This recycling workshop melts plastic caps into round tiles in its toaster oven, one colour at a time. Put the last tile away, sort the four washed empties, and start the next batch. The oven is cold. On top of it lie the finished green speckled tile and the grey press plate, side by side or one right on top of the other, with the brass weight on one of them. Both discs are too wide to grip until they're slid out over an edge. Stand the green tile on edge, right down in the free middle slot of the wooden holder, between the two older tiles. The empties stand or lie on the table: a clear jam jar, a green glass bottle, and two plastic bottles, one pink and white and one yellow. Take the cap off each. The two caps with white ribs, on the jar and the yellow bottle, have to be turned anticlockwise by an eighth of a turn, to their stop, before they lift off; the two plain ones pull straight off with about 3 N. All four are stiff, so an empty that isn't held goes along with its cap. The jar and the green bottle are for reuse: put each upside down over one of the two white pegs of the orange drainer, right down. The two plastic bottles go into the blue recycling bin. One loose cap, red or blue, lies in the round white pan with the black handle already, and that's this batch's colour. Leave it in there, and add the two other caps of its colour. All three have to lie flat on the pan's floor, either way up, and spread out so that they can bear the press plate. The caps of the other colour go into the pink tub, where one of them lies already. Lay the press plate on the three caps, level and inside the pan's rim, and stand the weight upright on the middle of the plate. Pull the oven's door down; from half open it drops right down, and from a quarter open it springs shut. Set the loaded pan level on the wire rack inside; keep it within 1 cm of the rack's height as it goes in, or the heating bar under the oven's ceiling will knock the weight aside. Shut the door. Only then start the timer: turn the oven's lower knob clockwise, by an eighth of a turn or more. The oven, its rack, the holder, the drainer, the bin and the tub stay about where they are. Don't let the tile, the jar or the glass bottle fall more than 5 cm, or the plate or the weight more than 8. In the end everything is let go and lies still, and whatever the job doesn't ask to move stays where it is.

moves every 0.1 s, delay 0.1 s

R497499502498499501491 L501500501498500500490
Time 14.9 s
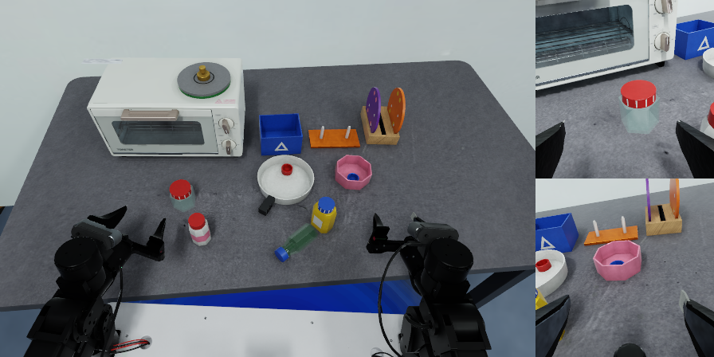C552 R574657347490529595598518505088 L437659351526522594595510471088

R494498504496497502491 L501499503496500501490
R487492508492493505495 L503495507491501502495
R479488512489490508500 L505489511488502503500
R470484518483487513500 L508488516481503505500
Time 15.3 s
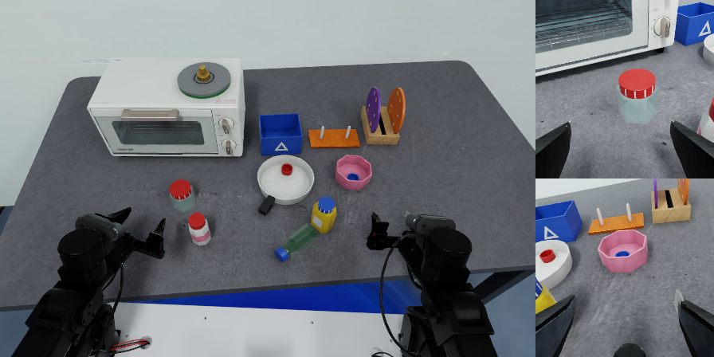C552 R570657350482541589597523508079 L438660352526536589595508469079

R464483521478485516500 L510489520475503508500
R459482522473485519500 L511490522469503510500
R456485521470485520500 L511492521466504511500
R456486520467486520500 L511494519465504512500
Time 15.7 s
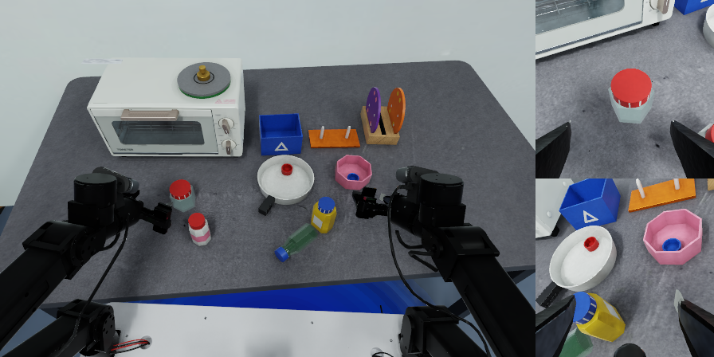C552 R556650360457561567587547514079 L443655362523570568593506463079

R457486518466488520500 L510496517465504513500
R458487517465490520500 L508498514468504512500
R458487516464491520500 L507499511470504512500
R458486515462492519500 L506503507477504509500
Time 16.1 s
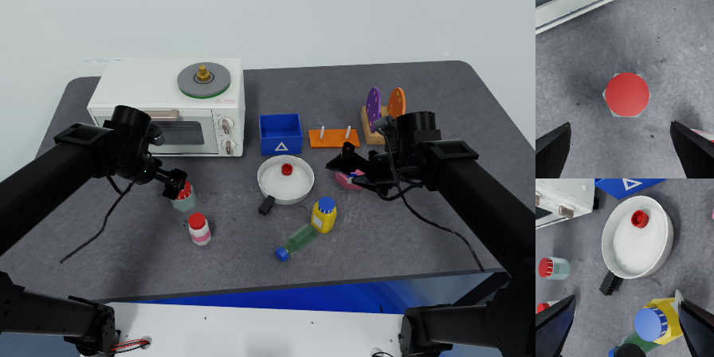C552 R542645368436568536573568502079 L447654369514592537590503457079

R459485514462493519500 L504506504482503507500
R460484513461495518500 L502512501490502504500
R460484514459496517500 L502516501496501502500
R462485512461497515500 L501511500
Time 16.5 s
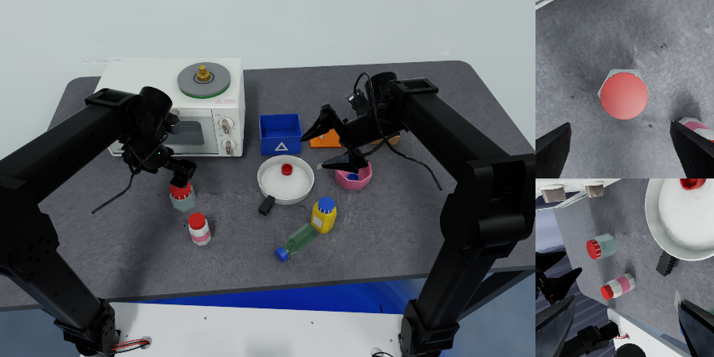C552 R527640377420559501557578474079 L448657372508598519589502454079

R464487510462499513500 L501505502
R471490506470500510500
R475493503476500507500
R482499499485500504500
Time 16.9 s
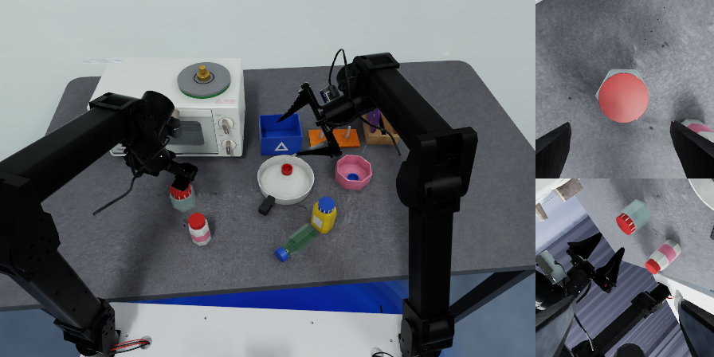C552 R514635383412543480547570446079 L448658372508598519589502454079

R485504496491500502500
R491504497495500501500
R496502499497500501500
hold
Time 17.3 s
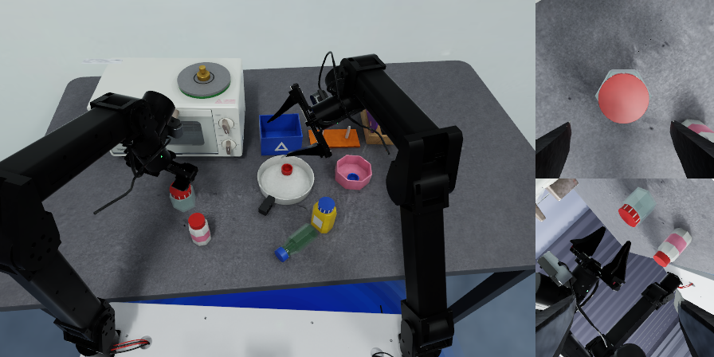C552 R510636382411540476546566440079 L448659372508598519589502454079

hold
hold
hold
hold
hold
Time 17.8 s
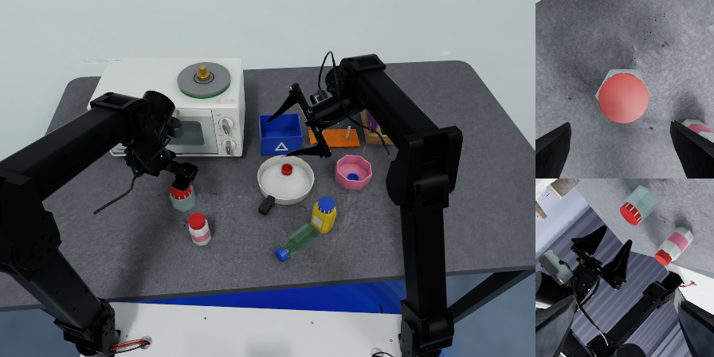C552 R509636382411539475545566440079 L448659372508598518589502454079

hold
hold
hold
hold
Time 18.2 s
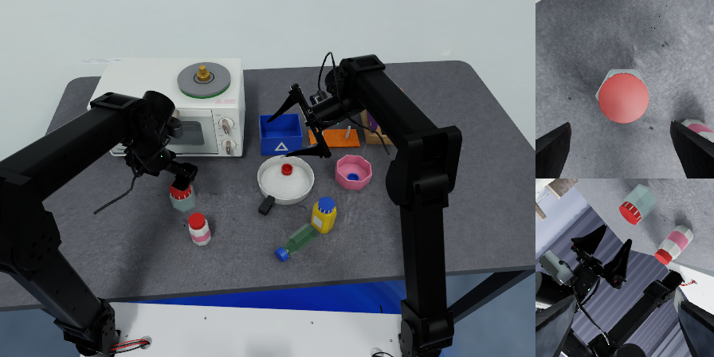C552 R509636382411538475545565439079 L448659372508598518589502454079

hold
L502508502
L503516505
L504524507
L504528507
L503523506
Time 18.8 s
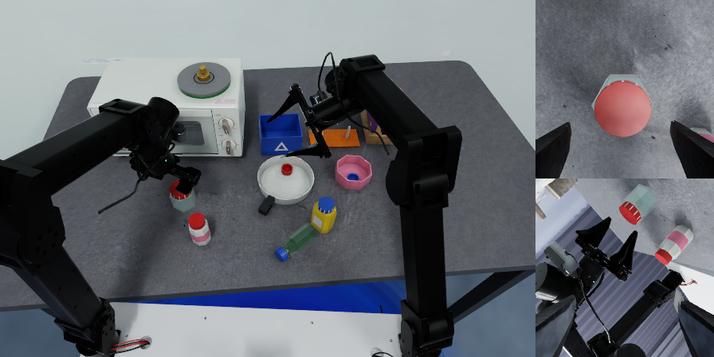C552 R509636382411538475545565439079 L449665373508598518588502453079

L502517505
L501508503
L500504501
hold
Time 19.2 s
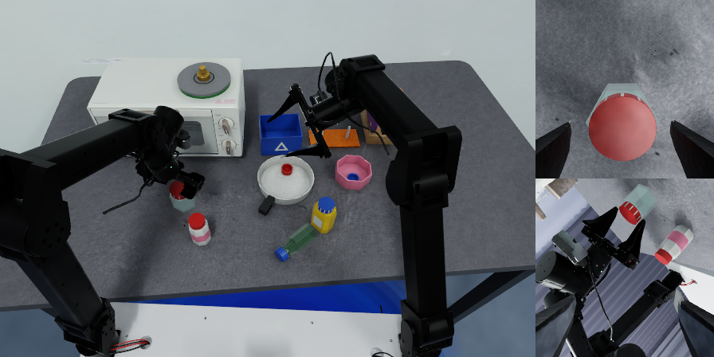C552 R509636382411538475545565439079 L450670375508598518588502453079

hold
hold
hold
hold
hold
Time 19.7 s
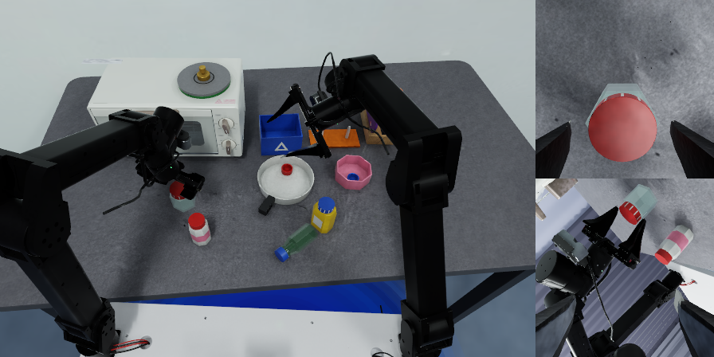C552 R509636382411538475545565439079 L450671375508598518588502453079

hold
L500500500500500500460
L500500500500500500460
L500500500500500500460
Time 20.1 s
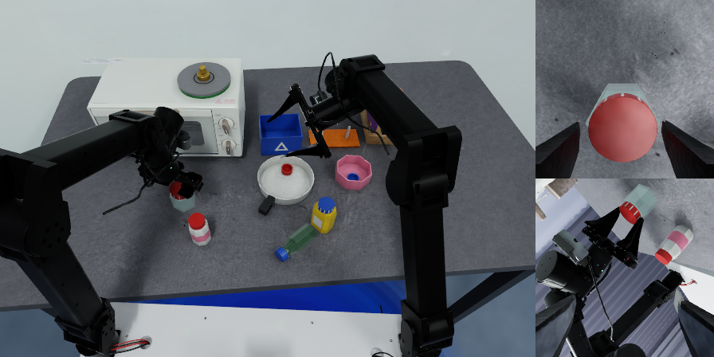C552 R509636382411538475545565439079 L450671375508598518588502453058

L500500500500500500460
L500500500500500500460
L500500500500500500460
hold
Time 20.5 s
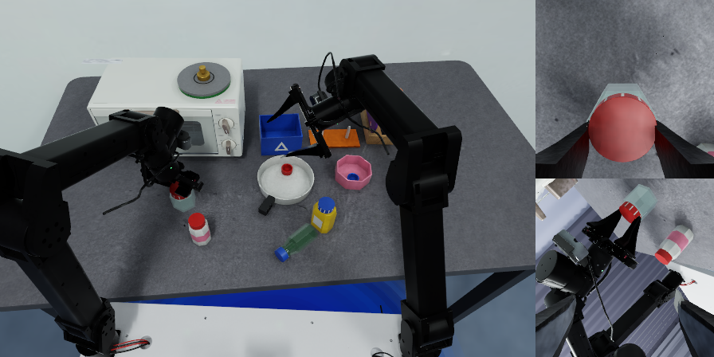C552 R509636382411538475545565439079 L450671375508598518588502453050

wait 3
L500491500
L500482500
L506473500505502498490
L513467501510504497490
L527465501522508493490
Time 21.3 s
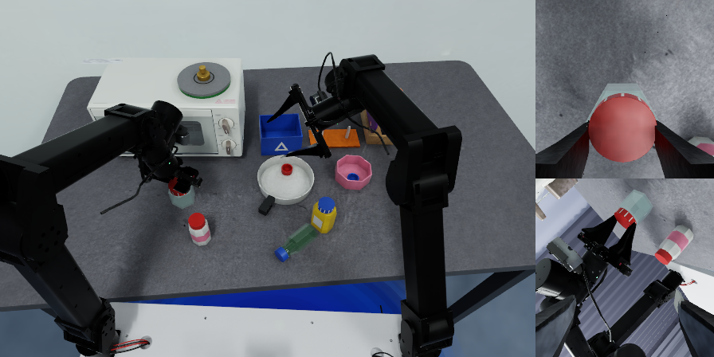C552 R509636382411538475545565439079 L451665374509597521588502452050

L537467502530512490490
L545468504536513485490
L547468507539513483490
L547467508539512482490
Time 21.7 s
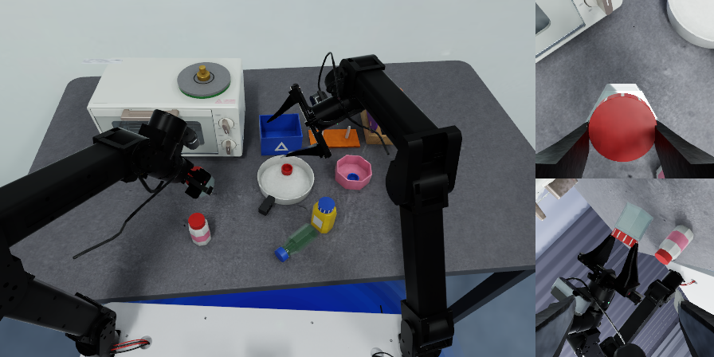C552 R509636382411538475545565439079 L465655373526582550581510442050

L546464509538511481490
L543463508535510480490
L539462506533509480490
L534463505529507481490
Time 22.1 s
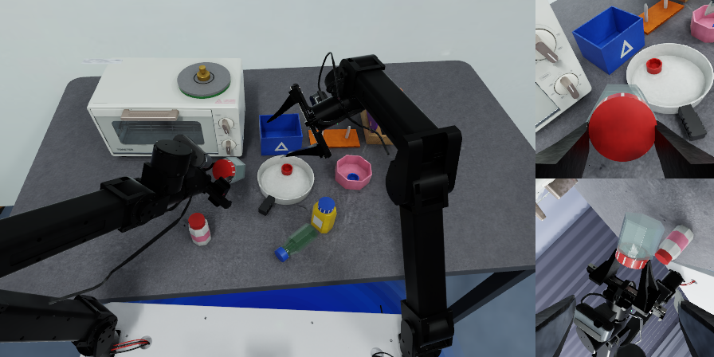C552 R509636382411538475545565439079 L481648373550549572575518436050

L531464504527506482490
L522470503520504486490
L515475502515502490490
L507481502510501494490
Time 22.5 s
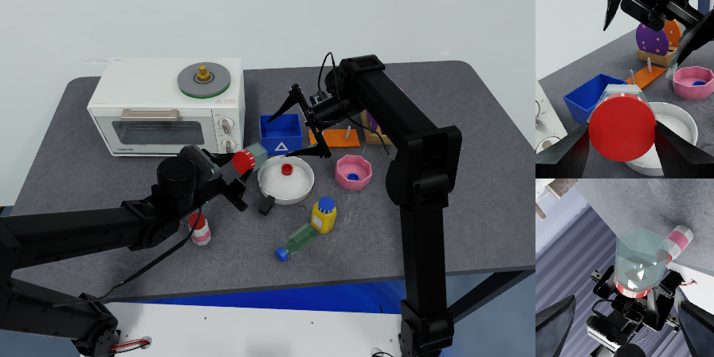C552 R509636382411538475545565439079 L491641374562520576573521435050

L502487502506500496490
L501490501504500498490
L501491501503500498490
L500492501503500498490
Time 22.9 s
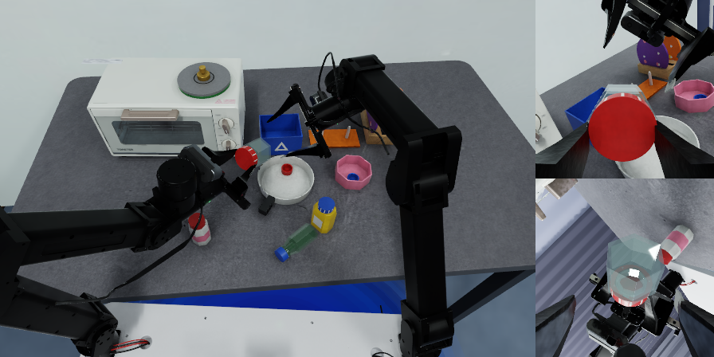C552 R509636382411538475545565439079 L492639374562515577573522436050

L501492501503500498490
L501494501
L500496501
L500498500
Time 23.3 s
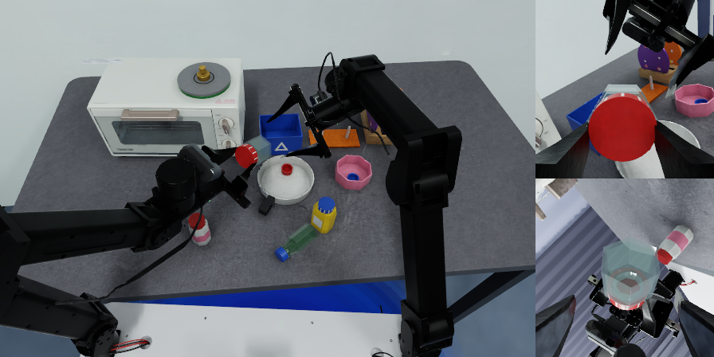C552 R509636382411538475545565439079 L492638374563512577574522436050

L500498500
hold
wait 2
R492506498499500501500
R483511495498499503500
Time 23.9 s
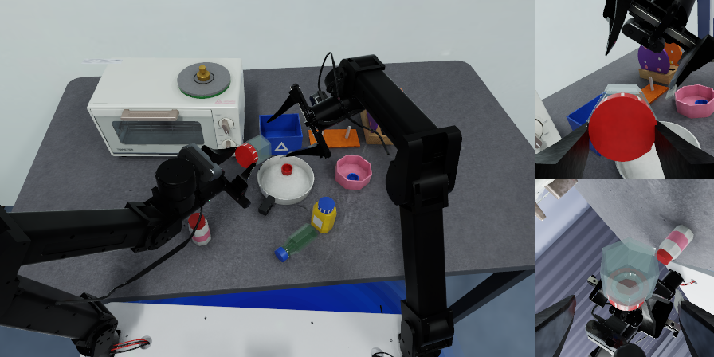C552 R509636382411538475545565438079 L492638374563512577574523436050

R475512493499499503500
R472507492
R477502495
R483500498
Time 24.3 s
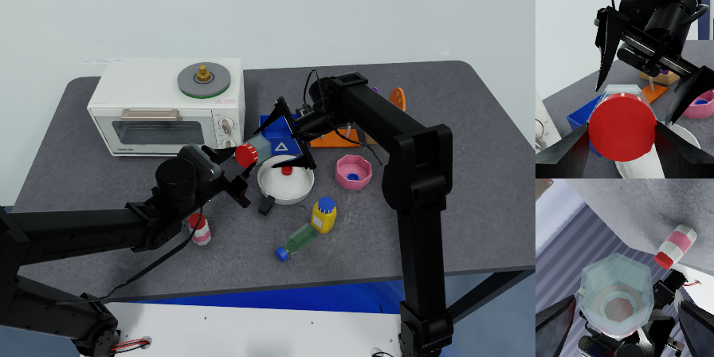C552 R501642379411535473545563437079 L492637374563512577574523436050

R492498500
R497497500
R499497500
R500497500
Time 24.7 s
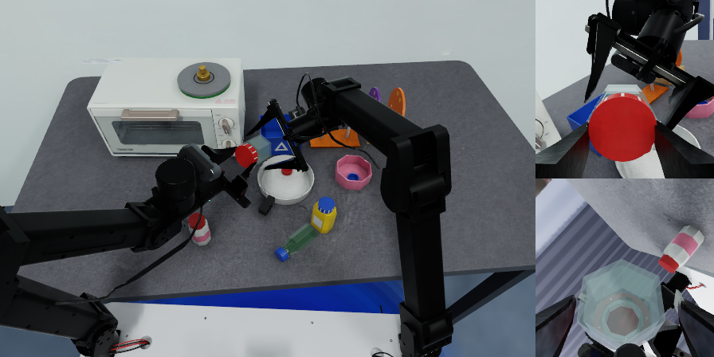C552 R498643378410535473544564436079 L492637374563512577574523436050

R500497499
R500497499
R500497500
hold
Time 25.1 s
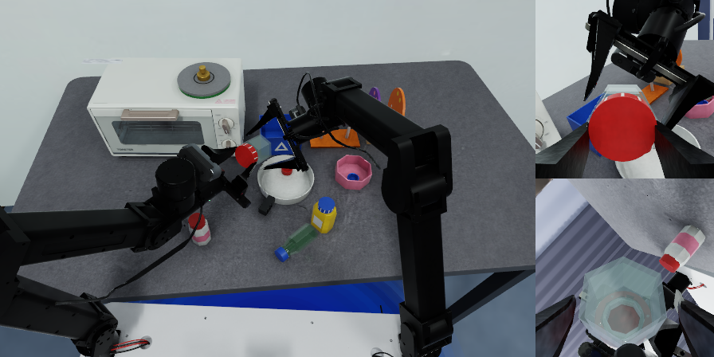C552 R498643378410535474544564437079 L492637374563512577574523436050

hold
hold
R500500500500500500460
R500500500500500500460
R500500500500500500460
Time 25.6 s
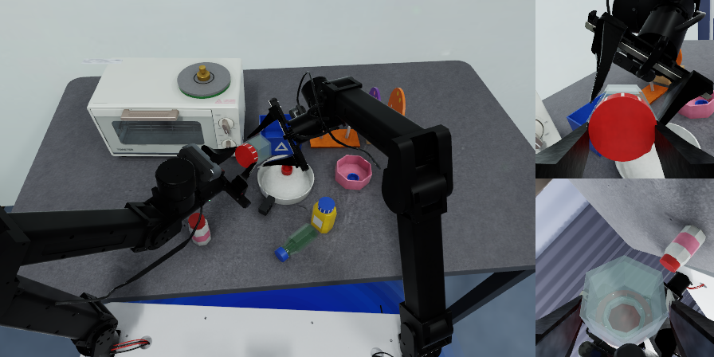C552 R498642378410535474543565437060 L492637374563512577574523436050

R500501500500500500460
R500500500500500500460
R500500500500500500460
hold
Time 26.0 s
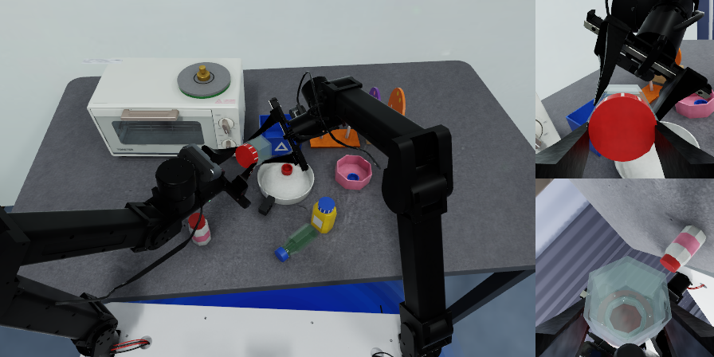C552 R498642378410535474543565437054 L493638374563512577574523436050

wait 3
L500500500497498496490
L500500500494497492490
L499500501488493484490
L499500501483490477490
L499500501479487471490
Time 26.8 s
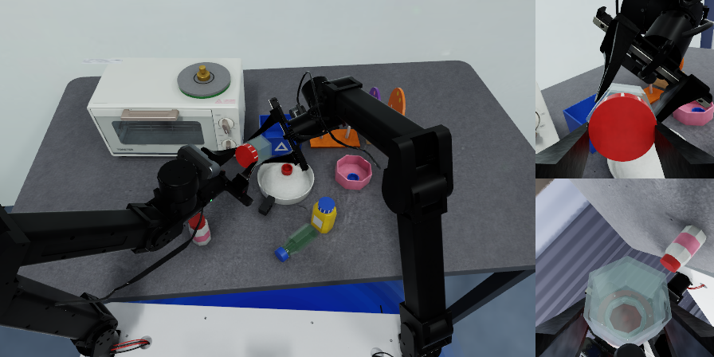C552 R498642378410535474543565437054 L492638374560512579579508439050

L499500501476486468490
L499500502477487469490
L499500502478487471490
L498500502483490478490
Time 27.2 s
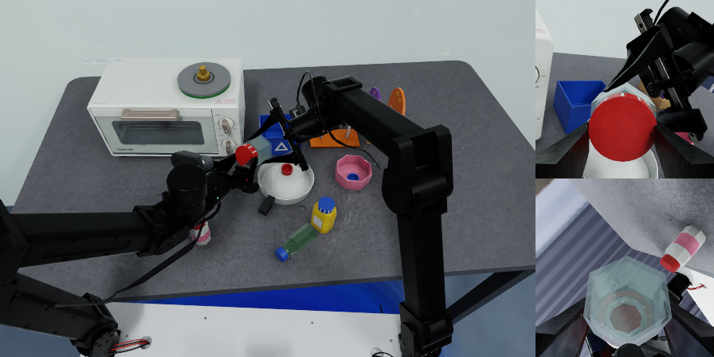C552 R498642378410535474543565437054 L493638374551514585582464457050

L498501501488492484490
L497500498496497494490
L493498496501499501490
R499499501 L491495492503501503490
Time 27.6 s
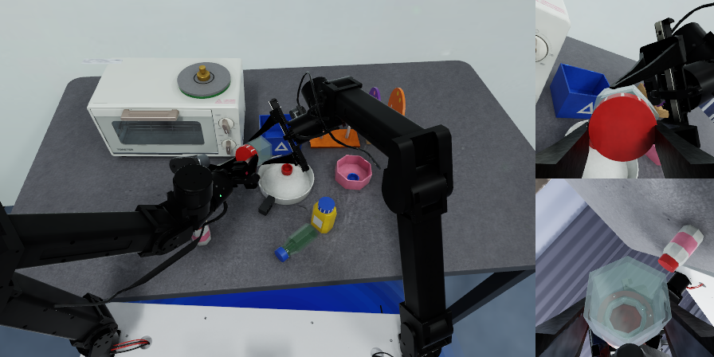C552 R497642378410535473544564437054 L492638373548517586579448467050

R500500502 L490495490503501504490
R503503504 L491497489502501503490
R504505504501501497490 L491498489
L494503493
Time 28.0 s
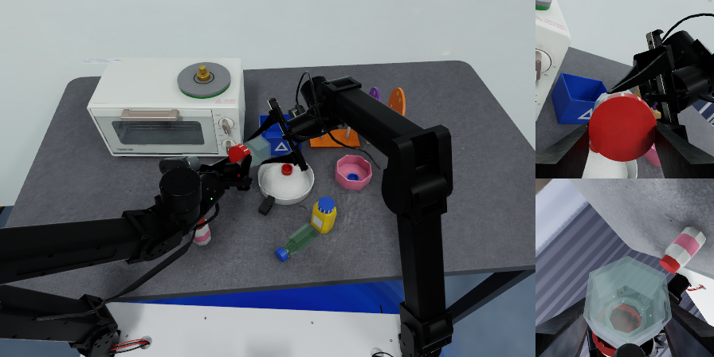C552 R498643379410536475544565438054 L489634370548513587579450464050

R497497496 L497511497497500504490
R497498497 L499514499497500504490
R498497498 L499513499497500504490
R499498499 L499512499497500504490
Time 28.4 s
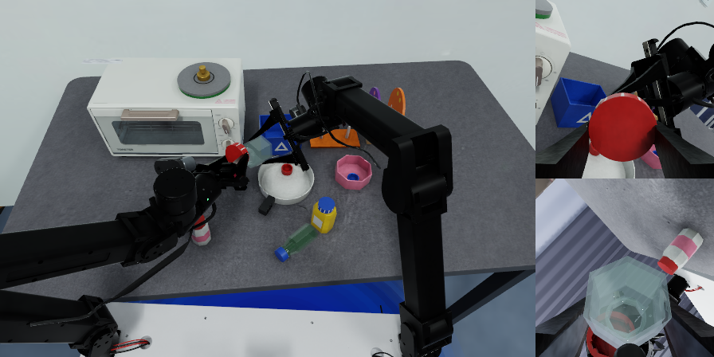C552 R498643378411536474544565438054 L488633369548512587578450463050

L499512498497500504490
L499509499498500503490
L500506499
L500503500
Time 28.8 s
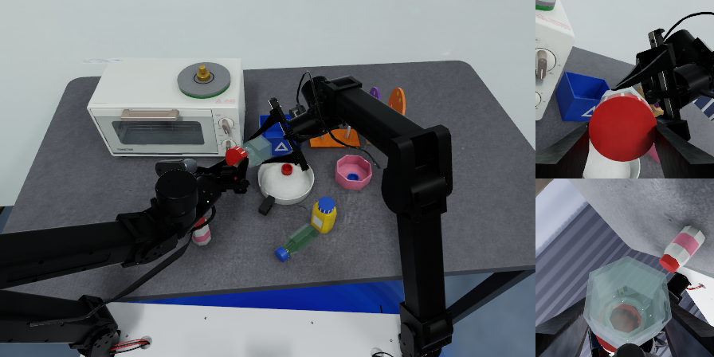C552 R498642378410535474544565438054 L488635368548515587580451464050

hold
hold
hold
R503501504505500500490
R507502509510500500490
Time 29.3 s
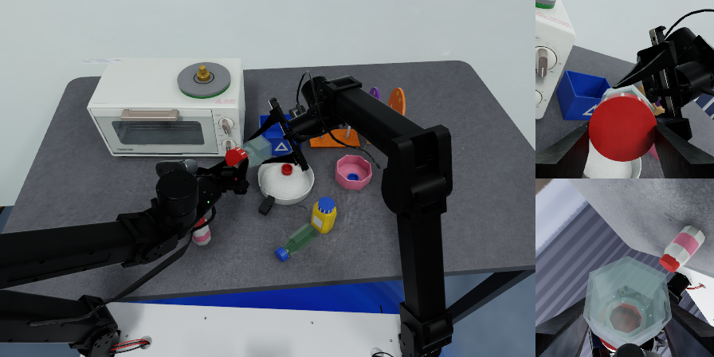C552 R498642378410535474544565438054 L488635368548515587580452464050

R515505518521500499490 L502503502499501505490
R521508526530501498490 L504507504497502509490
R527510533538500496490 L510513508495506519490
R529507536542499494490 L513518512493508526490
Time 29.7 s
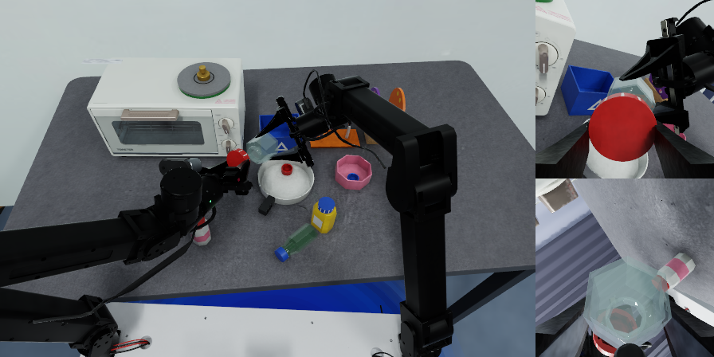C552 R503645385411541482544578455054 L489638369547522585584458464050

R530507537544498492490 L515525513489512533490
R531508538544497491490 L515529514487515536490
R531508539544496488490 L515532514485518536490
R531507539544496487490 L515534513484519535490
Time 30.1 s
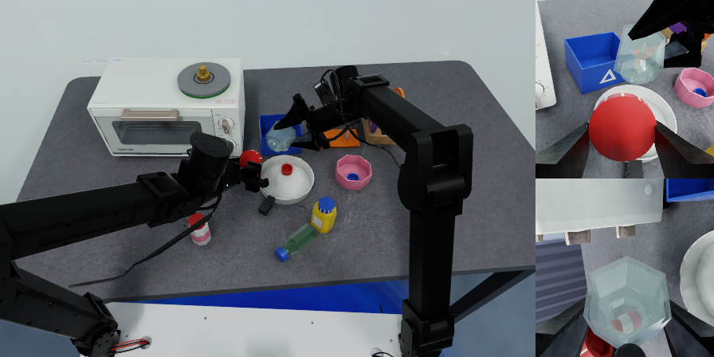C552 R514648398415552503552585498054 L495646375545552573588488455050

R532506540544496485490 L515533513482521532490
R532505541544495483490 L515532512480523530490
R533505541542495481490 L513531511479523526490
R533504541541496479490 L512531508478522523490
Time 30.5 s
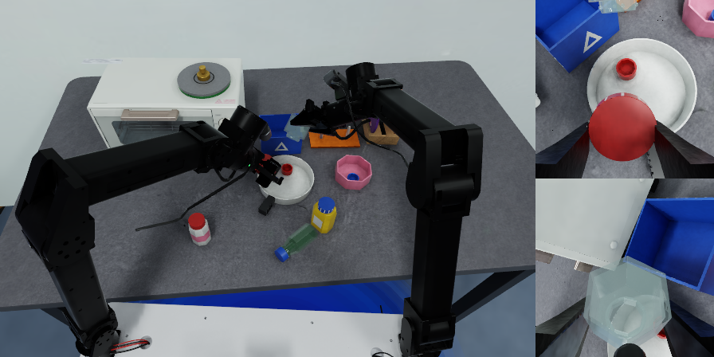C552 R525652412423559526564565541054 L503657383534582547574508433050

R533506541540496478490 L509530506480519518490
R533508542539496477490 L507529504482516514490
R529515537533497479490 L504532501486512509490
R525524531527499481490 L503535499489509506490
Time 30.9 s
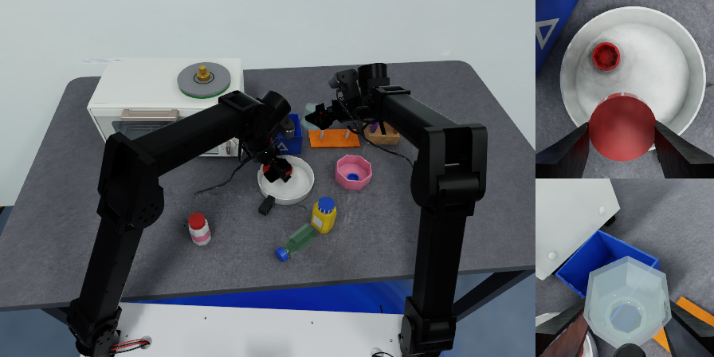C552 R536654425435559548571523567054 L507668387522595521555506417050

R517534520516500488490 L502531499494504503490
R509536513510501493490 L502525499497501500490
R505529509506501497490 L502518500
R507524508504503497490 L502515500
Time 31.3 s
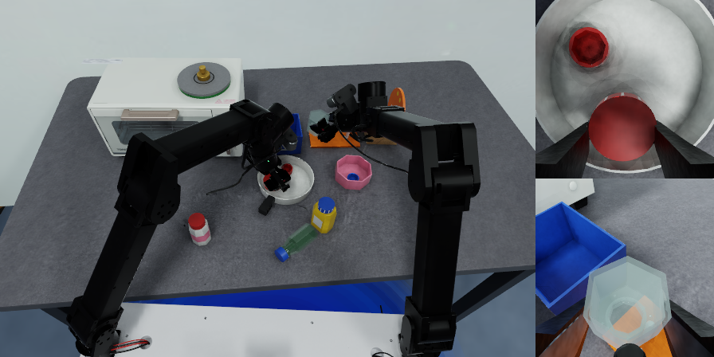C552 R540665430440556556569502572054 L507678387518597513550502413050

R508527504499504496490 L502509500
R509531501496505496490 L502505500
R510530498495505496490 L501503500
R511529497494506495490 L501503499
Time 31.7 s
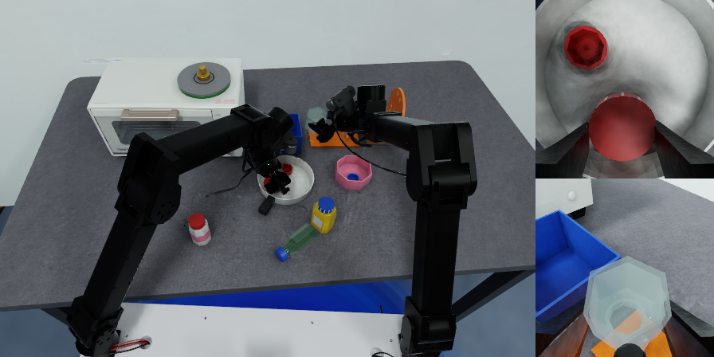C552 R539665433438550560568497573054 L508680387519597514550503413050

R511529497493506495490 L501503499
R511529497492506495490 L501503499
R511529497492506495490 L500502500
R511529497492506495490
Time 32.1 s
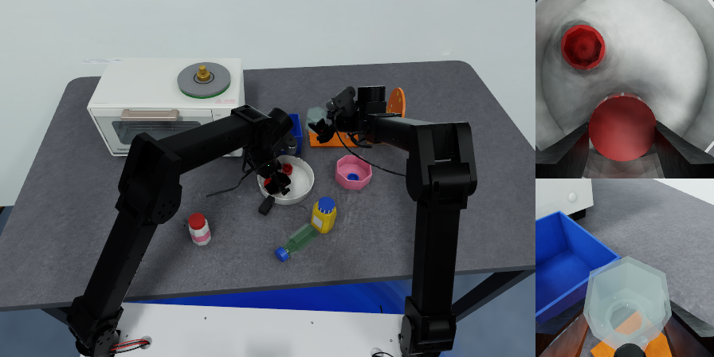C552 R539665433437550560568497574054 L508681387519597512550501413050

R511529497492506495490
R511529496492506495490
R511529496492506495490
R509522497492506495490
R506515498492506495490
R503507498492506495490
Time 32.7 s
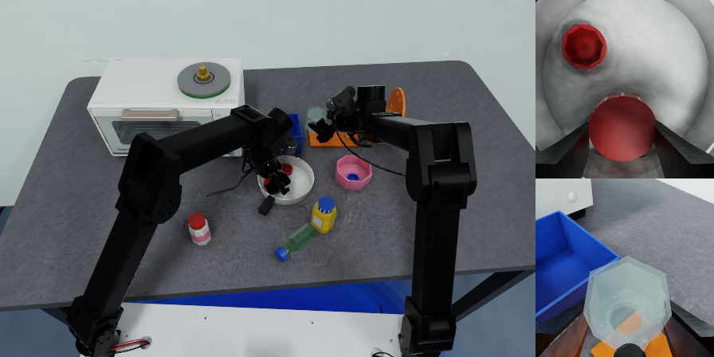C552 R539665433439552560568497573054 L508681387519597512550501413050

R500498498493505496490
R501489498495504498490
R502480499497503499490
R508475501
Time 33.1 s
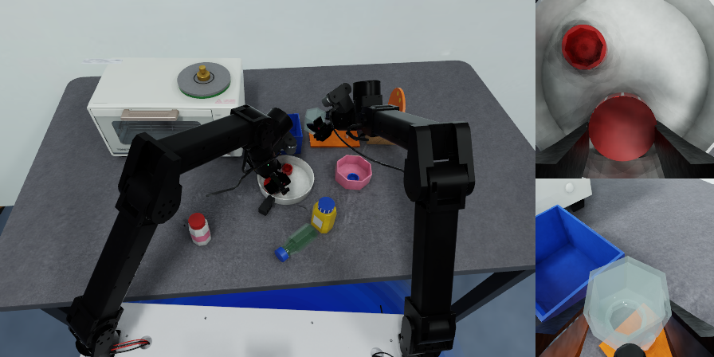C552 R538665432441558557570501572054 L508681387519597512550501413050

R513472503503503500490
R517483503504502502490
R522494503504502502490
R516507503504502501490
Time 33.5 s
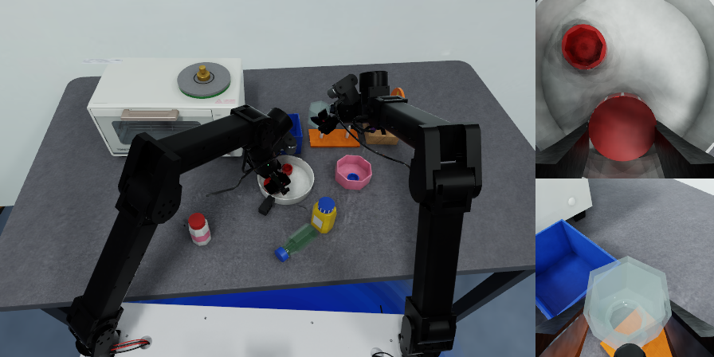C552 R542659431441557557571503571054 L508681387519597512550501413050

R507515503504501500490
R501518505504500500490
R500522505503500500490
R502522504
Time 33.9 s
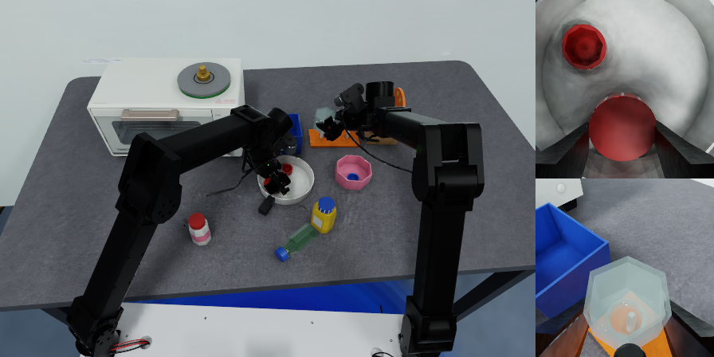C552 R544666431441556558571503570054 L508681387519597512550501413050

R502517504503501499490
R502511504503501499490
R502509504503501499490
R502505504503501499490
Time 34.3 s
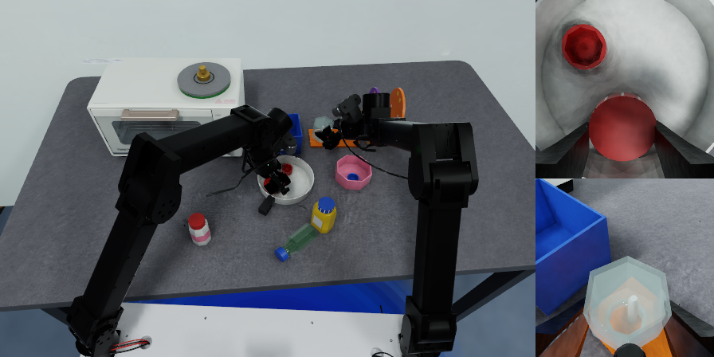C552 R544673431441556558571503570054 L508681387519597512550501413050

R502501504503501499490
R502500503
R502500503
R502500503
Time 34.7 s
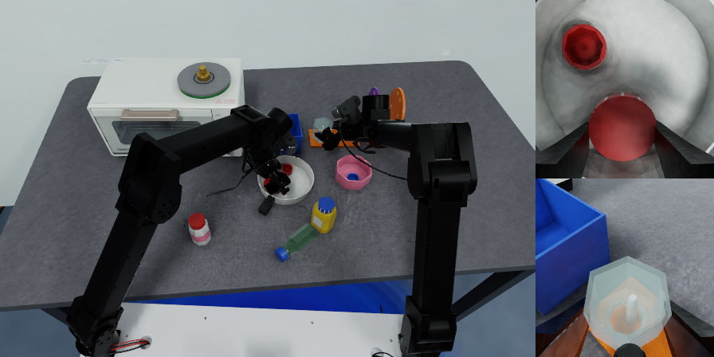C552 R544674432440555558571502571054 L508681387519597512550501413050

R502500502
R502501502
R502501501
hold
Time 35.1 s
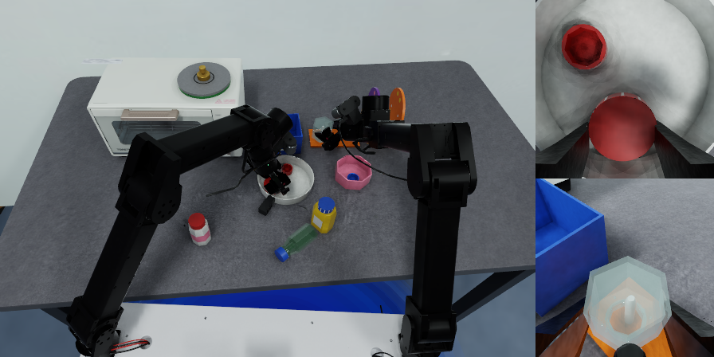C552 R544674432441554559571501570054 L508681387519597512550501413050

hold
hold
R501500500500501500520 L500500500500500500514
R501500500500501500520 L500500500500500500513
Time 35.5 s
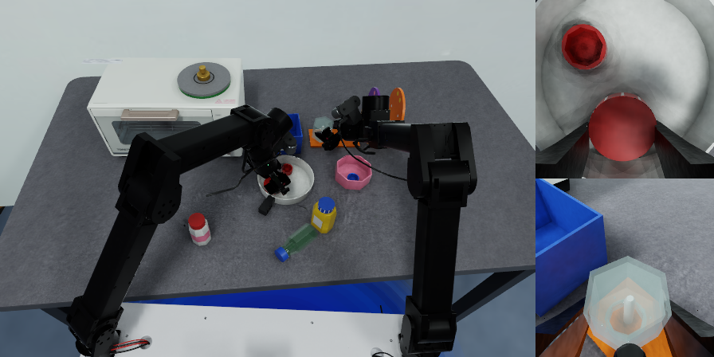C552 R545674432441554560571500570056 L508681387519597512550501413051

R501500500499501500517 L500500500500500500511
hold
hold
hold
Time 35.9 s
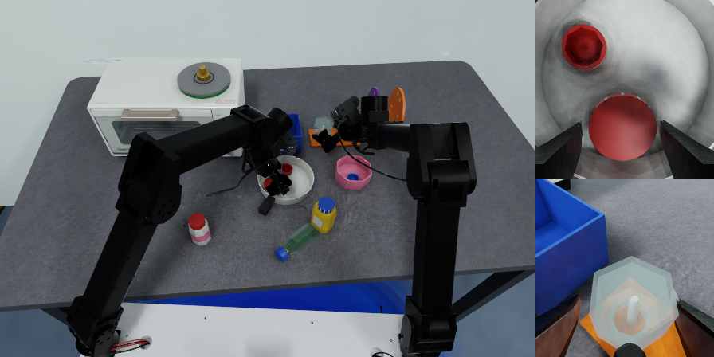C552 R544674432441555560571500570072 L508681387519597512550501413062

hold
hold
hold
R500492500 L500492499
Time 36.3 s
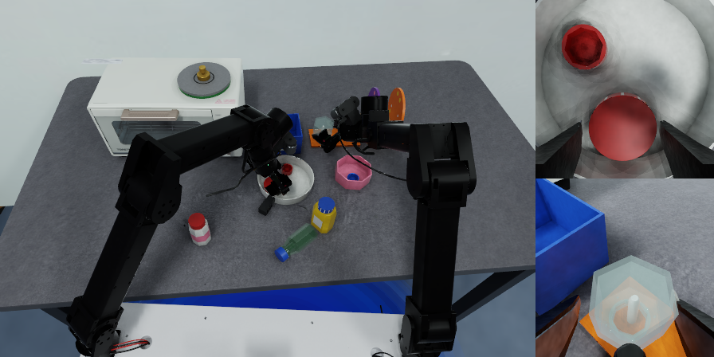C552 R544674432441555560572500570072 L508681387519597512550501413062

R500485500 L500484499
R499470496498500502500 L498475498
R498458493495501503500 L495470496
R497453480484505509500 L484468486501500499500
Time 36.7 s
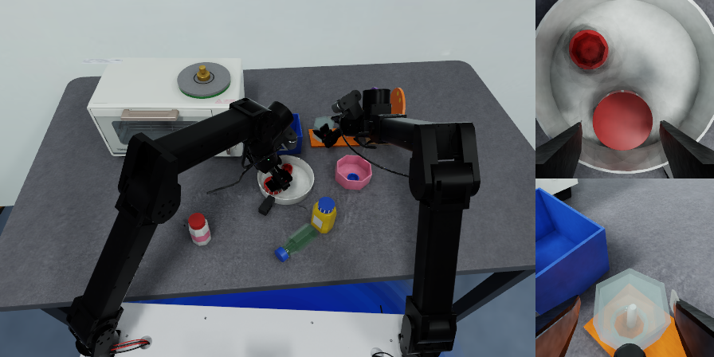C552 R544667432442556559572502569072 L507676387519597512550501413062

R497456468473509513500 L473469477501499498500
R494463459466511516500 L462473468502497497500
R491467456463512517500 L455477462504497495500
R488471455462512518500 L452478459504496495500
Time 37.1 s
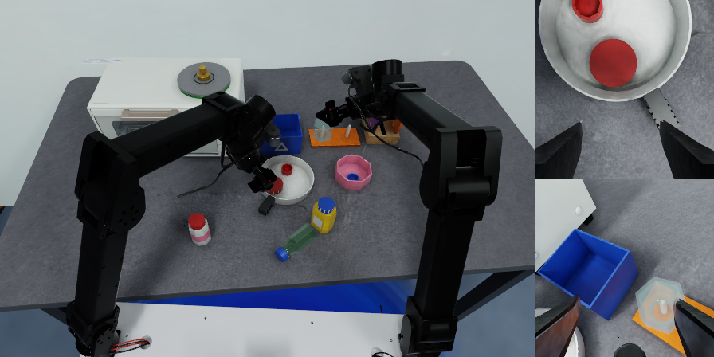C552 R544648420440565546578537550072 L493664374521597514553500415062

R486473455463512518500 L453477460505496494500
R482478454463511519500 L453479460504495494500
R478479455463511519500 L452479459504494495500
R475483456463510519500 L455481461504493495500
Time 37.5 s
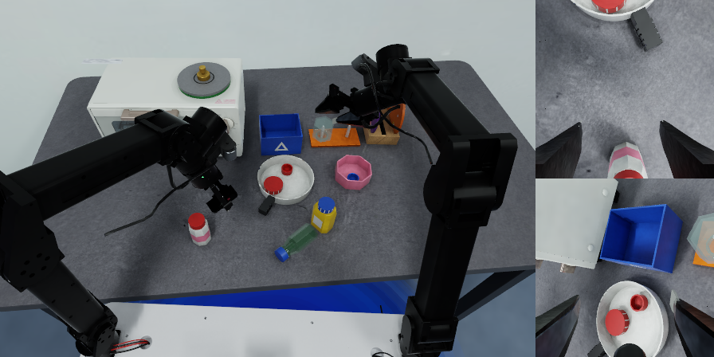C552 R540641407432568529573565518072 L476656360526595519557501418062

R473485456463509518500 L457483461503493496500
R470490457463507518500 L467491469502494497500
R469494457463506518500 L475498477502495498500
R467498458463504518500 L490508490501497499500
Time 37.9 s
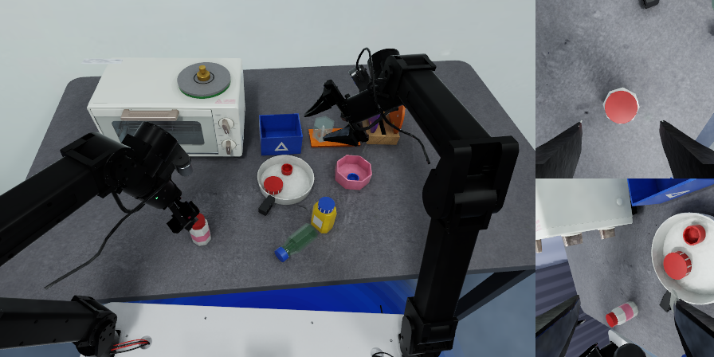C552 R530637391421560508557579476072 L461651347529592526564502423062

R466500460464503517500 L500513500
R467501468472501513500 L503509504
R469503477479500510500 L502502503
R475502488490500506500
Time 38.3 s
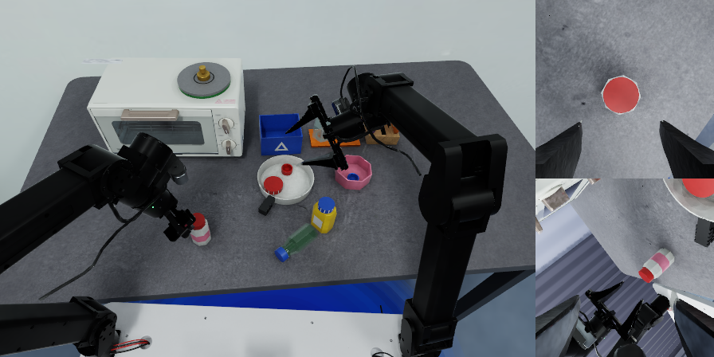C552 R518640377411545489543570443072 L460655346528592526566501425062

R481502494496501503500
R490499498
R496497499
R499498499
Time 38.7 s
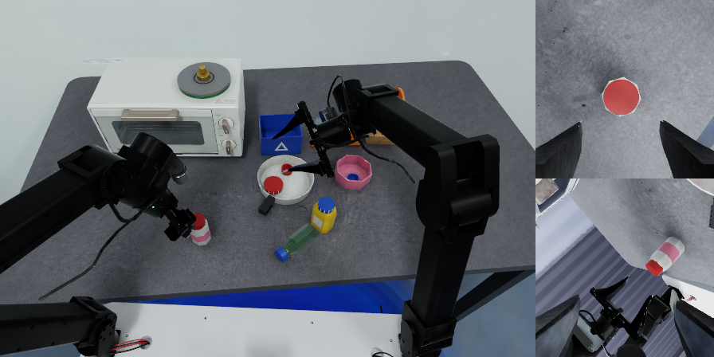C552 R511641375410542488540567438072 L460654346529592526566501425062

R500498498
R500499498
R499499498
R499498499
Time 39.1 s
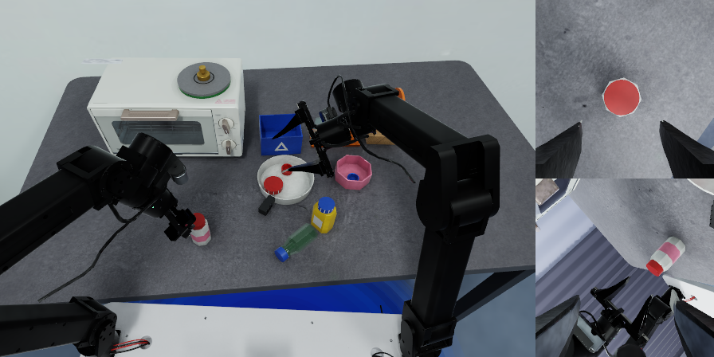C552 R511641375410542488540567438072 L460654346529592527566501425062

R499498499
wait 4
L503508503
L506515506
L509522509
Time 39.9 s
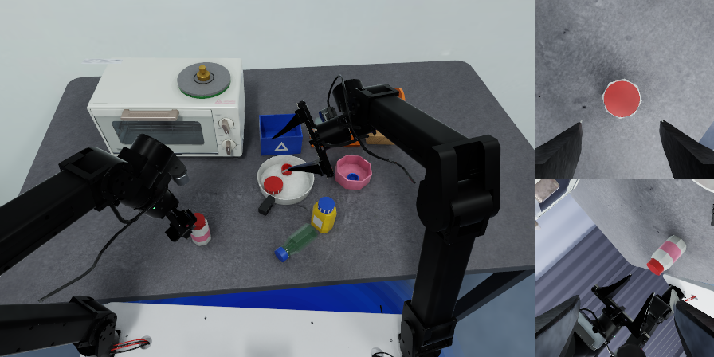C552 R511641375410541488539568438072 L461656346529592527566502425062

L510524510
L508520508
L506514507
L504507505
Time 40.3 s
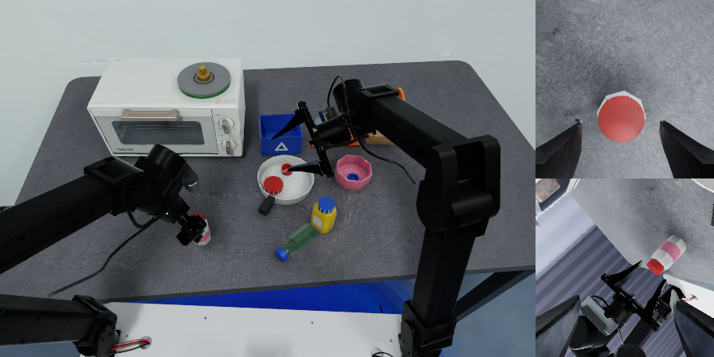C552 R511641375410541488539568438072 L464665349528592527566502425062

L502503502
hold
hold
hold
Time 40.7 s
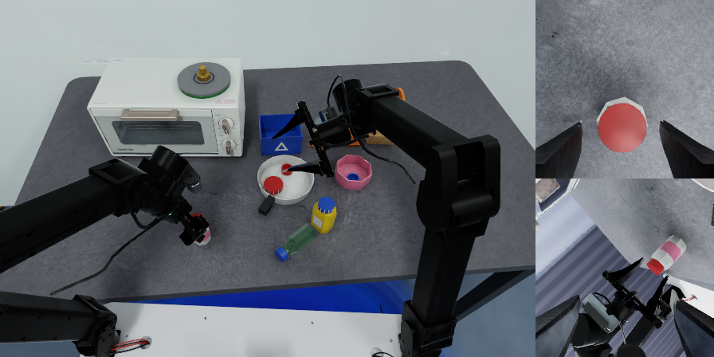C552 R511641375410541488539568438072 L464666350529592527566502425062

hold
L500500500500500500460
L500500500500500500460
L500500500500500500460
L500500500500500500466
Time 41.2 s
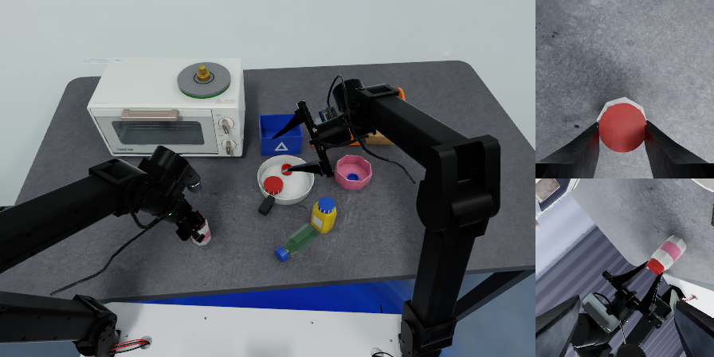C552 R511641375410541488539568438072 L464666350529592527566502425035

L500500500500500500466
L500500500500500500466
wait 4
L500492500
L500484500
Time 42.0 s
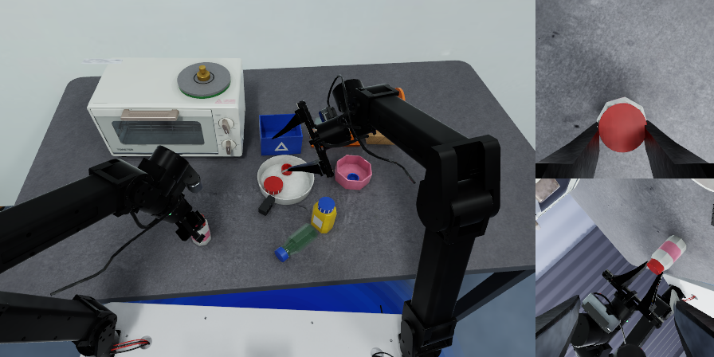C552 R511641375410541488539568438072 L464666350528592527566502425035

L503475502504501498490
L507471504508501496490
L515472509517503491490
L522474513524504487490
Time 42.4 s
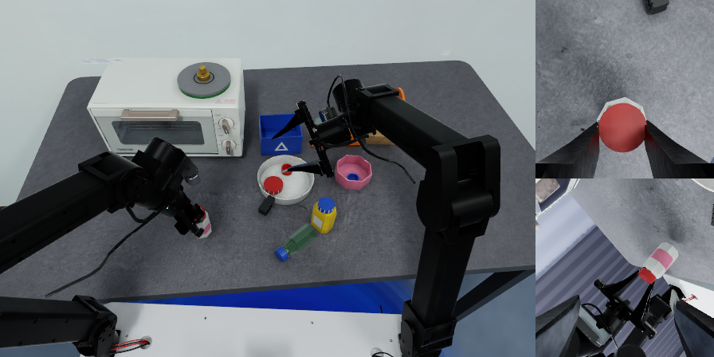C552 R511641375410541488539568438072 L466658351532589533565505424035

L527477518530504483490
L530477521532504481490
L529476521531503481490
L528473520530502480490
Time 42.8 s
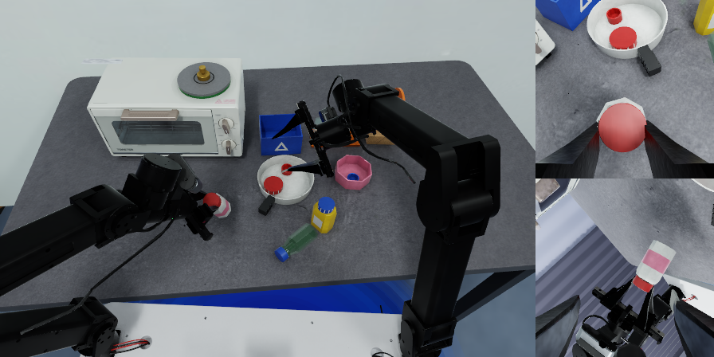C552 R511641375410541488539568438072 L475652355550565557563518424035

L525474518527501481490
L523474516525501481490
L521475514523500482490
L519475513522500482490
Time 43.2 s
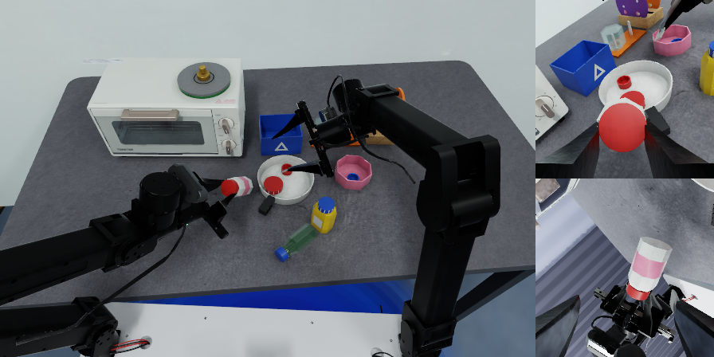C552 R511641375410541488539568438072 L484647360562534571566527429035

L516475511519500483490
L513476509517500484490
L509480506514500488490
L505484504510499491490
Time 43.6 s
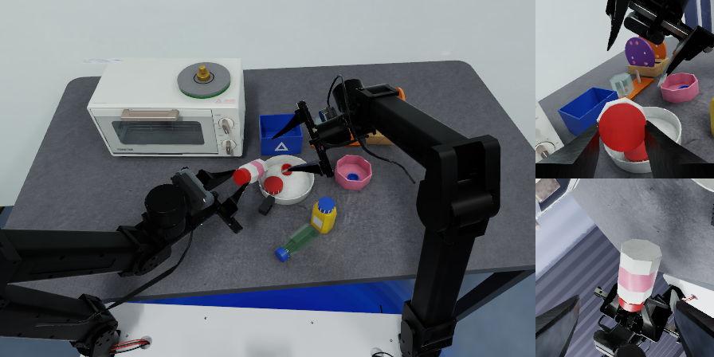C552 R511641375410541488539568438072 L491642364567508574570529434035

L502488502506499495490
L500493501503499497490
L500496501
L500497501
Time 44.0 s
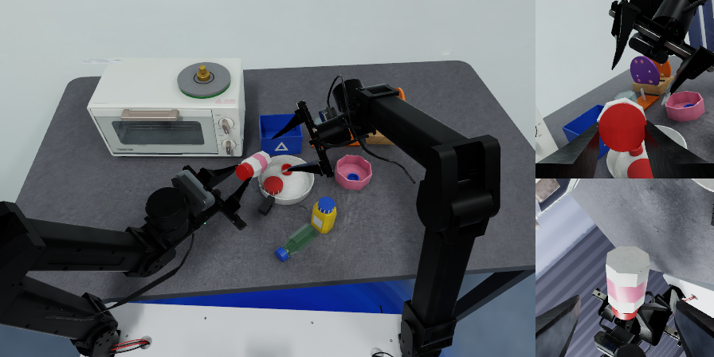C552 R511641375410541488539568438072 L492640365566499575572529437035

L500497501
L499497501
L499497500
hold
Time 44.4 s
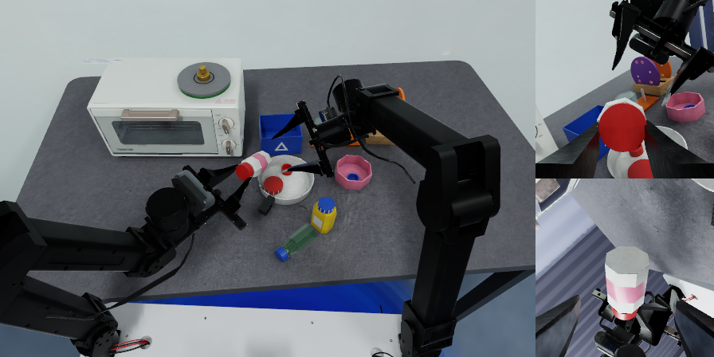C552 R511641375410541488539568438072 L492639365566499575572529437035

hold
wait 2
R492504500500499501495
R484509500499498502495
R475512499499498502500
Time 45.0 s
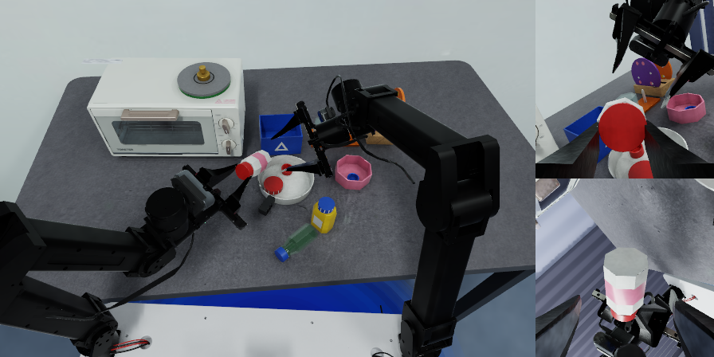C552 R510641375410541487539569439070 L492639365566498575572528437035

R472516498
R477513499
R484511502
R493508504
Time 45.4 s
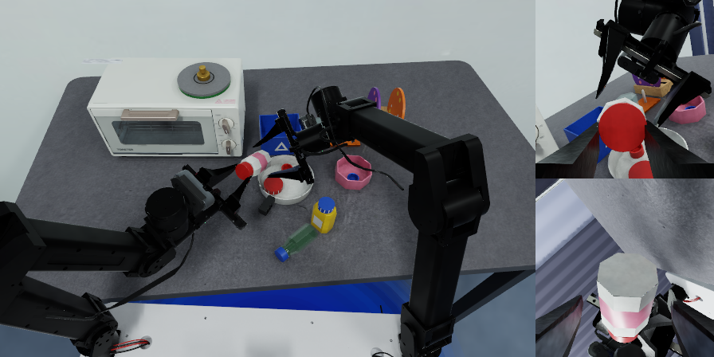C552 R500644373409538484540569440068 L492639365566498575572528437035

R498507504
R500506503
R500506503
R500506503
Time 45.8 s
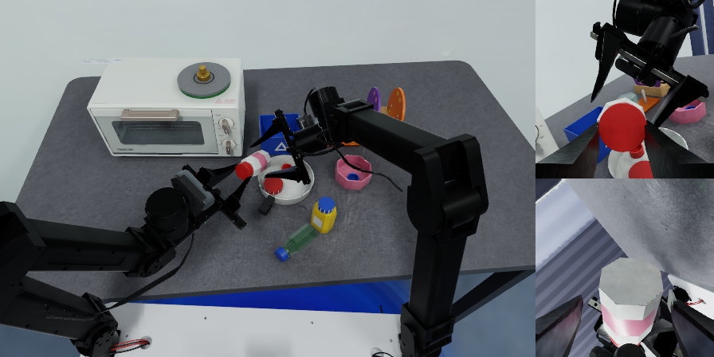C552 R499645373409538485539569439068 L492639365566498575572528437035

R500506503
R500504502
R500503501
hold
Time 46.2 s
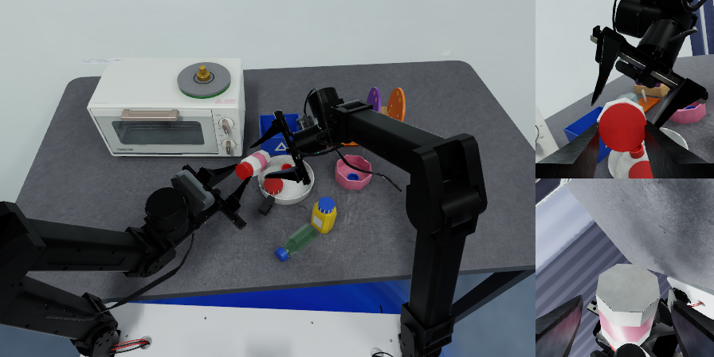C552 R499646374409539486539569439068 L492639365566498575572528437035

hold
hold
hold
hold
R500500500499500500460
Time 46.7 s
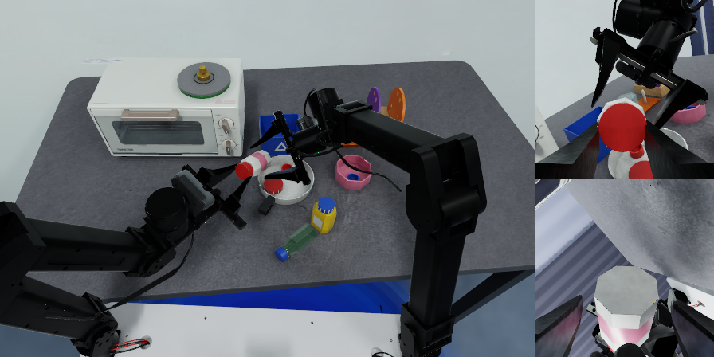C552 R499646374409539486539568439068 L492639365566498575572528437035

R500500500499500500460
R500499500500500500460
R500498500500500501460
R500499500500500501460
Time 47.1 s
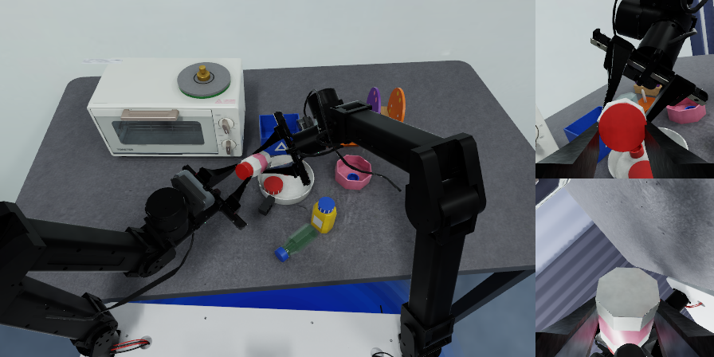C552 R499647374409539486539568438042 L492639365566498575572528437035

R500499500500500500460
hold
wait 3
L498498497
L495497493
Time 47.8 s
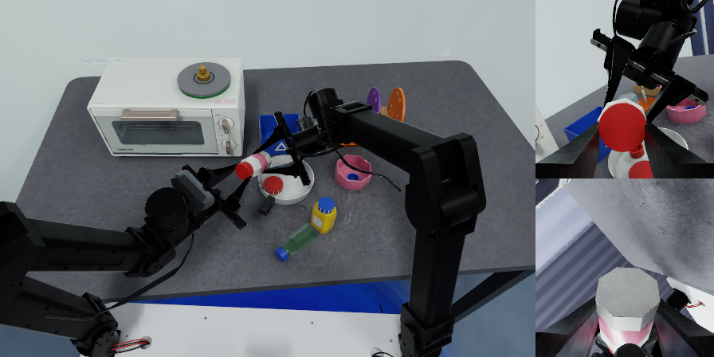C552 R499646374409539485539568438042 L491639365566498575572528437035

L493496490
R502501502 L493496490
R502502503 L493497491
L493499491
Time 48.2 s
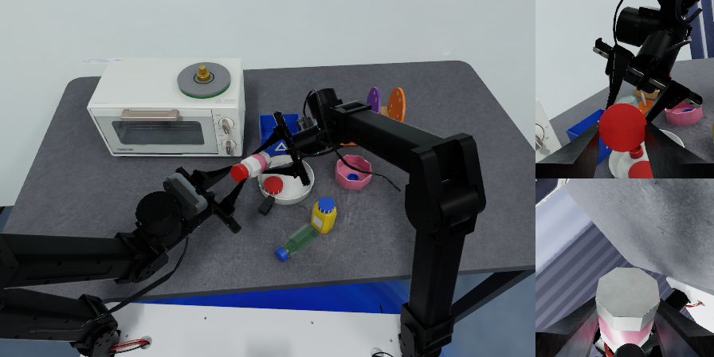C552 R499647374409540486540567438042 L489636361566496575573528437035

R498498498 L496502494
R499498498 L499504498
R499498498 L500505500
R499499499 L500504500
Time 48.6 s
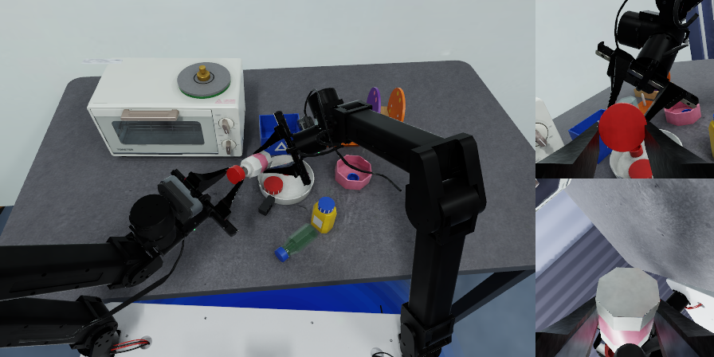C552 R499647374410540486540568438042 L488635359566497575573528437035

L500504500
L500504501
L500503500
hold
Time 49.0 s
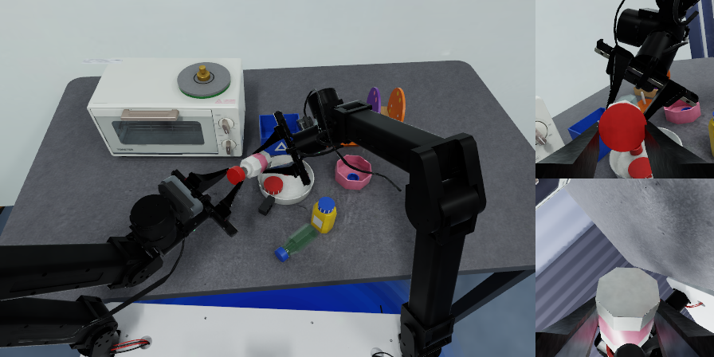C552 R499646374409540486539568438042 L488636359566498575572528437035

hold
hold
hold
R501500504505500499490
R501499509510500498490
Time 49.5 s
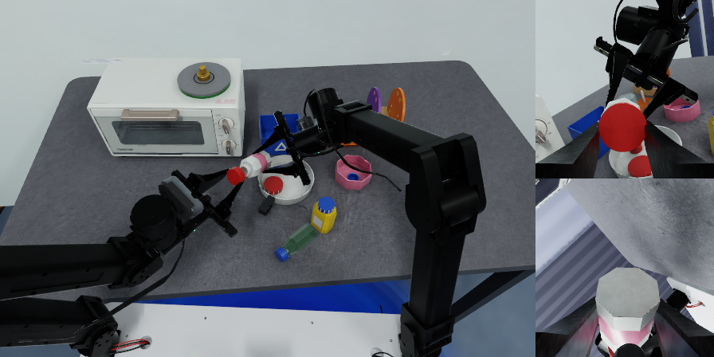C552 R499646374409539486539568438042 L488636359566498575572528437035

R503499520520500496490
R504499529529501493490
R505501535536501490490
R506501540539500488490
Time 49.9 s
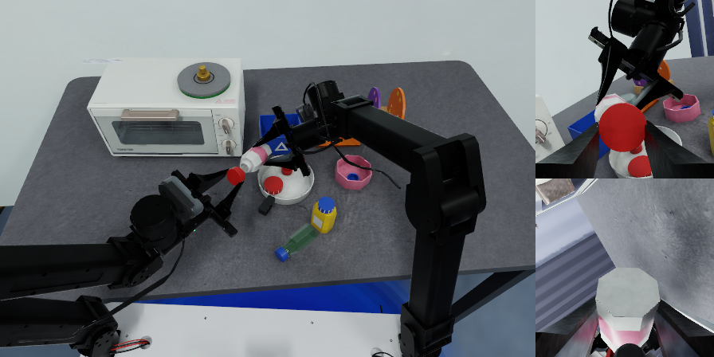C552 R500646381412546496544580458042 L488636359566498575572528437035

R507499543541500487490
R507499543541499486490
R508501544540500483490
R507500545541500482490
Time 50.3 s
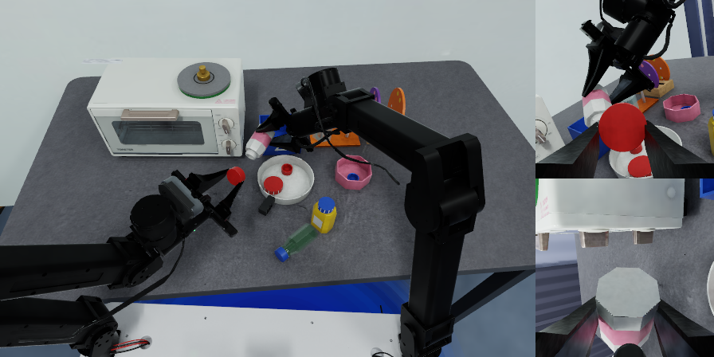C552 R502645395419556520557582500042 L488636359566498575572528437035

R506499545540500481490
R506498546540500481490
R507497547539502479490
R508496548539503478490
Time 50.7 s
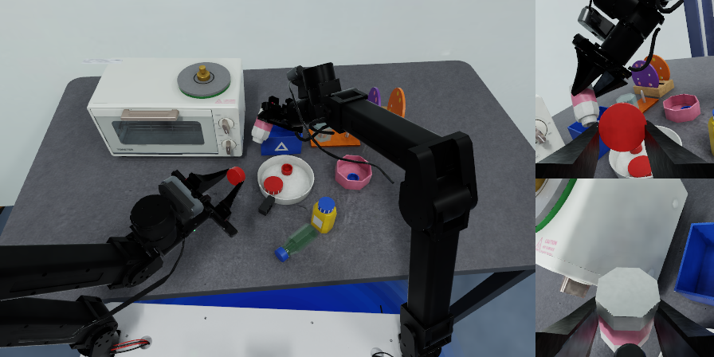C552 R504644411432557546573558536042 L488636359566498575572528437035

R508497546536504477490
R508499545534505477490
R507508538528505481490
R506516531522505485490
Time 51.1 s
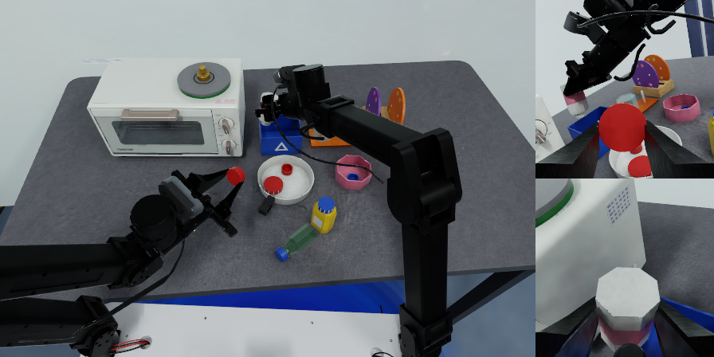C552 R506644426448548570584517551042 L488636359566498575572528437035

R505530520513504491490
R504539511507503495490
R503534506504502498490
R502523505503502500490
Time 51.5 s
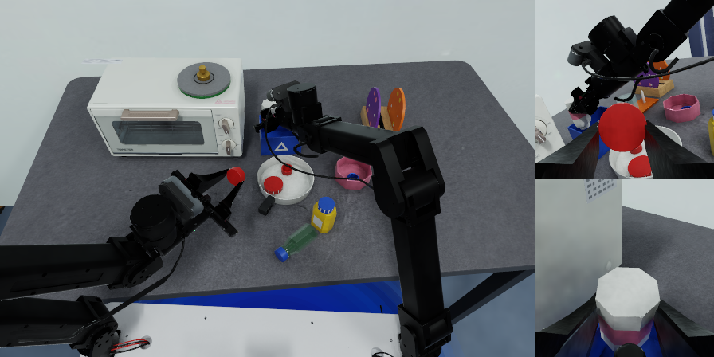C552 R507656431454544577586500551042 L488636359566498575572528437035

R501512505503502501490
R501510504502502500490
R502507503
R502504503
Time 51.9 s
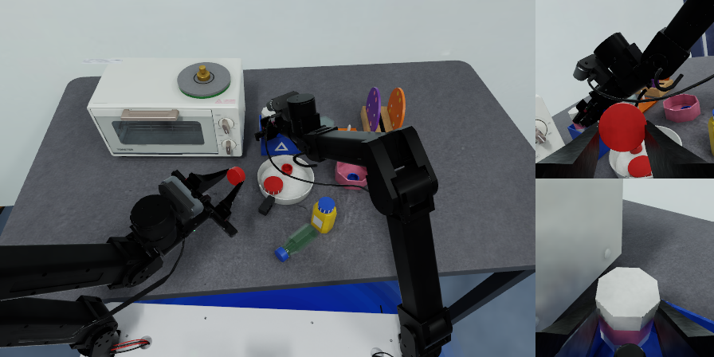C552 R507662431454542578586499551042 L488636359566498575572528437035

R502502503
R503502503
R503502503
R503501503
R502502502
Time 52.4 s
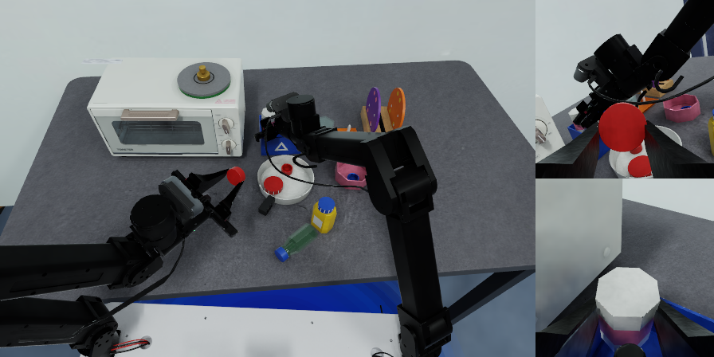C552 R507662432455542578586499551042 L488636359566498575572528437035

R501501501
hold
hold
hold
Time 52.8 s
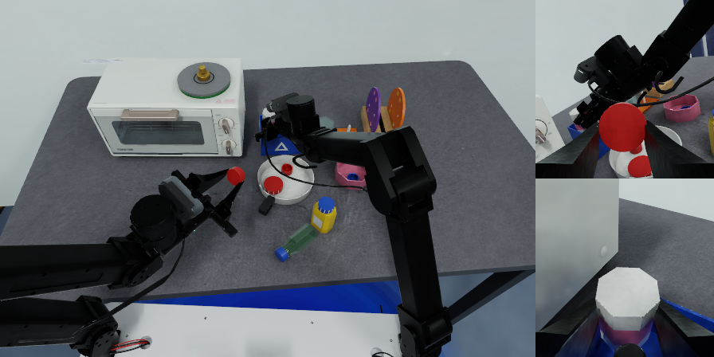C552 R507662432455542579587498550042 L488636359566498575572528437035

R500500500500501500514
R500500500500500500513
R500500500500500501511
hold
hold
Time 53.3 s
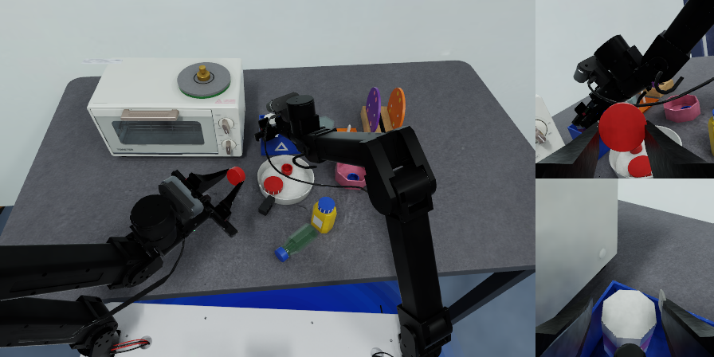C552 R507662432456541580587498549053 L488636359566498575572528437035

hold
hold
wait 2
R503498493
R507495487
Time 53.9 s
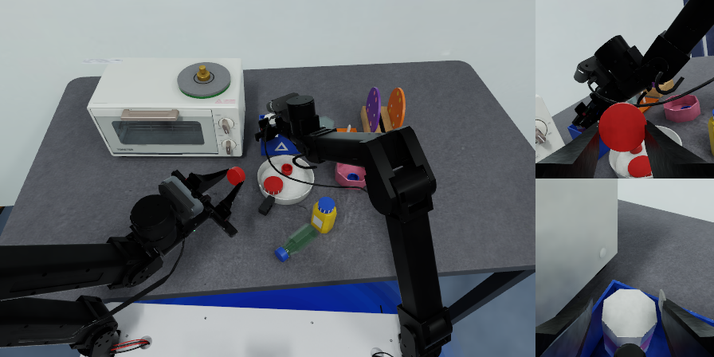C552 R508663432456542579587499549053 L488636359566498575572528437035

R514485474499500499500
R519475464500500500500
R526476452495501498500 L504504503498501504490
R530482443491501496500 L507507506496502507490
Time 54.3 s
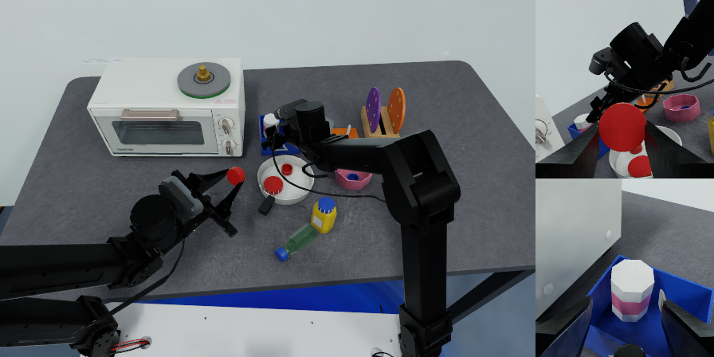C552 R513659420456546578587499549053 L488636359566499575572529437035

R532488439487501494500 L516514513490503513490
R532491438485502493500 L523520517486505519490
R533492436484502492500 L529528521482507524490
R535493435483503492500 L531534522479509527490
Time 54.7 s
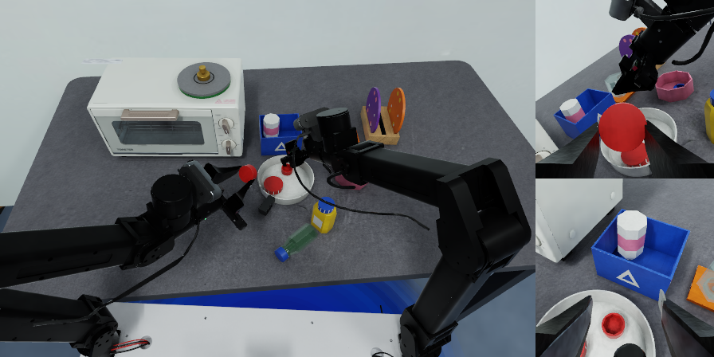C552 R525654397461560570588501548053 L495641365567520571564532430035

R535493434483503492500 L531536522476510527490
R535494434483503492500 L530536521475510527490
R533495438484502492500 L528534519476510524490
R531494442486502492500 L527533517476510522490
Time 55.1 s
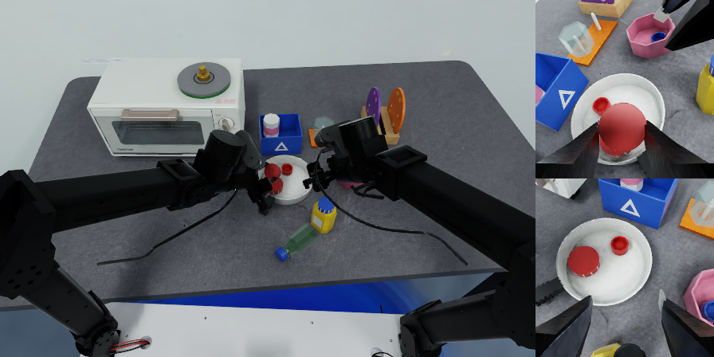C552 R537650373468576557589503546053 L508652375561560552545528415035

R524496456489502494500 L523531515477509520490
R518497469492502496500 L521530513478508518490
R510498484496501498500 L516529509480507515490
R505496493 L514529507482506512490
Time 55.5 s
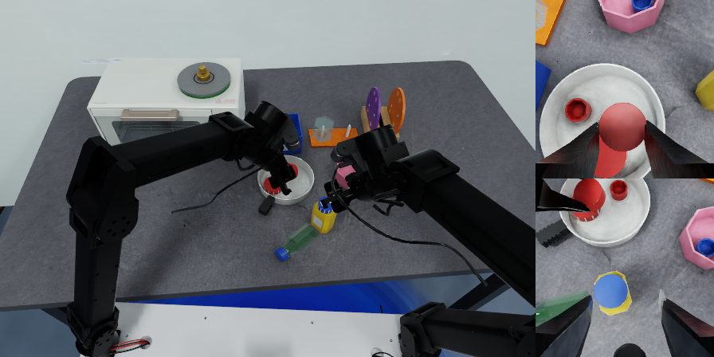C552 R545649358475585546590503543053 L519663383547584528532514406035

R502496499 L509531504486505508490
R501496499 L505533501490504506490
R501495499 L502530500494502503490
R501495499 L502526500497501500490
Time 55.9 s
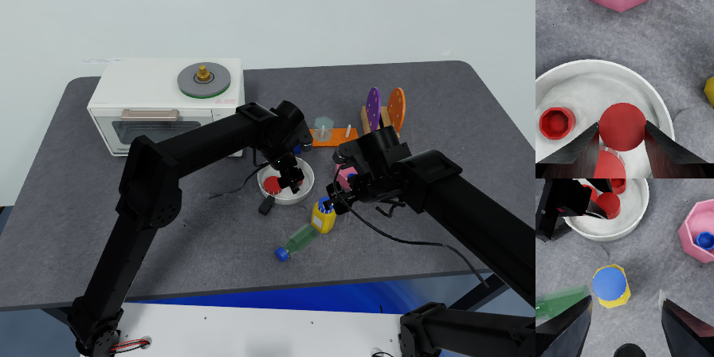C552 R545649357475586545590503543053 L522674385538591513526503404035

R501497500 L502519500
R501498500 L502517500
L502511500
L502506501
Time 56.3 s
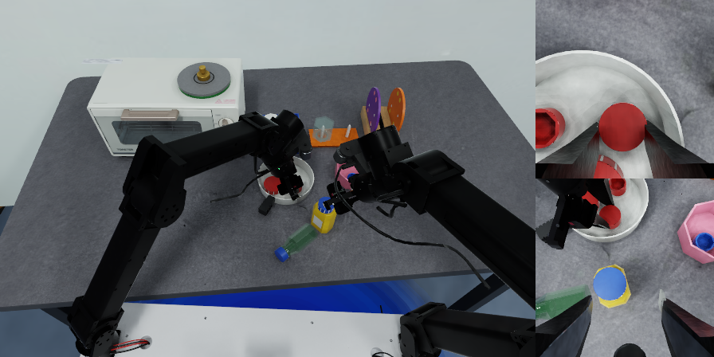C552 R545648357475585546590503543053 L522680385538592512526502403035

L501504500
L501504500
L501504500
L501503500
L501502500
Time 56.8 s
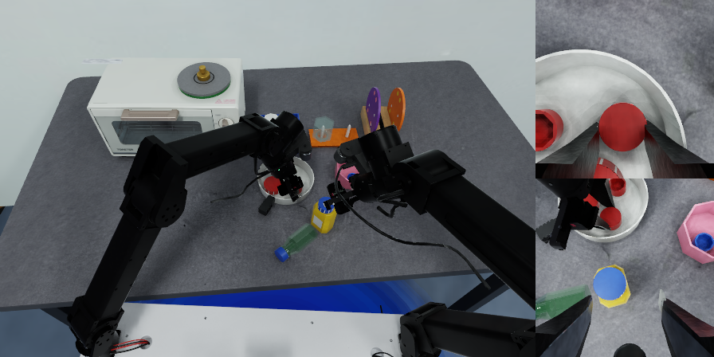C552 R546648357475585546590503543053 L522681385538592512526501403035

hold
hold
hold
hold
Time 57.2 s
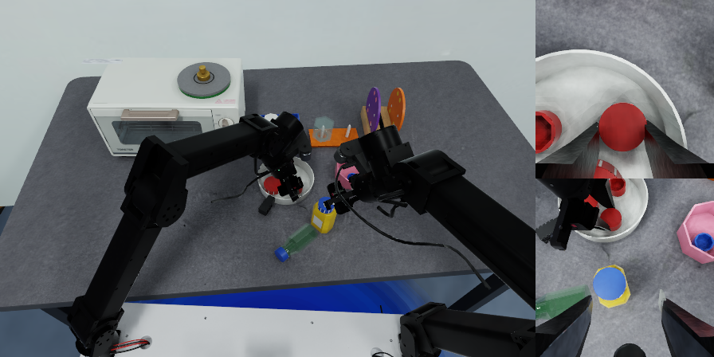C552 R546648357475585546590503543053 L522681385539591511526501403035

R500500500500500500511 L500500500500500500514
R500500500500500500511 L500500500500500500513
R500500500500500500507 L500500500500500500511
hold
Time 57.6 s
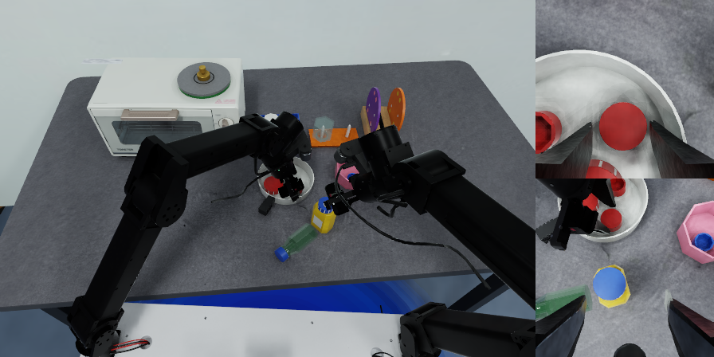C552 R546648357475585546590503543063 L523681385539591511526501403046

hold
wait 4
L499492500
L498484499
L494467498498497500500
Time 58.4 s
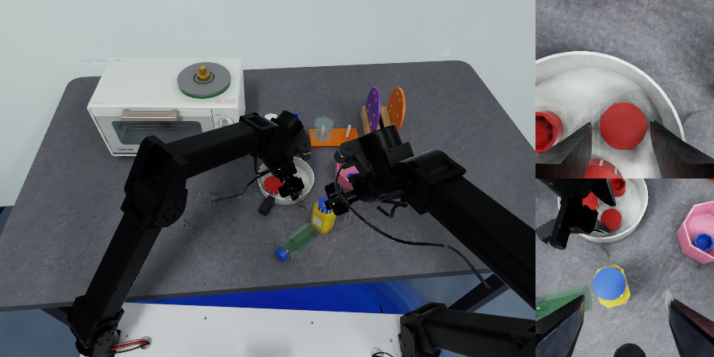C552 R546648357475585546590503543064 L522679385539591511526500403046

L489453497497494500500
L481443496491481498500
L474445494486469497500
L469451493482462497500
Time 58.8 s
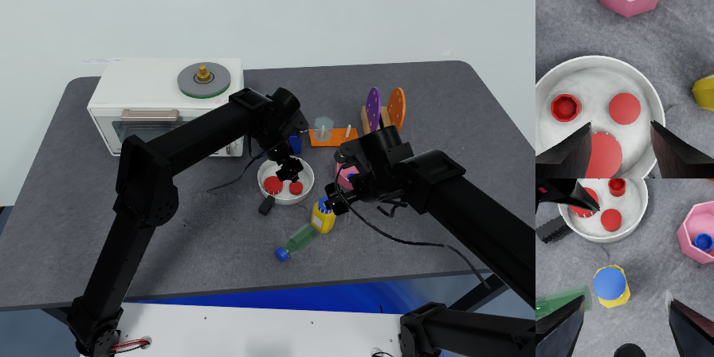C552 R546648357475585546590503543064 L517660385539591511544492410046

L469453493481460497500
R498499500496500498500 L468457493481460497500
R496498501492499496500 L467460492481460497500
R493498500484498491500 L465464493482460496500
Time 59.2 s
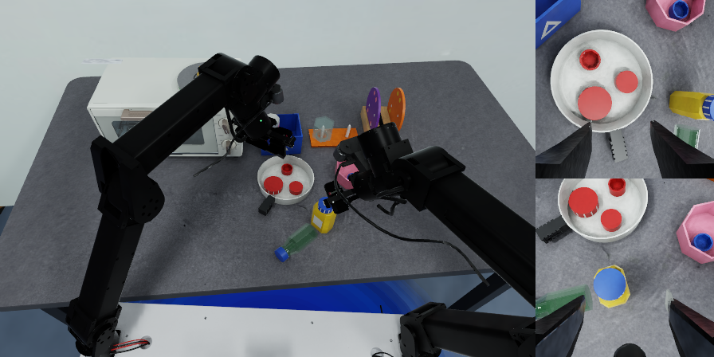C552 R545647358476586544590503543064 L507645384538592510577475441046

R491499498477498488500 L465466493482459496500
R491500496473498485500 L464470495483459496500
R492502494471499484500 L463473494483459496500
R495506493475499486500 L461478495483459495500
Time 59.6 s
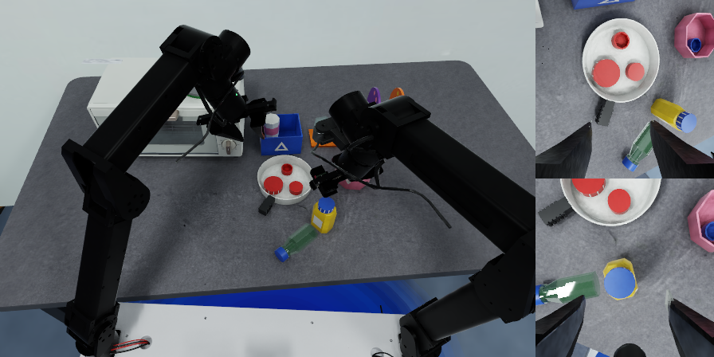C552 R540645360488597519589502546064 L494633382538592510593463492046

R498509492481499488500 L460481495484459494500
R500514494489500493500 L461488496485461494500
R501519495494501496500 L463493497486463495500
R501514497497501498500 L474500499490471496500
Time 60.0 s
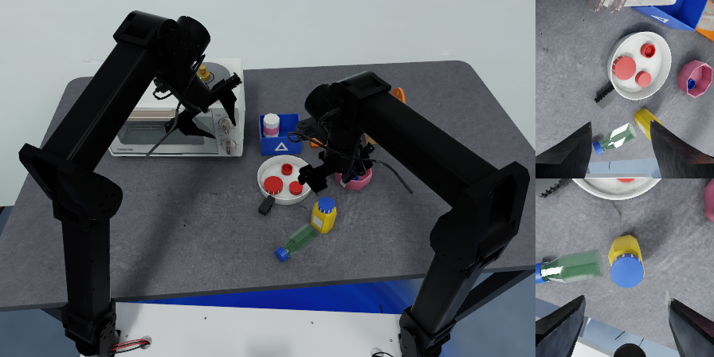C552 R539648359500600500588500547064 L480627380539591511580460544046

R500508499 L483505500493479497500
R500504499 L495511502497488499500
R500504498 L503515503499495500500
R500504498 L503509503
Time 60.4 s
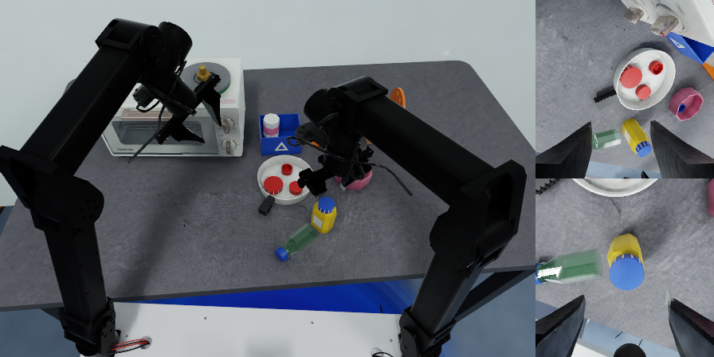C552 R539650359500600499589500547064 L475630380540591512566462565046

R500504498 L500502501
R500503499 L498499499
R501502499 L498500498
L498500498
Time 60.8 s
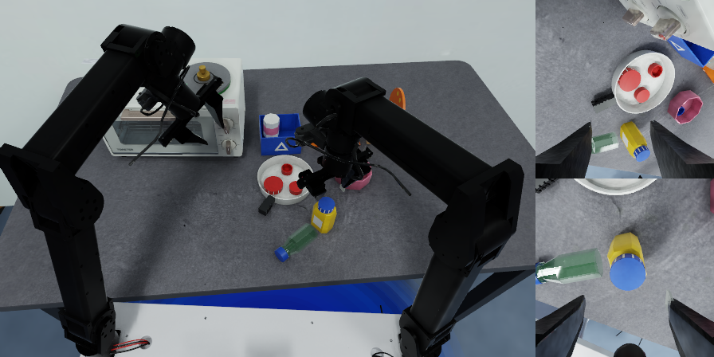C552 R539651359501600498589500546064 L475632381540591513565462566046

L498499499
L498499499
L498500499
hold
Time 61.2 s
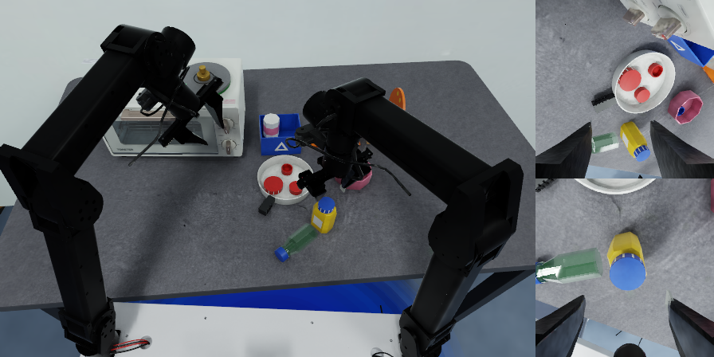C552 R539651358501600498589500546064 L475631381540591513565462566046

hold
hold
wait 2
R500508502
R500517503
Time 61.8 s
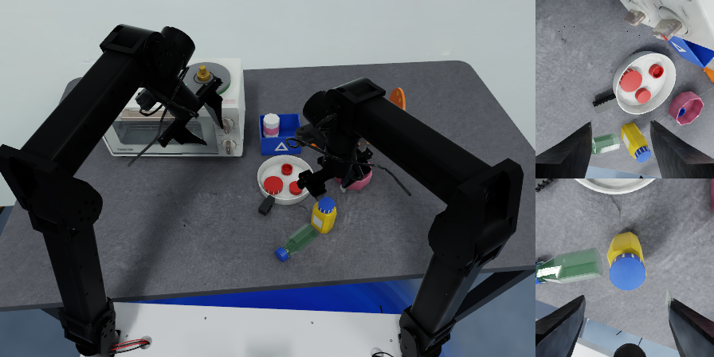C552 R539652358502600497589500546064 L475631381540591513565462566046

R499524504
R498528505
R498523505
R498517504
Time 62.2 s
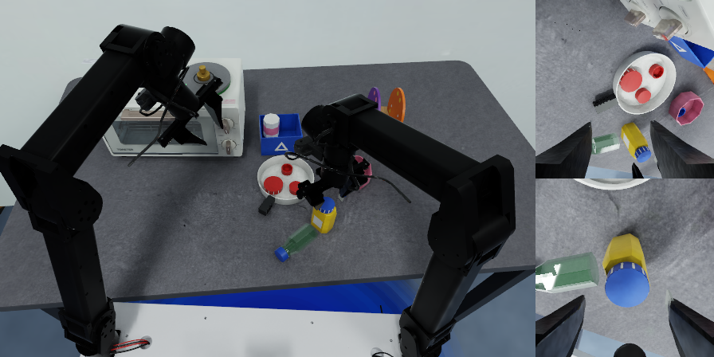C552 R539661358502600496589500546064 L475631381540591513565462566046

R498508503
R499503502
R499500502
hold
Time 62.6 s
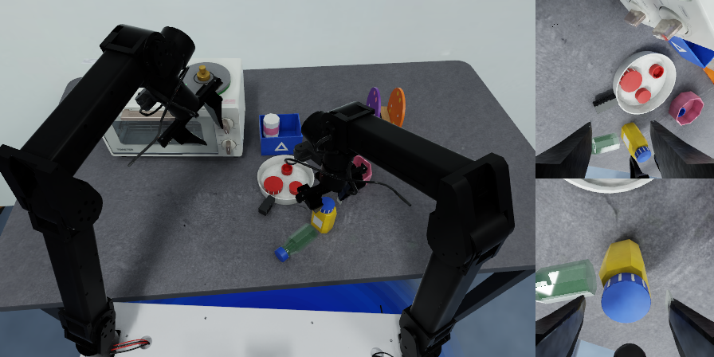C552 R539663359501600497589500546064 L475631381540591513565462566046

hold
R499500501501499501460
R499500501501499501460
R500500501500500501460
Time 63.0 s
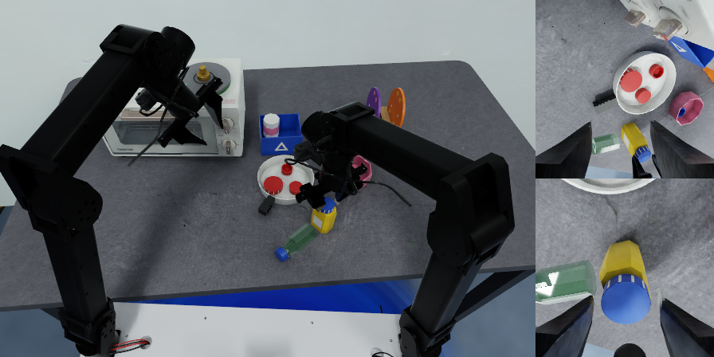C552 R539664359501600498589500546044 L475631381540591513565462566046

R500499500500500500464
R500499500500500500464
R500499500500500500464
hold
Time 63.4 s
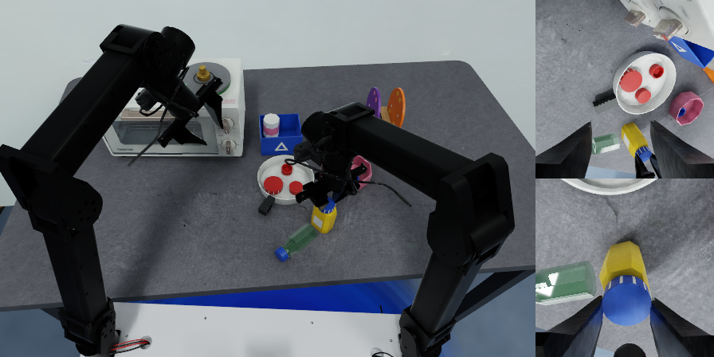C552 R539664359501600498589500546036 L475631381540591513565462566046

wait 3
R500491500
R500483500
R498477501503499502490
R497474500506499503490
R492478504515498508490
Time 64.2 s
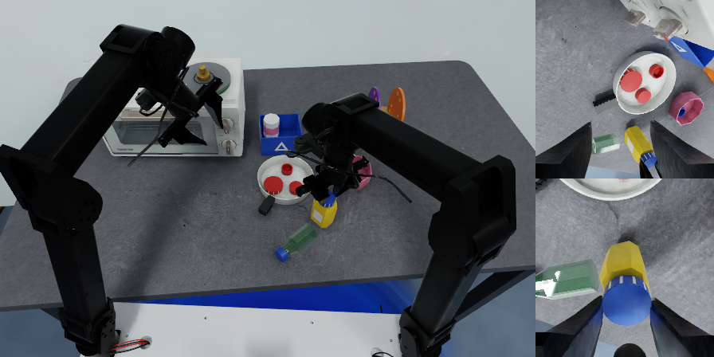C552 R539657360500600500589500546036 L475631381540591513565462566046

R487485507522496513490
R481489512530494518490
R476489516535493520490
R472486517536492521490
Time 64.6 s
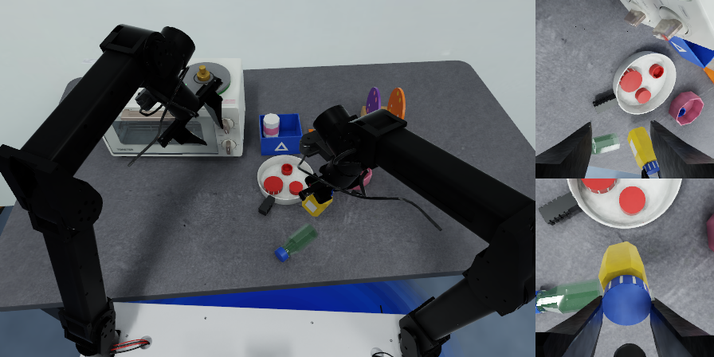C552 R535653361484595527586500551036 L475631381540591513565462566046

R470484517536491521490
R469482514535490520490
R468480511535489519490
R465477507534487517490
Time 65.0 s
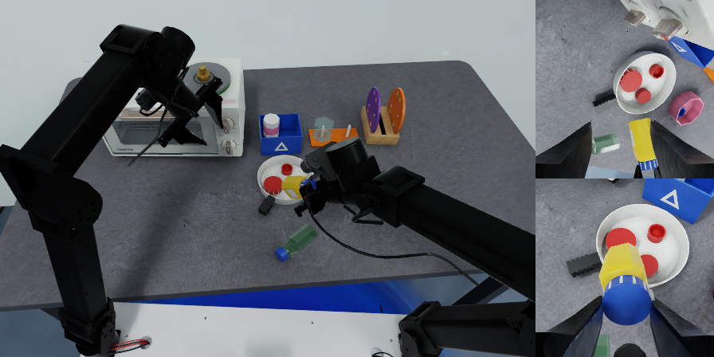C552 R527651363460571558580496560036 L475631381540591513565462566046

R463475504534485515490
R459474500533484513490
R456474498531484512490
R457476504526487514490
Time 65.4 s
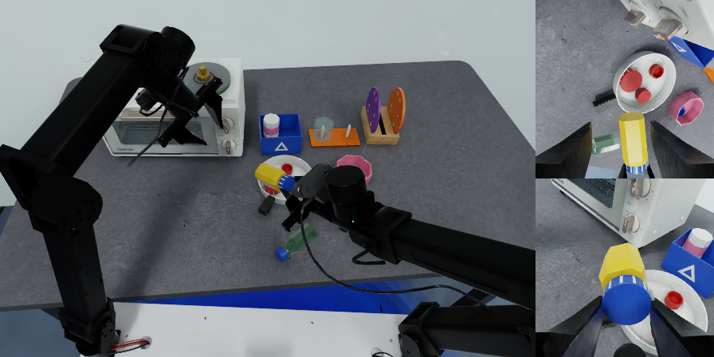C552 R514648363440540569569483570036 L475631381540591513565462566046

R460477511523491517490
R465479518518496520490
R468480521514497522490
R475480519510498520490
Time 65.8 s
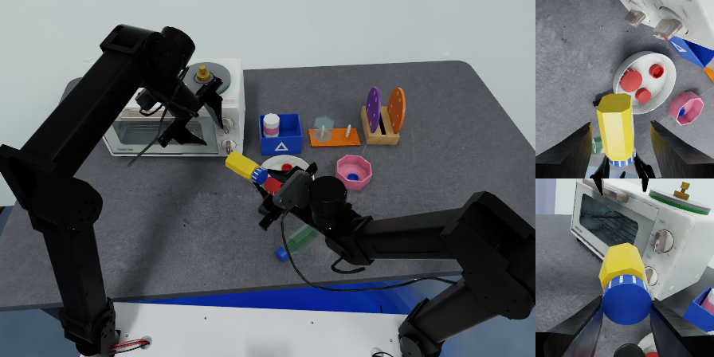C552 R500646368429514569566478572036 L475631381540591513565462566046

R482481515507499517490
R491485507504499511490
R497490501503499507490
R499492499502499504490
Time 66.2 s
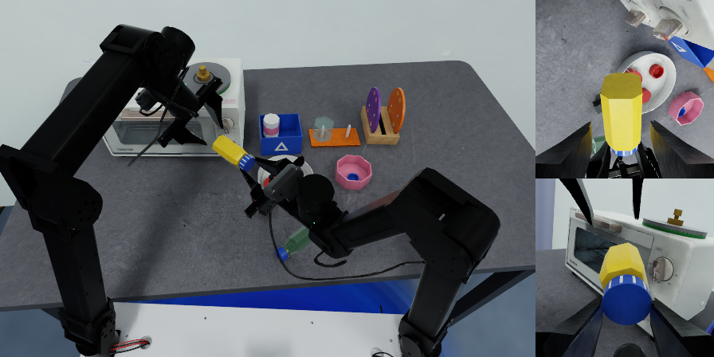C552 R494643374428499569568483571036 L475631381540591513565462566046

R499494499502499503490
R499494498
R500494498
R500496499
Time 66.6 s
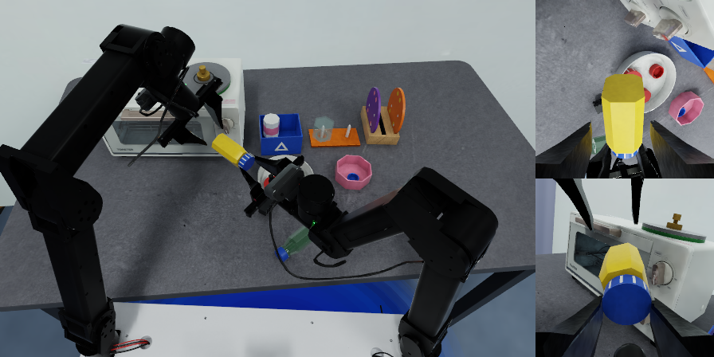C552 R494642374427497569568483571036 L475631381540591513565462566046

R500498499
hold
hold
hold
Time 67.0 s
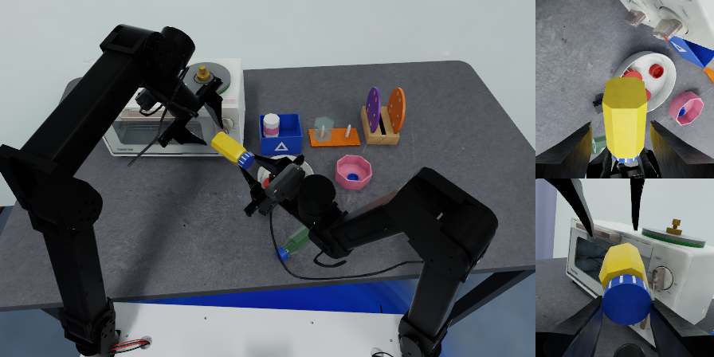C552 R494641374427495568568484571036 L475631381540591513565462566046

L505506500500499498519
L509513501500499496519
L514519504500499496511
L517521507501500496500
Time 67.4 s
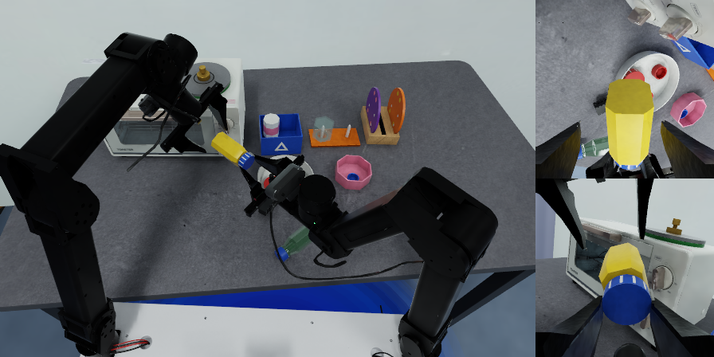C552 R494641373427495568568484571036 L476636380540591513564462567064

L514517506
L511513505
L506506504
L503502502
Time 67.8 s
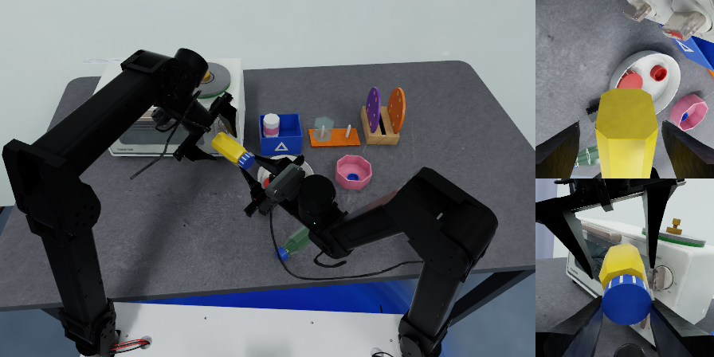C552 R494641373427495568568484571036 L480642382542590513563460566065

L502500501
hold
hold
hold
L501500501500500500460
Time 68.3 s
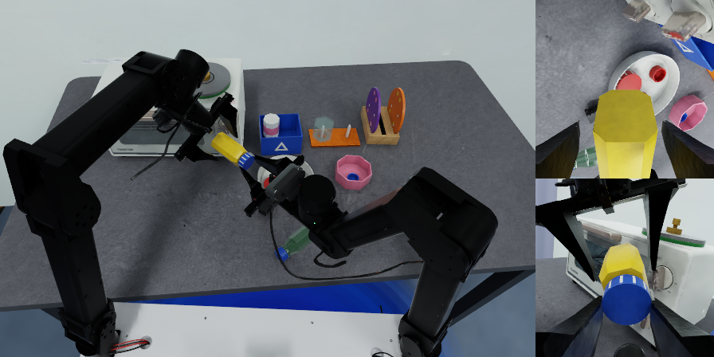C552 R494641373427495568568484571036 L481642382543589514563460566065

L501500501500500500460
L501500501500500500460
L500500500500500500461
L500500500500500500461
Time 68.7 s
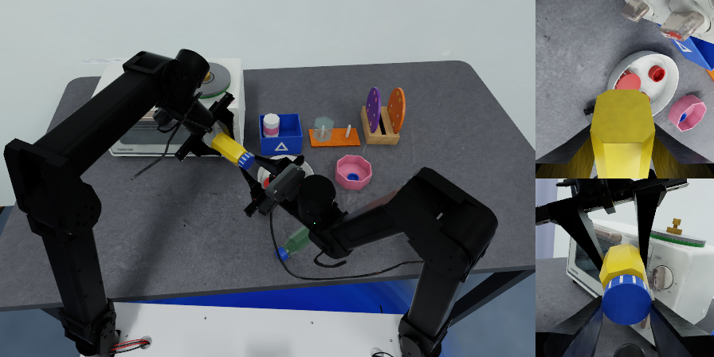C552 R494641373427495568568484572036 L481642382543589514563460566040

L500500500500500500461
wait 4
R500500500503501497490
R500500500507501493490
R500500500516501486490
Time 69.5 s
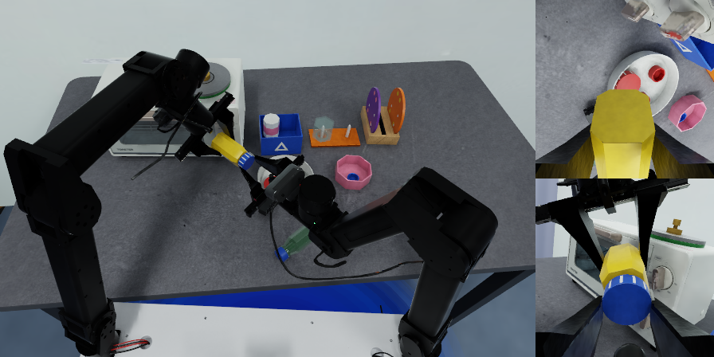C552 R494641373427495568568481571036 L481642382543589514563460566040

R500500500522502480490
R500499501528502475490
R500500501531502472490
R500500500530501472490
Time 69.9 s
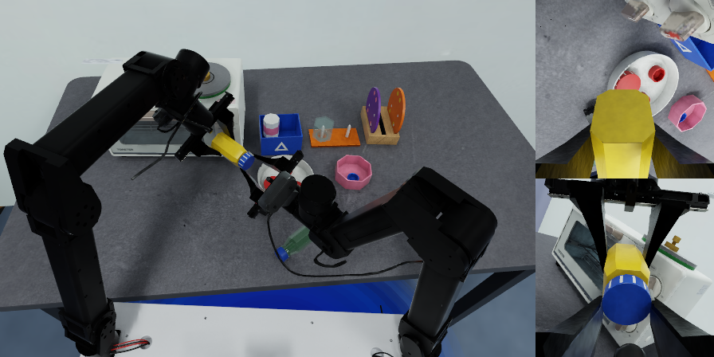C552 R494641373427495568560447560036 L481642382543589514563460566040

R500500500528502474490
R500500500521501480490
R500500500515501485490
R502501497505500494490
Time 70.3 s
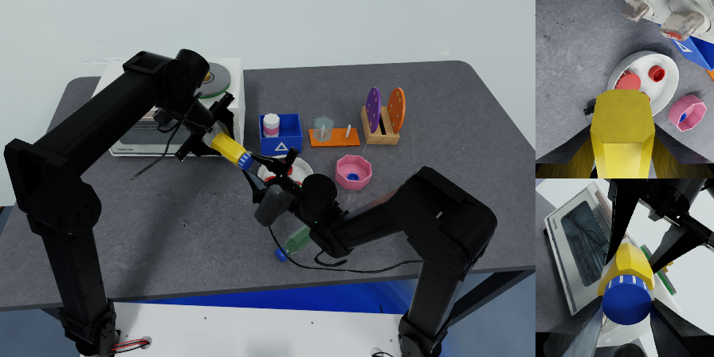C552 R493640373427494568541417538036 L481642382543589514563460566040

R505502495497500501490
R509502492495499504490
R511503490495499504490
R510502489496499502490
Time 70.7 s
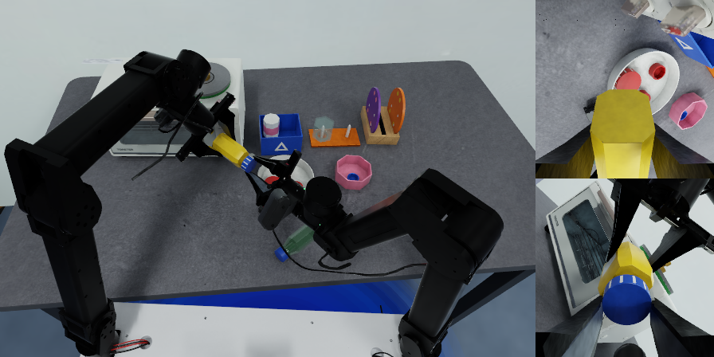C552 R496640371427494568541417538036 L482642381543589513563460566040

R510501490
R506502494
R502503498
R501503499
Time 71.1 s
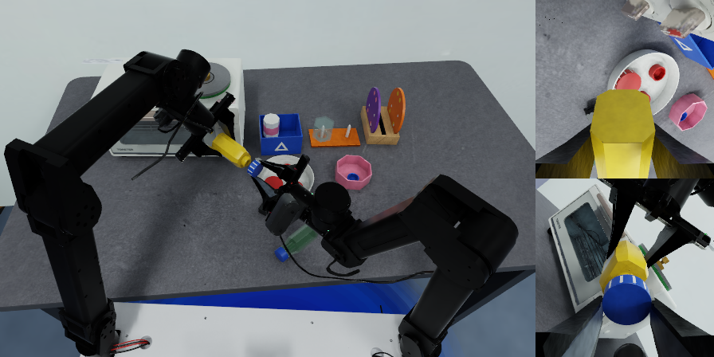C552 R499640368426494567543418539036 L481642382543589513563460566040

R500503499
R500503499
R500502499
R500502499
R500502500
R500502500
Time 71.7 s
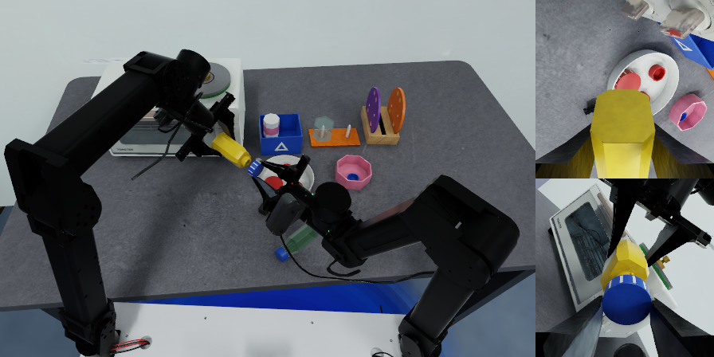C552 R499640368426495567542419540036 L481642382543589514563460566040

hold
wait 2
R506502503496502500490
R511505506491504500490
R522510512482508499490 L503492500504500503490
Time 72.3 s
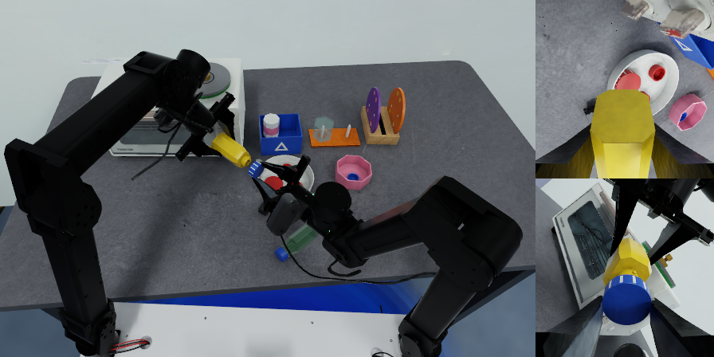C552 R499641368426497568542420543036 L481642382543589514563460566040

R531516517474511499490 L506484501508499505490
R540521521468516500490 L513468504518500509490
R543524522464518500490 L518455505526500510490
R546524523462521501490 L525449513534501510490
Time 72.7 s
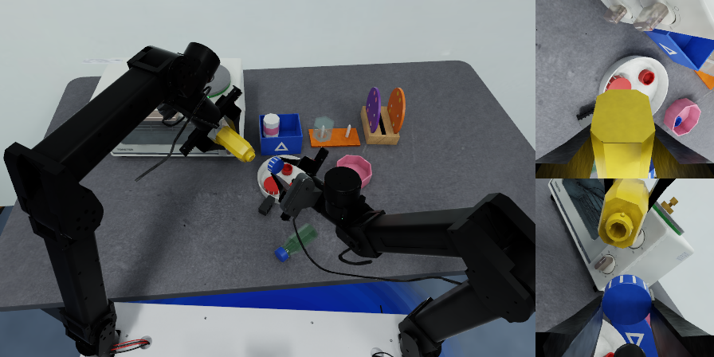C552 R512645375438520576550436558036 L485636383536590526567456560040

R547525521462523502490 L530449522539501509490
R547525520463526503490 L536459533541504510490
R546524519464527504490 L540464540542506510490
R546523519466529504490 L542478548540509512490
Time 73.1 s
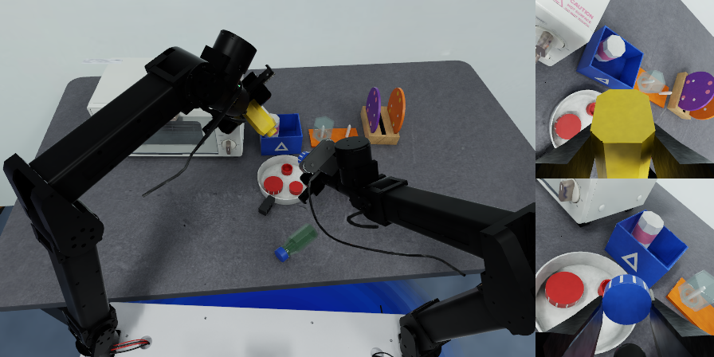C552 R530652385460554575572467562036 L498620391529572563576442530040

R546524517467529504490 L542491553539510515490
R546522517468531504490 L537509553536510521490
R546521517469532503490 L532518551534509525490
R544523516471531502490 L521531546530508529490
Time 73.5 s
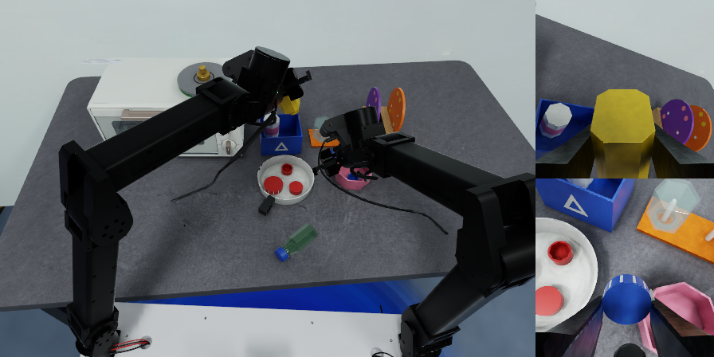C552 R548660393482580558593494537036 L513622410528544585589455494040

R543526514473530502490 L514541541526507532490
R532531509479523501490 L507547531520505528490
R523534505485516500490 L501550524515504522490
R510531502492508500490 L500547513509502512490
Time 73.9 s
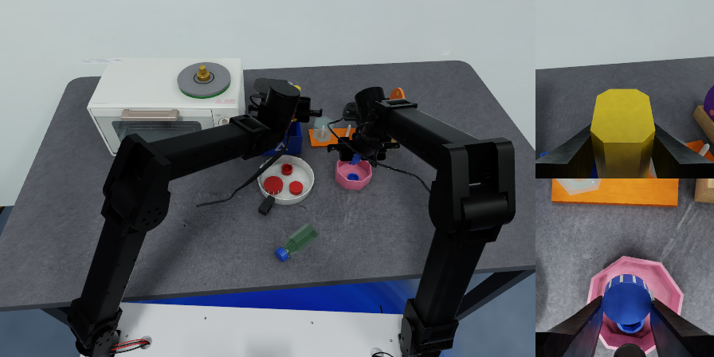C552 R562670398496594534600503504036 L519641424525530592597494476040

R503527501497503500490 L501543506506501504490
R500520502 L502530502504500500490
R500516503 L502519501503500499490
R499513500 L502510501502500498490
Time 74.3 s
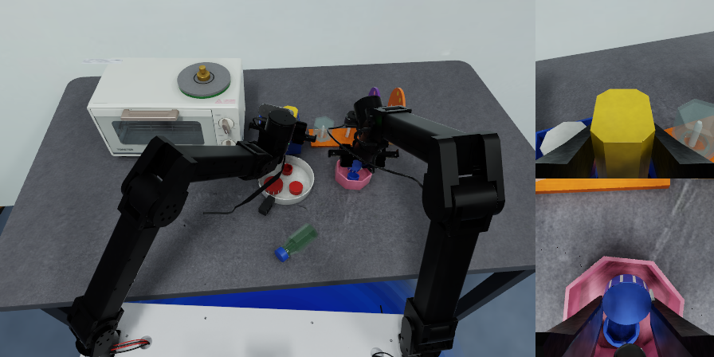C552 R564677399498595532600503498036 L518658426524528593597503474040

R499511496 L501507501
R499504500 L501505500
R499502501 L501501500
R499502501 L501499501
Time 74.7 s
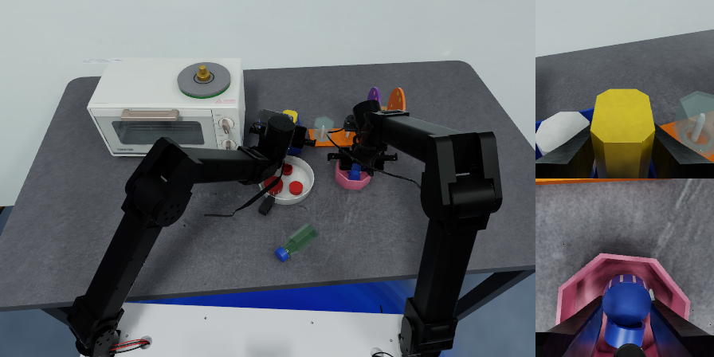C552 R564680399498595530600503498036 L518661426524527593597503474040

R499502500 L501498501
R499502500 L501498500
L501498500
L501499500
hold
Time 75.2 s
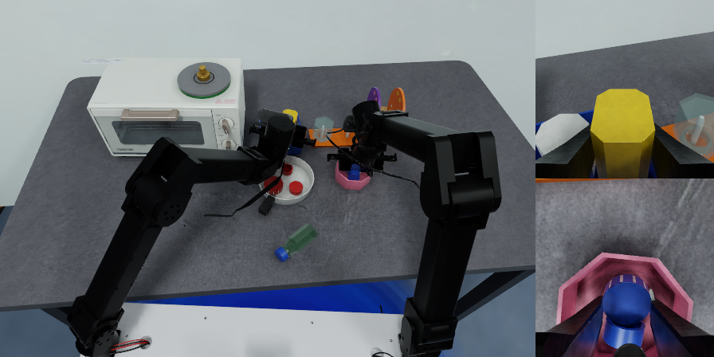C552 R564681398498595530600503498036 L518661426524526593597502474040

hold
hold
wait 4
R500500500500500500514 L500500500500500500514
R500500500500500500509 L500500500500500500513
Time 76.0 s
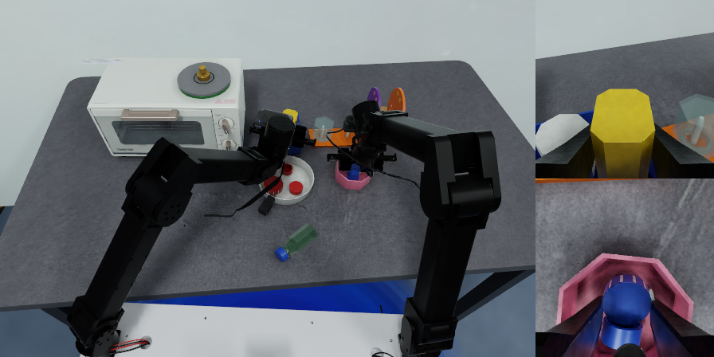C552 R564681399498595530600503498036 L518661426524526593597502474040

R500500500500500500507 L500500500500500500511
L500502500
L500502500
hold
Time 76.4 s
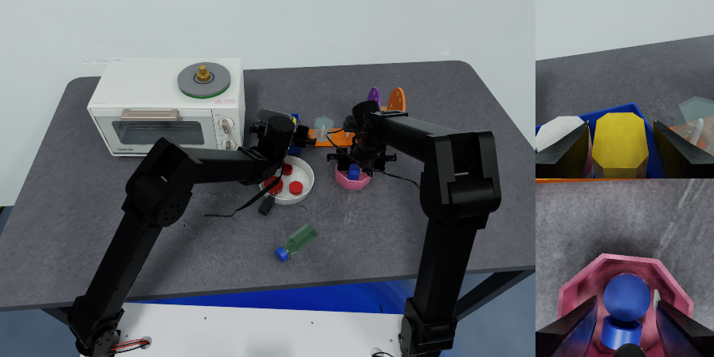C552 R564681399498595530600503498045 L518660426525525594597502474051

hold
hold
hold
R501493500
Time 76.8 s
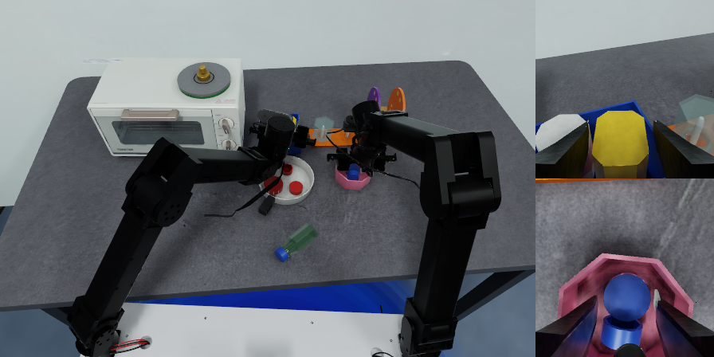C552 R564681399498595530600503498045 L518661426524526593597502474051

R501485500
R500476497
R500469494
R493471484495505505500
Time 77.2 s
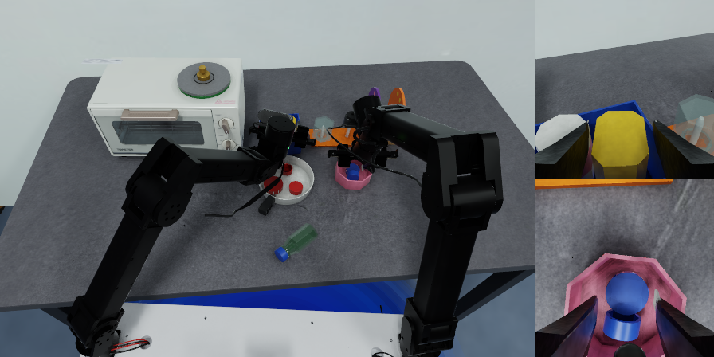C552 R564676398498595530600503498045 L518661426524526593597502474051

R486478474489509510500
R476487459481515516500
R471491450476520519500
R468493446473524518500
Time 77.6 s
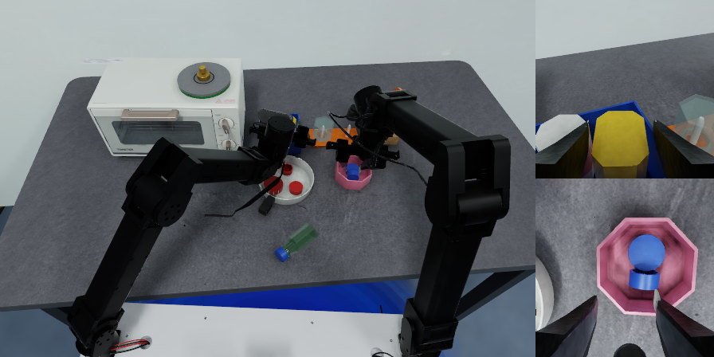C552 R557669386485598512597517481045 L518661426524526593597502474051

R468493447471525516500
R468493447469525513500 L499493498
R469493447468525511500 L499486496
R470496449468524508500 L496475491500499499500
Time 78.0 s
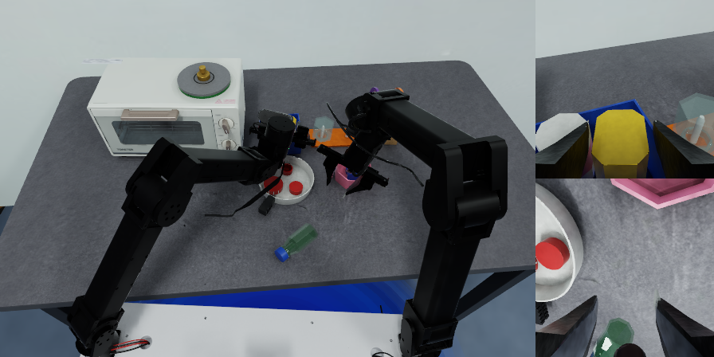C552 R544667368467593485582520447045 L518660426524527593597503474051

R471497450468523506500 L494467487501499497500
R476500459474518503500 L488470471500497488500
R481502467479514501500 L482476458499495479500
R487507479488508500500 L477480448499493469500
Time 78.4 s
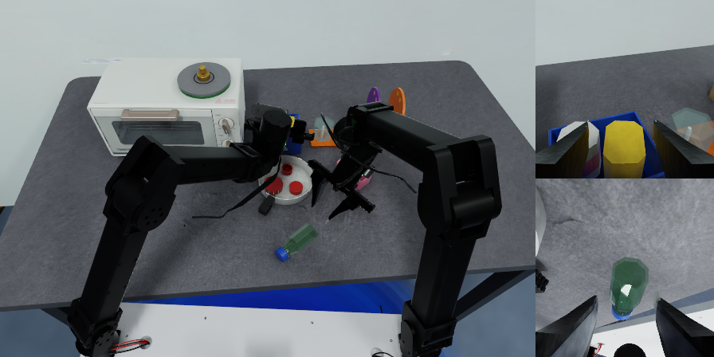C552 R535668354457584466569506428045 L515651418524525594597495477051

R490510486494504499500 L474479444500493462500
R495507493498502499500 L472480441500494459500
R499501496 L472480441499495458500
R501498498 L473481441498498458500
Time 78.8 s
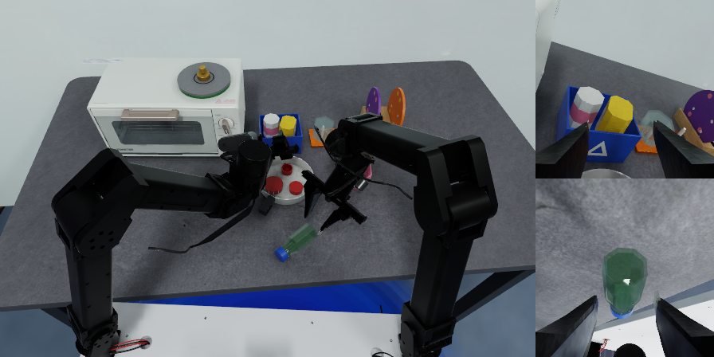C552 R532671349456582463566501425045 L505646396525517595587453485051

R501498497 L472483440497500458500
R502497497 L473485439495504459500
R502497497 L474486439495507460500
R501498497 L479491443494512465500
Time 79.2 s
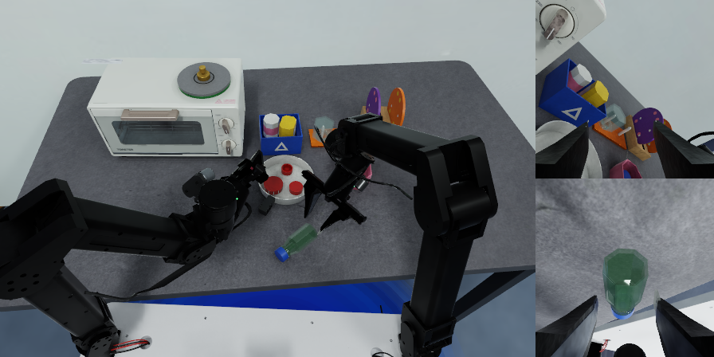C552 R532671349456582462565501424045 L494641369535506594547413488051

R501498498 L483494447494515470500
R501499499 L494500463496517483500
R500499499 L503504477499518494500
L514512496505518508500
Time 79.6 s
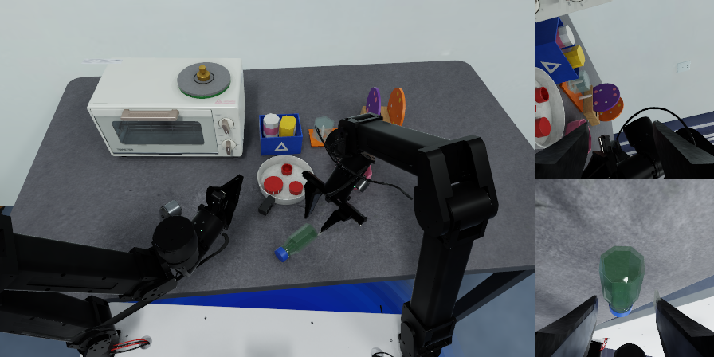C552 R532671349456581462565500424045 L490640355550500587522403488051

L522516509510517518500
L528515520514516522500
L531511525516515521500
L526505521511510513500
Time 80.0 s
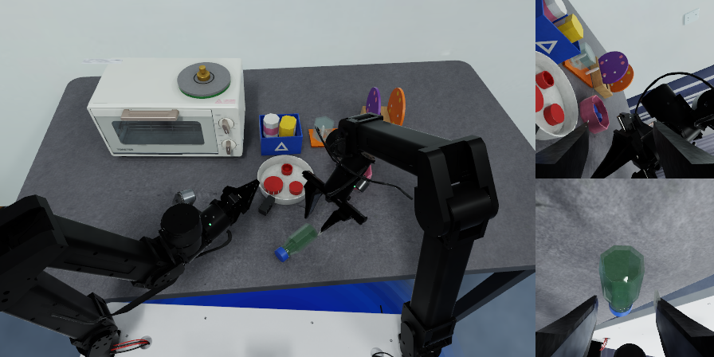C552 R532671349456581462565500424045 L498648361566505575537411474051

L519499514506505506500
L509497507503502502500
L502499502
hold
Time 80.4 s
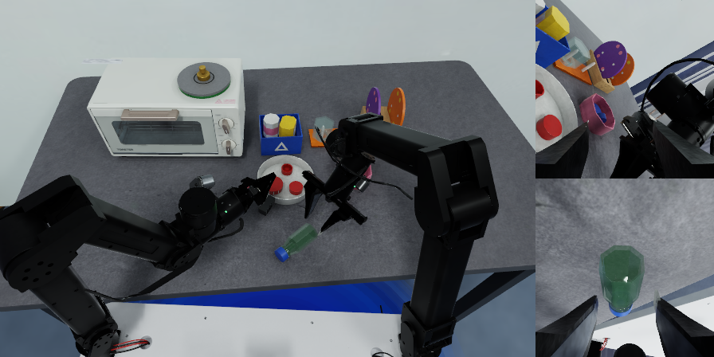C552 R532671349456581462565500424045 L505649366570506571542416466051

L499498499
L500498499
L499498499
L499498499
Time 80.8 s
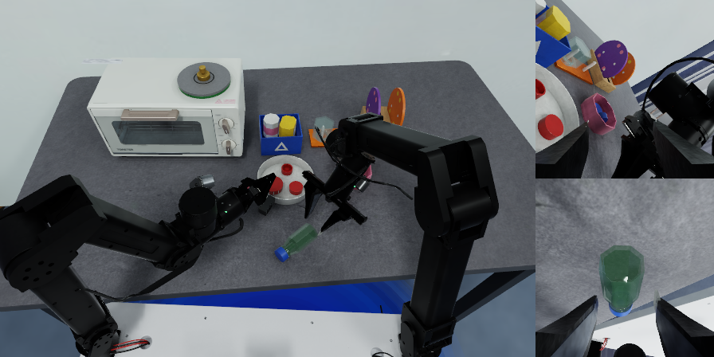C552 R532671349456581462565500424045 L505649366570506571542416466051

hold
hold
hold
hold
R500500500500500500523
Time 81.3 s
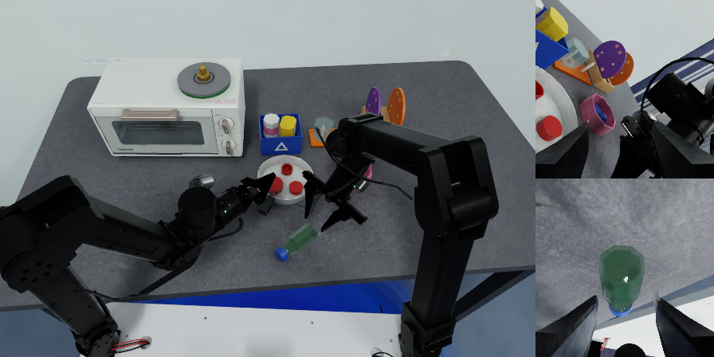C552 R532671349456581462565500424045 L505648366570506571542417465051

R500500500500500500523
R500500500500500500513
hold
hold
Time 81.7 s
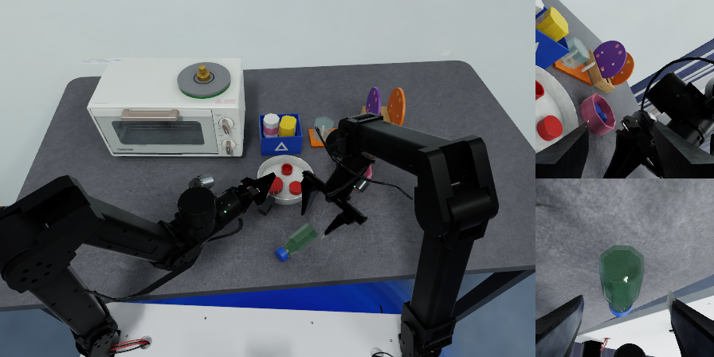C552 R532671349456581462565500424067 L505648366570506571542417465051

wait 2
R496507499
R492515497500502500500
R488521495
R486523495
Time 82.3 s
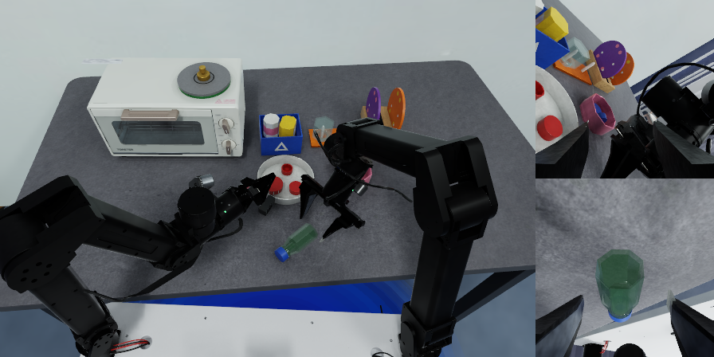C552 R531674347456581462564499423067 L505648366570506571542417465051

R488519496
R491516497
R495509499
R498505501
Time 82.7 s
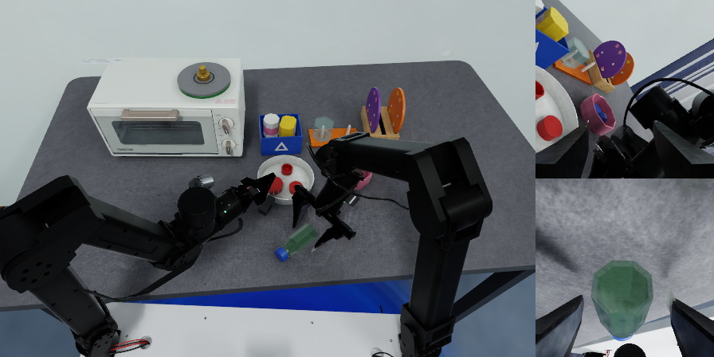C552 R527680345455581463564500423067 L505648366570506571542417465051

R499503502
R499503501
R499503501
R499502501
hold
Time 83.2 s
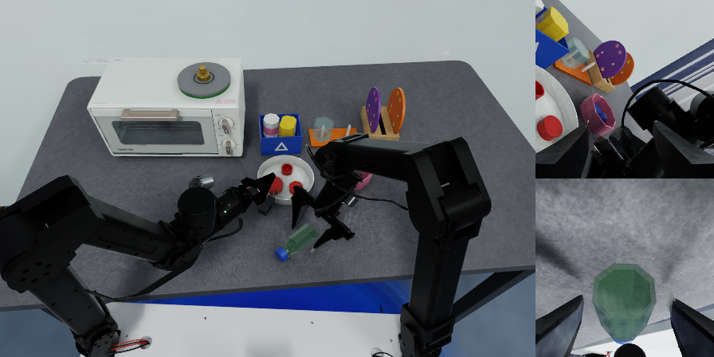C552 R527681345455581463563500423067 L505648366570506571542417465051

hold
hold
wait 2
R500500500500500500460
R500500500500500500460
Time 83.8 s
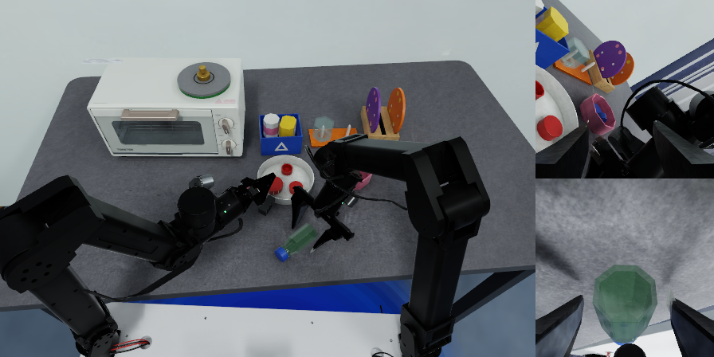C552 R527681345455581463563500423060 L505648366570506571542417465051

R500500500500500500460
R500500500500500500461
R500500500500500500461
R500500500500500500461
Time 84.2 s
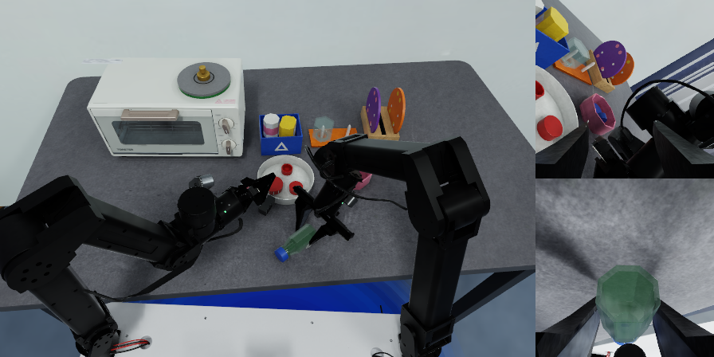C552 R526681345455581463563500423040 L505648366570506571543417465051

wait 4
R500493500
R500486500
R501472503500502501490
R503462505501503502490
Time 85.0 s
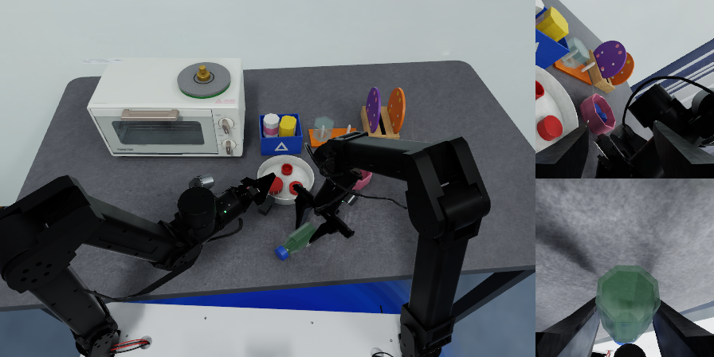C552 R526678346455582463563500423040 L505648366570506571543417465051

R506457520505510507490
R509457533508516511490
R509458547509518515490
R507459554509517517490
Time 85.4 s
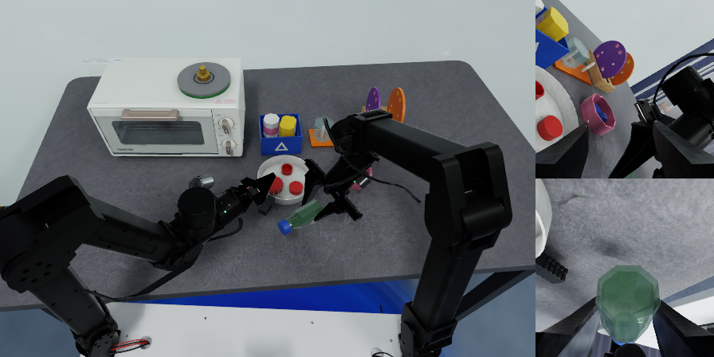C552 R529664355445580476552511415040 L505648366570506571543417465051

R502468554507511520490
R499478551504507520490
R496488537502502517490
R495492526502500514490
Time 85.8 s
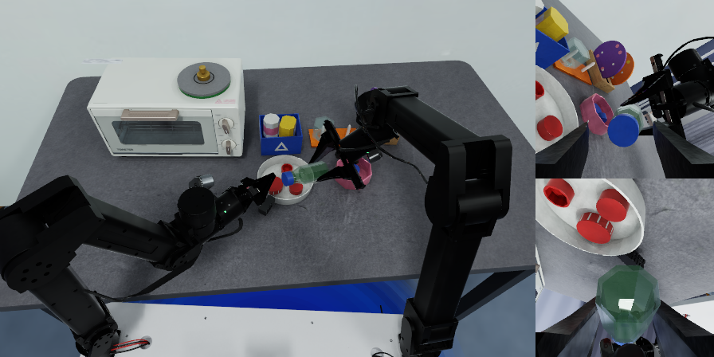C552 R531655375427568492534525409040 L505648366570506571543417465051

R495494512501499509490
R497494504501499506490
R498494501501499504490
R498494501501499503490
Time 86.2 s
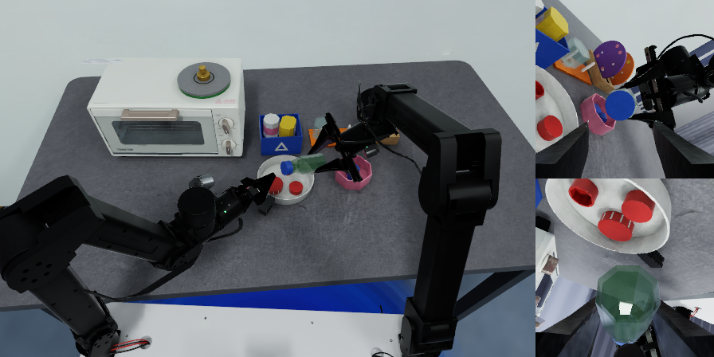C552 R530655380422562492532528409040 L505648366570506571543417465051

R498495501501500503490
R498495500501500503490
R498496500
R499497500
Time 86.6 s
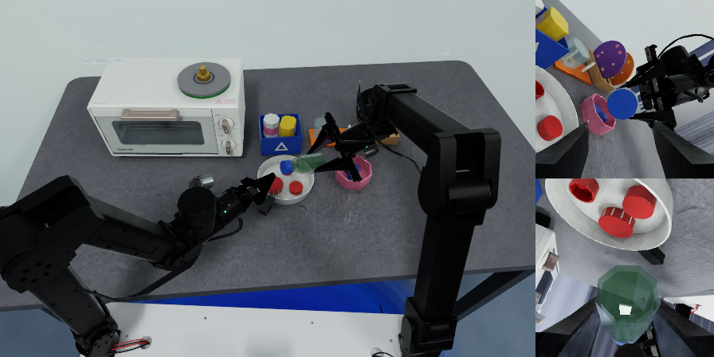C552 R530655380421561491531528409040 L505648366570506571543417465051

R500497500
R500498500
hold
hold
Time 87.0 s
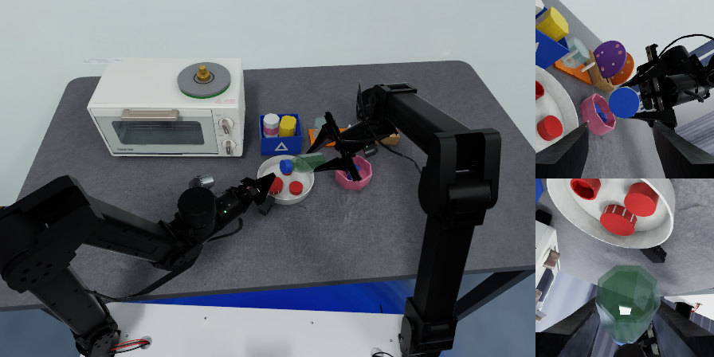C552 R530654380420560492531529409040 L505648366570506571543417465051

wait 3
L508500505500501499506
L515501510500503498506
L521500515500503498500
L522498518
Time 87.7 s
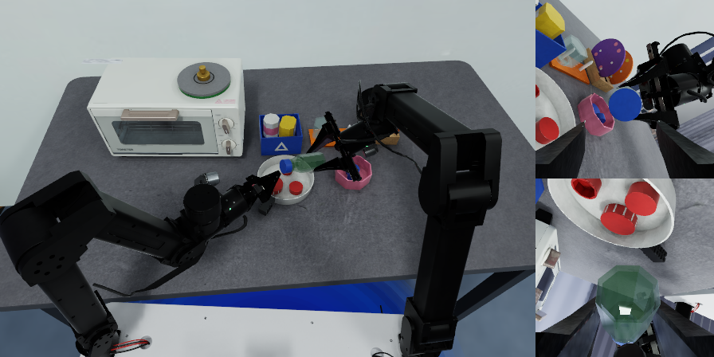C552 R530654380420560492531529410040 L508649369572505570541416464056

L518498516
L513501512
L507503506
L503502502
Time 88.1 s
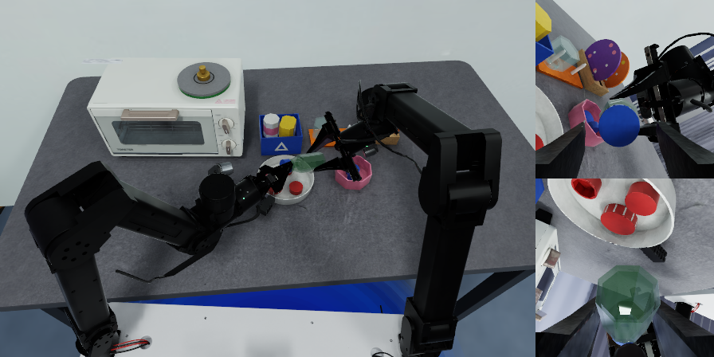C552 R530654380420560492531529410040 L514648374572504569540416463057

L501502501
hold
hold
hold
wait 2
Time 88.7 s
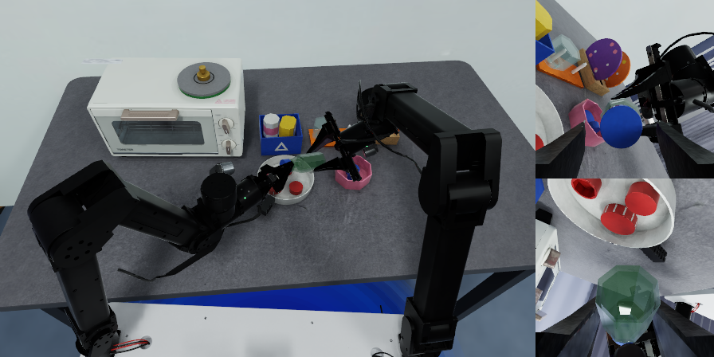C552 R530654380420560492531529410040 L515649374572505569540416464057

hold
L500500500500500500460
L500500500500500500460
L500500500500500500460
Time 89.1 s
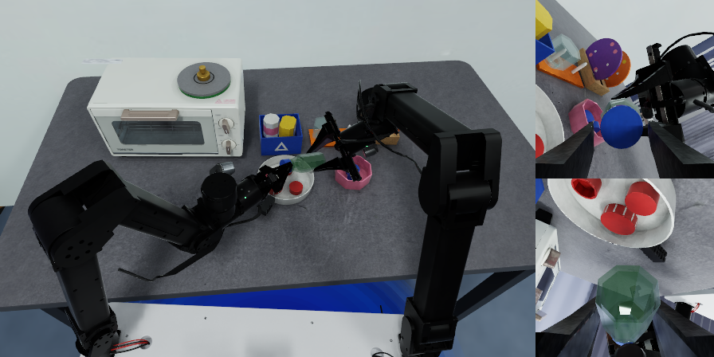C552 R530654380420560492531529410040 L515649374572505569540416464037

L500500500500500500469
L500500500500500500470
L500500500500500500470
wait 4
L496499498
L491498496
L488497495
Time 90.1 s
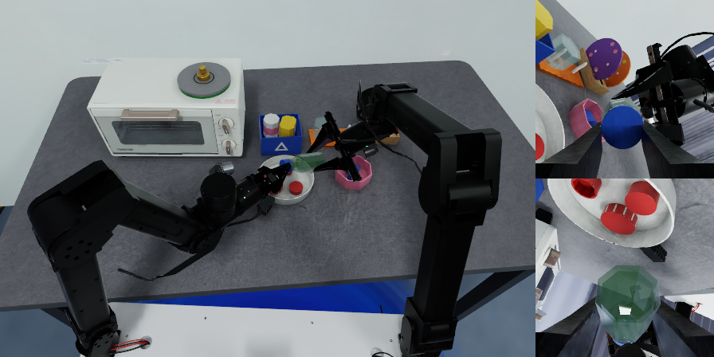C552 R529654379420559491532529410040 L514648374573505569540416464031

R502501501 L486497495
R503502502 L486497495
L487497495
L493498496
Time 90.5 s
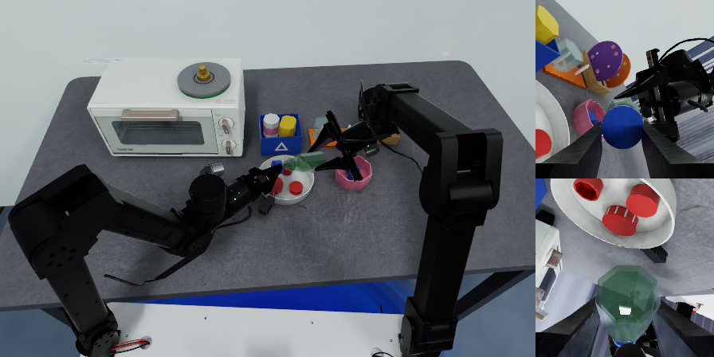C552 R530654380420560493531530409040 L509647372572505569540416464031

R498500499 L497500498
hold
hold
hold
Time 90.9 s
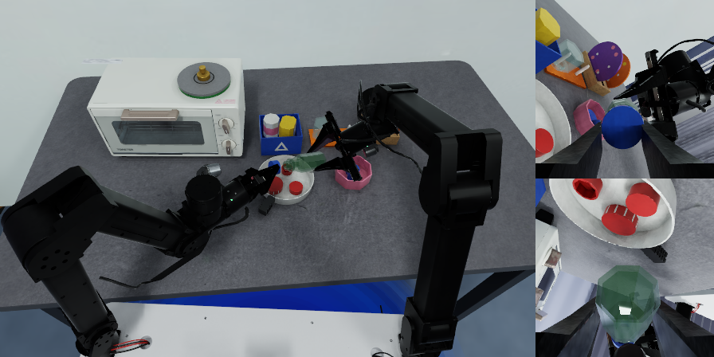C552 R530654380420560492531529410040 L508647372572505569540416464031

hold
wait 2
R505496503505500498490
R510493507509500495490
R522485514518499491490
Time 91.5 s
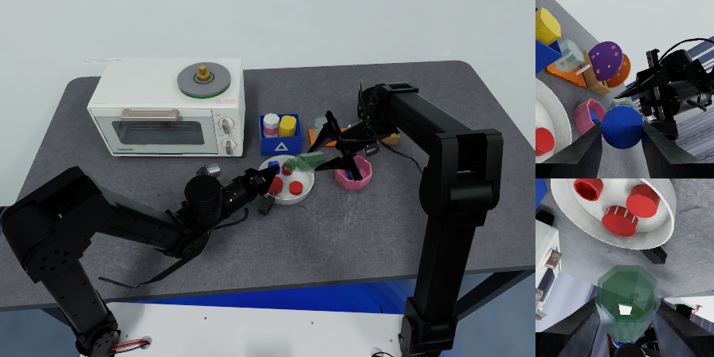C552 R531653380421562493532531410040 L508647372572505569540416464031

R530479520524498487490
R540473525530498482490 L508501504502501504490
R543471526532498478490 L516503508503501508490
R546471528533499475490 L533509516505502516490
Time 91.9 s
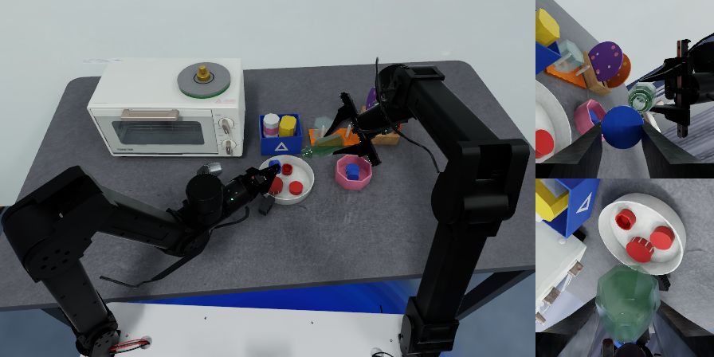C552 R543645388434574513540550423040 L509647373572505569542417463031

R546469530533499474490 L546515522506503524490
R548468532532499472490 L555519527508504530490
R549466533531500471490 L558522530509505534490
R546468532528501472490 L558524530510507535490
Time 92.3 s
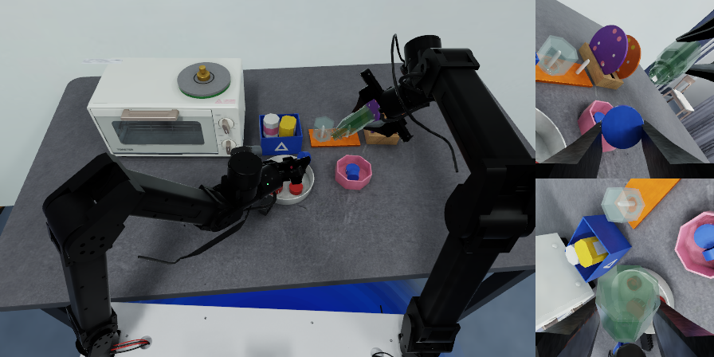C552 R559633398459580543560559446040 L528649382573519566560435453031

R543468530526502473490 L555525529509507535490
R533474524520503479490 L550525526509508532490
R524480518515502485490 L545525522508508530490
R513489511508501492490 L536526518506507525490
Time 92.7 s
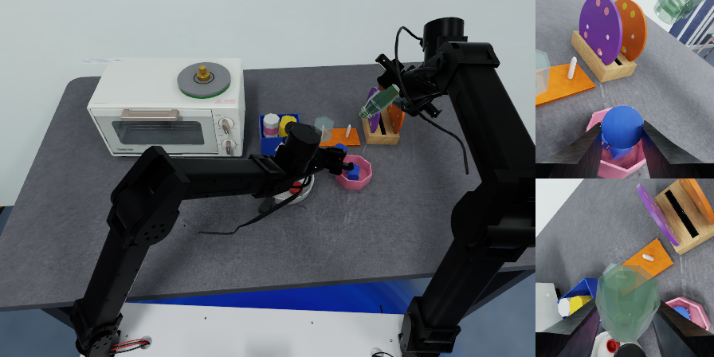C552 R573623406482575564575553460040 L550655393568539562573468439031

R508494507505501496490 L530527515505506521490
R505495505503501497490 L520531511503504515490
R504495505503501498490 L512534507502503511490
R504495505503501498490 L505532504501501507490
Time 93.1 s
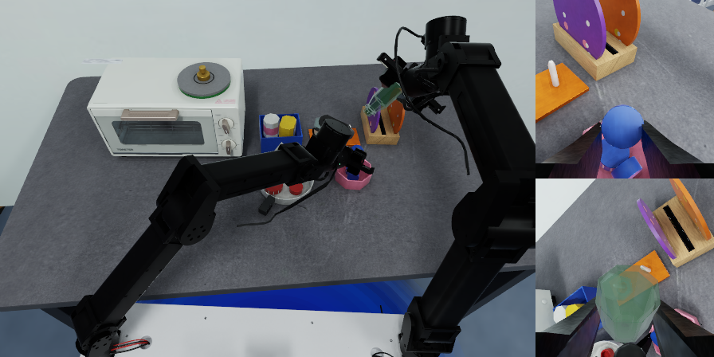C552 R575622407484573566577551461040 L561663399564550559572488432031

R504496505503501498490 L502528502500500503490
R503496504503501498490 L501521501
R502497503 L502517501
R501499501 L501512501
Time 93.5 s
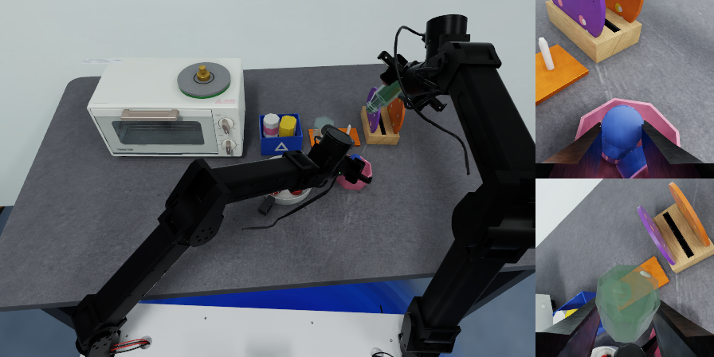C552 R575622409486572568577551462040 L562672399562552558572491431031

L501508501
L501505500
L501505500
L501505500
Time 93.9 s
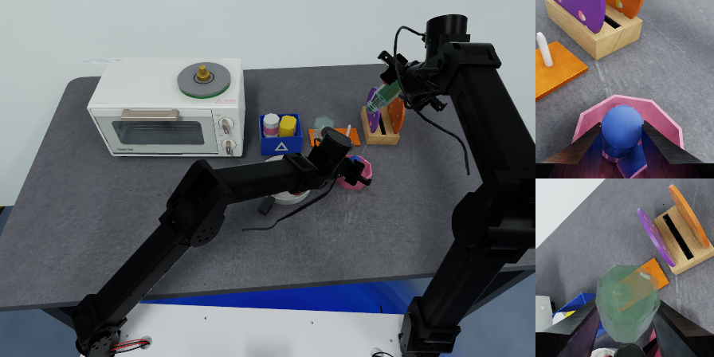C552 R576621409487572568578550462040 L562673399562552559572491431031

L501506500
L501505500
L500502500
hold
hold
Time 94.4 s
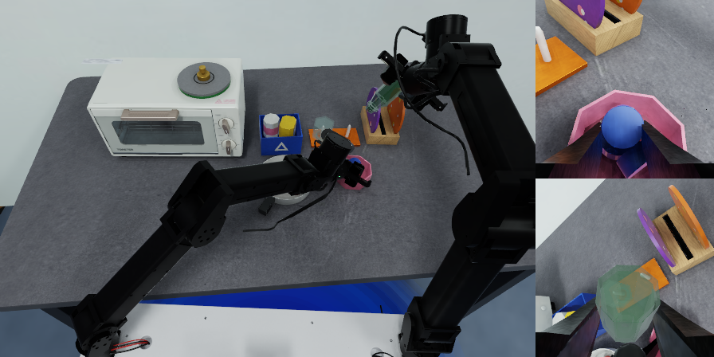C552 R576621409487572568578550462040 L562674399562552559572491431031

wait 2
L500500500500500500514
L500500500500500500509
L500500500500500500506
hold
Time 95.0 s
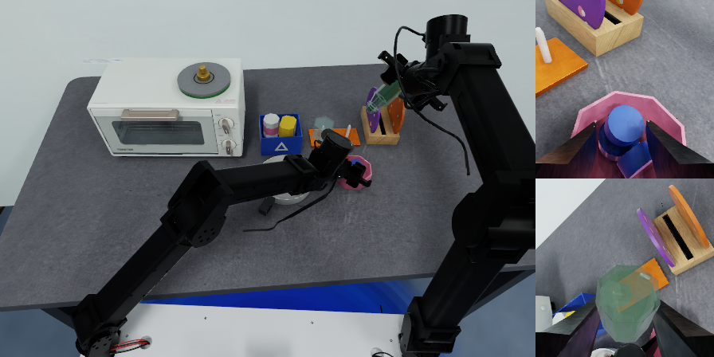C552 R576621409487572568578550462040 L562674399562552559572491432040

R498505506502497496490 L499492499
R495511511503494492490 L498484498
R489523523507489483490 L491472496
R485534533510486476490 L486461494500499500500
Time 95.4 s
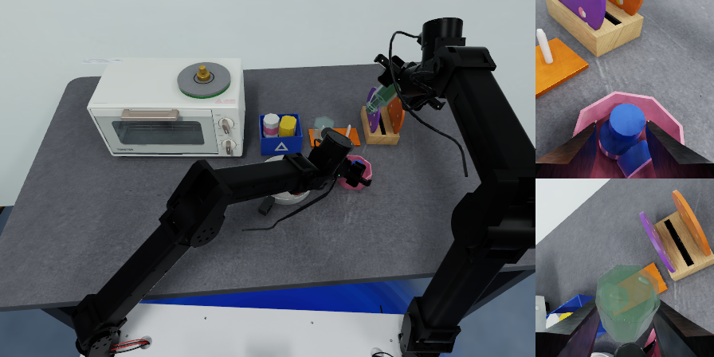C552 R574624412489569571585544470040 L561671398562553558572491432039

R482544542512484469490 L469458498500496501500
R482545547513483465490 L453461503499494502500
R485538542512486470490 L440464509499493504500
R488531533510490476490 L436465512499492505500
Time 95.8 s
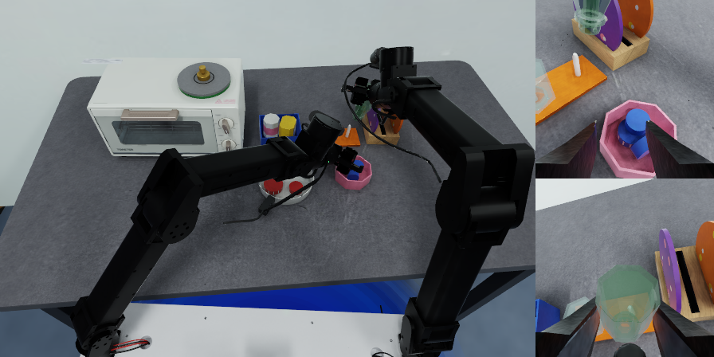C552 R568640425498564577599514491040 L549657398559554561575492435039

R495523519507495486490 L436466510500493506500
R499519510504498494490 L437468508501495507500
R500511504 L436469508502496510500
R500505503 L435470508503497511500
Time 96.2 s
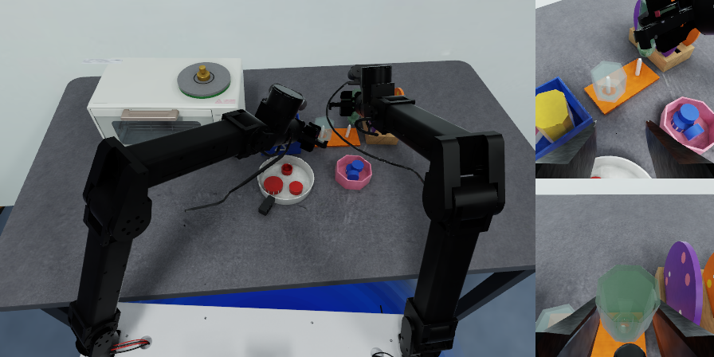C552 R565649431502558582600498499040 L522641403547557567582499443039

R500503502 L435472507504499513500
R500503502 L434474508504500515500
R500504502 L434475509503500514500
R500504501 L434476509502499512500
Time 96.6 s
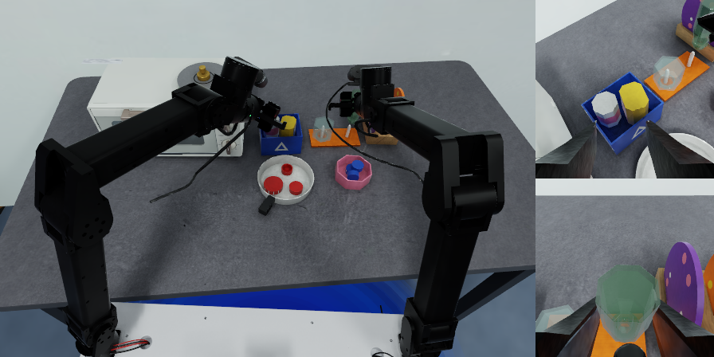C552 R565649432502557582600498499040 L499631407537560571583513446039

R500503501 L435473513501494506500
L437471515500491500500
L443474517498486492500
L447476518498482486500
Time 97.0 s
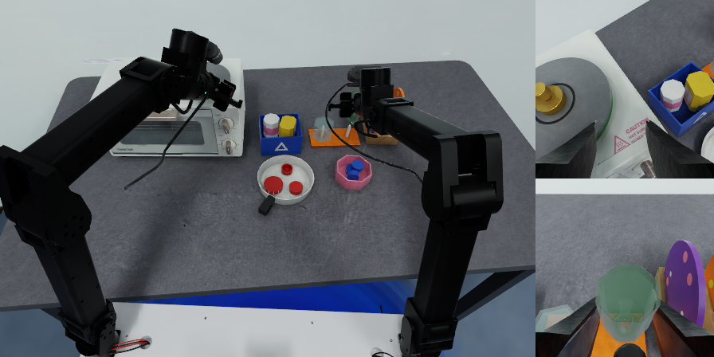C552 R565649432502558582600498499040 L474622413525561575587519455039

L464485518498485485500
L478493517498488486500
L494503516498494491500
L503507515499499496500
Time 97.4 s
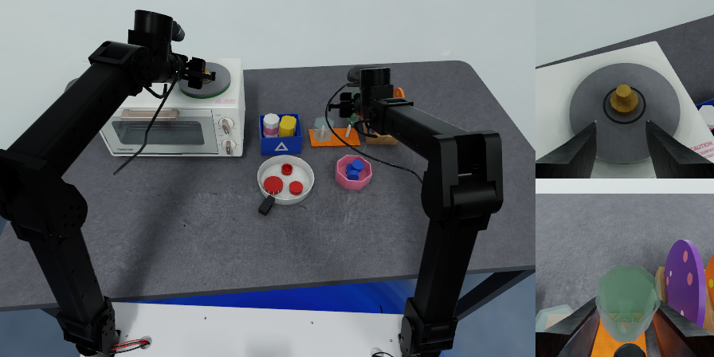C552 R565650432502558582600497499040 L460618421519559579596504473039

L504503509
L502499503
L501495501
L501495500
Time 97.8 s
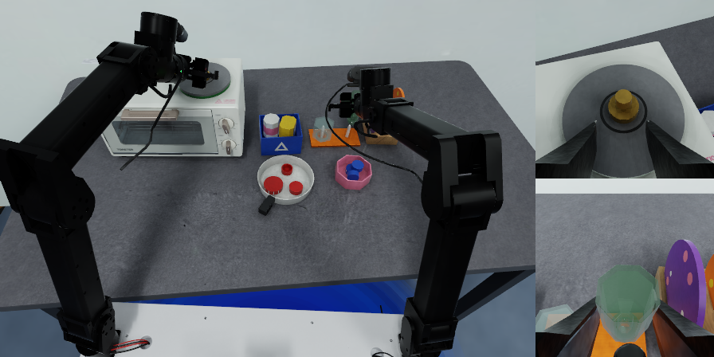C552 R565650432502558582600498499040 L461620424520559578596502474039

L500497500
hold
hold
hold
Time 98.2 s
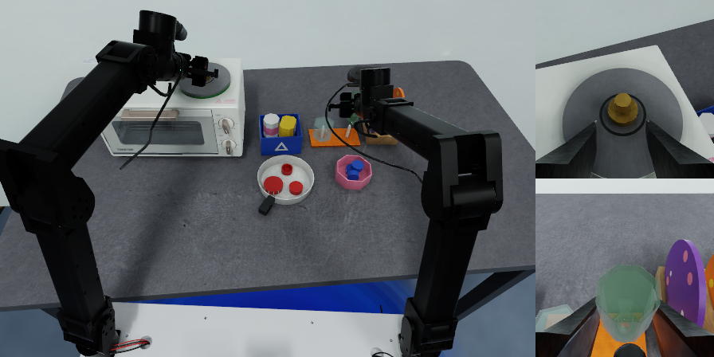C552 R565650432502558582600498499040 L461619424521559578596502473039

hold
R499506501 L502504506500500499505
R499513502 L504509512500500500505
R499525502 L505513518
R499532501 L505516520
R499529500 L505512517
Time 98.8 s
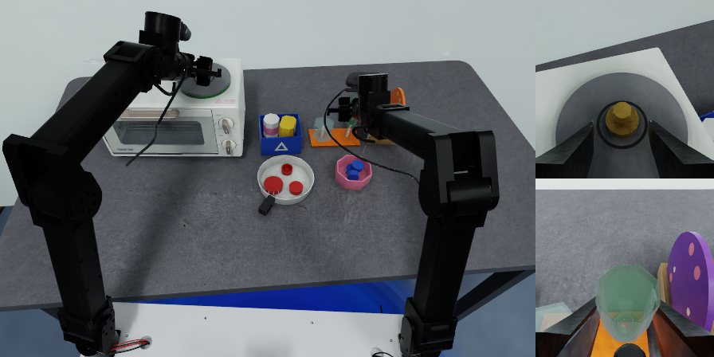C552 R565655433502557582600498499040 L463622429521559578596501473044

R499521500 L504509514
R499515500 L502504508
R499513500 L500502503
R499508499
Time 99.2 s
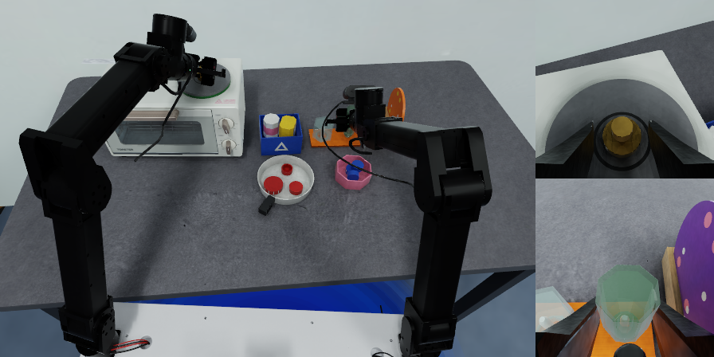C552 R565663433502557582600498499040 L464625433521559578596501473044

R499503499
L500502501
R499502499 L500502501
R499501499
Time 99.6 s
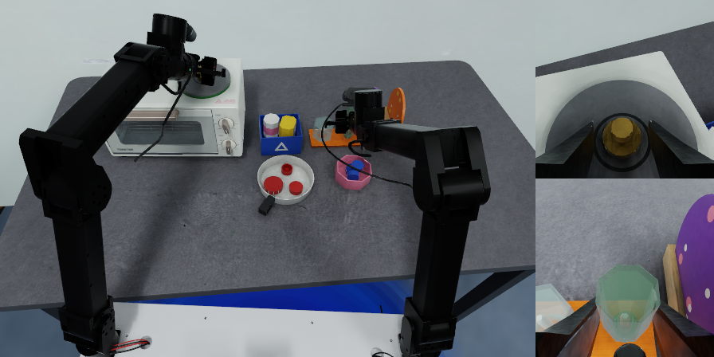C552 R565664433502557582600498499040 L464625433521558578596501473044

R499501499 L500502501
R499502499 L500502500
hold
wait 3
R500501499499500500520 L500501500500500500460
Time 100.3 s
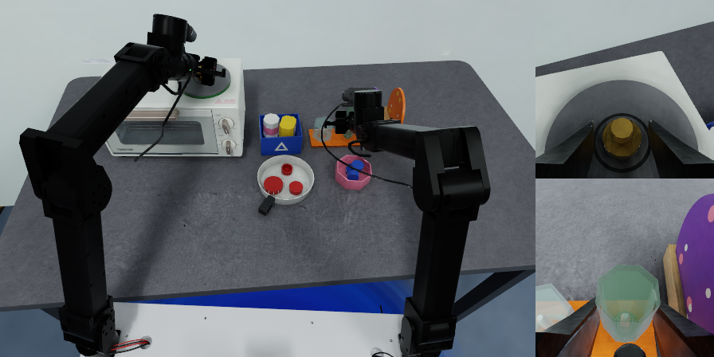C552 R565665433502557582600498499040 L464625433521558578596501473044

R500501499499500500520 L500500500500500499460
R500501499499500500517 L500500500500500499470
L500499500500500500485
R500497493 L500499500500500500485
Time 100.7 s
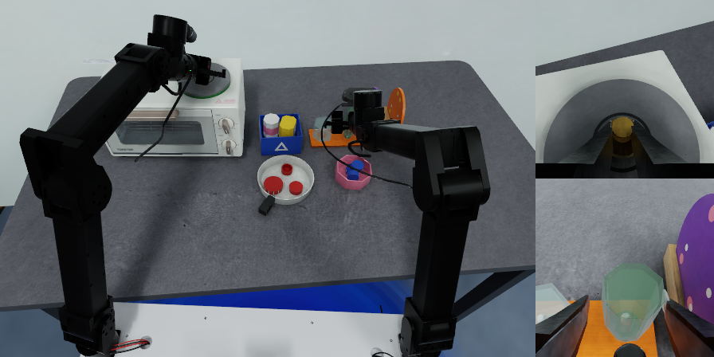C552 R565665433502557582600498499058 L464626433521558578596501473016

R500492487 L500499500500500500485
R498482475500499502500 L500492500
R496474466501499503500 L500485500
R483467460499496516500 L495479503501496501490
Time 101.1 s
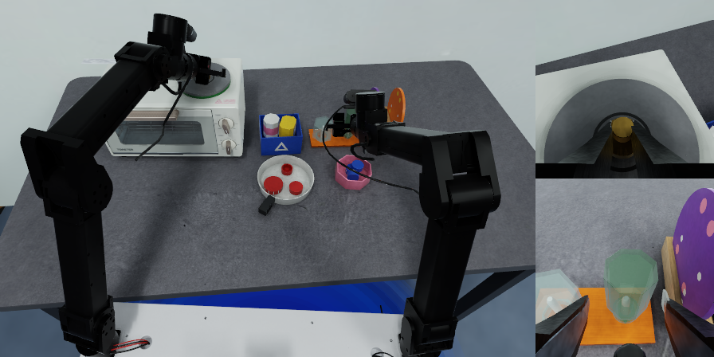C552 R565661426502558581600498499058 L464625433521559578596501473016

R471464458497493528500 L491478506502492501490
R464466462495491536500 L476487514502486502490
R462469466494491538500 L465494521501481503490
R460472472493490540500 L456505525500488501490
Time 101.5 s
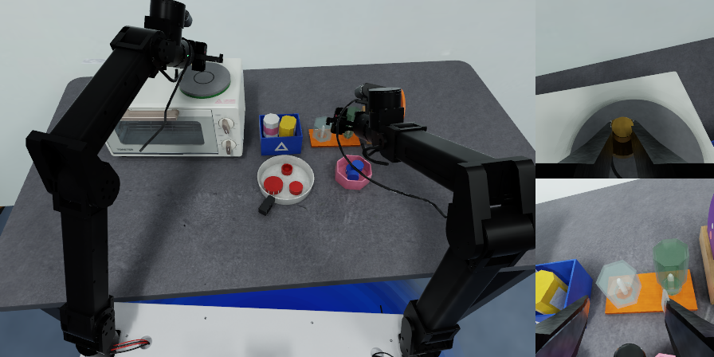C552 R554648412475556579595532507058 L459618437511558581599503484016

R459472477492490540500 L454512523499496499490
R458473485491490540500 L467514517500502497490
R458473491491490539500 L484514511501505498490
R456476500491488538500 L500510506502505499490
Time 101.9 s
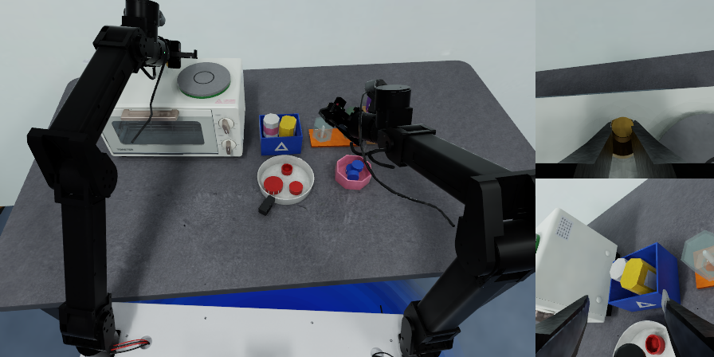C552 R537638405438539568561579510058 L442626445505561579600501492016

R455481507490486538500 L505504503503504499490
R454484518489485537500 L503500502504502500490
R453484526489483535500 L503500501503501500490
R454487528491485527500 L502500500
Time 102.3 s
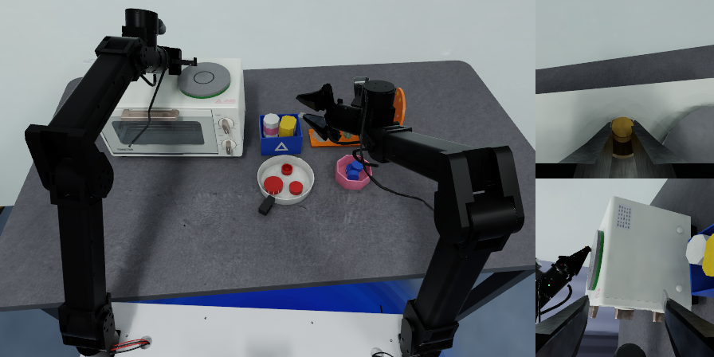C552 R521635411417517554523597505058 L443629445508559580599501489016

R456490526493488520500
R466492518497493511500
R476496511499497504500 L502499499
R489498505 L502500499
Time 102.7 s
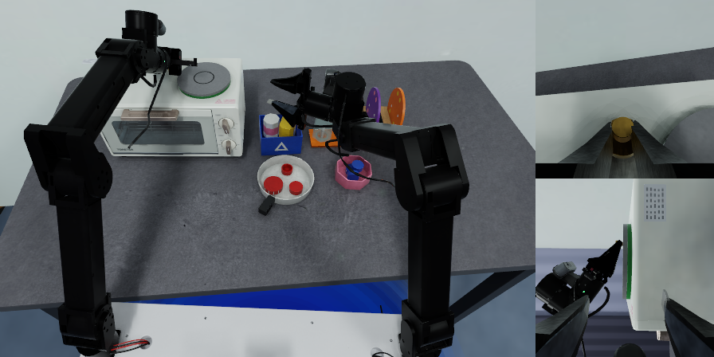C552 R506633420409501542500600499058 L443629446508558581599501489016

R497500503
R501503502
R501503502
R501502502
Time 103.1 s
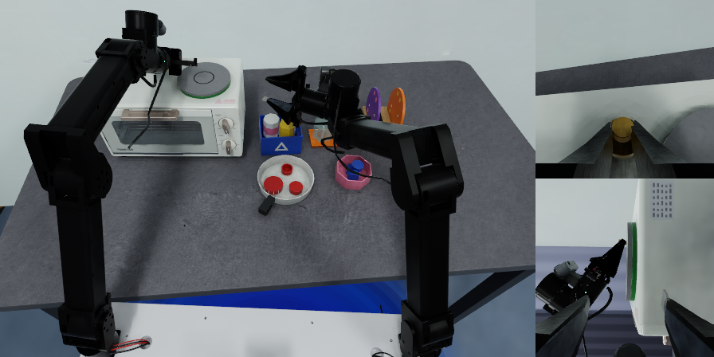C552 R504632420409500541500600499058 L443629445508558581599501489016

R501502502
R501502501
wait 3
L500500500500500500527
L500500500500501500527
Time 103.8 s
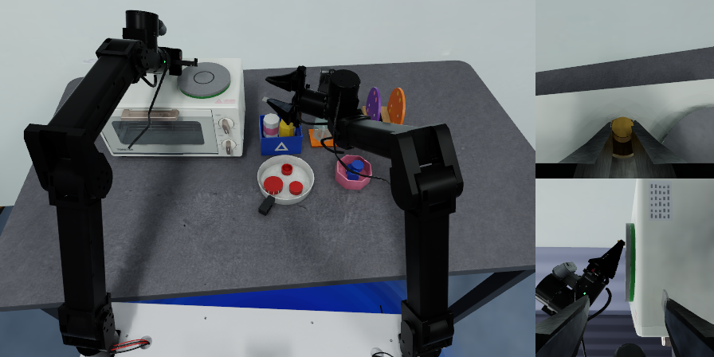C552 R504632421409500542500600499058 L443629445508558581599501489020

L500500500500501500521
hold
L498491496
L498484491
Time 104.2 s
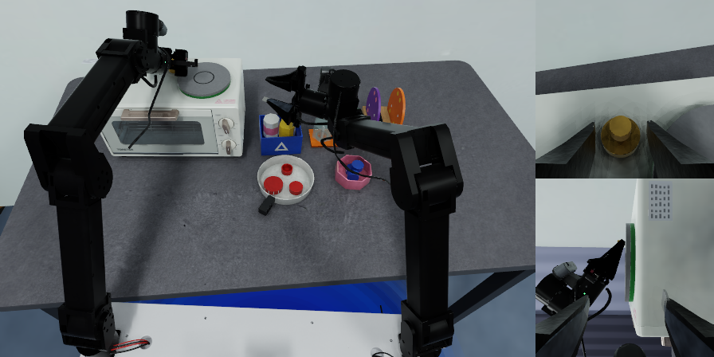C552 R504632421409500542500600499058 L443629445509559580599501488041

L499475484500499498500
L500470480499499496500
L508479477495497488500
L515490475490495481500
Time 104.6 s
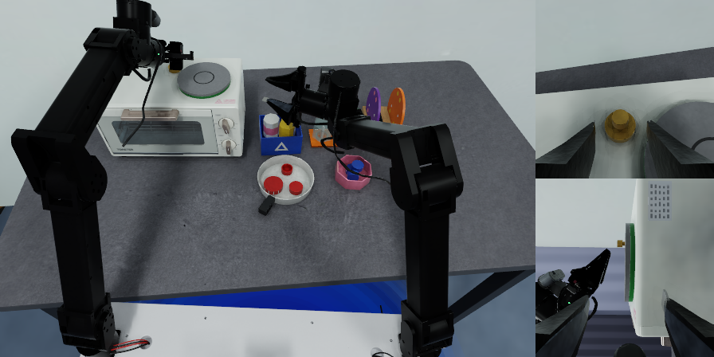C552 R504632421409500542500600499058 L443620439510559580599498489041

L519501482489495481500
L518505488490495484500
L510504495495496491500
L504505499497498496500
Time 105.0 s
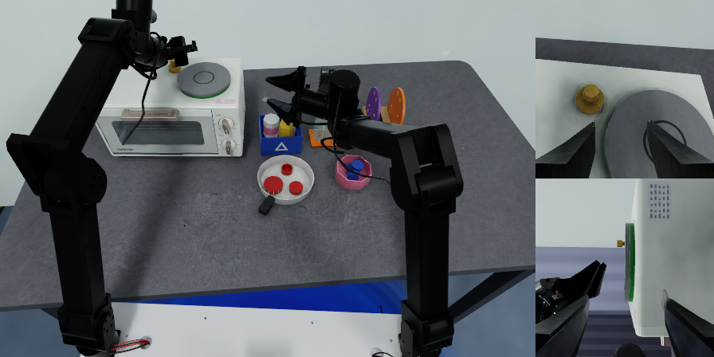C552 R504632421409500542500600499058 L449619432518565574597477496041

L500504501
L500502502
L499501502
L499501502
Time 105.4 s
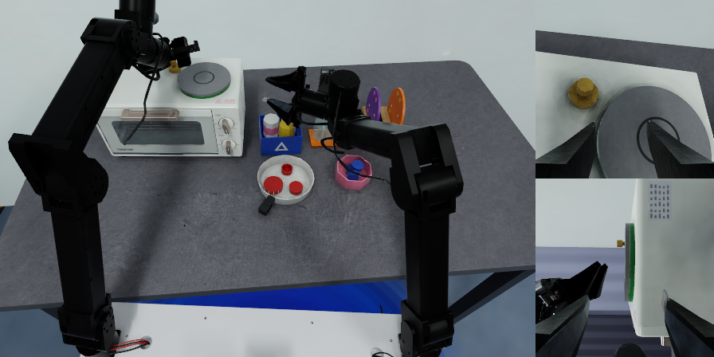C552 R504632421409500542500600499058 L450620432519566573597475497041

L499501501
hold
hold
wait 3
L500505500500500500518
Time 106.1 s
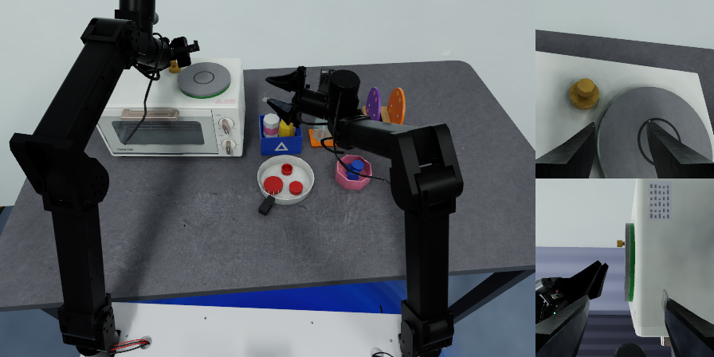C552 R504632421409500542500600499058 L450620432519566573597475498041

L501509500500500500518
L501515501501500500510
L502515501
L502511501
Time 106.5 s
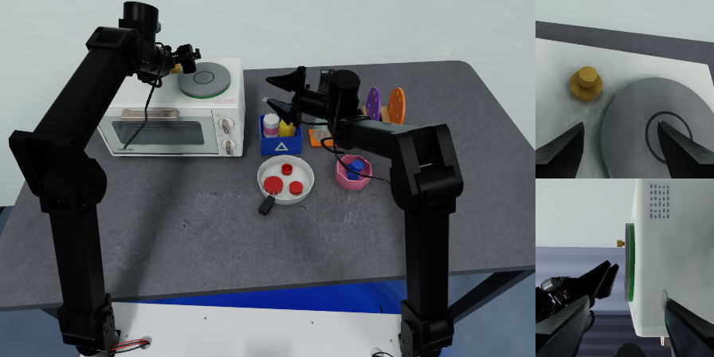C552 R504632421409500542500600499058 L450626432519567572597475498058

L502508501
L502506501
L502505501
hold
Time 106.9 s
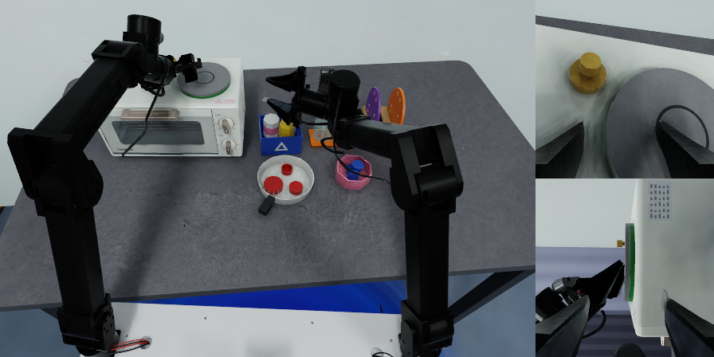C552 R504632421409500542500600499058 L450631433519566573597475498059

hold
L508500498
L515500498
L522500498
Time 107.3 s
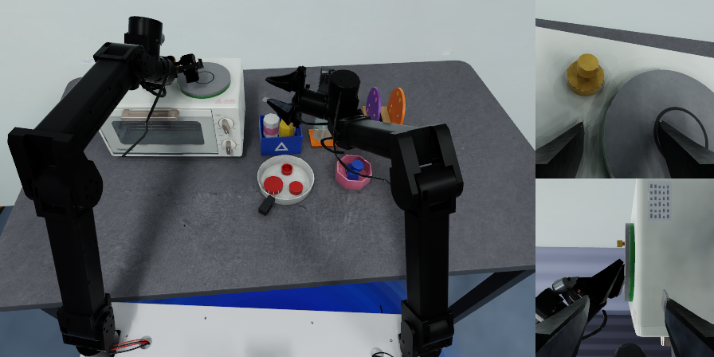C552 R504632421409500542500600499058 L452631433519565573597475498059

L524500499
L519500500
L518500499
L510500500
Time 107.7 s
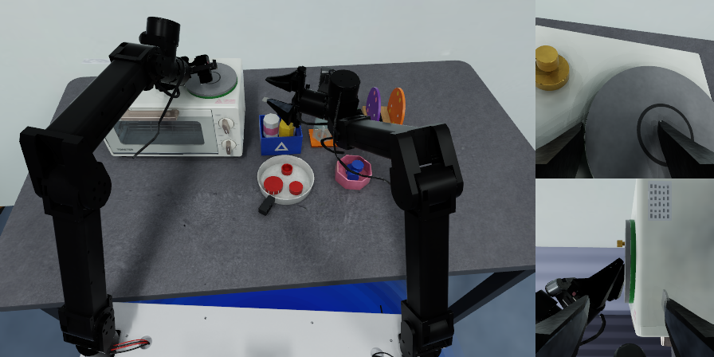C552 R504632421409500542500600499058 L459631432518565574597475498059

L505500500
L499499500
L496497500
L498494499
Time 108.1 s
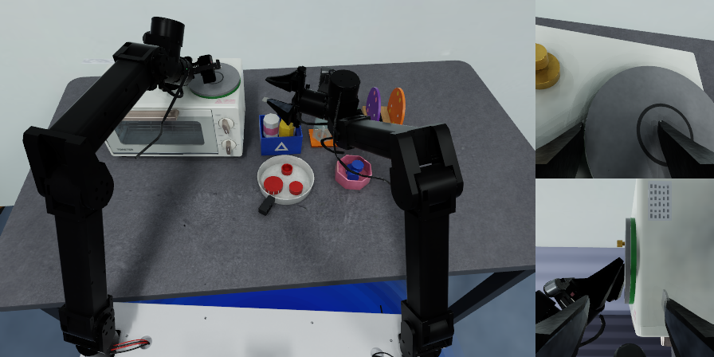C552 R504632421409500542500600499058 L460631432518565573597475498059

L499491499
L499493500
hold
L505501501
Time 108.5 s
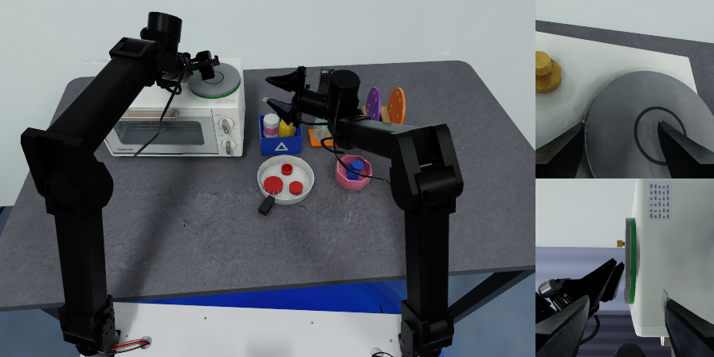C552 R504632421409500542500600499058 L460628432519565573597475498059

L511501501
L517501500
L524502499
L523502499
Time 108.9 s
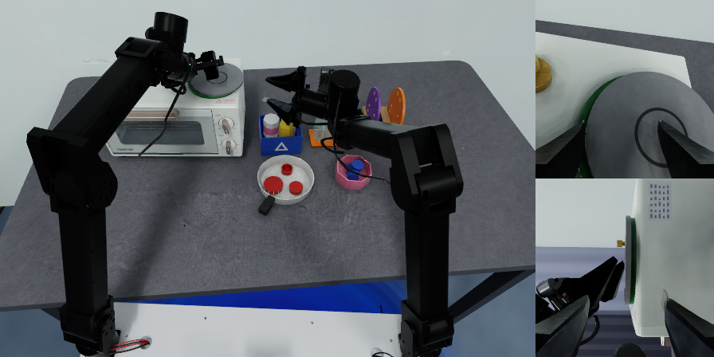C552 R504632421409500542500600499058 L464629432518565574597475498059

L518501500
L512500500
L510500500
L507500500
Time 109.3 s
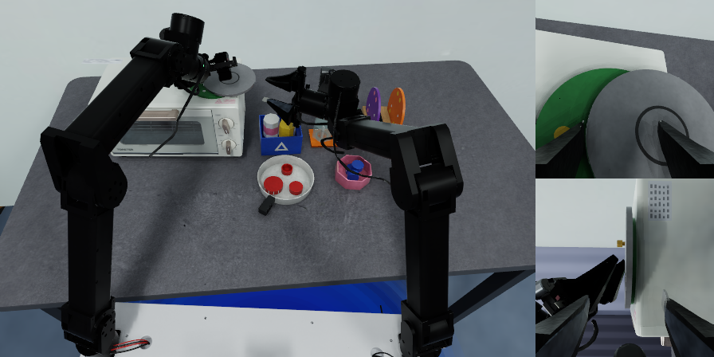C552 R504632421409500542500600499058 L470629432519565573597475498059

L504500500
hold
hold
hold
R492501505500500500475 L496495501
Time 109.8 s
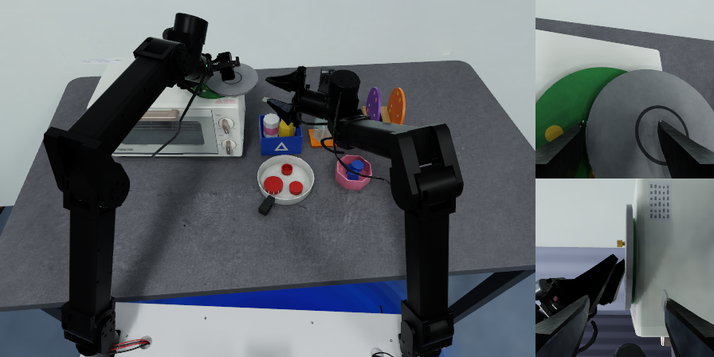C552 R504632421409500542500600499058 L471629432519565573597475498059

R484502509500500500475 L492490500
R475503511499500500486 L487483500
R471502511 L482480500
R476501510 L474484500
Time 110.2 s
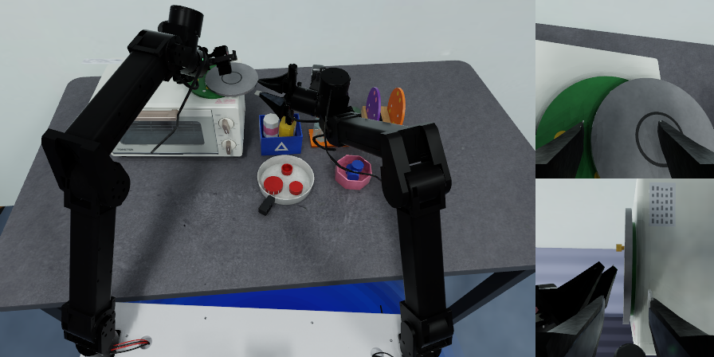C552 R498633424409500542500600499034 L469624432519565574597474498059

R484501508 L468491499
R492501505 L471497499
R497501502 L477495499
L490496499
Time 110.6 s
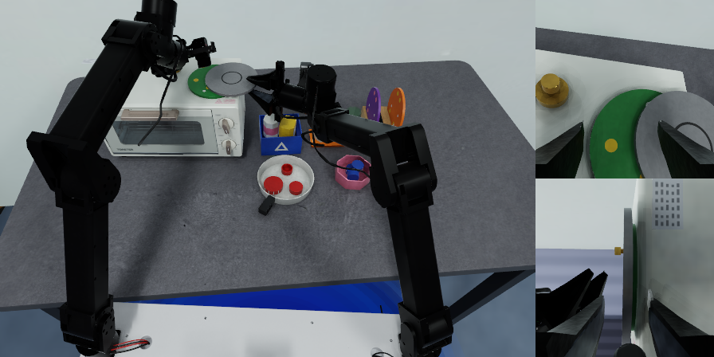C552 R492633427409500542500600499034 L457621433517566573597475499059

L498497499
L501498499
L501498499
L500497499
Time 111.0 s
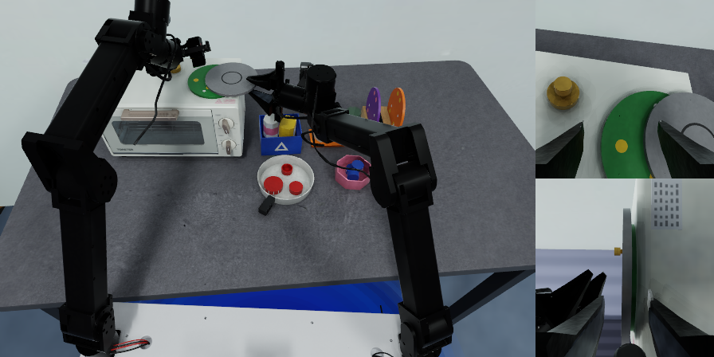C552 R492633427409501542500600499034 L456621433518566573597475499059

L500497499
L500498499
L500498499
hold
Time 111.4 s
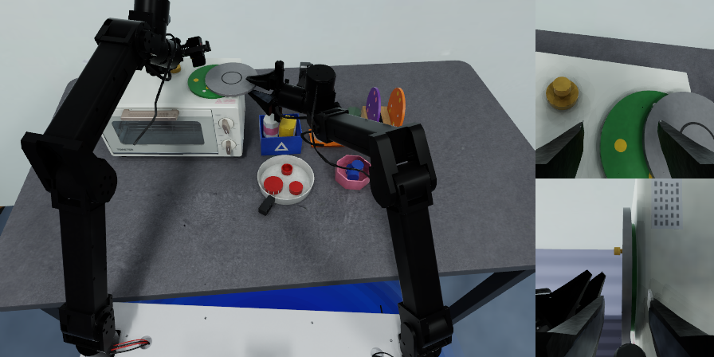C552 R492633427409501542500600498034 L456620433518566573597475498059

hold
hold
R500500500500500500465
R500500500500500500465
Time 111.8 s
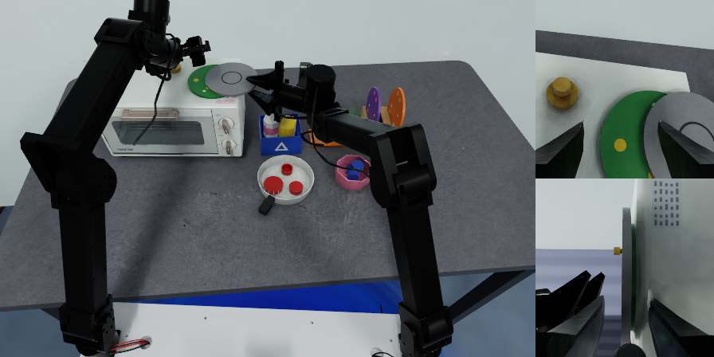C552 R492633427409501542500600498027 L456620433518565573597475498059

R500500500500500500480
R500500500500500500494
R500500500500500500494
R500500500500500500494
R503493500
R506486500
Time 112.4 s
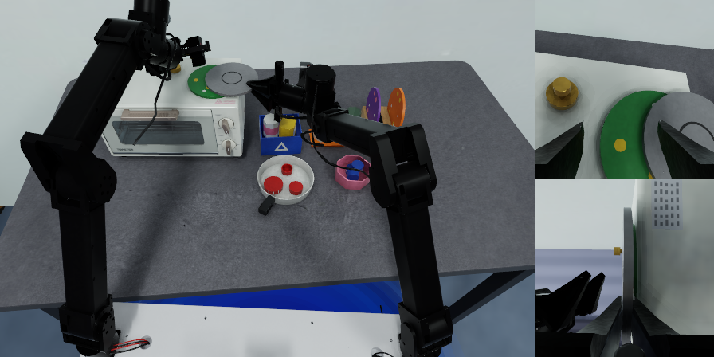C552 R492633427409501542500600498006 L456620433518565573597475498059

R518481499
R529478497501501500494
R536474487504508499494
R535473476506514497494
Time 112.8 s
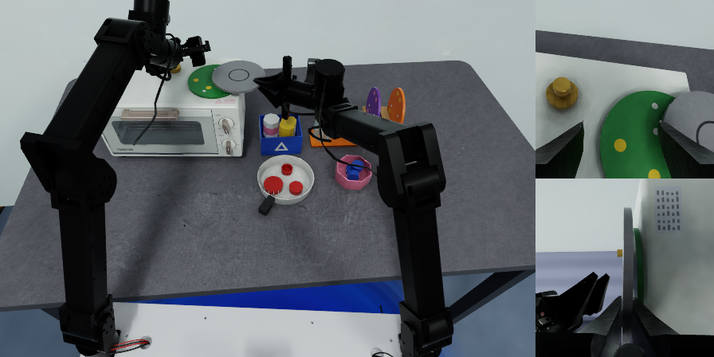C552 R499630426410503544501600495006 L456620433518565573597475498059

R533474459507522494494 L501504500
R533476448507528492494 L501509500
R532490444500530490494 L502515500
R531506444493529489494 L503518501
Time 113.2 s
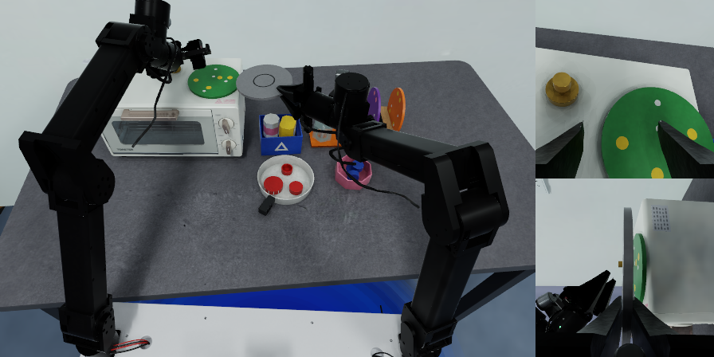C552 R512625409427510568510599496006 L456623432518566573597475498059

R525530449486525490494 L503516501
R520544453482522492494 L502513501
R513555462481519495494 L502508502
R509558468483516497494 L502507502
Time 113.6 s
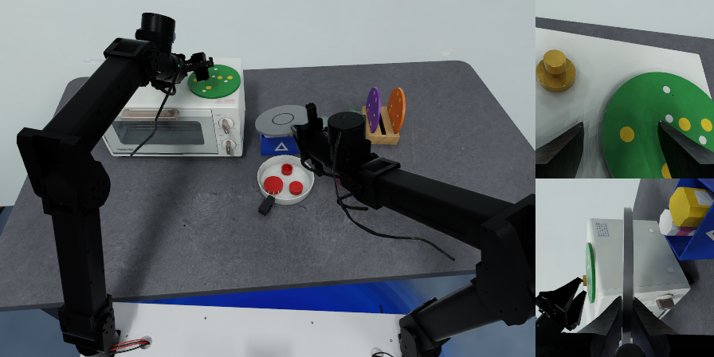C552 R520641386455537581520593469006 L457630432519566573597475497059

R505553482490511499494 L501504501
R504546493497507501494
R502530501502504502494 L506500500
R501515503504502503494 L512500500
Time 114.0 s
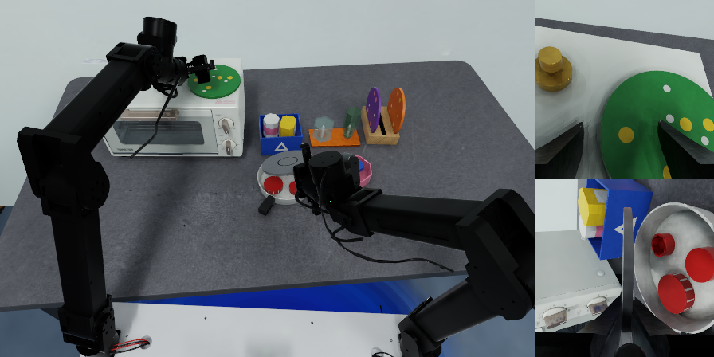C552 R521661380464548580520587456006 L458631432519565573597475497059

R500499504504501503494 L522500500
R500494503503501502494 L527502501
R501493502503501502494 L525504500
R501492502503501502494 L522504500
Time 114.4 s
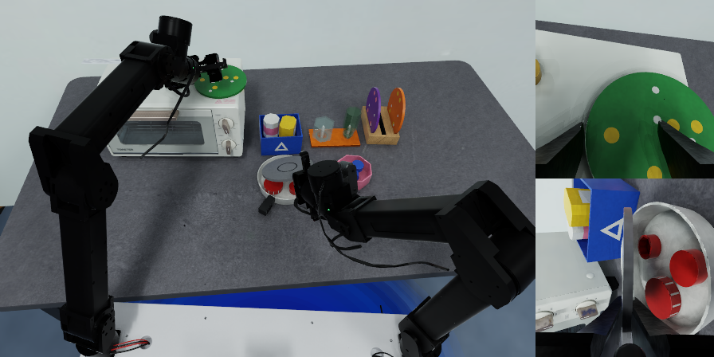C552 R521665380464547580519588457006 L466630432519565574597475497059

R501493502503501502494 L516503500
R501494502 L512503501
R501495502 L507503501
R501496501 L503503501
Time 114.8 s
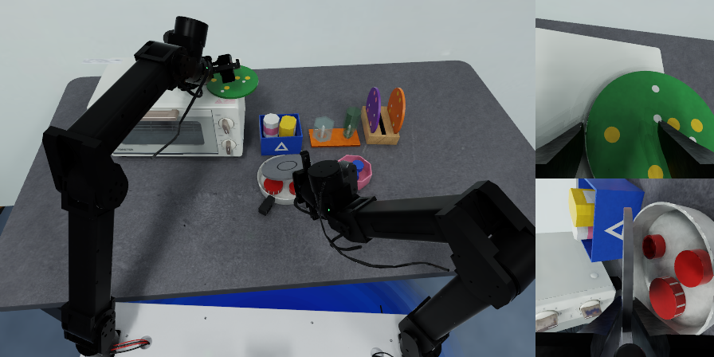C552 R521664381463545581518589458006 L472630432519565574597475497059

R501497500 L500503501
R501498500 L500503500
L500503501
L500503501
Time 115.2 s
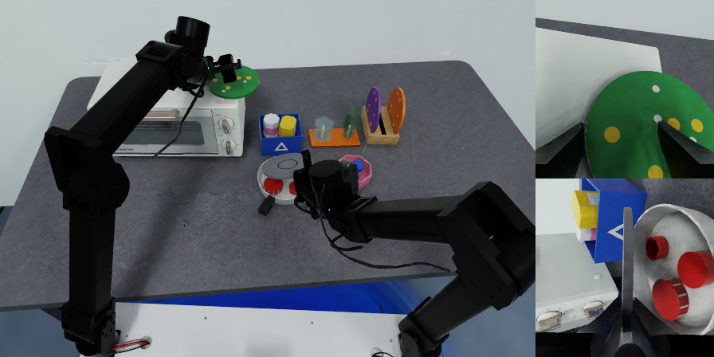C552 R521663381464545582517590459006 L472630432519565574597475497059

L500502500
hold
hold
hold
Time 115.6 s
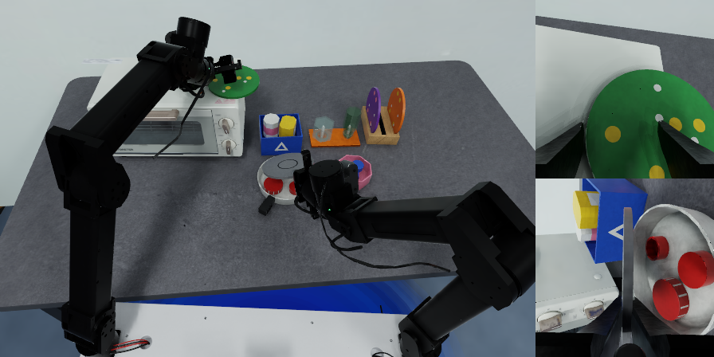C552 R521663381464544582517590459006 L472631432519565573597475498059

R498505500499500499494 L494493500
R497509500 L489486500
R496512500 L484481498
R497513501 L480482496498500501500
R498512501 L469488482494501506500
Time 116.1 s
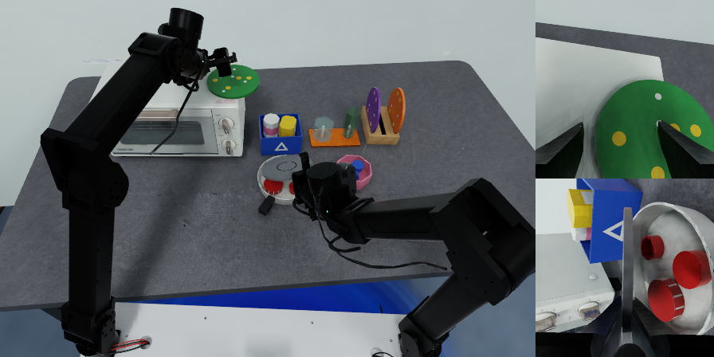C552 R521666381464545582518589459006 L469625432518565574597475498059

R498510501 L461493470491501510500
R499508501 L450500458487501513500
R499508501 L444501452485501514500
R499506500 L444504451484501514500
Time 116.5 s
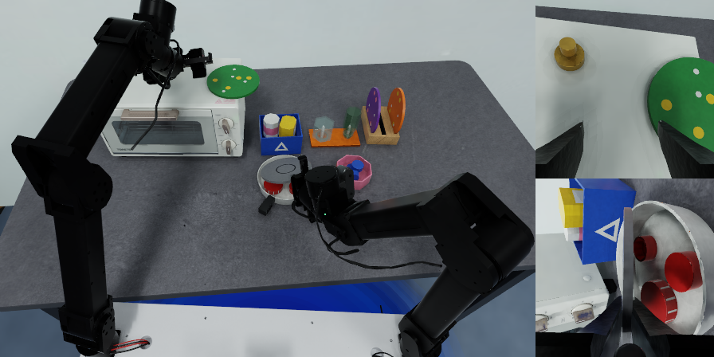C552 R520669382464545582517589459006 L451622419509577563599488500059

R499505500 L448507453484501513500
R500503500 L463512465488502509500
R500503500 L476514476491502506500
R500503500 L489516489496501503500
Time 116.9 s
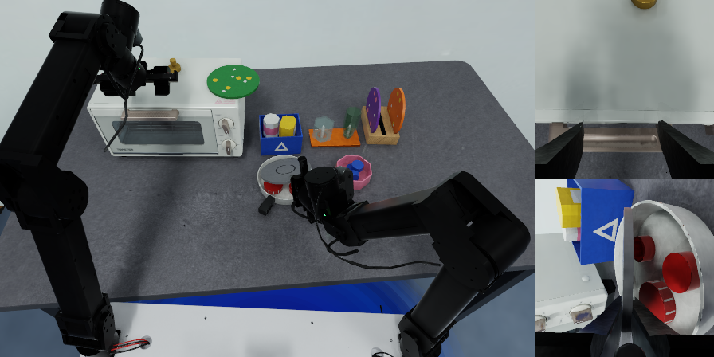C552 R520669382464545582517589459006 L436625406500586551600500501059

R500503499 L496517495
R500503500 L499508500
R500502500
L499496500
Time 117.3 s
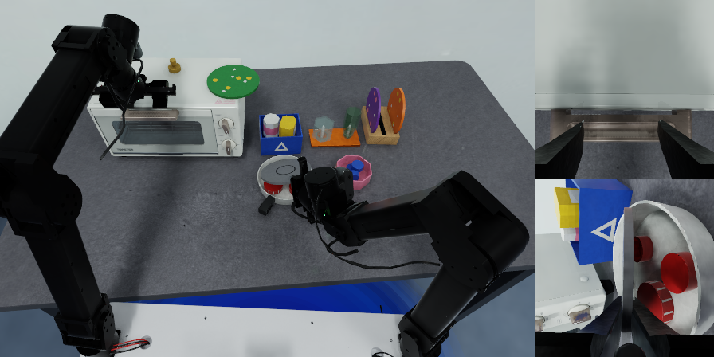C552 R520670382464545582518589458006 L434630404499588548600501501059

L499497499
L499498499
hold
hold
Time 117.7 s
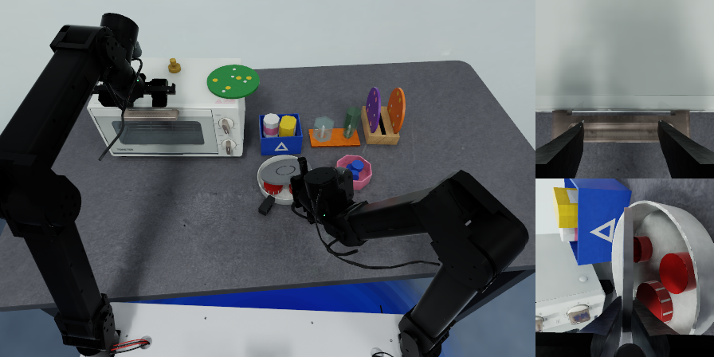C552 R520670382464545582518589458006 L434630404499587549600501500059

hold
R499500500500499500524 L499499500500500500460
R499500500500499500524 L500499500500500500460
R499500499500499499517 L500500500500500500460
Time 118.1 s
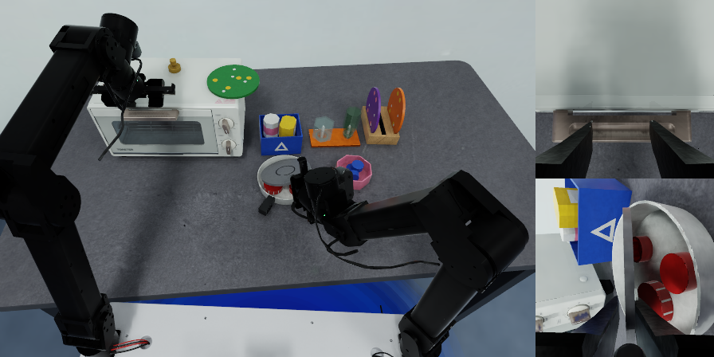C552 R520670382464545582517589459019 L434630404499587549600501500036

L500500500500500500474
R502501494 L500500500500500500488
R505501489
R507501485 L500504500
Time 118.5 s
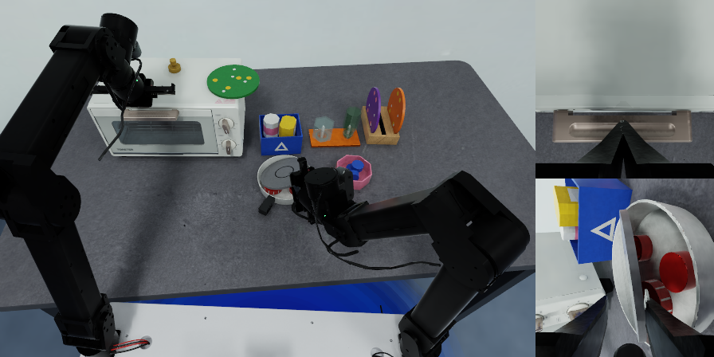C552 R520670381463545581518589459029 L434630404499587549600501500000

R508501484 L500508500
R508500484 L500513500
R508499484 L499515500
R509493482 L499514501502500500500
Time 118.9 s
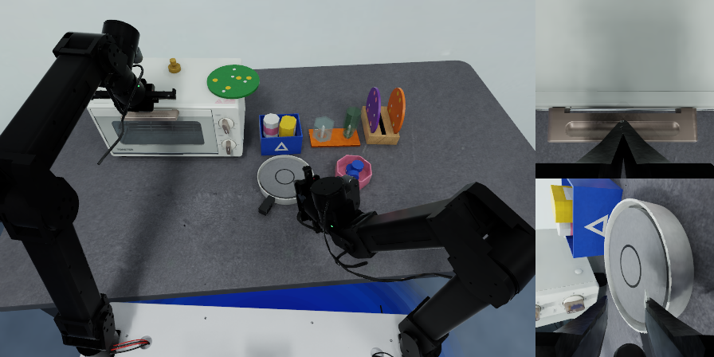C552 R523670375463545581519589459029 L434633404498588548600502500000

R510487479 L499512502
R508484486499500501500 L500508501
R506486494498500502500 L500507500
R500481512499495507500 L500508493
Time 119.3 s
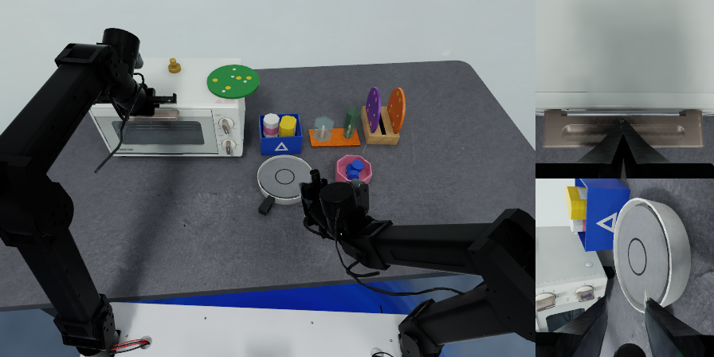C552 R525664369462544582518590460029 L434635404499585552600501500000

R495475528501492512500 L500510487
R488471543505486514500 L500513476496500500500
R484469550508481515500 L500516468496500500500
R481466553512475514500 L500521460495500500500
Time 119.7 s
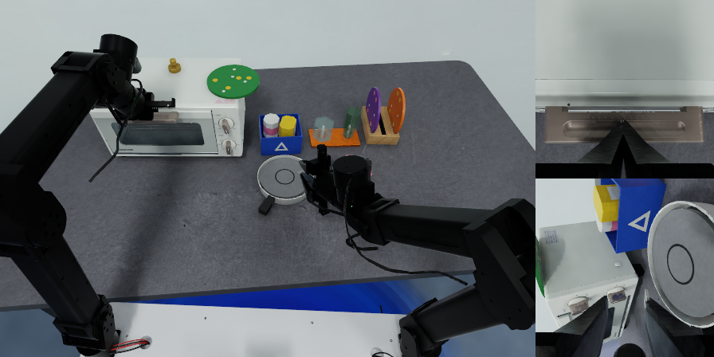C552 R523655382448535578508593464029 L434636400499584554600501500000

R481464553514473513500 L500525458495500500500
R481465551516470510500 L500529460496499501500
R481466549517469508500 L500531464497499501500
R481472541516471504500 L499534468
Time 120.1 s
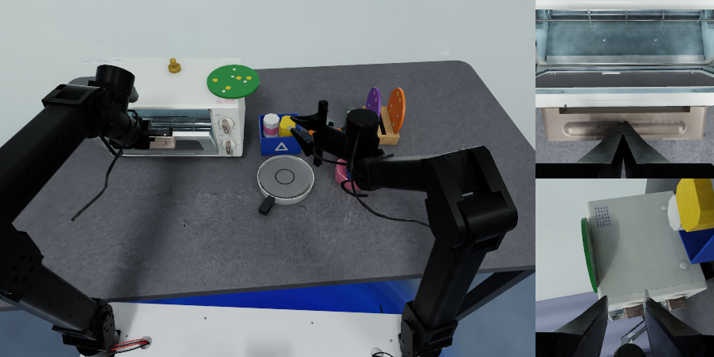C552 R518642407422512561501598482029 L434643384499586552600502499000

R482478533513474502500 L500536472
R481488522508481501500 L500535477
R481497514504488500500 L500530483
R479502509501494499500 L500518490504499500500
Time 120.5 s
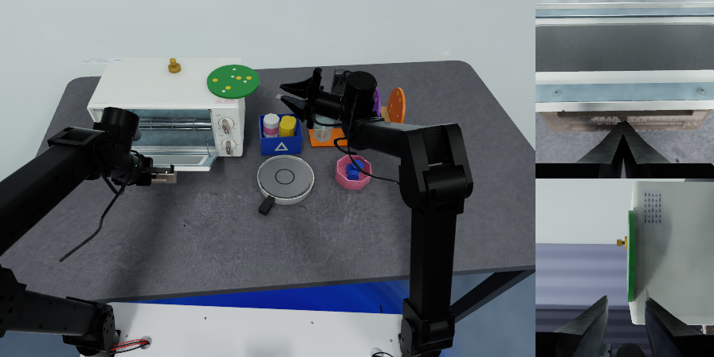C552 R511633421407500538499600499029 L433657371498588547600502499000

R478504506499497499500 L500511492503499499500
R486505503 L501505496
R495506502 L501502499
R500505502
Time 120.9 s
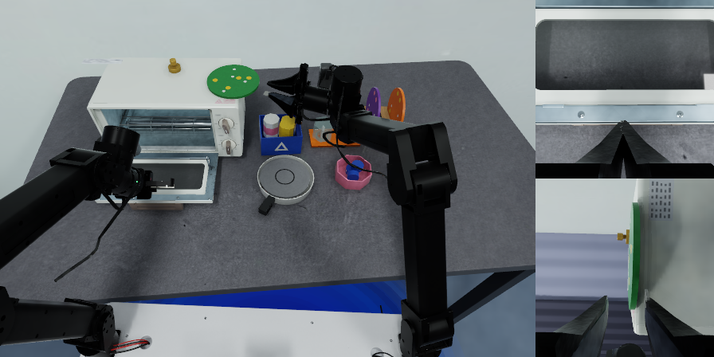C552 R504633422406500533500600500029 L433661368498587549600502500000

R500504502
R500503501
R500502500
hold
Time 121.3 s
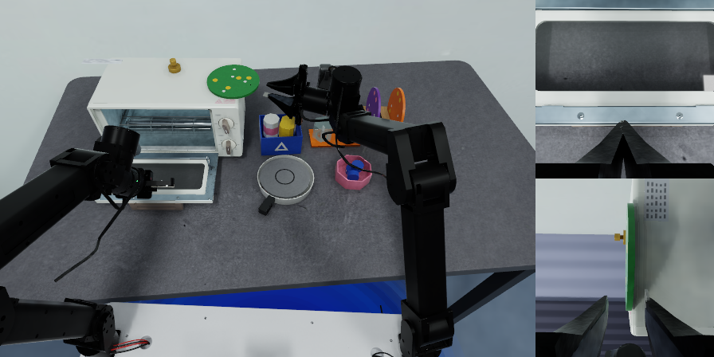C552 R504634423406500534500600499029 L433661369498587550600502500000

hold
R493502504500500500505 L501493500500500500540
R485504508500500500505 L501485501500500500540
R478504511 L502473512502500498534
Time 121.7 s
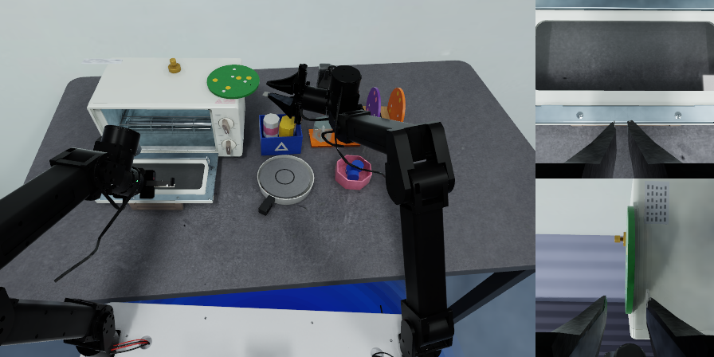C552 R504634424406500534500600499032 L433660369498587550600502500020

R472502509 L503467521504500497514
R477501507 L506460535506501495500
R484500505 L507456544507502494500
R493500503 L508454551510503494500
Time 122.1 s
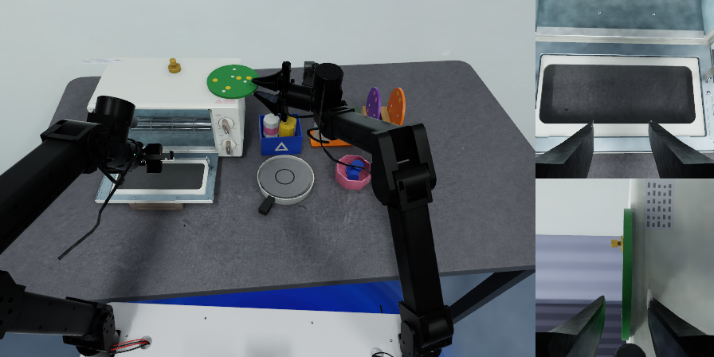C552 R494635427406500533500600499033 L435646379502583556600497500044

R498501501 L508456553511504494500
L508459556512504496500
L508460559514505498500
L508467563517505502500
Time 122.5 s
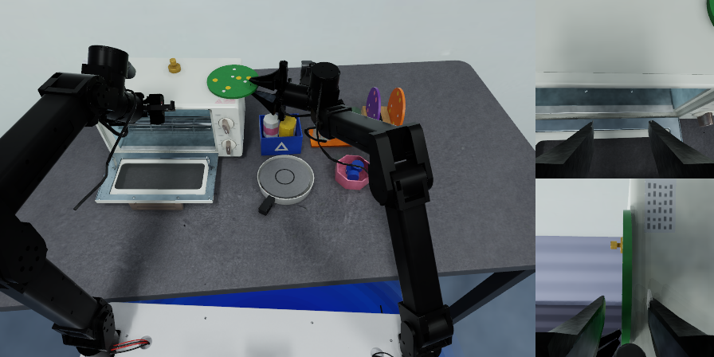C552 R494635428406501534500600499033 L438629401510573568599490496044

L507472566519505504500
L506485565518503506500
L505493562518502507500
L503502546512501506500
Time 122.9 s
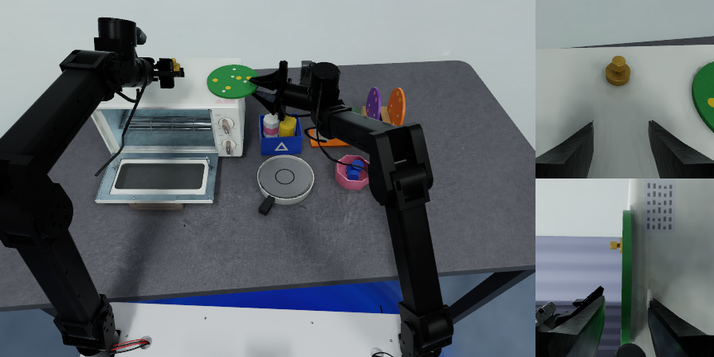C552 R494635428406501534500600499033 L441621425511557581599496489044

L503506531506501503500
L501502515
L500500507
L500500503
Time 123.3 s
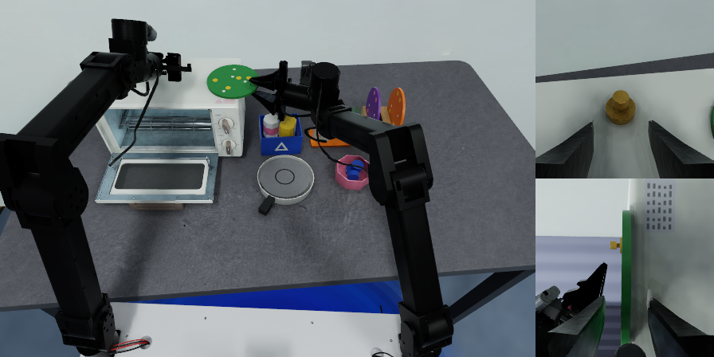C552 R494635428406501534500600499033 L442623435510551585599500488044

L500500503
L500501503
L500501502
L500502502
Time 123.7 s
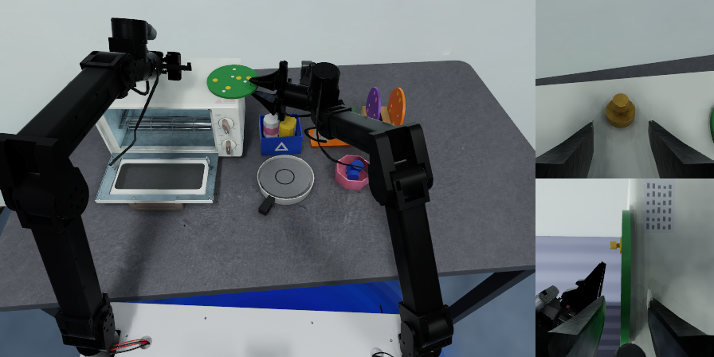C552 R494635428406501534500600499033 L442623435510551586599500488044

hold
hold
hold
hold
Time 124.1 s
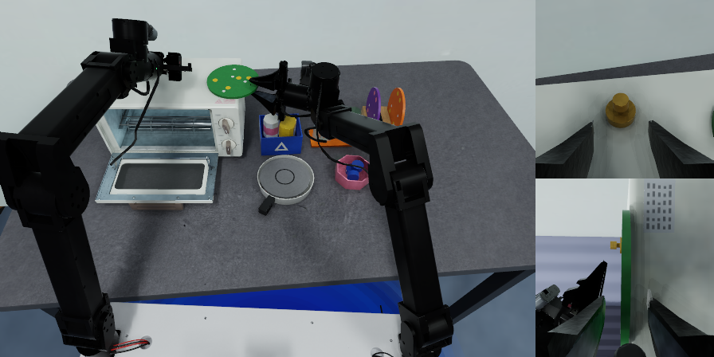C552 R494635428406501534500600499033 L442623436510551585599500488044

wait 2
R500499500500500500466 L500503507
R500499500500500500466 L501507514
R500500500500500500480 L502512518
R499500500500500500494 L502513520
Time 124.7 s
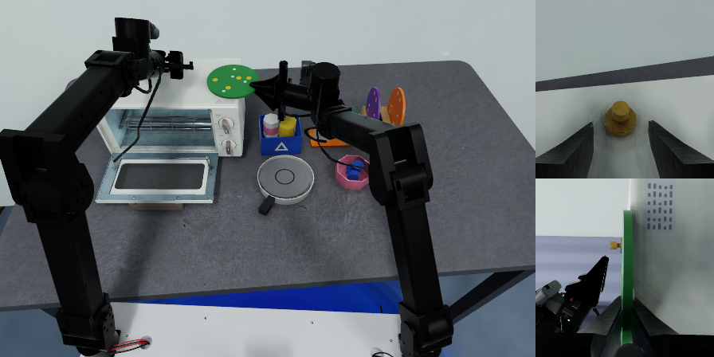C552 R494635428406500534500600499006 L443625439510551586599500488044

R500500500500500500494 L501510517
R500501500500500500494 L500508513
R502493500 L500504506
R505486500 L499501502
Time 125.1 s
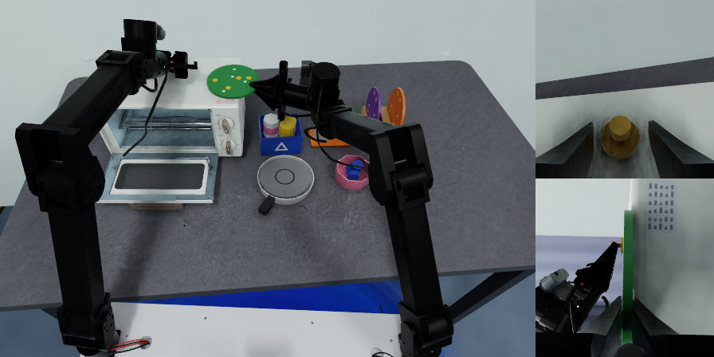C552 R494635428406500534500600499006 L444629445510551585599501488044

R518481499
R529477498
R544464494504505495494
R550454489507510490494
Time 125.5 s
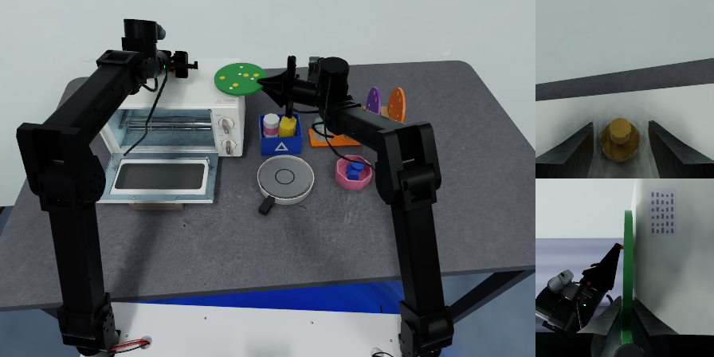C552 R501632428407503535502600496006 L444628446510551586599501488044

R553449485512514483494
R555453485514516478494
R560466488514516472494
R564474491514516468494
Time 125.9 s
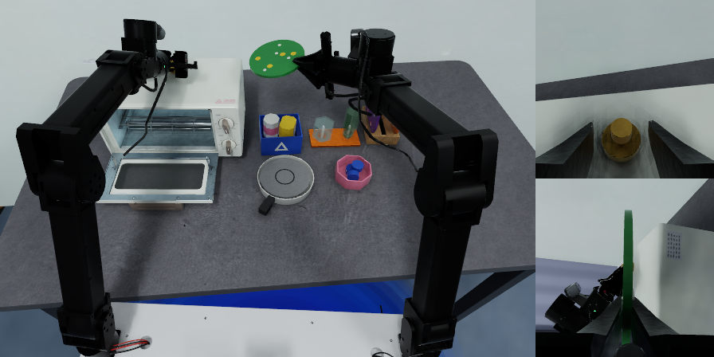C552 R522614424417518553525597506006 L443628446510551586599501488044

R567480494514514464494
R568483495513512461494
R567489496511509459494
R567493497509507459494
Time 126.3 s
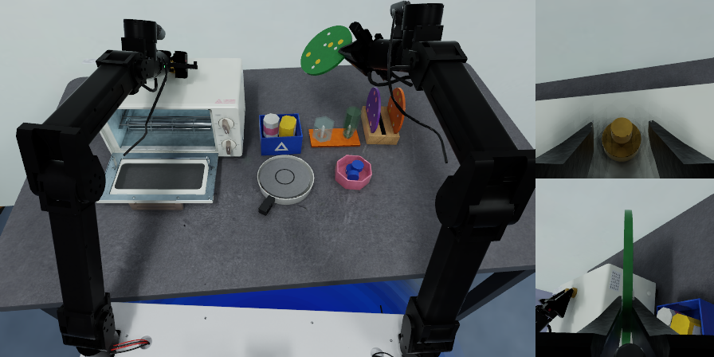C552 R553607423447544572571569510006 L443629446510551586599501488044

R565499500505503458494
R566507504501502458494
R562522508494501461494
R558529511491501464494
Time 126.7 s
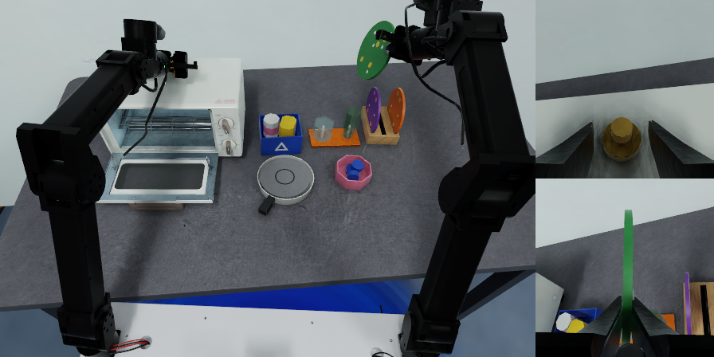C552 R575607424474561575595530508006 L443629446510551585599501488044

R543542516489503474494
R531551520489505483494
R515551520493506493494
R506549519496507498494
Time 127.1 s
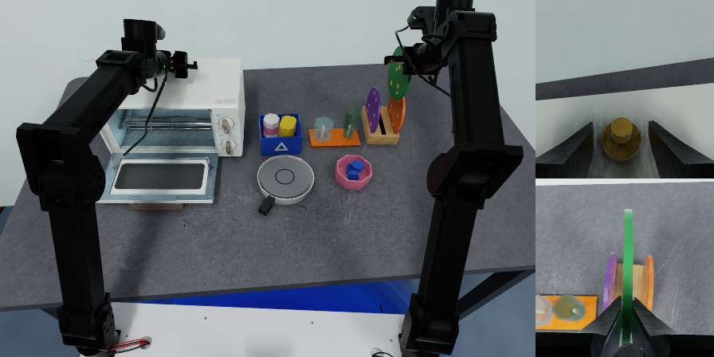C552 R591626430498577563600501502006 L443629446510551585599501488044

R500539515501505500494
R499532511505503501494
R500521507505502501494
R501506507507502501494
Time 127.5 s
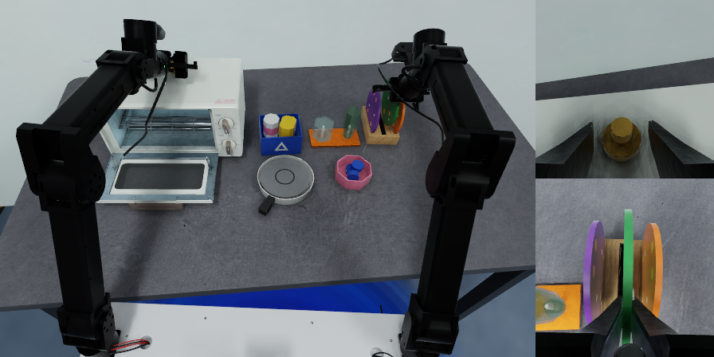C552 R591648433502582557600499498006 L443629446510551585599501488044

R501493507507502501494
R500489505506501501494
R500489503504501501494
R500489503504501501494
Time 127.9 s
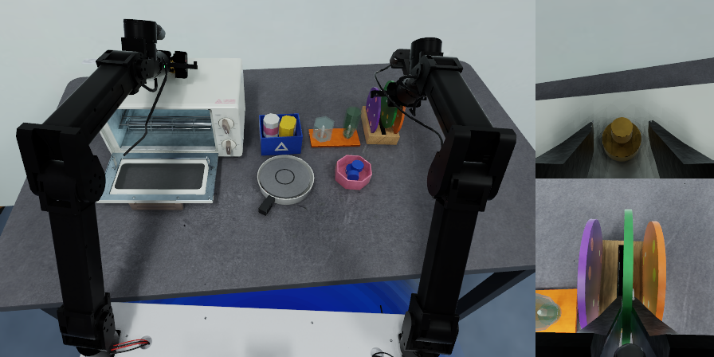C552 R591650434502580560600499498006 L443629446510551585599501488044

R500489503503501501494
R500488503503501501494
R500490502503501501494
R499495500
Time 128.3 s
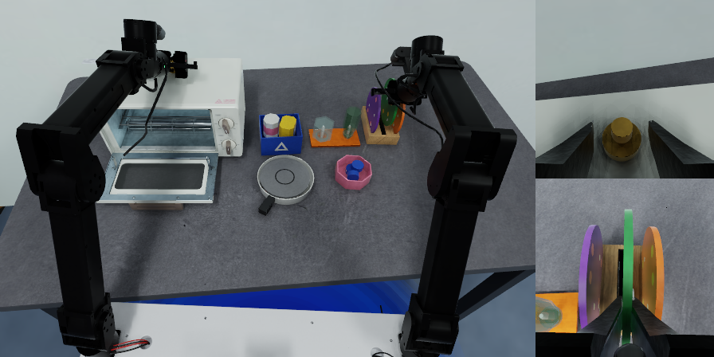C552 R591649434502579561600499497006 L443629446510551585599501488044

R499497501
hold
hold
hold
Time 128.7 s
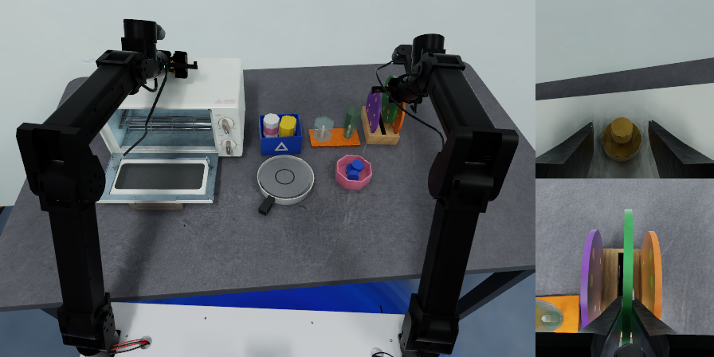C552 R591647434502578562600500496006 L443629446510551585599501488044

hold
R499504501
R498506502500499499494
R497508503
R497510502
R498511501
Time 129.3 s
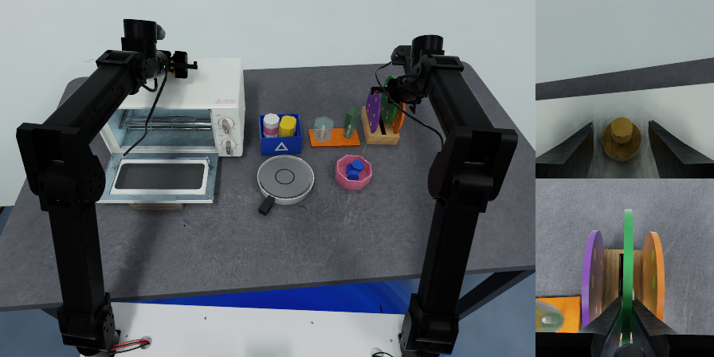C552 R591648435502578563600500497006 L443629446510551585599501488044

R500512501
R501510502
R500510502500500498494
R500511501
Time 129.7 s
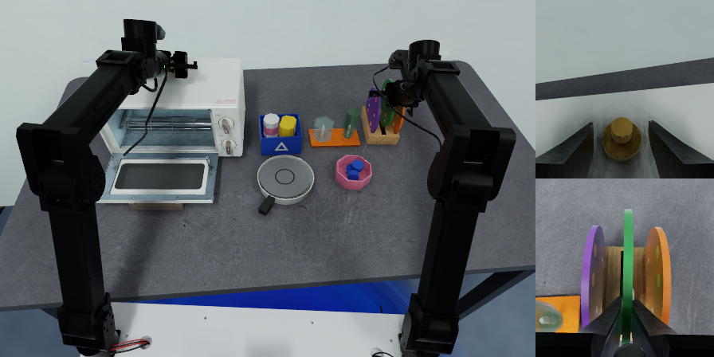C552 R591651435502578563600500497006 L443629446510551585599501488044

R500512500
R501511501
R501510501
R501509501
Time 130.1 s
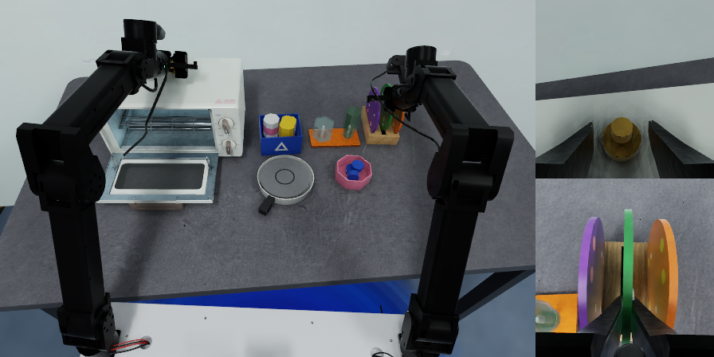C552 R590655435502578563600500497006 L443629446510551585599501488044

R501510500
R501509500
R501506501
R501503501
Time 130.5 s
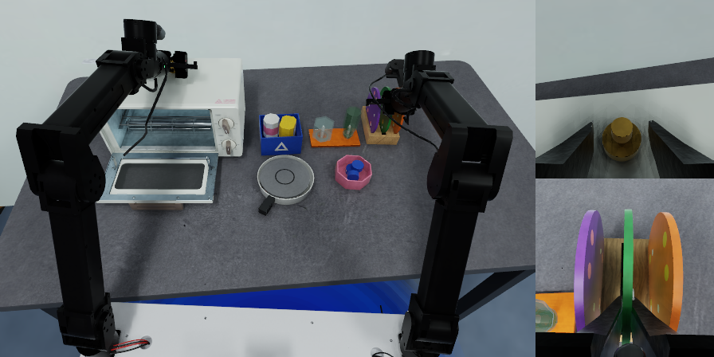C552 R590657435502578563600500497006 L443629446510551585599501488044

R501503500
R501503500
R501503500
R501503500
R500503500
R500502500
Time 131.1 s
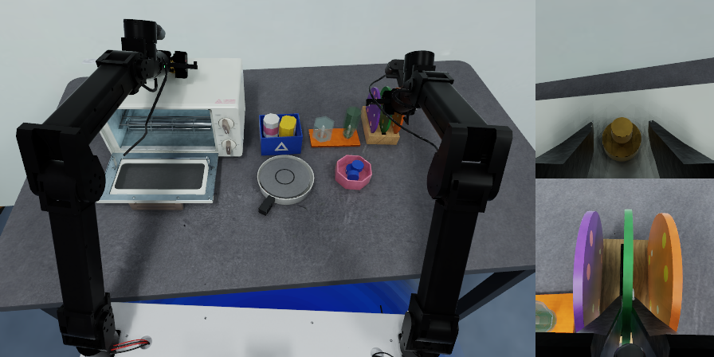C552 R590657435503578563600499497006 L443629446510551585599501488044

hold
hold
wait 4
R500500500500500500518 L500500500500499500460
R500500500500500500518 L500500500500499500460
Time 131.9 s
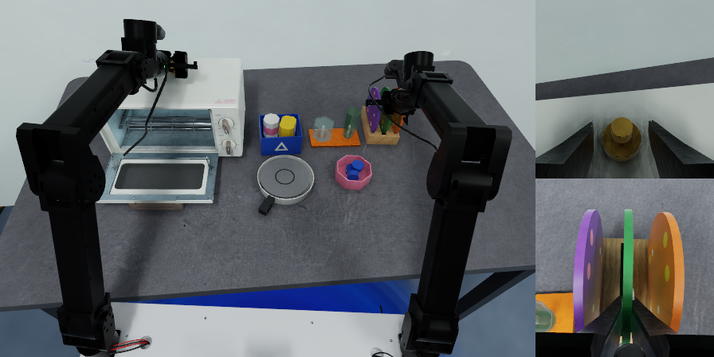C552 R590657435503578563600499497008 L443629446510551585599501488037

R500500500500500500514 L500500500500500500470
L501500500500500500485
R499497495 L501500500500500500485
R499492491 L501500500500500500485
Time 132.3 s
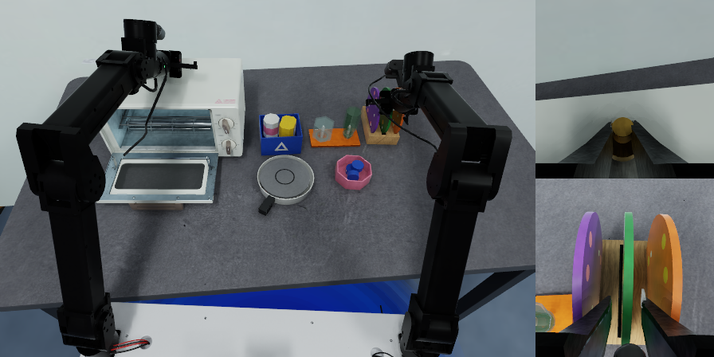C552 R591657435503578563600498497023 L443629446510551586599501488016

R499482483 L500492500
R499471478 L500484500
R499471471 L510475494500502498490
R498476466 L521470488500504496490
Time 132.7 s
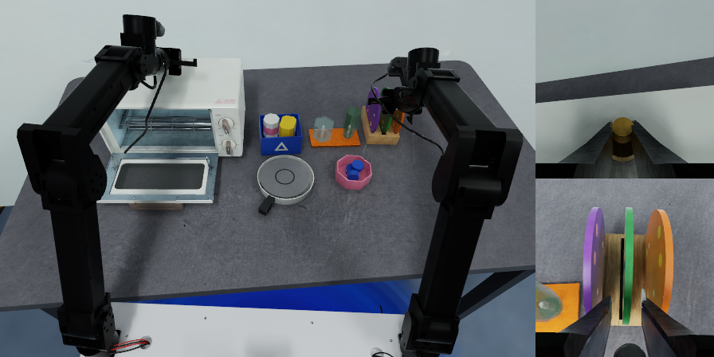C552 R590651429503578563600498497023 L443626445510552585599501488016

R498484471 L539468477499508493490
R498489478 L553465469499511491490
R499495488 L561470462499513491490
R500497495 L562477459499514492490
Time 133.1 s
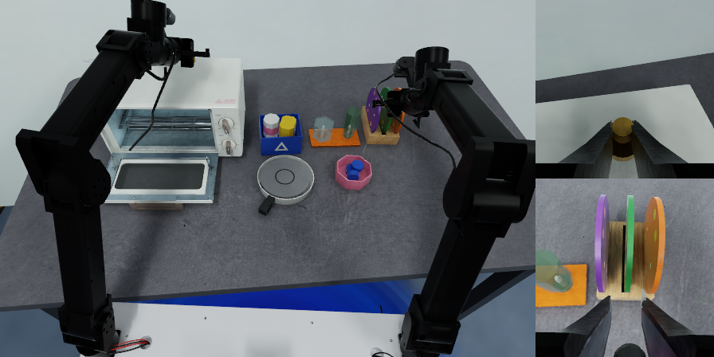C552 R589645420503578563600498497023 L458616437522553582597493479016

R500498498 L561495458499514494490
R500498498 L559509458499514496490
R499498498 L555519460501513498490
R499498498 L552523461503513499490
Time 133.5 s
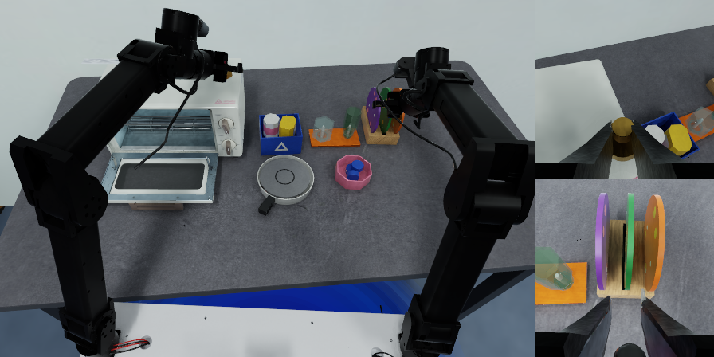C552 R589645420503578563600498497023 L481618421539555574592486462016

R500498498 L547529464505512500490
R500498499 L543534467507512501490
L539538469508511502490
L536540470509510503490
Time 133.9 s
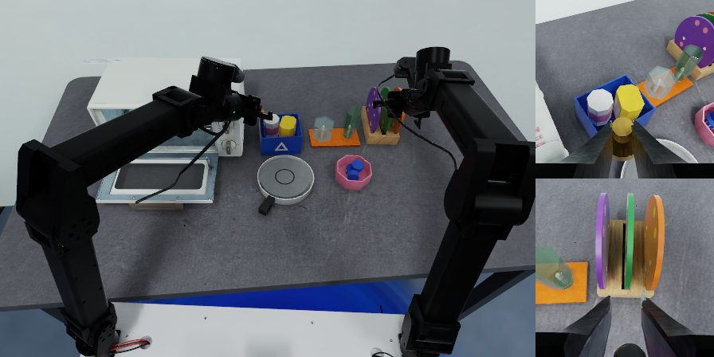C552 R589645419503578563600498497023 L500635405550556567584488447016

L534542472509510503490
L533542474509509502490
L526539481508507501490
L519534486507505501490
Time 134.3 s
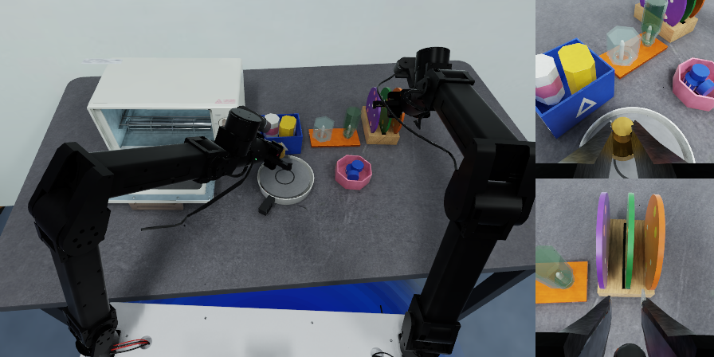C552 R589645419503578563600498497023 L513658392556555562576497435016

L511522495506503500490
L505514501505501499490
L502504503504500498490
L501498502503500498490
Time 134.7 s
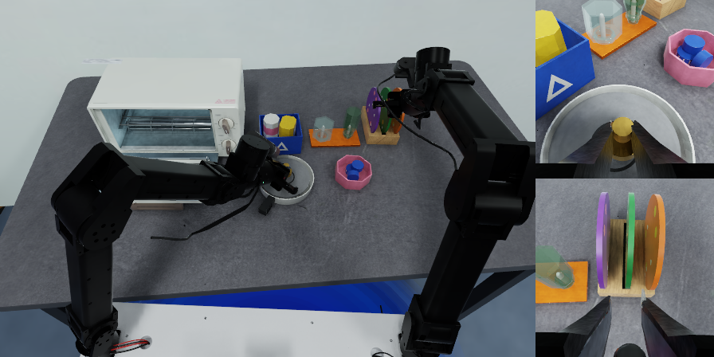C552 R589645419503578563600498497023 L516667390557553563574500433016

L501494502
L500495501
L500496501
L500496501
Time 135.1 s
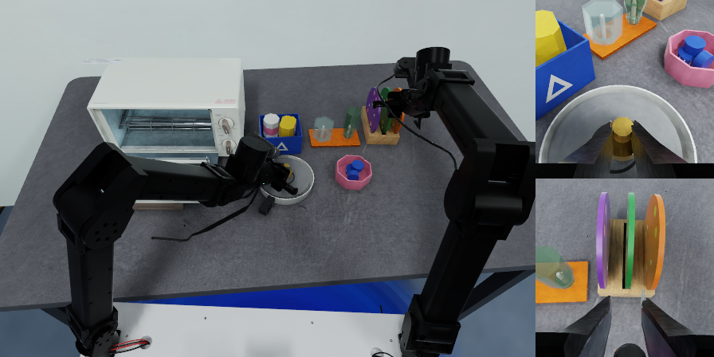C552 R589645419503578563600498497023 L516667390557552563574500433016

L500496501
L500497501
L500497500
L500498500
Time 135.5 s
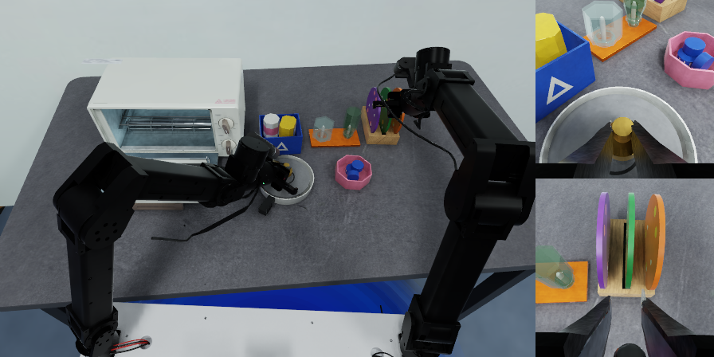C552 R589645419503578563600498497023 L516666390558551564574500433016

hold
hold
hold
L499505503
L499512505
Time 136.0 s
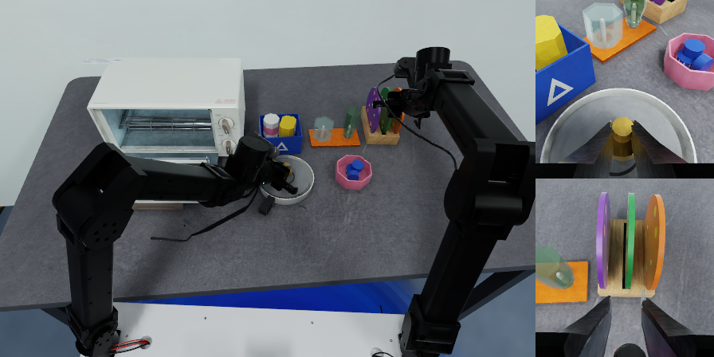C552 R589645419503578563600498497023 L516666390558551564574500433016

L499516505
L499518502
L501514501
L501511501
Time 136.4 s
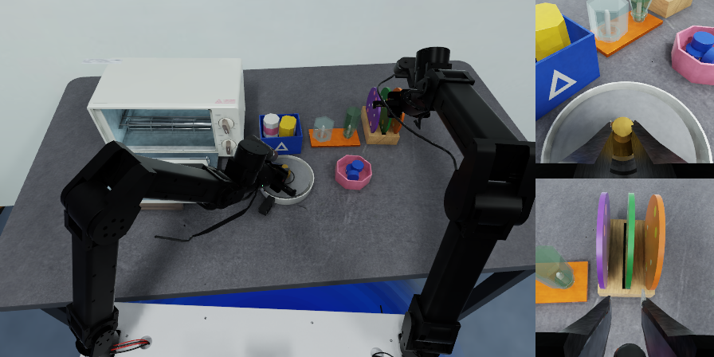C552 R589645419503578563600498497023 L515670392557551565575501433016

L501508500
L501505499
L501504499
L500504499
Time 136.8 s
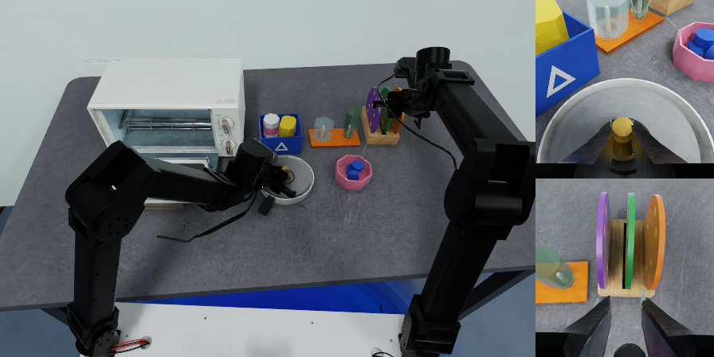C552 R589645419503578563600498497023 L516672392557550565575501433016

L500504499
L501504499
L500503499
hold
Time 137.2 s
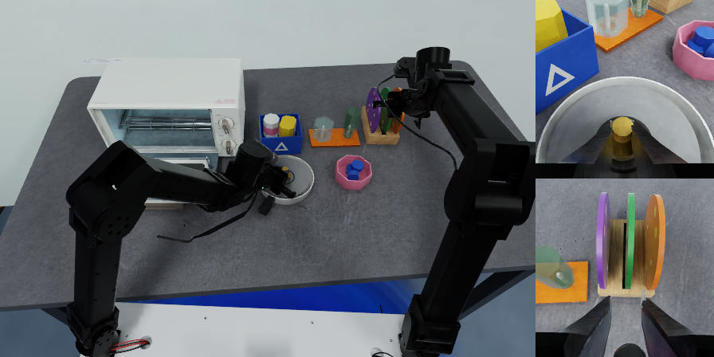C552 R589645419503578563600498497023 L516673392557551564574501433016

hold
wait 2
L500500500500499500527
L500500500500499500527
L500500500500500501521
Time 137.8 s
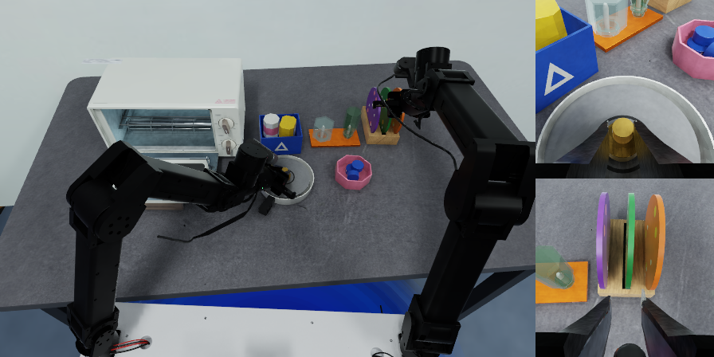C552 R589645419503578563600498497023 L516672392558550564574501433029

hold
hold
hold
hold
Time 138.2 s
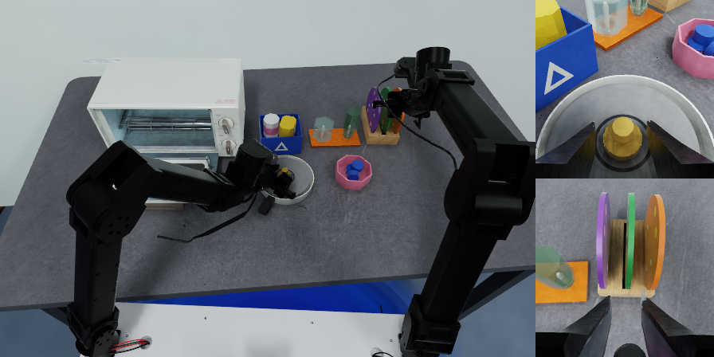C552 R589645419503578563600498497023 L516673392557551564574501433041

hold
hold
L497494497
L494487494
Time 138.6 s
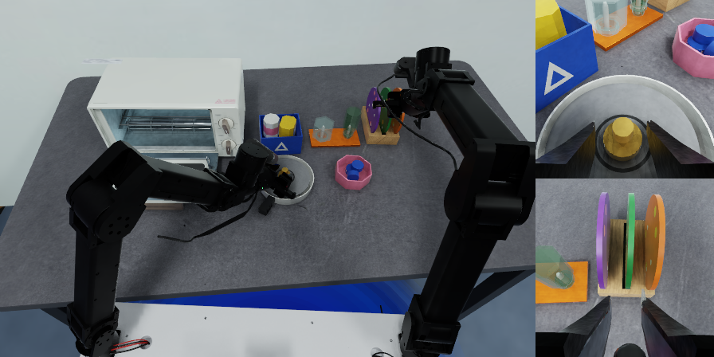C552 R589645419503578563600498497023 L516673392557551564574501433041

L490483486500498500500
L486485480499497500500
L479496465499492500500
L474504453499487500500
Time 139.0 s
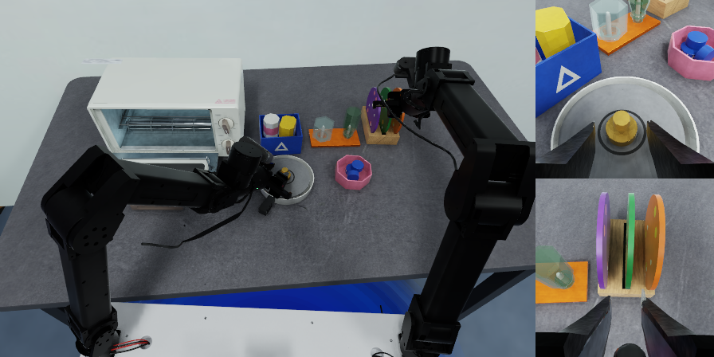C552 R589645419503578563600498497023 L511666386555551566576502435041

L475509450500486499500
L475509453502486497500
L482510469503489496500
L487511483503491497500
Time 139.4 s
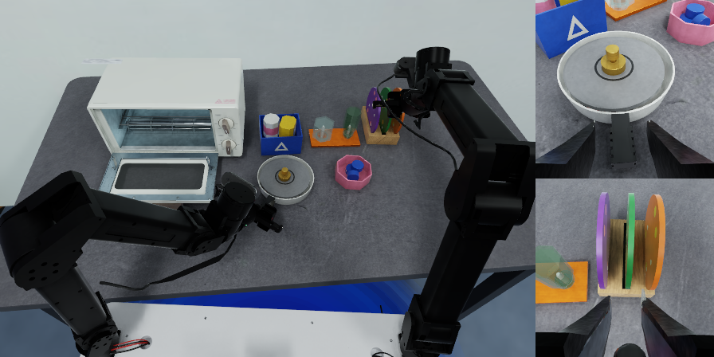C552 R589645419503578563600498497023 L502670367545551573584503446041

L497510498502495497500
L501513507501497498500
L502508506
L501501504
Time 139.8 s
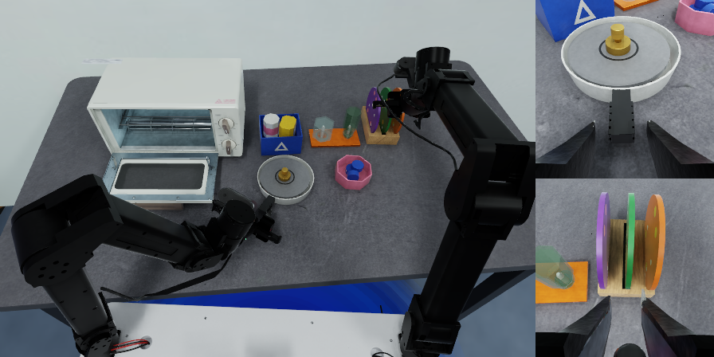C552 R589645419503578563600498497023 L501675365542549577587503451041

L501498502
hold
hold
hold
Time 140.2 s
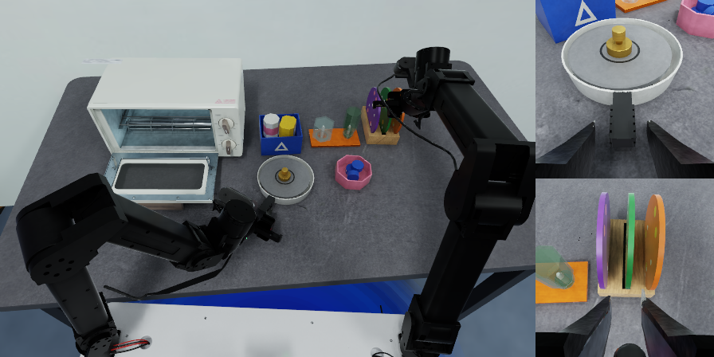C552 R589645419503578563600498497023 L501675366542548577587502451041

L503504506499500499491
L507508512499500499491
L509515515500500499495
L510521516
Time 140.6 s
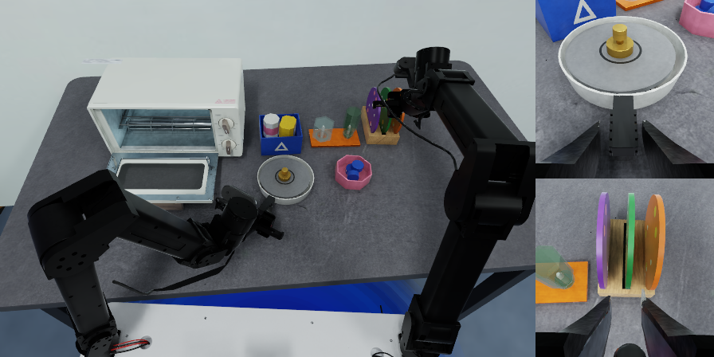C552 R589645419503578563600498497023 L503678369542548577587501451033

L509518514
L507510512
L507502510
L505502508
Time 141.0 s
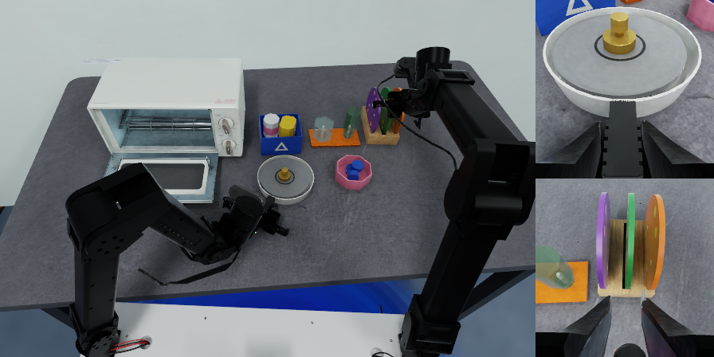C552 R589645419503578563600498497023 L506683374543547577588500452033

L502503504
L500503501
L499503500
L499503499
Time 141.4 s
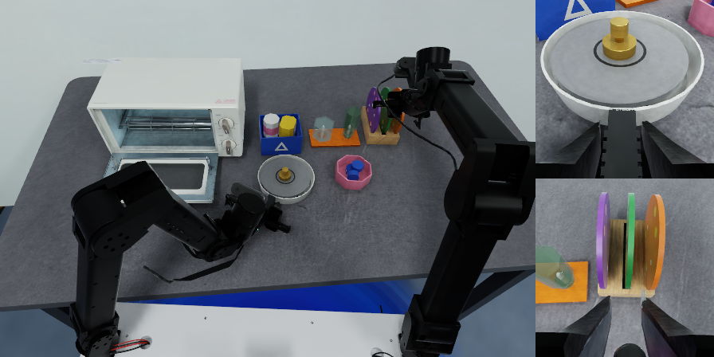C552 R589645419503578563600498497023 L507683375543547577588500452033

L499503500
L499503500
L499503499
L499502499
L499502499
L499502499
L499502499
L499502499
L499502499
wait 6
L500501500500500500467
L500501500500500500467
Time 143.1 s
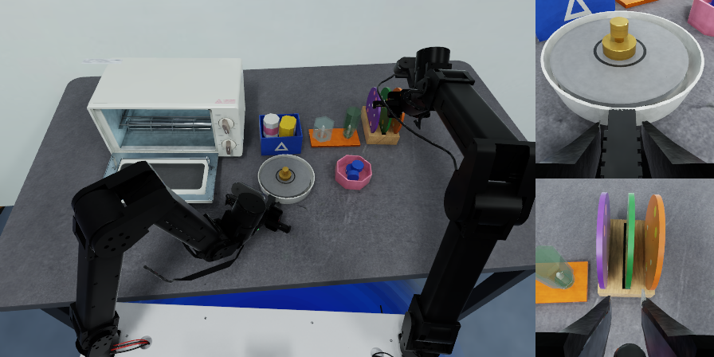C552 R589645419503578563600498497023 L507683375543547577588500452027

L500501500500500500480
L500501500500500500480
L501501500500500500480
hold
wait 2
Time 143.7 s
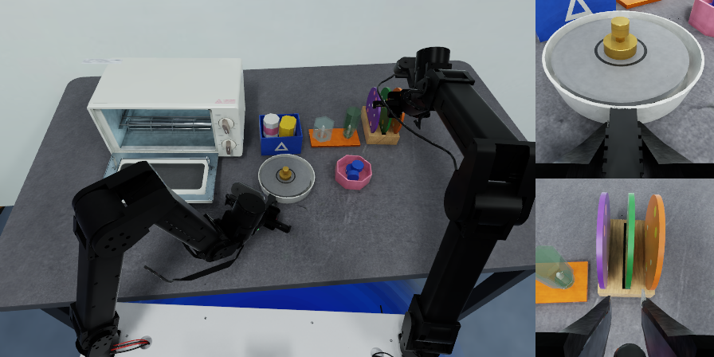C552 R589645419503578563600498497023 L507683376543546578588500452020

L501493501501500499490
L501485501502500499490
L501477500504500498490
L502470501506500496490
L503471504506500495490
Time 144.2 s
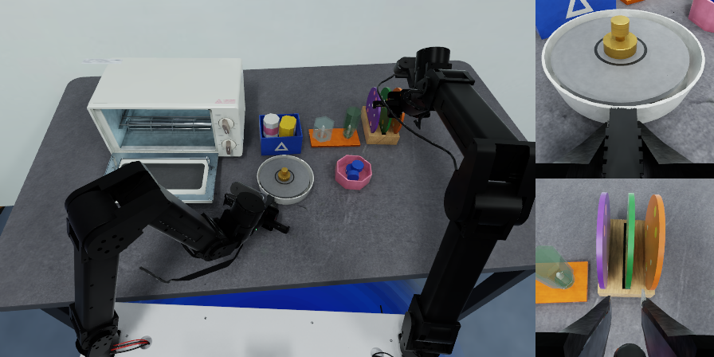C552 R589645419503578563600498497023 L506682374542549577587502451020

L506474507507500494490
L508475507507499493490
L509475507507499493490
L508475508507499493490
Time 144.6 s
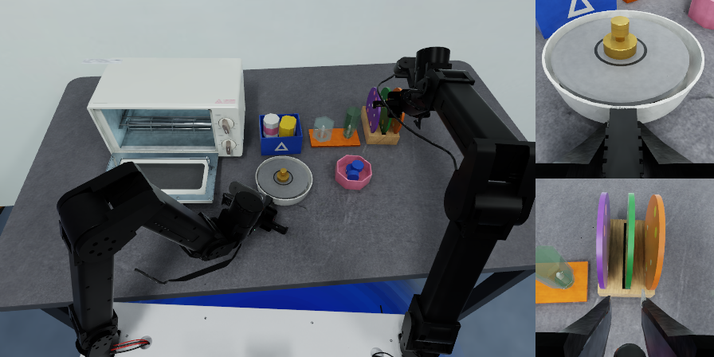C552 R589645419503578563600498497023 L505682374542550576587503451020

L507475508507499493490
L507477508507499493490
L506481507505499494490
L503488505503499497490
L501494502
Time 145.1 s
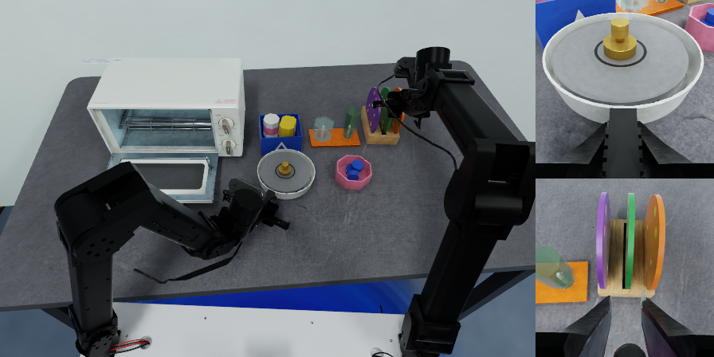C552 R589645419503578563600498497023 L506677375544544579587501451020

hold
hold
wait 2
L497495498
L494491496
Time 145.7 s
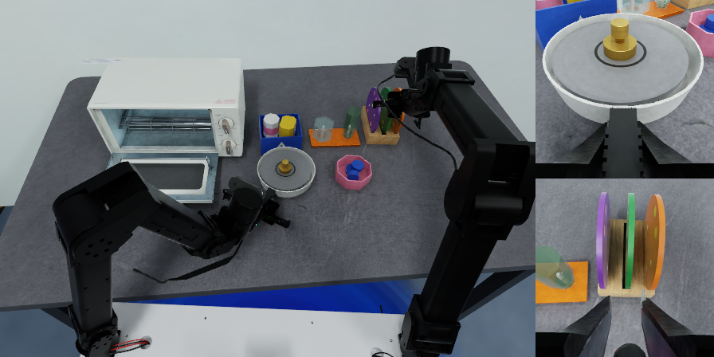C552 R589645419503578563600498497023 L506676376544543579588500452020

L485486491
L476487486
L467484481
L461482479498499502490
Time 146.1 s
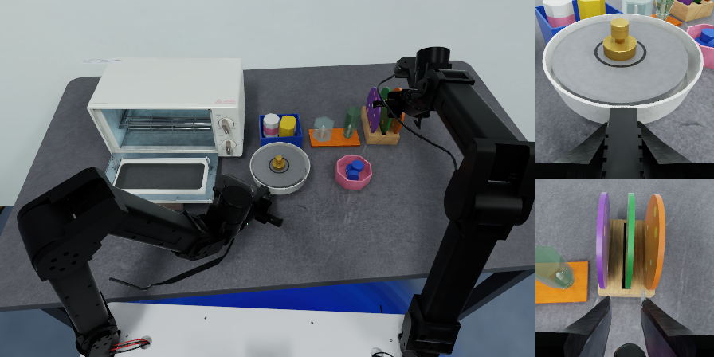C552 R589645419503578563600498497023 L501668372544541580588500452020

L458482478498498502490
L457483479498497502490
L453487481497494503490
L452490482497492503490
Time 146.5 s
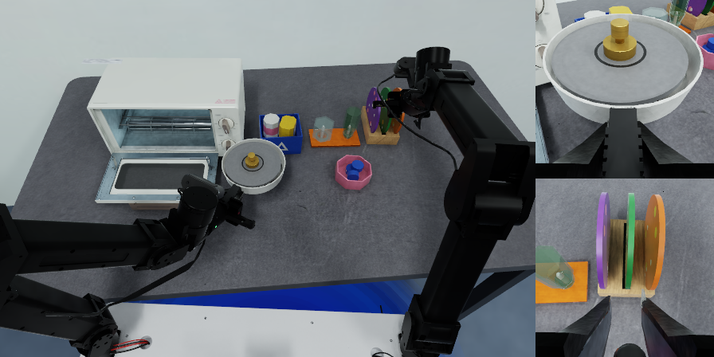C552 R589645419503578563600498497023 L485658364541541582589499455020

L447497487497487502490
L444503492497482502490
L442506499497479502490
L442507503497479502490
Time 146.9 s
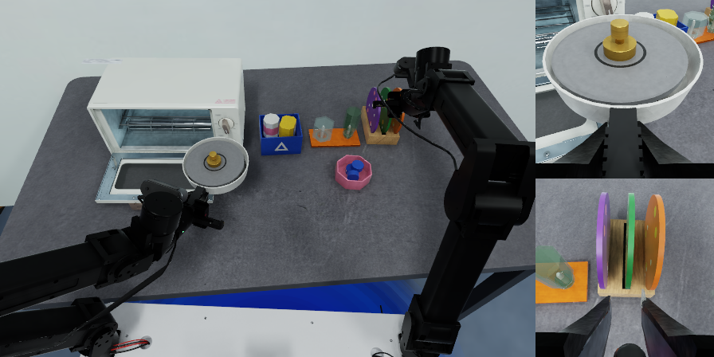C552 R589645419503578563600498497023 L465654360526541587596500471020

L444507509498481501490
L446507511498483501490
L457506515498488501490
L469505517498493501490
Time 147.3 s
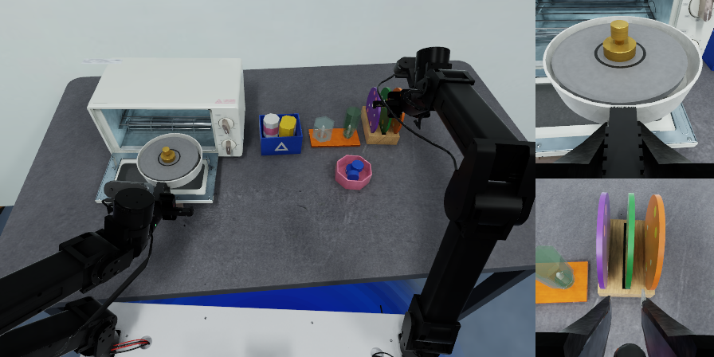C552 R589645419503578563600498497023 L444655364503542591600500497020

L485507526
L495506535
L502502532502502498490
L503498525503502498490
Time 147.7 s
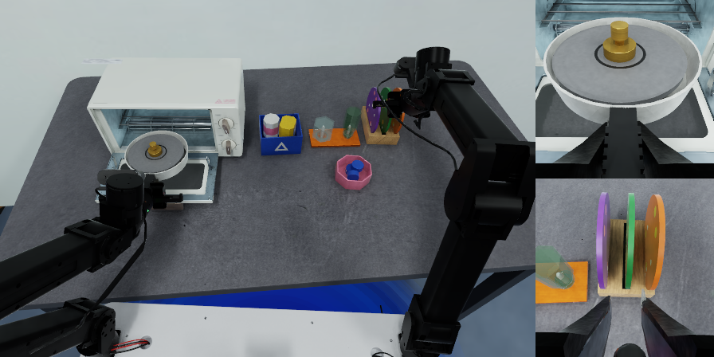C552 R589645419503578563600498497023 L437659374497546589600502502020

L503497514503501499490
L502497506
L502498502
hold
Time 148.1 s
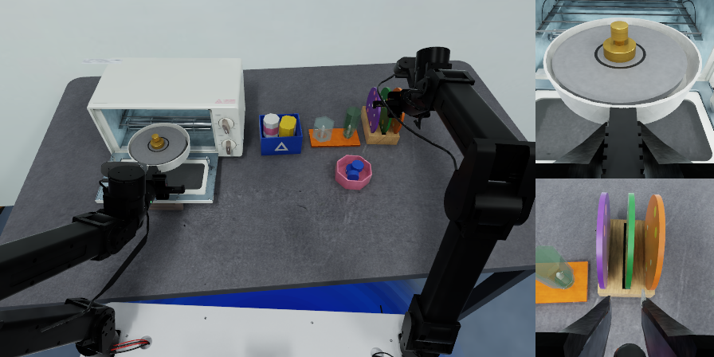C552 R589645419503578563600498497023 L437659378498543590600500502020

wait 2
L501501505501501500490
L501501509503500501490
L502501516504500500490
L501499521504500500490
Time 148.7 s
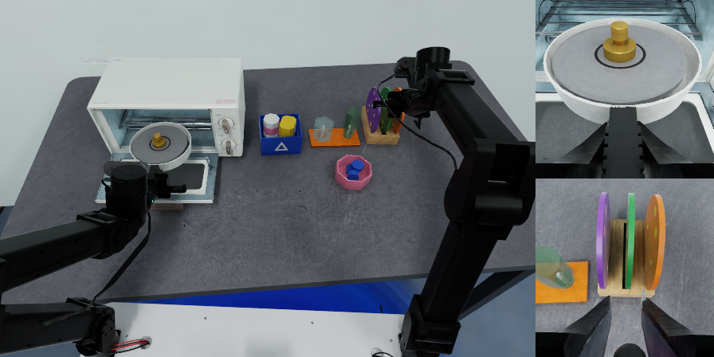C552 R589645419503578563600498497023 L438660381498542591600501501020

L500498525
L501498526
L502499526
L501500525
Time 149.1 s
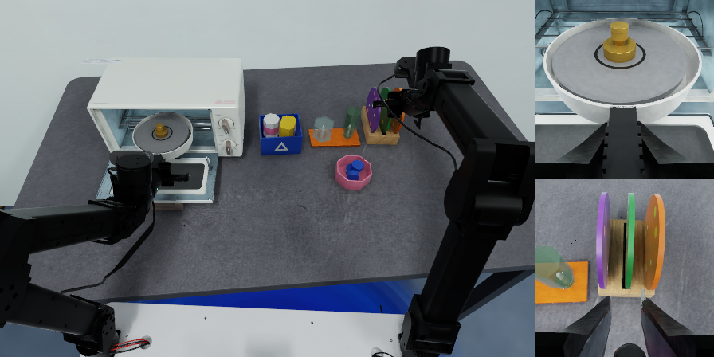C552 R589645419503578563600498497023 L437660390497540592600501502020

L501501525499501500490
L501501525
L501501525
L501502525
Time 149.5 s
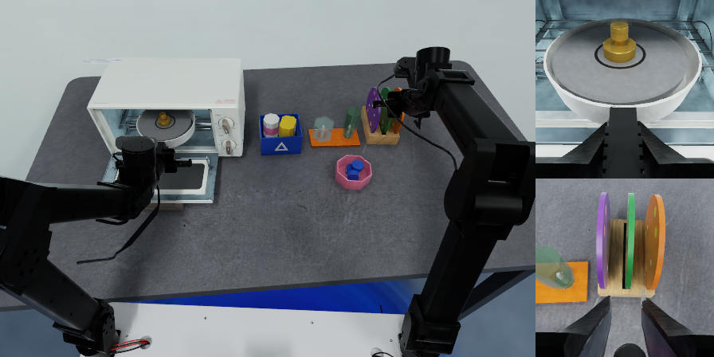C552 R589645419503578563600498497023 L438660400497540592600501503020

L501502524
L501502524
L501502524
L501503524
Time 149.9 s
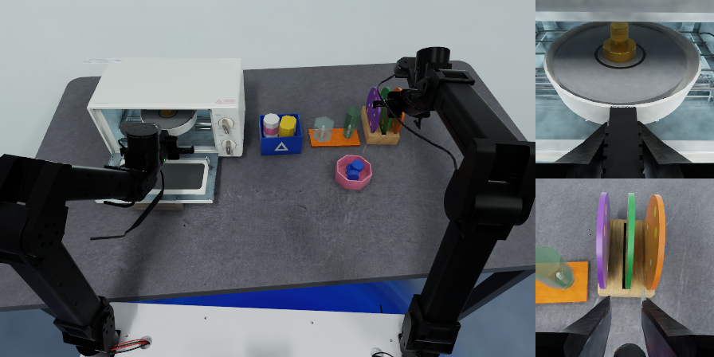C552 R589645419503578563600498497023 L438660410497540592600501503020

L501503524
L501503524
L501503520
L501503515
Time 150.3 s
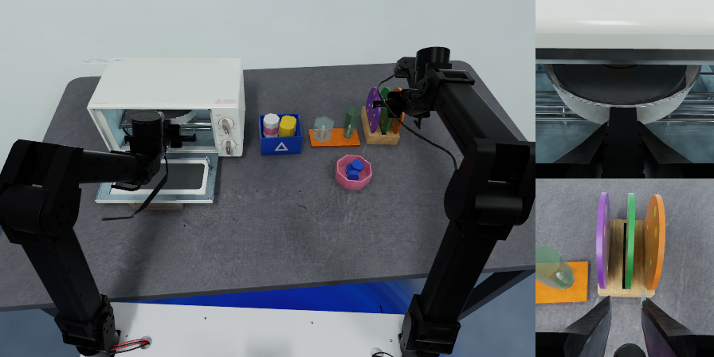C552 R589645419503578563600498497023 L438659420497540592600501503020

L501505511
L501506509497502499490
L501505505497501499490
L501504501
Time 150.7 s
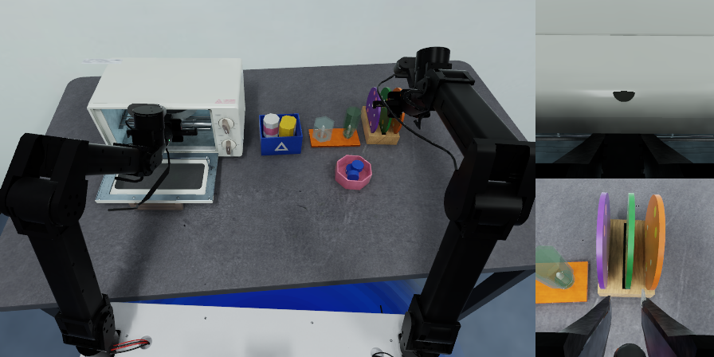C552 R589645419503578563600498497023 L438660424498541591600501502020

L501504500
L501504500
L501503500
L501503500
L501503500
L501502500
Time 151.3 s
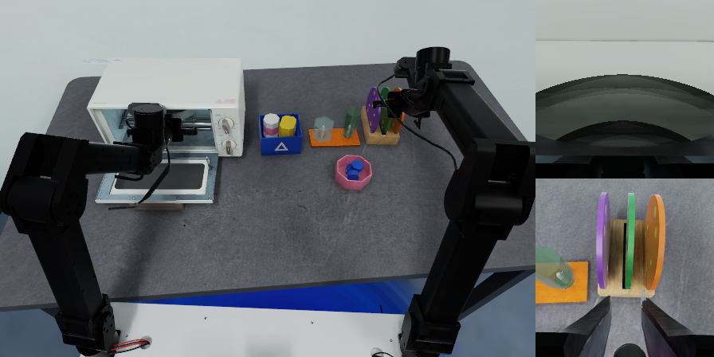C552 R589645419503578563600498497023 L438660424498541591600501502020

L501502499
L501502499
L500502499
L500502499
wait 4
R492501498499500500512 L500501500500500500518
R485502495499500500512 L500501500500500500518
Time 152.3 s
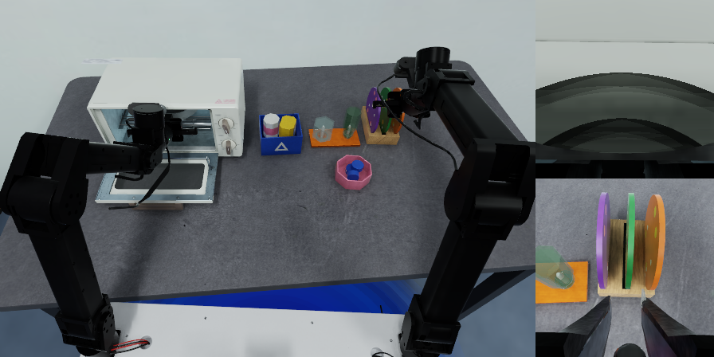C552 R589645419503578563600498497026 L438660425498541591600501502021

R469504490498501501507 L500502499500500500514
R456506487 L500505498
R445507484498501501500 L500502491
R441507483498502501500 L500499485
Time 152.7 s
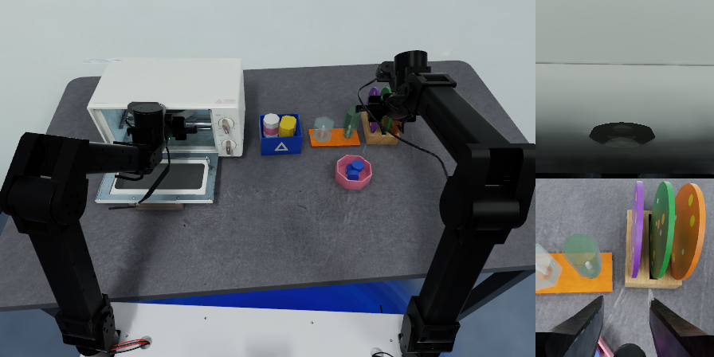C552 R576646415502579561600499499035 L438659425498540592600500502036

R440506482 L500498470
R440507481499502500500 L500500458
R441508481 L500501443
R441508481500502500500 L500500433
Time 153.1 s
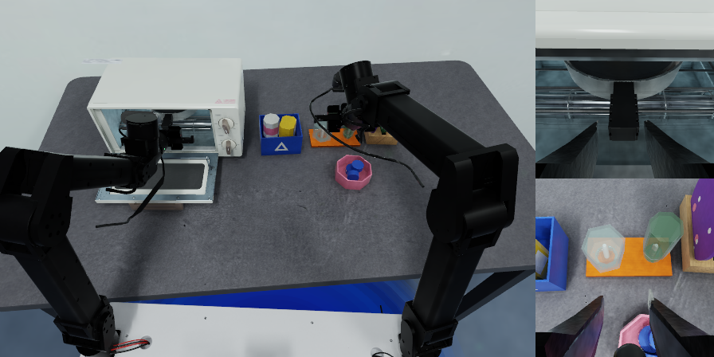C552 R551648409501580560600499500035 L437657412499540591600501501036

R442510482 L496502429497499500500
R441511482500502500500 L492504429495499499500
R441510482502502500500 L480513434489497497500
R441509482503502500500 L470520438485496495500
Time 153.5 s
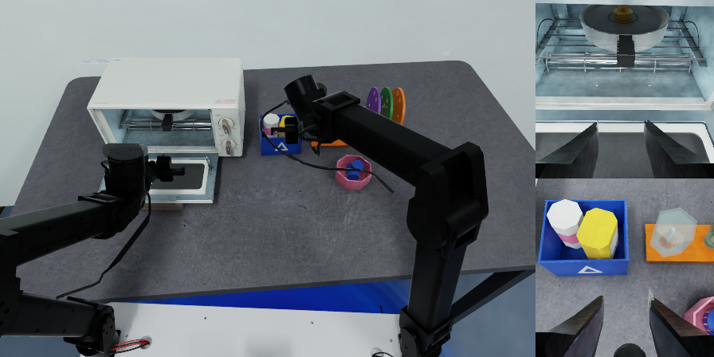C552 R526650401499579561600499502035 L435655386499542591600499502036

R447509485503503500500 L461531442482496495500
R453509487503503500500 L458538444481497496500
R469507491502504499500 L457548456484501500500
R480506494501504499500 L458552467488505503500
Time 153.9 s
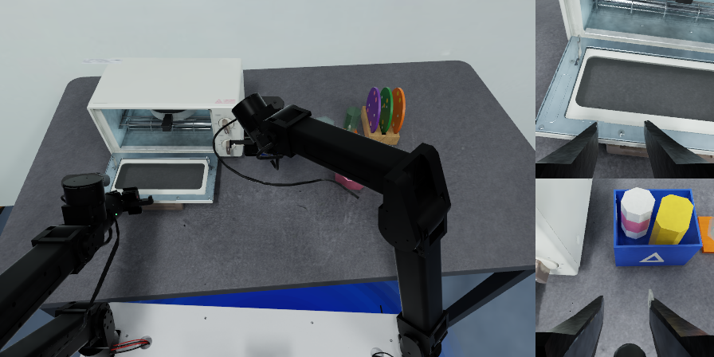C552 R503652395498576565600501503035 L416666364495559580599494511036

R493505497501503498500 L469544485494509505500
R501504500501503498500 L478531499500511506500
R504504501500502498500 L490514511503509505500
R504504501 L497503516503505504500
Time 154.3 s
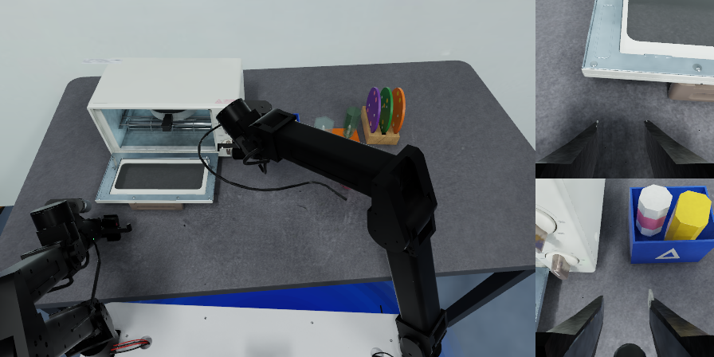C552 R500652394498575566600501501035 L406680360498565576600498505036

R503505500 L501497518502503502500
R502505500 L501497518
R502504501 L501488517
R502502500 L500479517
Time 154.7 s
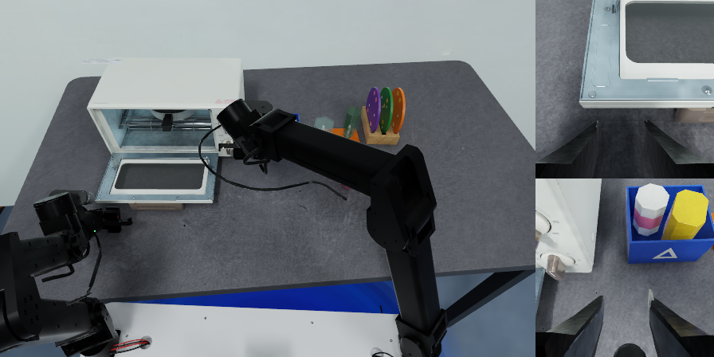C552 R501653394500576565600500500035 L406679367499563578600501500036

L500469513
L501457514
L501449520504501500500
L502452521
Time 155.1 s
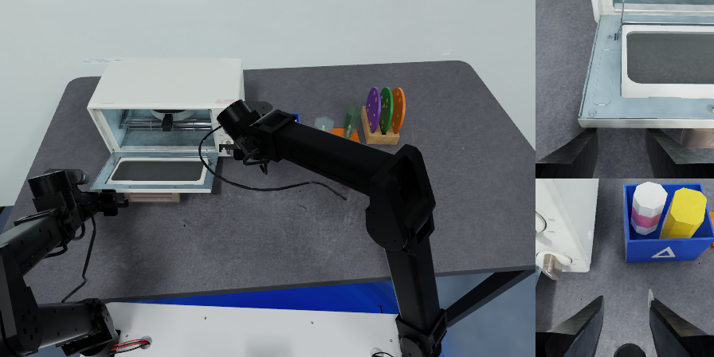C552 R501653394501576565600499500035 L406668372498564577600501501036

L502461522
L502466523
L502470528
L502473532
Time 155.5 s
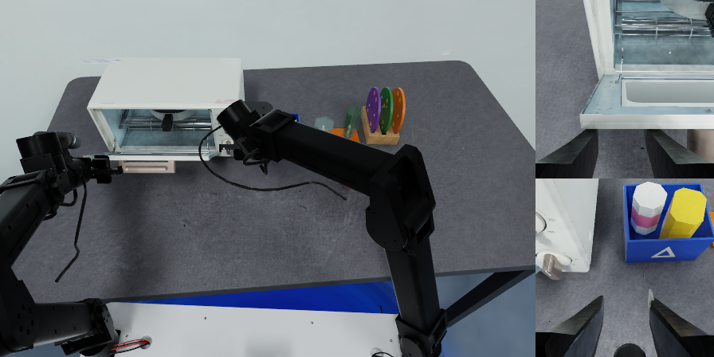C552 R501653394501576565600499500035 L406651383499562579600501501036

L502480534
L501484534
L501492525
L501496517
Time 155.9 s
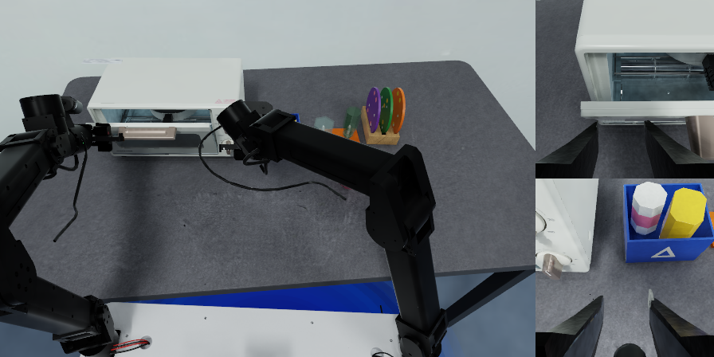C552 R501653394501576565600499500035 L406642396499561579600501500036

L501501508
L501503502
L501504498
L501503498
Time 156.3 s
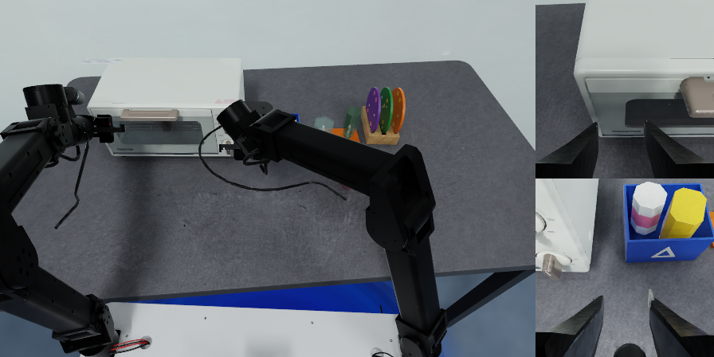C552 R501653394501576565600499500035 L406641400499562579600501500036

L501503498
L501503498
L501502499
hold
hold
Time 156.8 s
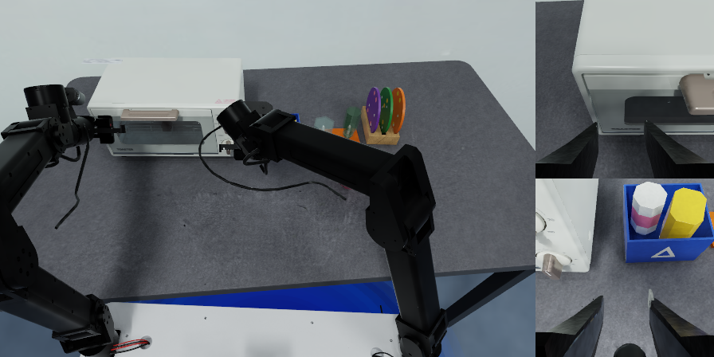C552 R501653394501576565600499500035 L406642400499563578600501500036

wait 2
R491498497 L500498492
R483495493498500499500 L500496484
R466501497 L502493469
R457509502 L502491459
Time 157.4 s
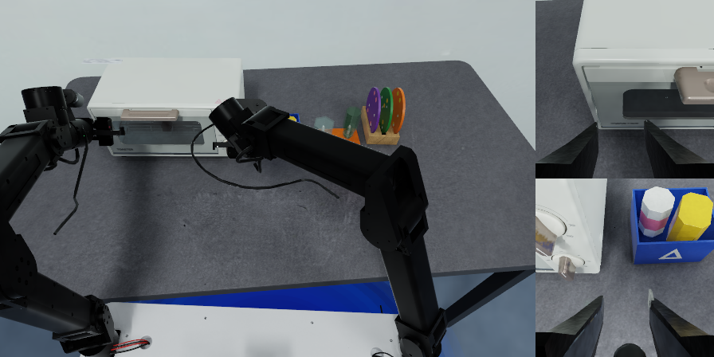C552 R496651394500576565600500500035 L406641395499563578600501501037

R461519511499501499500 L503491463
R470523517500501500500 L504494471499500500500
R484525522 L504499484
R495526523 L501501493
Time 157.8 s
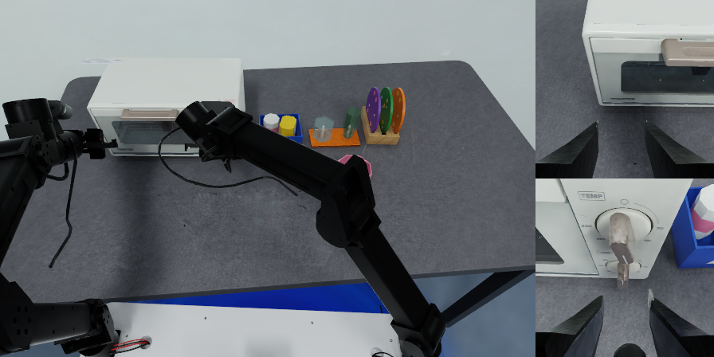C552 R481657398499576565600501500035 L407637383498562578600501502037

R500521519 L500502498
R499516514 L500502499
R498509508
R496505502
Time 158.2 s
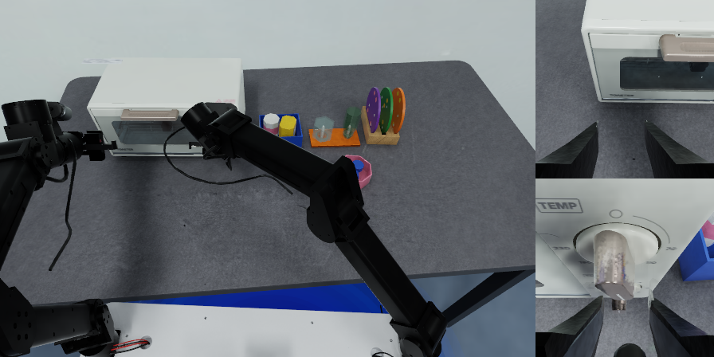C552 R482663405502575566600500498035 L408637383499563578600500502037

R497504500
R497504500
R498504500
R498505499
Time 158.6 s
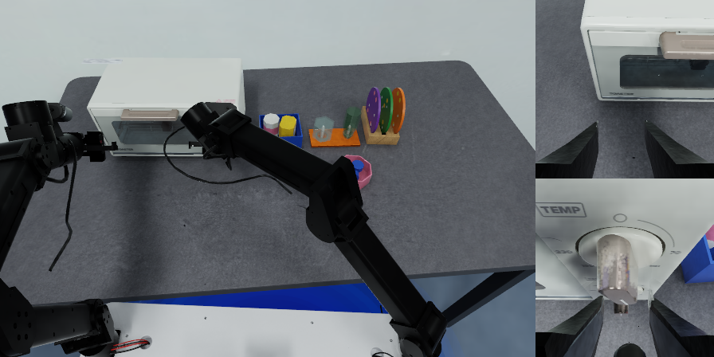C552 R481663405501575566600500498035 L408637382499563578600500502037

R498504499
R499503500
hold
hold
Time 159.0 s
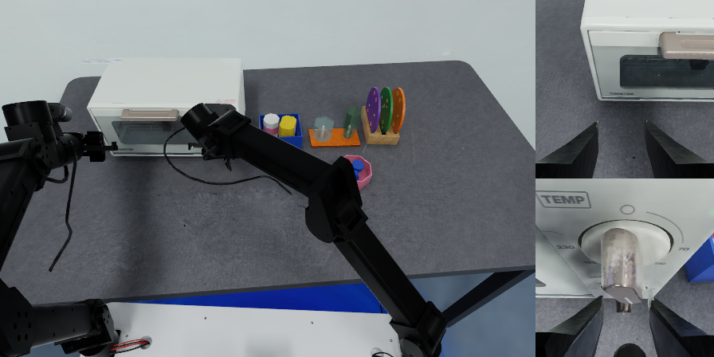C552 R481664405501576565600500499035 L408637382499563578600501501037

hold
hold
R500501500500500500464
R500502500500500500464
R500502500500500500478
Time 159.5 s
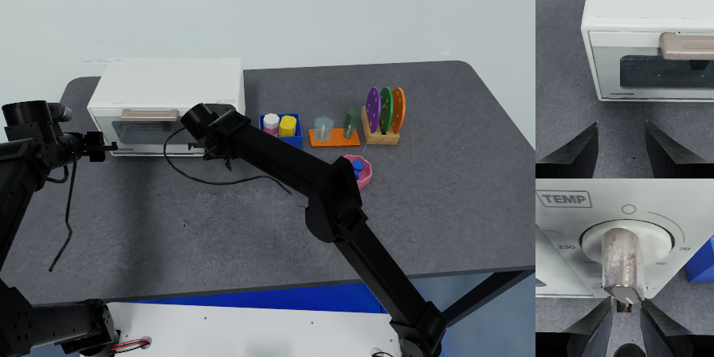C552 R481664405500576565600501499017 L408637382498563578600501501037

R502502500500501499488
R502502500500501499488
R502502500500501499488
R502502500500501502490
R502502500500501504490
R501502499499500512490
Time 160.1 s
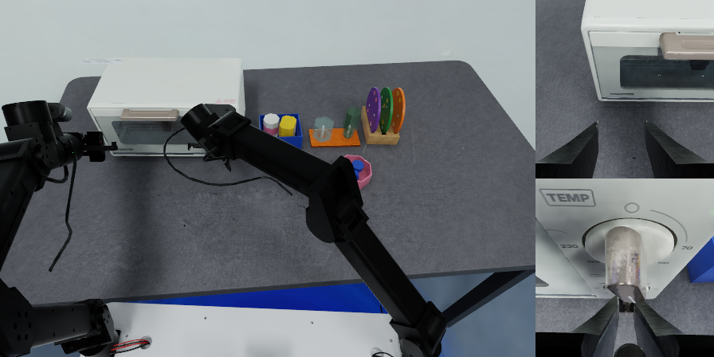C552 R480664405499575566600502499012 L407637382498563578600501502037

R500502498499500519490
R499502498498499528490
R498502498498499533490
R498502498498499537490
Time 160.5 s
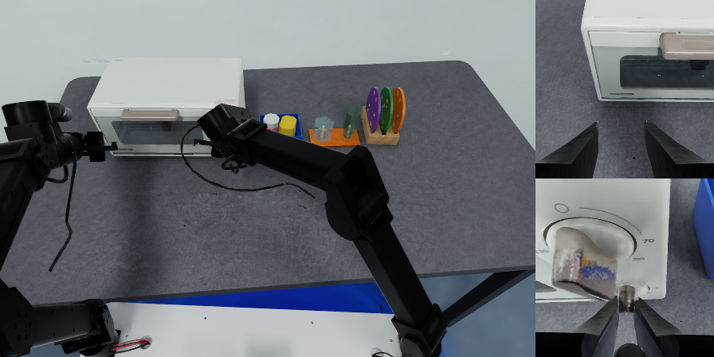C552 R481665405480571567596528499012 L407637382498563578600501502037

R498502498499499538490
R497501498499498538490
R497501498499498537490
R497501498498498533490
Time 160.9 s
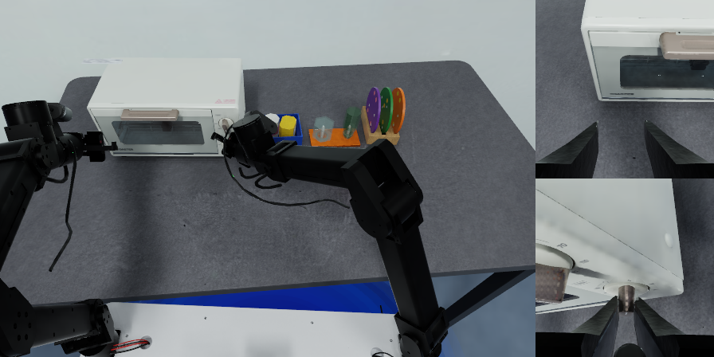C552 R481666405449554567572569499012 L407637382498563578600501502037

R497501498499499530490
R498500498499499522490
R498500499499499516490
R499501499499499508490
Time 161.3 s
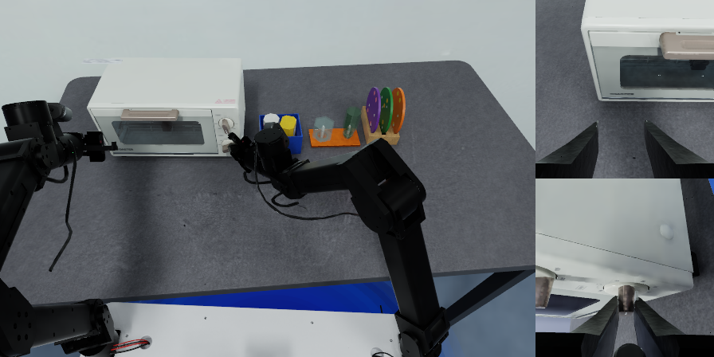C552 R481667405434534567545589499012 L407637382498563578600501502037

R499500499499499504490
hold
hold
R499501500499499501520
R499501500499499501520
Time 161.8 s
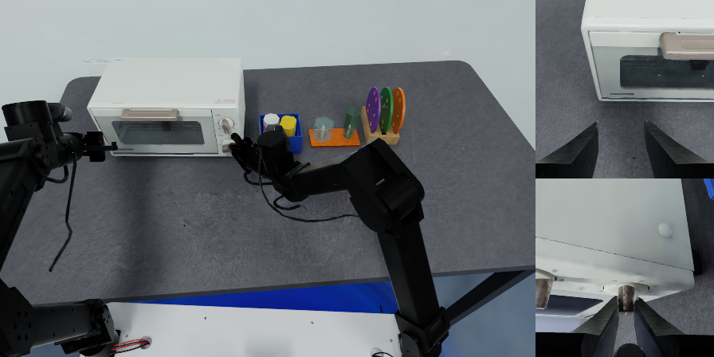C552 R481667405433531567541591499014 L407637382498563578600501502037

R499500499500499500515
R499496500
R500496500
R500496500
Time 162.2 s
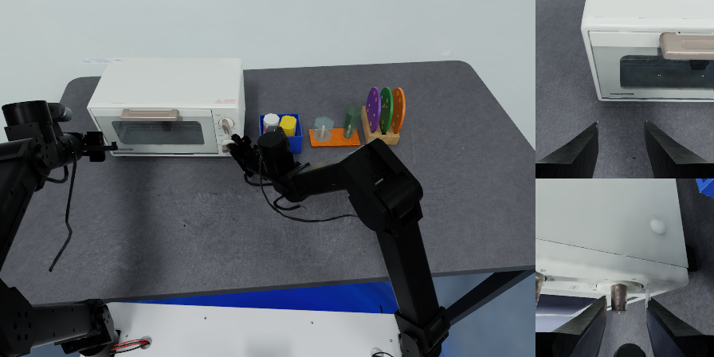C552 R481668405432532566541591498031 L407637382498563578600501502037

R500496500
R500497500
R500497500
R503496492
R507496484
R513493471
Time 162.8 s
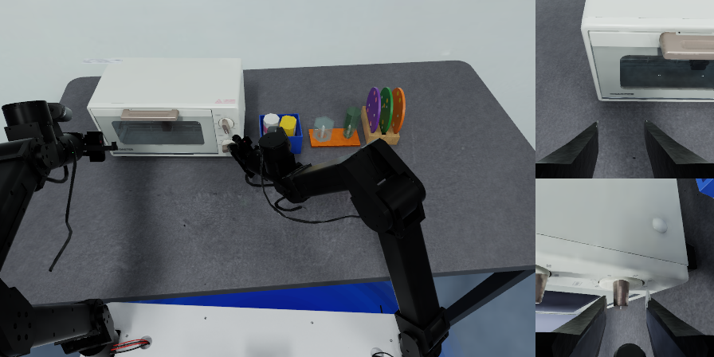C552 R482667403432532566541591498031 L407637382498563578600501502037

R519491462
R519490469
R517490479
R510496490
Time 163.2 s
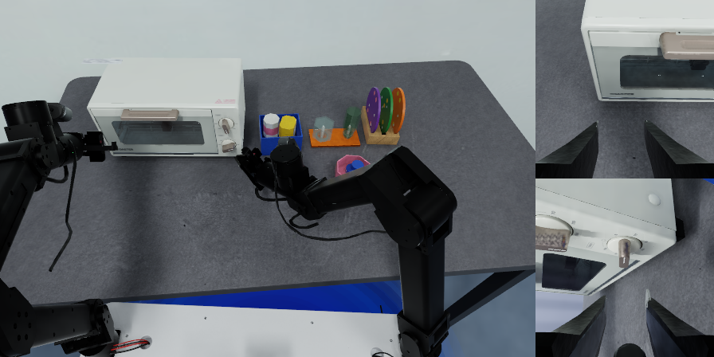C552 R488664391431532565541591499031 L407637382498563578600501502037

R504499497
hold
hold
hold
hold
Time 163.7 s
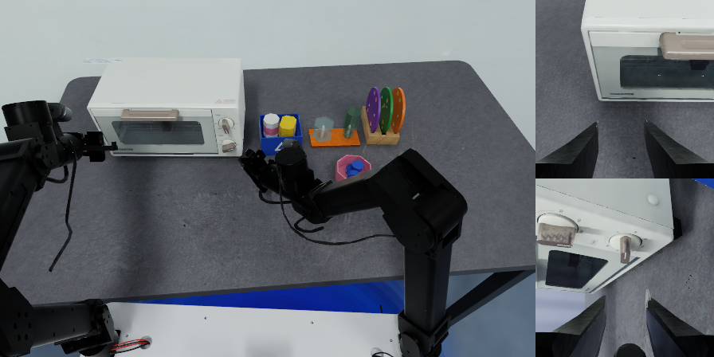C552 R490663389431531566541591499031 L407637382498563578600501502037

hold
hold
hold
hold
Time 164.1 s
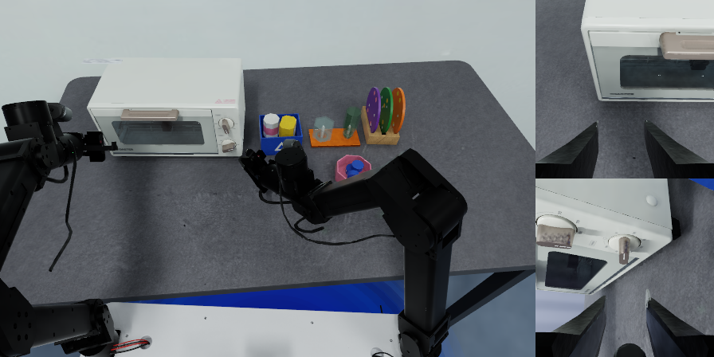C552 R490663389432531566541591499031 L407637382498563578600501502037

hold
hold
hold
hold
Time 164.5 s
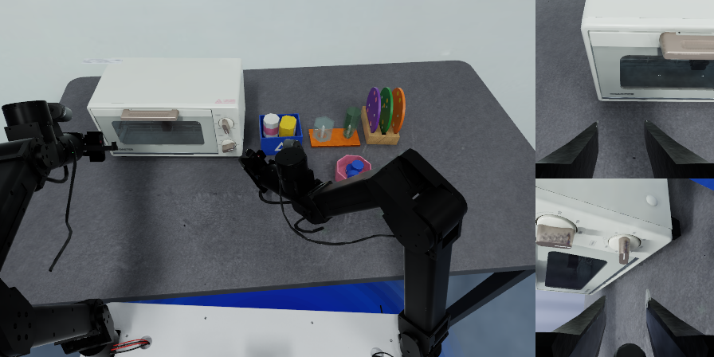C552 R490663389432531566541591499031 L407637382498563578600501502037

done
